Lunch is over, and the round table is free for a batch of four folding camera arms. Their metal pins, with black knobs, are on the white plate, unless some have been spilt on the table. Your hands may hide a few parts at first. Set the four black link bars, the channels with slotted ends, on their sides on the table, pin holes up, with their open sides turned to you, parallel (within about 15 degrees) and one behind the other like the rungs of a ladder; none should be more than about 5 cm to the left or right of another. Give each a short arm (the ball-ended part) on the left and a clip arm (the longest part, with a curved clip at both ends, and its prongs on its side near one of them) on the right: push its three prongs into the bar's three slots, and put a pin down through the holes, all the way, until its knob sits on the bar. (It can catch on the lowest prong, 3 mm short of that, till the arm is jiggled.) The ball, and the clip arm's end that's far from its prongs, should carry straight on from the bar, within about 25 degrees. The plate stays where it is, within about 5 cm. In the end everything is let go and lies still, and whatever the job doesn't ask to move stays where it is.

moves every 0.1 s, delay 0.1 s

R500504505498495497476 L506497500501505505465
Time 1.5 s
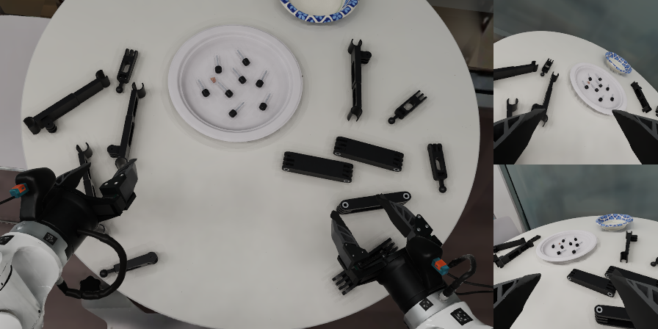C569 R551675305458529586591518538073e537659182 L459668318526551582591459496072e388634204

R501509509497491493476 L512495500503510511465
R501515518495484488487 L522490501505518519478
R500521522493478486500 L530488500506523524495
R502523529493472483500 L537486502509529528500
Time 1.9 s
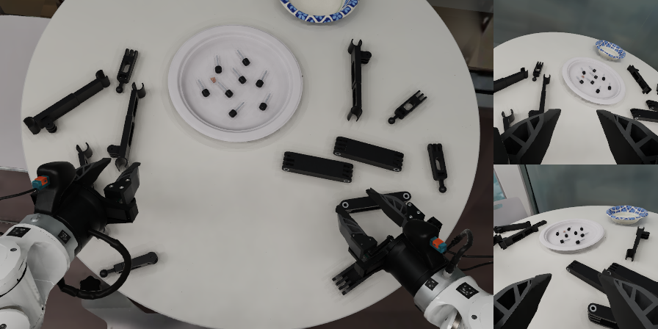C569 R551680309448540576584509553050e551662189 L466666318531554578595479477038e388633211

R502528531491469482500 L542490501510533531500
R503528533492467482500 L542496503512534531500
R503529532492466484500e565469580 L542500502514536529500
R504526529493470487500e547464576 L540503501514536529500e505473554
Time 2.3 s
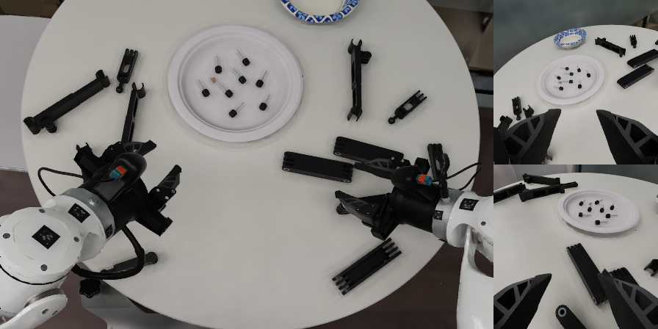C569 R551690321434561543553498585050e579659215 L482663319541559569572525436038e389632229

R504525524493474489500 L539503501514536529500
R501518517494480492500 L540506502516537527500
R502511514496486494500 L539511503517537526500
R501506507498494498500e507483519 L533516502515533522500
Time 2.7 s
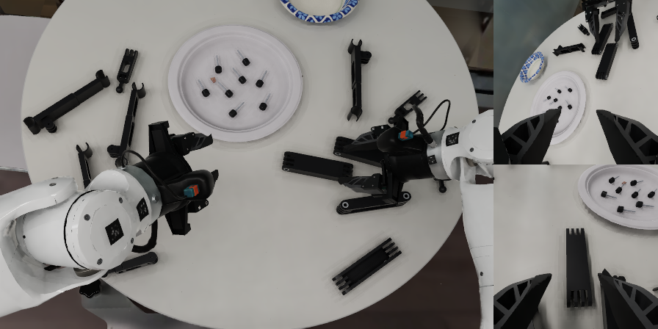C569 R552699330434574515521499598050e588648241 L500665319551564557514560421038e393621250

R500502502e513487504 L529517502514530518500
R503503497 L520515502510521513500
L514511501507514510500
L506506501504507505500
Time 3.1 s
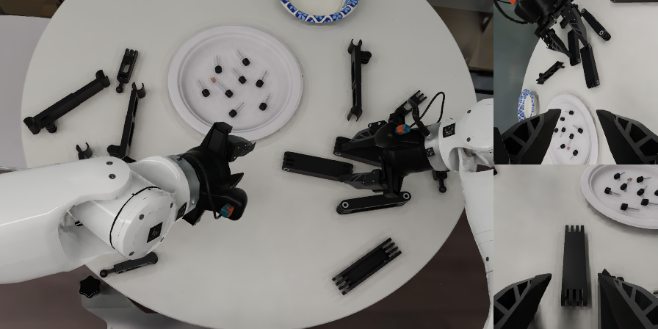C569 R552700331434574512518501598050e590644245 L511670320556568548471570435038e400613262

Re505495500 L502503501
Re505495500 L499501501
hold
hold
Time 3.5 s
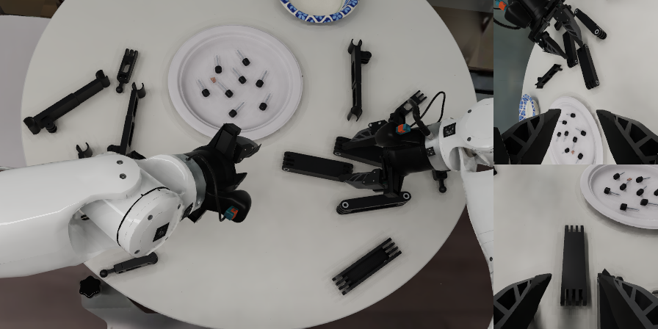C569 R552700331434574512518500598050e591643245 L512671320556568548466571438038e401613263

hold
hold
R493504501499500495500
R487508503498500489500
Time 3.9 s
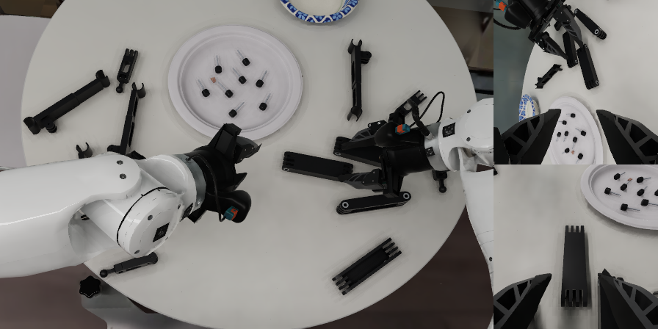C569 R552700331435575511518501598050e591643245 L512671320556568548466571438038e401613263

R479514504498499486500
R476518504498500486500e496496511
R481519502499499492500e498496508
R490519500499498497500
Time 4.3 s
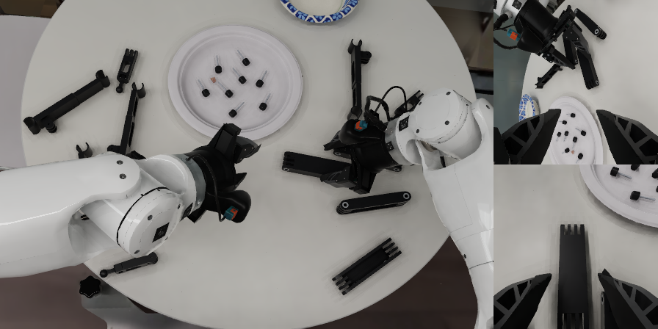C569 R545706333449586510519500598050e589643248 L512671320556568548466571438038e401613263

R497513499
R499505499
hold
hold
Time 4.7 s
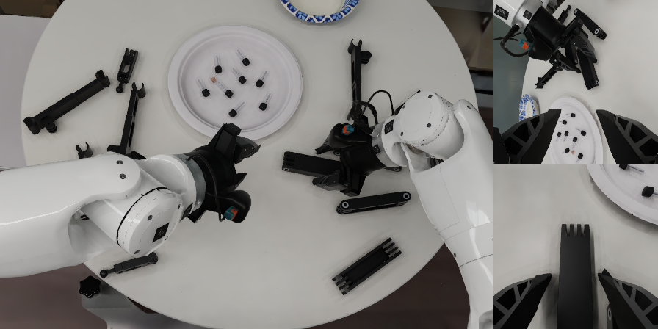C569 R543710333451586509518500598050e588643249 L512671320556568548466571438038e401613263

R501502500
R501504500
R500504500
R500504500
R499504500
R500505500e504495501
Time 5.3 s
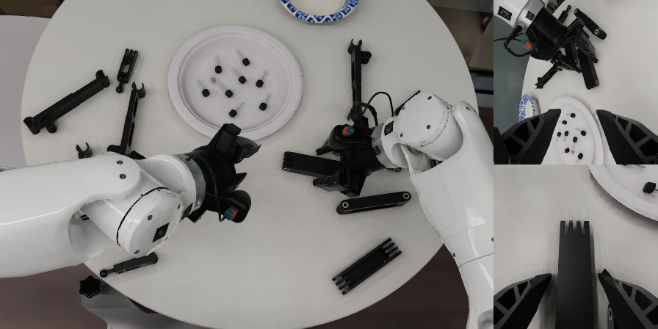C569 R543711333451587509518500598050e588643249 L512671320556568548466571438038e401613263

R499505500e505495501
R501506498
R500500500
hold
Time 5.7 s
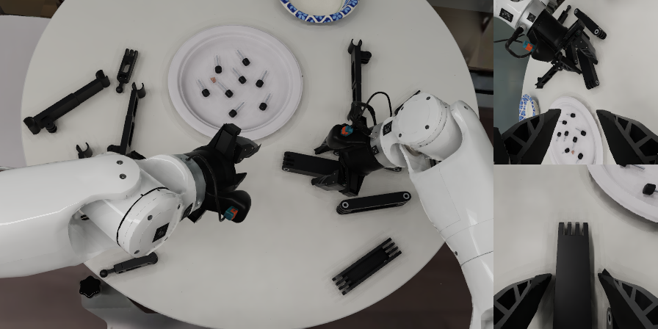C569 R542712333450586509518500598050e589642250 L512671320556568548466571438038e401613263

R500500499
hold
R501498498
R502496497
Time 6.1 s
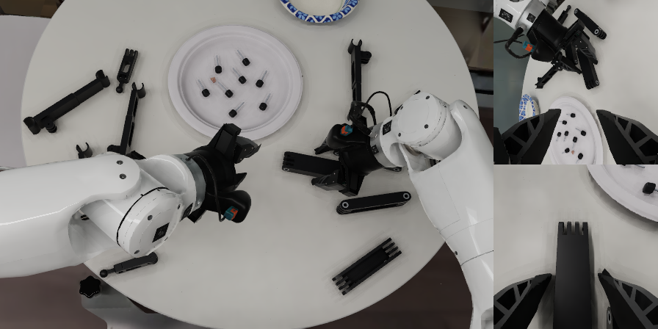C569 R543711333451586509518500598050e589641250 L512671320556568548466571438038e401613263

R501497497500500500460
R500499498500500501460
R499500499500500501464
R500500500500500500468
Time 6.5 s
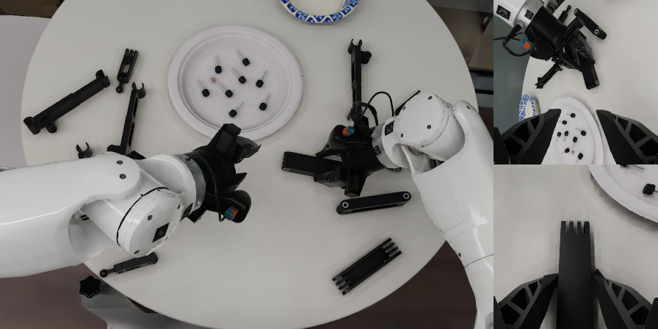C569 R543711332451587509518500598033e590641249 L512671320556568548466571438038e401612263

R500500500500500500468
R500500500500500500468
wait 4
R500490500 L493501500
R500479500 L487501501
R497461500498501502490 L490501501
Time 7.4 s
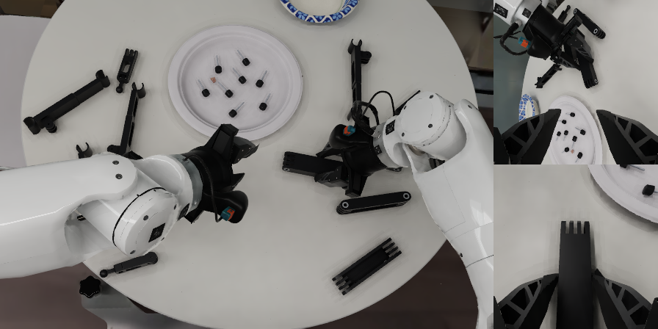C569 R543709332451587509518501598033e591640249 L510671320556568547466571438038e400612263

R493448500496503504490 L497500500
R487437500490506507490
R481433496483508510490e506474520
R475443496477511513490e503469526
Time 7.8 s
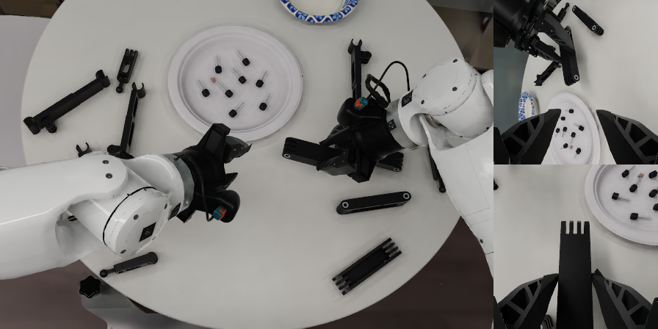C569 R539687330445583500525516596033e593635252 L508672320556568548466571438038e399612261

R474459493471512512490
R476481492472510509490
R481494494476508507490
R478512490478506505490
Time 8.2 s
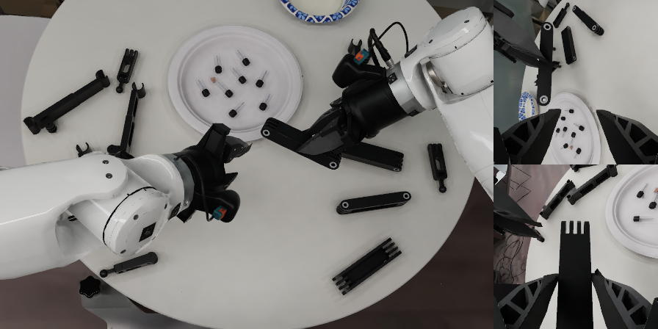C569 R528672327430569481533555577033e592624262 L508671320556568548466571438038e399612261

R474521489481505504490
R474516487489502502490
R479507487497501500490
R487500493e505497498
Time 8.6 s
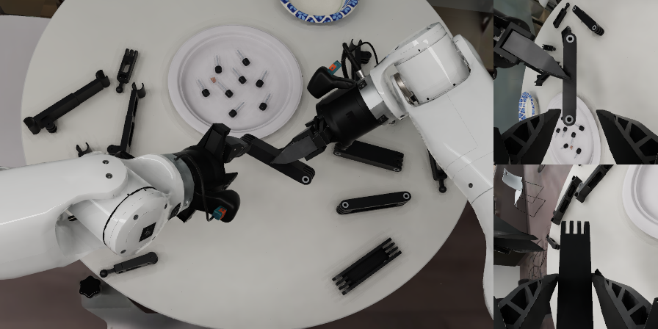C569 R519678322426561471535571562033e588624266 L508671320556568548466571438038e399612261

R495499497e503493501
R502501499
hold
hold
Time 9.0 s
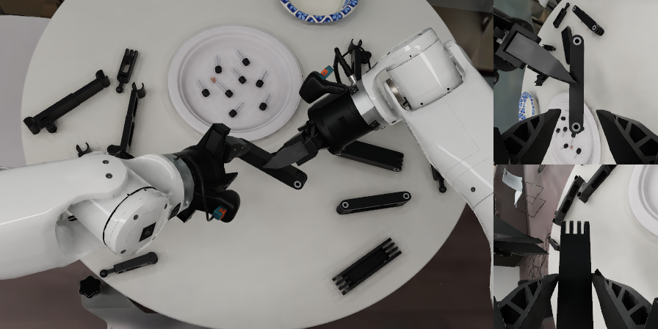C569 R517678321426561471534571562033e589623265 L508671320556568548466571438038e399612262

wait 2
L505504503
L509508507500501501500
L512513510
L512515512
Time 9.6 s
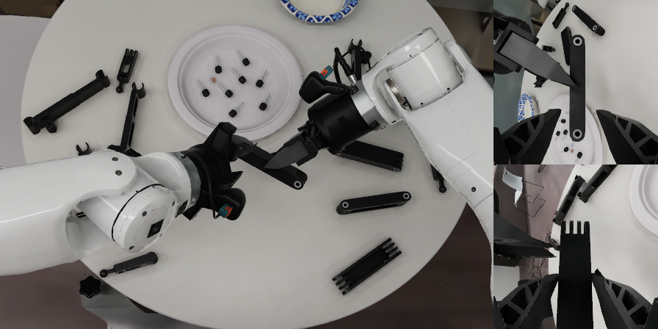C569 R516678321426561471534570562033e589623265 L511673322556568547465571439038e401613263

L511515510
L509512509
L504507505500500500463
L501502502500500500463
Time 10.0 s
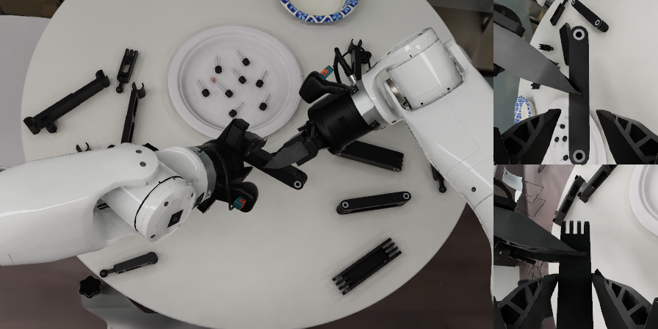C569 R517678321426561471534570562033e589623265 L515678326556568547465571439031e406615266

L500501501500500500477
L499501501500500500484
L499501501500500500484
L499501500500500500484
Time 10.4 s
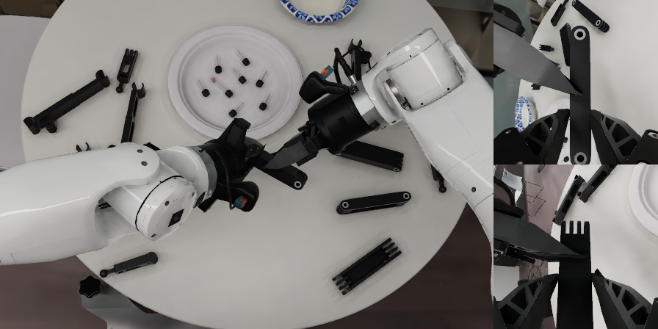C569 R517678321426561471534570562033e589623265 L515679326556568547465571439017e406616266

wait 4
R500500500500500500517
R500500500500500500517
R500500500500500500514
L502498501
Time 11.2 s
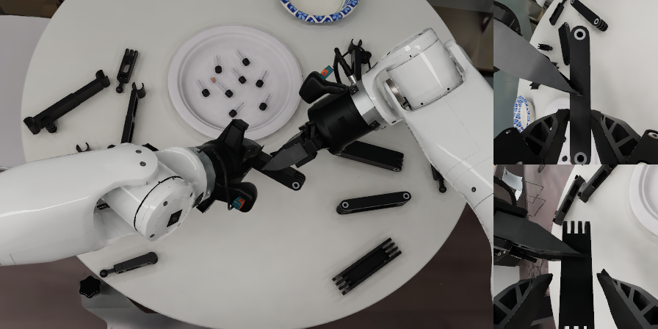C569 R517678321426561471534570562048e589623265 L515679326556568547465571439017e406616266

L502498501
L501498500
L501498500
R507494503 L501498501
R514488506
R519488508
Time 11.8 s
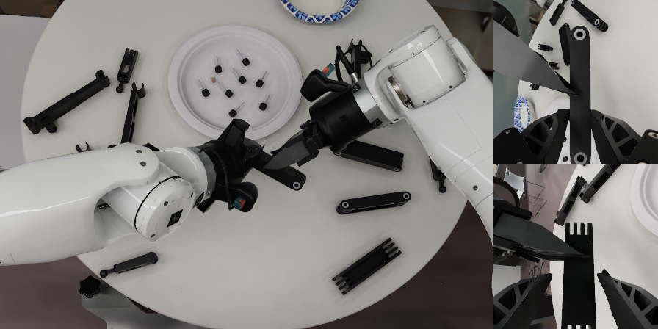C569 R518676321426561471533571562048e589622265 L515679326556568547465571439017e406616266

R518490506
R520491505501499499487e505479505 L497505501494497501490
R523492505502498498487e505476505 L493510502488494502490
R532508500509493493492 L487518505479488504490
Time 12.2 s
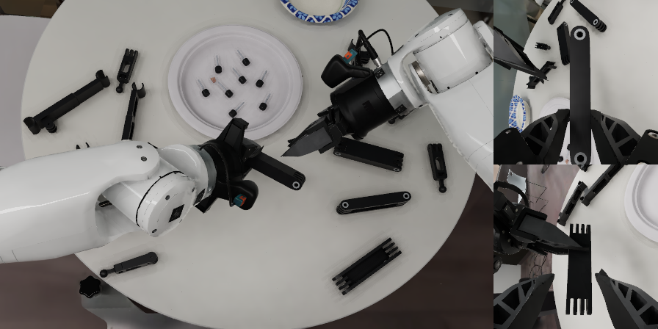C569 R525671324426561471532570564040e591616266 L514681326554571544466567434017e408616267

R536520495516488491500 L484524506472484506490
R544532490522483488500 L481528509468480508490
R550537488526479487500 L477531510466477511490
R553540485525476485500e524490475 L478534510470478511490
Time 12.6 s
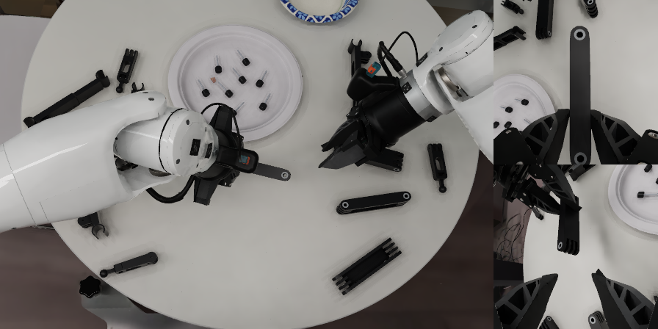C569 R541679323441577477525544586036e597612262 L507691326539590520481529406017e416616272

R553541483524474484500e522490474 L481537510475480511490
R548536484520476484500 L487538505486488507490
R543532485516479486500 L494534503496496503490
R529525488511483490500 L497526498
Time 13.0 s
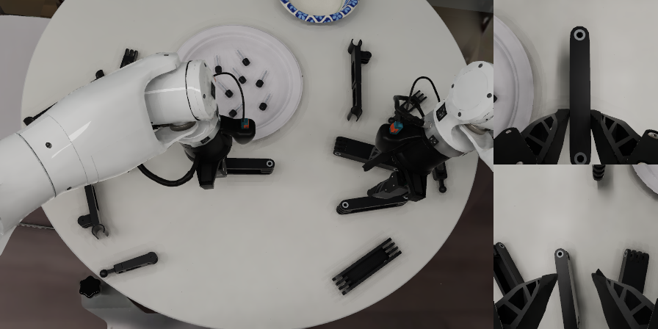C569 R563694319465593491497509600036e606609253 L502705329527596501501501400017e430618277

R522519490507489493500 L499518498
R510510495504494496500 L498509499500500500519
R504505496 L499505498500500500519
R500502498 L499503498499500500516
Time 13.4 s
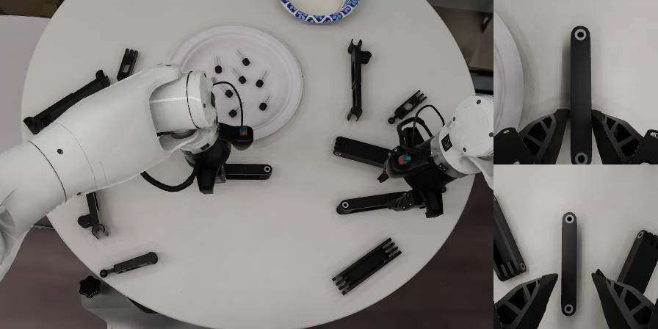C569 R570700317474597496483499599036e609608248 L502710329527596501501500400026e432621277

R501502498 L499502498
R501502498 L499501498
R501502498
R500501499
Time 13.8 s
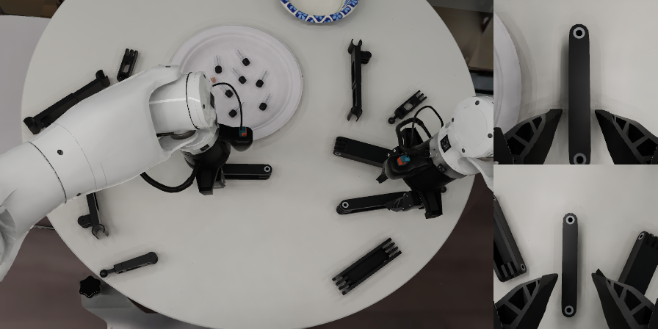C569 R570700317474597496483500599036e609608248 L502711329527596500501500400035e432621276

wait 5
R498506498
R496512496
R495519495
R494522496
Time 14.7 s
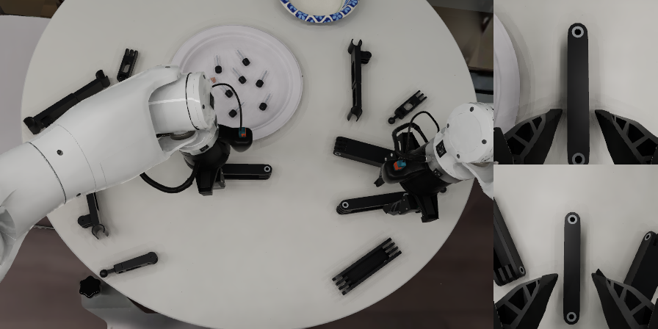C569 R569703316474597496483499599036e608609248 L501711329527596500501500400035e432621276

R496521497
R498517498
R500509500499500500464
R501503500499500500464
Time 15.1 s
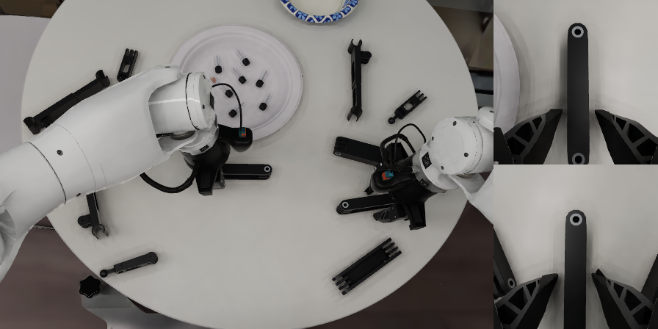C569 R568711315474597496483500599029e607612250 L501711329527596500501500400035e432621276

R501500501500501500478
R501499501500501500483
R500499501500500500483
R500499501501500500483
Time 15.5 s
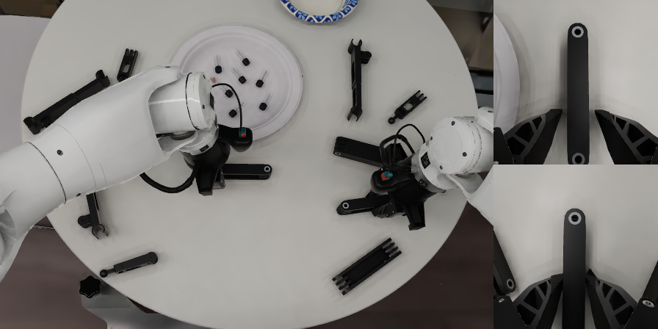C569 R568711315475597495483500599018e607612250 L501711329527596500501500400035e432621276

hold
hold
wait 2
L499490501
L497480501
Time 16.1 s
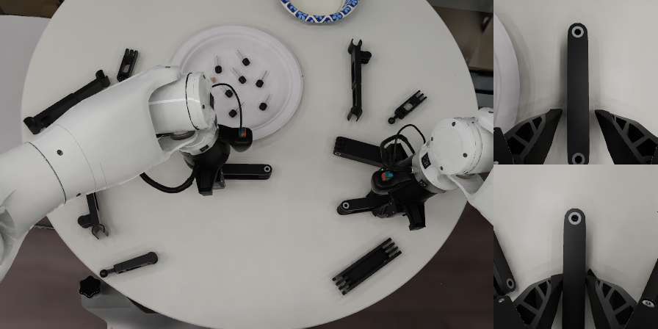C569 R568711315475597496483500599018e607612250 L501710329527596500501499400035e431621276

R500490500 L497468497504510498500
R501479500 L497461491508520496500
R491470502 L496466483512533494500
R481468503500501501490 L497473476515543493500
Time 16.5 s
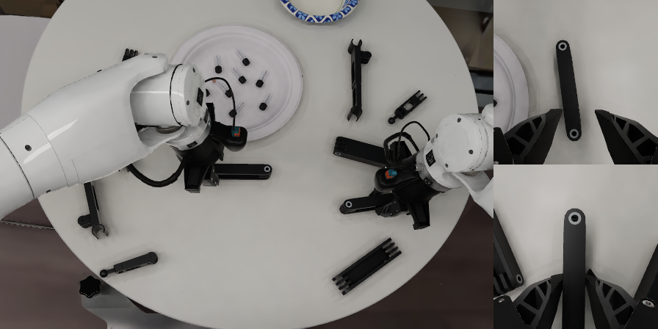C569 R568706314475597496484500599018e608610249 L500698326531595501481507402035e423615276

R463480502500502501490 L496478472516545493500
R452492503501503501490 L497477472517545492500
R437499500500502501490 L497476473519545492500
R432499500500503501490 L497476473521545491500
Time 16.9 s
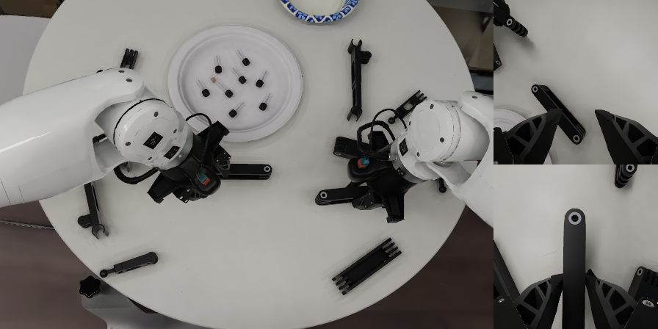C569 R553700315475597497488500599018e606610252 L498689315541591500428533439035e410608271

R428499499500503501490e478522523 L498476472522544491500
R429499500500504501490e474525523 L496477472522543491500
R431500499499503501490 L497476472524542491500
R436499500500503501490 L497476473525540491500
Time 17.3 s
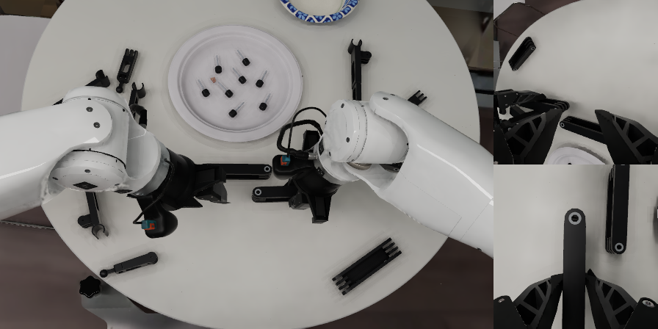C569 R525699315475597499495500600018e597617261 L497680304552585499415552507035e399603263

R450506500500503501490 L499477474523536491500
R463513500 L499481477520532492500
R482522500 L499486483515523495500
R494527499 L499490488510516496500
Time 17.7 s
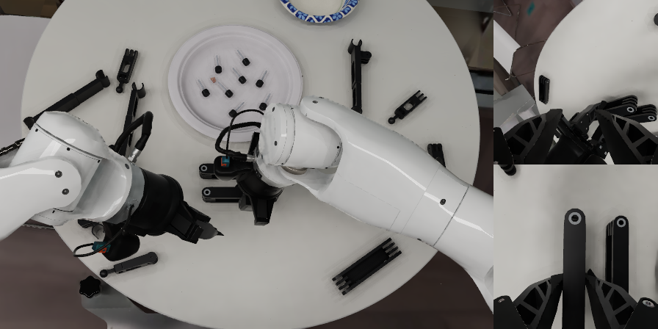C569 R506702314474596500497499600018e586623267 L496672295560580498438548562035e391603255

R502525498 L500494494505508498500
R501518498 L500498499e500490501
R500509499500501500518 L501498500e501490503
R500504499500501500518
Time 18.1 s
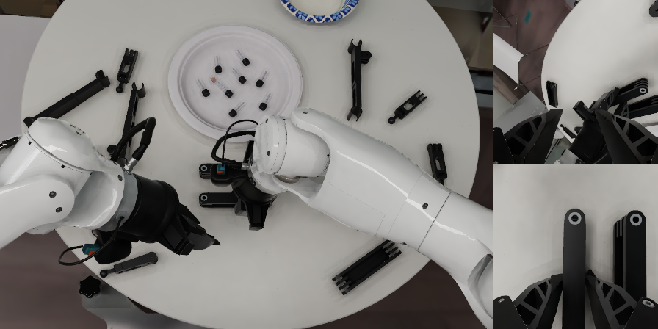C569 R505710315474597500498500600019e584626267 L496670292561579497445545571035e389602253

R500501499499500500515
hold
hold
hold
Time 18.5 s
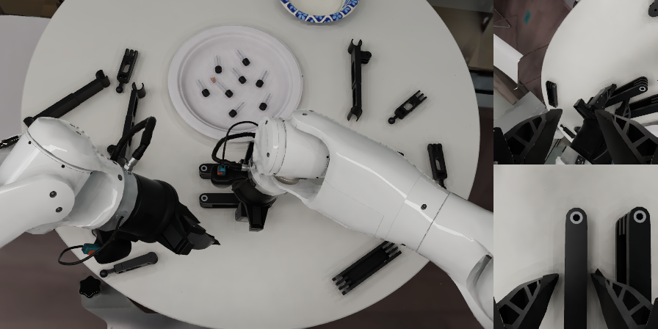C569 R506711314474597499498500600034e584627267 L496670292561579497445545571035e389601253

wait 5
R501491499
R502482499
R509472498500498501515
R515465495500497502515
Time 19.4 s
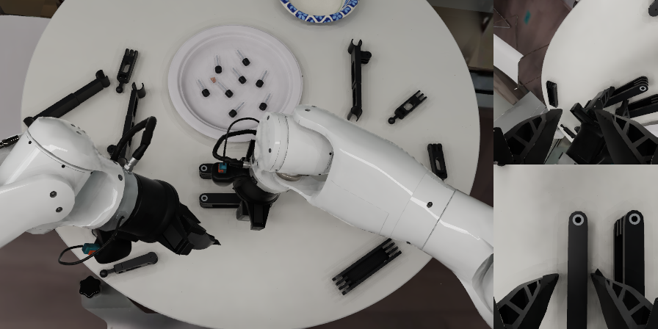C569 R506706313474597498497501600038e586624267 L496670292561579497446545571035e389601253

R529469490500493503508
R538476482499488504500
R550486477498487504500
R553492474498486505500
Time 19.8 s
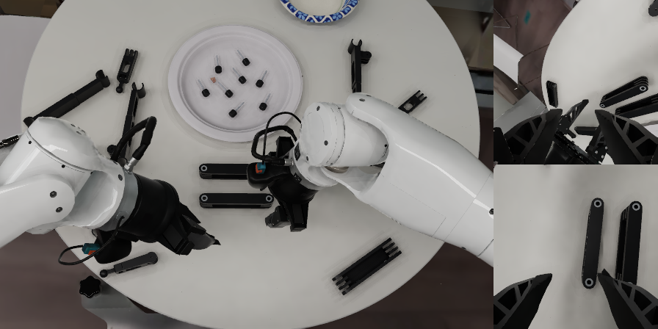C569 R519695308469595493484503599049e597616260 L496670292561579497446545571035e389601253

R557497473498486506500
R557500472498485507500
R556505471497486507500e519495465
R556509472498487506500e514496469
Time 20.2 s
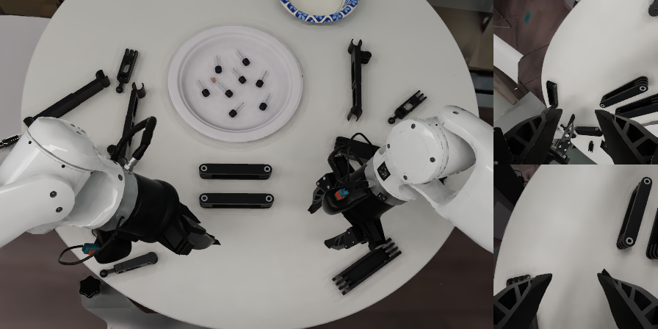C569 R542694298463591482461502592049e609611247 L496670292561579497446545571035e389601253

R548512477499489506500
R542515481499491505500
R530514485498494503500
R522511488498496502500
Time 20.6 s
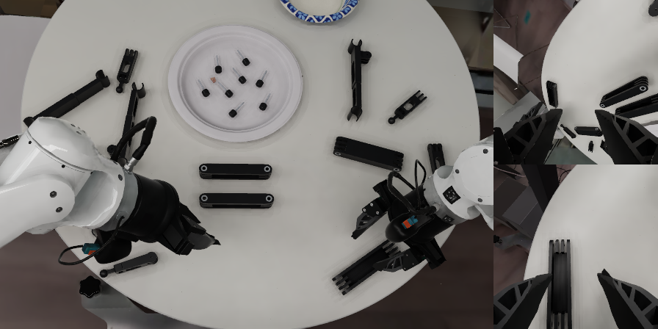C569 R560698290459587474447500585049e613610238 L496670292561579497446545571035e389601253

R510505494
R505503497
hold
hold
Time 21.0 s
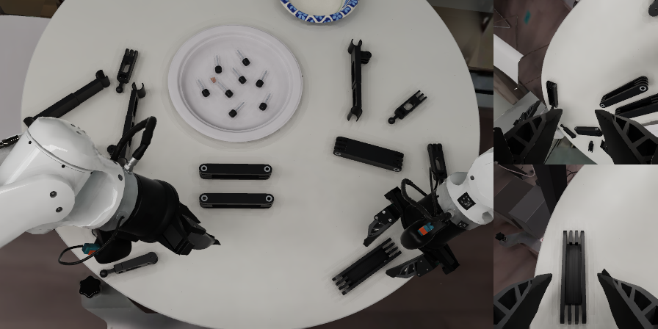C569 R564700288458587472444500583049e613610238 L496670292561579497446545571035e389601253

hold
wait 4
R499507499
R499513499
R497519497
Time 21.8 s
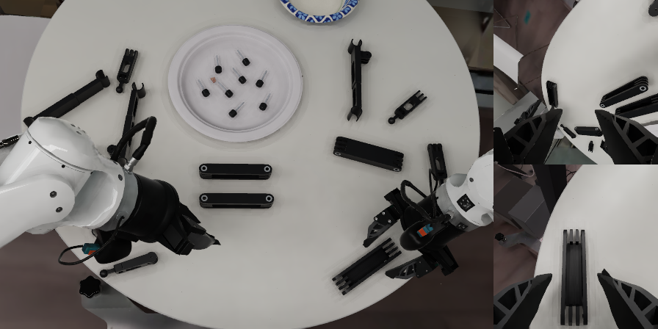C569 R564702287458586472444500583049e613610238 L496670292561579497446545571035e389601253

R496522497
R496520496
R497516497
R498509498500499499460
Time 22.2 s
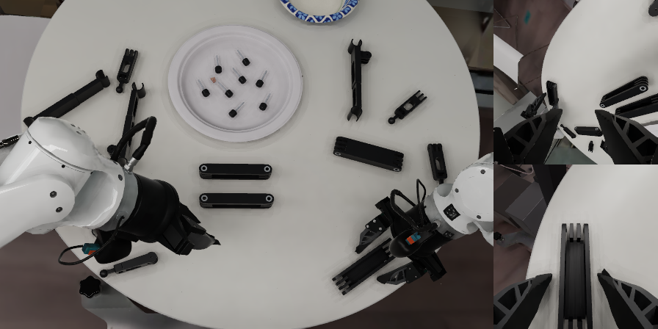C569 R563709286458586472444500583049e612613239 L496670292561579497446545571035e389601253

R499503499500499499460
R499500500500500500465
R499500500500500500468
R499500500500500500468
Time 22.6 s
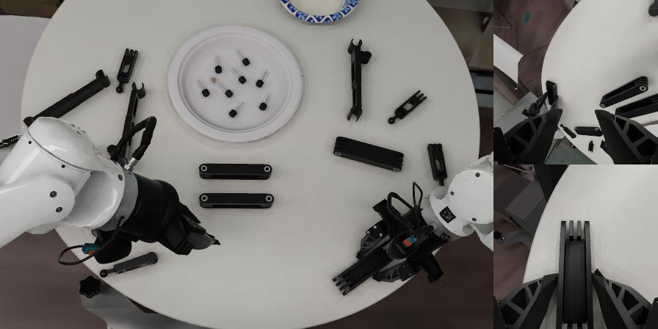C569 R563711286459587472444500583033e611613240 L496670292561579497446545571035e390601254

R499500500500500500468
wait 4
R500490500 L509502502
R500480500 L519503505
R494467506506497503490 L529505508
R488459510511495506490 L535506511
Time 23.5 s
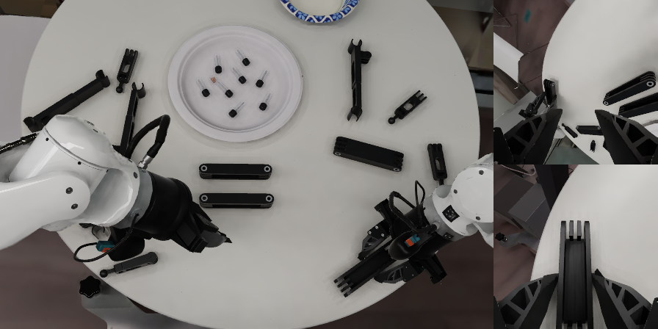C569 R562706285459587472443500582033e613612238 L502670294562579497446545571035e393601258

R475462516521489512490 L530505509e524498523
R465468520530485516490 L522504508e519495517
R460470519534483516490 L509503506
R459470519536483515490 L502502503
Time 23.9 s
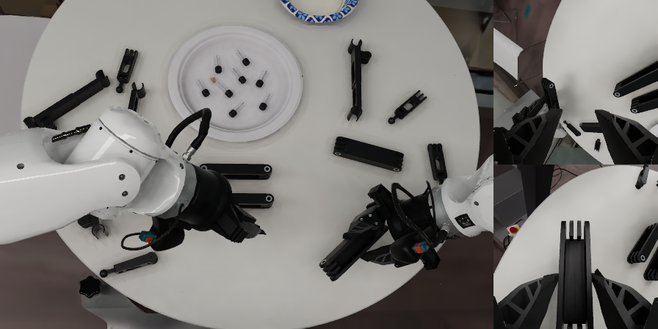C569 R551692292445583493434462565033e616606231 L513672297562579497446545571035e401602266

R458469519537484513490 L498501502
R459470517538485511490
R459475515531488508490 Le500491501
R460481513523491505490 Le501490502
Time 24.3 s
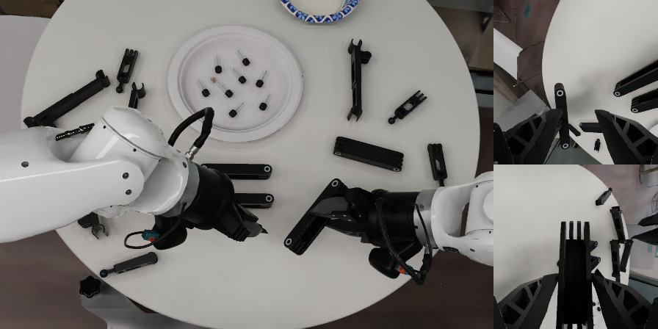C569 R534680301429567521436426519033e617603225 L513672297562579497446545571035e402601267

R467489511513495503490
R475496506504498501490
R488499503
R496497502
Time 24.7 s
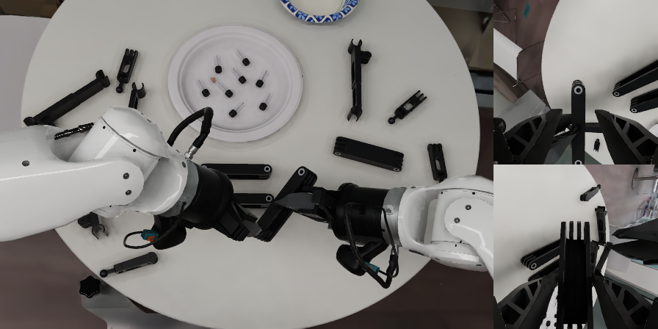C569 R522677303425561526438422503033e616606229 L513672297561579497446545571035e402599267

R501498503
R501498502
R501498502
R501498502
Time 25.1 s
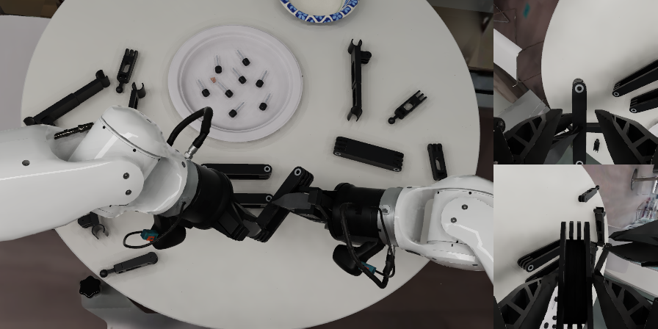C569 R521677303425561526438422503033e616606229 L512672297561579497446545571035e402599267

R501498502
hold
hold
hold
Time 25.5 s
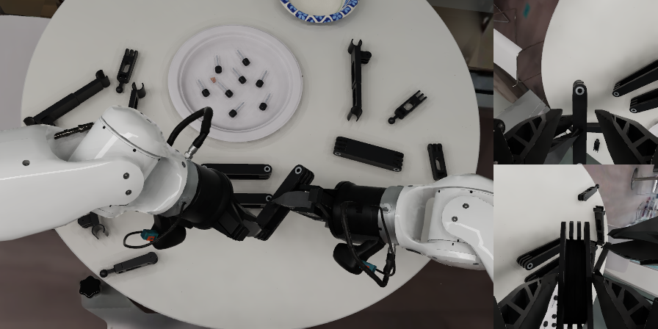C569 R521676304425561526438422503033e616606229 L512672297561579497446545571035e403599267

hold
L504505501500500499500
L508510501
L511516500
L513518499
L511517499
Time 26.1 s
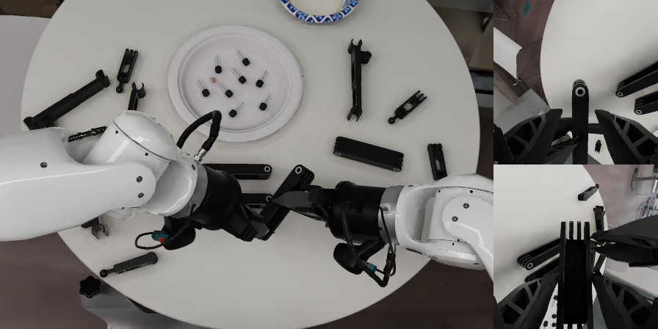C569 R521676304425561526438422503033e616606229 L516676298562578497446545571035e405601269

L508515499
L504508500500500500465
L501504499500500500465
L500501500500500500479
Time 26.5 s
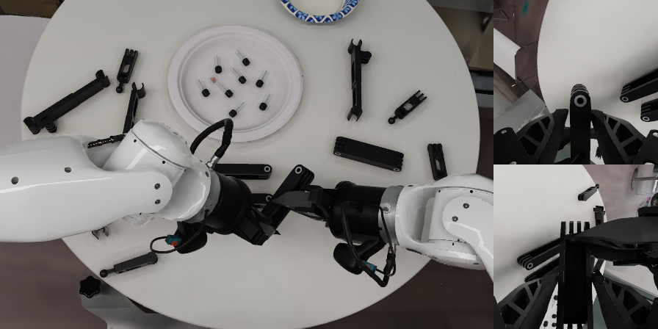C569 R521676304425561526438422503033e616606229 L519681298562578497446545571020e408604271

L500500499499500500483
L500500499499500500483
L500500499500500500483
hold
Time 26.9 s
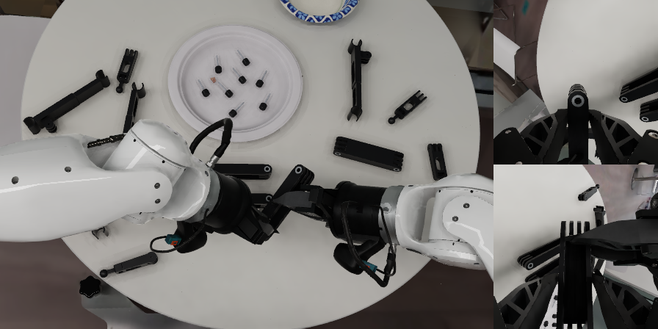C569 R521676304425561526438422503033e616606229 L519681298562578497446546571018e408604271

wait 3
R500500500500500500517
R500500500500500500517
R500500500500500500514
hold
hold
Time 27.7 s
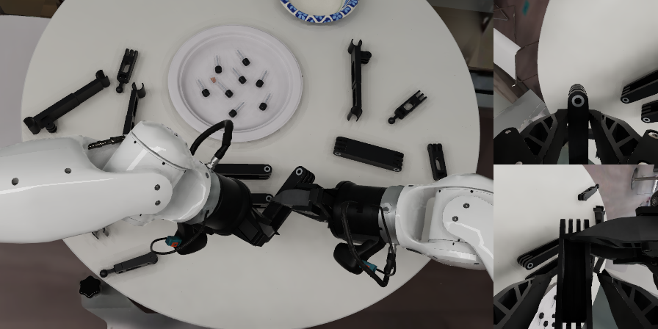C569 R521676304425561526438422503048e616606229 L519681297562578497446546571017e408604271

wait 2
R507495497
R514489494
R517486494
R515486494
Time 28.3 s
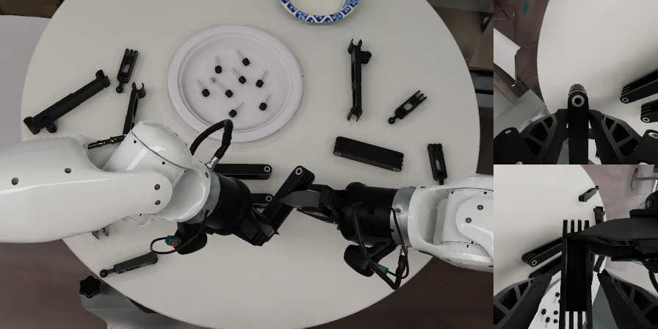C569 R525673303425561526438422503048e617603226 L519681298562578497446546571017e408604271

R517486495499502501473 L496504501502504503490
R519486496498504501473 L492507501505508507490
R526492503490516502485 L485513501508513513490
R530497510483527504500 L481517501511517516490
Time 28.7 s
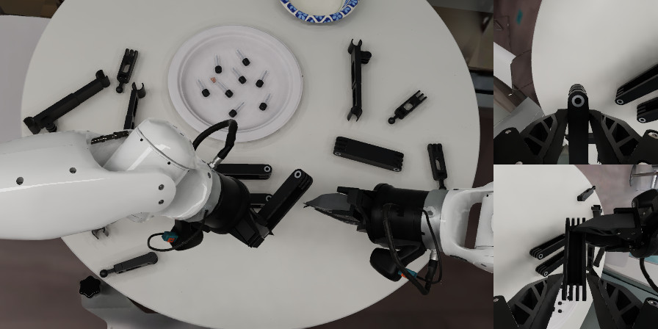C569 R533668302426561529439421511023e618598219 L517683298556583496449538577017e410602272

R534501514479534505500 L476521502512522520490
R535502516477538506500 L472524501512526524490e535467517
R530504521477540508500 L471525503510528525490e544462517
R523506524479541509500 L468525505509528525490
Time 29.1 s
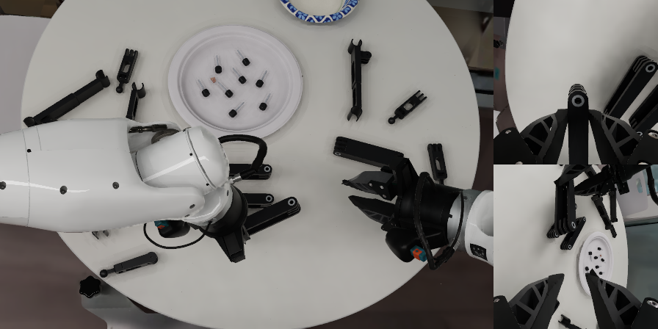C569 R547669309441567544465429562023e619594215 L507692298527596496472512595017e421594278

R515510527482541511500 L474529505507521519490
R509512529485541513500 L482533502504515514490e542490506
R506514531487542514500 L490531500502507508490e534494504
R507515532488543515500 L494524502501502503490
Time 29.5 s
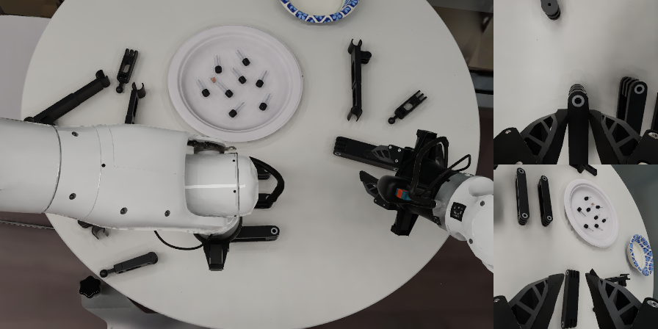C569 R554673322462573557524448582023e618598220 L499704298502600499498501600017e437588282

R506515532492543516500 L497518502
R507514533494543517500 L499514499e512501501
R502519533496542518500e485546529 L500507499500500500519e513494500
R500500500500500500500 L500500500500500500519
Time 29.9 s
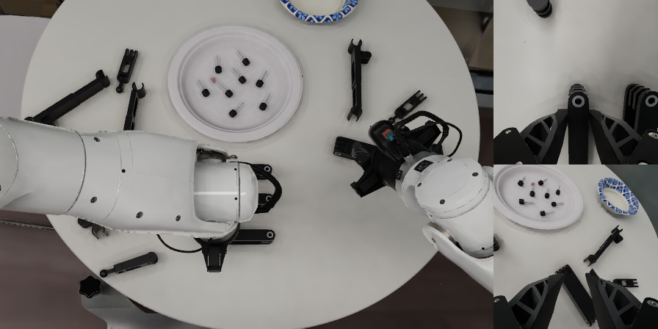C569 R557678337485573567580469552023e616607231 L498710299501600500498500600018e441588283

R500500500500500500500 L500500500500500500516
R509499506500508500500
R496503503499503502500
R501502492499494498500
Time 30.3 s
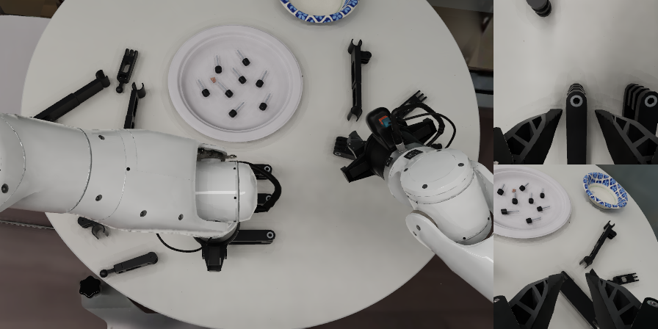C569 R557678339488573568584472546023e614613233 L498710299502600500498500600035e443587283

R500502485498488496500
R500510506499511505500
R498517530500536515500 Le507493499
R488525539502542520500 Le509492499
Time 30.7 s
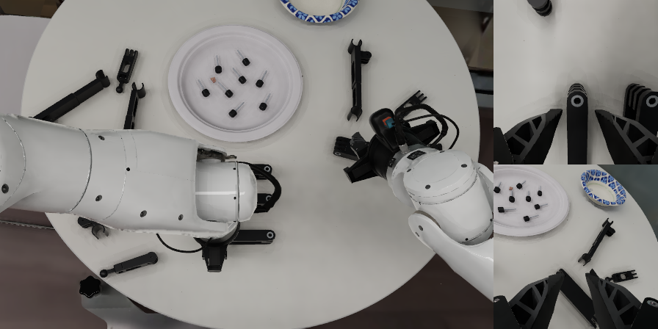C569 R557680341491573568589475538023e612616235 L498710299502600499497501600035e443587283

R485526543504542520500 L498499502
R483527539504538518500e443559532
R483525536505534516500e440550527
R488520527504525512500
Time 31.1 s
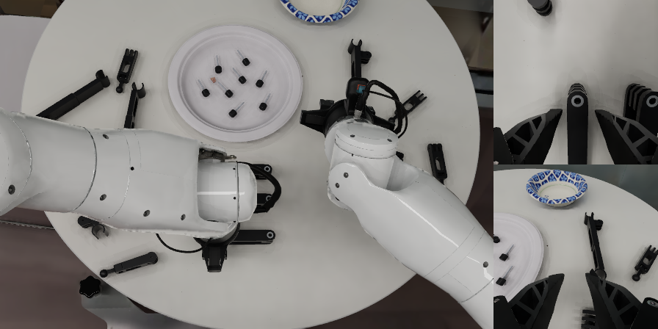C569 R550689358513568572598502481023e593638248 L498710299502600500498500600035e445585283

R492515518502517508500
R499506510501509503500 Le507494499
R500502503 Le507495499
R503500501
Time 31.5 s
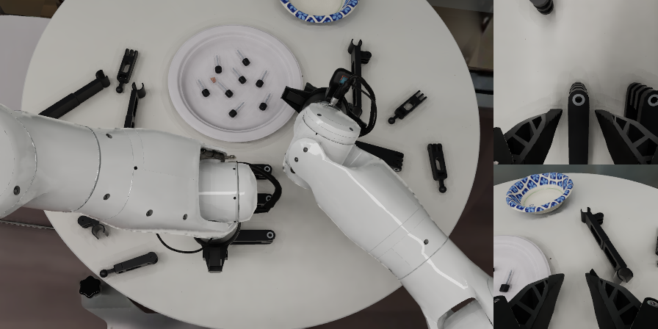C569 R547694364520568570592512462023e580645254 L498710299502600499498501600035e446584283

hold
hold
hold
hold
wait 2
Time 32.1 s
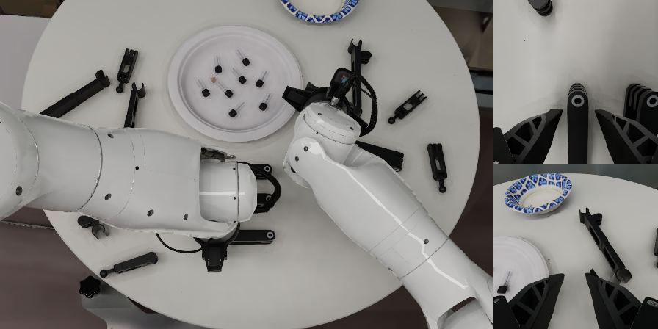C569 R547694364521568570591512461023e580645254 L498710299502600500498500600035e447583283

hold
L500490500
L500480500
R489502503 L496475500500489498495
R479504506 L492475498499479497495
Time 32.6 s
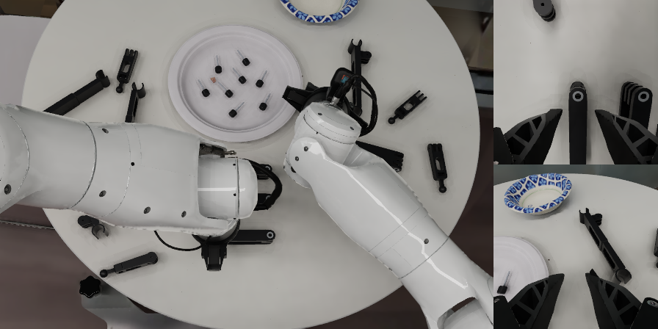C569 R547694364521568570591512461023e579645255 L498705299502600499494501600034e444580282

R460508511 L486485495499467495500e468493496
R452510514 L484495493499458494500e466500495
R446510515 L478501491497454494500
R450510515e451503515 L478501490496453493500
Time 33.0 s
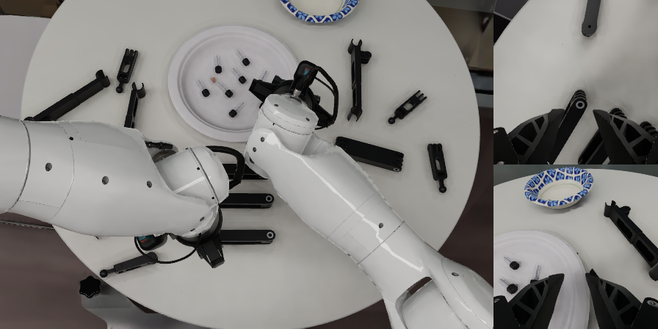C569 R531697369521568570591512461023e567647260 L492700297510600502445504583031e431578280

R462508511e460501510 L479500490495453493500
R473508507 L479501490493453493500
R490504505 L479501490492453492500
R494501501 L479501491492453492500
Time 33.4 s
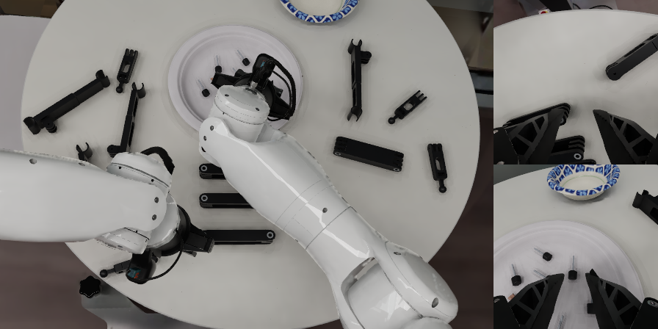C569 R517699373521568570591512461023e552647265 L483700294519598505405517527031e415582274

L479501490490453491500e455520474
L480500490489454491500e456522470
L480500491488454490500
L481500491488454490500
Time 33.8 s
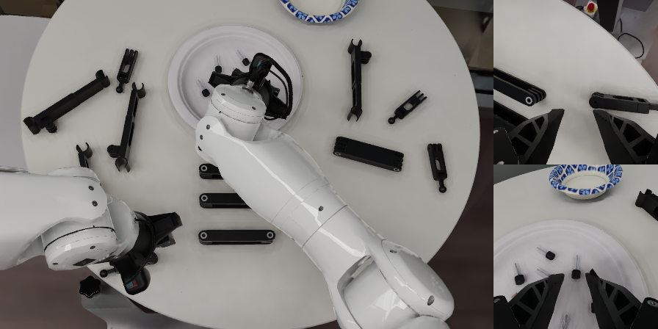C569 R516700373521568570591512461023e551646265 L474700291527596507414528457031e398589263

L480501492486454490500
L481500491485455489500
L480500493485455489500
L480500492484456489500
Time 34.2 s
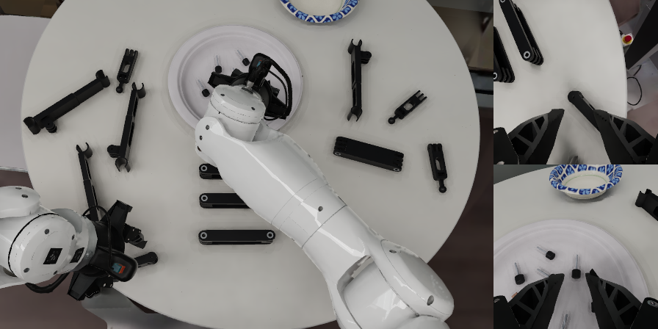C569 R516700373521568570591512461023e551646265 L466700288537593510466523409031e386594248

L481500494485461490500
L483500495487466491500
L488500497491475493500
L491501497493483495500
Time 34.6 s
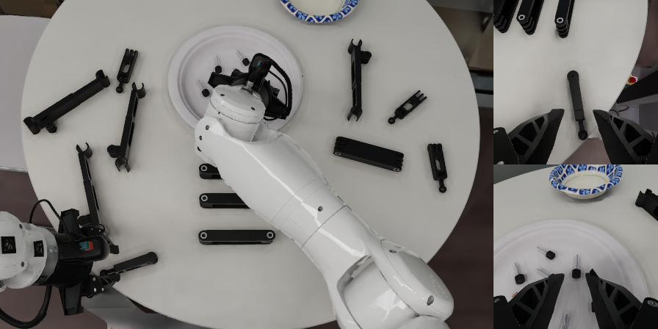C569 R516700373521568570591512461023e551646265 L459700285543589514521505402031e380597234

L496500498496492498500
L498500500
Le499504497
Le499504497
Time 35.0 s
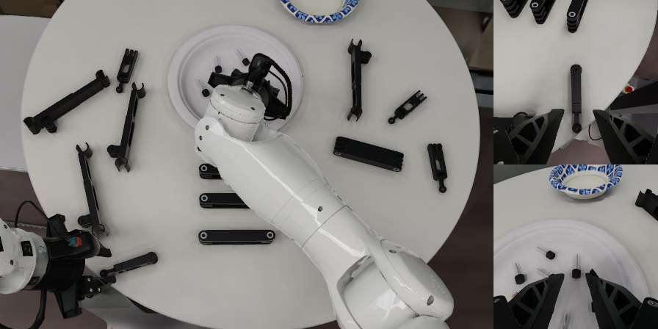C569 R516700373521568570591512461023e551646265 L457700284544588514532499405031e379598231

hold
hold
hold
hold
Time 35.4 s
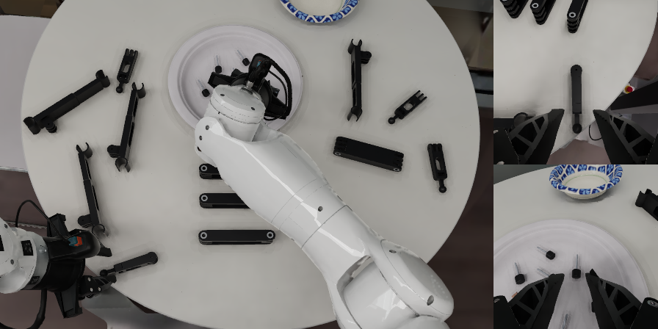C569 R516700373521568570591512461023e551646265 L457700284544588514532499405031e379599231

R501510503501502500500 L503507501
R501520507501504501500 L505513503
R504527509500503500500 L506519503
R507526511 L506523502
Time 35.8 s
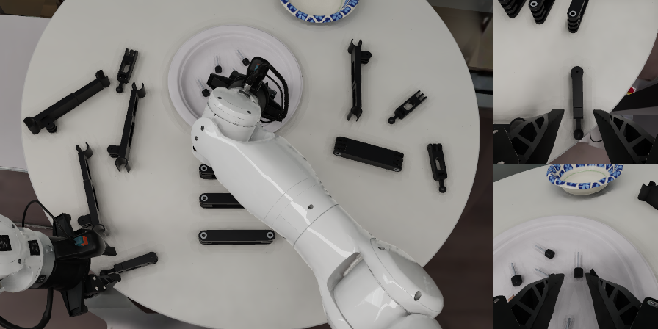C569 R516704375522567570590513459023e547646266 L459703286545588515532500405031e380600233

R506520506 L504522500
R504513502 L503518500
R501505501499501500478 L501510500500500500469
R501502500499501500477 L500504499500500500469
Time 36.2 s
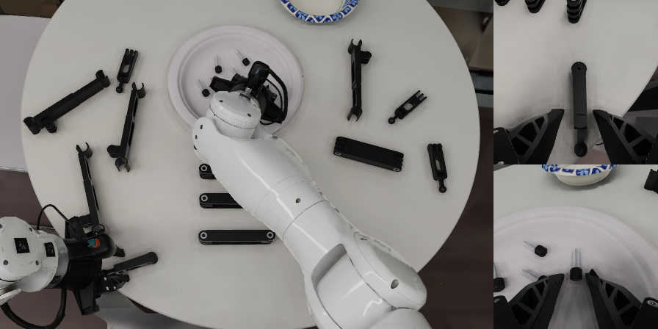C569 R517711377523567570590513458018e543644267 L461710286545588515531500405024e382603239

R501502499500500500488 L499501500500500500483
R502502499500500500488 L499501500500500500487
R501502499500500500488 L499501500500500500487
L499501499500500500487
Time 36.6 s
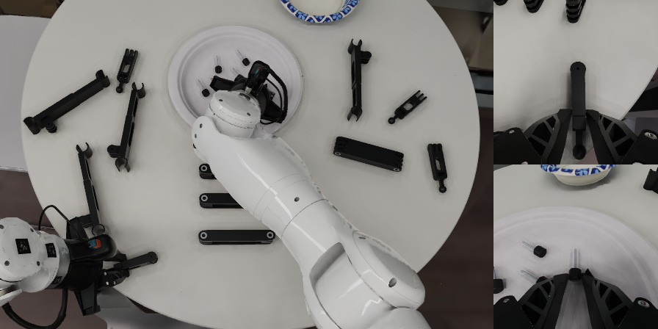C569 R517711377524567570590513457013e542644267 L461711286545588515531500405013e382603239

hold
hold
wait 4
R500491499 L499491499
R500480499 L499480499
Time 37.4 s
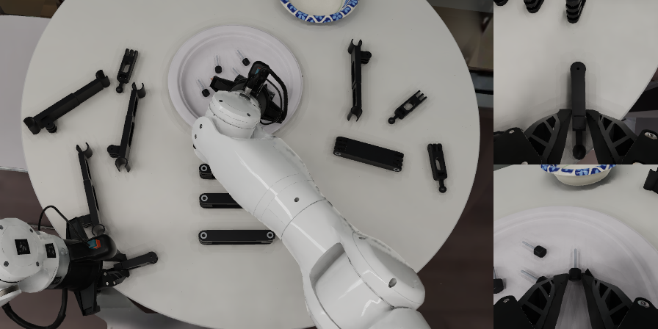C569 R517711377524567570590512458013e543644267 L461711286545588514531500405013e382603239

R504466496500501505490 L504470510501502500490
R507459490499503509490 L508467519501503500490
R517464475498506518490 L513478535502506499490
R520470464498508527490 L517491546502509499490
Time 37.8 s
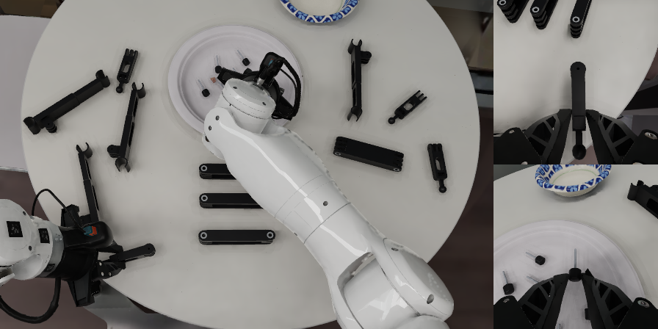C569 R520700372519572567587519454013e553647263 L462701290545589512528499404013e382600239

R526475459497510529490e537524457 L518497560501511500490
R521474460497510529490e526521457 L519497567501512500490
R510479463493512530490 L518497567502511500490e539509545
R503483466489514531490 L516498561502510500490e540511538
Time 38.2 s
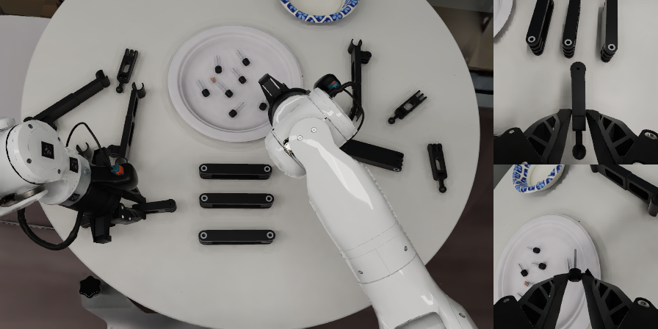C569 R528692355496581559566546440013e567655249 L469700312547588504511499401013e393601258

R494483465485516534490 L512509545501507499490
R495484462482518535490 L508518533501504500490
R495484465482517533490 L502525515
R496486468482516530490e513501487 L501524505
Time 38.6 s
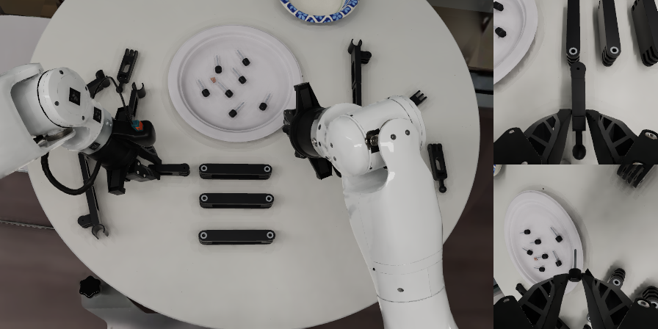C569 R526686339467585541525550417013e567659242 L473705328548588501502500400013e406607269

R488491477482514524490e524493497 L499519500
R483498484482511517490 L501513500
R468502488480509517490 L501505501
R462503489478510519490e497496512 L500504500
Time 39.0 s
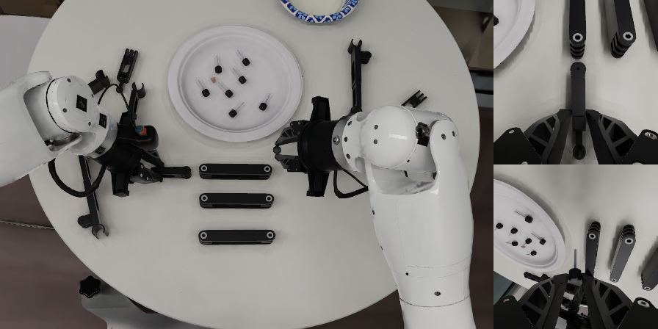C569 R519684329446580526493526404013e571658240 L473710328548588501502500400014e409610270

R500500500500500500490 L500500500
R500500500500500500490 L500500500
R492497498495503504490
R491499499497501504490
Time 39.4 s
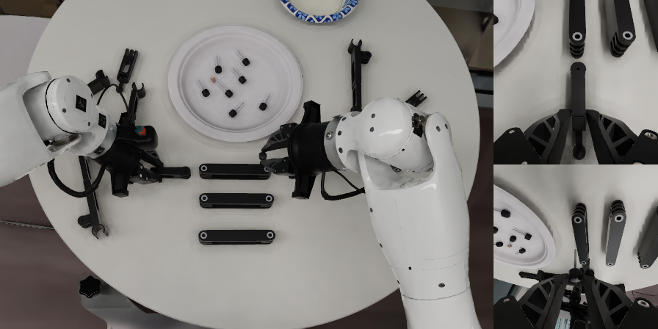C569 R514685326440578519486514402013e572657241 L473711328548588501502500400014e409610270

R498495504499501501490
R496494506498501502490
R489495503494503505490e505494509
R483499498490504508490e505495507
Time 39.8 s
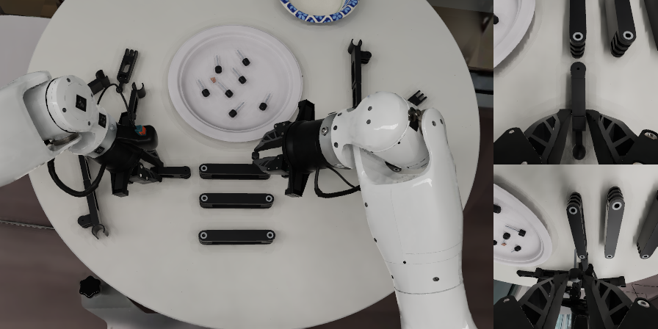C569 R511684327437576517483508402013e570657243 L473711329548588501502500400014e409610270

R490501498494502504490
R497499501
R499497502
R499497502
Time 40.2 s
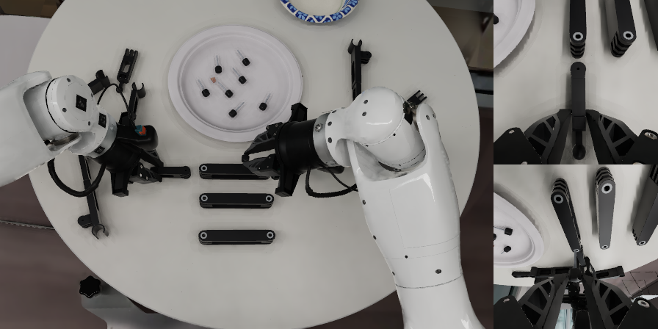C569 R508685326434574513481500402013e572656244 L473711329548588501502500400014e409610270

R500497502
R500497502
R500498501
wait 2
R492500502500505500490 L500496501
R485502503500509500490 L499491501
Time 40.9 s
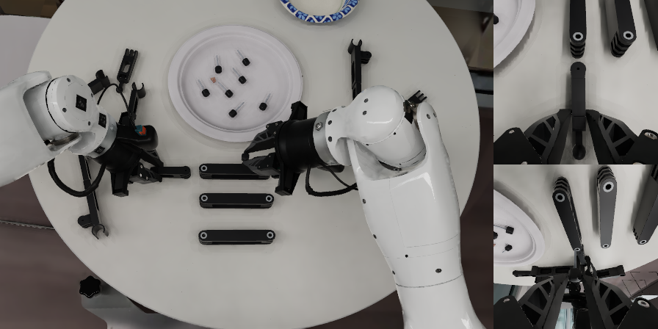C569 R508684327434574515479500402013e571656244 L473711329547588501502500400014e409610270

R474505501500513500490 L501492501
R469507501500517500490e485511485 L503495501
R470510501500512501490e485509490 L508498500
R476514502500506501490 L513499501
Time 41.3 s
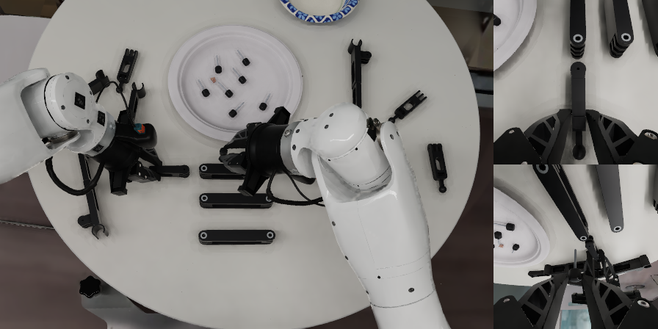C569 R498686329438573528459501409013e565660240 L473709329547588501502500400014e409609270

R483515504499503500490 L511499501
R488516503 L505498501
R495509502 L501498501
R498503501 L501498501
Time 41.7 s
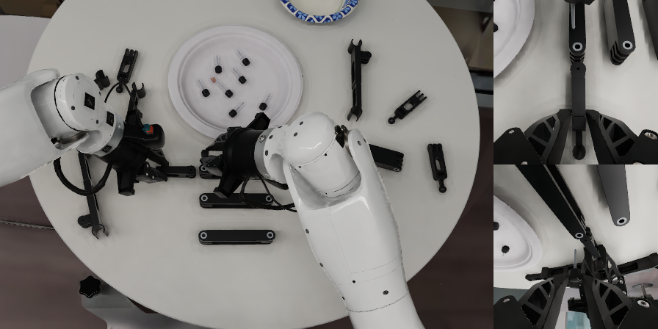C569 R491690330439573530456500410013e560662240 L476710329547588500501500400014e410610271

L501498501
L502498501
L501498500
hold
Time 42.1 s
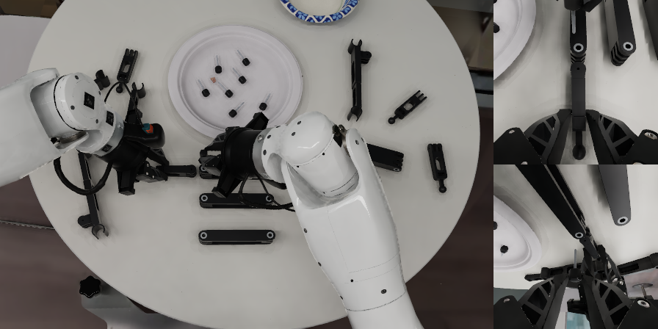C569 R491691330439573530456500410013e560662240 L476709329547588501502500400014e410609271

hold
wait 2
R501503497 L503499501
R502505494 L506499501
R501507494 L507500500
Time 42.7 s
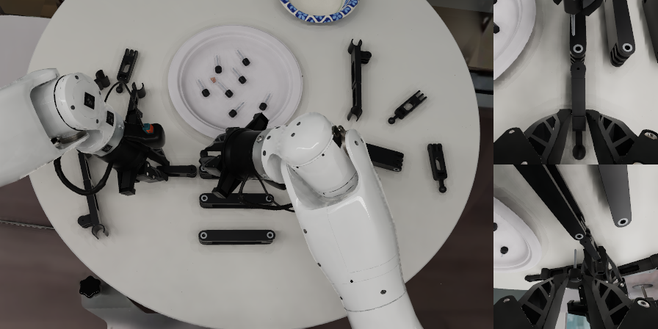C569 R491691329439573530456500410013e560662239 L476709329547588501502500400014e410610271

R501507498 L506501500
R501504500 L507501500
R501502499 L509501499
Re494503496 L509501499
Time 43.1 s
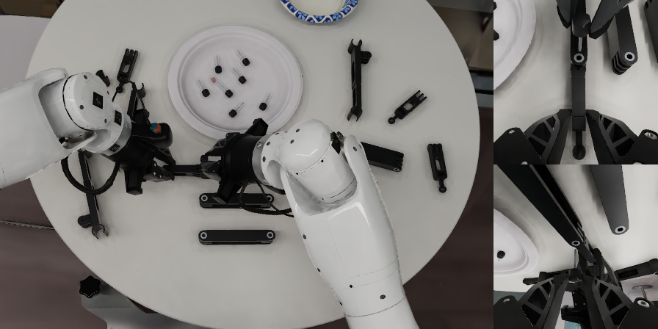C569 R491693329439574530456501410013e560662238 L479709329547588501502500400014e412610272

Re493503496 L510501499
L506501499
L502501499
hold
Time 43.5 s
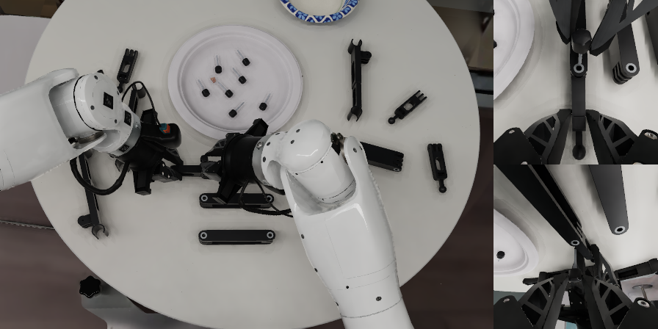C569 R491693328439573530456500410013e558663237 L482709329547588501501500400014e413610273

hold
hold
hold
R500502500 L499501500
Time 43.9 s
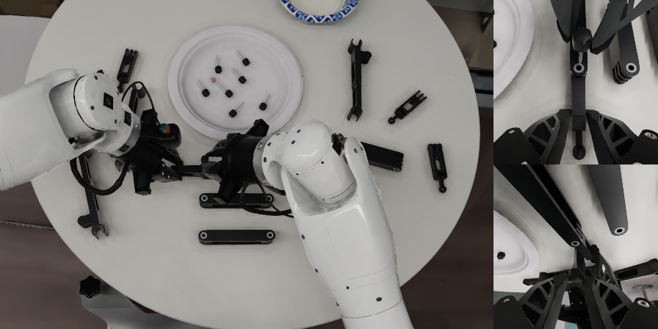C569 R491694328439573530456500410013e558663237 L482709329547588501502500400014e413610273

R499503501 L498502499
R500505501 L498501499
R500506500
R500505500
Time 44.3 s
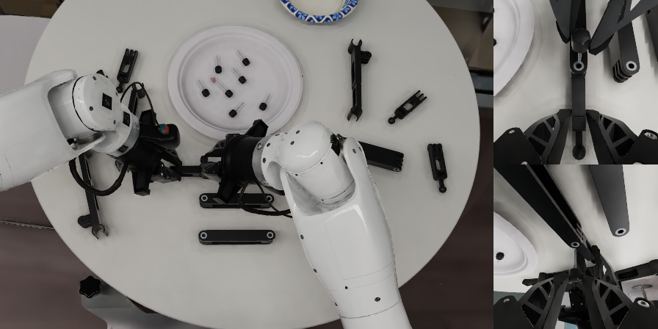C569 R491694328439573530456500410013e558663237 L482709329547588501502500400014e413610273

R500505500
R501504500
R501505500
R500505500e494502497
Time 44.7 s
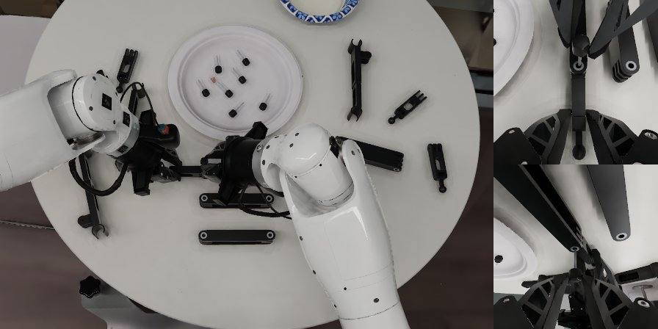C569 R491696328439573530456500410013e557663236 L482709329547588501502500400014e413610273

R500505500e493502497
R500505500
R501505500
R500506500
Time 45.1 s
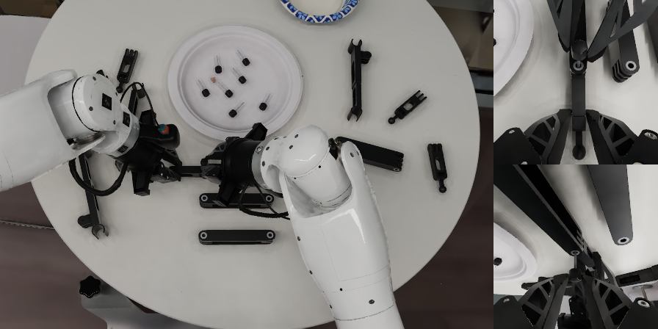C569 R491697328439573530456500410013e556664236 L482709329547588501502500400014e413610273

R500507500
R500506500
R501506500
R501506500
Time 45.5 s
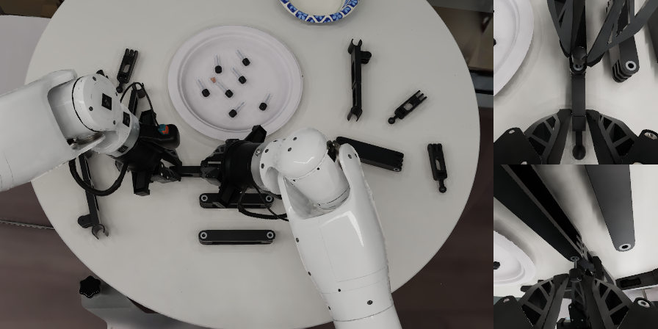C569 R491699329439573530456500410013e555664235 L482709329548588501502500400014e413610273

R500505500
R500505500
R500506500
R500507500
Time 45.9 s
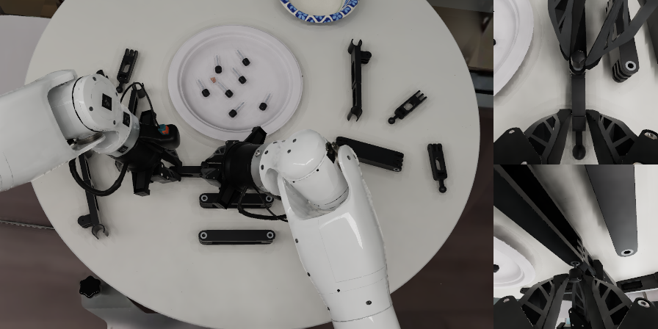C569 R491701329439573530456501410013e555664235 L482709329548588501502500400014e413610273

R500506500
R500504500
R500502500
hold
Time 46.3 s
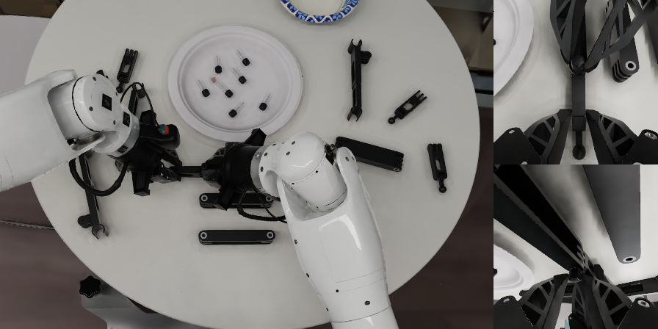C569 R491703329439573530456500410013e555664235 L482709329548588501502500400014e413610273

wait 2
R500501500500500500514 L500501500500500500514
R500501500500500500512 L500501500500500500514
R500500500500500500509 L500500500500500500512
R500500500 L501499501
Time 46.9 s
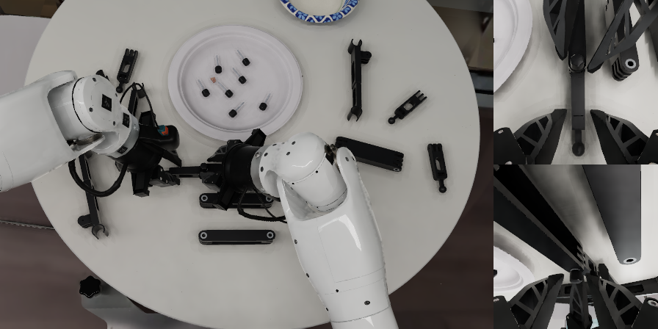C569 R491703329439573530456500410023e555664235 L481710328547588501502500400026e413610272

L501499501
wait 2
R503491498 L499490501
R506482496 L497482501
R507477496509489495514 L491472503502505501523
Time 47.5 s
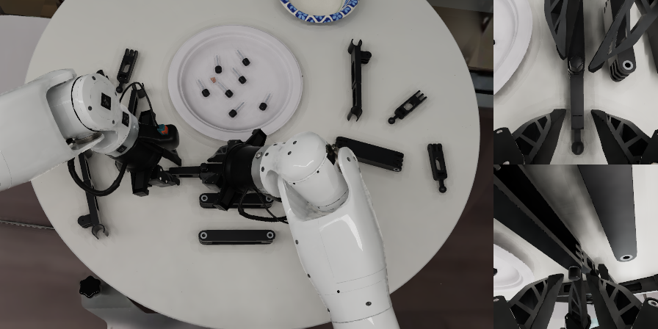C569 R491701328439573530456500410023e556664235 L481708328547588500501500400026e412609272

R506478496517479491514 L487467502504510502523
R503483497523471487508 L482479505509520506513
R500488497527466485500 L480494505512529509500
R499491496528464485500 L478502505513535511500
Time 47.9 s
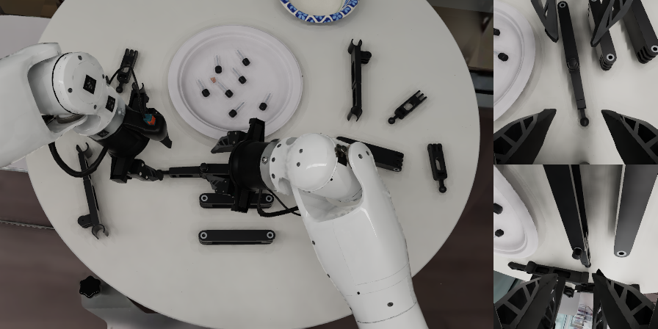C569 R494694326439573529489529405037e565661237 L475698330542591498479508403049e410602272

R499491496528464485500 L475502508514538512500
R500491497528464484500 L474502508513540513500
R499491497528464484500 L474502508511540513500
R499491496528464485500 L475502508509540512500
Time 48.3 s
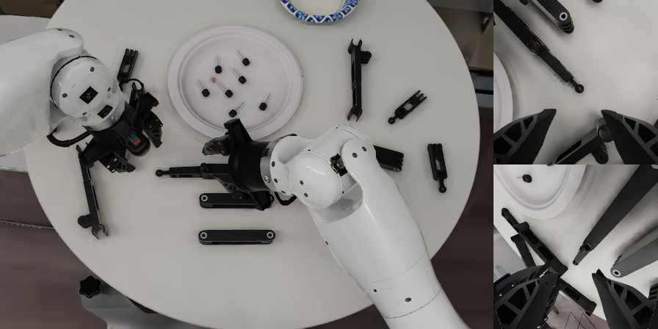C569 R493690325439574527544561434037e575656241 L466699332524597497427516433049e414597275

R499491496528463486500 L475502508507540512500e508498504
R500491497528463486500 L478502507505534510500e505500502
R500491497528464486500 L484502506504529508500
R499491496528464486500 L488502503503522507500
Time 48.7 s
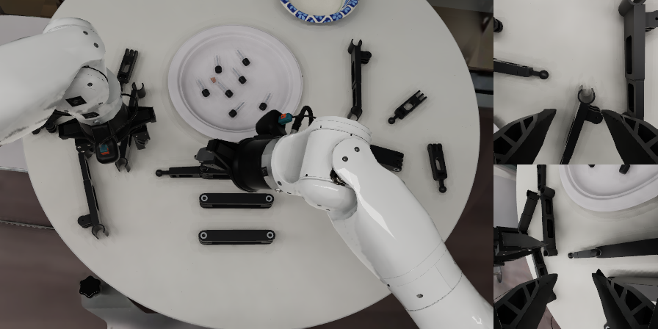C569 R493687323438574525576565496037e582650245 L456700335506600498402506483049e417595277

R499491496528464486500 L492500502502515505500
R500491496528464486500 L497500501501507502500
R500491496528463486500e528459521
R501492496528461486500e529449525
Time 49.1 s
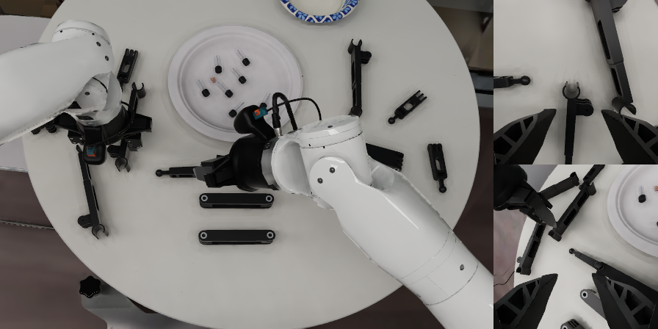C569 R492683322438575524571540558037e588642249 L453700335500600500400500501049e418594277

R502493495530459485500e523448523
R503494494531458484500e517453519
R503494494529460485500
R501493495528462487500
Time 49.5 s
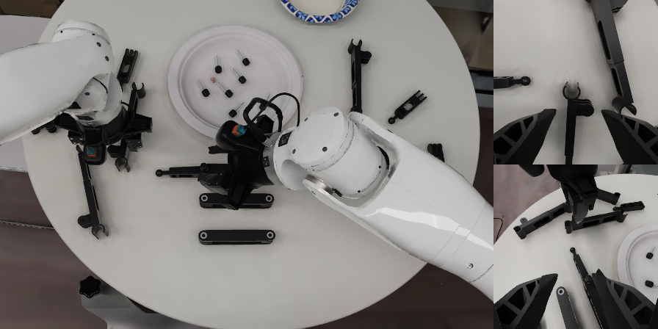C569 R492679321438576522528495596037e596624257 L453700335500600500400500501049e418594277

R502493496528463487500
R501493496528463488500 Le504494502
R501492496528463488500 Le504494502
R502492496528463488500
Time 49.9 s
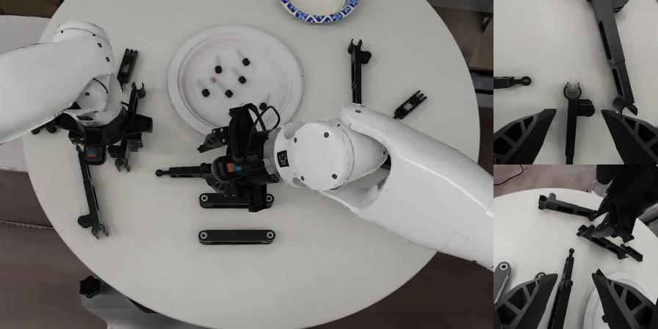C569 R492676319439577520472455585037e598615261 L453700335500600500400500501049e419593277

R501491496528463489500e501494501
R501492497527463489500e500498501
R499491497527463490500
R499490498528463490500
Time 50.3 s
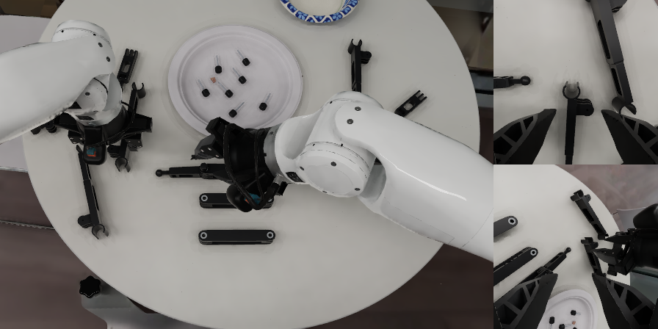C569 R492672317440578518429437532037e598611262 L453700335500600500400500501049e419593277

R500491497528463490500
R500493496524467491500
R500493497520471493500
R500495498515479495500e500502500
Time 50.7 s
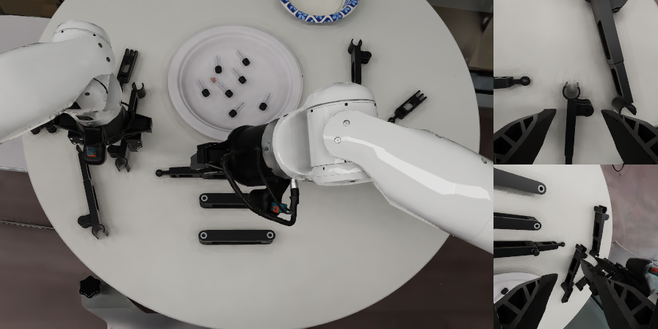C569 R492669316440578517422446469037e598609263 L453701335500600500400500501049e419593278

R500496499511486496500e500503500 Le504495501
R499498498505493498500 Le504495501
L498500500
hold
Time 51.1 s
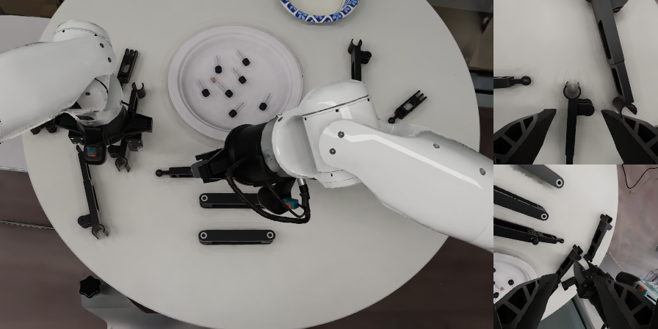C569 R492668316440578517426455450037e598609263 L453700335500600500400500501049e420592278

hold
hold
hold
hold
hold
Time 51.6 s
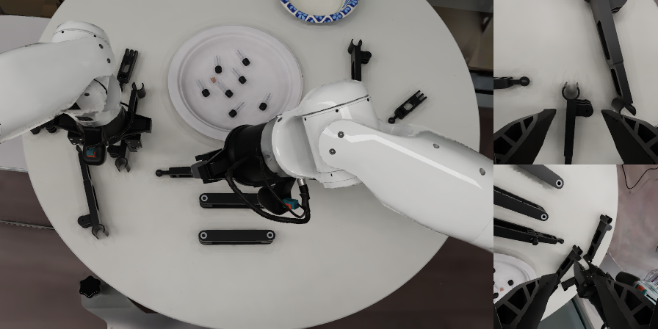C569 R492668316440579517426455449037e598609263 L453701335500600500400500501049e420592278

hold
R509503502501498498512 L508496497500499498489
R517506505501496496512 L516492495501498495489
R533512510502493493507 L527486491502496492493
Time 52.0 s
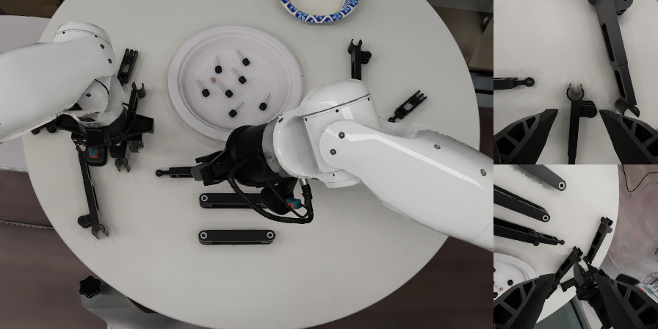C569 R494668316441579516427457447045e598609262 L455700335502600501400502500042e419591277

R543516512502491490500 L535483487503495490500
R554521515503490487500 L545478482504495487500
R558522516504488487500e505486497 L551475480504494485500
R562523517503488486500e504480500 L555473479504494484500
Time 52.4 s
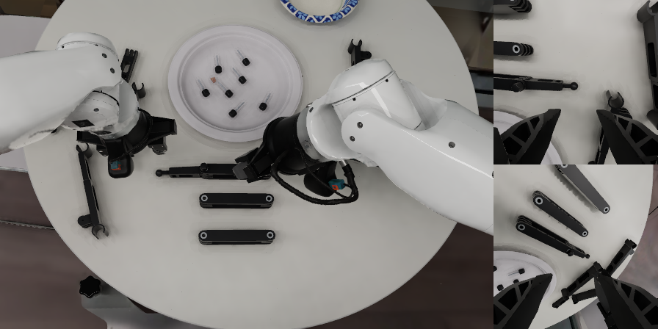C569 R511675320452587511432470433048e600607261 L470693330517598507402518492038e414587275

R564524516502487485500 L555473478503494484500
R563524516502486485500 L554473478503493484500
R563524516501486486500 L554473478503493484500
R563523515500486486500 L554474477502494484500
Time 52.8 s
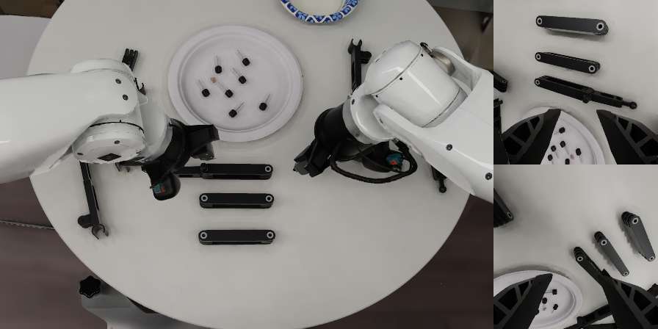C569 R535684327468594507443486419048e600599262 L493682323538591516410540483038e410586272

R564523515500486486500 L553475478502495484500e497512500
R563523515499486486500 L546478480501496486500e499514501
R564523514499486486500 L540481483501496488500
R557520513499488488500 L529486488501497491500
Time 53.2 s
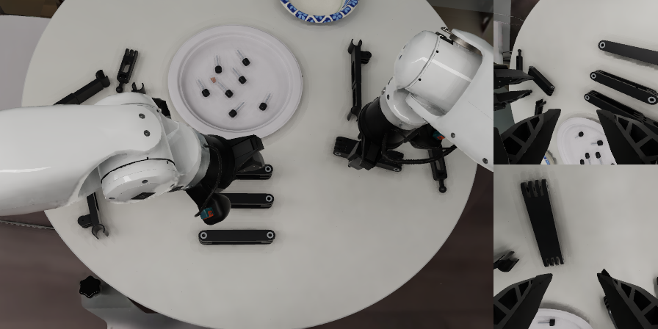C569 R560694334485599502462496408048e596596266 L513672316554581523422558478038e409589272

R551518510499490489500 L521490489500498494500
R537514506499492492500 L510495495500499497500
R527511503498494494500 L505498497
R514506501499497497500
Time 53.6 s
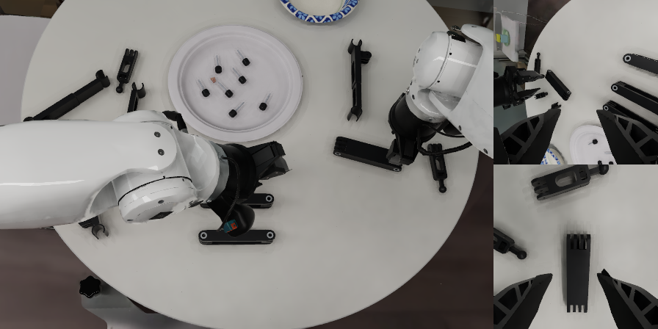C569 R577699339498600501476500403048e592597270 L520669313559577525427564476038e410590273

R506504499
R503503498
R502502498
R501502498
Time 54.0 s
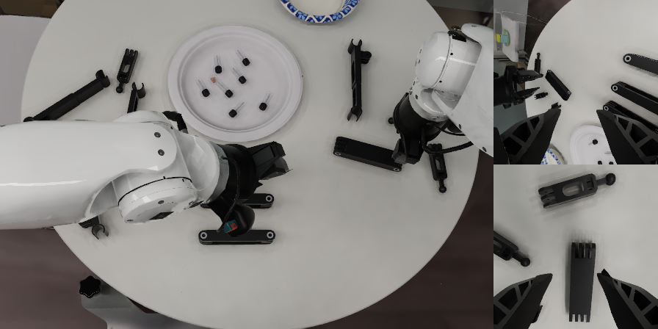C569 R579700340500600501477500403048e591597271 L520669313559577525427564476038e410590273

R501502498
R501502499
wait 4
R498505497500502500500
R496511495
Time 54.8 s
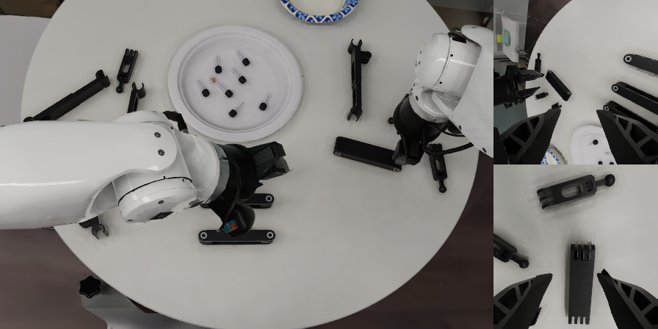C569 R579701339500600500476500403048e591598271 L520669313559576525427564476038e410590273

R494518493499502501500
R494521495500503501500
R496518498
R498515499
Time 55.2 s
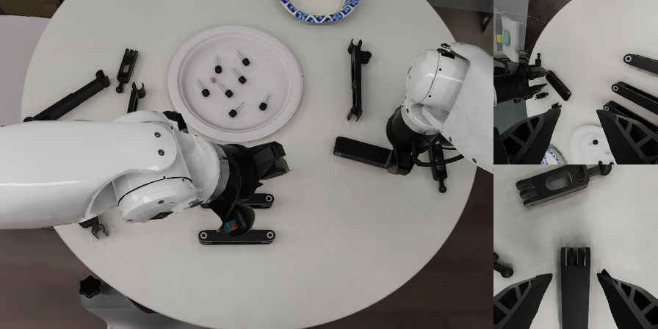C569 R578708337500600500473500404048e590601271 L520669313559576525427564476038e410590273

R498507501500500500460
R498502501500500500460
R499499501500500500465
R500499501500500500468
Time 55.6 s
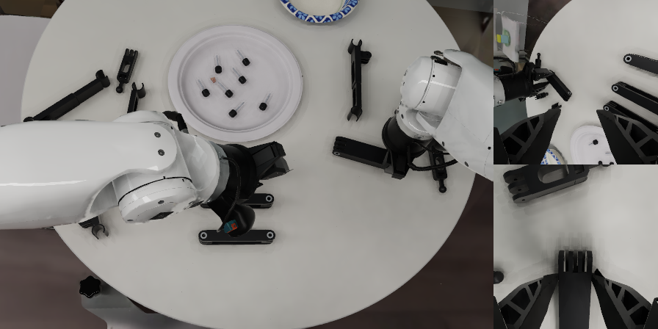C569 R578711337500600500473500404033e589603272 L520669313559576525427564476038e410590273

R499499501500500501468
R499499501500500501468
hold
hold
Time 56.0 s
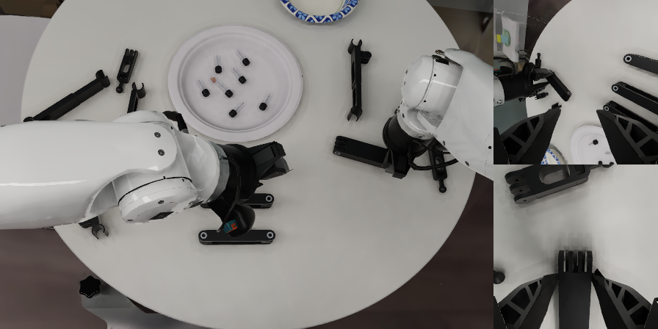C569 R578711337500600500474500404033e589602271 L520669313559576525427564476038e410590273

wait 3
R500490500
R500480500
R494468498499502503490
R487463492498504507490
R472467484495507516490
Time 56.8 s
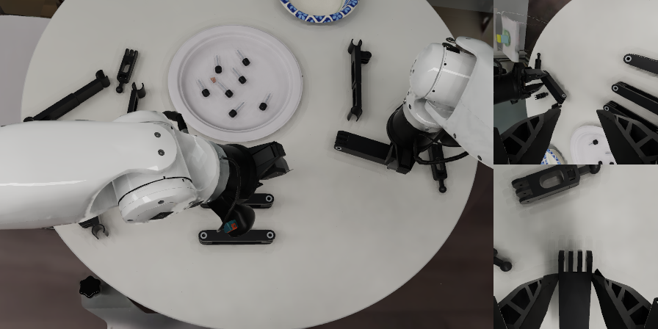C569 R576702335496600498471497404033e592599270 L520669313559576525427564476038e410590273

R459473477492510523490
R451475471488513526490
R447474468486514528490
R446475467485513529490
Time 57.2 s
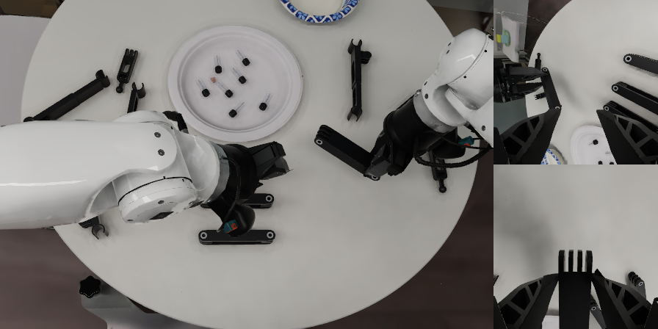C569 R558690325462592487461471413033e598597264 L520669313559576525427564476038e410590273

R447475466483512529490
R451480471486509522490
R456487475490506516490
R465493482495502509490
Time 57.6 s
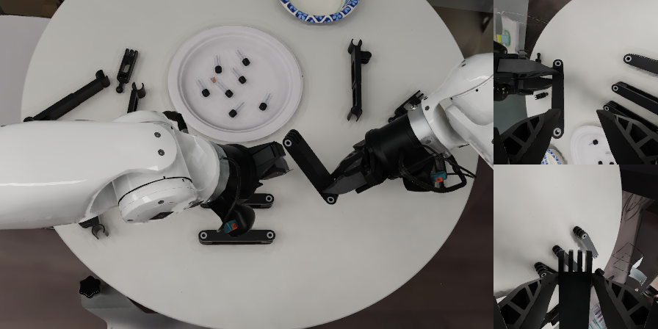C569 R538681312430568478464440429033e602601259 L520669313559576525427564476038e410590273

R475499488498500503490
R487499495
R495499497
hold
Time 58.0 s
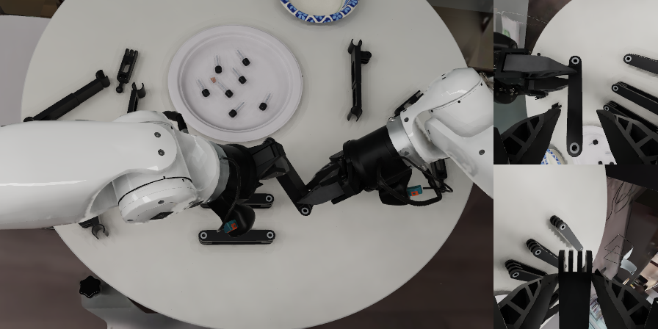C569 R530680308427564476467436431033e603602258 L520669313559576525427564476038e410590273

hold
hold
L504504503
L509508506
L512514507500500501500
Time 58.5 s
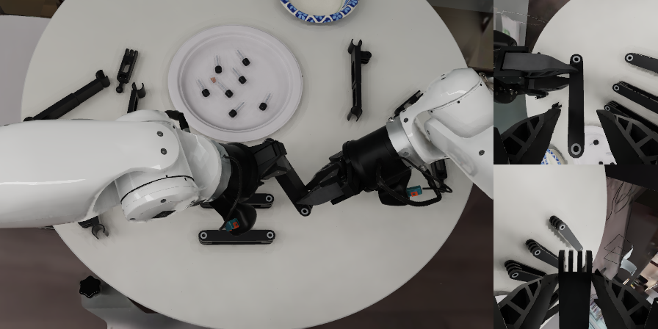C569 R529680308427564476467436431033e603602258 L521670314559576525427564476038e412591274

L513517508
L511516506
L508514505
L504508502500499501462
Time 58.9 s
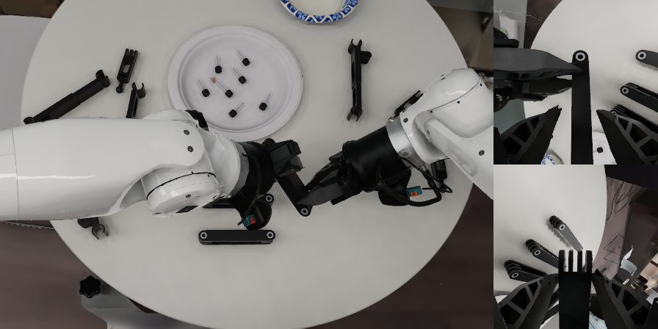C569 R529680308427564476466436431033e603602258 L526675316559577525427564477038e417594277

L501504501500499501462
L499502500500500500476
L500501500500500500484
L500501499500500500484
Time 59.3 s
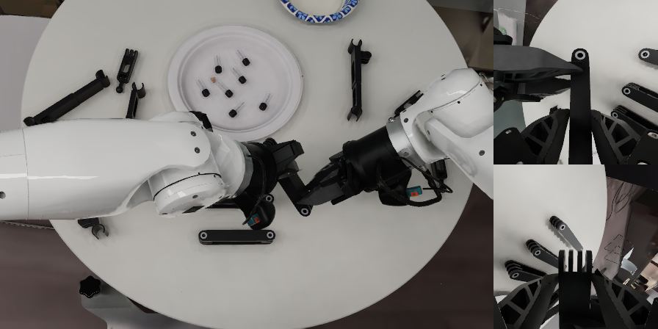C569 R529680308427564476466436431033e603602258 L527676317559577526427564476017e419595277

L499501499500500500484
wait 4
R500500500500500500517
R500500500500500500517
R500500500500500500515
L501499501
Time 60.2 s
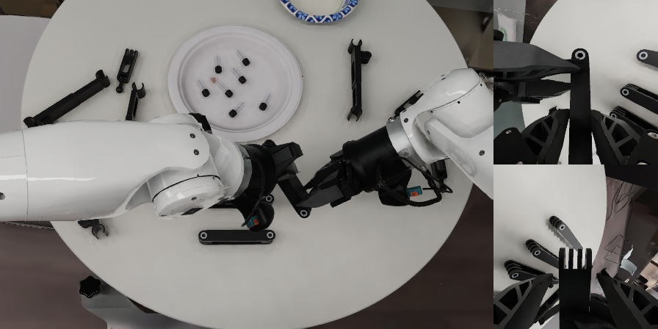C569 R529680308427564476466436431048e603602258 L527677316559577525427564476017e419595277

L501499501
L501499501
L501499501
R507494502
R514488504
R519487507
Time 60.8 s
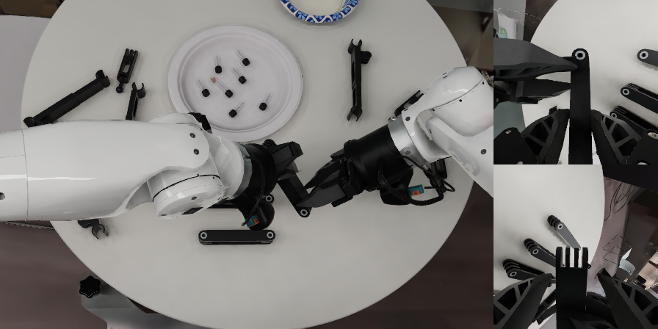C569 R530678308426563476467436431049e603602258 L527677317559577526427564476017e419595277

R519489506
R516488506498503498479 L496504494495495500490
R513487506496506496479 L492508488489489499490
R495492505489513493488 L485516476480481498490
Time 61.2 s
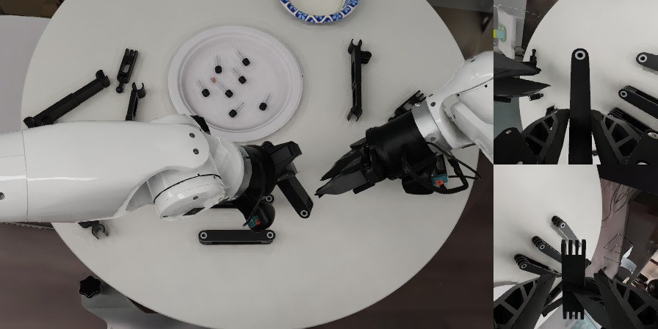C569 R537672310427564477464435433035e604599257 L526678315558578525429563469017e418596277

R478497503483519490500 L481521469475476497490
R467498500480521489500 L478526461470470497490
R465500499479523488500 L476528457466466497490
R479507492477525486500 L476529455466466498490
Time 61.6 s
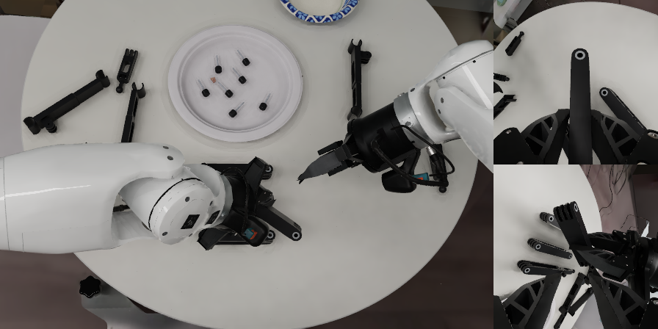C569 R528670313429568482442429461029e603596258 L518687302553583516453545424017e411605272

R490513485474528484500e485455512 L475529457467465500490
R499521476469536482500e486452506 L480530464474471501490
R505527470466544480500e487453501 L485531471479478501490
R511532463462552478500e489457498 L493530484488489500490
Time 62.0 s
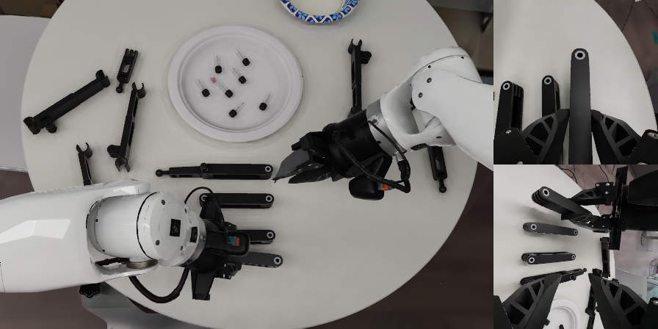C569 R522672311433573486427432496029e599584261 L509699287550587503495507400017e404618264

R515535457458557476500e491464497 L497530496497496500490
R519536452458556477500e496475494 L499522500
R520535450460554480500e502485492 L499516497
R529535447468546485500 L499508499500500500519
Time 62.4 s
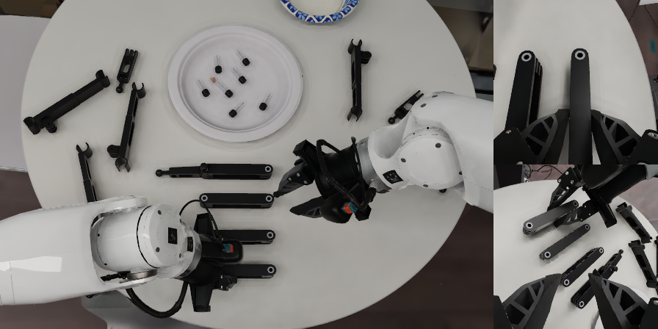C569 R525682303445583494434461563029e598575260 L508709284550587501502500400017e404624261

R535532452480534490500 L499504498500500500519
R536529462486528493500 L499502499500500500516
R532526466488526494500
R525520475491520495500e518514476
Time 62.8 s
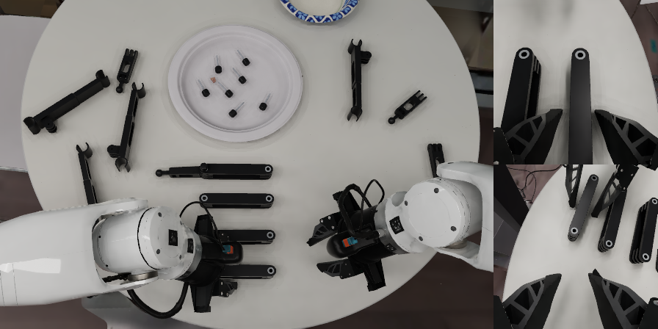C569 R539695287455589495472492596029e604576252 L508710284550587502502501400034e405624261

R517514481493513497500e513512481
R507506490497506499500
R502503494
hold
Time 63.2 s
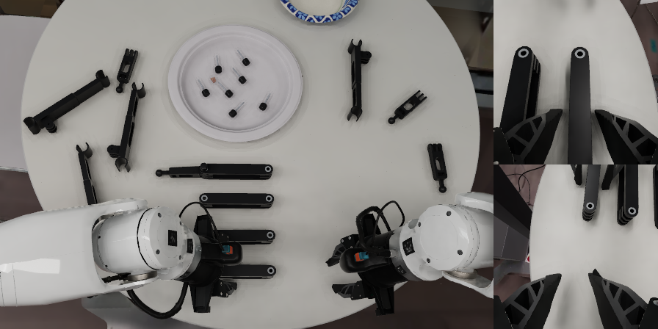C569 R545700281458591495488500599029e609580246 L508711284550587502502501400035e404624261

hold
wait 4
L498491500
L496482500
L489471503499498500493
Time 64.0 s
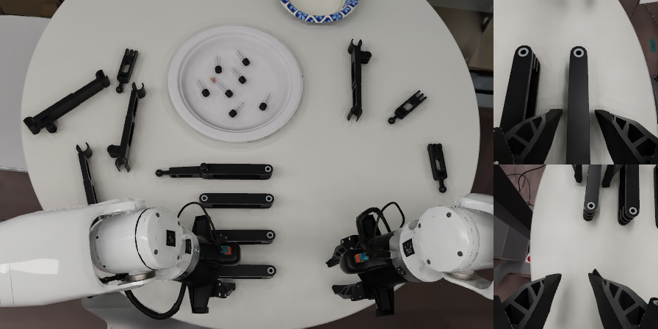C569 R545700280458591495488500599029e609580246 L507709284550587501502500400035e403623260

L482466505499496501493
L469473511498490503500
L461481514496486504500
L451485520495481506500
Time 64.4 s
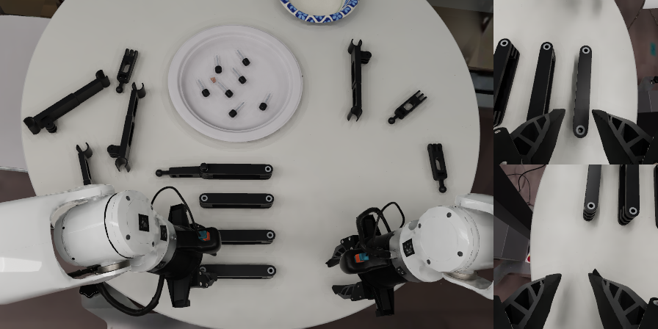C569 R545700280458591495488500599029e609580246 L496699286547588503513496401028e396617256

L447484523495478506500
L450488533496474507500e484484485
L454493541495471507500e493489495
L458496549496470507500
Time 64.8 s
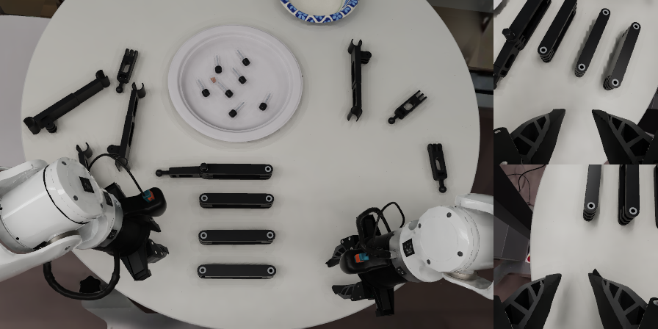C569 R545700280458591495488500599029e609580246 L475694296536593509546491412028e388612248

L460498553497468507500
L466500553498467506500
L467500555499467506500
L480504558500469505500e521498527
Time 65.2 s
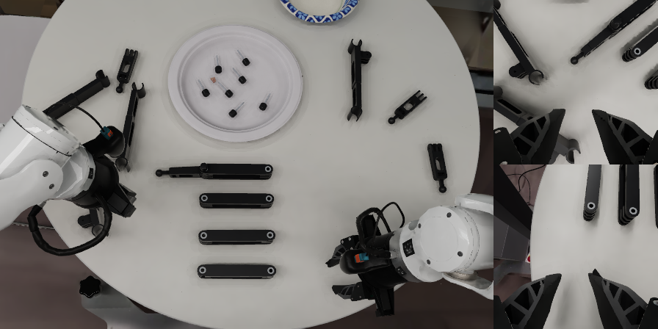C569 R545700280458591495488500599029e609580246 L459694317520596518582494443028e391611252

L492509560501470504500e531499535
L500510553501476503500
L503511545501480502500
L503508533501485502500
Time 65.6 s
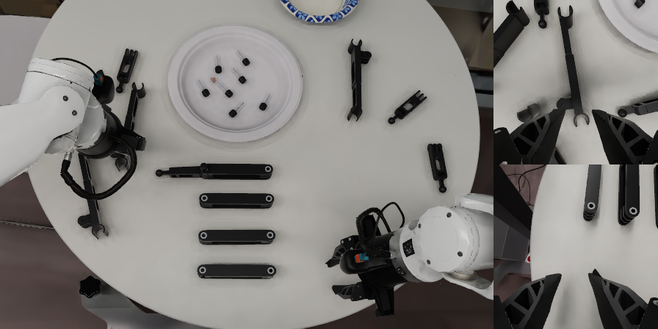C569 R545700280458591495488500599029e609580246 L455698339507597524598498479028e401613263

L503505524501490501500
L501502512501495500500
L502500504e504496504
L501500500e501495503
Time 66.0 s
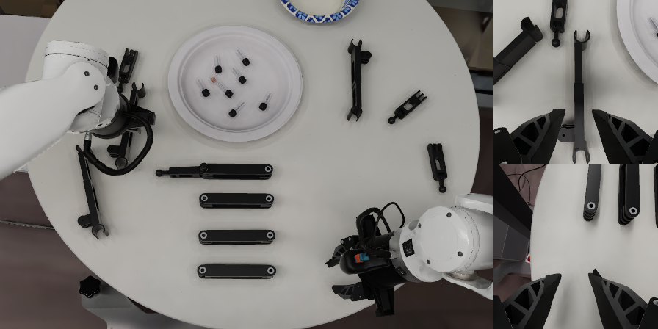C569 R545700280458591495488500599029e609580246 L456700347502597526600500492028e408614268

hold
hold
L502499500
hold
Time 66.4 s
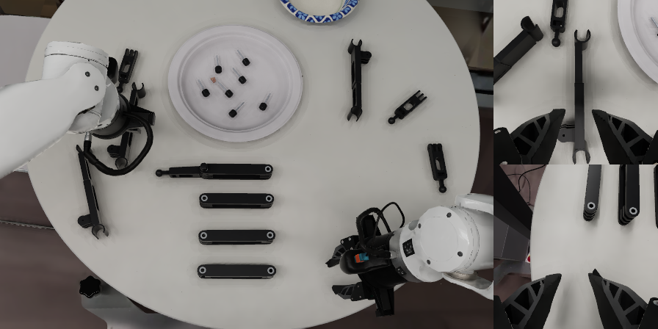C569 R545700280458591495488500599029e609580246 L455700347502597526600500492028e408614269

L502510502
L502521503
L500528501
L499527501
L499516501499500501472
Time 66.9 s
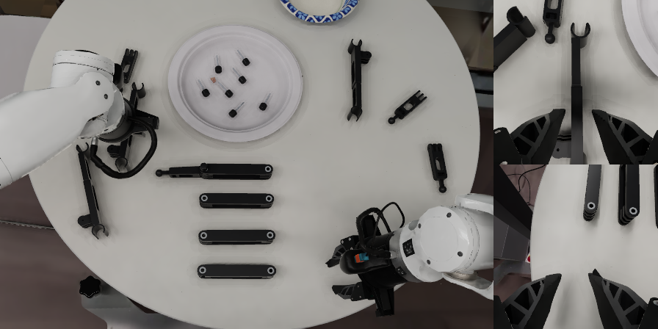C569 R545700280458591495488500599029e609580246 L457707348503596526600499492028e411616269

L499506499499500501472
L499501500500500500485
L499501500500500500490
L499500500500500500490
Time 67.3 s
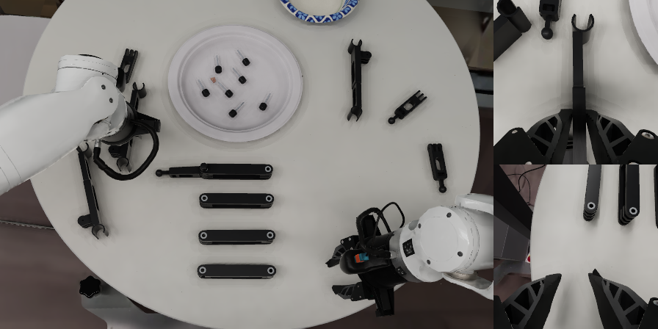C569 R545700280458591495488500599029e609580246 L456710348502597526600500492011e413617270

L499500499500500500490
hold
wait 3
R510498497 L500491500
R521496494 L500482500
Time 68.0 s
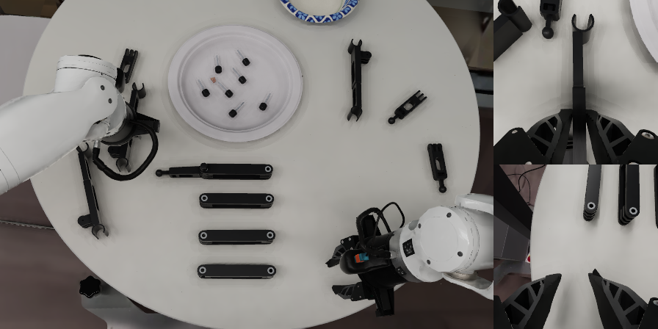C569 R546700280458591495488500599029e610580244 L456710348502597526600500492011e412617270

R537492490 L506470498500503500490
R548489488 L512464494500505500490
R551489487 L525471483499511500490
R551490487e495472485 L533481474499515500490
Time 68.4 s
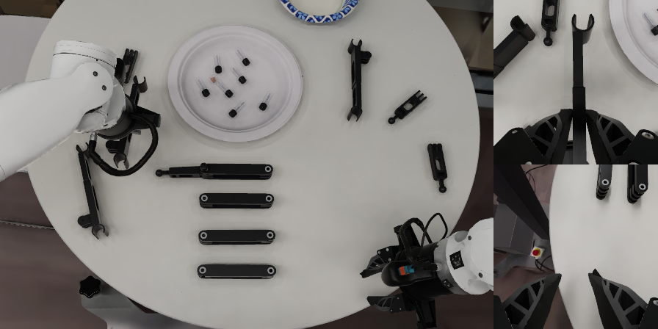C569 R560697275458590494487500599029e614578233 L459699346503597525599501487011e409613270

R542493489 L543487465498520501490
R532495492 L546487460498522501490e506485507
R515497497 L551489458498523500490e510485510
R506498501 L549493458498524501490
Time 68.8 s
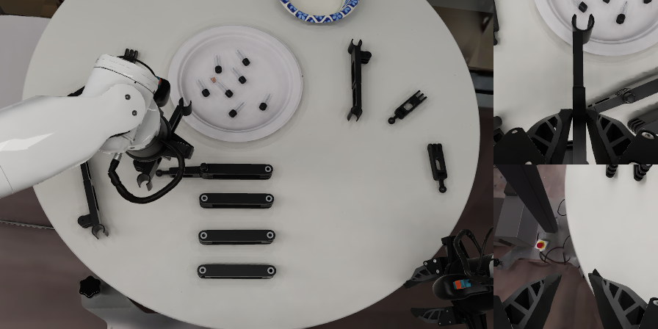C569 R575694271458591495487500599029e612570229 L476694332508598520592501460011e410609271

R500498502 L550497456499524501490
L551498457499524500490
L550499456499524499490e524491513
L550500456499523499490e527488513
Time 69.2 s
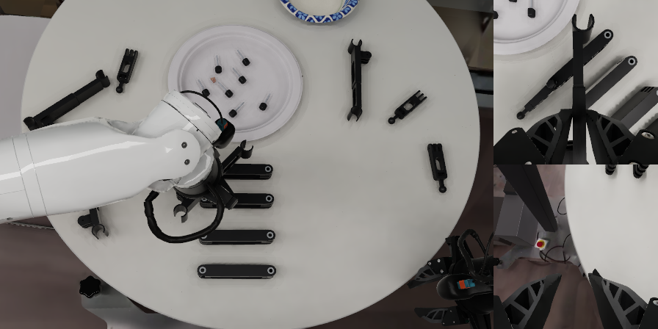C569 R576694272458591495488500599029e612570229 L498692315514598515573500432011e417608275

L547501458501524499490
L548502457501524499490
L548506456500523499490e537497510
L549508456500523498490e542495509
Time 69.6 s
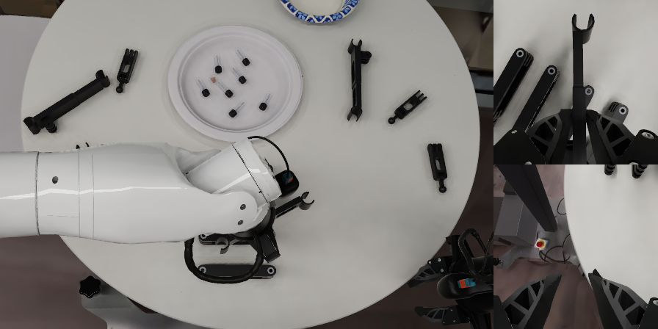C569 R576694272458591495488500599029e612570229 L518693298520597510546499411011e429607280

L543511463501521498490
L540512465501519498490
L529519473501514499490e535498501
L520524480500510500490e531494500
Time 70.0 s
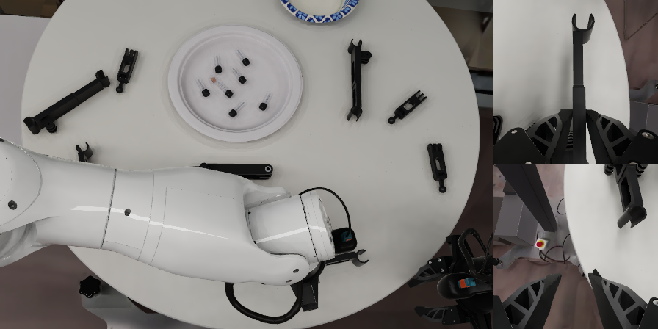C569 R576694272458591495488500599029e612570229 L537698283526597504519499402011e444607282

L507526495501505501490
L502525500
L499520501e511498499
L500514499e512492500
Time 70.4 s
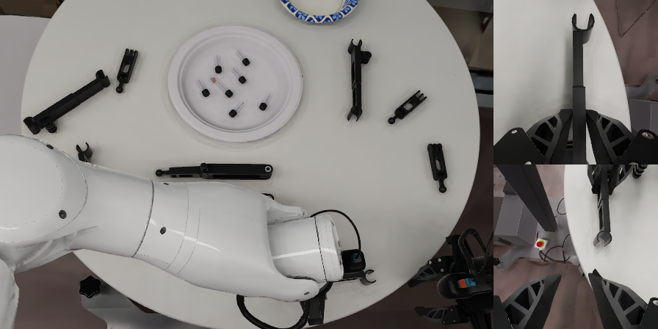C569 R576694272458591495488500599029e612570229 L540707280526597503512499401011e452607282

L498507502501500501518
L498503501500500501518
L500500500500500500515
hold
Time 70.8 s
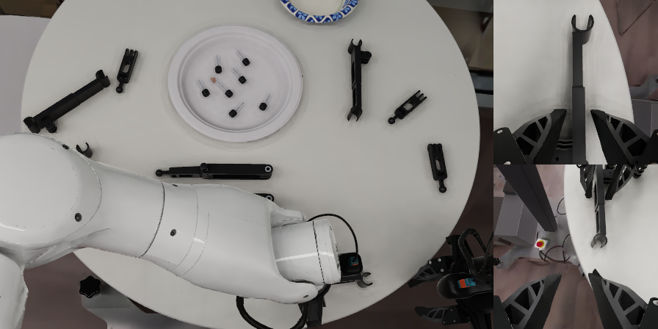C569 R576694272458591495488500599029e612570229 L540710280525597503512499401027e455606282

hold
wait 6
L499490500
L498480500
R490502503 L494471510501497498494
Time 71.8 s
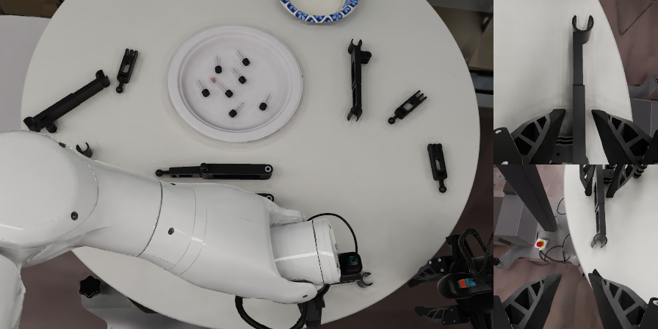C569 R576694272458591495488500599029e612570229 L539708280525597503513500401028e453604283

R479504506 L490468518501495497494e482471504
R461507510 L484473534502490494500e473474502
R451510514 L480480546503486493500
R446509515e503530519 L473489556503482492500
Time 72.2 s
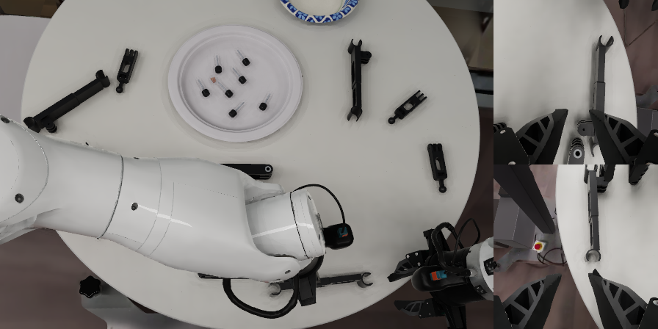C569 R566696275460591495489500599029e613575231 L534697290531595508523501403023e444596283

R447509515e495517534 L474491558503482490500
R458508511 L472495560502482489500
R469506506 L472499560501481488500
R485503503 L471502561501481488500e468521490
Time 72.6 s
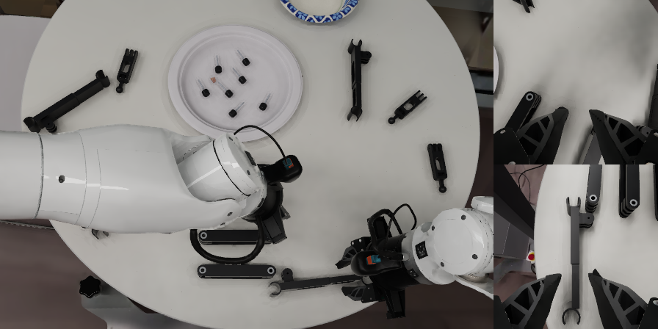C569 R547699280459591495488500599029e612583240 L523693314541589522548499412023e429596281

R495501500 L471502561500482487500e473524489
L473505561500482486500
L472509562500483486500
L475513553499485488500
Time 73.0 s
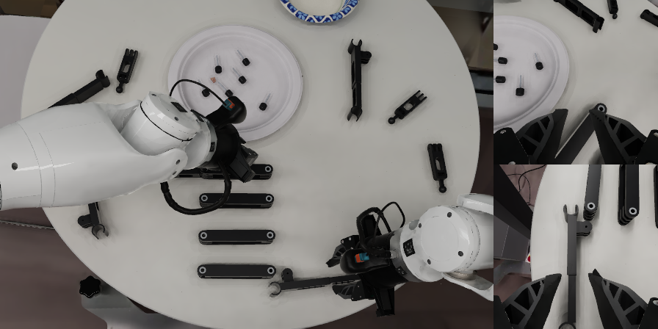C569 R545700280458591495488500599029e611583243 L511694338551579534567489427023e420604277

L476515548499487490500
L484511534500491492500
L488509525500493494500e504517497
L496504511499497497500e502511498
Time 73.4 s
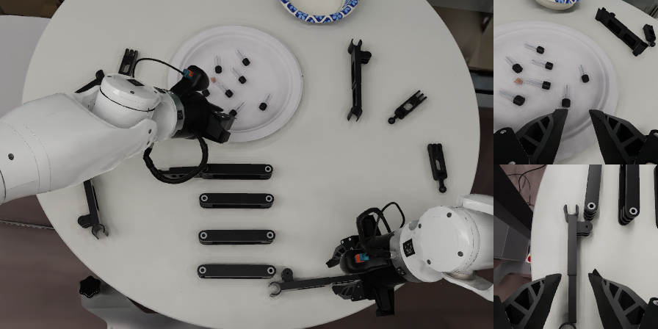C569 R545700280458591495488500599029e611583243 L502699355555572543576479438023e420611276

L499502503
L502500500
hold
hold
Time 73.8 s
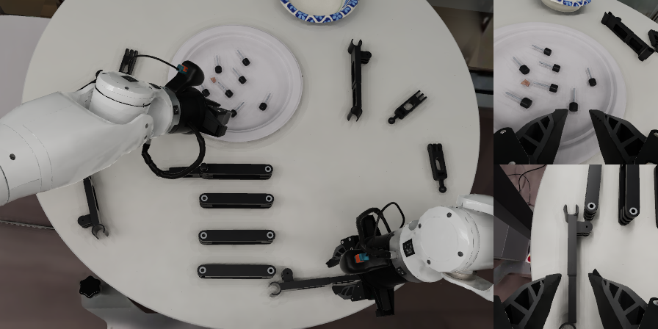C569 R545700280458591495488500599029e611583244 L502699357555571543577478440023e421613276

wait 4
R498507498 L504509503500502500500
R496513497 L507518507500504500500
R494518495 L507525509
R493521497 L506526510
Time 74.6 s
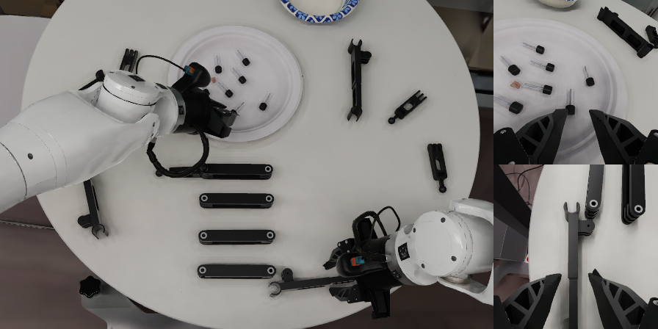C569 R544703280458591496488499599029e610584246 L505704359557571541574477437023e426616276

R494520497 L504520505
R496516498 L500514502
R498509499499499501471 L497507502501500500478
R500503499499499501471 L497504500500500500478
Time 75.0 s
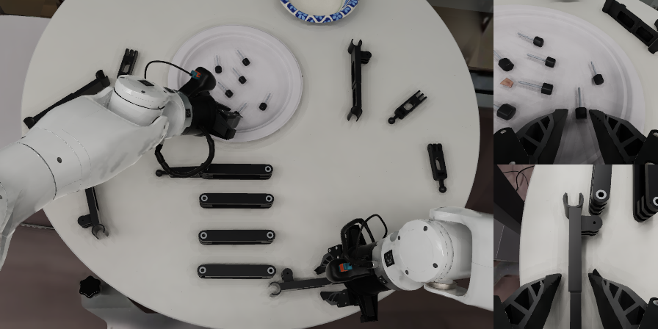C569 R542710279458591495488500599022e607587251 L506710361557571541574477437017e432620277

R501500500500500500485 L498503498500500501489
R500500500500500499490 L499503498500500501489
R500500500500500500490 L499503498499500500489
R500500500500500500490e502502497 L499503498
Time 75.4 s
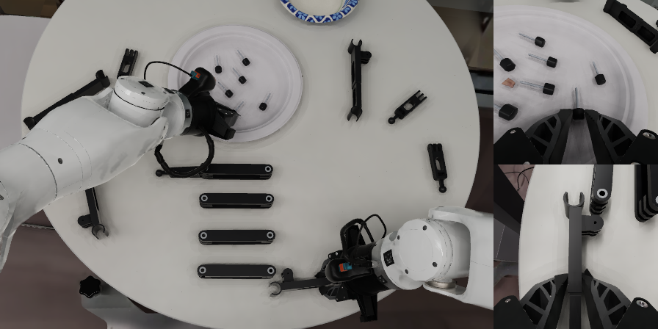C569 R542711279458591495487500599011e607587252 L506710361557571542574477437012e433621277

L499503499
L499502499
L499502499
L499502498
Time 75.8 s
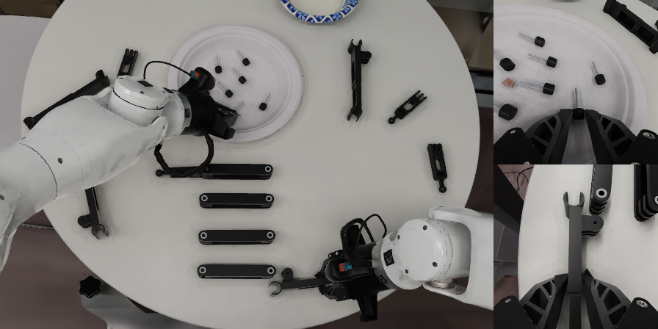C569 R542711279458591495487500599011e607588252 L506710361557571541574477437012e433621277

L499502498
L499502498
L499502499
L499502499
L499502499
L499502499
R501497501 L499492499
R501495503 L499483499
R499496504 L501468496505506502490
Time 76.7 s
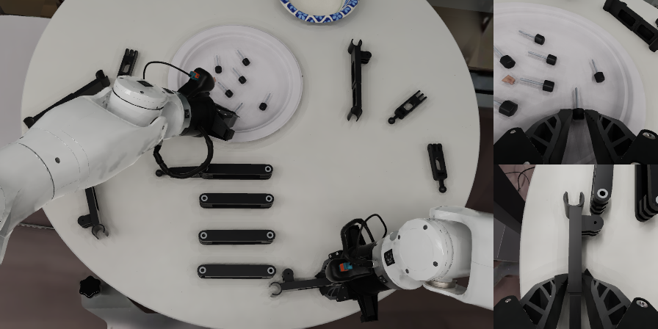C569 R542710279458591494487500599011e608588251 L505710360556572541574477437012e431619277

R498499502 L505457493510512504490
R495500501 L506463483517523508490
R492501500 L508473474523532512490
R494501500 L507480467525537514490
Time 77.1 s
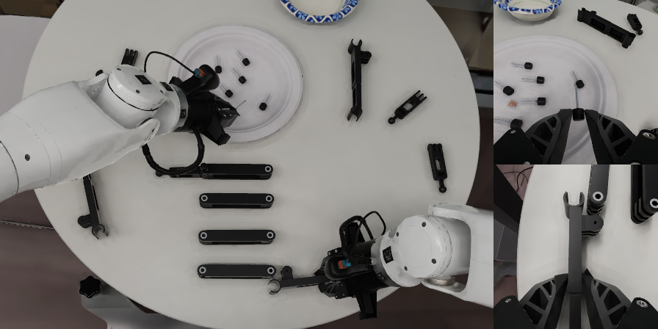C569 R541710280458591495487500599011e607587252 L506697355558571539558497419012e423609277

R497500500 L507479465526538514490e486472499
L505481466527538514490e488474498
L507483465526538513490
L507486465527538512490
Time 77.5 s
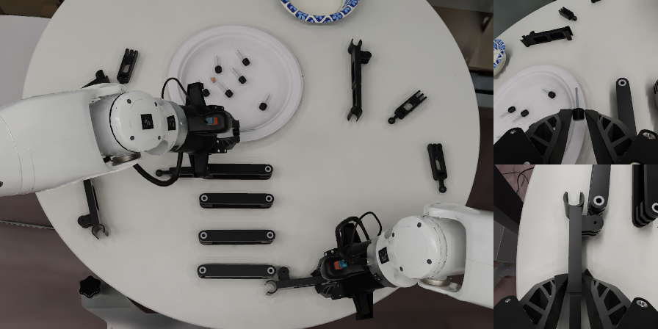C569 R540710280458591494487500599011e607588253 L508692340562571533504539408012e418598277

L506489466528538511490
L505491465528538510490
L506491464528538510490
L506491464528538509490
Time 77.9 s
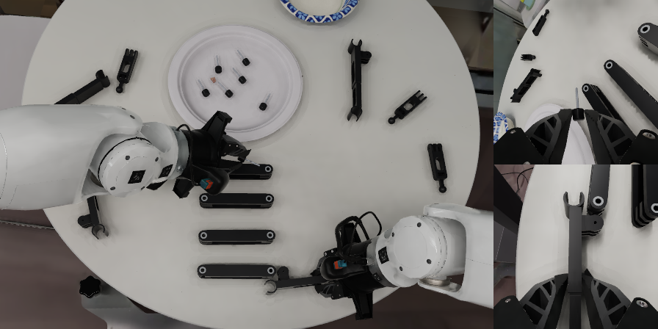C569 R540710280458591495487500599011e607588253 L510688326565571527451567444012e418588277

L506491463529538509490e501481498
L504492464529538508490e501483497
L506491464529538507490
L505493466530537506490
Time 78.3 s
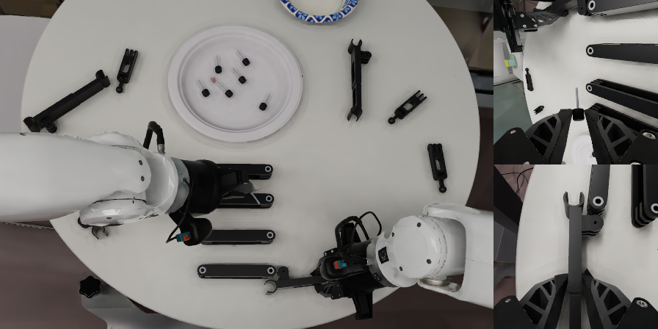C569 R540710280458591495487500599011e607588253 L513686312569570520427568510012e419580276

L505495464530537505490
L503500464530537505490
L503502464531537504490
L503504465530535503490
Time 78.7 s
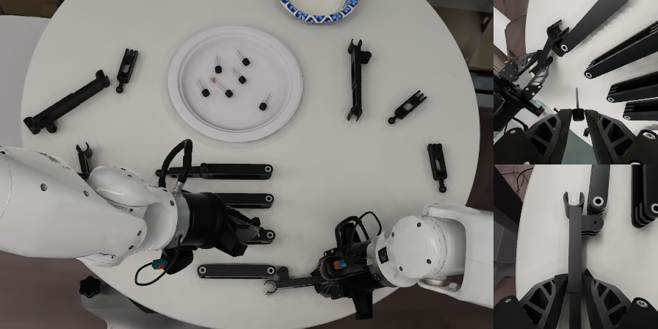C569 R540710280458591495487500599011e607588253 L515685297572568513446543573012e426573277

L502505466529534503490
L506508473524528503490
L509512480519522503490e527502504
L513513490511512502490e518510505
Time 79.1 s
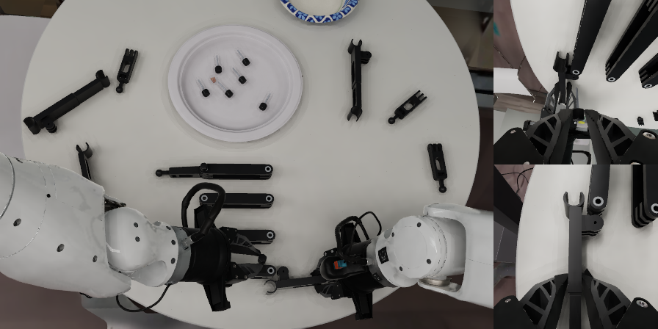C569 R540710280458591495487500599011e607588253 L518688285573568506485507599012e438569278

L515514498504504500490
L511507502
L505501502
L502498503
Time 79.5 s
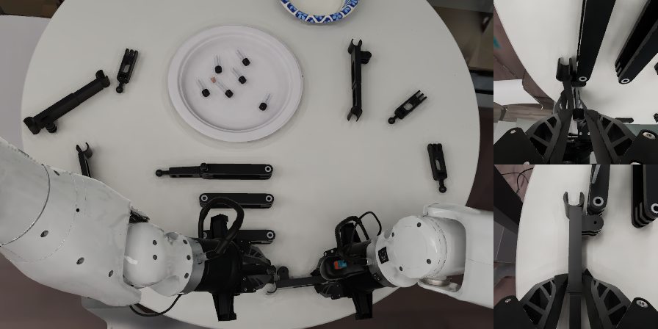C569 R540710280458591495487500599011e607588253 L521692282573568505492501600012e443573280

L502498503
L502498503
L502499502
hold
hold
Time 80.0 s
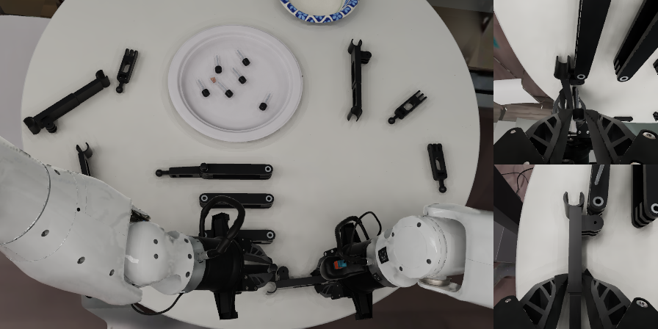C569 R540710280458591495487500599011e607588253 L522692283573568506492500600012e443573280

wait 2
R497501500 L500501503
R495501501 L500502506
R494502499 L500504504
R495502499 L500507500
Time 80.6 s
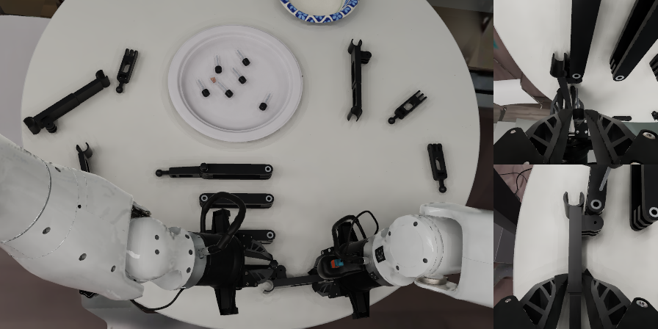C569 R538710280458591495487500599011e606588254 L522692285573568506492500600012e443574280

R493502498 L499505498
R492501499 L499503499
R491501498
R491501499
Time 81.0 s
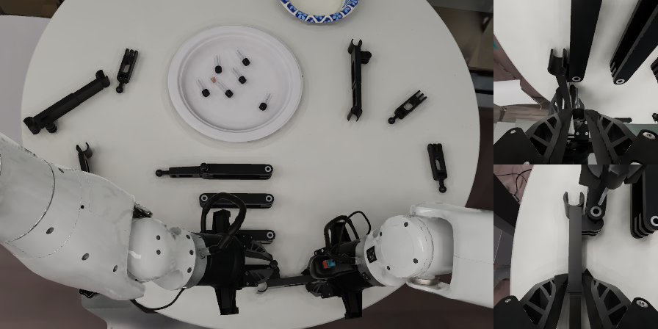C569 R536710280458591495487500599011e605588256 L522694285573568506492500600012e443575281

R494501498
R498501499
hold
hold
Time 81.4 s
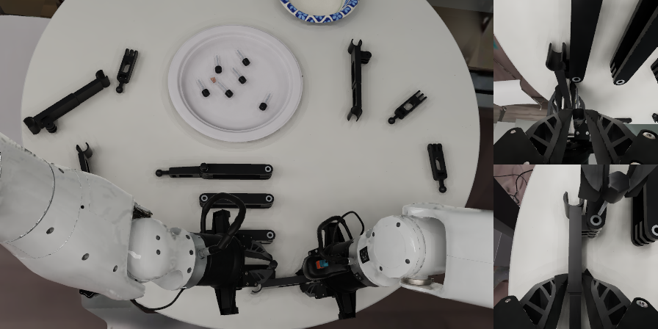C569 R534711280458591495487500599011e604588257 L522694285573568506492500600012e443575281

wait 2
L499503500
L498505500
L498504500
L499504500
L500504500
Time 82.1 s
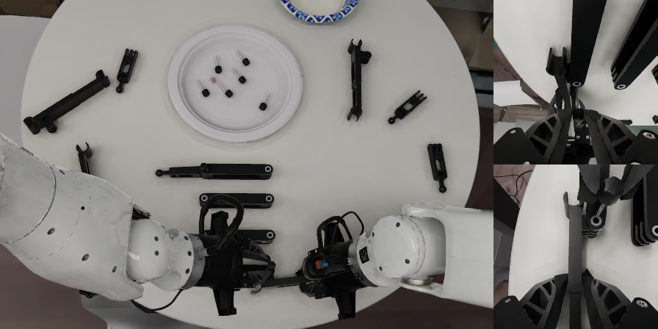C569 R533711280458591495487500599011e604589257 L521695285573568506492500600012e443576281

L500504500
L500504501
L499504501
L499503500
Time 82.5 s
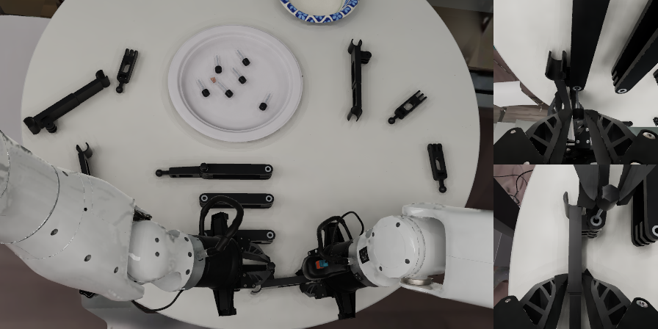C569 R533711280458590495487500599011e604589257 L521697285573568505492500600012e444578282

L499504500
L499505500
L499505501
L499505501
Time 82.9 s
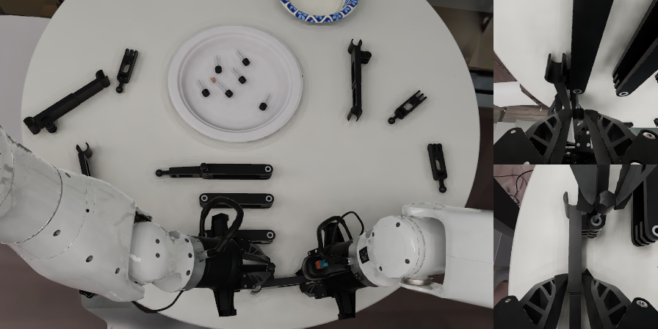C569 R533711280458591495487500599011e604589257 L521698284573568505492500600012e444579282

L499506500
L499507500
L499507500
L499507501
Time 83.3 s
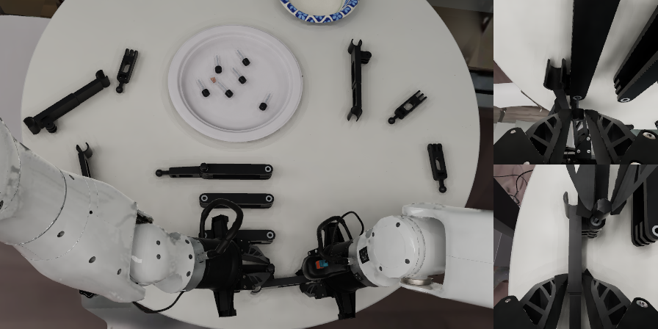C569 R533711280458590495487500599011e604589257 L521700284573568505492500600012e445581282

L499507501
L499507500
L499506500
L499506500
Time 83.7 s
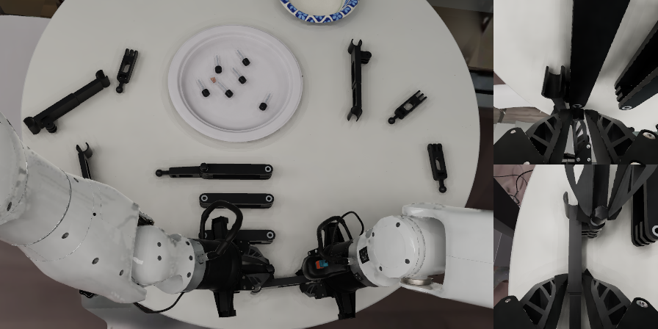C569 R533711280458590495487500599011e604589257 L521703284573568506492500600012e445583283

L499504501
L500500500
L500500500500500500490
L499499500
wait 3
L500500500500500500514
L500500500500500500513
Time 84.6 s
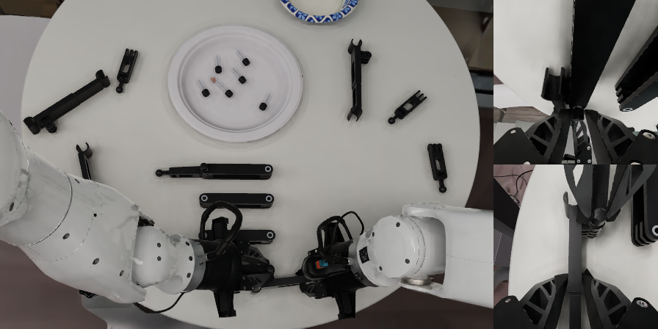C569 R533711280458590495487500599011e604589257 L522703285574567505492500600013e445584283

L500500500500500500510
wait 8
R500500501
R499500501
hold
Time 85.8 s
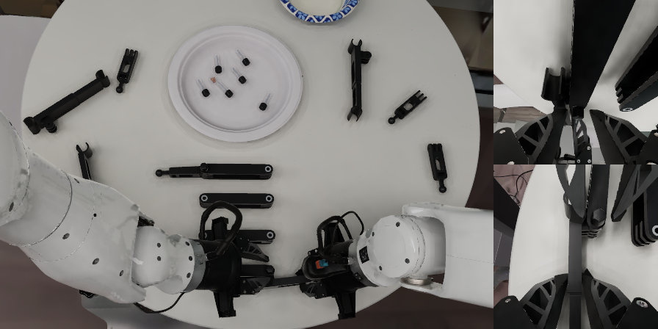C569 R533711280458591494487500599011e604589257 L522703285574567505492500600023e445584283

R499500499
hold
R500500498
R501500497
R501500498
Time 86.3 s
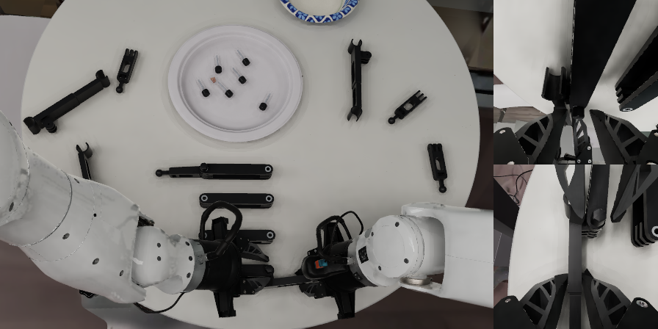C569 R533711280458591495487500599011e604589257 L522703285574567505492500600023e445584283

R502500498
R502500499
R502500500
R501500501
R501500502
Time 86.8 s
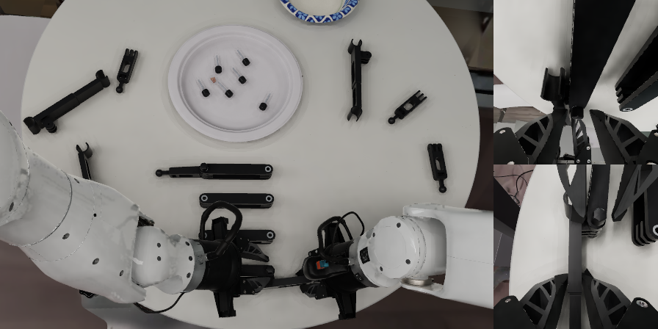C569 R534711280458590495487500599011e604589257 L522703285574567505492500600023e445584283

R500500501
R500500500
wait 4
R500500500500500500515
R500500500500500500515
R499500500500500500512
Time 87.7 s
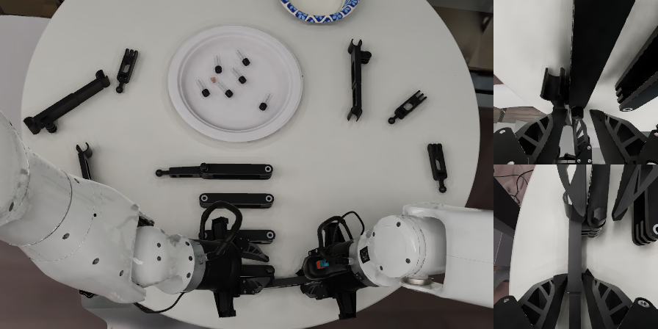C569 R534711280458591494487500599018e604589257 L522703285574567505492500600023e445584283

hold
hold
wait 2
R501489500 L496491500
R503480501 L492482500
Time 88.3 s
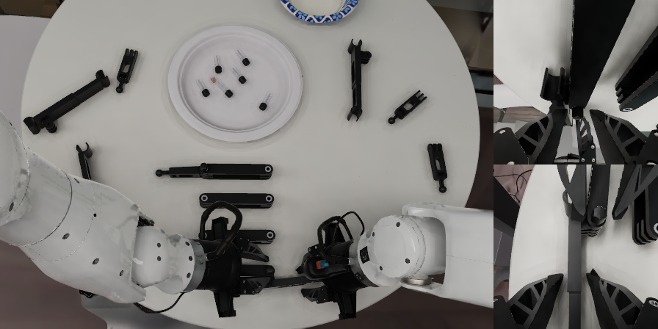C569 R534710280458591494487501599025e604588256 L521703284574567505492500600023e444583282

R512472506502497499506 L484478506490490501507
R518469509503494498506 L478478509480481502507
R528480520506486497500 L477481514473473503500
R537493528508479495500e500494498 L477485516469468503500
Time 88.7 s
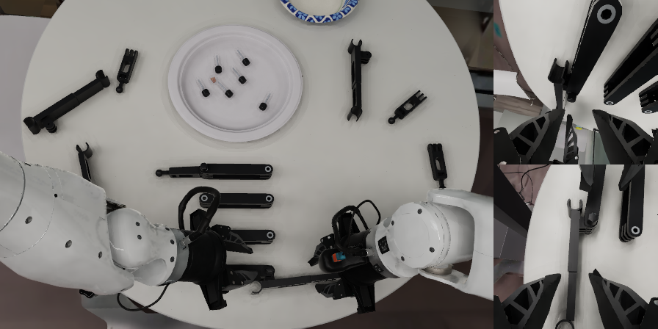C569 R539700282460591493479498598030e607583250 L514695287571570505473520594029e435576280

R550501537511475492500e497497504 L477488518468466502500
R553501542512471492500 L476491518468466502500
R557502542511469491500 L476495520469465503500
R558502542510470490500 L476498521470464504500
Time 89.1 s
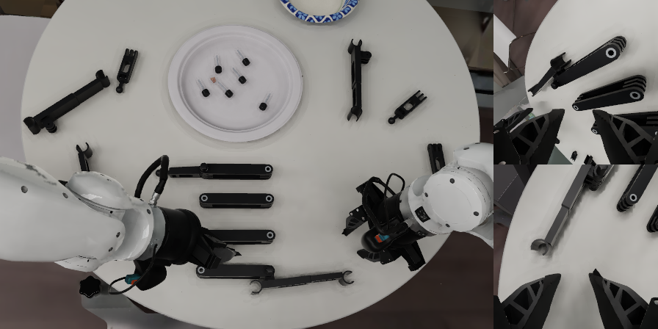C569 R557699296471595493441488580030e606581252 L503692293566575504434555551030e421574275

R558502541509470491500e494507512 L476499520470463504500
R557501542508469491500e494512512 L476500520471463503500e480506492
R556501542507469491500 L475501520472463503500e482507492
R555501542506468491500 L475502519472462504500
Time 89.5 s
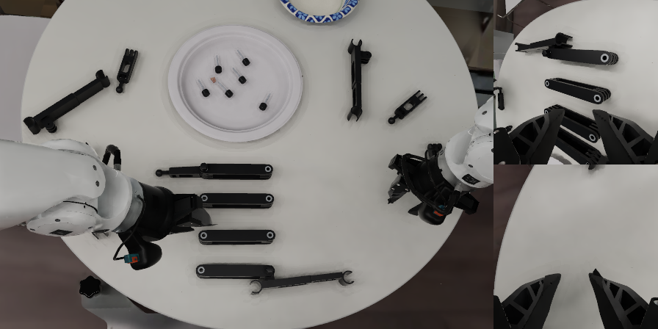C569 R580700313486599495410489542030e602583258 L492692300560580504421559482030e413575271

R550501537505473492500 L475503519473461504500
R544501532504477492500 L475505518474461504500
R532500523503483494500 L474510518475461505500
R522500517502488496500 L474512519475460505500
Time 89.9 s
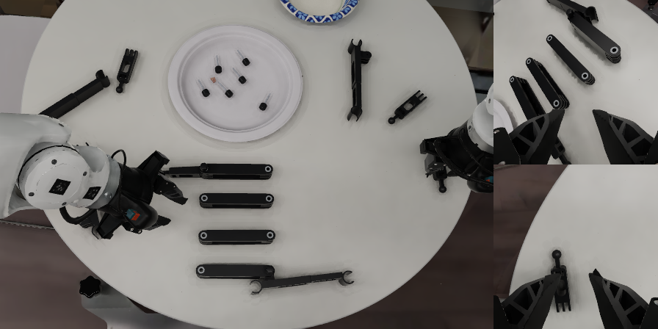C569 R598701327498600499400498504030e598588264 L481694306553584503448535422030e409577270

R512500508501494498500 L477512517478464504500e491517499
R505500503e491494508 L480512515482469504500e491518499
Re490492508 L487509510487478502500
R505498500 L492506507491485501500
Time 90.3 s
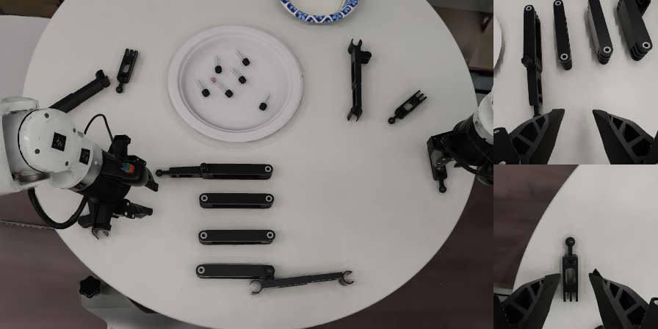C569 R601701330499600500400499496030e595589267 L472699312548588502492506401030e407583269

R504499500 L495503504495492501500
R501499502 L499501501
R501499501
hold
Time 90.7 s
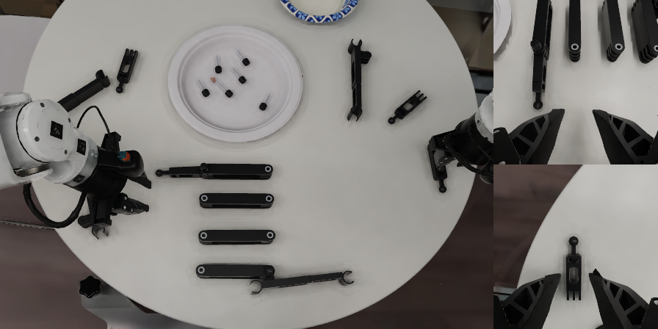C569 R602701330500600500400500496030e594588268 L470700314547588501502500400030e406584270

hold
hold
hold
hold
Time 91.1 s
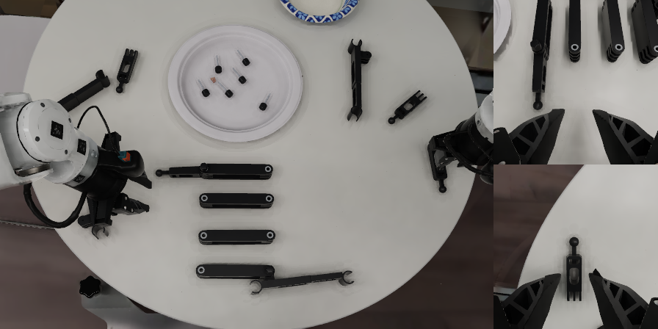C569 R602701330500600500400500496030e593588268 L470700314547588501502500400030e406584270

hold
R500506502500499500500
R500512503500497500500
R500520501499497500500
R500523501499498500500
R500520500
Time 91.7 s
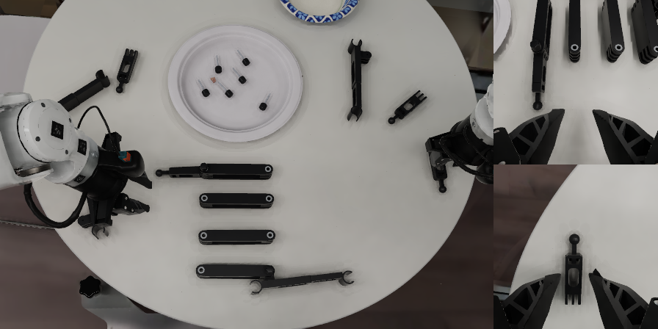C569 R602706332500600500400500493030e591591270 L470700314547588501502500400030e406584270

R501516498e491508508
R500509499500499500470e493502506
R503504497499499499470
R503502497500500499479
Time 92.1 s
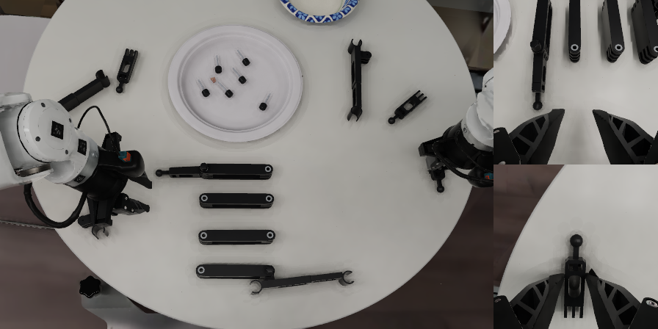C569 R602710332499600500400499492021e588595273 L470700314547588501502500400030e406584270

R501502497500500500480
R500502497499500500480
R500502497
R500502498
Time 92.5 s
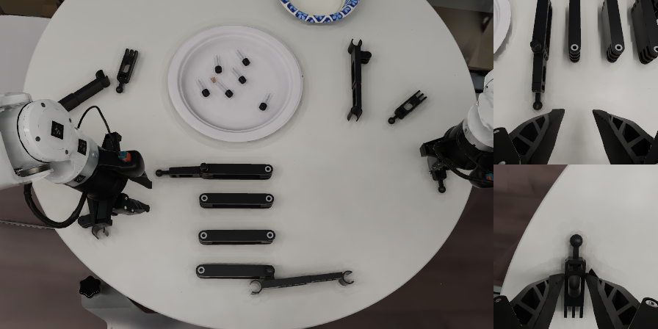C569 R602710332500600500400500492021e588594273 L470700314547588501502500400030e406584270

R500502498
R500502498
R500502498
R500502498
R500502498
R500502498
R500502498500500500514
R500502498500500500514
R500502498500500500512
hold
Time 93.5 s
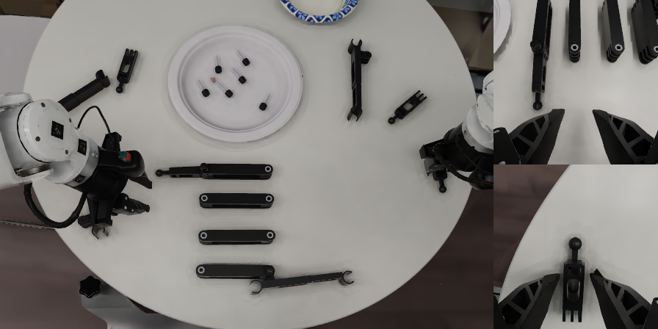C569 R602711331500600500400500492033e589595272 L470700314547588501502500400030e406584270

hold
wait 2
R500488501
R500477501
R500471502
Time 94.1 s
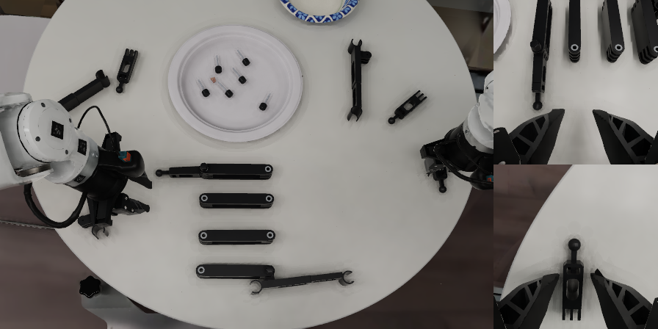C569 R602708331500600500400500492034e589593272 L470700314547588501502500400030e406584270

R500473501
R500484501e498487500
R501495501e496494503
hold
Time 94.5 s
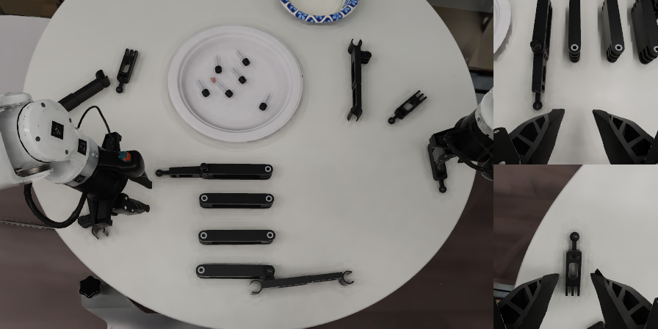C569 R602700332500600500400500492034e590586270 L470700314547588501502500400030e406584270

hold
hold
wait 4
R500499509500501500500
R500499518501502500500
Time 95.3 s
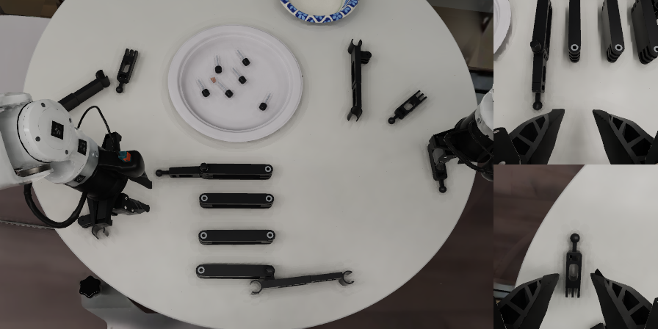C569 R602700332500600500400500492034e589587271 L470700314547588501502500400030e406584270

R500501521502502500500
R500501519501502500500
R500501510
R500502503
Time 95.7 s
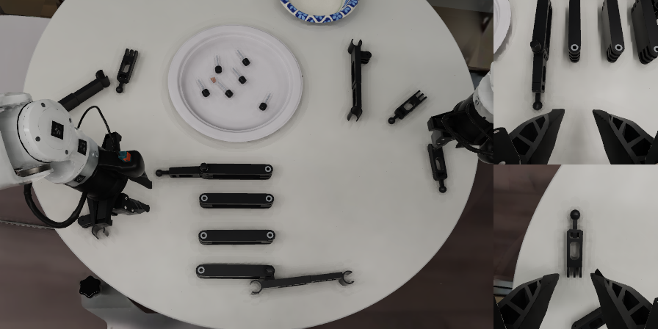C569 R602700340500600502400500494034e585591274 L470700314547588501502500400030e406584270

R501502498
R500502499
hold
R500501498
hold
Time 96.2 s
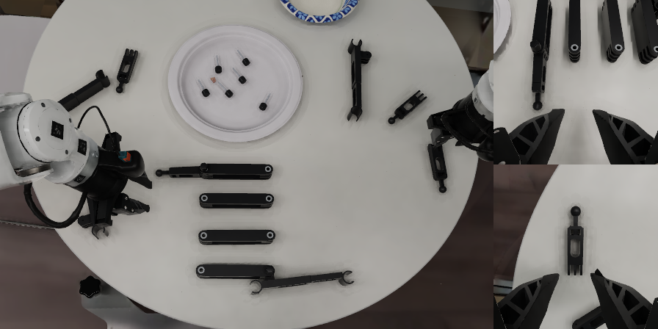C569 R602700340500600502400500495034e585592275 L470700314547588501502500400030e406584270

hold
hold
hold
R501506501
R501513501
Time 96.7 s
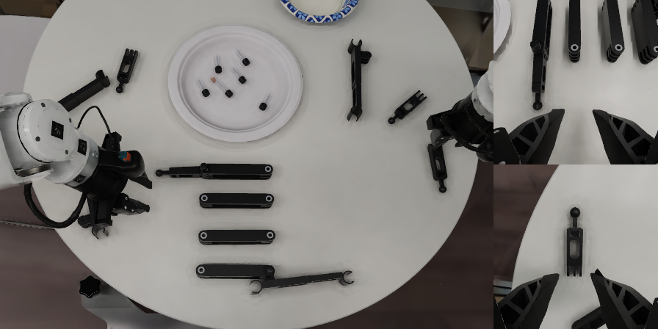C569 R602700340500600502400500495034e585593275 L470700314547588501502500400030e406584270

R500520500
R499523500
R499520500
R500517499
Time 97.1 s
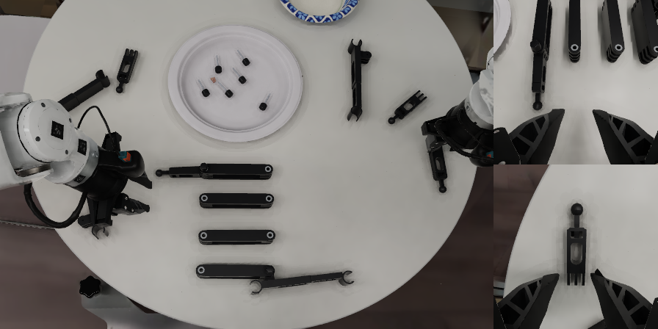C569 R602707340500600502400500495034e583598276 L470700314547588501502500400030e406584270

R500509500501501500466
R499504500500500500466
R498501500500500500479e496499502
R500501500500500500479
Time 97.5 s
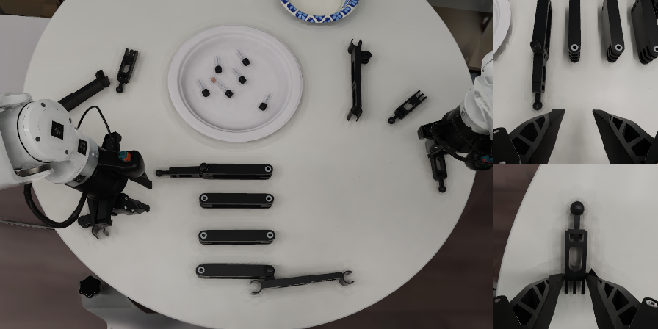C569 R602710340500600502400500495021e582601276 L470700314547588501502500400030e406584270

R502500499500500500479
R501500499
hold
hold
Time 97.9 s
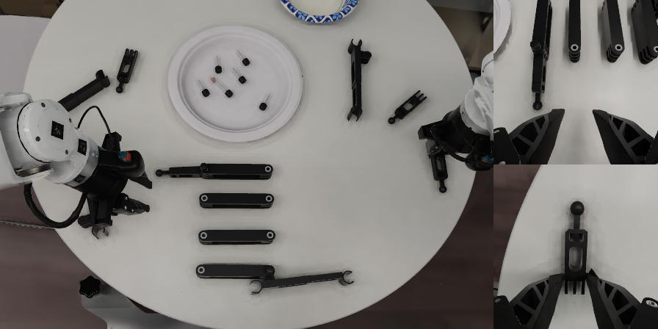C569 R602711340500600502400500495021e581601277 L470700314547588501502500400030e406584270

hold
hold
R500491500 L508494501499497500500
R500481500 L517489502498495499500
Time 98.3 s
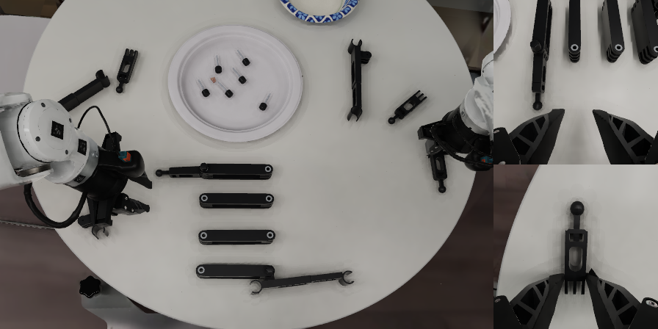C569 R602710340500600502400500495021e582599276 L470700313547589501503499400030e407584270

R495469499503503502490 L532479504497492498500
R487465496506506504490 L540474504495488498500
R468472493512513511490 L551467504494486497500
R453481490517517517490 L555464505493485497500
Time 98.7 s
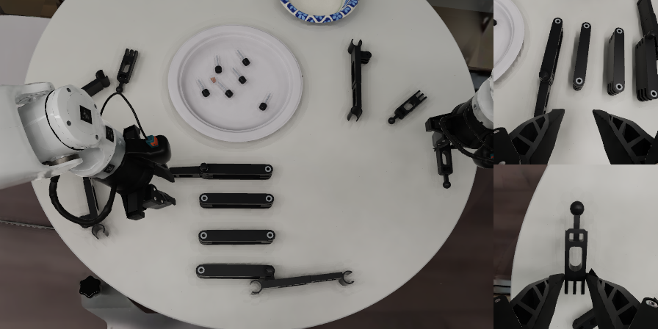C569 R599699339496599510400496503021e589587270 L483692315548588502518492402030e410582271

R443485482519520522490 L558462505493485497500
R438483481521522524490 L558462506493485497500e516503509
R435483480520522527490 L552466505493487498500e515506508
R435484479518521529490 L546470504494488497500
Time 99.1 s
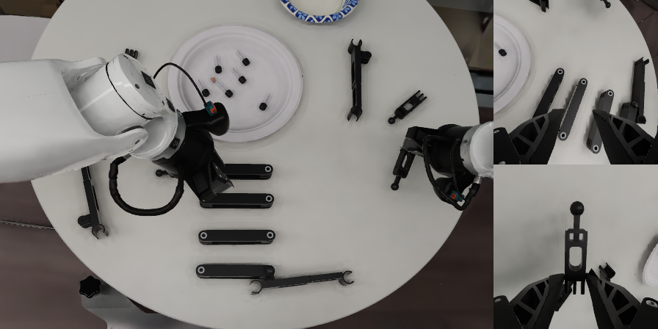C569 R578692334475587542412461526021e607582250 L506678317550586503540480410030e416581275

R437483479517519531490 L533478504496491498500
R438483479517517533490e514534464 L523485503497494499500
R440486478515514534490e505527487 L511493503499496499500
R441487478514512535490 L504497502
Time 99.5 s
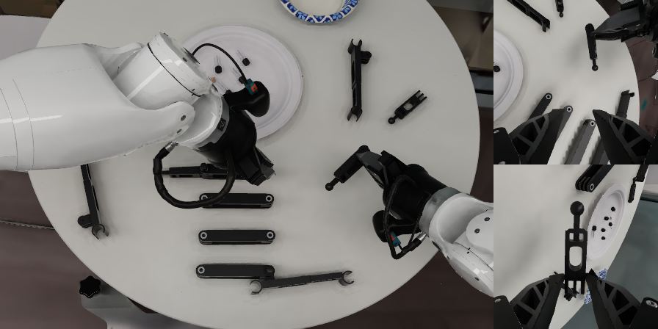C569 R554684326457555571449420531021e616593234 L518670318552585504549474417030e422581277

R448489486510509528490
R453492493506505520490
R466491505504502511490
R477494509501501504490
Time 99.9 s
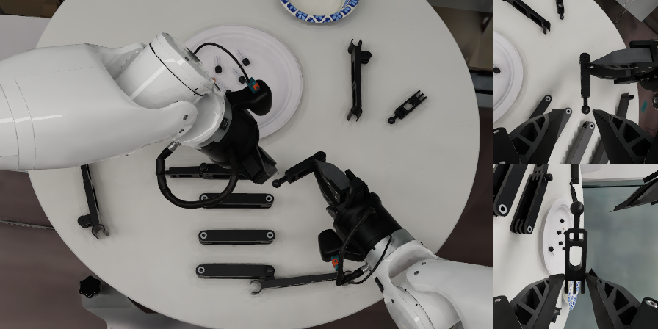C569 R534679322451527582485404523021e612599243 L518669319552585505550474417030e422581277

R491495508e498504504
R496498502e501503498
hold
hold
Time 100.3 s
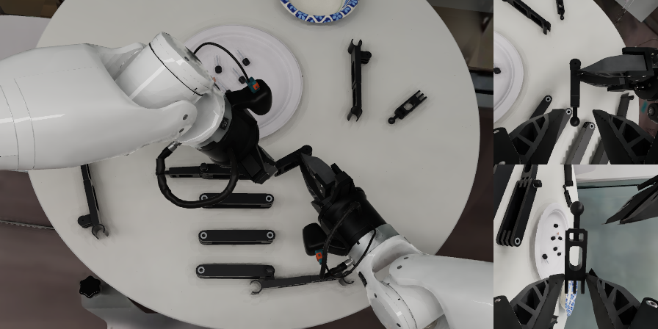C569 R530678324451526583487403522021e611601246 L518669319552585505550474417030e422582278

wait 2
L503506501
L507512503
L510518503
L511521503
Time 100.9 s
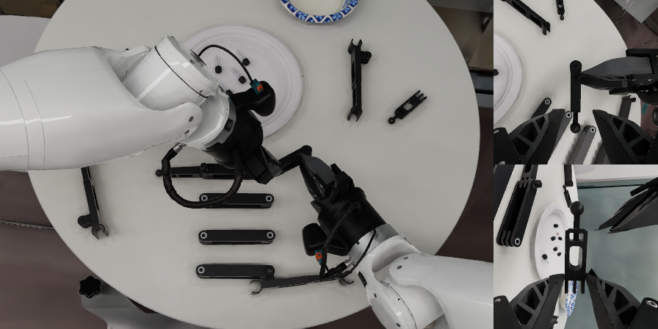C569 R530678324451526583487403522021e611601246 L521672320553585505550474417030e424583279

L509520501
L507516501
L503509501500500501470
L501504501500500501470
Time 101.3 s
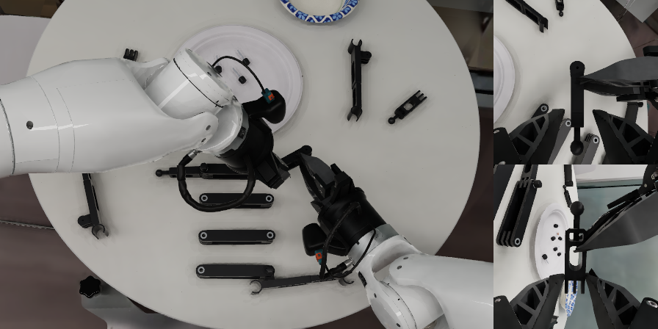C569 R530678324451526583487403522021e611602246 L524678320553585505550474417023e428587280

L499502501500500501483
L499501499500501501487
L499501499500501501487
L499501499500500501487
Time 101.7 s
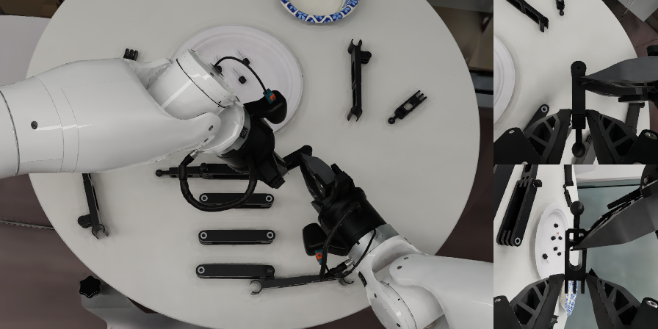C569 R530678324451526583487403522021e611602246 L525679321552585505550474417014e429588281

hold
hold
hold
hold
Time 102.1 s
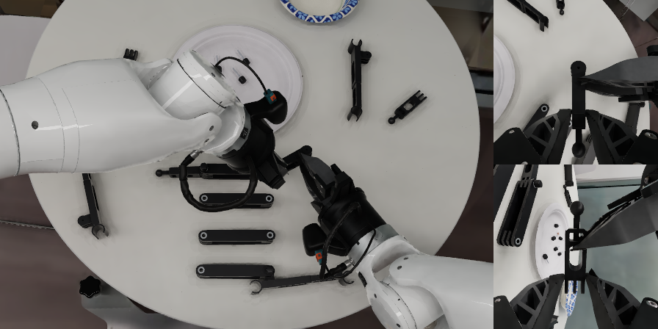C569 R530678324451526583487403522021e611602246 L525679320552585505550474417014e429587281

R500499500500500500517
R500499500500500500517
R500500500500500500514
R501500500
hold
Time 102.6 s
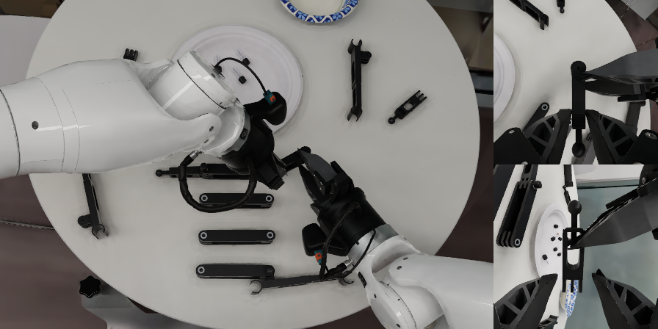C569 R530677324451526583487403522037e611601246 L524679320551586505550475417014e429587281

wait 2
R505498492
R509496484
R511496481
R509495482
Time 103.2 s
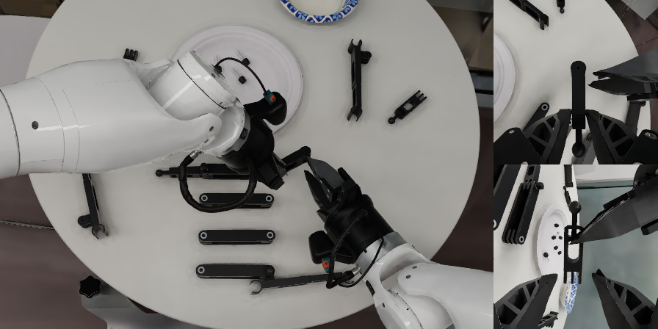C569 R532676320451526583487403522037e613601241 L524679320551586505550475417014e429587281

R509496486498501502485 L492503500501503500490
R508497489496501504485 L483507499502505500490
R500503506491504508491 L467513498504508501490
R492509522487506511500 L458517496506511502490
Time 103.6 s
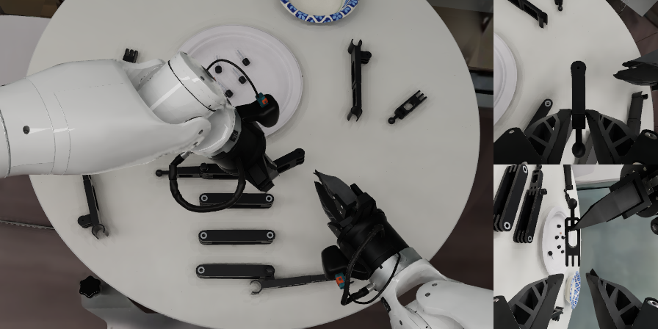C569 R536676316451528583492404528023e615600234 L520681320552585504545477414013e426587280

R484512538482508516500 L447521495507513503490
R484517546478510520500e485509537 L442523493507516503490
R480517553476511522500e481513538 L438525493507516503490e467504485
R481520556475514522500 L438525493507516503490e468507484
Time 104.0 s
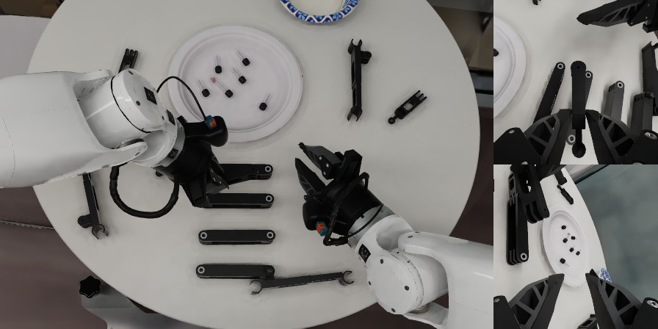C569 R529682331453541578519419555023e610601247 L499689318550587503526488404013e416586275

R479518558476516522500 L444524492506514502490
R480520557475516521500 L448522492506513502490
R481519558475518520500 L461525494504510502490
R483518559476520520500e462527530 L473529497502506502490
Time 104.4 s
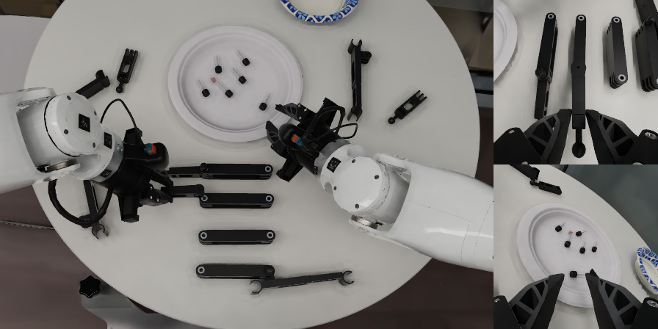C569 R520691352455557569554456572023e597607263 L478698315548588502505499400013e406589270

R484517550479517517500e463528524 L487528498
R488516543481516515500 L494525498
R492511533486512510500 L499518499
R496507524491508507500 L498514499
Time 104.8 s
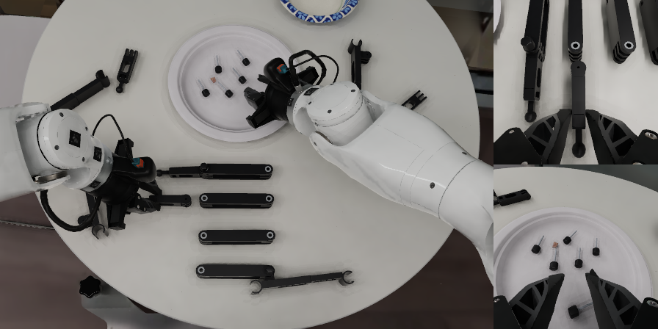C569 R512698371455567560576492565023e583616273 L474707314547588501502500400013e407593271

R500505512495505504500 L498508500e499508499
R501503504 L498504499e497505498
R501502500
hold
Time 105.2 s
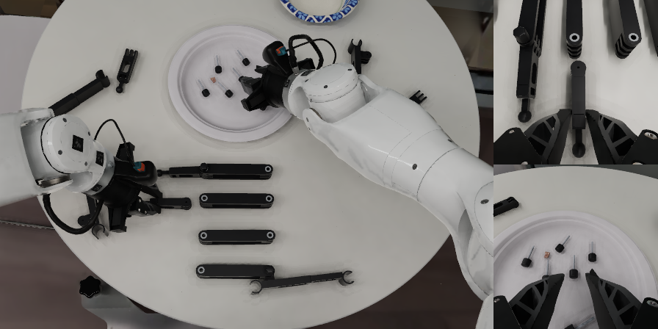C569 R511699375456568558579500561023e577618275 L474710314547588501501500400013e407596271

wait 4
L499502500
L499503500
L500504501
L500500500
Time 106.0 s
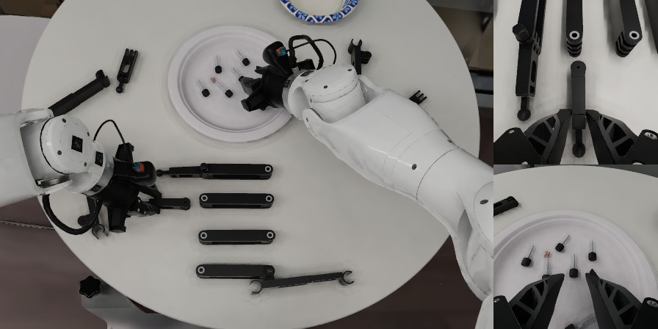C569 R511699375456568558580500560023e577618275 L473711314547588501502500400013e407596271

L500500500
hold
hold
hold
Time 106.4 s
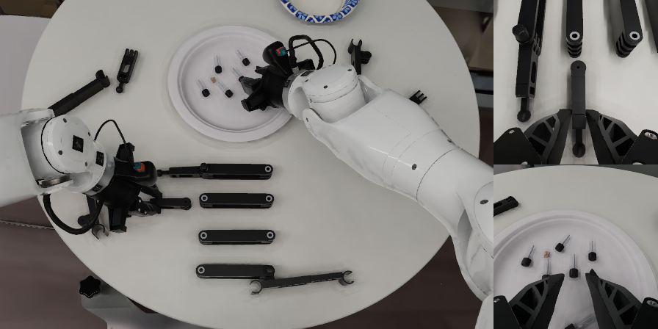C569 R511699375456568558580500560023e576618276 L473711314547588501502500400013e407596271

R498507501 L499496503
R497514503 L498491504
R495521505500499499500 L500493504
R496524507 L503497502
R497522506 L507500500
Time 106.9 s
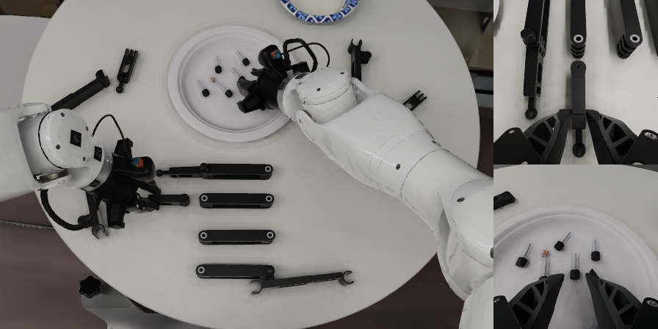C569 R509705377455568558579500561023e571621276 L473709315547588501502500400013e407595271

R499518506 L511501500
R500512504 L508501500
R501509501 L503500500
R502505499500500500478
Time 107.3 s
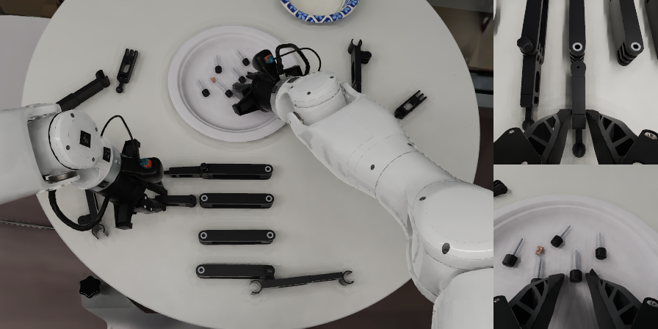C569 R508711379456568558579500561023e564625277 L476709315547588500501500400013e408595272

R501503499500499500478
R501502499500499500488
R501502499500500499488
R501502498500500499488
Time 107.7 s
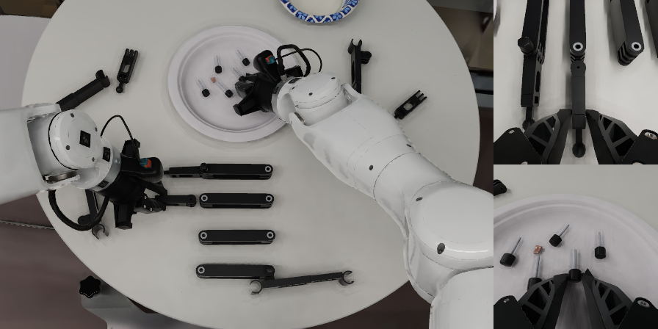C569 R508711379455568558579500561013e564625277 L476709315547588501501500400013e408595272

R501502498
R501502498
R501502499
R501502499
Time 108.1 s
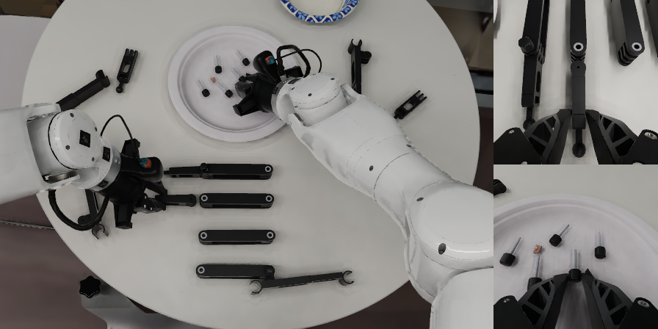C569 R508711379455568558579500561013e564625277 L476709315547588501502500400014e408595272

R501502499
R501502499
R501502499
R500502499
R500502499
R501502499
R501491499 L503500500
R501481499 L506501500
R497466495504493495490 L507501499
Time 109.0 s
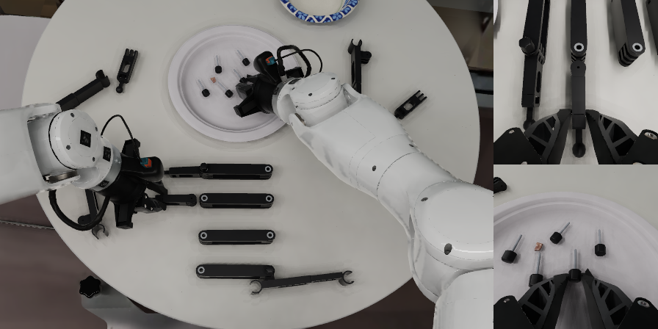C569 R509710378456569557579500561013e566624277 L476709315547588501502500400014e408595272

R493456491509486491490 L506501500
R491462480514475483490 L507501500
R490472471518467477490 L509501500
R488478465520463474490e523473494 L509501500
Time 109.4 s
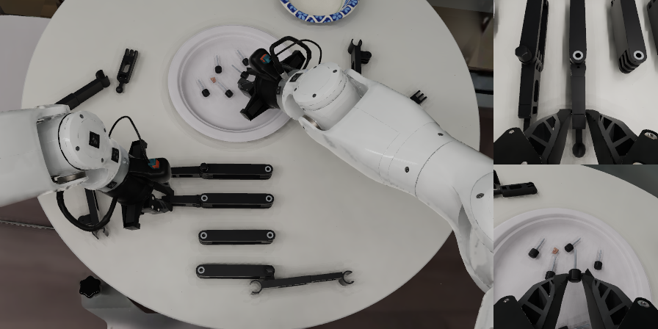C569 R508697372455569556558475577013e577613277 L479709315547588501502500400014e410596273

R489479465520462474490e520474493 L510500500
R487482465521462475490 L506500500
R488483466522462475490 L502500500
R489488464521462475490
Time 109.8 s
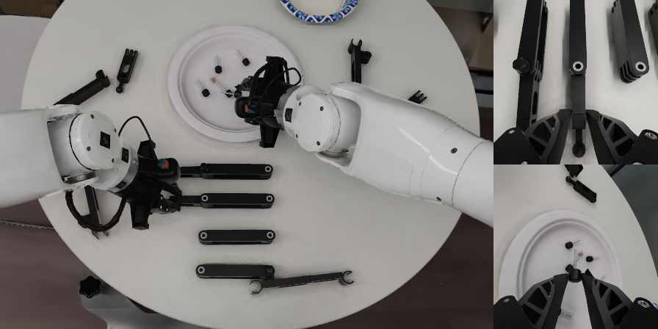C569 R505691358452570552495438579013e584602275 L482709315547588501502500400014e411596274

R490488465522462476490
R490489464522462476490e507477495
R490489463522461476490e506479494
R489489464523461478490
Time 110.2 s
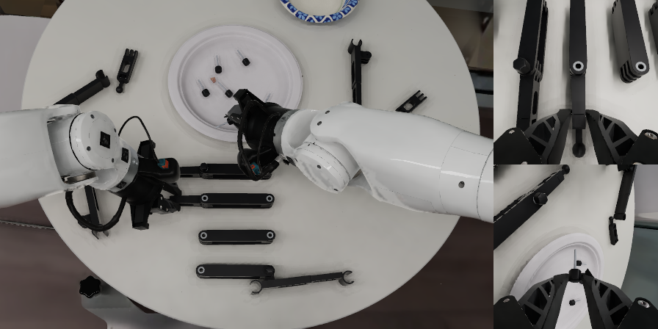C569 R502688343449572548436431535013e586591274 L482709315547588501502500400014e411596274

R490491464523461478490
R490495463523461478490
R490496464523461479490
R491500463523461479490e489480501
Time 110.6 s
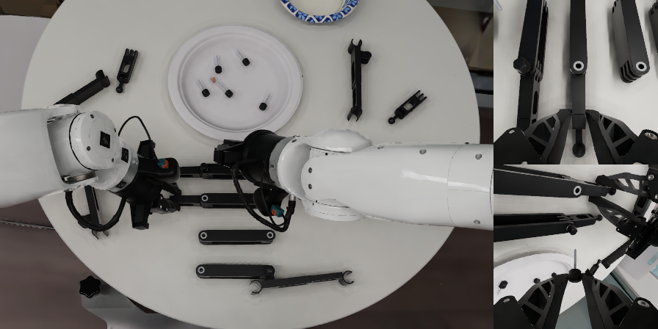C569 R499685329446572544416455470013e583581274 L482709315547588501502500400014e411596274

R492503464523462480490e486482503
R490507472519468484490
R489510479516474486490
R488512493509486492490
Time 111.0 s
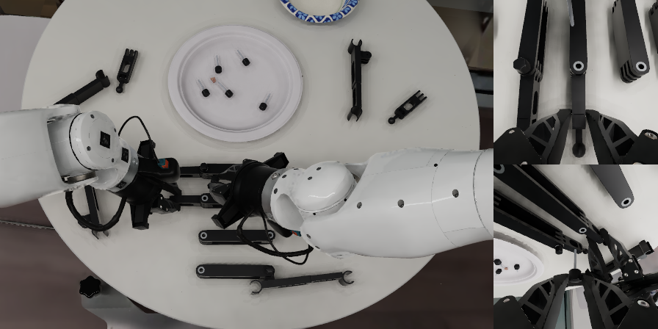C569 R495688316444573539437493423013e577574276 L482709315547588501502500400014e411596274

R486514501502495497490
R491508505
R495502502
R498499501
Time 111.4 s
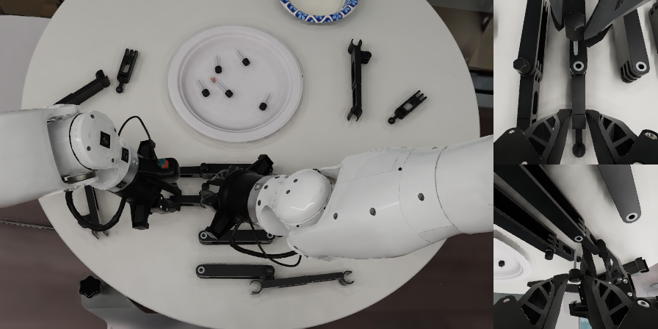C569 R492692316444574538444500417013e570576279 L482709315547588501502500400014e411596274

R498498500
R498498500
R498498500
R498499500
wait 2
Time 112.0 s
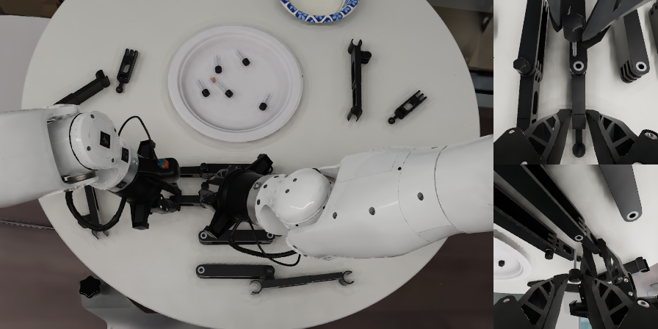C569 R492692316444574538444500417013e570576279 L482709315547588501502500400014e411596274

R499500497 L499501500
R498501495
R498503496
R499506498
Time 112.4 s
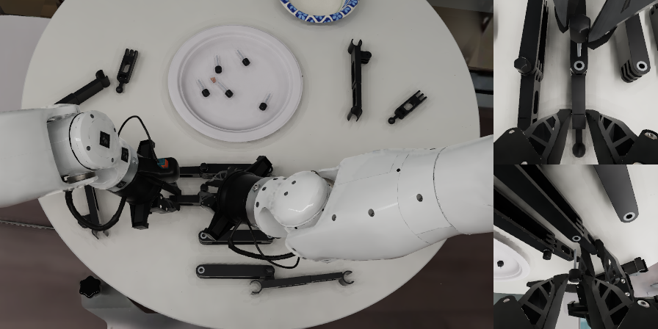C569 R491692315444574538444500417013e570576279 L482709315547588501502500400014e411596274

R500505499
R501502500
hold
hold
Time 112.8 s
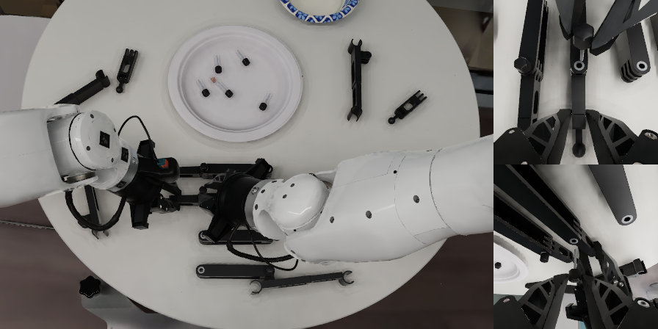C569 R491693315444574538444500417013e570577279 L482709315547588501502500400014e411596274

R501504501
R501506501
R502507501
R502506501
R501506500
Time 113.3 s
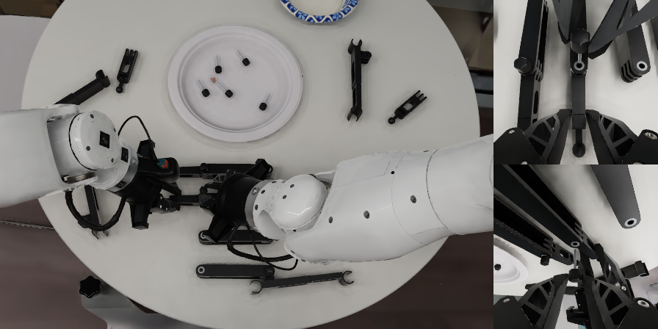C569 R491695315444574538444500417013e569578280 L482709315547588501502500400014e411596274

R501506499
R501505499
R502505500
R501505501
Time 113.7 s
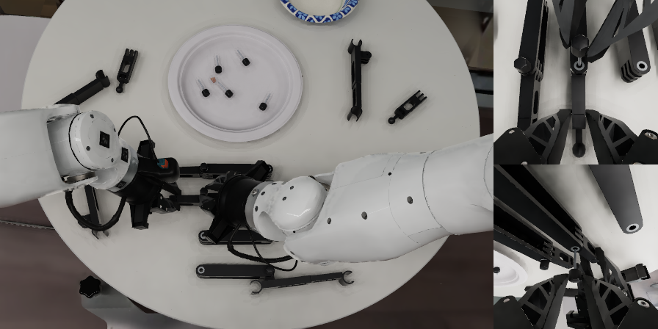C569 R491696315444574538444500417013e569579280 L482709315547588501502500400014e411596274

R501505501
R501504500
R501505499
R501506499
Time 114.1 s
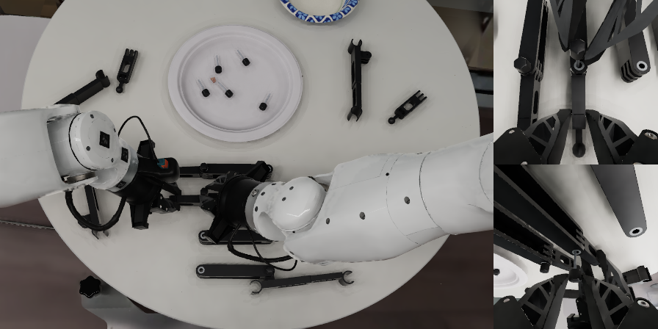C569 R491698315444574538444500417013e568581281 L482709315547588501502500400014e411596274

R501507500
R501507500
R501506500
R501506500
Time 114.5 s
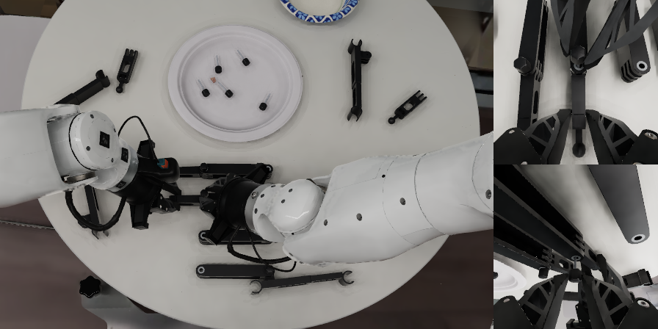C569 R491700315444574538444500417013e568582281 L482709315547588501502500400014e411596274

R501507500
R501505500
R501505500
R501506500
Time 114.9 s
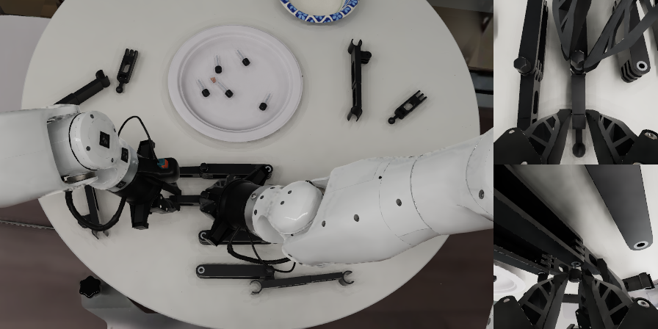C569 R491701315444574538444500417013e567584282 L482709315547588501502500400014e411596274

R501507500
R501507500
R501504500
R502502500
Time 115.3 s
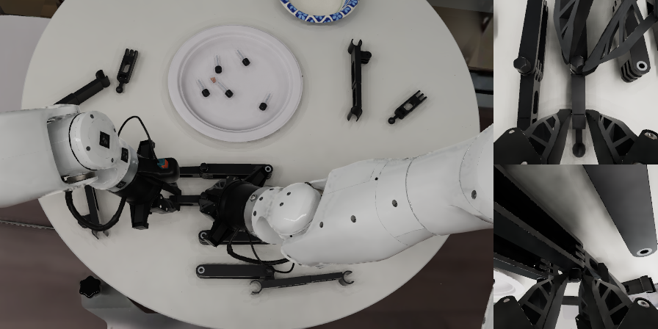C569 R491703315444573538444500417013e567585282 L482710315547588501502500400014e411596274

R500500500
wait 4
R500500500500500500514 L500499500500499500514
R500500500500500500512 L500499500500499500514
R500500500500500500509 L501499501500500499512
L501498503
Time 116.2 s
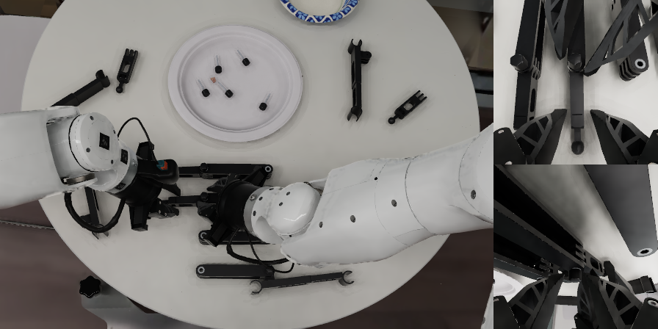C569 R491703315444574538444500417023e567585282 L482710314547588501502500400026e411596273

L501498502
L501499501
L501499501
R503492498 L498489501
R506484496 L495479501
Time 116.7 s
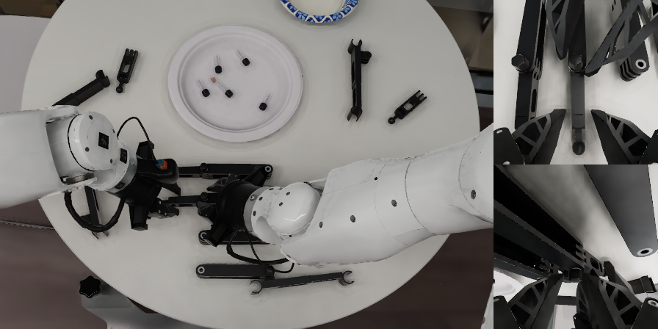C569 R491703315444574538444500417023e568584282 L482709315547588501502500400027e410596273

R516478493492509503505 L488471502500492502500
R523477490484516506505 L483469501499485504500
R526478489477523510500 L479481499497473506500
R528482489472529513500 L476494499496463507500
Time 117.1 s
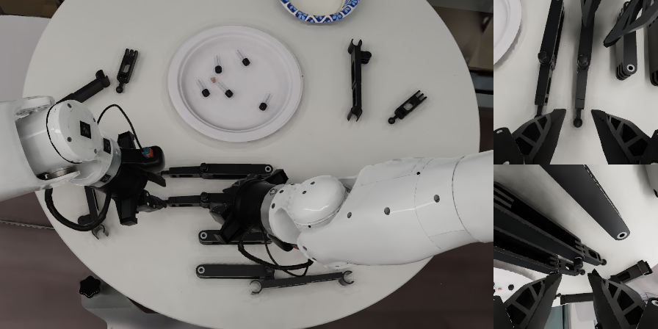C569 R499695312446577534431484429028e577579276 L475699316542590508520499402027e403590268

R530489489470532512500 L472501495497458507500e471516475
R530493489470532511500 L471502495498456506500e473522475
R530497489472533509500e533510473 L473502493500455503500
R531500490472534506500e530512474 L473502495503455502500
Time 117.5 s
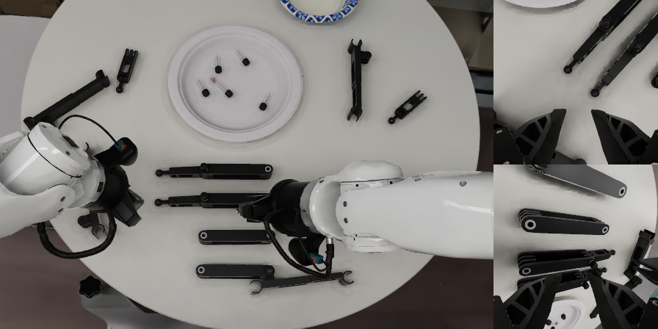C569 R512692307448582523414451482028e593578266 L462699316522594526575501434027e393595259

R530501489471534505500 L471502495506454500500
R531501490472535505500 L470503494507455498500
R533501491473536504500 L474503494508460497500e492520487
R534503490472536503500 L477503495508465497500e496521490
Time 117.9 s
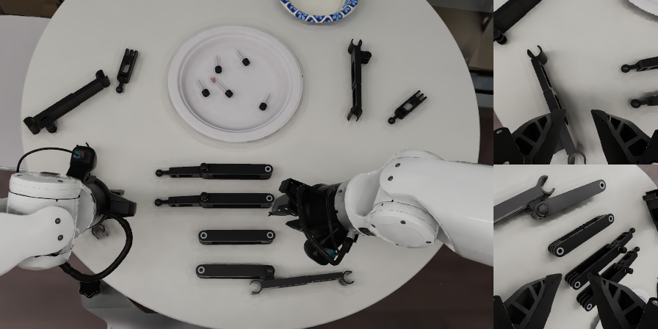C569 R525692302452587512425453547028e602582257 L449699315498590543600504495027e389601253

R534509490473536501500e514513482 L485503495506475497500
R534515491475536498500e512515485 L489503497504483498500
R528516490478531498500 L495502498502492499500
R524514492481527498500
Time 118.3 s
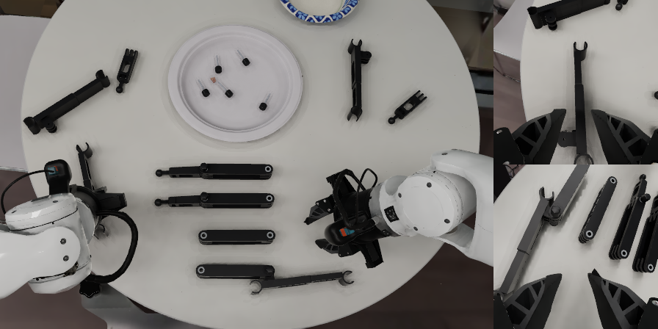C569 R538696297456590501462481591028e608586251 L443700314486587548596500529027e388606250

R519511494486520498500
R514508496490514499500
R507504498495507500500
R503502500
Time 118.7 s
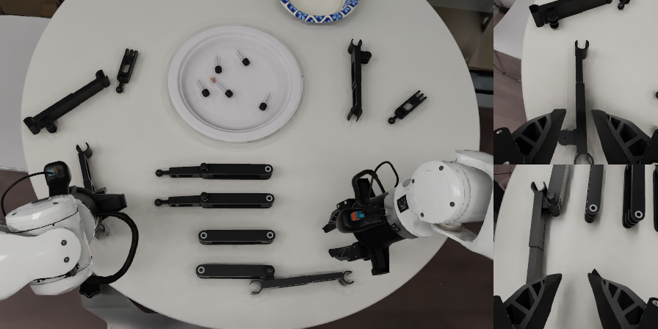C569 R545700295458591495487499599028e608588250 L443700314485587548596500529027e388606250

hold
hold
L501505503
L501511505
L500518506
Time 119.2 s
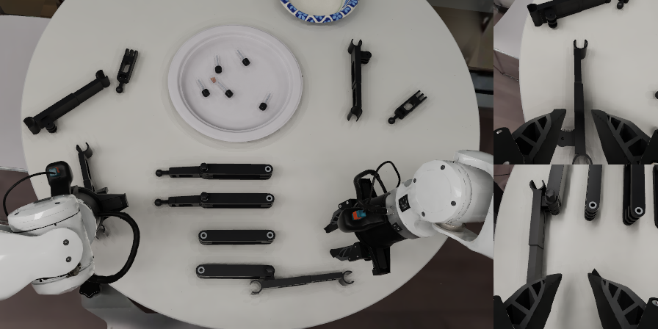C569 R545700295458590495488500599028e608588250 L443701314486587548596500529027e389607251

L498522506
L497520504
L497516504
L498509502500500500473
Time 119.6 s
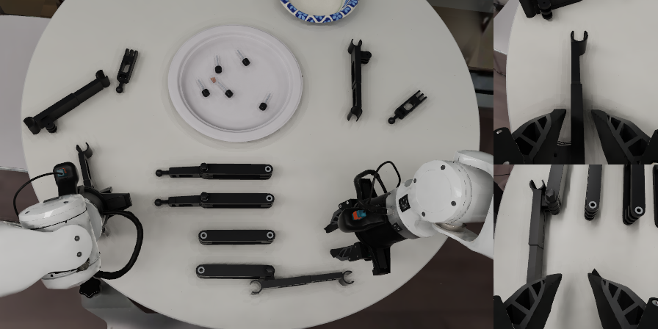C569 R545700295458590495488500599028e608588250 L443709317486587548596499529027e391610253

L498504500500500500473
L498501499500500500486
L498501499500499501490
L499501499500499501490
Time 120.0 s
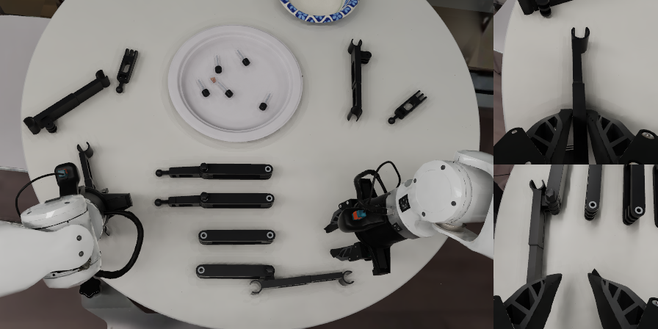C569 R545700295458590495488500599028e608588250 L443710317486586548596499529011e392611254

L500501499499500500490
hold
hold
hold
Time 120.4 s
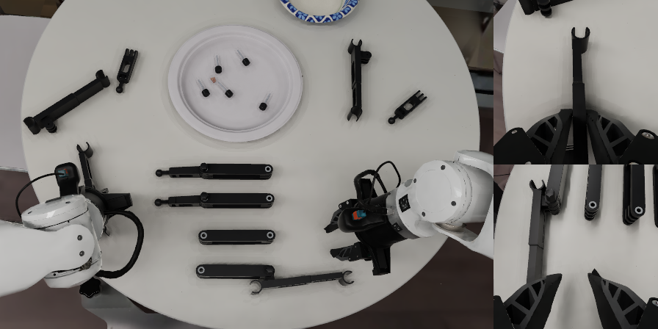C569 R545700295458590495488500599028e609588250 L443710317486587548596499530011e392610254

hold
R511498497 L499491500
R521496493 L499480500
R537493489 L509466500500504500490
R547489486 L517459499499508500490
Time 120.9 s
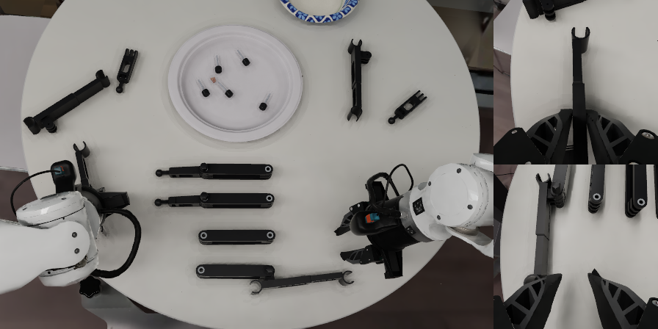C569 R551699293457590495487500599028e611589244 L443705316486587547596501529011e391608253

R552489486 L534462495497516500490
R551489487 L547467492495522501490
R539492490e507522461 L556470489494527501490
R527494495 L559470489494528501490e516497519
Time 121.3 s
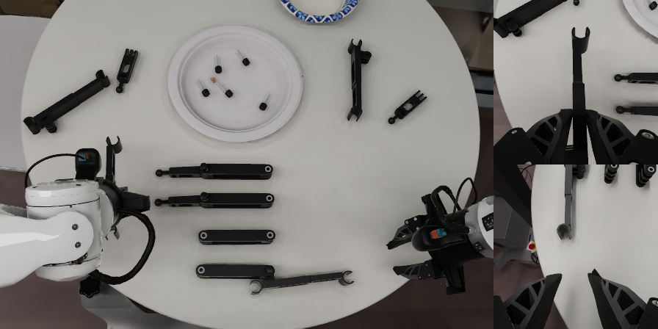C569 R571695287458590494487501599028e617594226 L457692313496591542600503503011e392603255

R513495499 L562481488496530500490e520504521
R504498501 L567492487497532498490
R500499502 L566498485498533498490
L566497487499533498490
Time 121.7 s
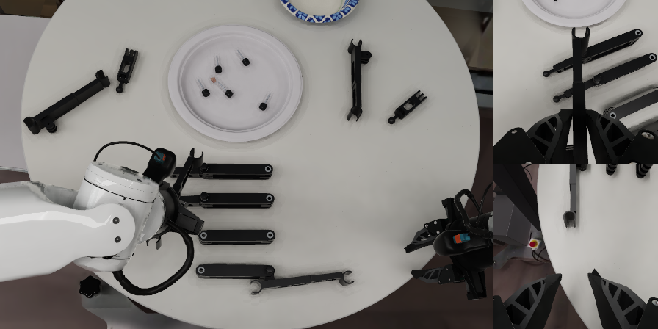C569 R576694286457590495488500599028e618598220 L484687307515593533591501458011e400603264

L565497486499533497490
L566497487500533497490e536508521
L562504489503531496490e537512517
L561512488503529494490
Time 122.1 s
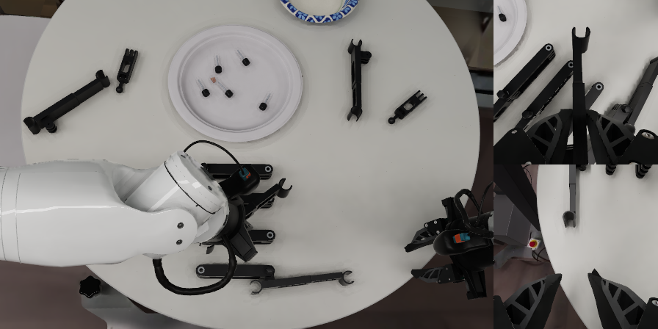C569 R576694286457590495488500599028e618598220 L511687301533592521559497420011e414605274

L556522487504528494490
L554528487505527494490
L542531489503521495490e539505509
L531532494503515497490e535505506
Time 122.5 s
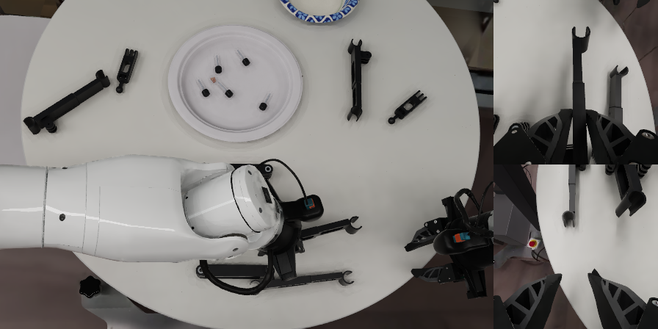C569 R576694286458590495488500599028e618598220 L535695295548587509522498403011e429610279

L514531501502507499490
L504530501
L499523502
L501515500
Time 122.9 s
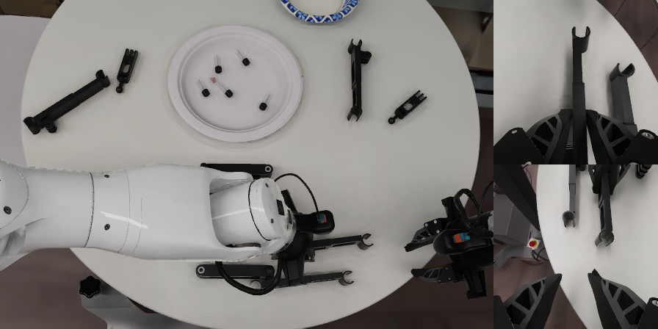C569 R576694286458590495488500599028e618598220 L541707295550587506513499401011e437613280

L502506501501500500518
L502502500501500500518
L502499501501500500515
hold
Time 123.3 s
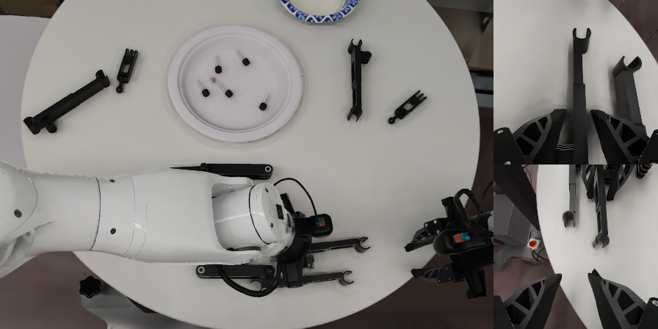C569 R576694286458590495488500599028e618598220 L541710295550587506513500401027e439615280

hold
hold
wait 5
R489502503499500499500 L498490500
R479504507 L495481499
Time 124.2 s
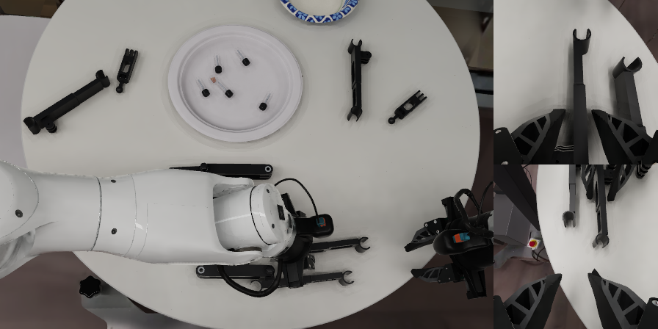C569 R576694287458591495488500599028e618597222 L541709295549587507513500401028e438614280

R463507509 L491475509500496499493
R454511511 L489473516500493498493
R449512511 L487483532501486498495
R450511512e485498542 L487494542501480497500
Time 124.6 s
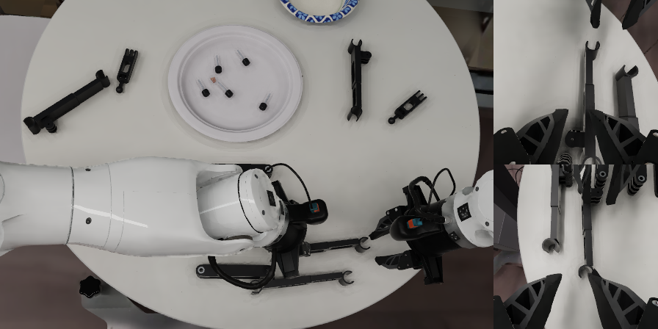C569 R560697292459591495489500599028e615590236 L537700300550586511521501402022e433611280

R461508509e488505530 L484501553500475496500
R470506506 L483501560500472496500
R485503503 L481500564501471494500e494523491
R495501501 L482500563501471493500e497525490
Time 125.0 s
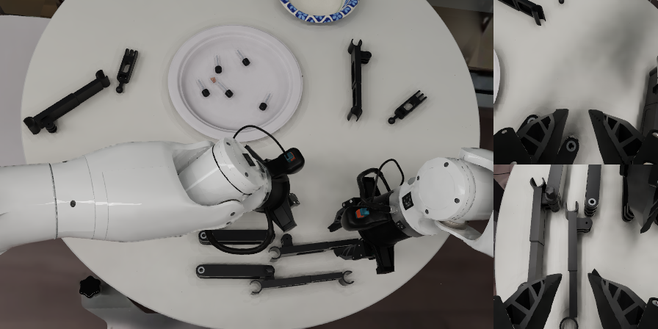C569 R546700295459591495488500599028e610590248 L530699322547583530554500416021e429616278

L480502562501471491500
L483501562502472490500
L482503555501475492500
L485502547501479492500
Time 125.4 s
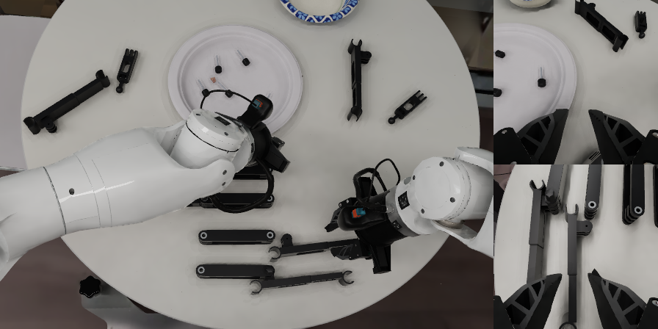C569 R545700295459591494487501599028e609590249 L522699347540576550582494444021e430624275

L489501535501485494500
L491502524500489496500
L496501512500494498500
L498502504
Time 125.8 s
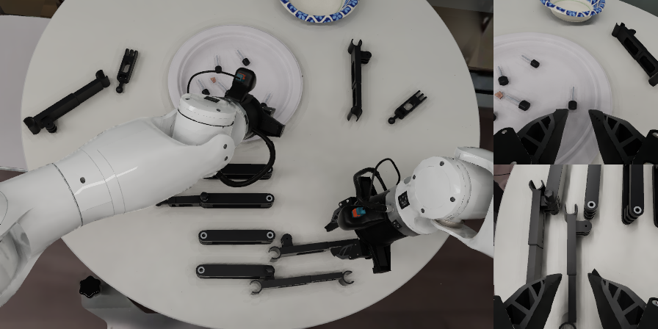C569 R545700296459591494488501599028e609590249 L518699360535573559591488460021e434626274

hold
hold
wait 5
R498506498 L501506503500502500500
R496512496500499500500 L503512506500504500500
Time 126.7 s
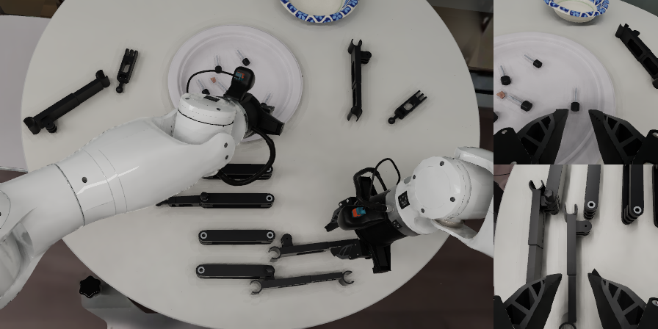C569 R545700296459591494488500599028e609590250 L518700361535573559591487461021e435627274

R494519495 L503520508500503501500
R494523496 L504523510500503501500
R495520497 L503521508
R496516498 L500517507
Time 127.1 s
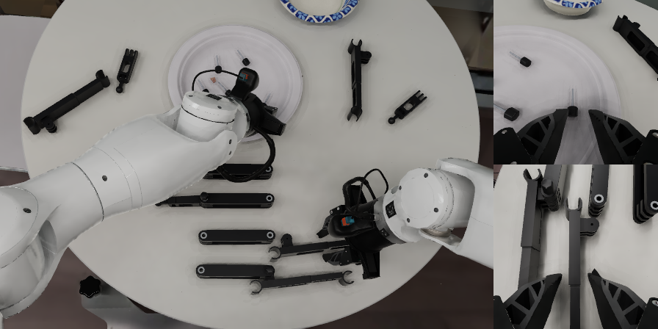C569 R543708294459591494487501599028e607592253 L520706364539572557589487457021e441628275

R498508500501500500472 L499513503
R500503500500500500472 L499510500
R500500500500499500485 L498505500500500500479
R500500500500499500490 L499503499500500500479
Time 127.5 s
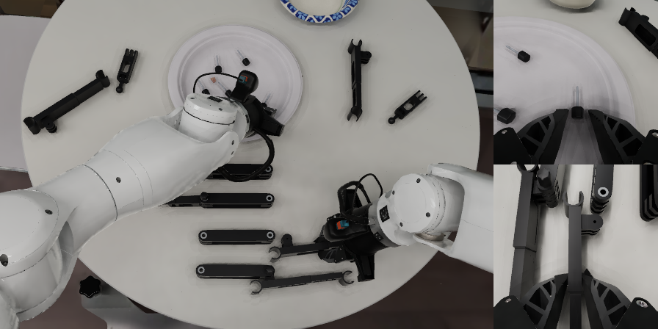C569 R542711294459591494487500599011e606594255 L520710366538572558589487457017e445629274

R500500500500500500490 L500502499500500501488
R500500500500500500490 L500502499500500501488
L499502499500500501488
L499502499
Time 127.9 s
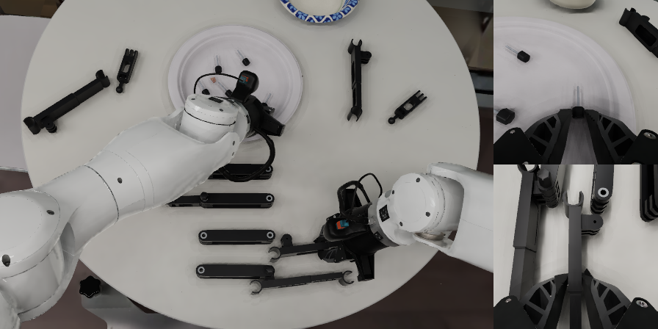C569 R542711294459591494487500599011e606594255 L520711366538572558589487457013e445629275

L499502499
L499502499
L499502499
L499502499
L499502499
L499502499
L499502499
L499502499
L499502499
R501498502 L499492499
R501496504500501500490 L499483499
R500496504 L501470497502507502490
R498498503 L503460495506513505490
R495500501 L501471488511523511490
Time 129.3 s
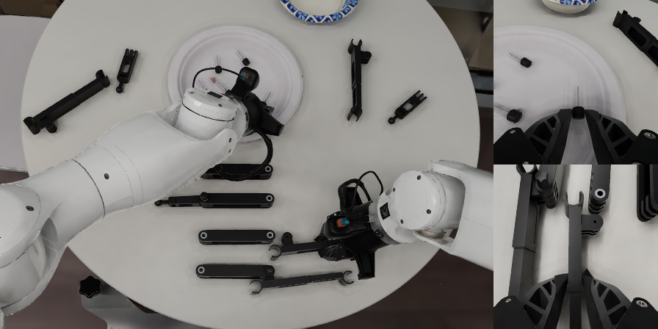C569 R542710295459591494487501599011e605593255 L519704364538573556587492452013e440626276

R492501501 L502485479513532516490
R494501500 L499493474515537519490
R497500500 L498491475517539519490
L498492474518540519490
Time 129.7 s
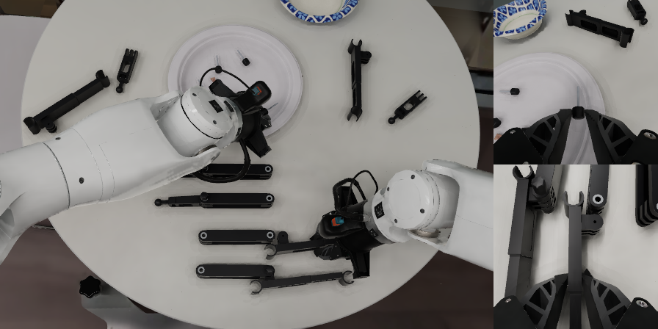C569 R540710295459591494487500599011e605594256 L520699355546573550554522419013e432615279

L498492474519540518490
L498492473519540517490e491473503
L497492473520540516490e493474502
L499491473521540514490
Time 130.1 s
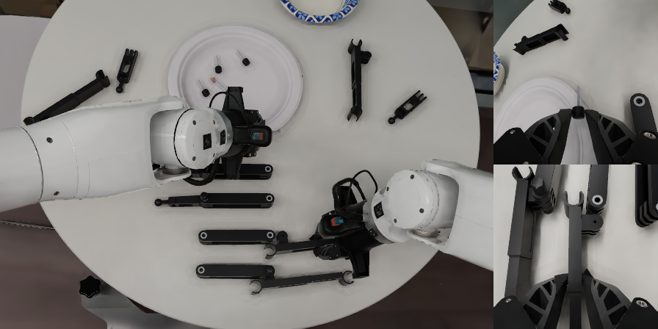C569 R540710295459591494487500599011e605594256 L519696344553574541493552415013e429603280

L498492473521540513490
L497493473522540512490
L498493473523540511490
L498493472523540510490
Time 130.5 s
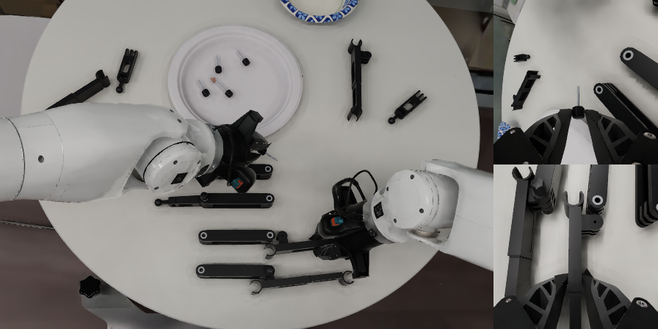C569 R540710295458591494487500599011e605594256 L518694333560574531441567456013e428592281

L498493472523540509490
L497493472524539507490e500482498
L497493472525539506490e499484497
L497494472525539504490
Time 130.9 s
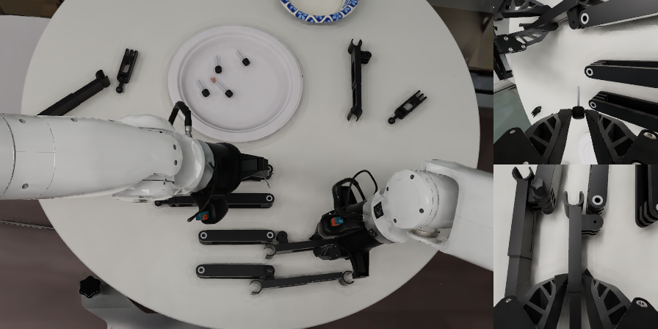C569 R540710295458591494487500599011e605594256 L518691321566573520425562521013e430583280

L498493473526539503490
L497494472527538502490
L497494472527538501490
L497495473527537501490
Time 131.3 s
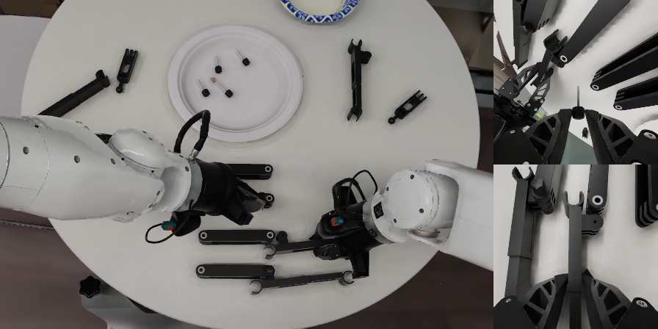C569 R540710295458591494487500599011e605594256 L518689310571570509452539579013e432577280

L497494475527536500490
L501499478522529499490
L505504483517522499490e514499501
L510510490509513500490
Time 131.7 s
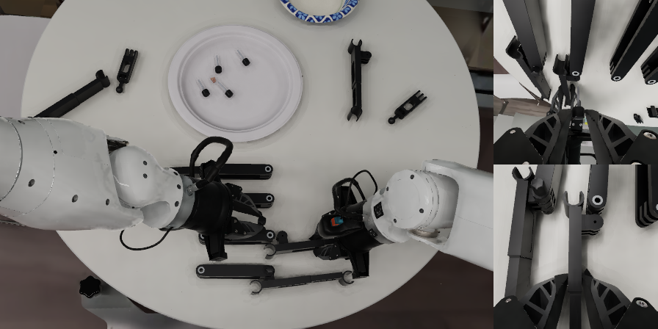C569 R540710295458591494487500599011e605594256 L518688300573568500495506600013e438573280

L514513496503504500490
L510507500
L505501500
L502498502
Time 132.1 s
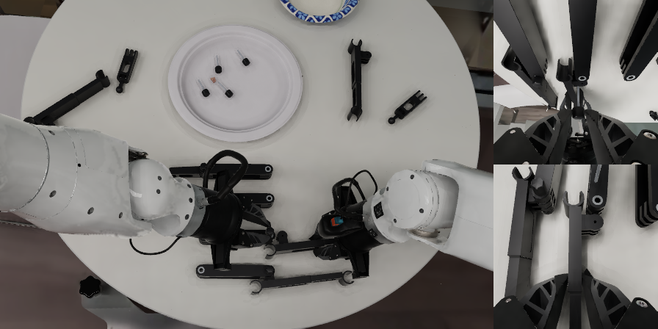C569 R540710295458591494487500599011e605594256 L521692298573569498503501600013e442576281

L502498501
L502498500
L502498501
L502498500
hold
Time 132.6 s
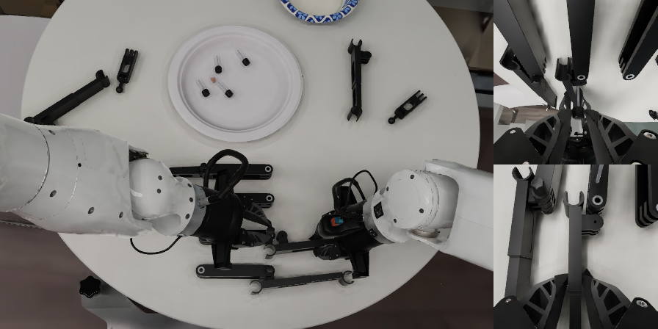C569 R540710295458591494487500599011e605594256 L521692298573568498503500600013e442576281

hold
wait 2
R498500500 L502500502
R495501500 L503500504
R493501499 L502503503
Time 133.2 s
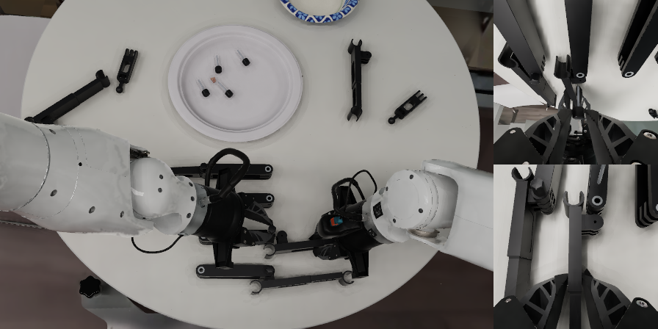C569 R539710295459591495488500599011e604594257 L522691299573568498503500600013e442575281

R494501499 L501506501
R493501499 L500505499
R492501500 L500502500
R490501499
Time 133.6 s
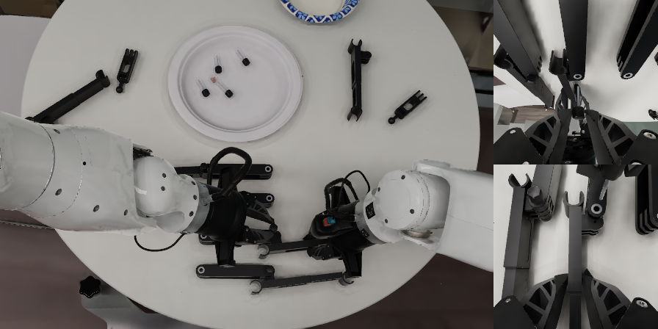C569 R537710295459591495488500599011e603594258 L523693299573568498503500600013e442577281

R490501500
R494501499
hold
hold
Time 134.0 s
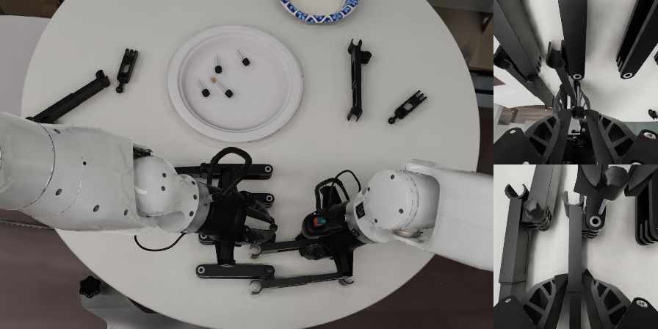C569 R534711295458591495487500599011e602594259 L523693299573568498503500600013e443577281

hold
R502500499 L499501499
R503500498
R503500499 L499502499
R502500499 L500504499
L500503500
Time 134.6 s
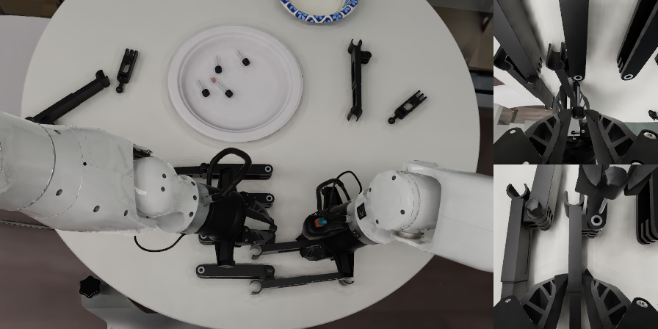C569 R534711295458591495488500599011e603594259 L522693299573568498503500600013e443577281

hold
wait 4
R501500501 L500502500
R501500502 L501505500
R501500502 L501506499
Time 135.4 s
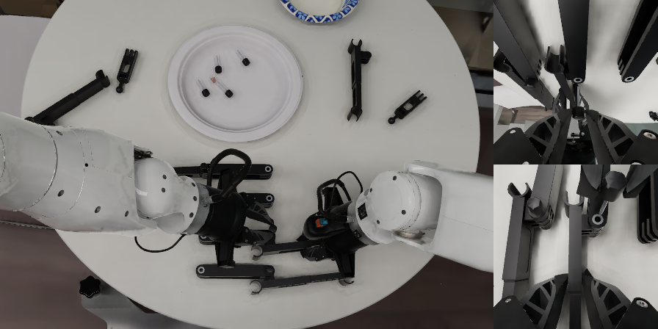C569 R534711295458591494487500599011e603594259 L523694299573568498503500600013e443578281

L500505499
L500504500
L500504500
L500504500
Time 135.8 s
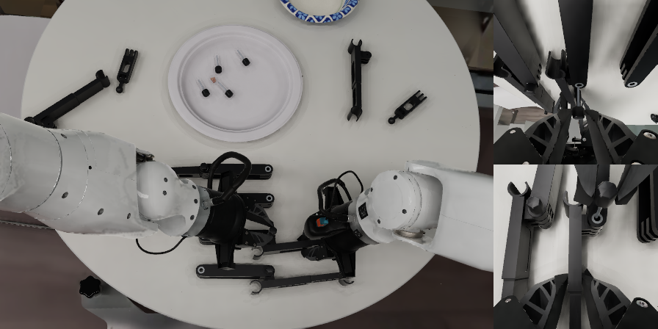C569 R535711295458591494487500599011e603594259 L523696299573568498503500600013e443579282

L500504500
L500503500
L500503500
L500504500
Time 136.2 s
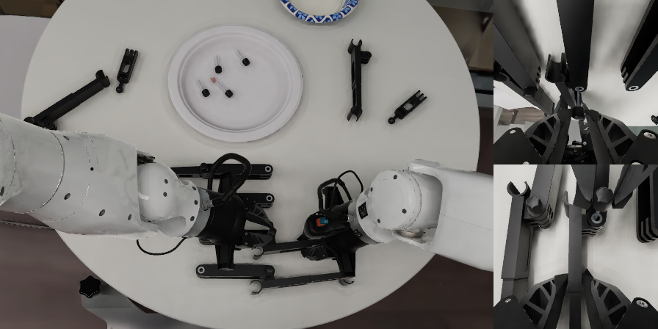C569 R535711295458591494487500599011e603594259 L523697299573568498503500600013e444581282

L500505500
L500506500
L500507500
L500505500
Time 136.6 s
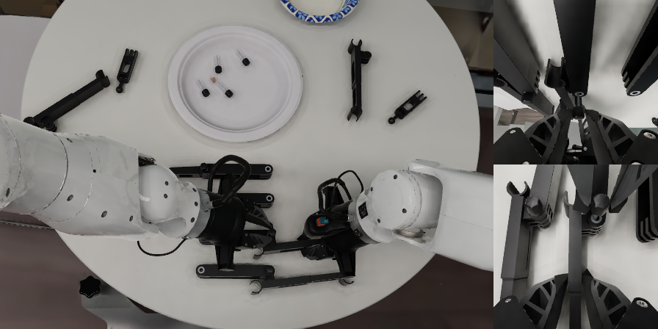C569 R535711295458591494487500599011e603594259 L523699299573568498503500600013e444582282

L500504500
L500505500
L500505500
L500505500
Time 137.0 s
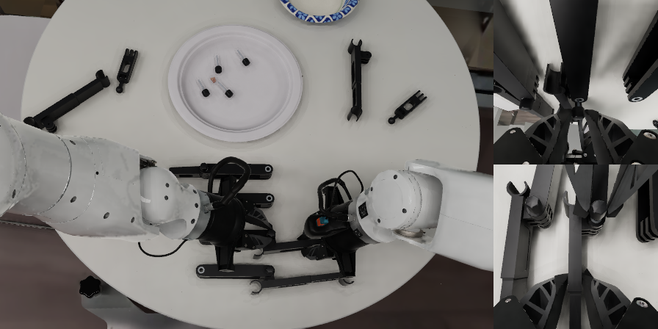C569 R535711295458591494487500599011e603594259 L523701299573568498503500600013e444584283

L500505500
L500505500
L500505500
L500503500
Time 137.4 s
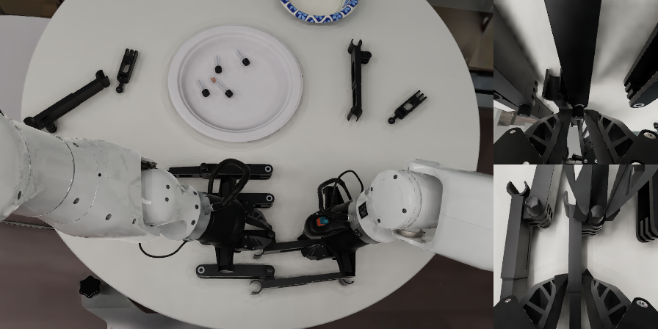C569 R535711295458591494487500599011e603594259 L523703299573568498503500600013e445585283

L500502500
hold
L500500500
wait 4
R500500500500500500515 L500500500500500500514
R500500500500500500515 L500500500500500500512
R500500500500500500512 L500500500500500500510
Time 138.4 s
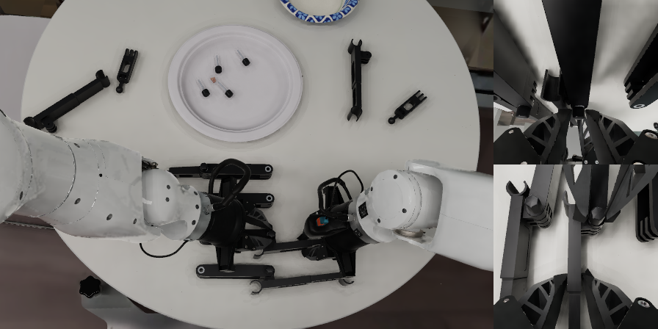C569 R535711295459591494487500599018e603594259 L523703299573568498503500600018e445586283

hold
hold
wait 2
R502490500 L497492501
R504480500 L493484501
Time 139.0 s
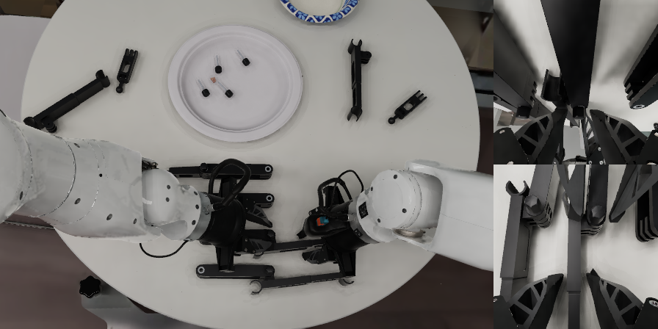C569 R535710295459591494488500599025e603594258 L523703299573568498503500600024e445585283

R508472508500504499500 L488478513508501504500
R511469514500508499500 L484476522514503508500
R514480530501518497500 L483479535523505514500
R516492543501527496500 L482484544529505518500
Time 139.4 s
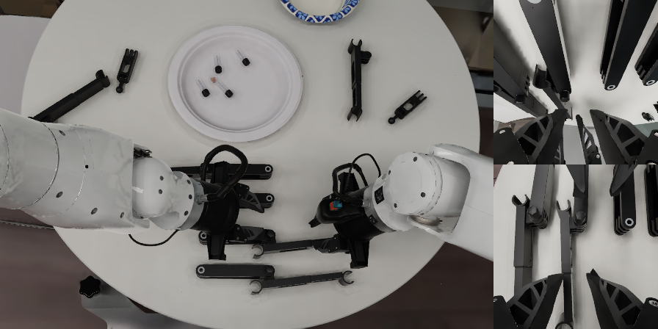C569 R539700300460592498498501600025e606591254 L517695306567574506506486599024e446574280

R520499555502534495500e499513503 L482490547529508521500
R522501561502538495500e497518507 L480496549528509524500
R522500563503539498500 L481499553527509527500
R522500564504539499500 L482500552525509529500
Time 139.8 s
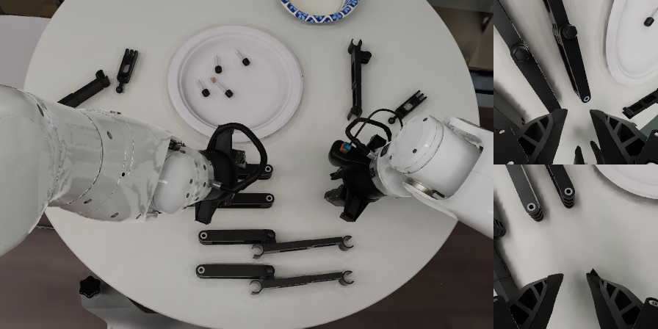C569 R547699323471594519547497588025e605594256 L509692325542585533527454585024e460565276

R524502563506539501500 L482500553524510529500e527511496
R523502563507539503500 L482500553523510530500e521519500
R524502562508539505500e485530514 L485507550519508531500
R523501564510538506500e481533515 L486512548515508533500
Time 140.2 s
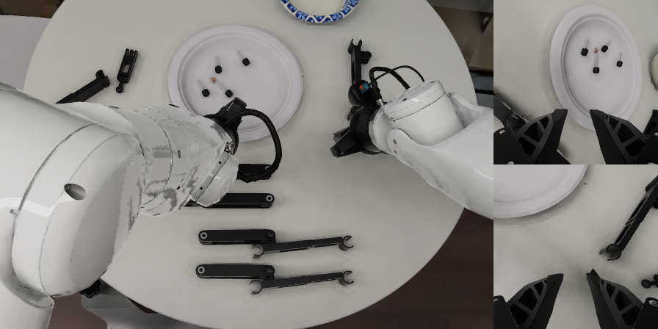C569 R556699350487591540588492547025e600602262 L499693346509582557560450563024e473570274

R521502555510534507500 L486513545512506530500e519546503
R518502549509530507500 L488512541511505526500e502549509
R514502535506522505500 L492512528507503517500
R510501525505515503500 L495510519504502512500
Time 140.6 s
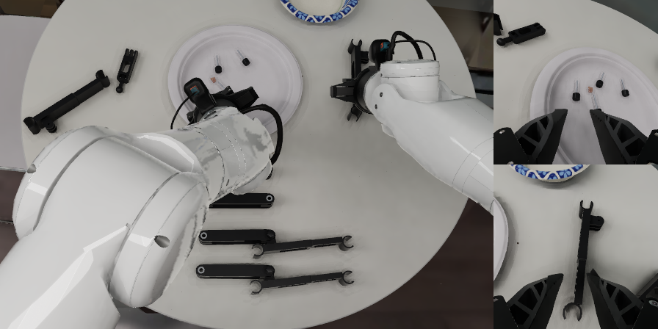C569 R564700372500584555600498502025e591612268 L493698362482570569582472550024e481587275

R507501512503508501500 L497504511503501506500
R502501503 L500501504
hold
hold
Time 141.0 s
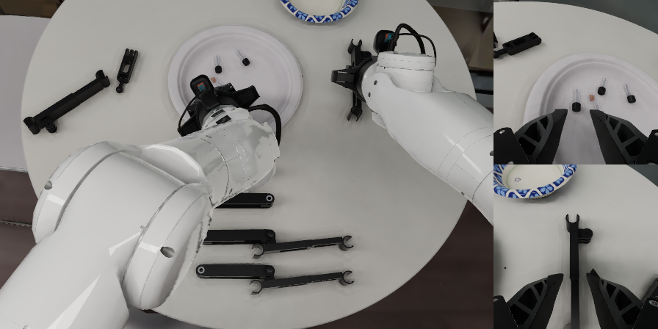C569 R566700377505582557600500492025e588614270 L492700366477567571585477548024e482594275

hold
R500507501500499501500 L500509507
R500514503 L500517513
R502521504 L498524514
R501524505 L497524515e486540502
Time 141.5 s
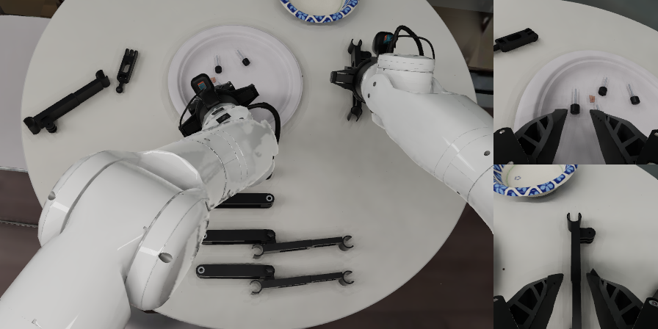C569 R565703378503582558600501493025e586616271 L492704369477567571584477548024e480600275

R502521504 L498519509e486531501
R503517503 L500514502
R503509502499499499475 L503507499499501500476
R502504500499499499475 L501505497499501500476
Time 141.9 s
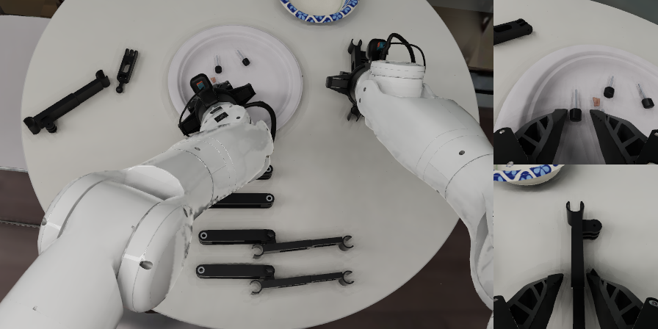C569 R565710380503582557600501493018e580619273 L491710373477566572585477548018e477611275

R502500500500500499488 L500504497499500500488
R501500500500500499490 L500503497499500500488
R500500500500500500490 L500503497499500500488
R500500500500500500490 L500503497
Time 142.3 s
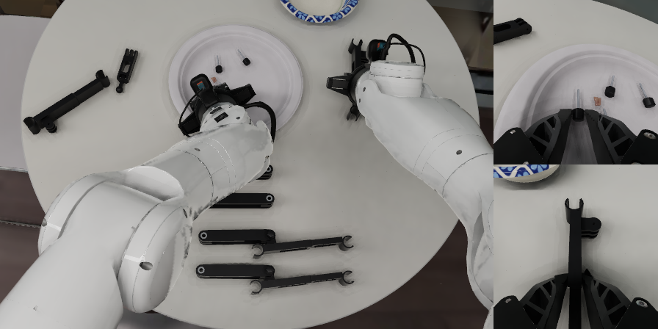C569 R566711380504582557600500493011e580619273 L491710373477566572585477548012e477610276

L500503497
L500503498
L500503498
L500503498
L500503498
L500503498
L500503497
L500503497
L500503498
L500503498
R500490500 L500493498
R500480500 L500484497
R496467494499494500490 L502470494499498495490
R491461487497488500490 L504461491500496489490
R486466472494477498490 L506469477499491478490e464450516
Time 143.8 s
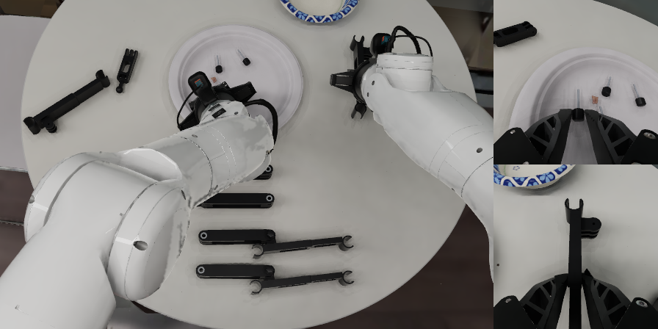C569 R566703377502584555600499498011e586615271 L492703370479569570582474550012e474600278

R479475458491467496490 L509483463497487470490e445462517
R479485446491461497490e530479476 L514489451494484463490
R477490443493457499490e526483476 L516487447493482460490
R478496440495456501490 L514486447490480460490
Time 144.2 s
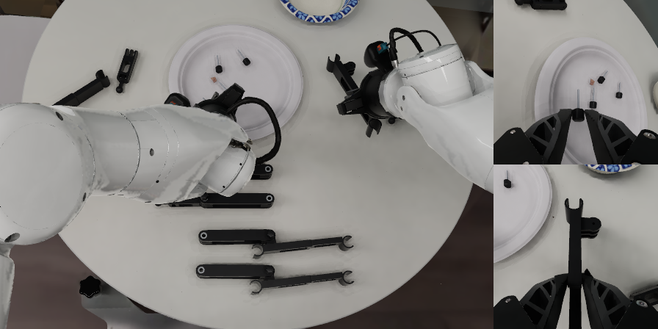C569 R558694358481590540588498547011e598605264 L495696355499576565551445566012e453587282

R476497439497455502490 L515487446488480461490
R479500438498455504490 L514488446485480463490e436514489
R478501439499455506490 L514488445482480463490e442517484
R481509442502459507490e508507488 L513486448480480465490
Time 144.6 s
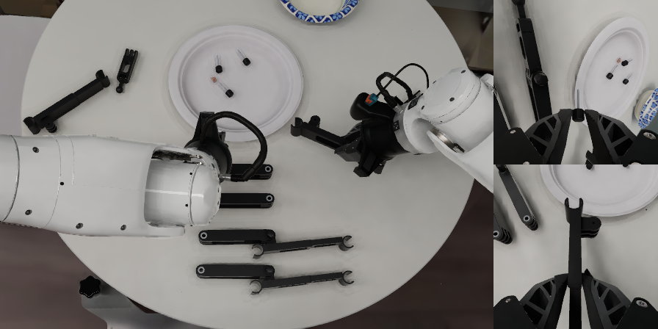C569 R549693333457589516540503592011e604600257 L501692333525580555494445583012e425590279

R482516445504462510490e506514490 L511488448478480467490
R485525457502472509490 L510489455480482472490
R491530472502482506490 L508491460481485477490
R497530486501491502490 L506492472486490483490
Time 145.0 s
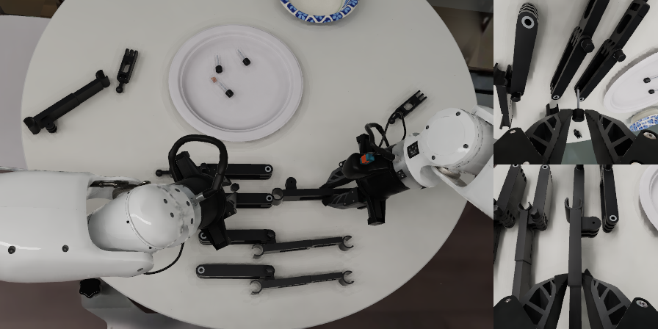C569 R542700314444582496492500600011e606603254 L506687313548577542453483586012e407598270

R501529495 L503495481491493488490
R500520500 L501497491496496494490
R501514499 L500500498
R501507500 L500499502
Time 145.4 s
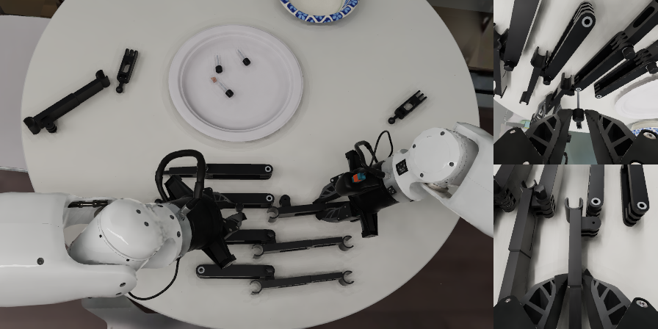C569 R542710311443582493488500599011e603607257 L508686306556574538444501583012e401601266

R501503500 L499500502
R501502499 L499500502
R501502499 L499500502
R501502499 L499500502
R501502499
R501502499
R501502499
R501502499
R501499499 L506501504
R501495500 L512502508
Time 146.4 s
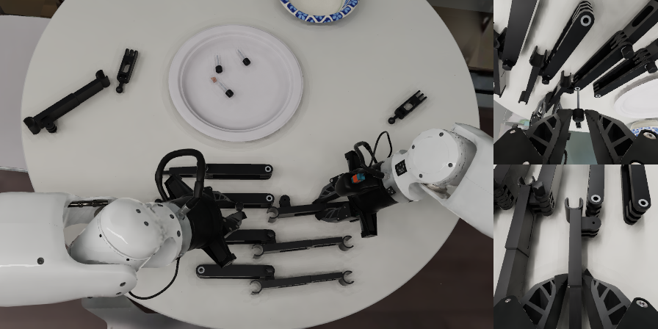C569 R542711311443582493488500599011e603608258 L508686307556573538444500583012e402602266

R500496500 L520503512
R497497501 L525505515
R495499500 L523509514
R493500501 L519514512
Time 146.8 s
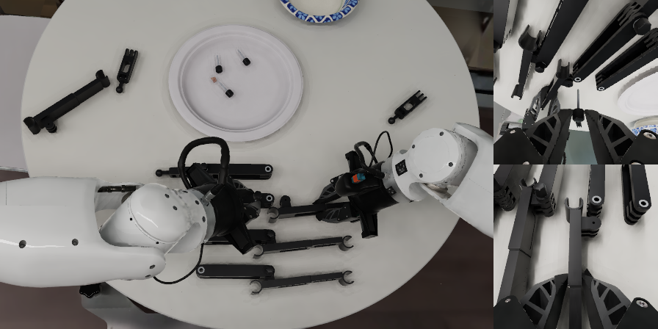C569 R542710311443582493488500599011e603608257 L516687312556573538444500583012e409604271

R494500501 L513515508
R497499500 L511512506
L505507503
L502502500
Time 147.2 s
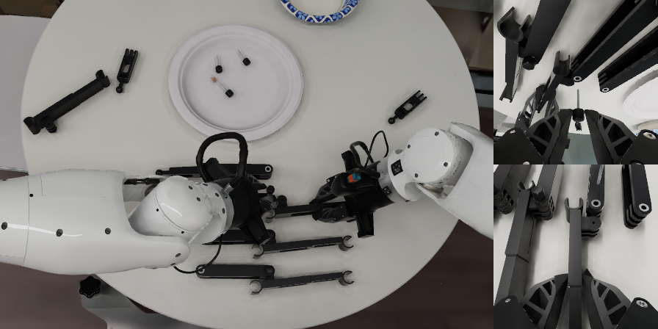C569 R540710311443582493488500599011e602608258 L521692315556574538444500583012e415607274

hold
hold
R497500501 L502501501
R494501502 L503501502
R492501501 L503503501
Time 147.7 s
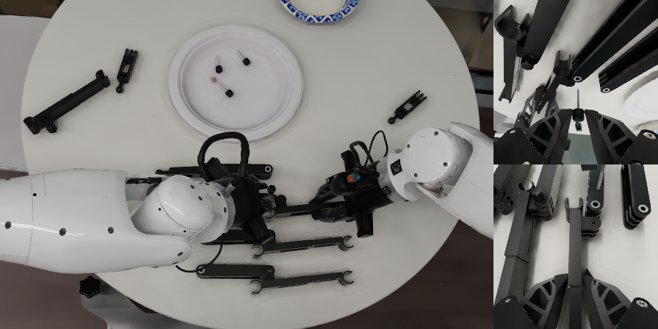C569 R540710311443582493488500599011e602608258 L521692316556574538444500583012e416607275

R493501501 L502506500
R492501500 L500505499
R491501500 L499503499
R490500499
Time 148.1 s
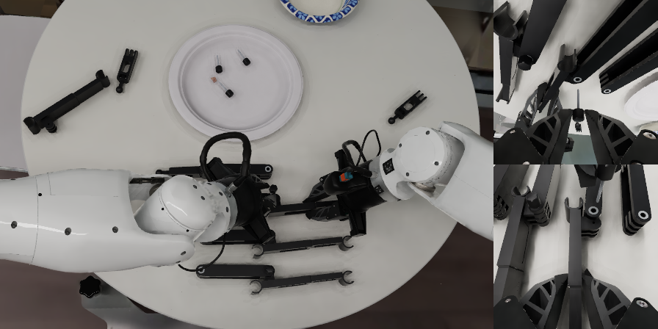C569 R537711312444582493488500599011e601608259 L522693316556573538444500583012e416608275

R489500499
R492500499
R496500499
R499500500
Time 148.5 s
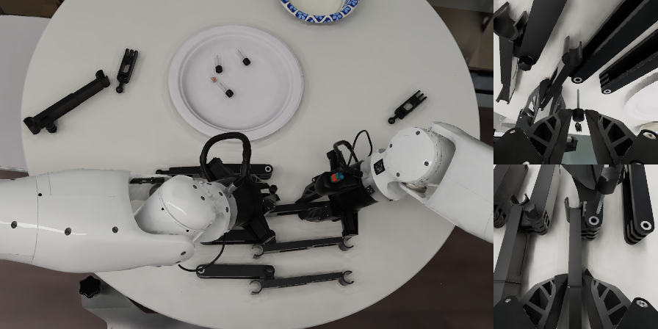C569 R534711311444582493488500599011e601608260 L522693316556573538444500583012e416608275

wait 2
R500500500 L500503499
R501500500 L500505499
L500506499
L500505500
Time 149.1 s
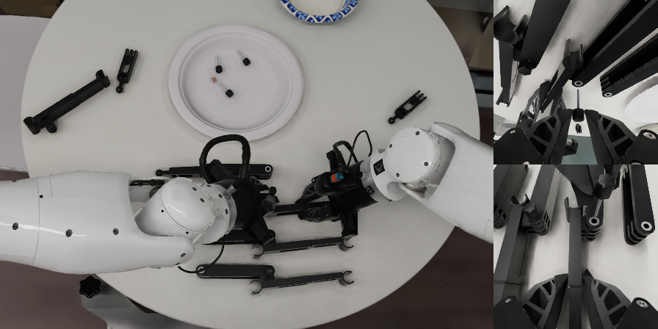C569 R534711311443582493487500599011e601608260 L522695316556573538444500583012e417609275

L500505500
L500505500
L500504500
L500504500
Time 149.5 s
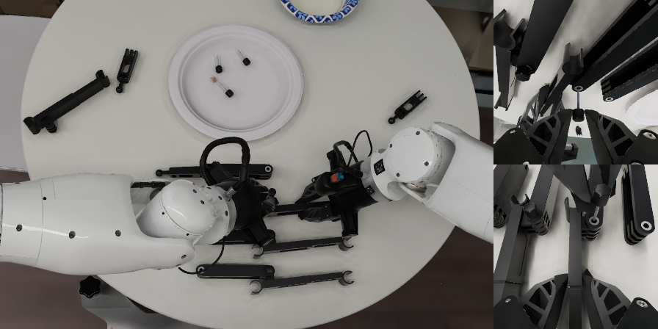C569 R534711311443582493487500599011e601608260 L522697316556573538444500583012e417610275

L500503500
L500504500
L501504500
L501504500
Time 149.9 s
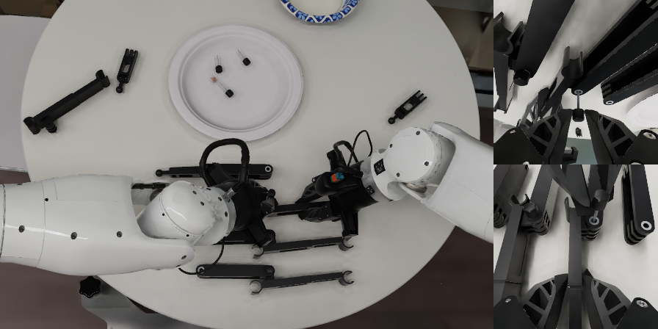C569 R534711311443582493487500599011e601608260 L522698316556573538444500583012e417610275

L500504500
L499506500
L500500500
R500500500 L500500500500500500490
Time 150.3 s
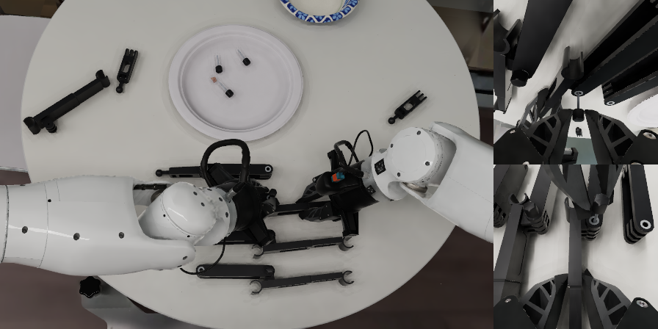C569 R534711312443582493488500599011e601608260 L522699316557573539444500583012e418611275

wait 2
L500498500
L500496500
L499496500
L498495501
L498498501
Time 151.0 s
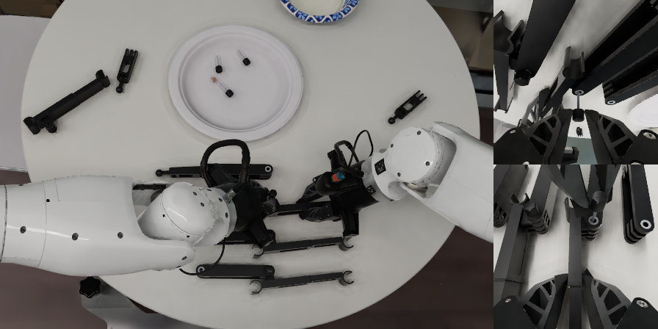C569 R534711312443582493488500599011e601608260 L522698316557573538444500583012e418611275

L500500501
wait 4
L500501502
L500502502
L500503501
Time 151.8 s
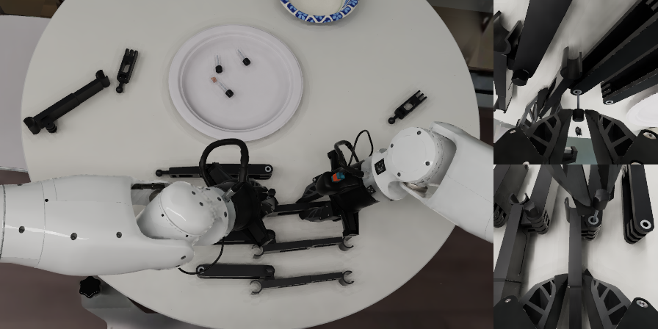C569 R534711312443582493488500599011e601608260 L522698316557573539444500583012e417611275

L501504500
L500506500
L500507499
L500508499
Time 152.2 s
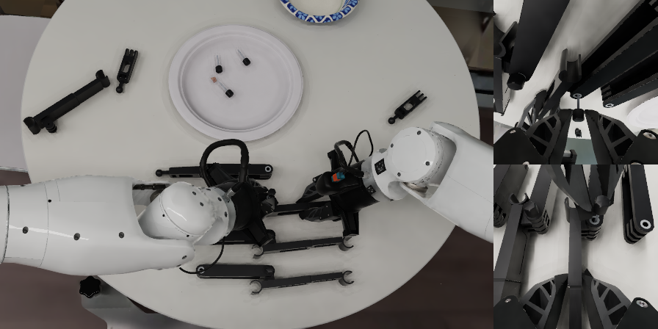C569 R534711312443582493488500599011e601608260 L522700317557573539444500583012e418611275

L500507499
L500507499
L500506500
L500506499
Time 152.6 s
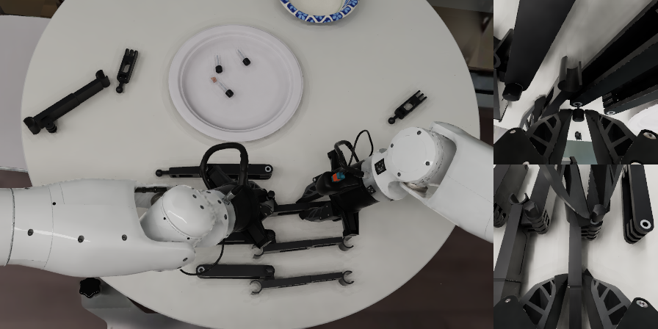C569 R534711312443582493488500599011e601608260 L522702317557573539444500583012e419613275

L500505499
L500504499
L500500500
hold
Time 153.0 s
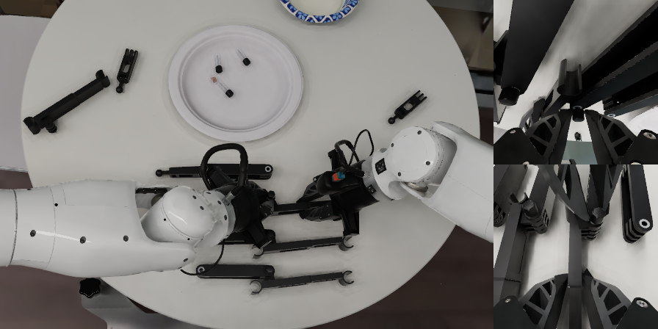C569 R534711312443582493488500599011e601608260 L522703317557572539444500583012e419613275

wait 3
L500500500500500500514
L500500500500500500512
L500500500500500500510
hold
hold
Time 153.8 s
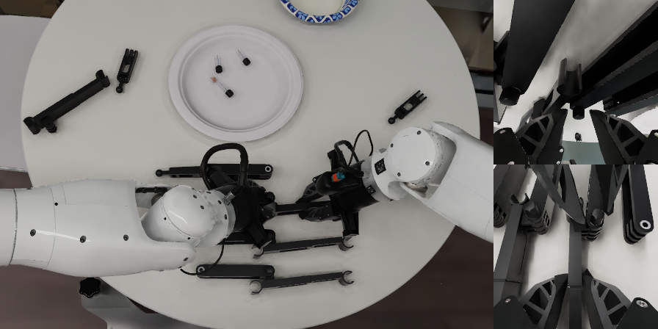C569 R534710312443582493488500599011e601608260 L522703317557573539444500583023e419613275

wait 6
R500500501
hold
R499500501
R499500500
R499500499
R500500498
R501500498
R502500499
R502500500
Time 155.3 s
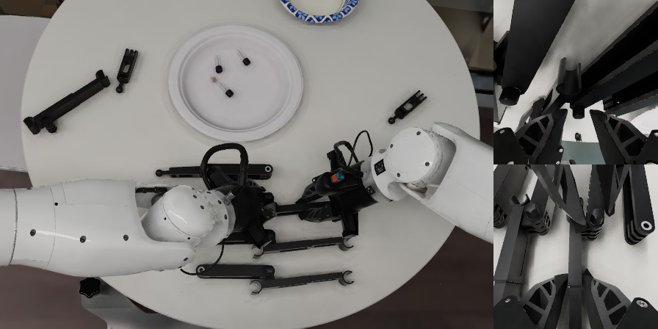C569 R534710311443582493488500599011e601608260 L522703317557573539444500583023e419613275

R502500501
R502500501
R501500502
R499500502
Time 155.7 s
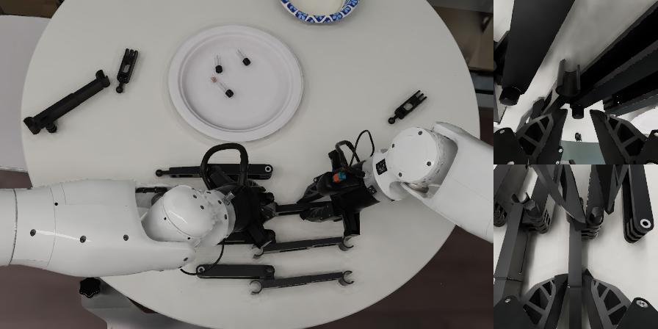C569 R535710312443582493488500599011e601608259 L522703317557573539444500583023e419613275

hold
R499500499
hold
hold
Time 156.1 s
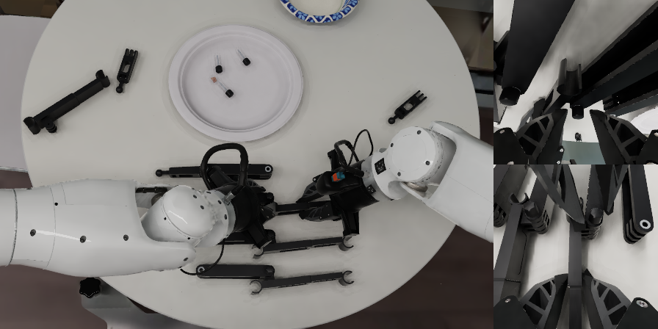C569 R534711312443582493487500599011e601608260 L522703317557573539444500583023e419613275

hold
hold
R500500500500500500515
R500500500500500500515
R500500500500500500512
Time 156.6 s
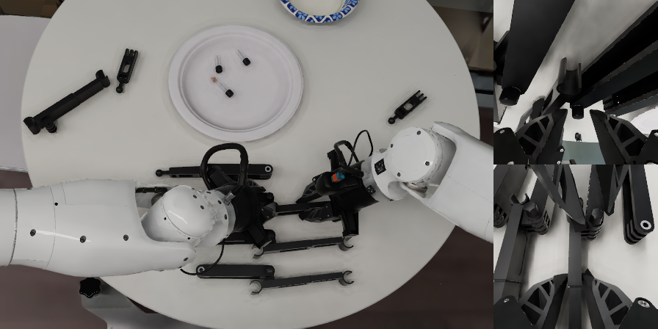C569 R534711312443582493487500599018e601608260 L522703317557573539444500583023e419613275

hold
hold
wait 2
R503491501 L498492498
R506482501 L495484497
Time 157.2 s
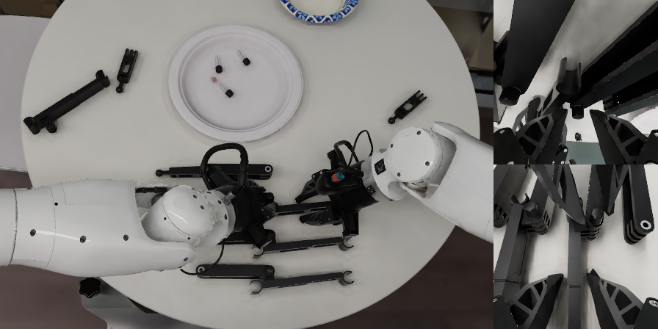C569 R534710311443582493487500599025e601608259 L522703317557573539444500583023e418613275

R512472506499505498513 L494470501495496498509
R515467510498510496513 L494460504489493496509
R518477518495520492508 L497448514482488493505
R520490523492529489500 L499443520476484491500
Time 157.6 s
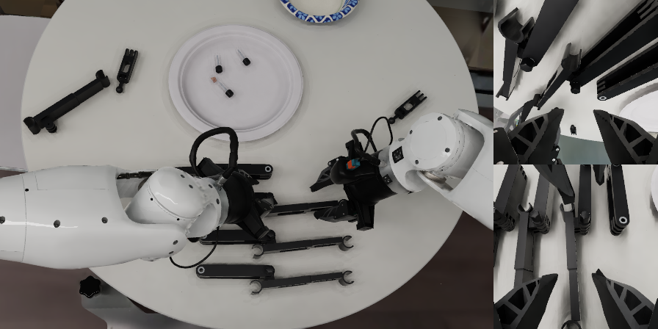C569 R540701314448585496500504600037e605604256 L519691317557575533438513577031e414607274

R523497526491535488500 L501446523478485492500
R526497529491538487500e499506501 L500453521481487494500
R526497530493539487500e498511501 L500466515486490497500
R525498530495541489500 L501475512490493498500
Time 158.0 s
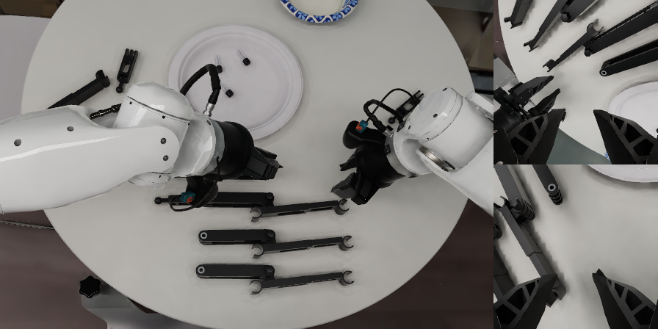C569 R551700325467594508553511584037e605603255 L518673323559578521427541554032e412600273

R526499528497542490500 L501488505495497499500
R526499529500542491500 L500495504
R527500529502544492500
R532500530504548491500
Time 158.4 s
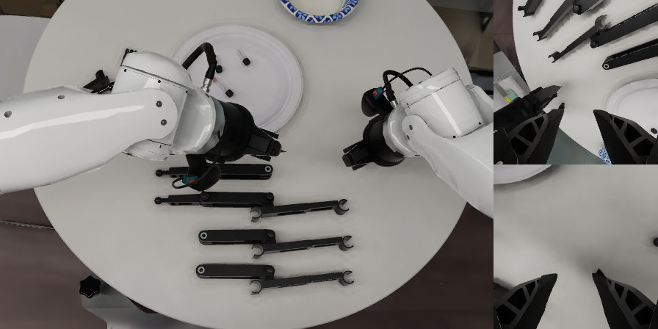C569 R561700336488597519590503543037e603609257 L518668325559579519425545548032e413598274

R536501531506553491500e486507516
R539502530508557491500e482508519
R541502527510556493500e481512518
R534502525513549495500
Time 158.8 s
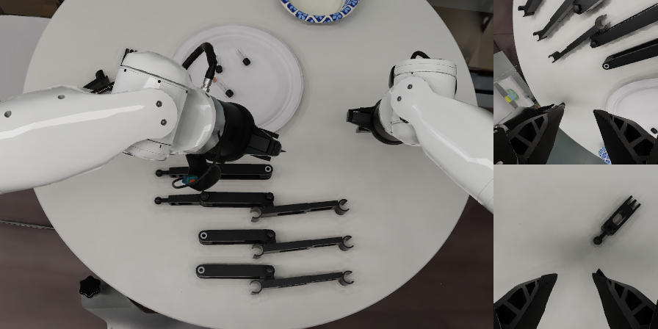C569 R573700350514594530597493479037e598613262 L518668325559579519425545548032e413598274

R526502522513537497500
R519501520512529498500
R516501515509522498500
R511501511506516498500
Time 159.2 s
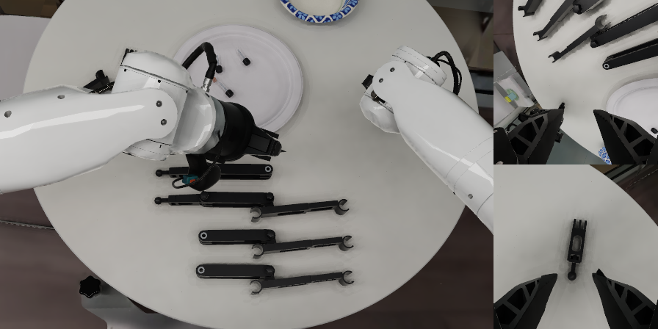C569 R583700359535587534573498432037e590618267 L518668325559579519425545548032e413598274

R507500505503508499500
R503500502
R501500500
hold
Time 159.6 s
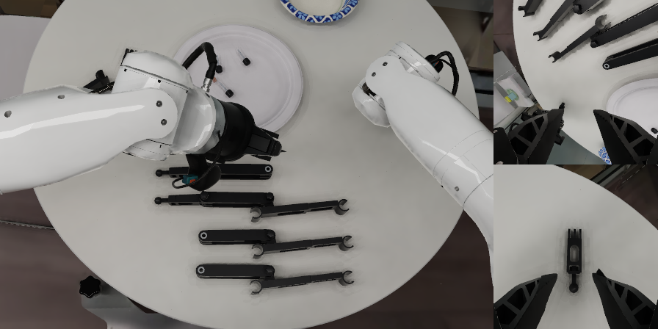C569 R586700361539586534566500425037e587619269 L518668325559579519425545548032e413598274

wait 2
R502506502
R504513504
R505520504
R506523504
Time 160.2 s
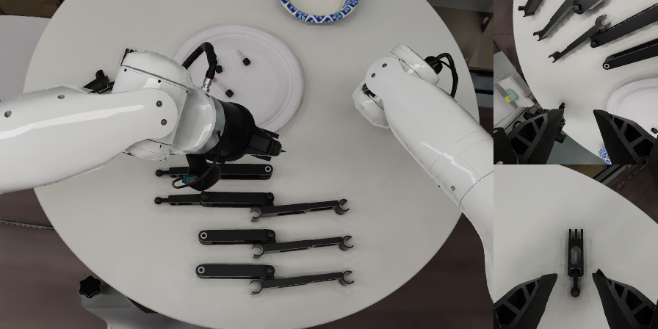C569 R586703362539586534566501425037e586620269 L518668325559579519425545548032e413598274

R506521502
R506517501
R504510500500501500463
R502504499500501500463
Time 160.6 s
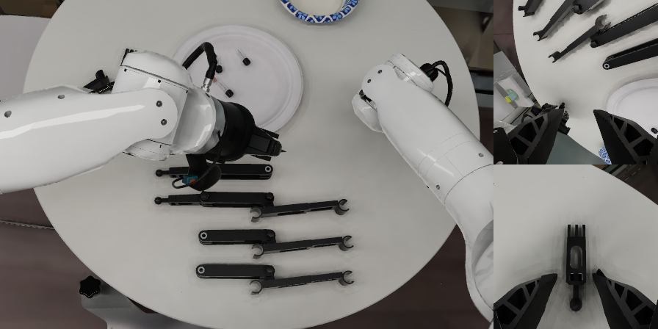C569 R588710363539586534565500424031e582623270 L518668325559579519425545548032e413598274

R500501500500500500477
R500500500500500500480
R500500500500500500480
R500500500500500500479
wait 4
R500490500
R500480500
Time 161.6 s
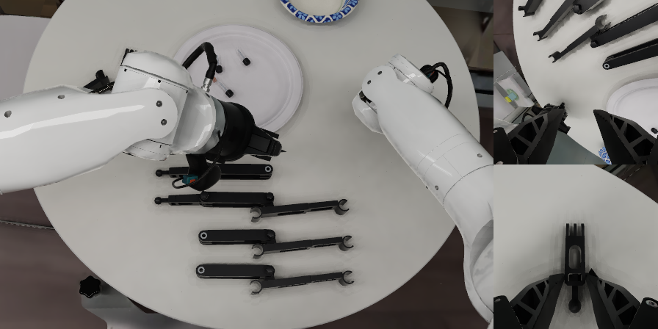C569 R588711363539586534565500424021e583623270 L518668325559579519425545548032e413598274

R493469497503497502490
R485464493506495504490
R470472483512491508490
R457481476517487512490
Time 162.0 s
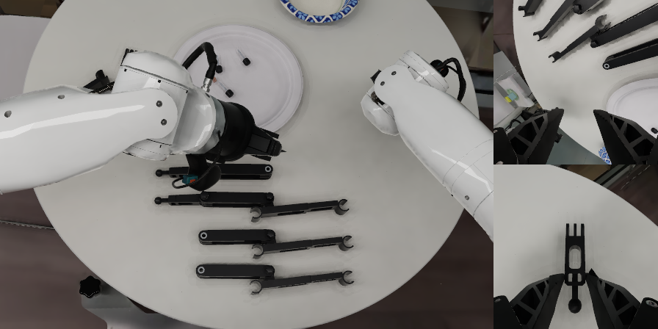C569 R585699360534585541568508427021e592619264 L518668325559579519425545548032e413598274

R448488464519483514490e540501445
R443487460521482515490e534500444
R441486457521482515490
R442486457521481515490
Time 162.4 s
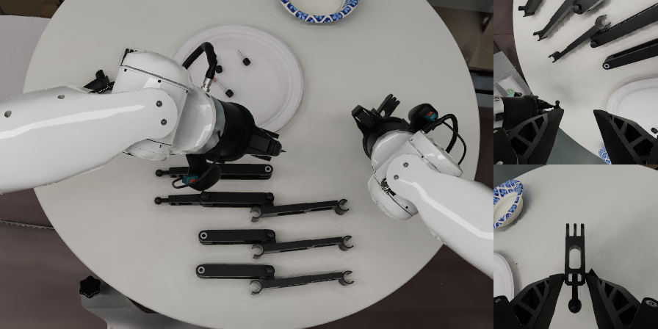C569 R566693347505572569577541451021e608617244 L518668325559579519425545548032e413598274

R443487456521481515490
R445490454520482514490
R445490455520483514490
R447490456520483514490
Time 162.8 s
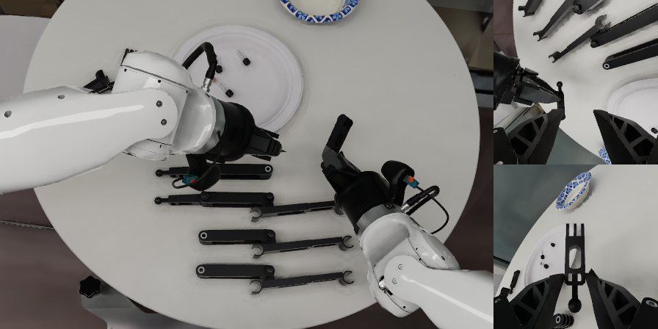C569 R543686330471544585572568490021e614615231 L518668325559579519425545548032e413598274

R453491468516487512490
R458492480512490509490e492523498
R469491497507494504490e493519500
R481492508
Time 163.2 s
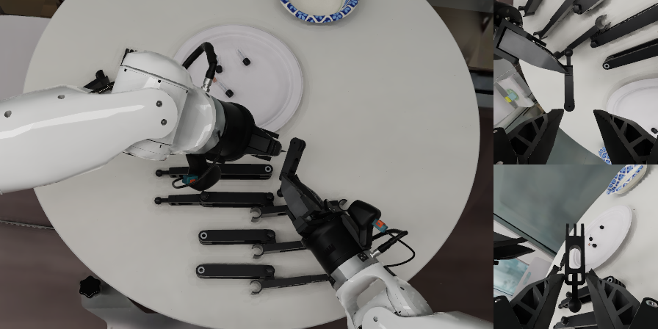C569 R524682318450520585560578517021e612621230 L518668325559579519425545548032e413598274

R491492509
R496494504
R499497502
R499497502
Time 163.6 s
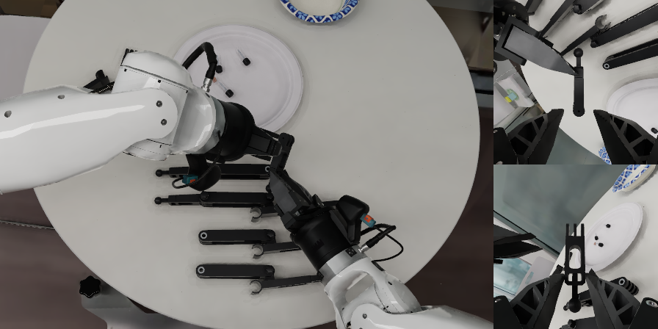C569 R521680320450519584560578518021e611624230 L518668325559579519425545548032e413598274

R500497502
R500497502
R500498501
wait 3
L504505502
L507510504500499499500
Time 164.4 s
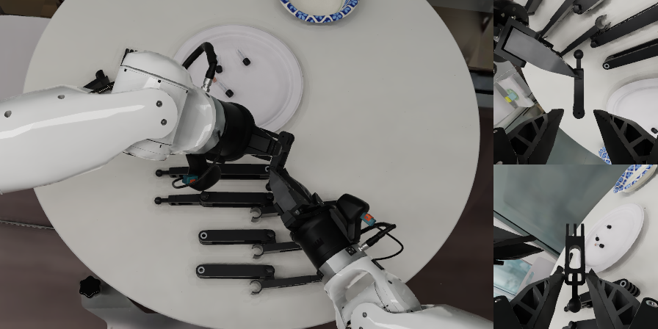C569 R521680320450519585560578518021e611624230 L519668326559579519425545549032e413599274

L511516505
L512520506
L511518504
L508515503
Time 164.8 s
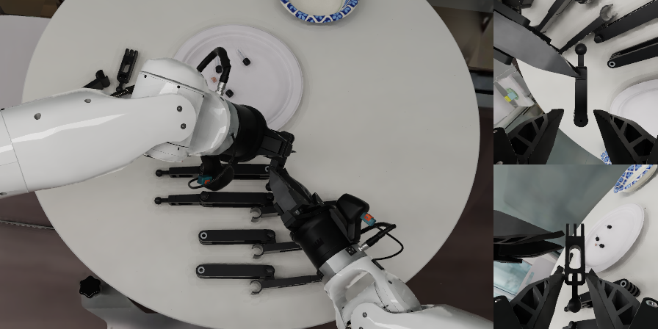C569 R521680320450518585560578518021e611624230 L523673328560578519425546548032e417602276

L504509502499500500468
L501504501499500500468
L499502501500500500482
L500502500500500499487
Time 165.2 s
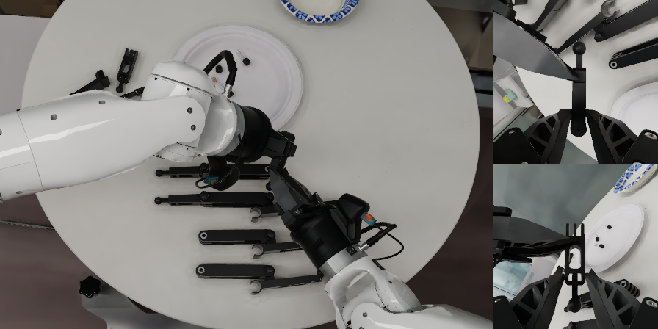C569 R521680320450518585560578518021e611624230 L525676328560578519425546548013e420603277

L500502499499500500487
L499502499499499500487
hold
hold
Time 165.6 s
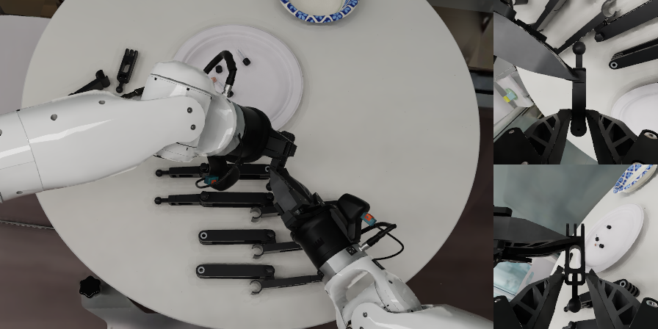C569 R521680320450519585560578518021e611624230 L525676328560578519425546548013e420603277

hold
hold
R499499500500500501517
R499499500500500501517
R500500500500500500514
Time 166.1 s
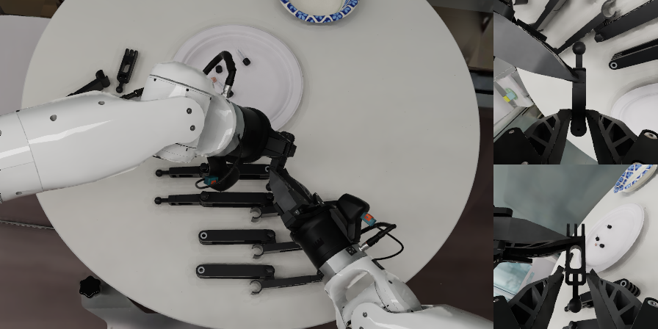C569 R520680320450518584559578519029e611624230 L525677328560578518425546548013e420603277

R501501500 L501498501
L501498501
L500498502
L500498501
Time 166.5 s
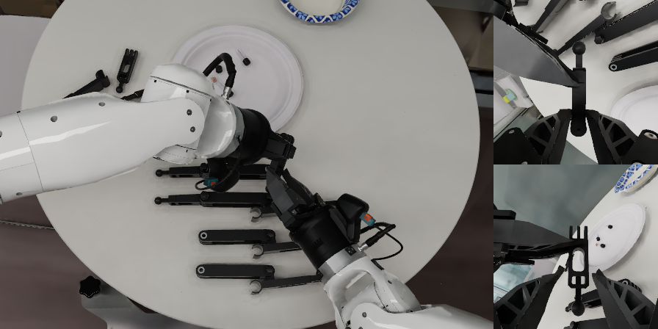C569 R520679320450518585559578518037e611624230 L525677328560578518425546547013e420603277

R505499492
R510497484
R511498479
R509499479
R504500487 L493504496502505504490
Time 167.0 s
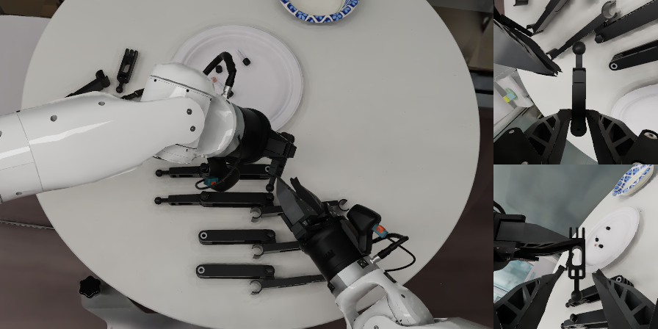C569 R524678315450518585560578519037e613620227 L525677328560578518425546548013e419603277

R501501495 L485508491503509507490
R503501496500499498493 L473514482505516513490
R507502494500499495493 L465518476507521517490
R502507510500498490495 L458522471508526520490
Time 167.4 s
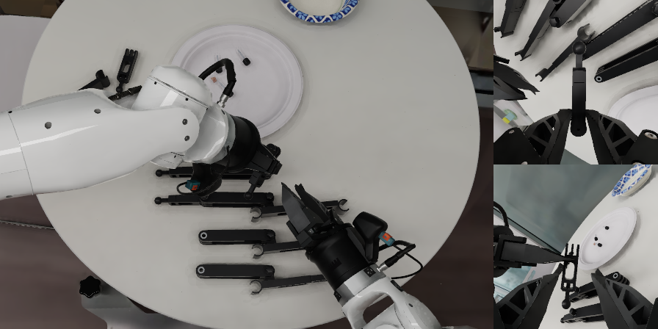C569 R526677313450519584561577519033e614618226 L517680323551585514429533563013e418600277

R495510528500496486500 L452525468508530522490
R492510549503495481500 L449526466506532523490
R493512560504495477500 L449526465504533522490e506468502
R492513566503494475500e479527531 L451525467502532521490e514463504
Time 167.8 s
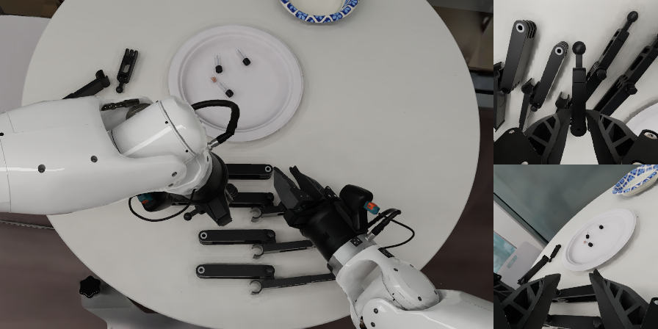C569 R523683325450530581576560525030e611621232 L499690310527596505458507590013e416593276

R492514567503493475500e475526534 L451523470501530521490
R494513569503493476500 L463526478500522515490
R494515568502492476500 L474529484500515511490e523491506
R493514568502491476500 L486529491500508506490e523497507
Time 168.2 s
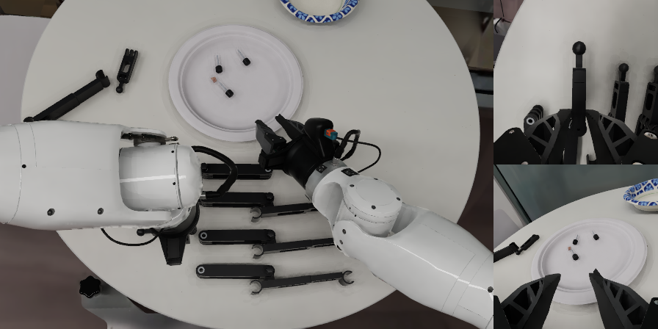C569 R518690351454545577588529537030e600630247 L483700299504600500493500600013e422584278

R492517566502490475500 L493526498500503503490
R494515559502491478500e454502542 L496520501
R497513552501492481500e453499536 L498516499
R500510539500495487500 L499508499500500500518
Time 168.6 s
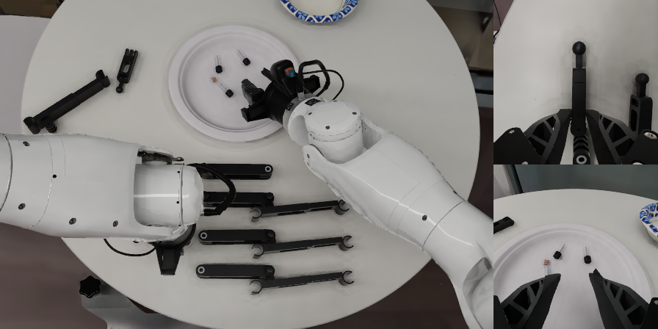C569 R513697375459557571586498551030e583631265 L481709298501600500498500600013e428585280

R501505529500497490500 L499504499500500500518e508494501
R503506513500499494500 L499502499500500500514e508493501
R501502505 L497501501
R502502500 L498501499
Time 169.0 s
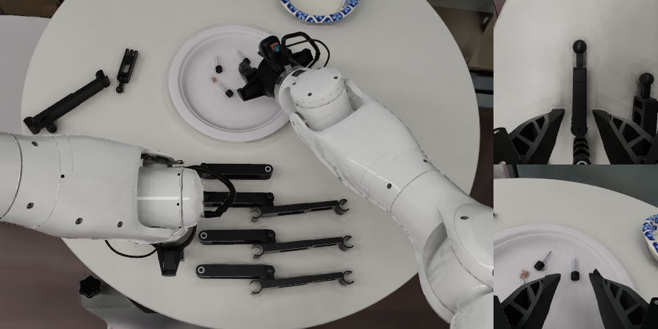C569 R512699384463561570583489554030e572630272 L481710298501600500498500600030e430585281

L498501499
hold
hold
hold
hold
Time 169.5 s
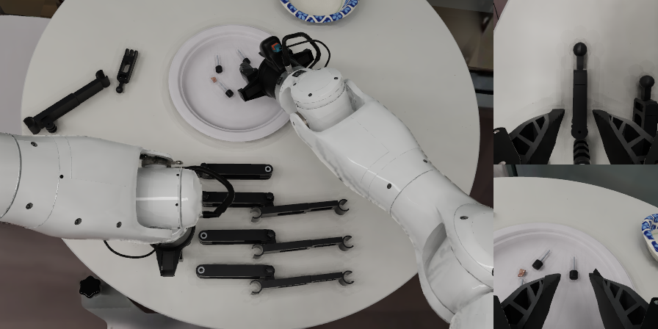C569 R512699384463561570583488554030e571630272 L480710297501600500498500600030e429584280

hold
R499507503 L500489500
R499514506500499500500 L500479500
R498522508 L500474502499488498500
R500526510 L499474501498477497500
R499523509 L497484501498465495500e477496492
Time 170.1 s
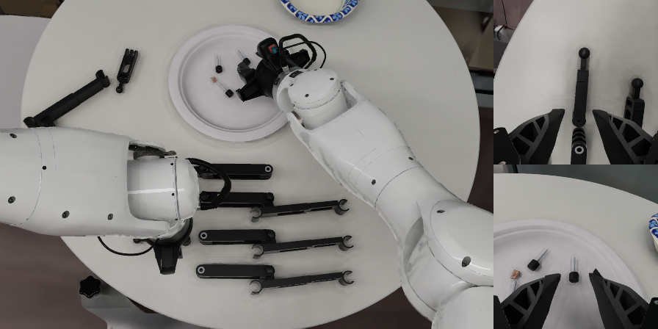C569 R511704387462560570582488555030e565631274 L480703297502600499486501599030e425581279

R501519507 L498494501498457493500e477502492
R502513504 L493499500496453494500
R502511501 L494500499494452493500
R503507499499500499470 L495500499493452493500
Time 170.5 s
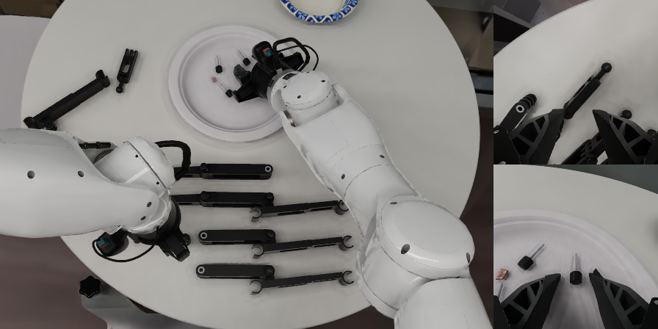C569 R510710390462560570583488555030e553633275 L478700297512599499430509571030e415582275

R501504498499500499470 L495500499492452493500
R502502499499500499484 L495500499490452493500
R502502499499500500488 L494499500489452493500
R502502499499500500488 L494499501487453493500
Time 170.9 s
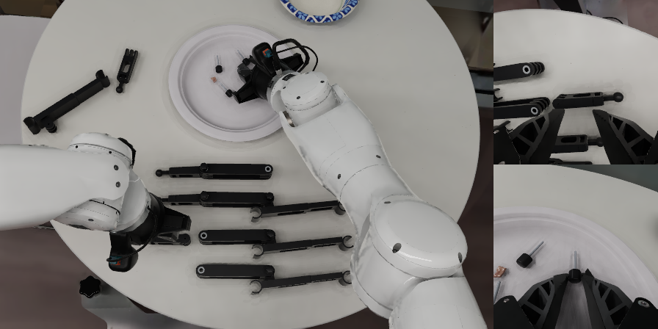C569 R510711390462561570582488555013e552633275 L476700297523597499403523505030e406586269

R502502499500500500488 L495500500486453493500e475519482
R501502499 L494500501485453493500e476520481
R501502499 L495500499484454492500
R501502499 L495499501483455493500
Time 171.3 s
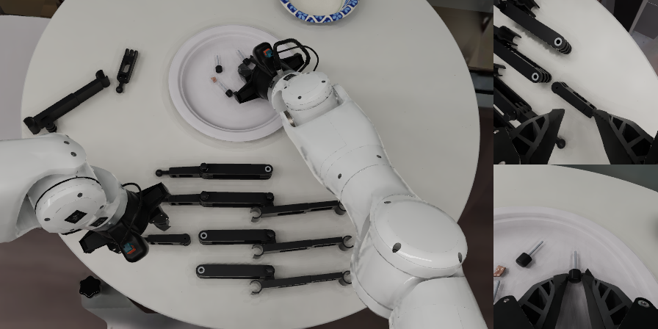C569 R510711390462561570582488556013e552633275 L473700297534594499427526437030e397593262

R501502499 L495499501481455493500
L495499502483460494500
L495500502485465495500
L497500502489474496500
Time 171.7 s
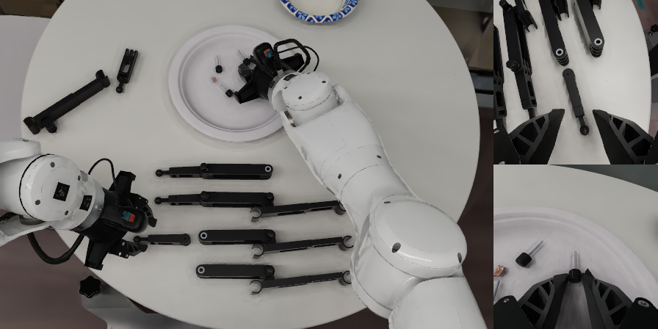C569 R510711390462560570582488556013e552633275 L471700297544590500481509402030e391597256

L497500502492482497500e493510489
L499499501496491498500e496507493
hold
hold
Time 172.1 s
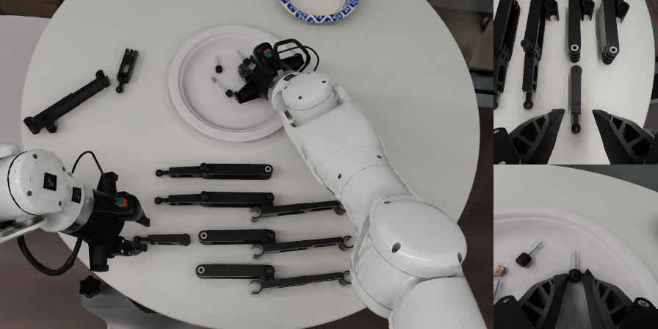C569 R510711390462560570582488556013e552633275 L470700297547588501502500400030e389600252

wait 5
L503507500
L505513500500501500500
L506519500
L505523500
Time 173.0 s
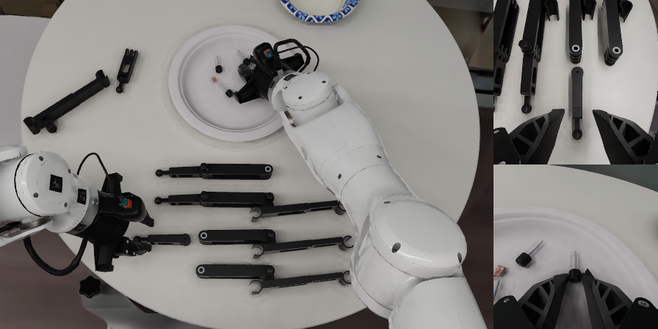C569 R510711390462560570582488556013e552633275 L472703297547588501502500400030e390602254

L504522499
L503518499
L501510500500501500470
L500504499500501500470
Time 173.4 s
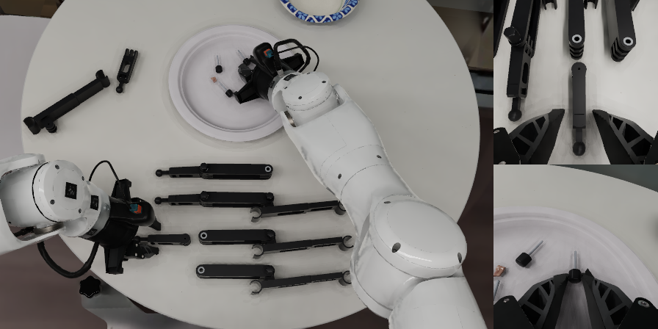C569 R510711390462560570582488556013e552633275 L474710298547588501502500400023e393605257

L499501499500500501483
L500501499500500501487
L499501499500500500487
L499501499500500500487
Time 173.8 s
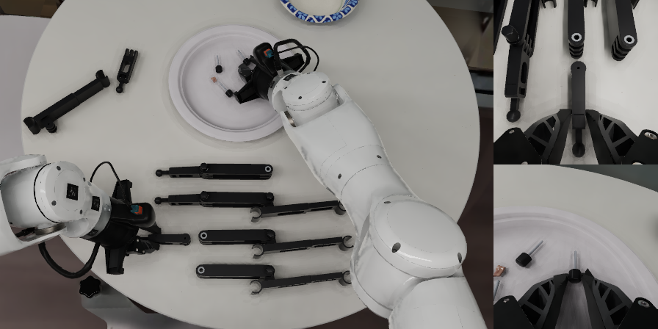C569 R510711390462560570582488556013e552633275 L474710298547588501502500400013e393606257

hold
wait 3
R500492499 L499496501
R500482499 L499491503
R497469495502495496490 L502492503
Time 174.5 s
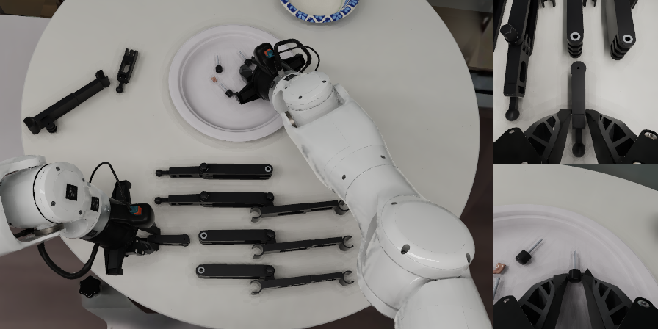C569 R511711389463562569582488555013e556632275 L473710297547588501502500400013e393605257

R491458491505490493490 L505495503
R488468478509480484490 L508498502
R485482467511472478490 L511499502
R485490458512467473490 L508499501
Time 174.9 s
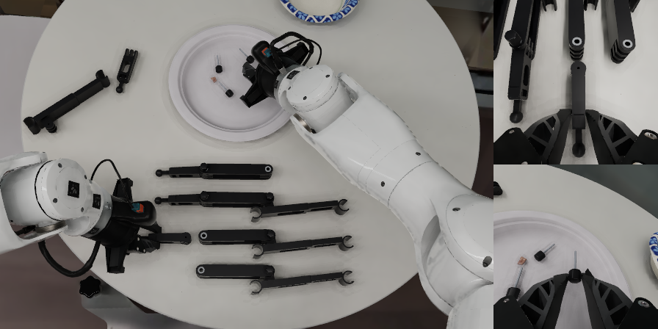C569 R511700382461563567566469568013e572626274 L475709298547588501502500400013e393605257

R486488455513465471490 L503498501
R485487454514463472490e528477493 L502498502
R486488453515463472490e524478492 L502498502
R487489453515463474490 L502498502
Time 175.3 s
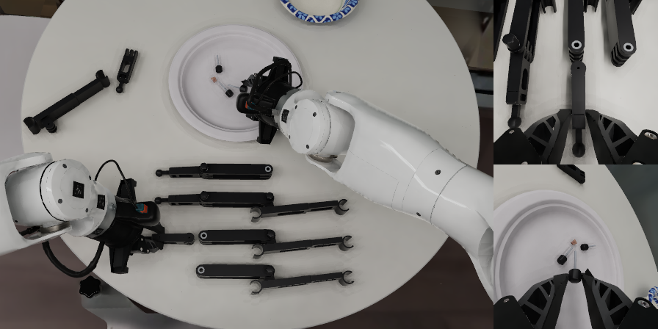C569 R508698364457568560507437577013e584617272 L476709298547588501502500400013e394605258

R485488453515462475490 L502498502
R488489454516462475490 L502498501
R488489452516461476490
R489490452517461477490e512479493
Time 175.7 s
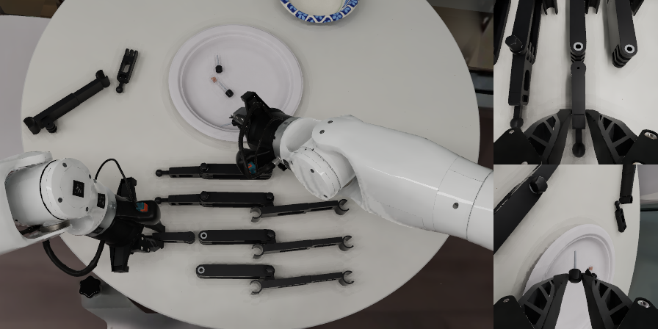C569 R504694345452571551446430546013e590606270 L476709298547588501502500400013e394605258

R489490453517461478490e511482493
R488490452517460479490
R488489453518460480490
R491491453519460481490
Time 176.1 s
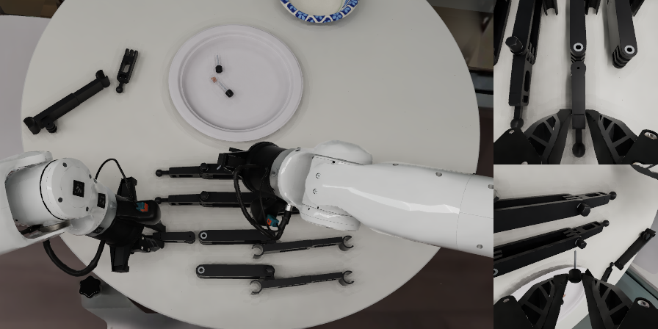C569 R501691326449575542415449487013e594597268 L476709298547588501502500400013e394605258

R491491452519460482490
R491491453518461483490e504485495
R490491454518461484490e503487496
R488495465515468488490
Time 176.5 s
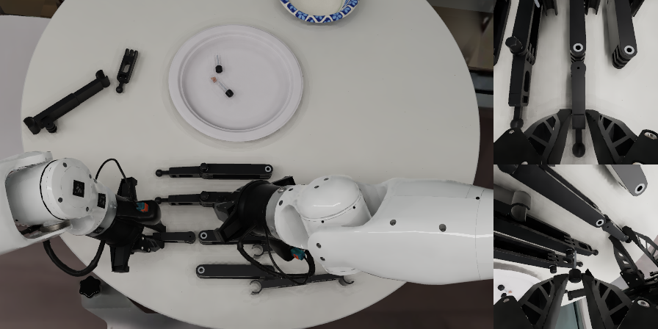C569 R498689307446577533431482430013e594590267 L476709298547588501502500400013e394605258

R487500473511474490490
R487507488506485494490
R486511500503495498490
R492508504
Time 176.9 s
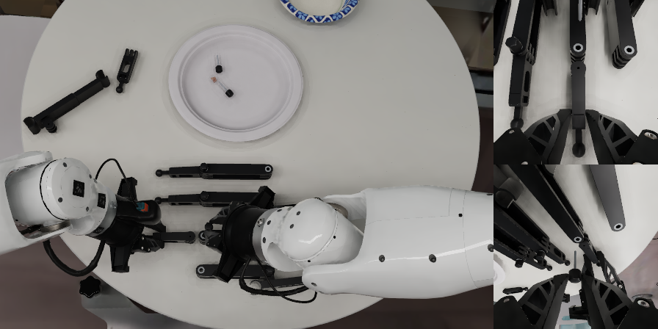C569 R493690298446579528454500411013e591587270 L476709298547588501502500400013e394605258

R496501502
R498498502
R498498501
R498498501
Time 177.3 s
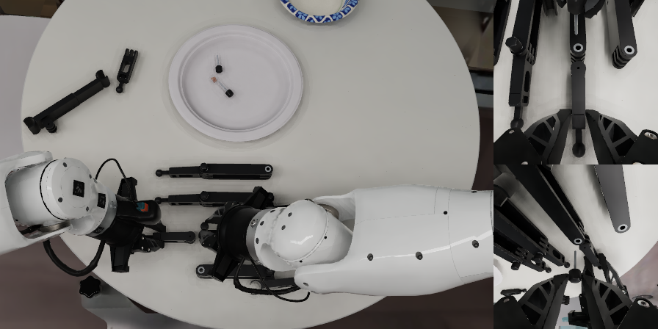C569 R492692299446579528454500411013e589589272 L476709298547588501502500400013e394605258

R499497501
R499498501
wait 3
R500501498 L502501500
R501503495 L505502500
R500505495 L506502500
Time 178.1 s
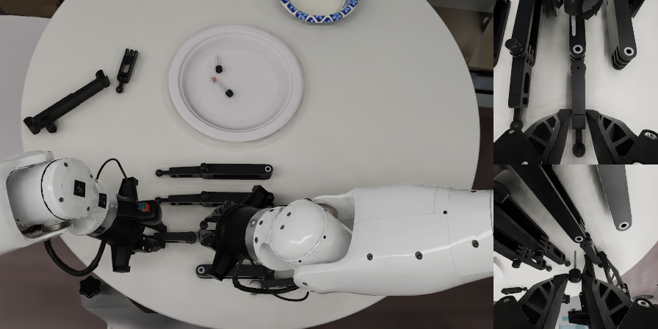C569 R492691299446579529454501411013e589589272 L477709298547588501502500400013e394605258

R501508496 L504503500
R501506498 L506503500
R502504499 L507503500
R501502500 L508502500
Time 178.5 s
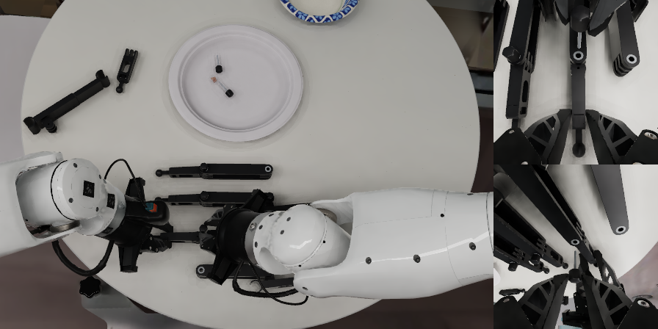C569 R492693298445579529455501411013e588589272 L480709298547588501502500400013e396606260

R501502500 L508502500
R501502499 L504502500
R501502499
R500502499 L498501500
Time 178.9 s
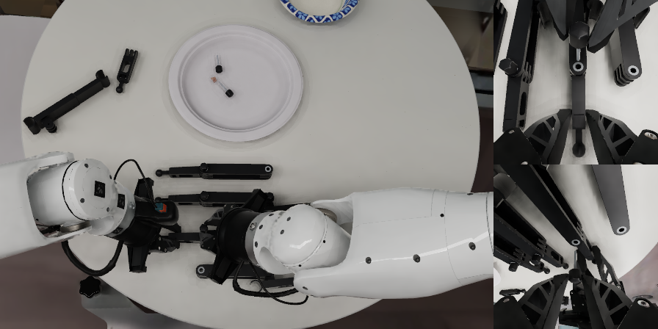C569 R492693298446579529454501411013e588590272 L483709298547588501501500400013e397607261

L498501500
L498501500
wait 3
R501503500
R501505500
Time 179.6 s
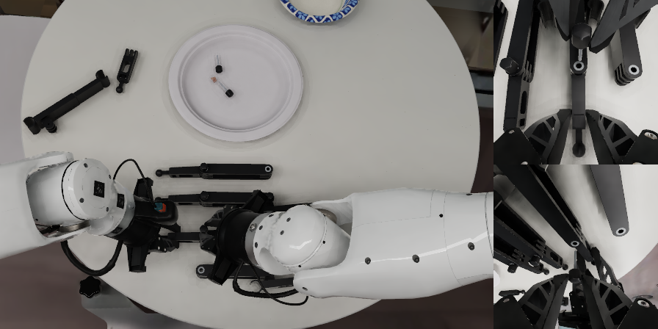C569 R492693298445579529454501411013e588590272 L483709298547588501502500400014e397607261

R501505499
R500504499
R500504500
R501504500
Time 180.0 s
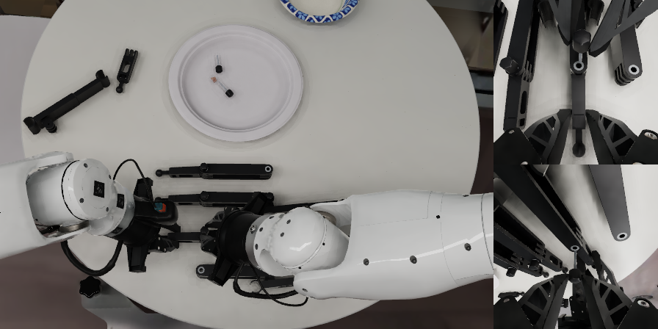C569 R492695298446579529454501411013e588591273 L483709298547588501502500400014e397607261

R501504500
R500504500
R500503500
R501504500
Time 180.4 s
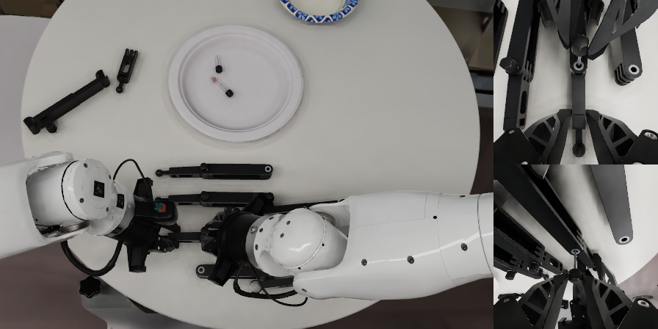C569 R492697298445579529454501411013e587592273 L482709298547588501502500400014e397607261

R501504500
R501505499
R501505499
R501506500
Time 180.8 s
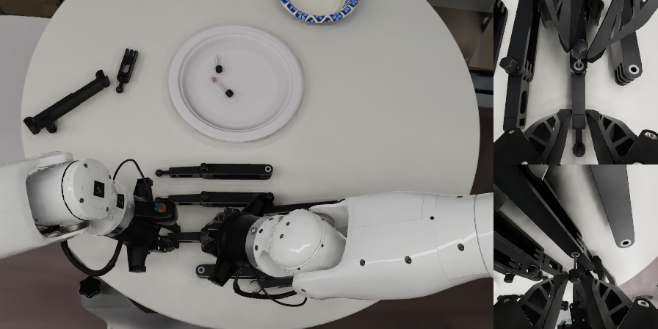C569 R492698298445579529454501411013e587593273 L482709298547588501502500400014e397607261

R501507500
R501505499
R501505499
R501507500
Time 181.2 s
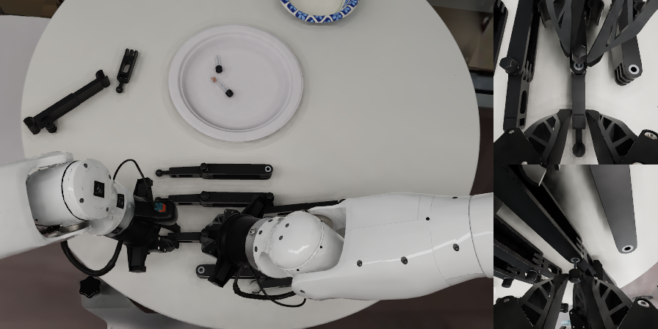C569 R492700298445579529454501411013e586594274 L482709298547588501502500400014e397607261

R501506500
R501505500
R501505500
R501506499
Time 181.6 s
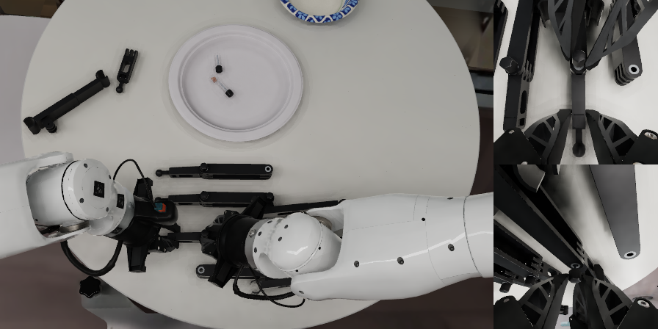C569 R492702298445579529454501411013e586595274 L482709298547588501502500400014e397607261

R501506499
R501504500
R501502500
hold
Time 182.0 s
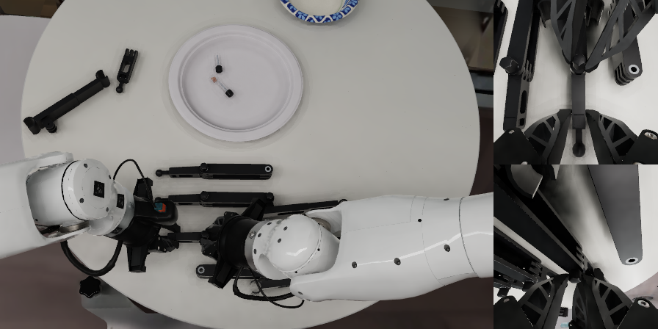C569 R492703298445579529454501411013e585596275 L482709298547588501502500400014e397607261

hold
R501501500499500499514 L500501500500500500514
R501501500499500499512 L500501500500500500514
R501501500500500499509 L501500500500500499512
L503497502
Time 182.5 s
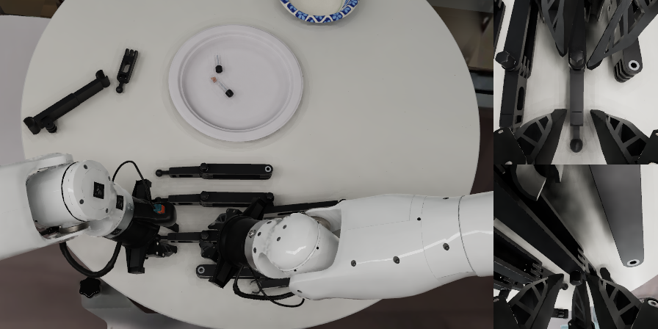C569 R492704298446579528454501411023e585596275 L482710298547588501502500400026e397607261

L503498502
L502498501
L502498500
R502491499 L499489500
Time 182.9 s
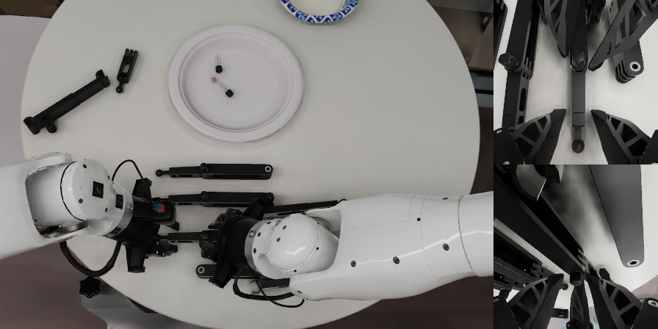C569 R492704298446579528454501411023e585595275 L482710298547588501502500400027e396607260

R505483498 L496480500
R509472506502496495500 L489472507501498500500
R512466513503492489500 L484469511501497499500
R513460530507487482500 L475480524502493498500
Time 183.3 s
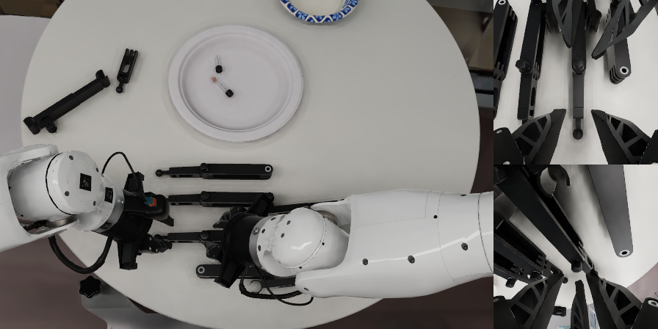C569 R496697298450582526458504409023e586589273 L479702299548588502503500400027e393603258

R513458539509482476500 L470493533502489498500
R513455547509480474500 L460500542502485498500
R514454549507479474500e462454502 L456501548502484496500
R513459545505481477500e463462499 L452503550502483496500
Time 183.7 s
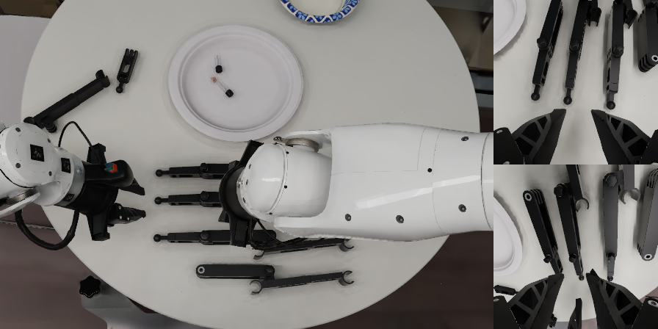C569 R501682311474594523490521403023e576570274 L466698313550586512519502402027e389601253

R511464539504484480500 L452503550502483496500
R510475528503489485500 L452503550502483496500
R508481522503493490500 L452503551502483495500
R505491512501497495500 L453502550502484494500e508516506
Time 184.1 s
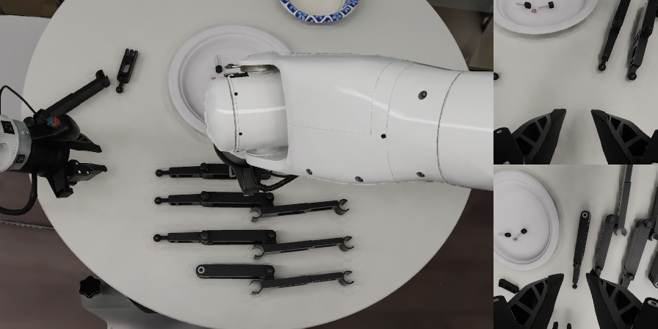C569 R505670323493597524517525405023e563558273 L447699333552581527542503409027e389604252

R501495507 L452503550502484494500e511519509
R501498502 L457502545502485495500
L462502539501487496500
R500499501 L472502528501491497500
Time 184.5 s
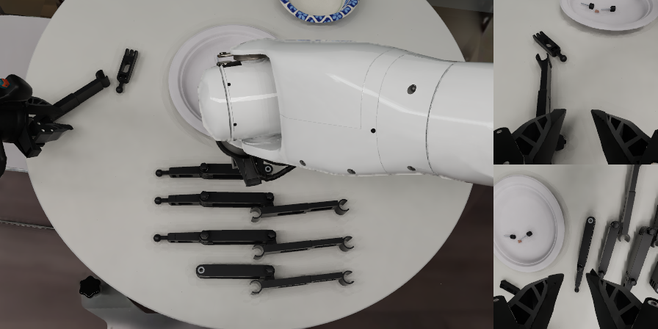C569 R506668325495597524519525405023e560557273 L429699351551576540560501420027e394610256

L479502520501493498500
L489502510500497499500
L496501503
hold
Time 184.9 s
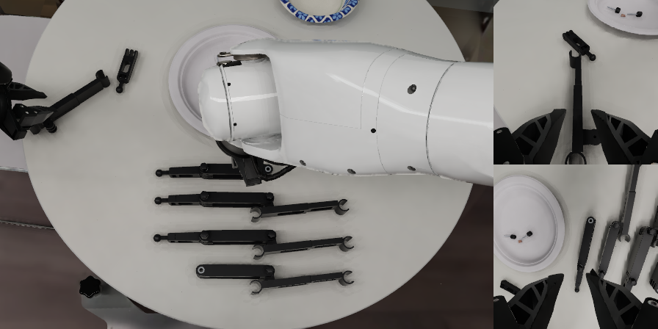C569 R506668326495597525519525405023e560557273 L422700358550574544566500425027e398613260

hold
hold
L502507502
L505513504
L508519505
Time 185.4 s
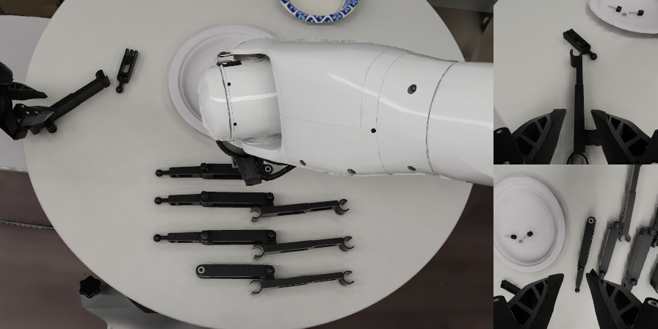C569 R506668326495597525519525405023e560557273 L422701359550574544566500425027e400615261

L507522506
L505520505
L503516504
L499508503500500500473
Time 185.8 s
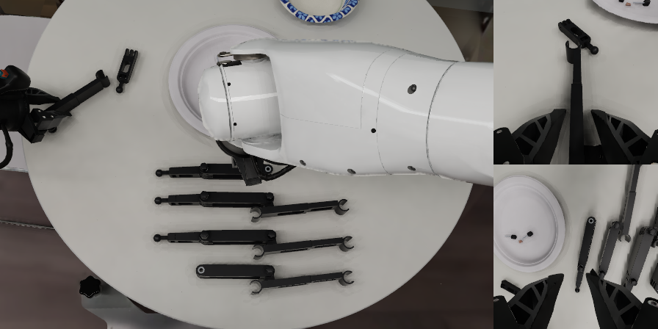C569 R506668326495597525519525405023e560557273 L426709361551574544566500425027e408620265

L499503501500500500473
L498500501501499500486
L499500500500499500490
L501500500500500500490
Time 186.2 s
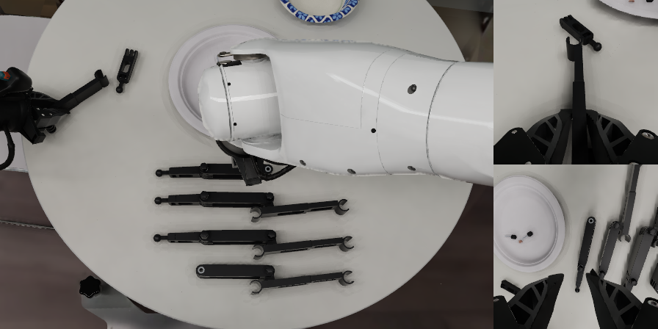C569 R506668326495597525519525405023e560557273 L425710361550574544566500425011e411622267

L500500500500500500490
hold
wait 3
L500491500
L500482500
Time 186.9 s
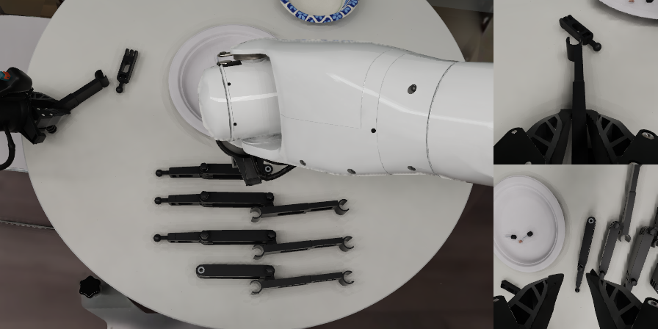C569 R506668326495597525519525405023e560557273 L426710361550574544566500425011e409621266

L505470498501502500490
L512466494501503500490
L525471486502506501490
L537480479504510502490
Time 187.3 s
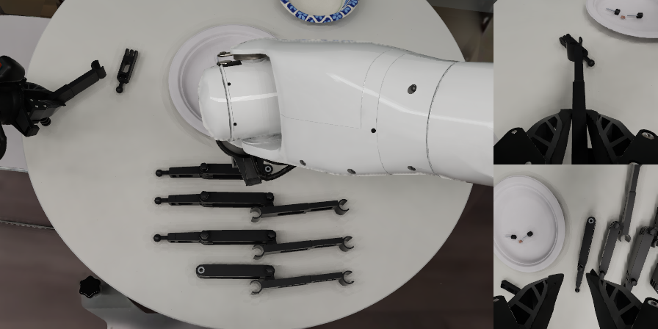C569 R506668326495597525519525405023e560557273 L427699359550574544565502424011e399613261

L549484471504513502490
L552483467505513502490
L554482466505514502490
L554482465505514502490
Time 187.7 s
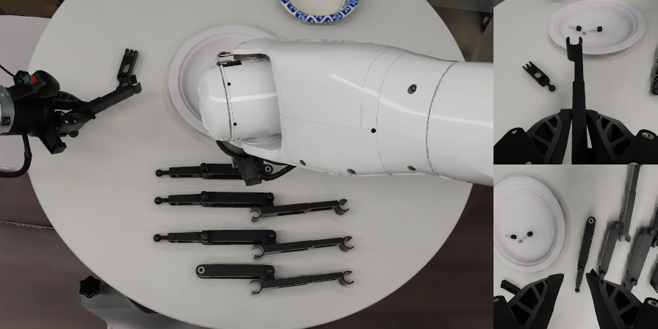C569 R506668326495597525519525405023e560557273 L446692349554573541551510415011e392607255

L555481466506514502490
L554482465506513502490e495499493
L553482465506513502490e497501496
L553482466506513501490
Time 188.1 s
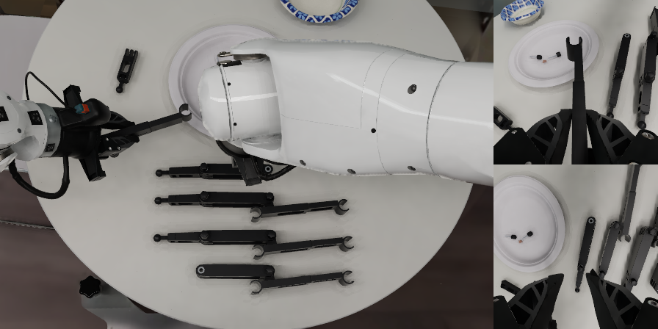C569 R506668326495597525519525405023e560557273 L467685336558573536534519408011e389605252

L547484471505511501490
L541486477504510501490
L531491488503506501490
L524494496
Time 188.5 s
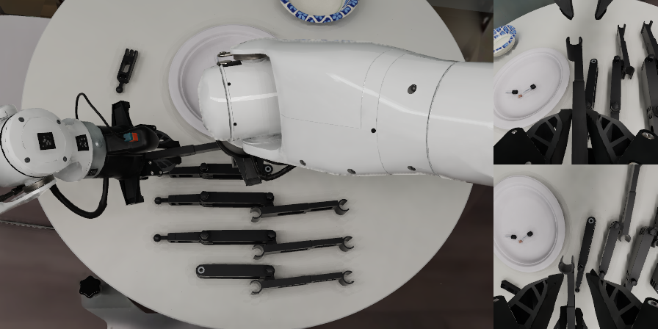C569 R506668326495597525519525405023e560557273 L485680326562572532520525405011e390604254

L512497500
L504498500
hold
hold
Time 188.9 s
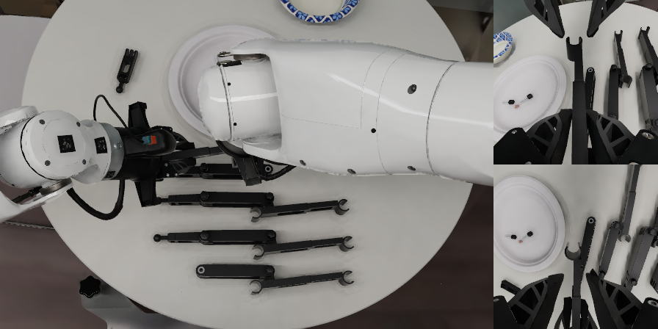C569 R506668326495597525519525405023e560557273 L489679326562572532519526405011e392605256

R499506501502498500500
R497512501503497500500
R497520500
R498523501500498500500
R500521504
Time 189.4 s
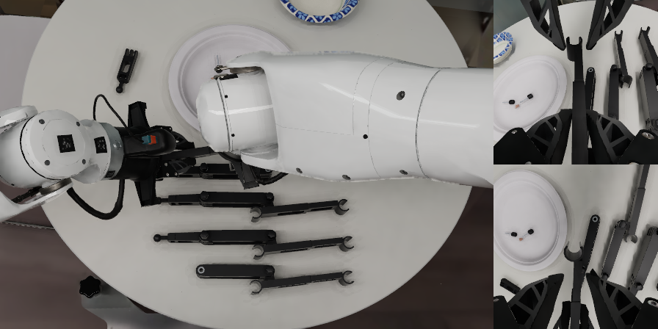C569 R504673327494596528521528406023e560559275 L489679326562571532519526405011e392605256

R500517503
R500510502500500500477
R500504500500500500477
R501502500500500500489
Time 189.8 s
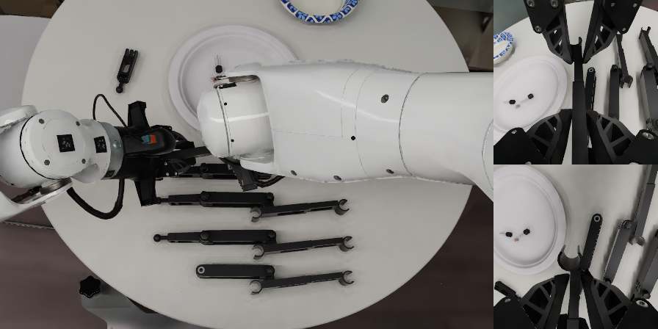C569 R504678328494596528522529407011e558563277 L489679326562571532519526405011e392605256

R501501500500500499490
R501501500500500499490
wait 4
L501500500500500500518
L501500500500500500518
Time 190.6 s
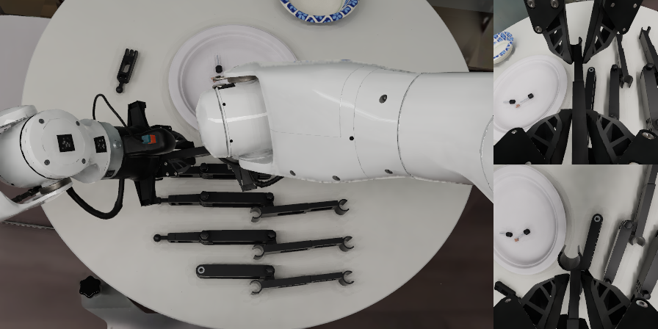C569 R504678328494596528522529407011e558563277 L489679326562571532519526405012e392605256

L500500500500500500515
hold
hold
hold
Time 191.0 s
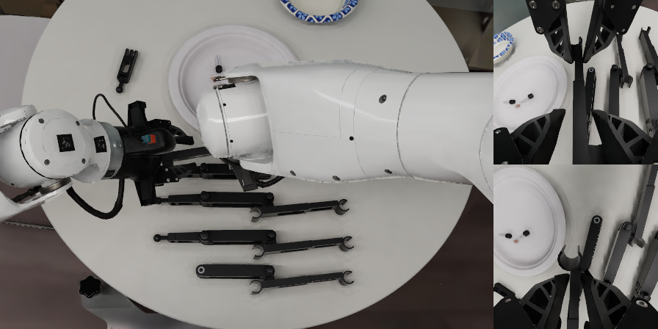C569 R505678328495596528522528407011e558563277 L489679326562571532519526405028e392604255

hold
L494493497
L488487494
L486484494
L488484494
R508504500499501501490 L488485498499497500500
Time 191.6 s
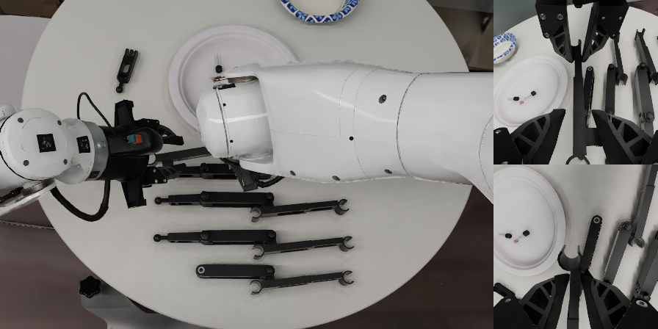C569 R505678328495596528522528407011e559563277 L485674324562572532519526405028e389602252

R516507501497503501490 L488487502498494499500
R533514502495506500490 L498499515497486498500
R542517503494507500490 L506512528496478497500
R554521504492509499490 L514524538493469495500
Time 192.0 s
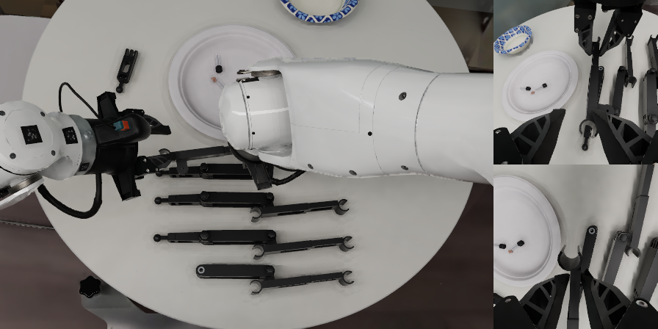C569 R512681329495597523517524404011e562565277 L482671328558571540535523409028e388603251

R559523504491510500490 L514529548492462493500
R563524505491511499490 L518532552493459490500
R564525504491511499490 L517534555495457488500
R559523505491510499490 L518535555497458485500e557557515
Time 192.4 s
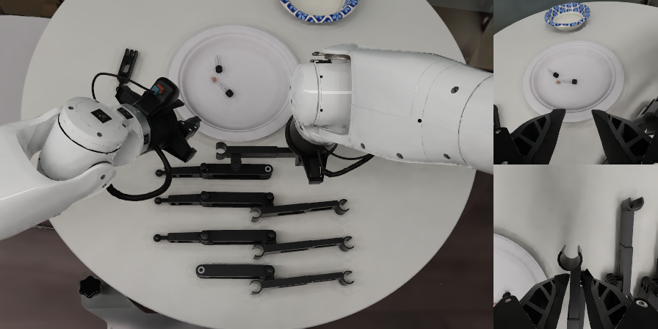C569 R535690331497599511504511401011e570570277 L488682349538570561580508441028e402617261

R557522504492510498490 L516535556499458483500e566554510
R542525504495508499490 L513534549500462483500
R530530502496506499490 L510530543502467485500
R515530499497503499490 L505523532502476490500
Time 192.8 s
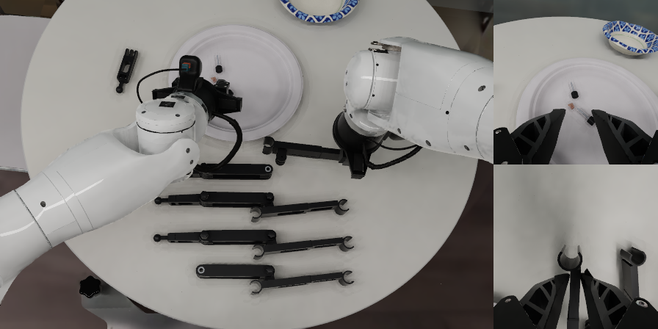C569 R554700333499600502493502400011e573578278 L495694371515562577599486493028e426635267

R506527499 L502518522501483493500
R501520499 L498509512500491497500
R500514499 L498505502499497500500
R499507501500500501515 L497502500
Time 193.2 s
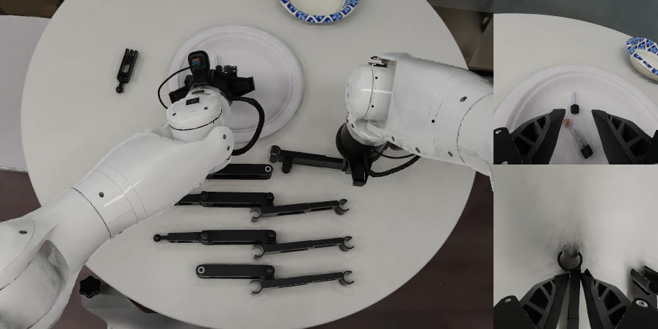C569 R557709333501600500491500400011e572586280 L496699379504560580597477512028e442638269

R499503500500500501515
R500501499500500500512
hold
hold
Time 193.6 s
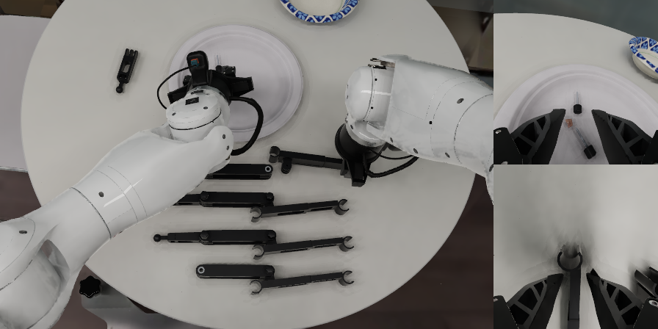C569 R557710333500600500491500400025e572586281 L496699379504560580597478512028e442638269

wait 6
R500490500 L504500493499501503507
R500479500 L508500486498501507507
R499473501499511503500 L515499478496503511500
R498473500498523505500 L518499473495504513500
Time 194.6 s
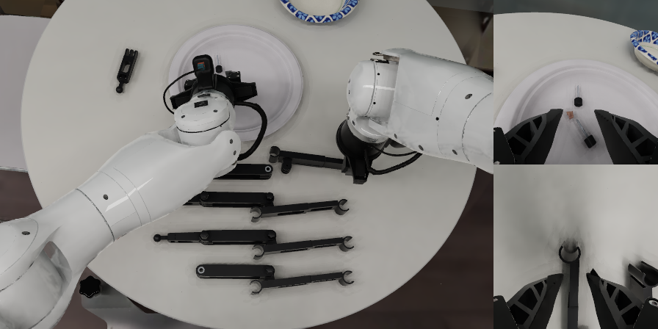C569 R557705333499600500488500401025e574583279 L497700375499563578598485513034e443638269

R494482501498535509500 L517498477496503511500
R491490502498542511500 L513499482497502508500
R492496501496546511500 L506499492499501504500
R491497501494547511500 L502499498
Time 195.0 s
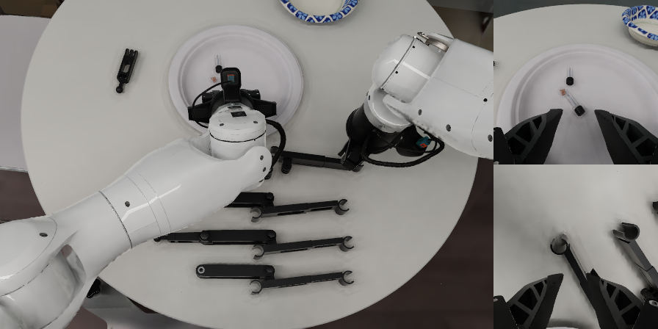C569 R555698333487599500439492421025e581583275 L503699367493567574599499510034e446637269

R491499501492547510500
R492500501491547509500
R492500501489547509500
R492500500487548509500
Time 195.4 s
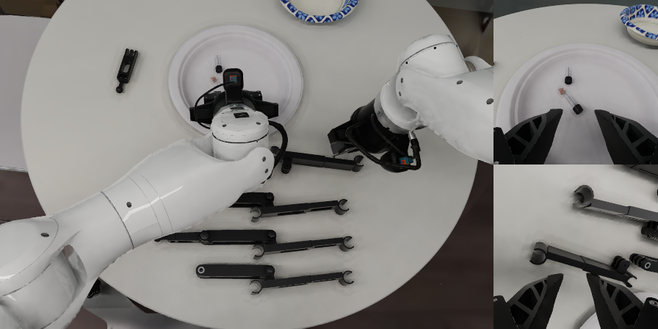C569 R552697334474597502405475480025e589588272 L503699367493567574600500510034e446637269

R493501500484550509500
R495502500482552509500
R496503499480554508500
R495503498479554508500
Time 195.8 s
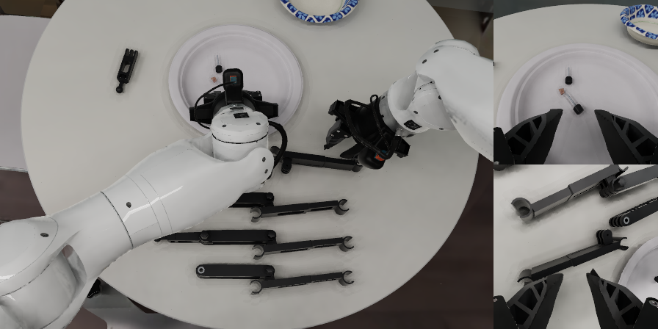C569 R548697335464593503417467545025e590589271 L503699367493567574600500510034e446637269

R495505498478553507500e508513494
R495507498479548506500e509516494
R492505500482540505500
R494504500484535503500
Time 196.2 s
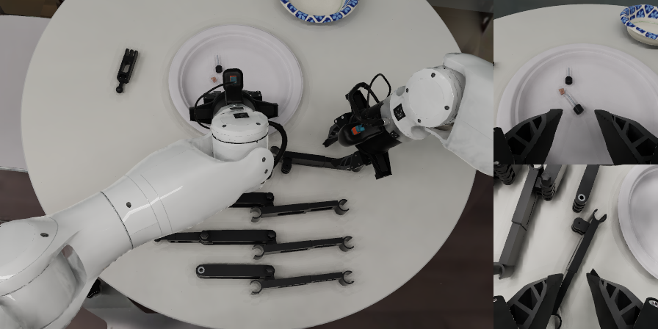C569 R546699334459591503474485595025e592593270 L503699367493567574600500510034e446637269

R496504500489526502500
R497503499492517502500
R498502500496508501500
Re503506498
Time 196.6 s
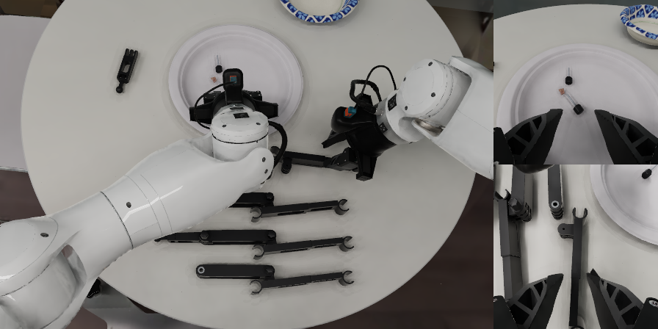C569 R545699334458591503507500600025e593595269 L503699367493567574600500510034e446637269

Re503505497
hold
hold
R501502499
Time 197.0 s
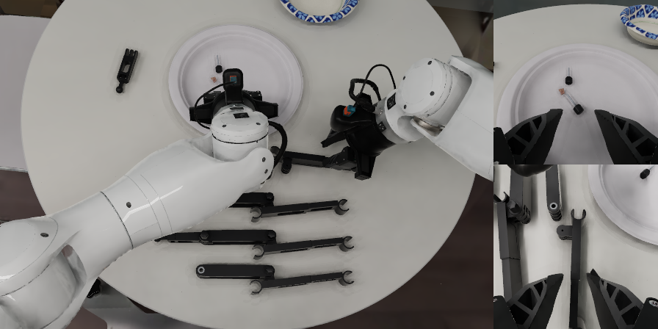C569 R544699335458591504508500600025e593596269 L503699367493567574600500510034e446637269

R501502499
hold
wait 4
R499506501 L501507503
R498512502500501500500 L501514506
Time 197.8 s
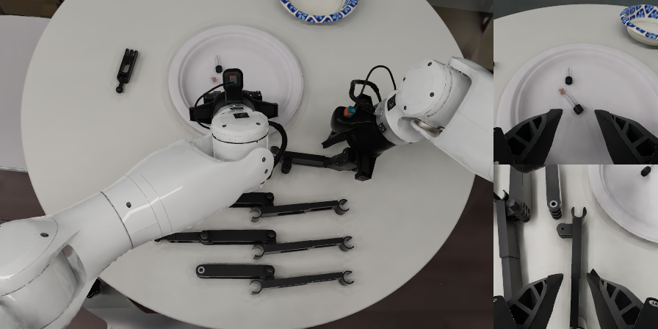C569 R545700334458591504508500600025e593597269 L503700367493567574600500510034e447637269

R497519501 L501520509
R495521501500501501500 L499523510
R496519501 L498521509
R496515501 L497517507
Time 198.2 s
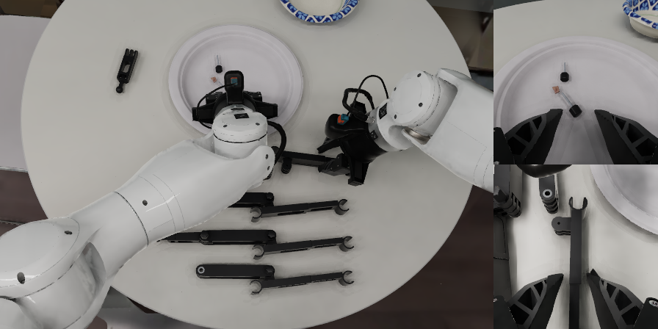C569 R544708335458591504510500600025e591600271 L504707371493567574600500509034e453637269

R497508502500501500475 L499512504
R498502501500500500475 L499509502
R499499501501500500488 L500505500500500500466
R499499501501500500490 L500503499499500500466
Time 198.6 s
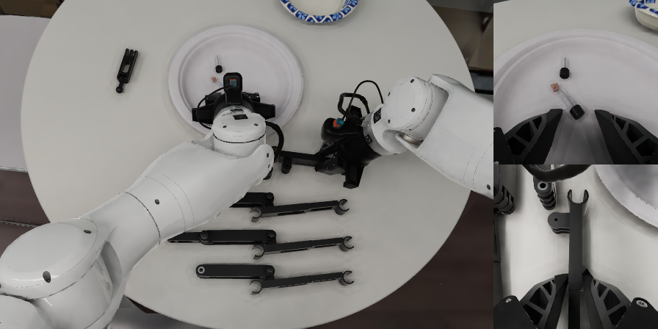C569 R543711335458591504510500599011e589602272 L503711373493566575600500510028e457637269

R499499500500500500490 L501503498499500500479
R500499500500500500490 L500503498499500500485
L500502498499500500485
L501502498499500500485
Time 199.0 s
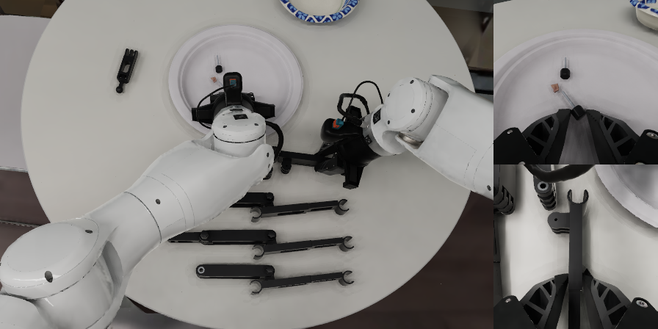C569 R543711335458591505510500599011e590602271 L503711373492566574599500510015e456637269

L501502498
L500502498
L500502498
L500502498
L500502499
L500502499
L500502499
L500502499
L500502499
L500502499
R500498495 L500493499
R501495491500499500490 L500483499
R499497493 L495471498500505499490
R497499498 L492464497500509499490
R492501499 L478475490499518500490
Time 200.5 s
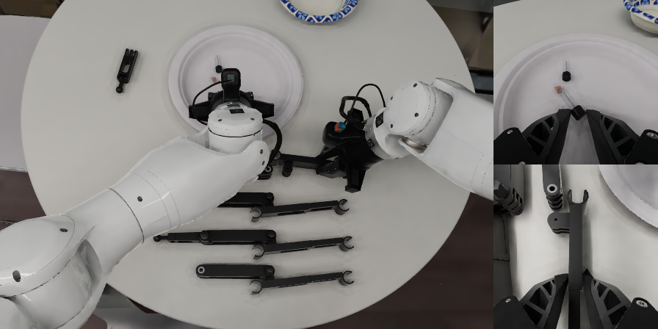C569 R543709333458591505510500600011e591601270 L501705371495569573600501506015e447636269

R487502500 L474486482498526500490
R489501500 L456495474498532501490
R495500499 L455494470498538500490
L450495471500537500490
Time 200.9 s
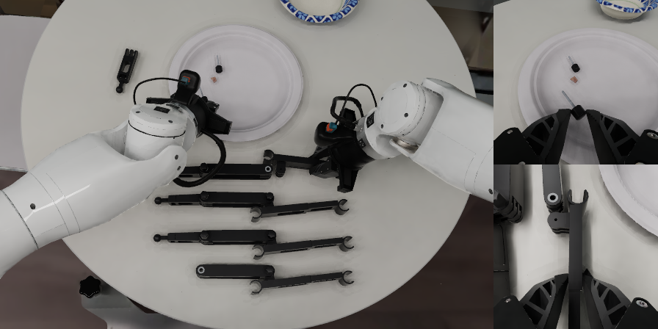C569 R540710333458591505509499600011e590601271 L489701361525572565594499465015e419631266

L468495483502522500490
L470497483502522500490
L484496486502519499490
L462500489503518500490
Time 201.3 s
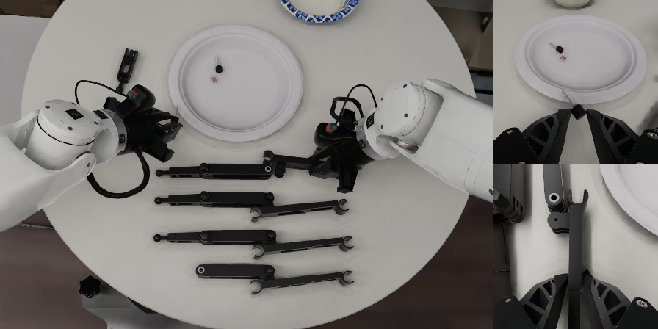C569 R540710333458591504509499600011e590601271 L476700351549571551573498432015e401621259

L469497478504528497490
L459509484504522499490
L471517490503516499490e503507499
L487523494501509500490
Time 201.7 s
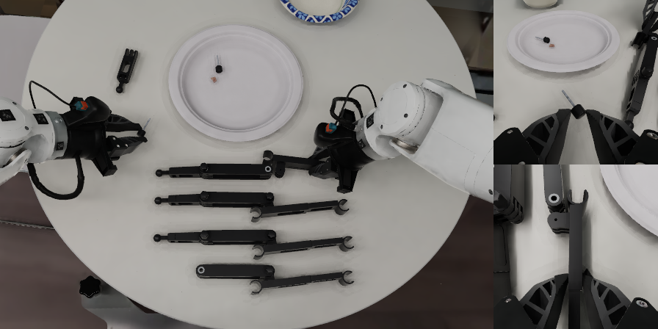C569 R540710332458591504509499600011e590601271 L464702343566567536548500412015e397618256

L494524501
L501517502
L499513501
L499506501501500501520
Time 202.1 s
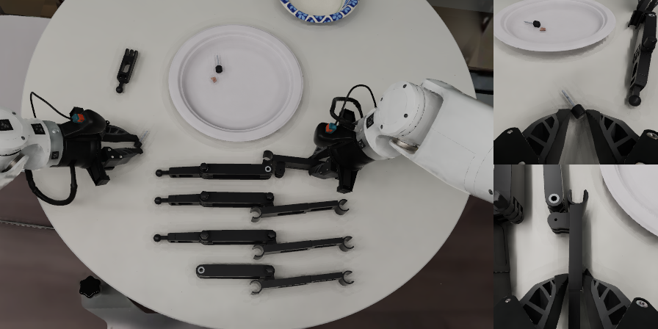C569 R540710332458591504509499600011e590601271 L462710343567566533544500410015e400622258

L500502500501500500520
L500501499501501500516
L499501500
hold
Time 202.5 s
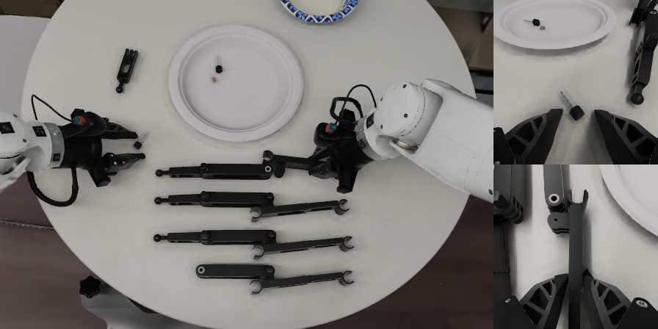C569 R540710332458591504509499600011e590601271 L462711343567566533544500410034e400623258

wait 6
R497501501 L495492499
R494501501 L492483497
R493501501 L489470496500496501496
R494501500 L490463494500492500500
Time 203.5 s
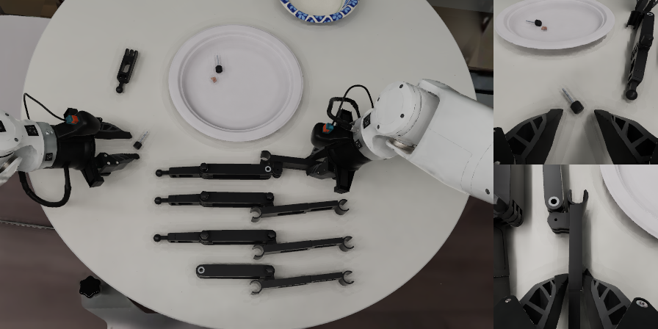C569 R538710333458591504510500600011e590601271 L459708341566567534546500411033e397620255

R492501499 L497472495501482500500
R491501500 L505487496501473501500
R490500500 L513496490500473499500
R490500500 L512496491501474498500
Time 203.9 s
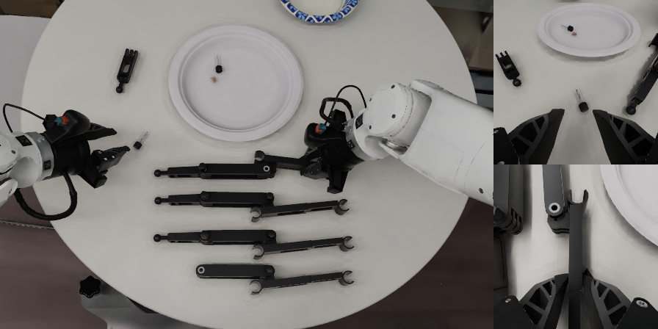C569 R536711332458591505510499600011e589602272 L456700340550569553571501430031e388616246

R493500500 L508497494501480498500
R497500500 L508497495501487498500
L503497499501494499500
L504497500
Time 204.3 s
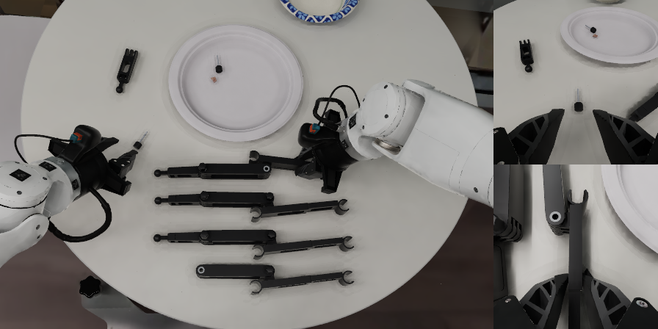C569 R534711332458591504510500600011e588602272 L458700338536568564587500451031e387618242

L502497502
L501497502
L501497502
L501497502
L501497502
L501498501
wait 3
L501506504
L502513507500499500500
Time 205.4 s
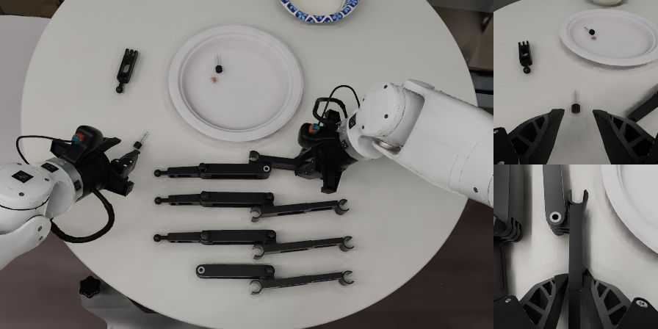C569 R533711332458591504510500600011e588602272 L459700338536567565587500451031e388619242

L503521508
L503526508
L503524507
L501520505
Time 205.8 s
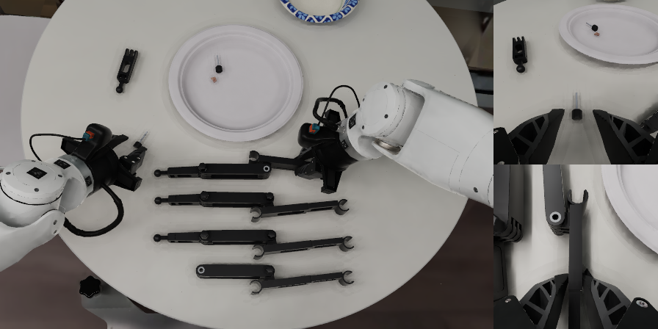C569 R533711332458591504510500600011e588602272 L461706342536566565588500452031e391623246

L500515501
L499512499
L499508498500500500470
L499504498500500500470
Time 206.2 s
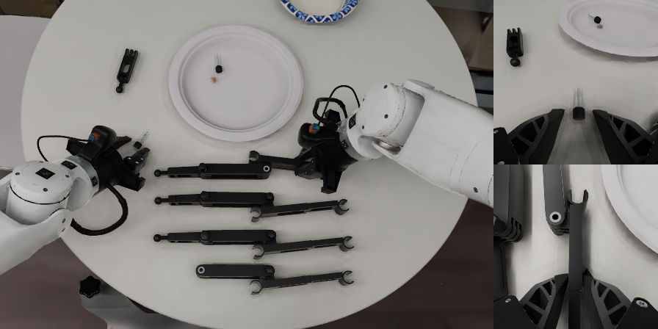C569 R533711332458591504510500600011e588602272 L461711344536566566588500452024e394625248

L499503498499500500483
L499503498499500500488
L499503498499499500488
L499503498499499501488
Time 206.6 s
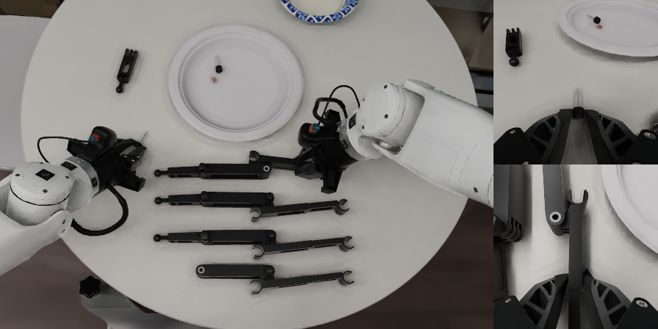C569 R533711332458591504510500600011e588602272 L461711344536566566588500452013e394625248

L499503498
L500503498
L500503498
L499503498
L499503498
L499503498
L499502498
L499502498
L500493498
L500483498
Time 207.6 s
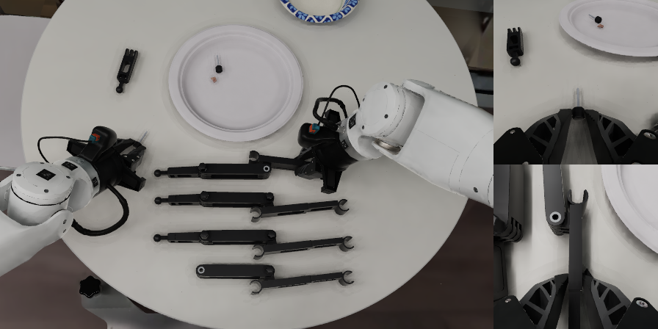C569 R533711332458591504510500600011e588602272 L461711343535567565588500452013e393625247

L498471499
L497464500
L488475491502500499490
L482487483
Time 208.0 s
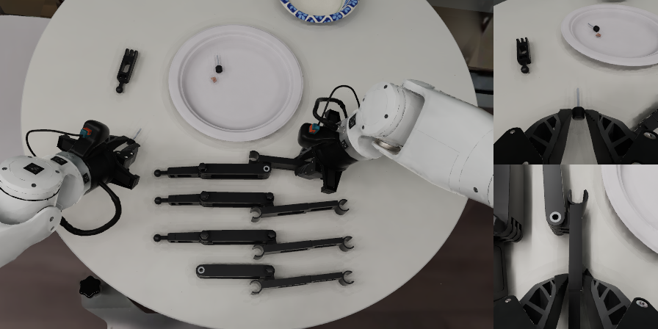C569 R533711332458591504510500600011e588602272 L459702341535567565588500453013e390621245

L481504482
L488513485
L495521492
L497525498
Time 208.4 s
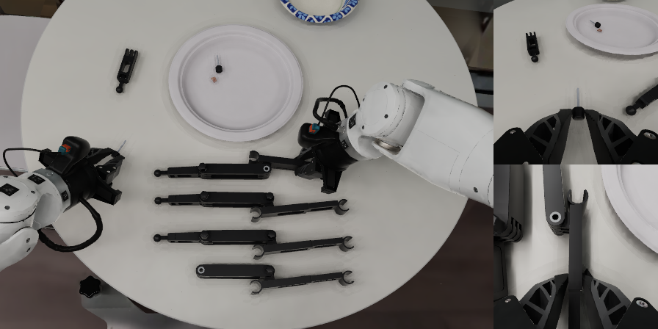C569 R533711332458591504510500600011e588602272 L453704335535567566588500452013e386618239

L501520500
L500514500
L500505501501501499518
L500501501501501499518
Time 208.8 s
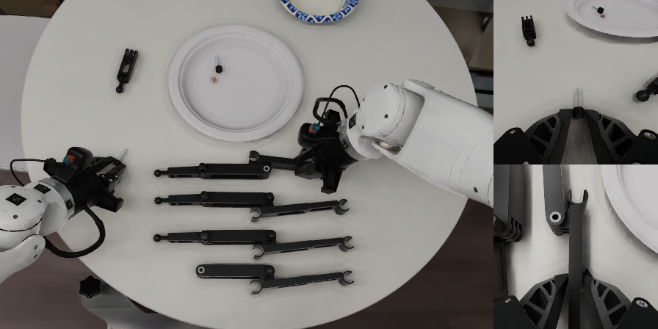C569 R533711332458591504510500600011e588602272 L453711335536567565588500452014e388621240

L499501500500500500515
hold
hold
hold
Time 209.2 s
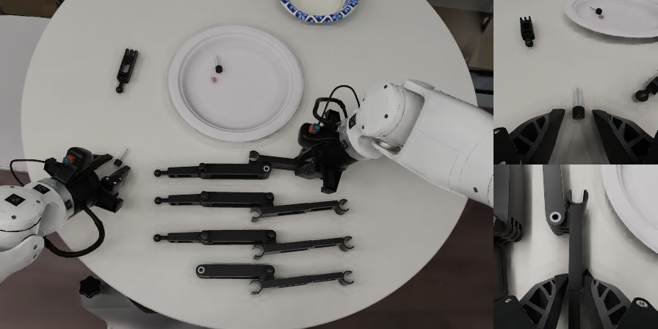C569 R533711332458591504510500600011e588602272 L453711335537566566587500452029e387621240

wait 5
L498491497
L496483494
L496472492
L497467492
L498474494
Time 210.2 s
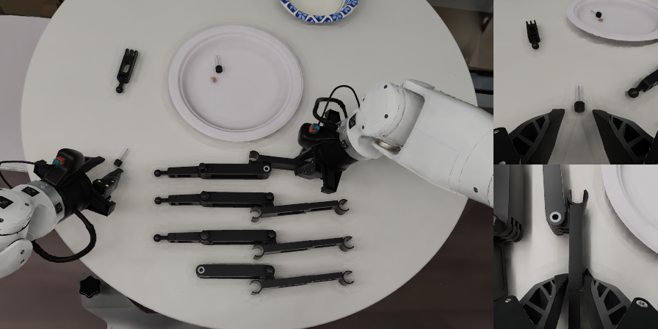C569 R533711332458591504510500600011e588602272 L450705331536567565588500452030e384617237

L500483495
L501491497
L501494501
L502496503
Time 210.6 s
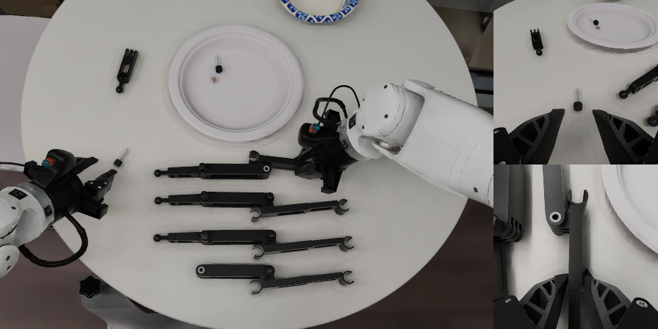C569 R533711332458591504510500600011e588602272 L450700329536567565588500452030e382614234

L502496502
L501496502
L502496502
L501497502
L501498501
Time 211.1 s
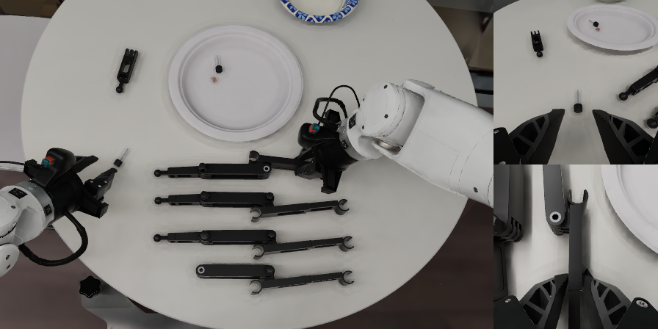C569 R533711332458591504510500600011e588602272 L450699329536567565588500452030e382614234

hold
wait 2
L502507503
L504513505
L505522506
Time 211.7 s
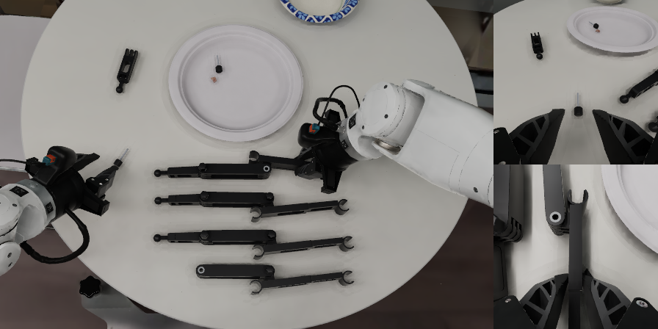C569 R533711332458591504510500600011e588602272 L450700331536566566588500452030e383615235

L505526507499500501500
L504524507
L503519506
L500514502
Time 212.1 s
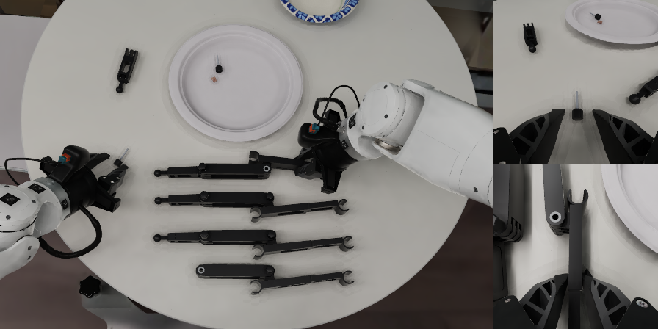C569 R533711332458591504510500600011e588602272 L453708334536566566588500452030e386619239

L499511499
L499507498499500501470
L500505498499500501470
L500503498500500500483
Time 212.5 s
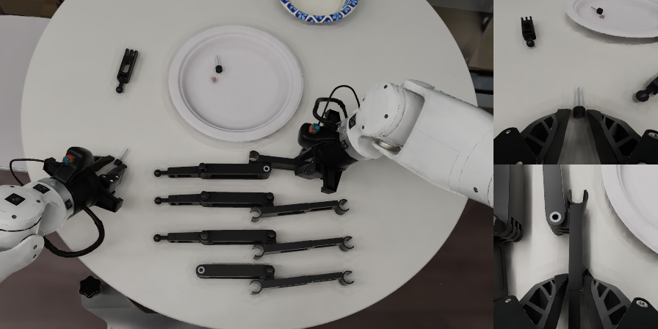C569 R533711332458591504510500600011e588602272 L453711335536567565588500452015e388621240

L500503498500500500488
L499503498499500500488
L499503498499500501488
L499502498
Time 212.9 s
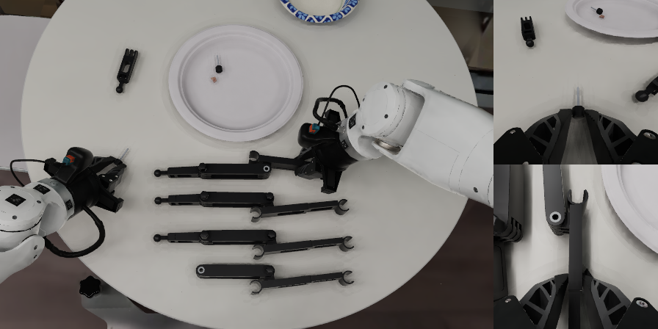C569 R533711332458591504510500600011e588602272 L453711335536566566588500452012e388621240

L499502498
L500502498
L500502499
L500502499
L500502499
L499502499
L499502499
L499493499
L499484499
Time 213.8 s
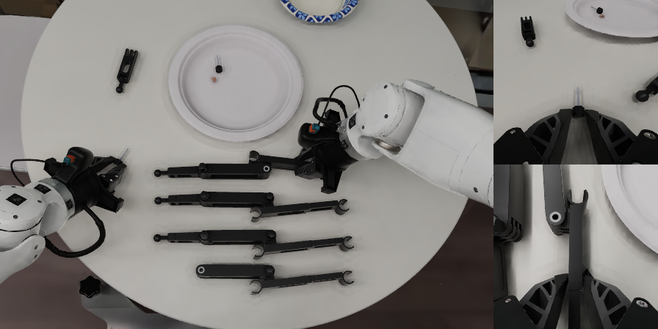C569 R533711332458591504510500600011e588602272 L453711334536567565588500452012e387621240

L501473501
L503467504
L502474505
L502484506
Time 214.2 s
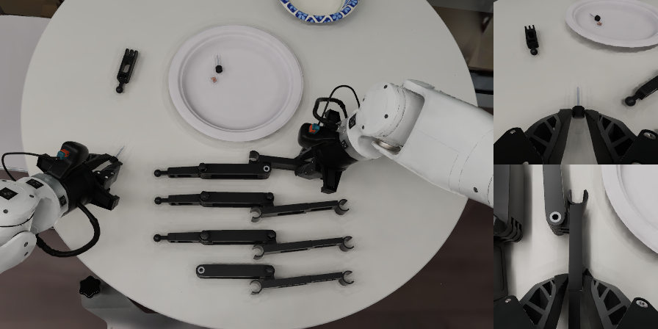C569 R533711332458591504510500600011e588602272 L452703333535568564588500452012e385617238

L501500505
L501510504
L501518502
L501521501
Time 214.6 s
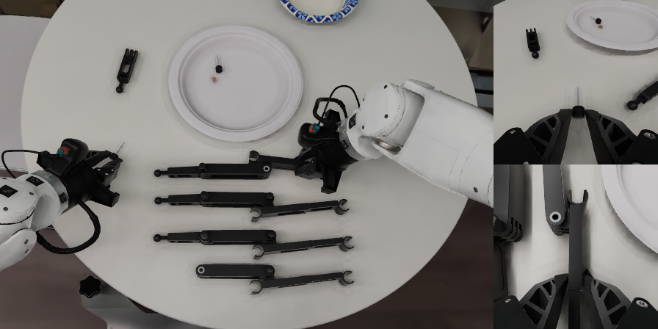C569 R533711332458591504510500600011e588602272 L453705334535567565588500452012e386618239

L500516501
L500512501
L501504502501501499518
L501500501501501499518
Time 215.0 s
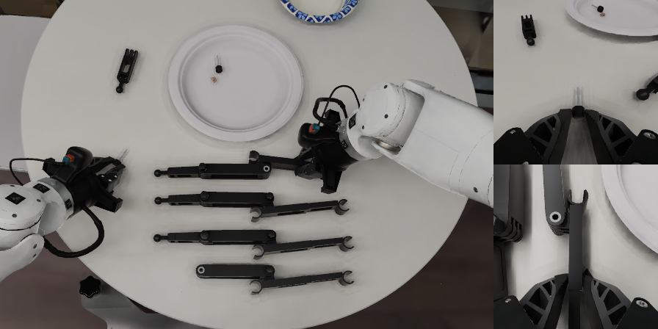C569 R533711332458591504510500600011e588602272 L453711334536567565588500452014e387621240

L500500501501500500515
hold
hold
hold
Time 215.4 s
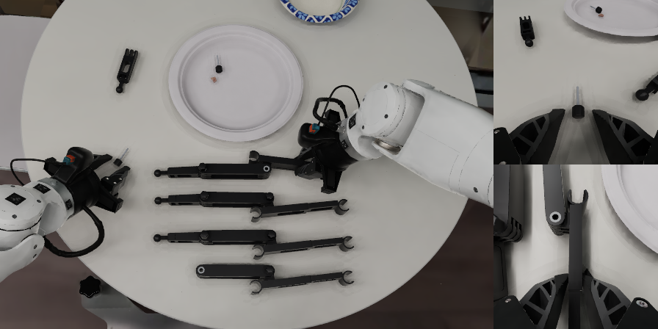C569 R533711332458591504510500600011e588602272 L453711335536567565587500451029e387621240

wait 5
L498491497
L496483493
L495473492
L496467492
L497474494
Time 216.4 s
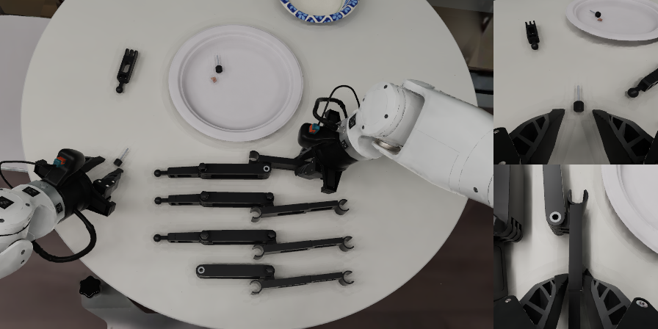C569 R533711332458591504510500600011e588602272 L450705331536567565587501452030e385617237

L499483495
L501491498
L501494501
L502496502
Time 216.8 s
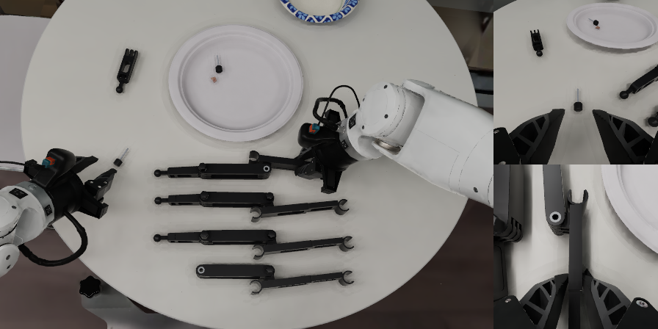C569 R533711332458591504510500600011e588602272 L450700329536567565587500451030e382614234

L501497502
L501497502
L501497502
L501498501
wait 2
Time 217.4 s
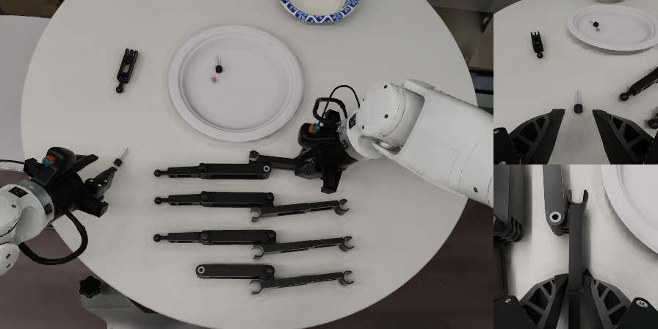C569 R533711332458591504510500600011e588602272 L450699329536567565587501451030e382614234

L502506503
L504513505499500500500
L505520507
L505525508
L504523507
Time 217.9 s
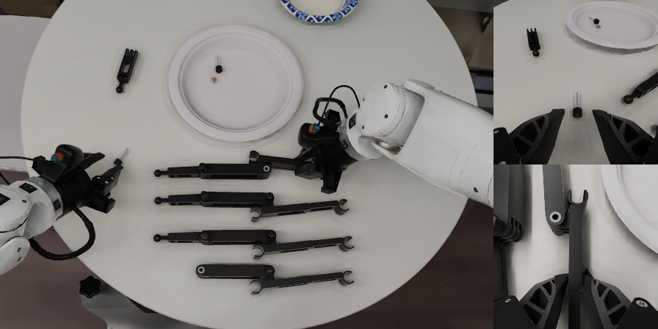C569 R533711332458591504510500600011e588602272 L452704332536567565587500451030e384617237

L503519505
L501514502
L500511499
L498507498500500500470
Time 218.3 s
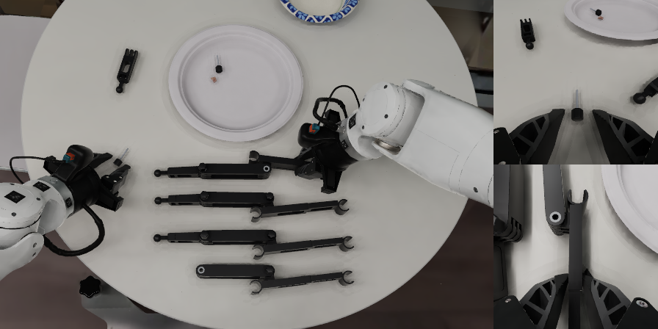C569 R533711332458591504510500600011e588602272 L453710335536567565587500452030e387621240

L499504498500500500470
L499503498500500500483
L499502499499500500488
L499502499499500500488
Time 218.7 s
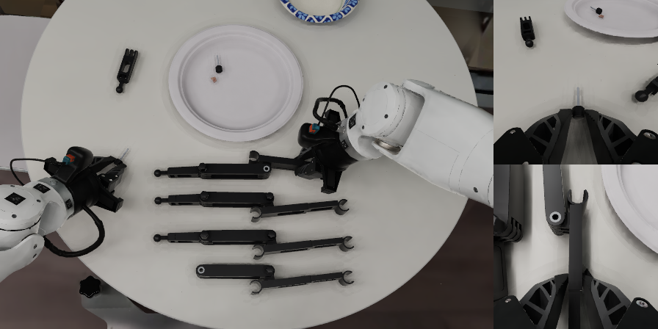C569 R533711332458591504510500600011e588602272 L453711335536567565587500452013e388621240

L499502499500500500488
L499502499
L499502498
L500502498
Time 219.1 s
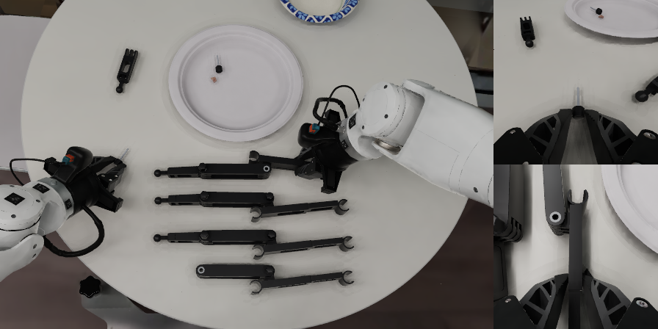C569 R533711332458591504510500600011e588602272 L453711335537566565587499451013e387621240

L500502499
L500502499
L500502499
L500502498
L499502498
L499493498
L500484499
L501473502
L502466505
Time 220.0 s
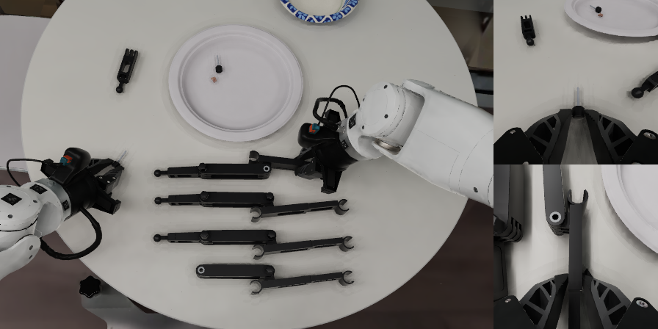C569 R533711332458591504510500600011e588602272 L452709333536568564587499451012e386619239

L502474505
L503484505
L502500504
L500510504
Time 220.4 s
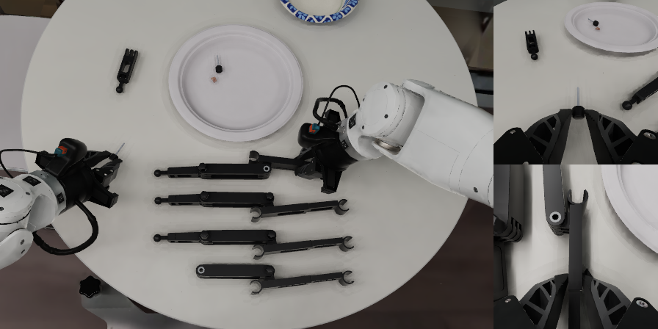C569 R533711332458591504510500600011e588602272 L453702334536567564587499451012e385617238

L501518502
L501520501
L501515501
L500510501
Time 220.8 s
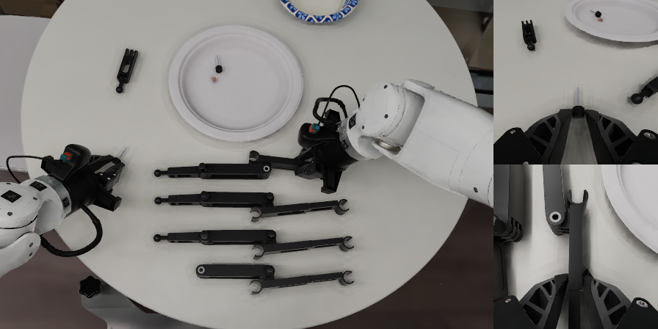C569 R533711332458591504510500600011e588602272 L453709334536567565587499452012e387620240

L501504502501500499518
L501500502501500499518
L501499501500500500515
hold
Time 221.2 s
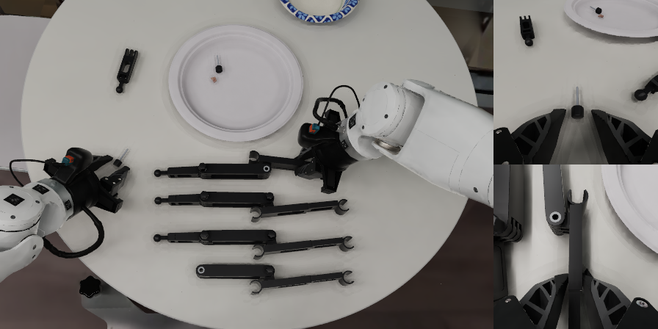C569 R533711332458591504510500600011e588602272 L453711334537566565587499451028e388621240

hold
hold
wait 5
L498491497
L496482494
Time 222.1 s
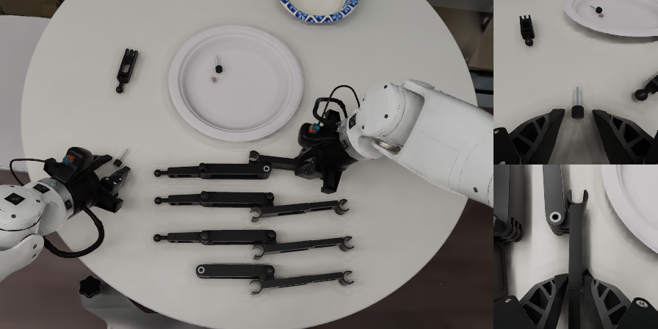C569 R533711332458591504510500600011e588602272 L453711334536567565588499452029e387620240

L495473492
L496469491
L497476492
L500484494
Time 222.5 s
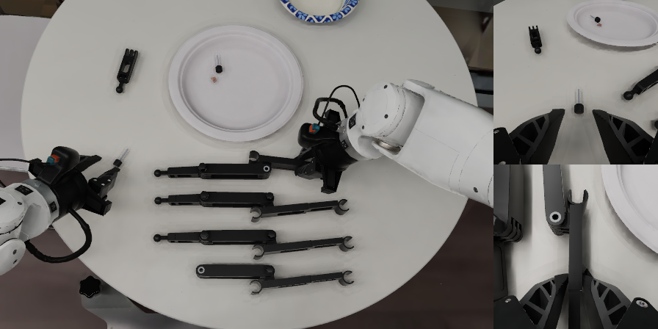C569 R533711332458591504510500600011e588602272 L450702330536567565588499452030e383615235

L501493496
L501496500
L501498501
L501498501
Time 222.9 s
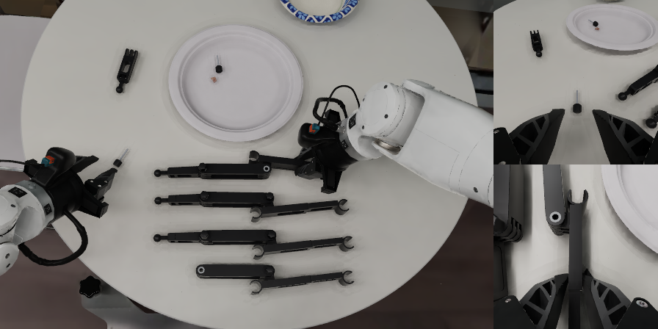C569 R533711332458591504510500600011e588602272 L450699329536567565588499452030e382614234

L501498500
L501498500
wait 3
L502506503
L503513506
L505522507500501501500
L505526507
L504523506
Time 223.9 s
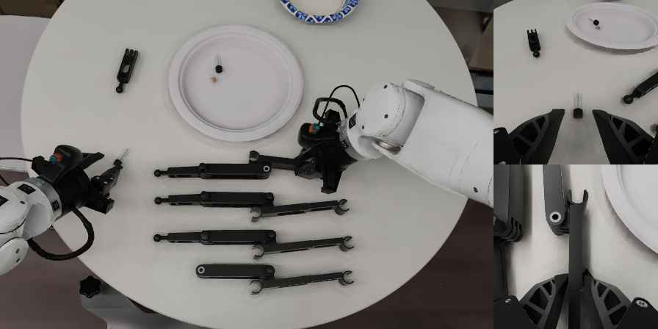C569 R533711332458591504510500600011e588602272 L452704332537566565587500451030e384617237

L502520505
L501515502
L500512499
L499507498499500500470
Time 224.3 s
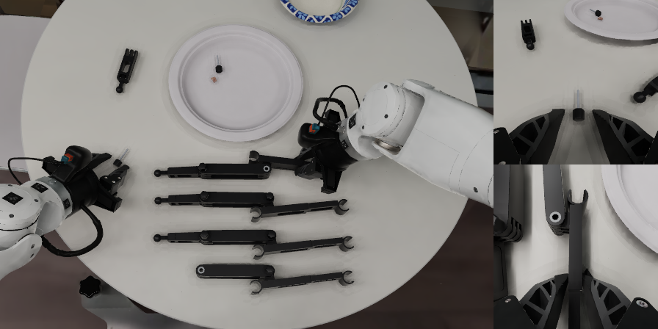C569 R533711332458591504510500600011e588602272 L453710335537566565587500451030e387620240

L500504498499500500470
L500503498500500500483
L500503498500500501488
L500503498499500501488
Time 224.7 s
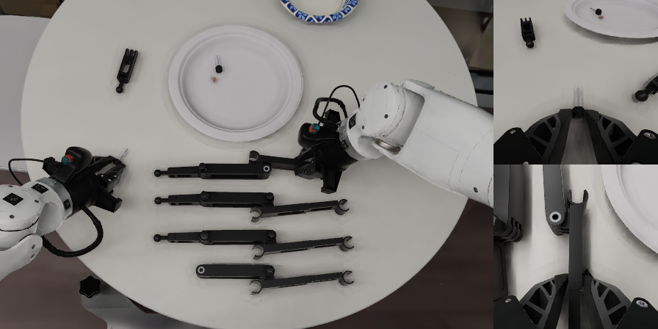C569 R533711332458591504510500600011e588602272 L453711335537566565587500451012e387621240

L501503498499500500488
L500502498
L500502498
L499502498
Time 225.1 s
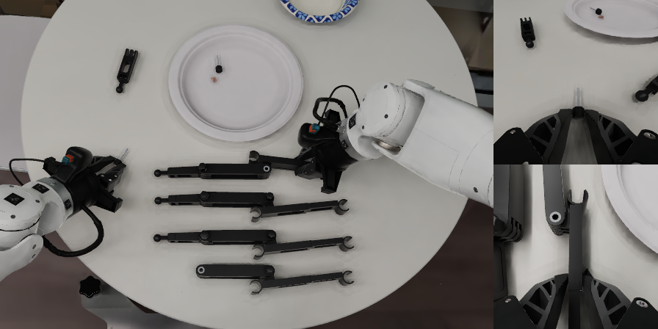C569 R533711332458591504510500600011e588602272 L453711335537566565587500451012e387621240

L499502498
L500502498
L500502498
L499502498
L499502498
L500493498
L500484498
L500473502
L501466506
L501474507
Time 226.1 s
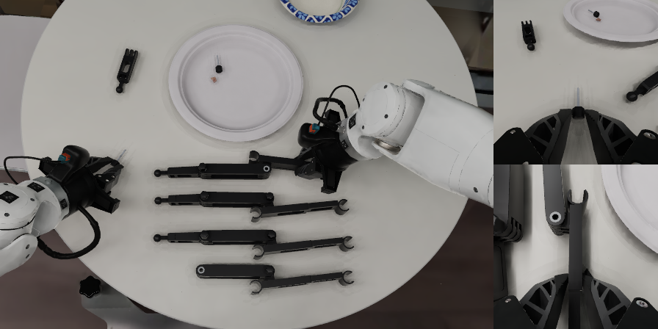C569 R533711332458591504510500600011e588602272 L453705333536568564587499451012e386618239

L502483507
L501499505
L500510505
L500519503
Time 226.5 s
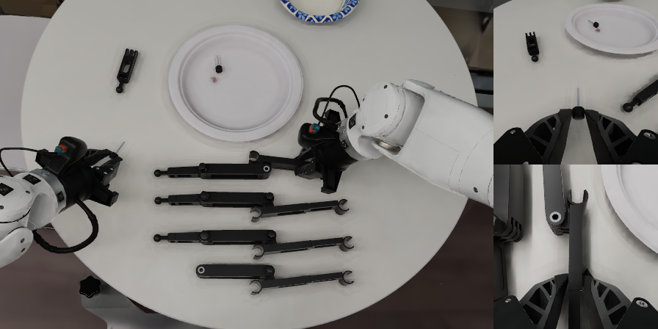C569 R533711332458591504510500600011e588602272 L453702334536567565587500451012e385617238

L499522502
L499516502
L499511502
L500504503502500500518
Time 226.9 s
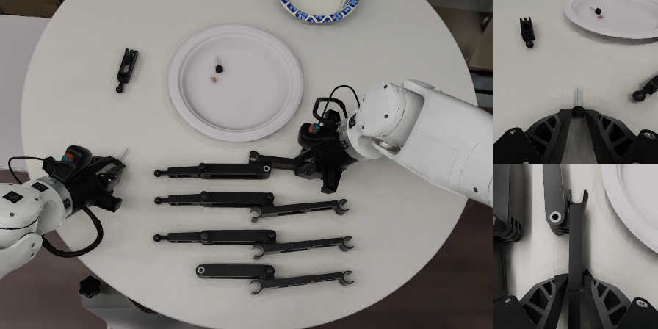C569 R533711332458591504510500600011e588602272 L453710334536567564587500451012e387620240

L500500502502500500518
L499500501500499500515
L499498502
L499498502
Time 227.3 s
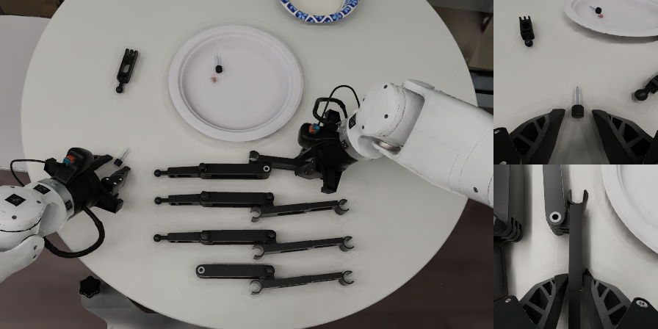C569 R533711332458591504510500600011e588602272 L453711334536567565587500451029e388621240

L499498502
L500499502
L500499502
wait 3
L500500500500501500500
L500500499498502501500
L500500499498502501470
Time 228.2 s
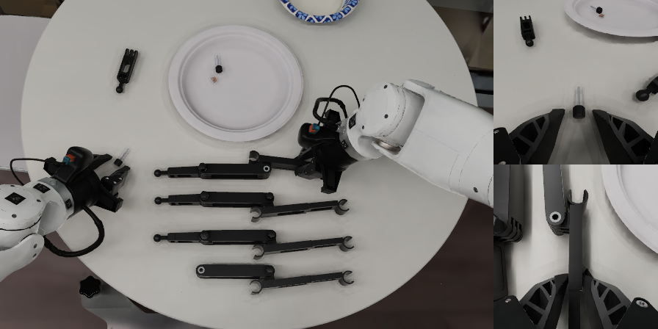C569 R533711332458591504510500600011e588602272 L453711335536567565587500451030e388621241

L500500499500501500470
L500501499500500500483
L499501499500500500488
L500502498500500500488
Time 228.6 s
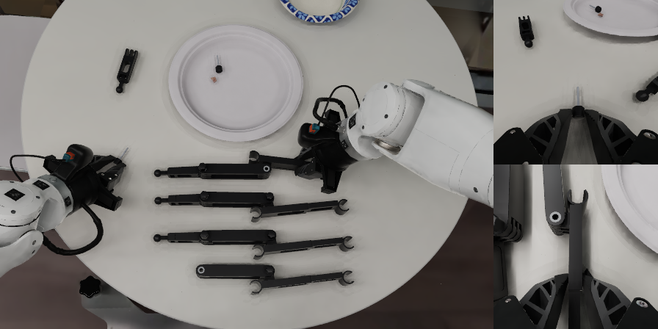C569 R533711332458591504510500600011e588602272 L453711335537568564587500450013e388621241

L500501498500500500488
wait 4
L500501500500500500515
L500501500500500500515
L500500500500500500512
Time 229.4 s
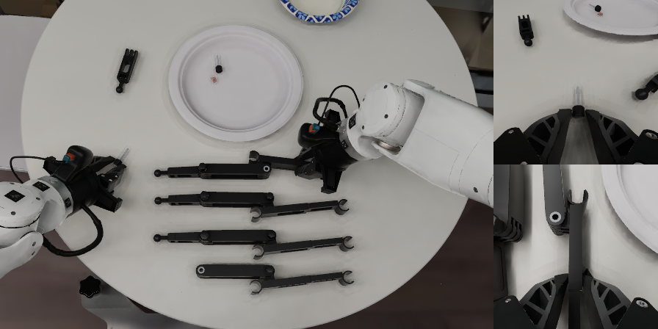C569 R533711332458591504510500600011e588602272 L453711334537568564587500450019e388621241

hold
hold
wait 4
L500490500
L500479500
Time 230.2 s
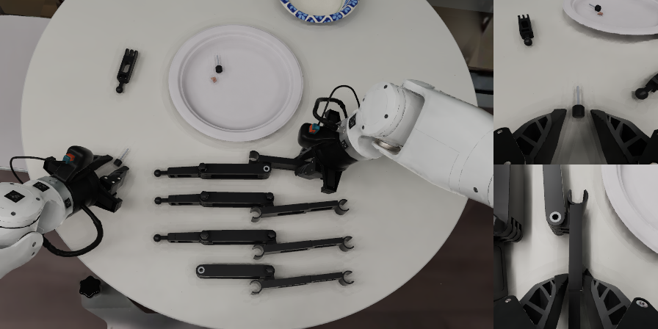C569 R533711332458591504510500600011e588602272 L453711334536568564587500450026e387620241

L506468502503507504500
L512464501507514509500
L521474499512525516500
L528488496514533522500
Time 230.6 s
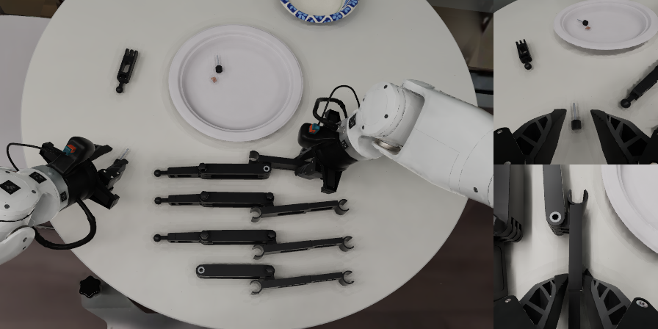C569 R533711332458591504510500600011e588602272 L455700334538568562578513438026e385615240

L532494496516536524500
L532492497517538525500
L531493495518539525500
L532492496519539524500
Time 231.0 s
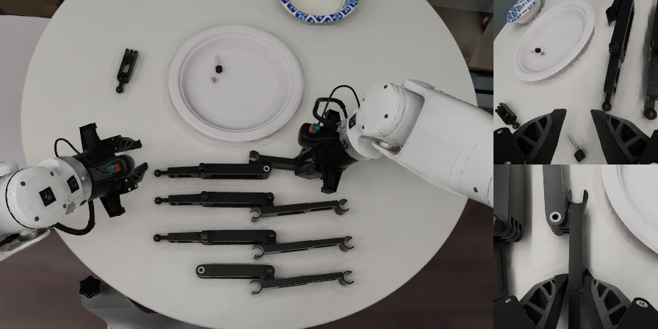C569 R533711332458591504510500600011e588602272 L468697333545570556525550417026e388612247

L532493495519539522500e512494519
L532492496520540522500e513493519
L530493496521540521500
L531493496522540520500
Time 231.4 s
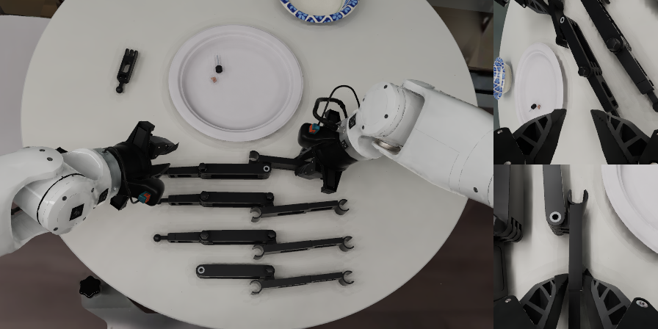C569 R533711332458591504510500600011e588602272 L481694331551571548459569440026e393609256

L529494496523539519500
L530494496523540518500
L529494496523540517500
L529494497524540517500
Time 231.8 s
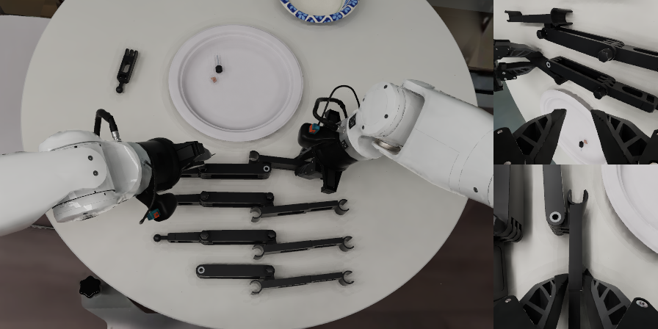C569 R533711332458591504510500600011e588602272 L494691329557572540421562501026e400603264

L529494497525540516500
L529494497526540514500e521489516
L527494497525539513500e521490514
L527495497525538512500
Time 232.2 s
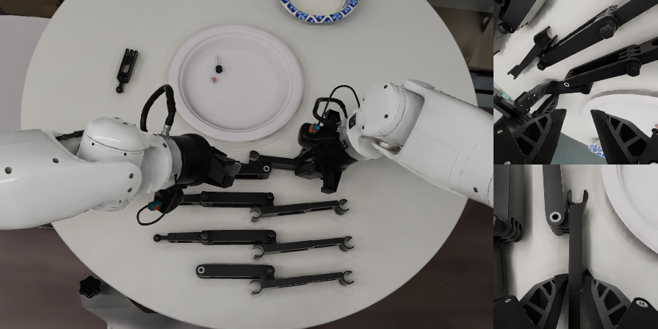C569 R533711332458591504510500600011e588602272 L507689328562572531431531565026e409598272

L527499500521531510500
L524504501516524508500
L520509504509514504500
L515513507503505502500
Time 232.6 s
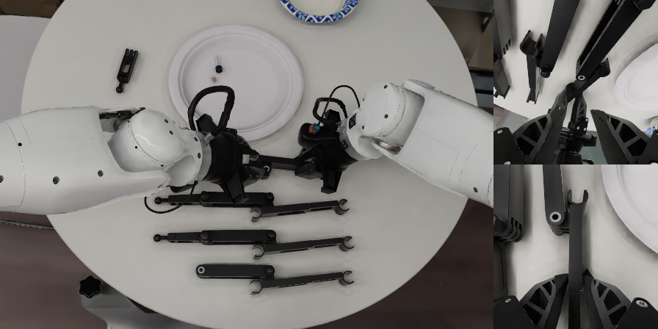C569 R533711332458591504510500600011e588602272 L518689327564573524462502593026e419595277

L507511504
L502504501
hold
hold
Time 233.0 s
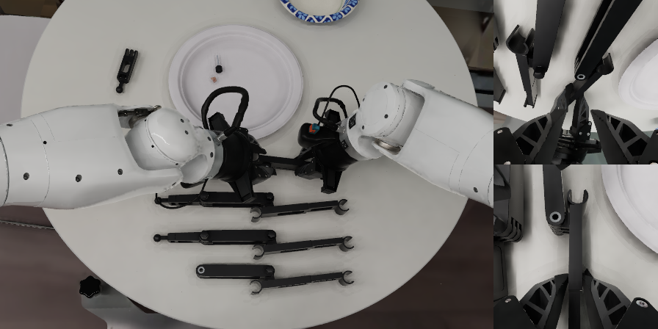C569 R533711332458591504510500600011e588602272 L521692329563574523465501594026e423597279

hold
L499501500501504500474
L499501500501508500474
L499501501500512500487
L499500502500514500500
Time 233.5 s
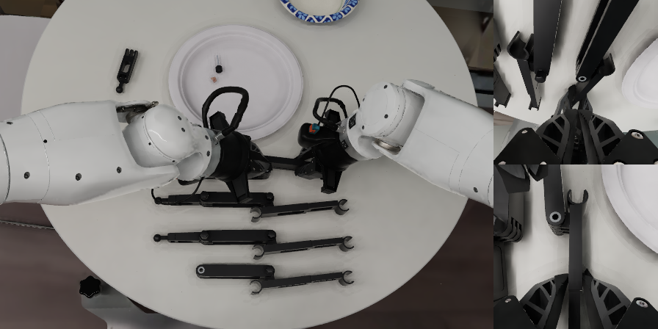C569 R533711332458591504510500600011e588602272 L521692328565573518473501596000e424597279

L498500504501512500500
L499501504501510500500
L499500502501505500500
L499501502
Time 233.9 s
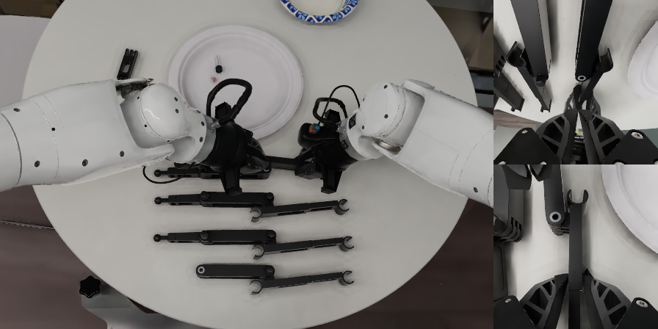C569 R533711332458591504510500600011e588602272 L521692328568573507489500599000e427596280

hold
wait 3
L494500500506503503530
L487499500512505505530
L478497500521509507521
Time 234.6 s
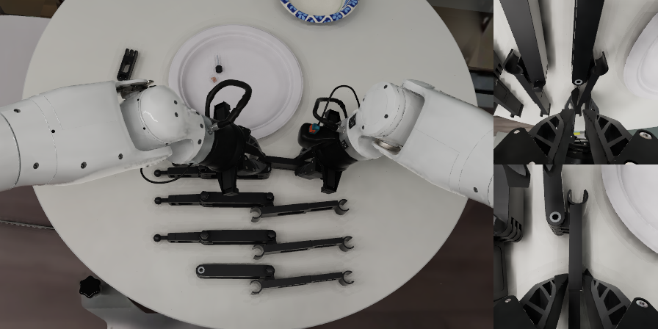C569 R533711332458591504510500600011e588602272 L519693329566575510492493599017e426595280

L470498500527513510500
L463498498532517513500
L459498498536519515500
L454501497535522518500
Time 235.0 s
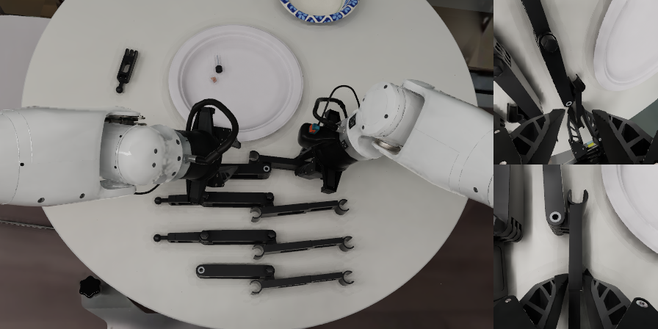C569 R533711332458591504510500600011e588602272 L506692330557576531516453586029e421586278

L451505496532525522500
L450505499530526525500
L450505499530525527500
L450504500530525527500
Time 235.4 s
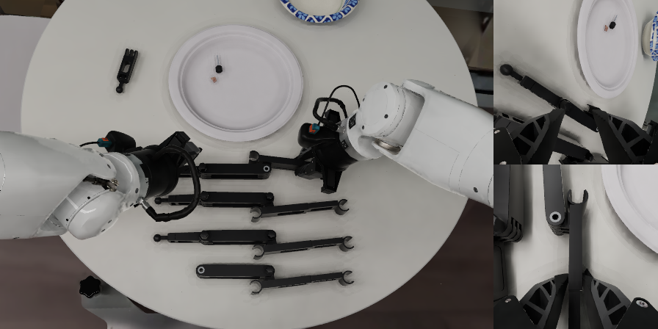C569 R533711332458591504510500600011e588602272 L486693330546574549562434543029e422576276

L450505498529525527500
L449507499526527529500e556490509
L448511498522528532500e576500512
L450510501519527530500
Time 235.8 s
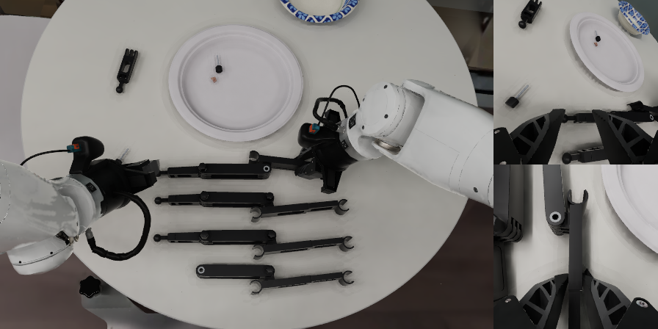C569 R533711332458591504510500600011e588602272 L467695329538569562591460490029e436572279

L455511500516524526500
L467509500511517519500
L477507498507512513500
L488502500504507507500e516513500
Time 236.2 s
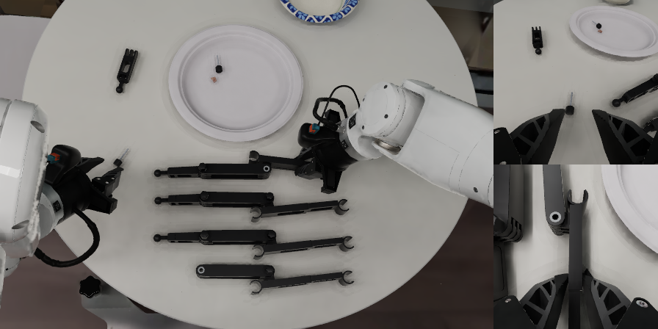C569 R533711332458591504509500600011e588602272 L452699329534568565590496457029e455579281

L496501500501502502500e510506500
hold
hold
hold
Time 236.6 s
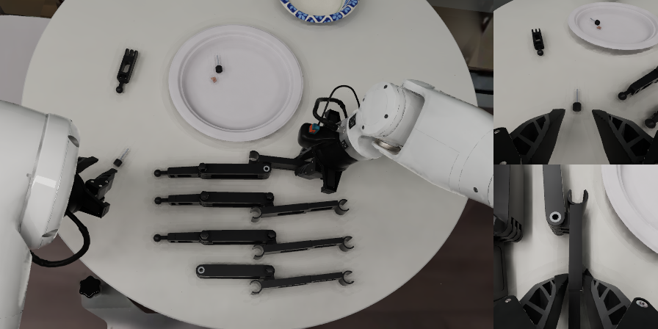C569 R533711332458591504510500600011e588602272 L450699329534568565589500453029e458582282

L502507504500501500500
L503513507500502500500
L505519509
L506523511500502500500e515529500
L506521509e518529498
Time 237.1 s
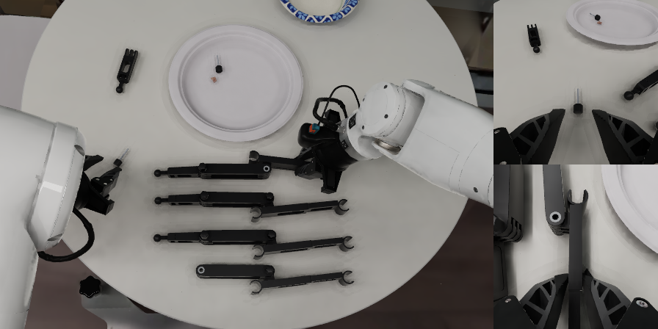C569 R533711332458591504510500600011e588602272 L451705332535568564588500452029e459587282

L505518506
L501512504
L501508502
L500504500500500500471e508508498
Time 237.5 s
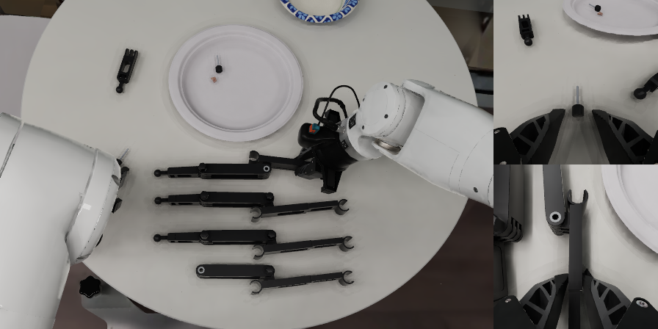C569 R533711332458591504510500600011e588602272 L453711334536568564587500450029e463595282

L499502499500499500471e509506498
L501502498499500501484
L500502498499500500488
L500502498499500500488
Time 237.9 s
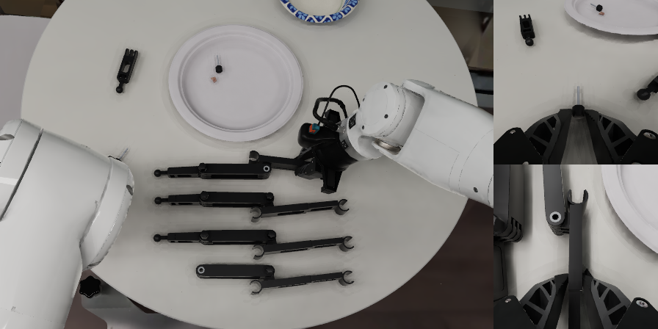C569 R533711332458591504510500600011e588602272 L453711335536568564587500451013e465597281

L500502498499500500488
L500502498
L500502498
L500502498
L500501498
L500502498
L500502498
L500502498
L500501498
L500492498
L500482498
L507470501497496496490
L513465501494492492490
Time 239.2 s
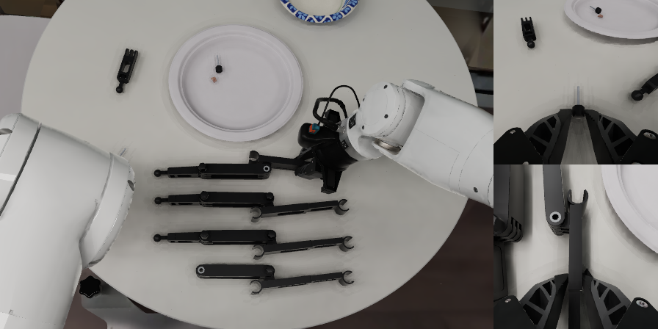C569 R533711332458591504509500600011e588602272 L453707333536569563588498452013e465592281

L524473500488485483490
L531484498482479477490
L539488498478475473490
L542487499476473472490
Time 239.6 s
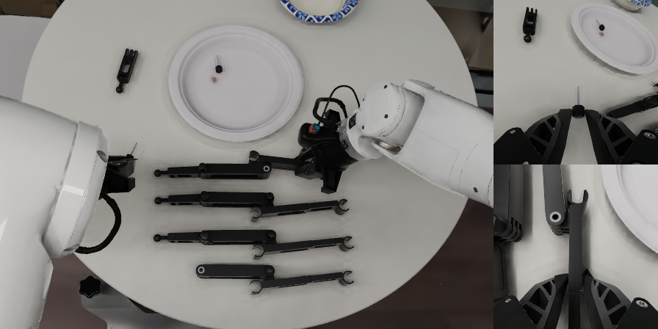C569 R533711332458591504509500600011e588602272 L462699332539573556592467479013e463579280

L544487499475472472490
L544487499475472473490e473480498
L544486499474472475490e473484498
L544486499473471476490
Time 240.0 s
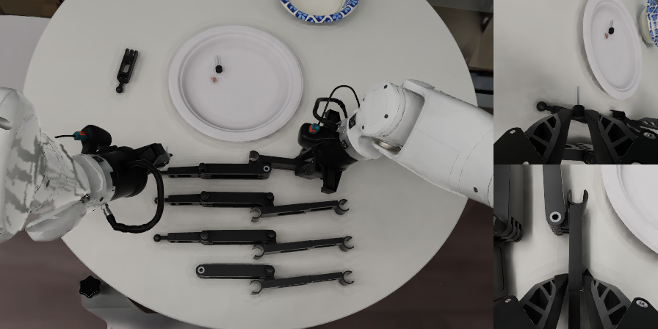C569 R533711332458591504509500600011e588602272 L478696330547575546569436534013e454571279

L545486499472471477490
L544487498471472477490
L544486499471471479490
L543487498470471481490
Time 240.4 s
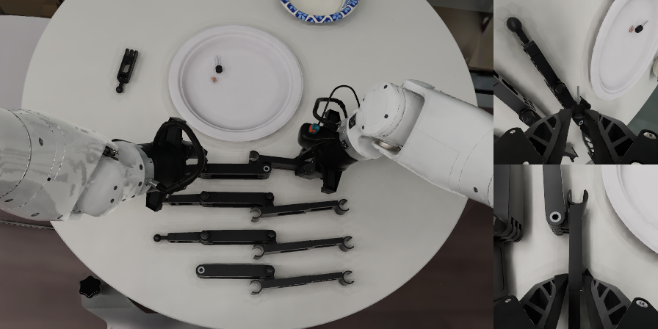C569 R533711332458591504509500600011e588602272 L495692329554576536521446581013e445569279

L543488496470473482490
L541489497470473483490
L537495500476478486490
L534500502482484489490
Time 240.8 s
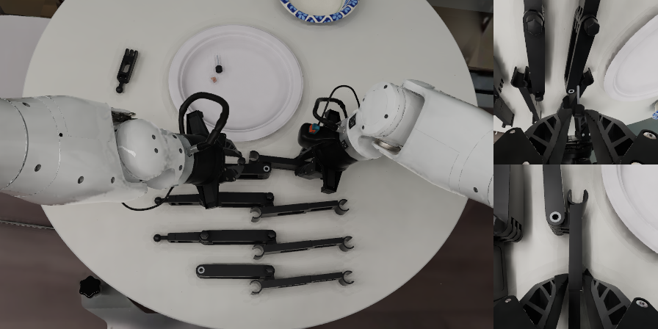C569 R533711332458591504509500600011e588602272 L511689327561575527475486596013e439573280

L525508504490491495490
L519510506497497498490
L510507504
L502502502
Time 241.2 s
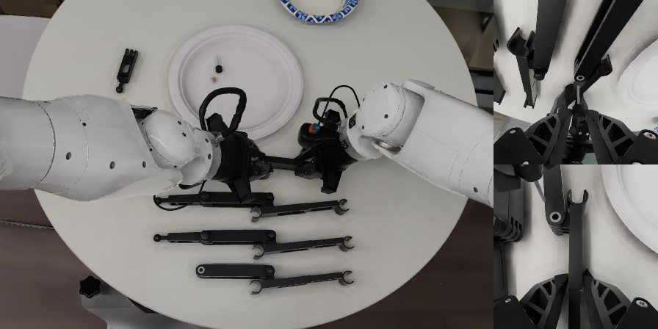C569 R533711332458591504509500600011e588602272 L521692329563573524464500593013e441579282

L500499502
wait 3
L501499503
R501499501 L503499505
L502502503
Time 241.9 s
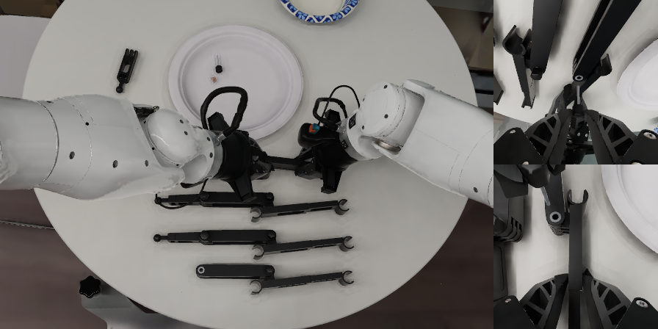C569 R533711332458591504509500600011e588602272 L521692330563573524464500593013e441580282

L501505500
L500504499
hold
hold
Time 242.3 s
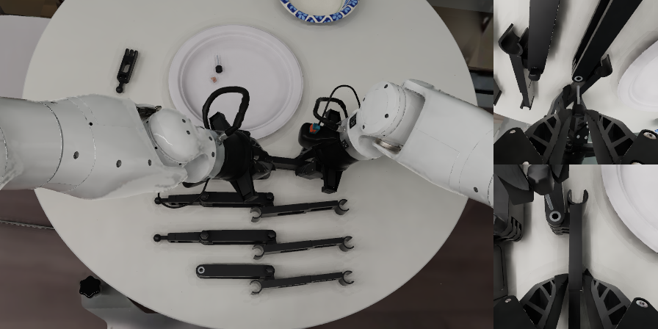C569 R534711332458591504510500600011e588602272 L521693330563573524464500593013e442581282

hold
L499503501
L499506500
L500506500
L500505500
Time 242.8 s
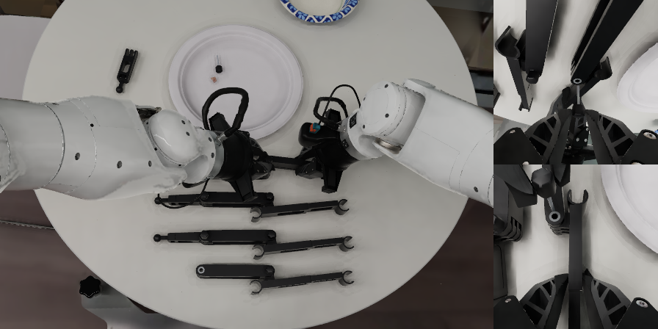C569 R534710333458591504510500600011e588602272 L521694330563573524464500593013e442582282

L500504500
L500504499
L500504500
L500504500
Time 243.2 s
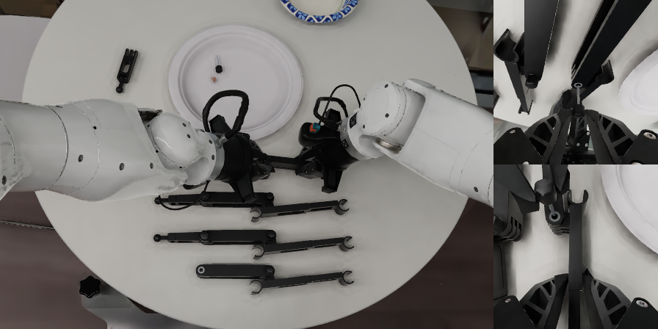C569 R534710333458591504510500600011e588602272 L521696330563573524464500593013e442584283

L500504500
L500504499
L500504500
L500505500
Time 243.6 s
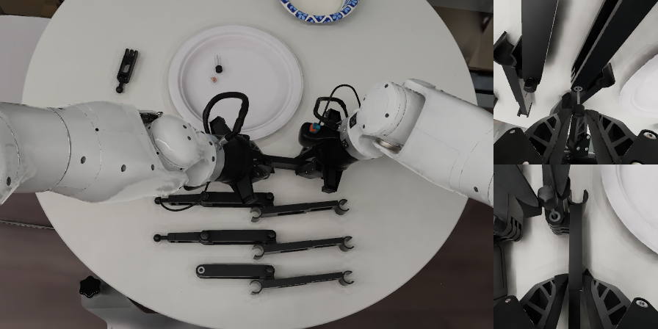C569 R534710333458591504510500600011e588602272 L521697330563573524464500593013e443585283

L499506500
L499508499
L499507500
L499507500
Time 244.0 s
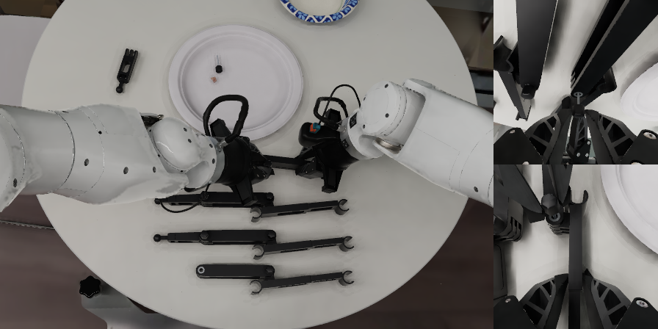C569 R534710333458591504509500600011e588602272 L522699330564573524464500593013e443587283

L499507500
L499507499
L499506500
L499506500
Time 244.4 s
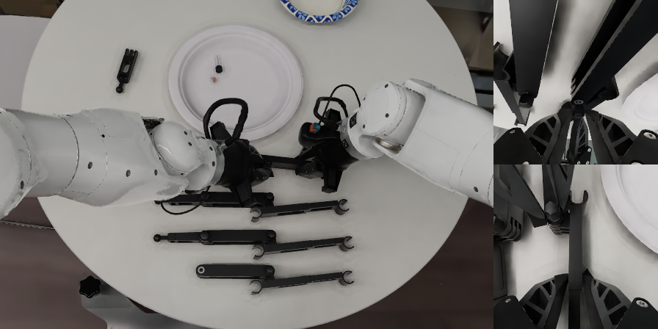C569 R534710333458591504509500600011e588602272 L522702330564573524464500593013e444589283

L499504500
L499502499
hold
hold
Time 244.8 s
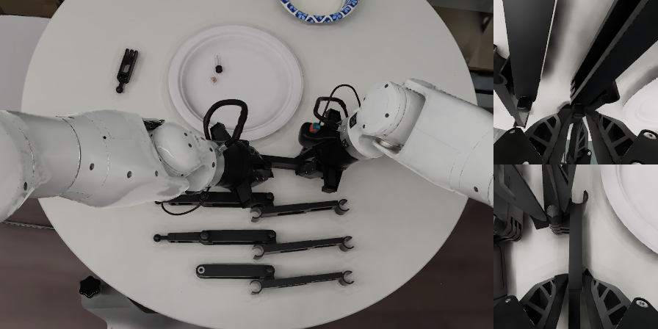C569 R534710333458591504510500600011e588602273 L522703330564573525464500593013e444590283

R499500500500499500515 L499501500500500500514
R499500500500499500515 L499501499500500500512
R500500500500500500512 L499501499500500500510
hold
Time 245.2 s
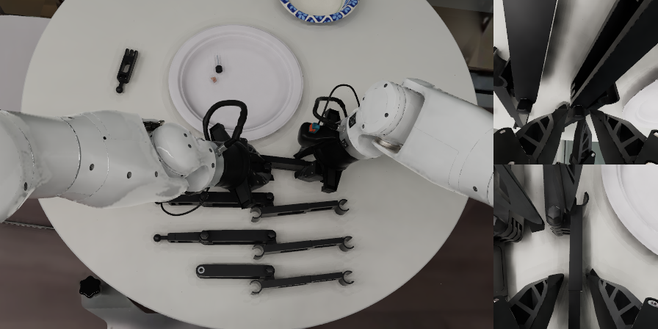C569 R533710333458591504509500600024e588601273 L521703330563573524464500593023e444590283

hold
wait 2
R502491500 L497491499
R504481500 L493483499
R500468499499500499508 L483477507509506505514
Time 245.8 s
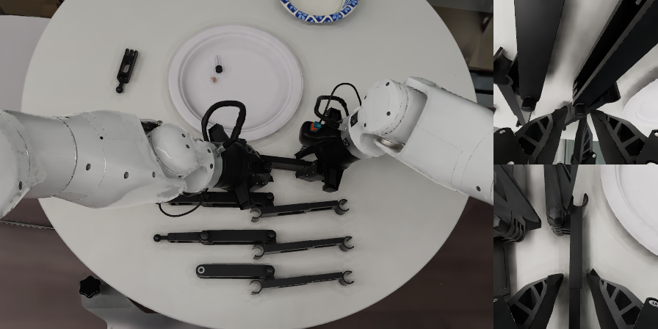C569 R534708333458591504509500600025e589600272 L520701329564573524464500593024e443587283

R495461497498500499508 L475476512516511509514
R476462496496500499500 L466480521525517514508
R461467494493500498500 L460485526530521517500
R445465492492499497500e480493515 L456491528531522520500
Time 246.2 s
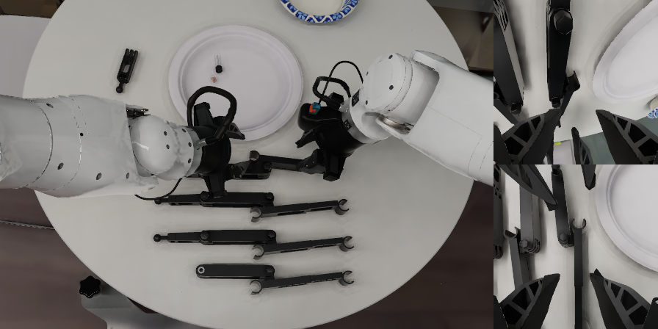C569 R529694331461592500511505599032e589593272 L509693336558575533485470594037e443577281

R443463493492500497500e476494516 L454494529532523522500
R439462492491500498500 L454498529531523525500
R442463492491501496500 L454501529529522526500
R449465496493501496500 L455502530528523528500
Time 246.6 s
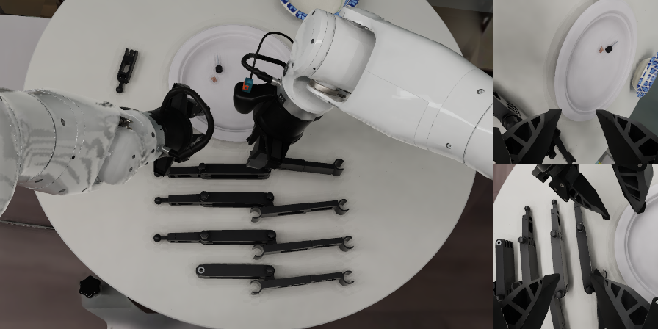C569 R507680326467593487512518598032e578589278 L491691347546574549531434569037e451572280

R455470496494500497500 L454503531527522530500
R468478498495501498500 L454504530525522531500
R477484499497501499500 L455505529524522532500
R490492501 L455509530523521534500e508525504
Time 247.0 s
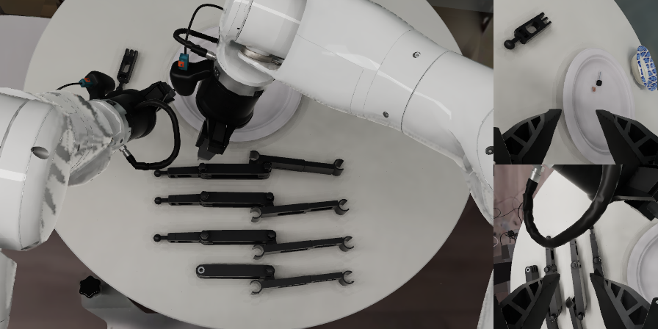C569 R491670324471593480514525596032e564584283 L472692359533570564577441525037e460577280

R496497500 L456513529521520535500e504530505
L462513526517516530500
L468514522514514527500
L477511516510511520500
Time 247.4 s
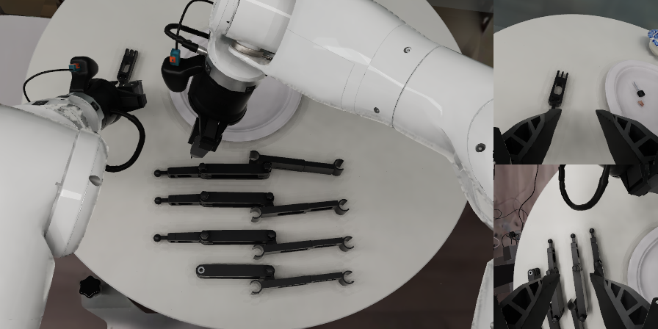C569 R489668324471593479515525596032e562584283 L455696370519563575598482491037e462588282

Re495492500 L484508511507508515500
Re495492500 L493502507504504507500e496507501
R502501501 L500501502e495500501
L501498502
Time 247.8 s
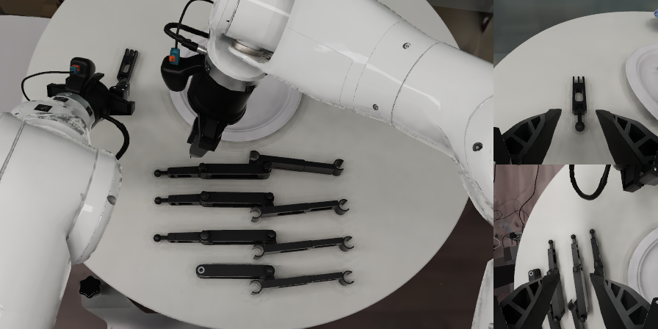C569 R489668324471593480515525596032e561582283 L449699373515561578598500481037e463595282

L502498502
L502498502
L501498501
L501498501
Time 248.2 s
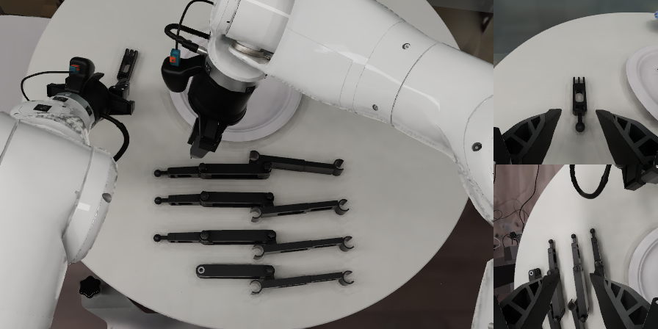C569 R489668324471593479515526595032e561582283 L449699373516560578598500481037e462595282

hold
hold
hold
L502507504
L504514509
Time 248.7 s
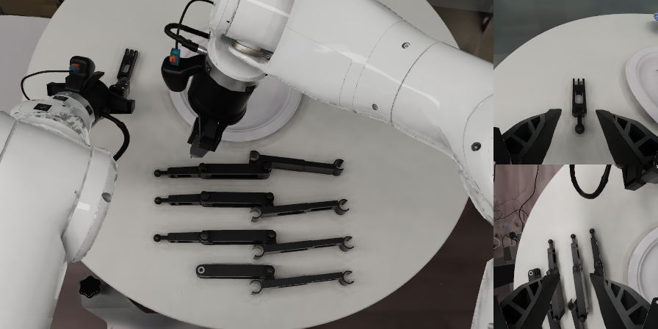C569 R489668324471593479515526596032e561582283 L449699374516560578598500481037e462595282

L504522511
L503525512
L503523510
L502519509
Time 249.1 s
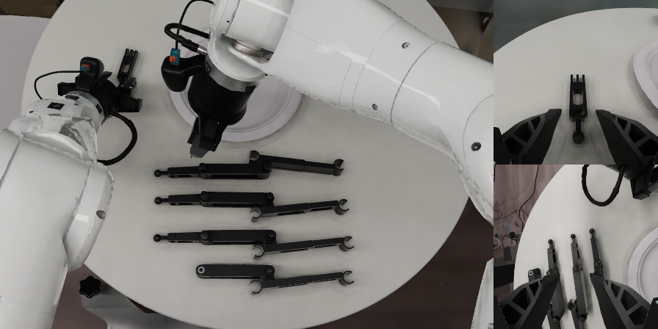C569 R489668324471593479515526596032e561582283 L451707378516560578598500481037e459604282

L501510505501500501463
L500503501500500501463
L500501500500500500477
L499501500500500500480
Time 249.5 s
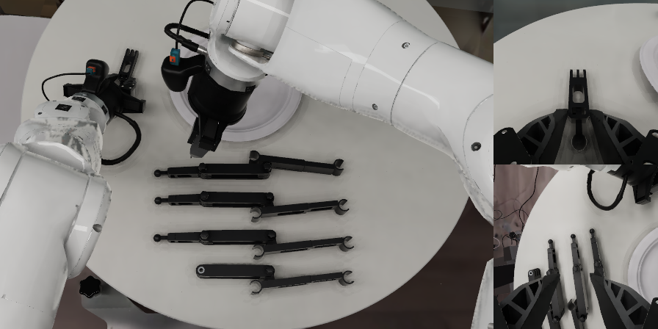C569 R489668324471593479515526596032e561582283 L451711380515560579598500481021e458609281

L499501500500500500480
L499501499500500500480
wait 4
L499490500
L500481500
L503467499498497493490
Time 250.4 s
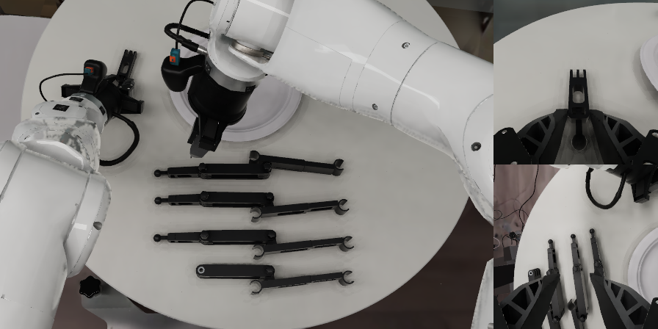C569 R489668324471593479515526596032e561582283 L451709379515560578598500481021e458606282

L505460495496493485490
L505467488493487473490
L507478482490482464490
L508484478488480459490
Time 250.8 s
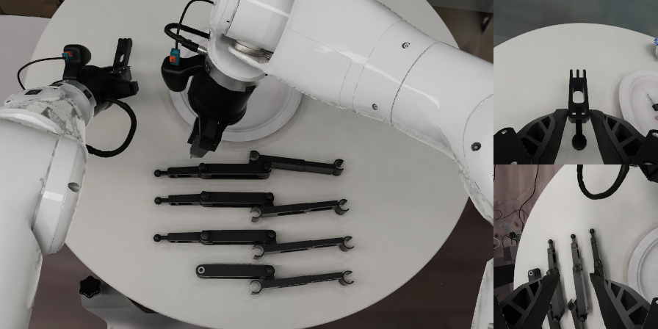C569 R489668324471593479515526596032e561582283 L452697376522561577596471495021e455592283

L511481480488480458490
L509482479488480458490
L511482479488480457490
L510486479484481458490
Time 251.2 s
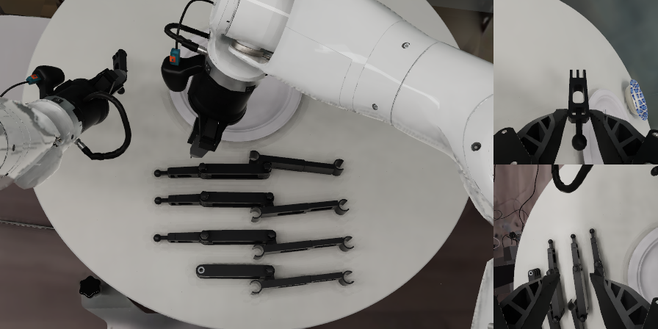C569 R489668324471593479515526596032e561582283 L455691367535555575558424528021e439584282

L511488480482482458490
L509488480480483460490
L510490479478485460490
L510488481478485460490
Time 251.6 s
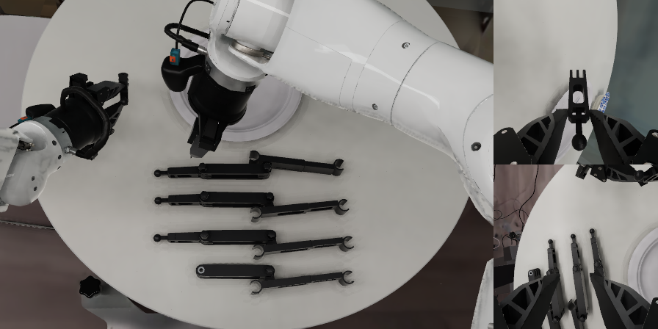C569 R489668324471593479515526596032e561582283 L458687357548550572496419559021e423582278

L509490480477485461490
L510491478475487462490
L510490479474488462490
L509489480473488463490e461515475
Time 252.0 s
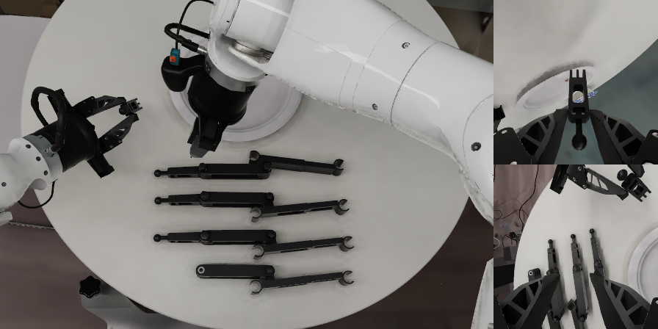C569 R489668324471593479515526596032e561582283 L462684348560543567445461574021e409585271

L509490479472488463490e462519473
L509489480470489463490
L510490479469491464490
L509491480468492467490
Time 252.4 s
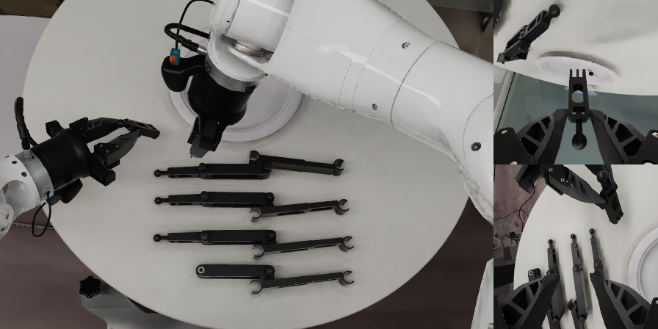C569 R489668324471593479515526596032e561582283 L465681339571535562429528565021e395592261

L509494479466493468490
L508496480465494469490
L507499480464495470490
L506499482464495471490
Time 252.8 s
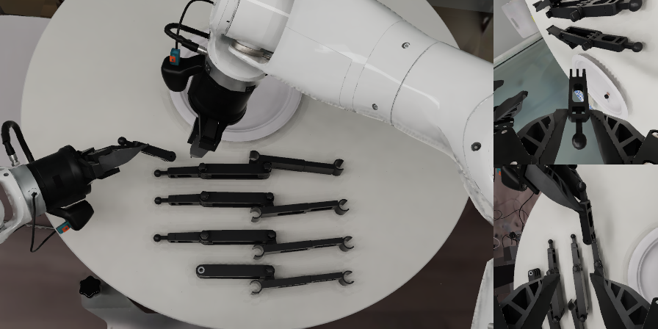C569 R489668324471593479515526596032e561582283 L468680329580528553452583528021e390597254

L506500482464495472490
L512497488470496476490
L518494494476497480490e502512501
L521490502488499489490e503507503
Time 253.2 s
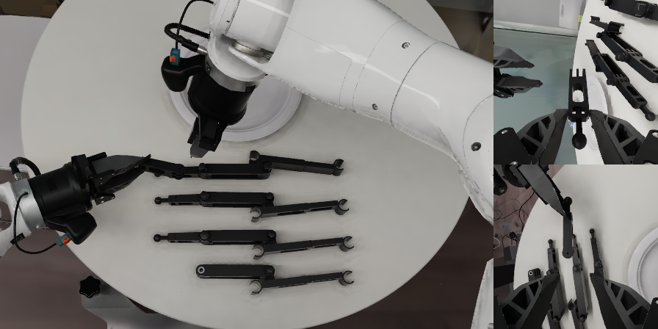C569 R489668324471593479515526596032e561582283 L473680323586519547489598481021e390601254

L518489508497500497490
L512491507
L505494504
L501498502
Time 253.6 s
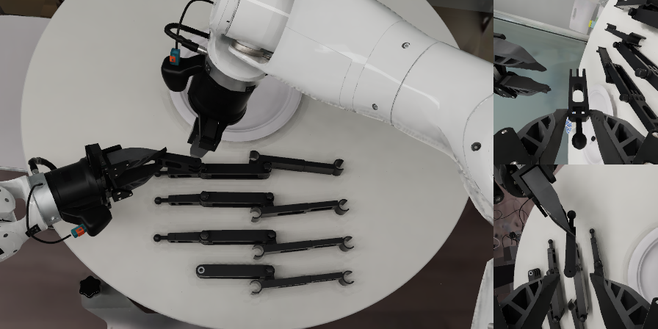C569 R489668324471593479515526596032e561582283 L478678324587517546495596474021e391603255

L501498502
L501498502
L501498502
L500498501
L500499501
hold
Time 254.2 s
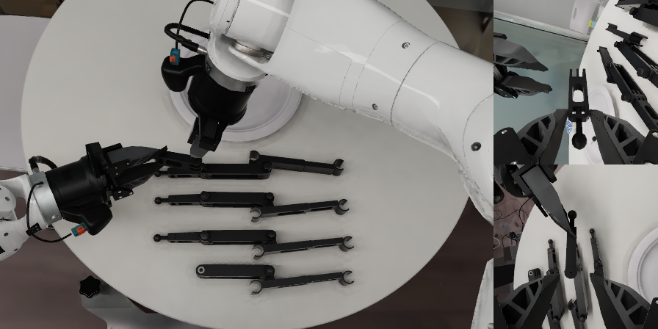C569 R489668324471593479515526596032e561582283 L478677324587516546495597474021e391603255

hold
R497505497
R494511494499501500500
R491518490
R491521490
R492519491
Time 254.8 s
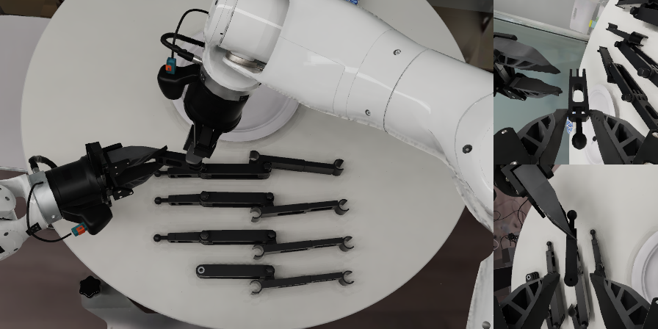C569 R487673323471593480516526595032e561584284 L478677324587516546495597474021e391603255

R493516493
R496509496499501501468
R498503497500501501468e498497500
R499500499500500500482e498494500
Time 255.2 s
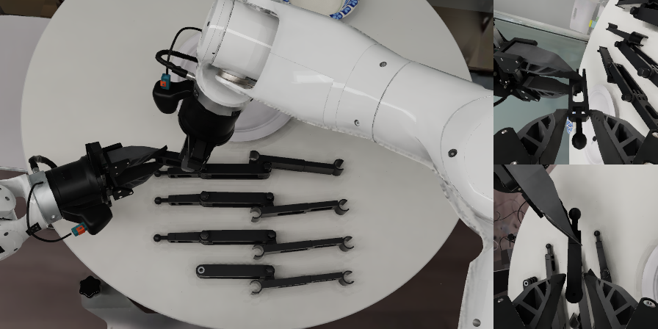C569 R485678321470593479516526595016e560587284 L478677325587516546495597474021e391603255

R500500499500499499487
R500500499500500500487
R500500499500500500487
hold
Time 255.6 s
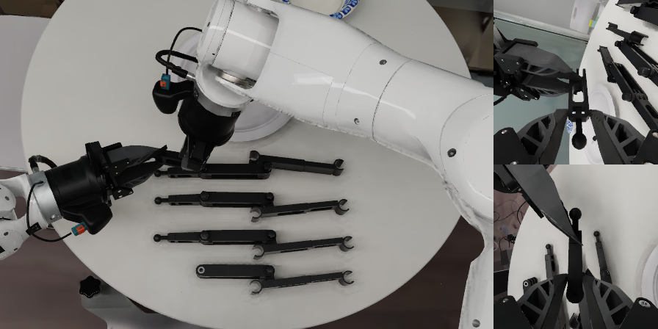C569 R485678321470593480516526595014e559586284 L478677325587516546495597475021e391603255

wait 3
L500500500500500500517
L500500500500500500517
L500500500500500500515
hold
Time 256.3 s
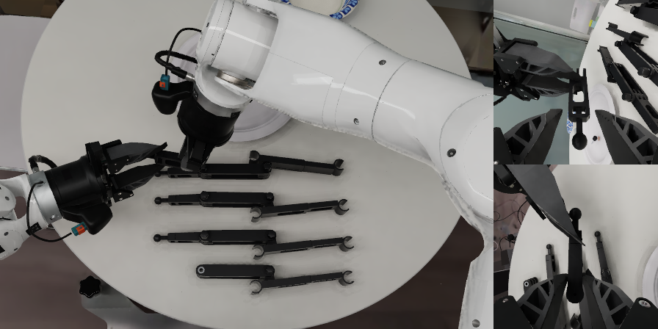C569 R485678320470593480516526595014e559586284 L478677325587516546495597475036e391603255

hold
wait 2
L492499496
L483497492
L479497490
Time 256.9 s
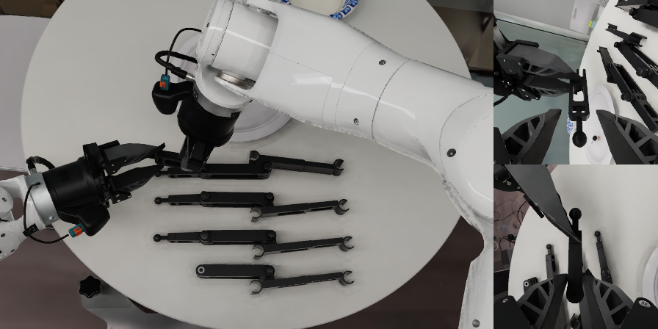C569 R485678320470593480516526595014e559586284 L476677323587516546495597475037e390602254

L481496491
L482497489498499500493
Re495493500 L481497489497499501493
R499505492501499500490e500492499 L483504480487499504495
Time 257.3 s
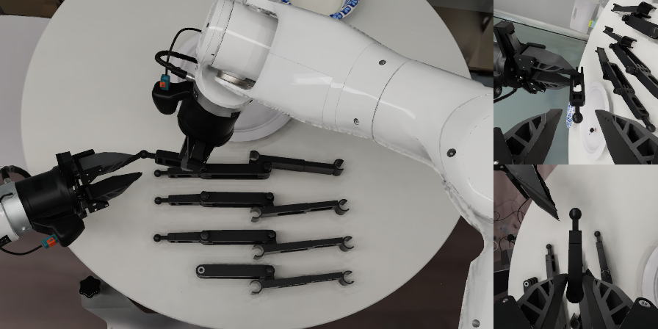C569 R485678320470593479516526595014e560586284 L469676319587517546495596473033e385600247

R498509485503497499490 L485510473477497507500
R494516470505496500490 L488512466469496510500
R491519461507495500490 L489513462465495511500
R488524447507493500490 L490512461465493512500e489495466
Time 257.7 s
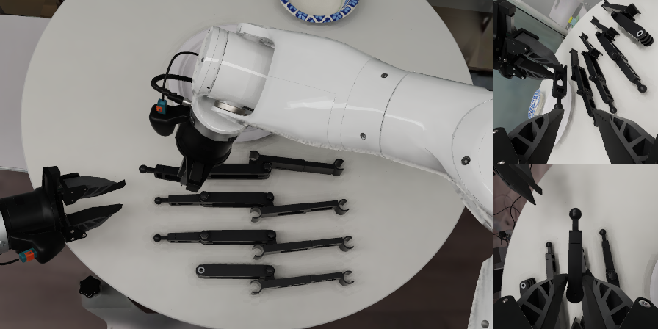C569 R484683314472595486513518597014e562585283 L462682307581544539487578438031e380594236

R487528442508492500490 L489514460466491514500e492499472
R488529440507493500490 L490512462468489515500
R489527442507493499490 L490513462469487516500
R491529456505494499490e490513504 L491512465473488515500
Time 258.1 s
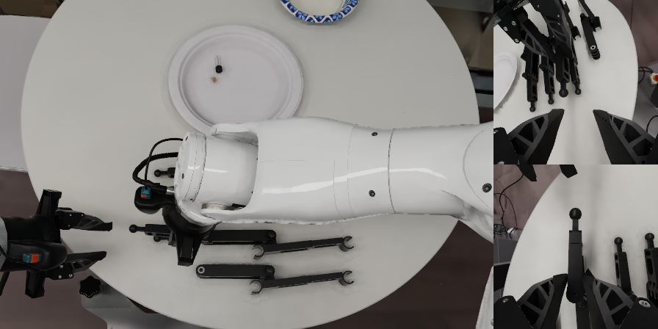C569 R481694294474596497504504600014e566591283 L456689290563575519488534407031e378592227

R493531467502496500490e485513505 L493510470477490513500
R500531484 L495507479484493510500
R502528491 L496505485489495507500e502501506
R501521499 L498503492495497503500e500503502
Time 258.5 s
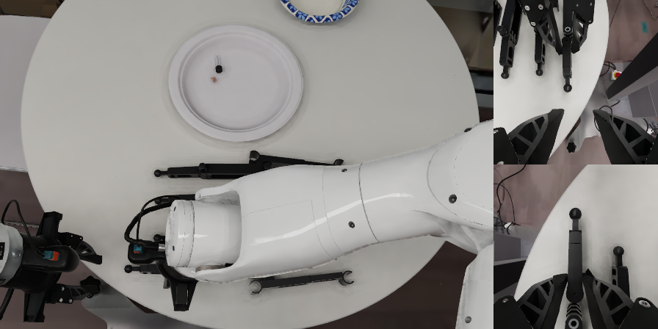C569 R479705283474596499499500600014e563597284 L453694279548588502499503400031e378591229

R501515499 L501501498
R501508499500500500517
R501504499500500500517e496497501
R501502499500501500514e496496501
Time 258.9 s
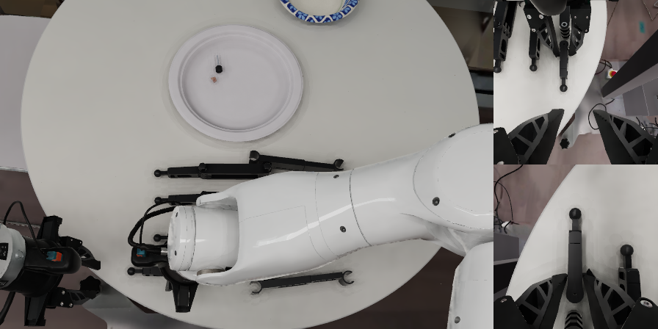C569 R479710283474596500499500600022e562600284 L453694278547588500501500400031e378591230

hold
hold
hold
hold
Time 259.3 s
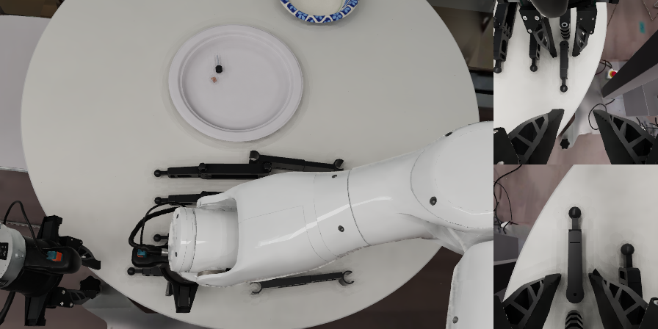C569 R479711283474596500500500600029e561599284 L453694278547588501501500400031e378591230

hold
hold
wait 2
R501490500
R502480500
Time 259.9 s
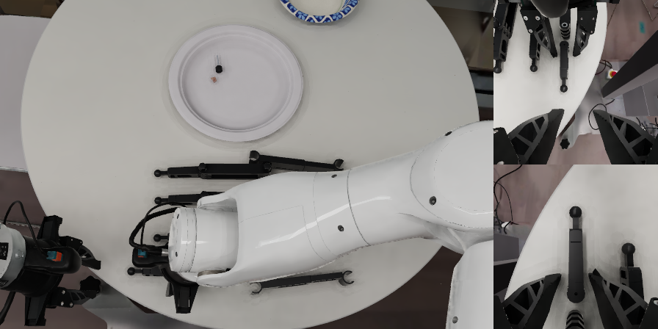C569 R479710283474597500500500600029e561598284 L453694278547588501501500400031e378591230

R504471511501504500500
R506468520502508500500
R508474538506515501500 L509503502
R509481549507520501500 L518506505
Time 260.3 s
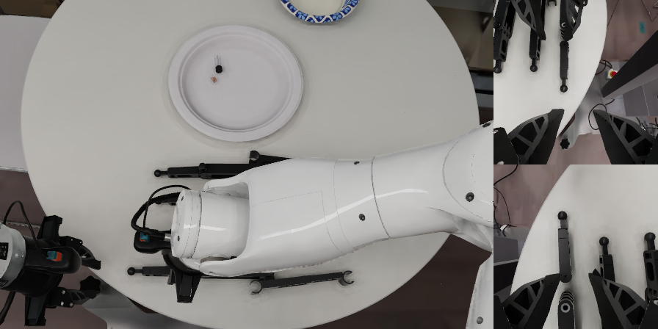C569 R481700289474597504509498600029e565593283 L454694278547588501501501400031e379591231

R511486558507524501500e507498497 L528511506
R512487565509527502500e504501499 L535514509
R514492569510528504500 L530512506
R513497567509527507500 L522509505
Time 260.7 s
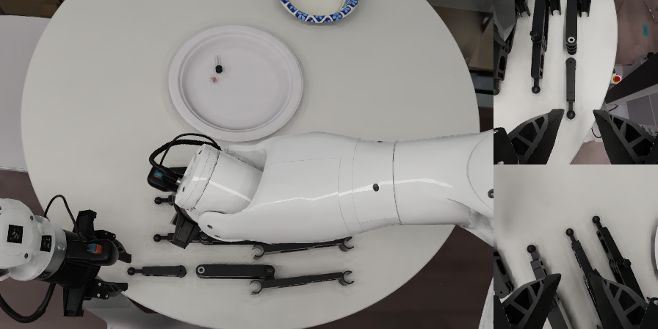C569 R486694313477594524543487589029e569593282 L466698282547588501501501400031e384591244

R515501566509527508500 L511505503
R515501567510528508500 L503502501
R515501566510527508500e496532499
R514501565510526509500e492534499
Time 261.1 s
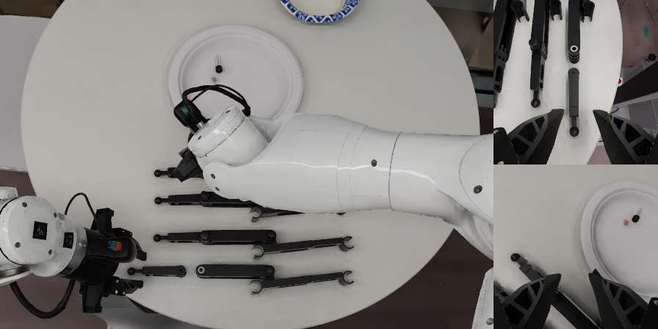C569 R491693341481586546575483563029e569600282 L470700283547588500500500400031e387592249

R514507564510525512500
R514512564510524513500
R515515556509521512500
R514514549508518511500e477532496
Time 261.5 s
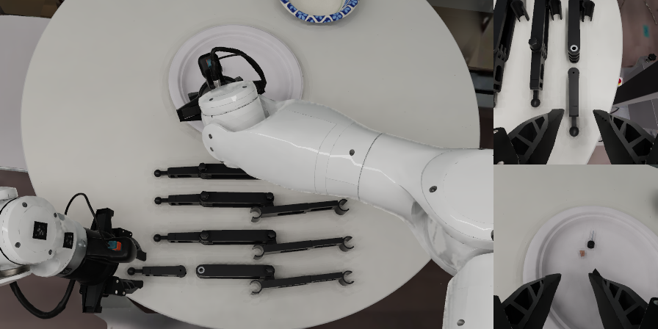C569 R495696367485575564594492532029e563612282 L470700283547588500500500400031e387592249

R511512536506513507500e480527496
R508510524504510505500
R504505512502505503500
R503503504
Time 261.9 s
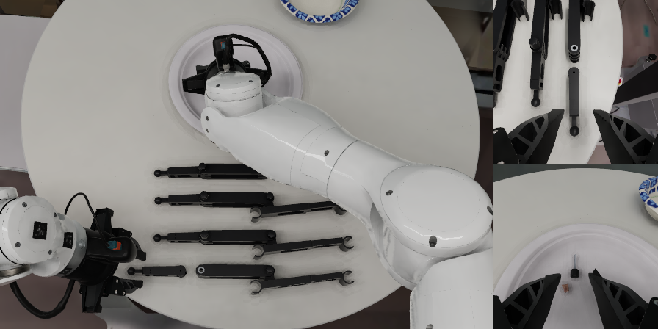C569 R497699380489569572599499515029e555621281 L470700283547588501500500400031e387592249

R502501501
hold
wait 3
R500508501 L502506501
R498515502 L503512503
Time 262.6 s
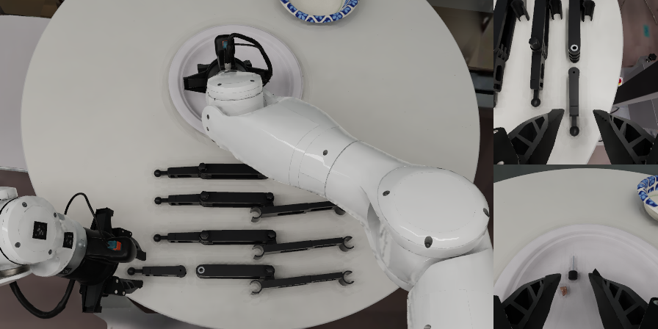C569 R498700381490568572599500514029e554622280 L470700283547588501501500400031e387592250

R498521504 L506518503
R499524507 L506521502499499500500
R502521508 L505519500
R502517506 L505516500
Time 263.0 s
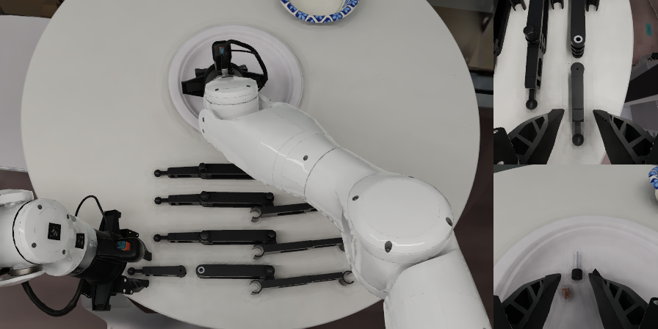C569 R496708383489568572599501515029e547626279 L471708284546589500501500400031e390595254

R503511504 L504508500500500499469
R502509501 L502502499500500499469
R502505500500500500471 L500500500500500500483
R502504499500500500471 L501500500500500500487
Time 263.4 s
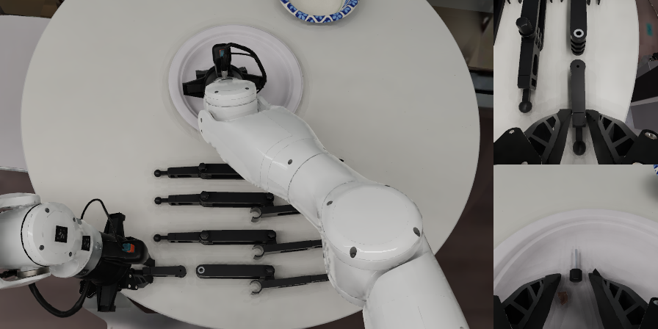C569 R496711385489568572599501514023e541628278 L472711284547588500501500400013e391597256

R503504498500501499484 L501500500500500500487
R503503498499500499488 L501500500500500500487
R502503498499500499488
R502503498499500499488
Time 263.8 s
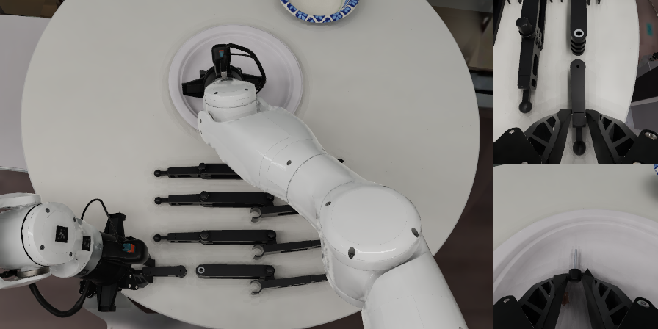C569 R496711385489568573599501514013e541628278 L472711284547588500501500400013e391597256

R502503498
R502503498
R502503499
R502503499
R502503498
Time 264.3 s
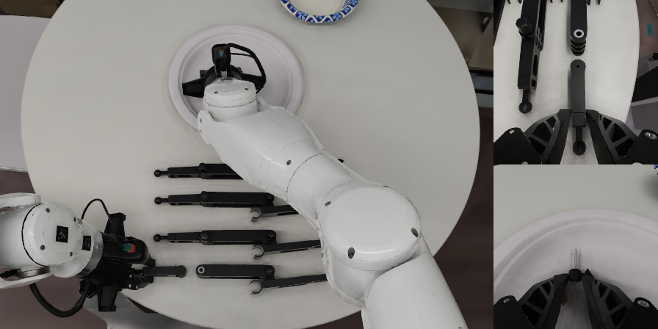C569 R496711385489568573599500514013e541628278 L472711284547588500501500400013e391597256

R502503498
R502503498
R502503498
R502503498
R502503498
R502493498 L499495500
R502483498 L499491500500502500490
R498469495500494496490 L501493501
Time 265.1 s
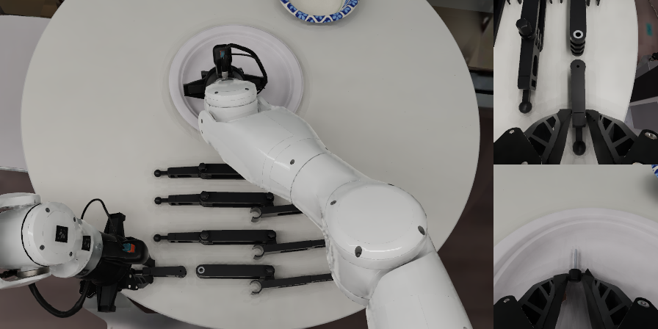C569 R498711384491569572599499514013e544627279 L472710284547588500501499400013e391597256

R494459491501487493490 L502498501
R494466481502474486490 L506500500
R494477471502465480490 L510501500
R495483464502461476490e536470500 L508501499
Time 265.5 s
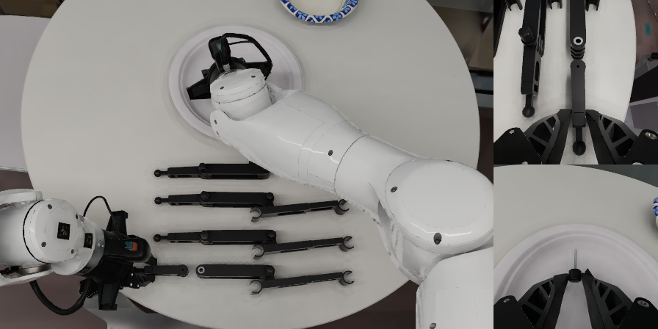C569 R497699378483570569591484539013e558616282 L474709284547588500500500400013e392596257

R495482464502460475490e529467499 L503500499
R496483463502460476490
R497482464503459475490
R499486463505458477490
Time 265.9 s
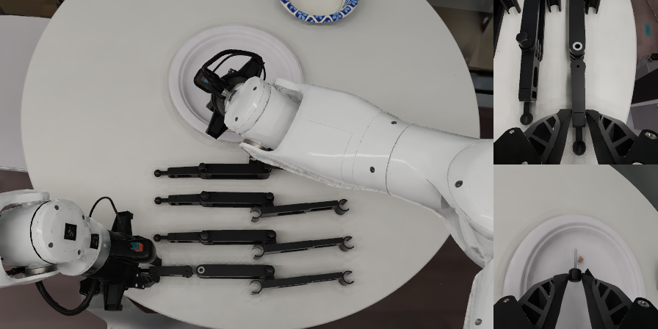C569 R496693362472577558543456579013e569603282 L475709284547588499500500400013e393597258

R499489464507457479490e511465496
R501493463508457481490e512472493
R498492463509456484490
R499492462511456485490
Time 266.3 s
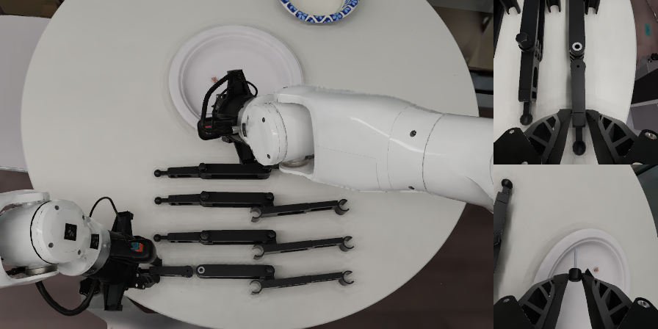C569 R496690347461580546476443579013e573588280 L475709284547588499500500400013e393597258

R501494462512456485490
R501494462513456487490
R500493463514456488490e507482492
R500494462515456489490e509486492
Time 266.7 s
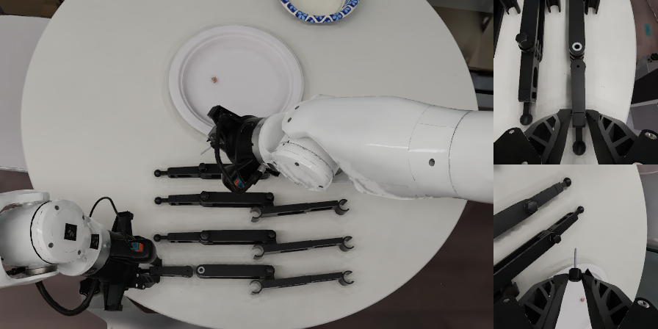C569 R496688332451581533425442533013e574577278 L475709284547588499500500400013e393597258

R498493462515456491490
R499493462516456493490
R500493462517456495490
R500497461518457497490e508493493
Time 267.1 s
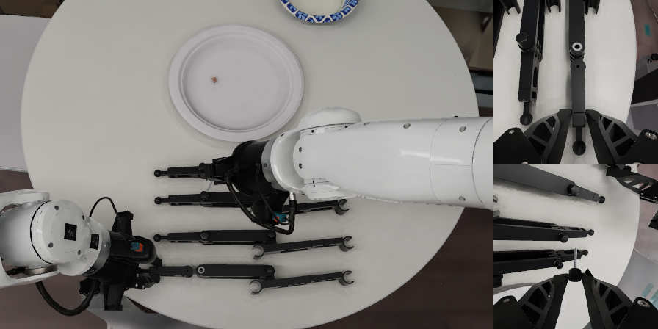C569 R496685316444581518420451466013e575572275 L475709284547588499500500400013e392597258

R500499461520458500490e510498494
R499501461521459503490
R500503460521459503490
R500504462521459503490
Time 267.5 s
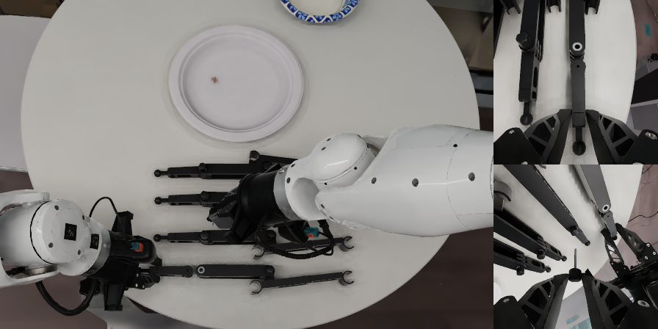C569 R495685300435576504460470413013e577570274 L475709284547588499500500400013e392597258

R500504463521460503490
R497507469517468502490e494502504
R493510475513475501490e492506507
R487512484507486501490
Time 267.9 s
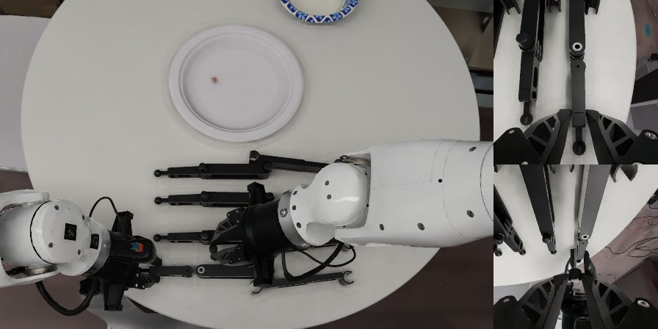C569 R495688287433573490510496401013e575570275 L475709284547588499500500400014e392597258

R485513492502495501490
R490508498
R496502500
R499499502
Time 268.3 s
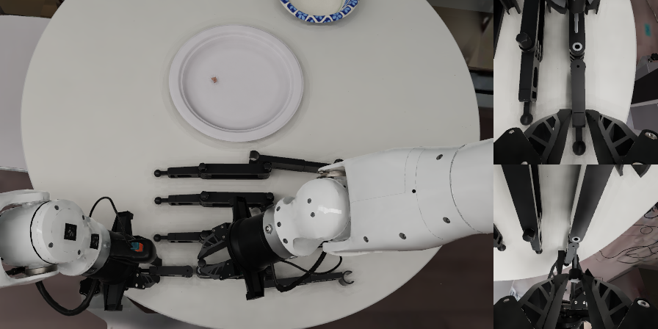C569 R491692283433573487519500402013e571573278 L475709284547588499500500400014e393597258

R499499501
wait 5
R500501500 L503501500
R500502498 L505502500
R500504498 L506503500
R500507497 L505503500
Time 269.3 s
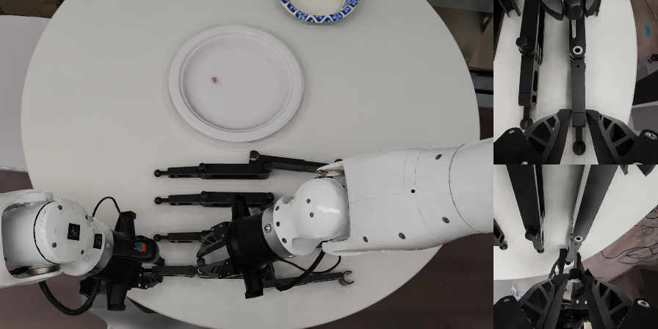C569 R491692284433573488519501402013e571574278 L477709284547588499500500400014e393597258

R500505498 L507502500
R500502500 L508502499
R500501500 L509501499
L509501499
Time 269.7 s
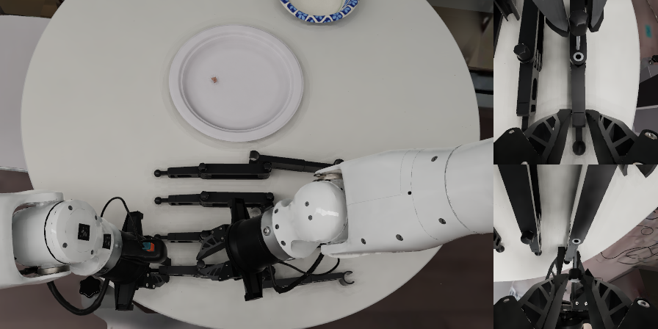C569 R491693283433573487519501402013e571575278 L480709284547588500500500400014e395598260

L506501499
L502501499
hold
hold
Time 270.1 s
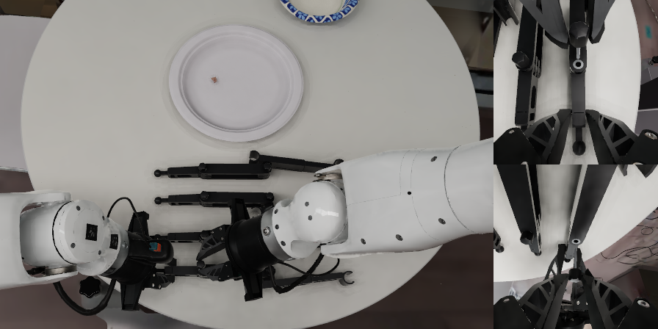C569 R491693283433573487519500402013e571575278 L482709284547588499500500400014e396598261

hold
R501503500
R502505499
R502505499
R501504499
R501505500
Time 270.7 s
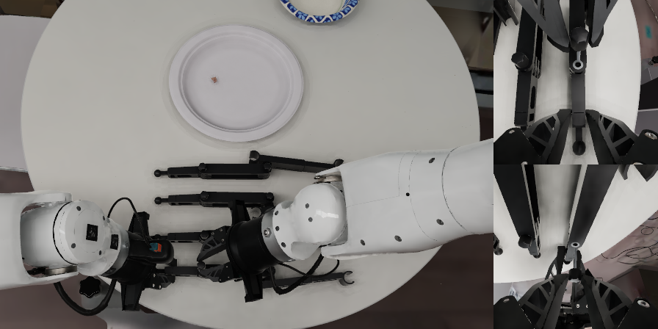C569 R491695283433573487519500402013e570576279 L482709284547588499500500400014e396598261

R501505500
R501504500
R501504499
R502504499
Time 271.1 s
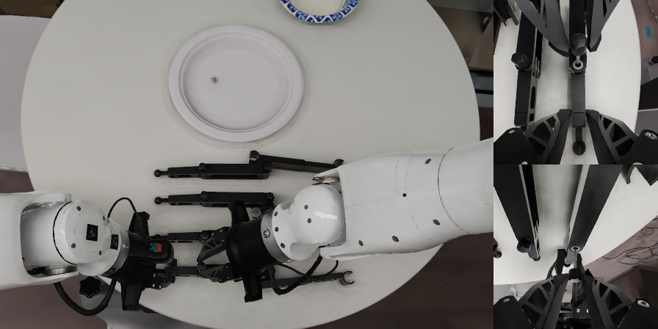C569 R491696283433573487519500402013e570577279 L482709284547588499500500400014e396598261

R502504500
R502505500
R502505500
R502505499
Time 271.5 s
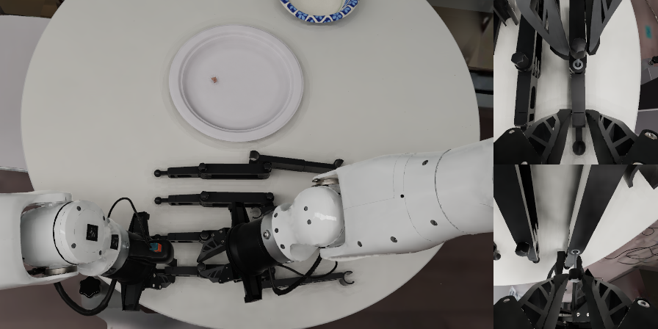C569 R491697283432573487519500402013e570578280 L482709284547588499500500400014e396598261

R502506500
R502508500
R502506500
R502506499
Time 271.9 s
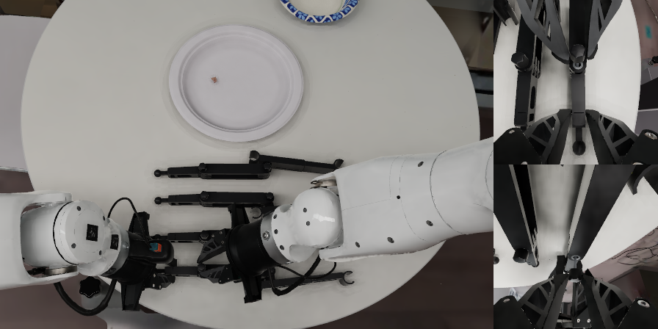C569 R491699283432573487519500402013e569580280 L482709284547588499500500400014e396598261

R502507499
R502505499
R502505500
R502506500
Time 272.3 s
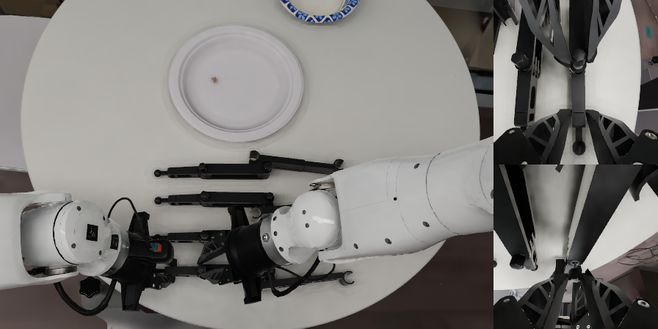C569 R491701283432573487519500402013e569581281 L482709284547588499500500400014e396598261

R502507500
R502506500
R502504500
R501502499
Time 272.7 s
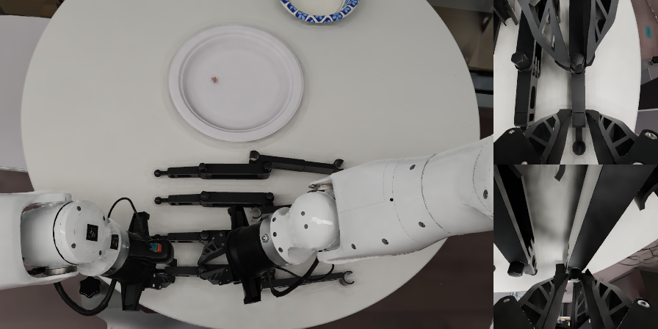C569 R491703283432573487519500402013e568583281 L482709284547588499500500400014e396598261

R501502499
R500500500
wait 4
R501500500500500500514 L500500500500499500514
R500500500500500500512 L500500500500499500514
R500500500500500500510 L501500500500500500512
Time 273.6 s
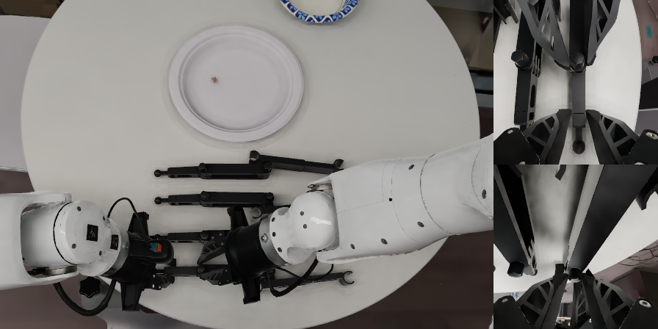C569 R491703283433573487519500402019e568583281 L481710284546589500500500400020e396598261

hold
hold
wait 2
R503492500 L498491501
R507484501 L496483501
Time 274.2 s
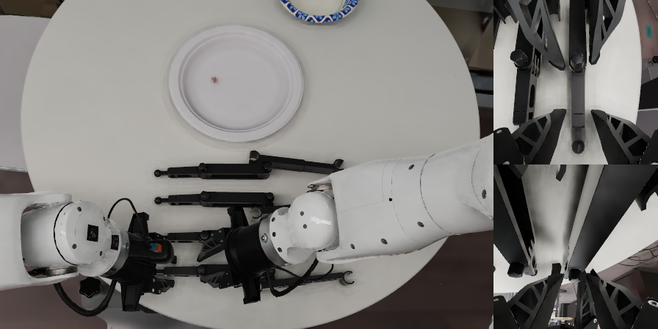C569 R491703283433573487519500402024e569582281 L481709284546589499500499400027e395598261

R519476502 L490472502
R529473501 L486465501
R543474501 L473465502
R551475500 L462468501
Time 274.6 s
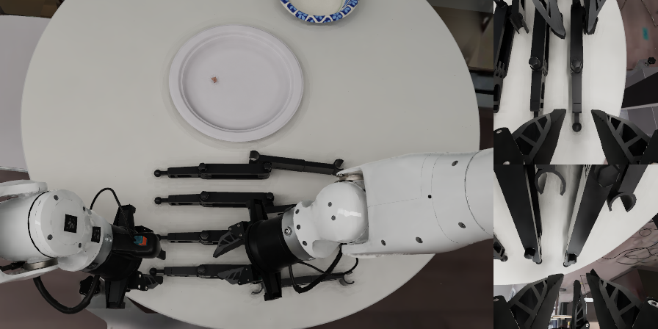C569 R500693283433573487519500402024e576574275 L476698284547589499500499400027e390592253

R557476500 L454470502
R557475500 L453470502
R557476501 L458474503
R556476501 L465477503e486509459
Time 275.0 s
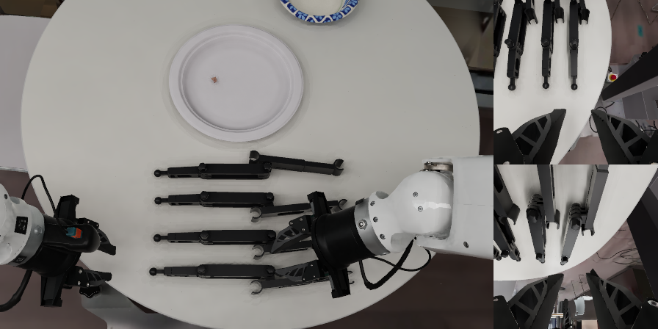C569 R522683283432572486520500402024e588564263 L458686283546589499500499400027e380588235

R550479502e520488468 L474483502e491510470
R544482503e515491473 L482488504
R532487503 L491493503
R524491503 L497497503
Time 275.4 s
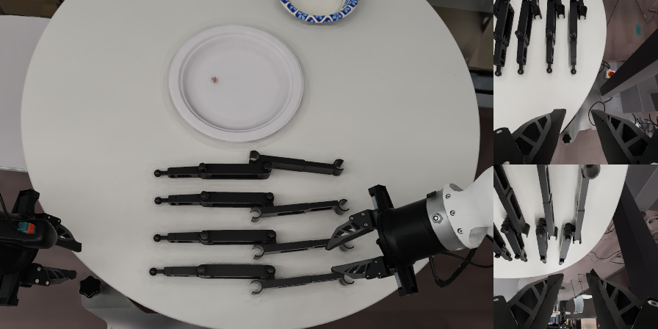C569 R541675283433573486520500402024e596559252 L448680283547589499500499400027e377591224

R512496501
R504499502
hold
hold
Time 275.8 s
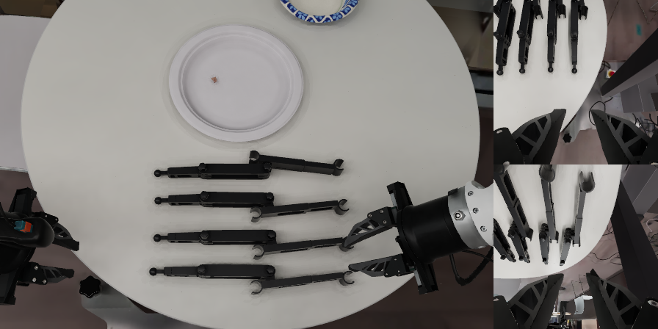C569 R545673284433573487519500402024e597558249 L448680283547588499500499400027e377591223

hold
hold
hold
hold
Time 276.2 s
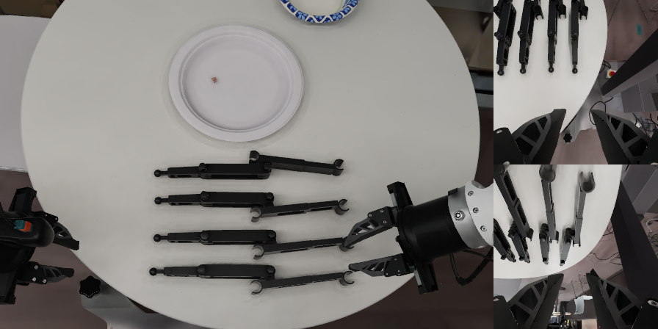C569 R545673284433573487519500402024e597558249 L448680283547589499500499400027e377591223

hold
hold
hold
hold
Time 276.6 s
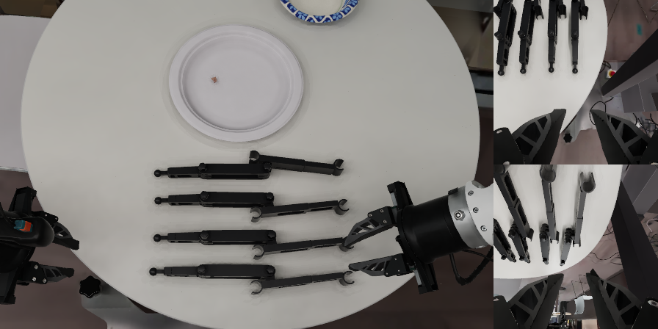C569 R545673284433573487519500402024e597558249 L448680283547589500500499400027e377591223

hold
hold
hold
hold
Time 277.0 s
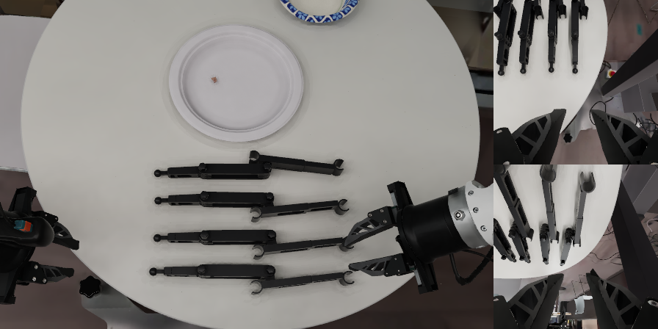C569 R545673284433573487519500402024e597558249 L448680283547589500500499400027e377591223

done
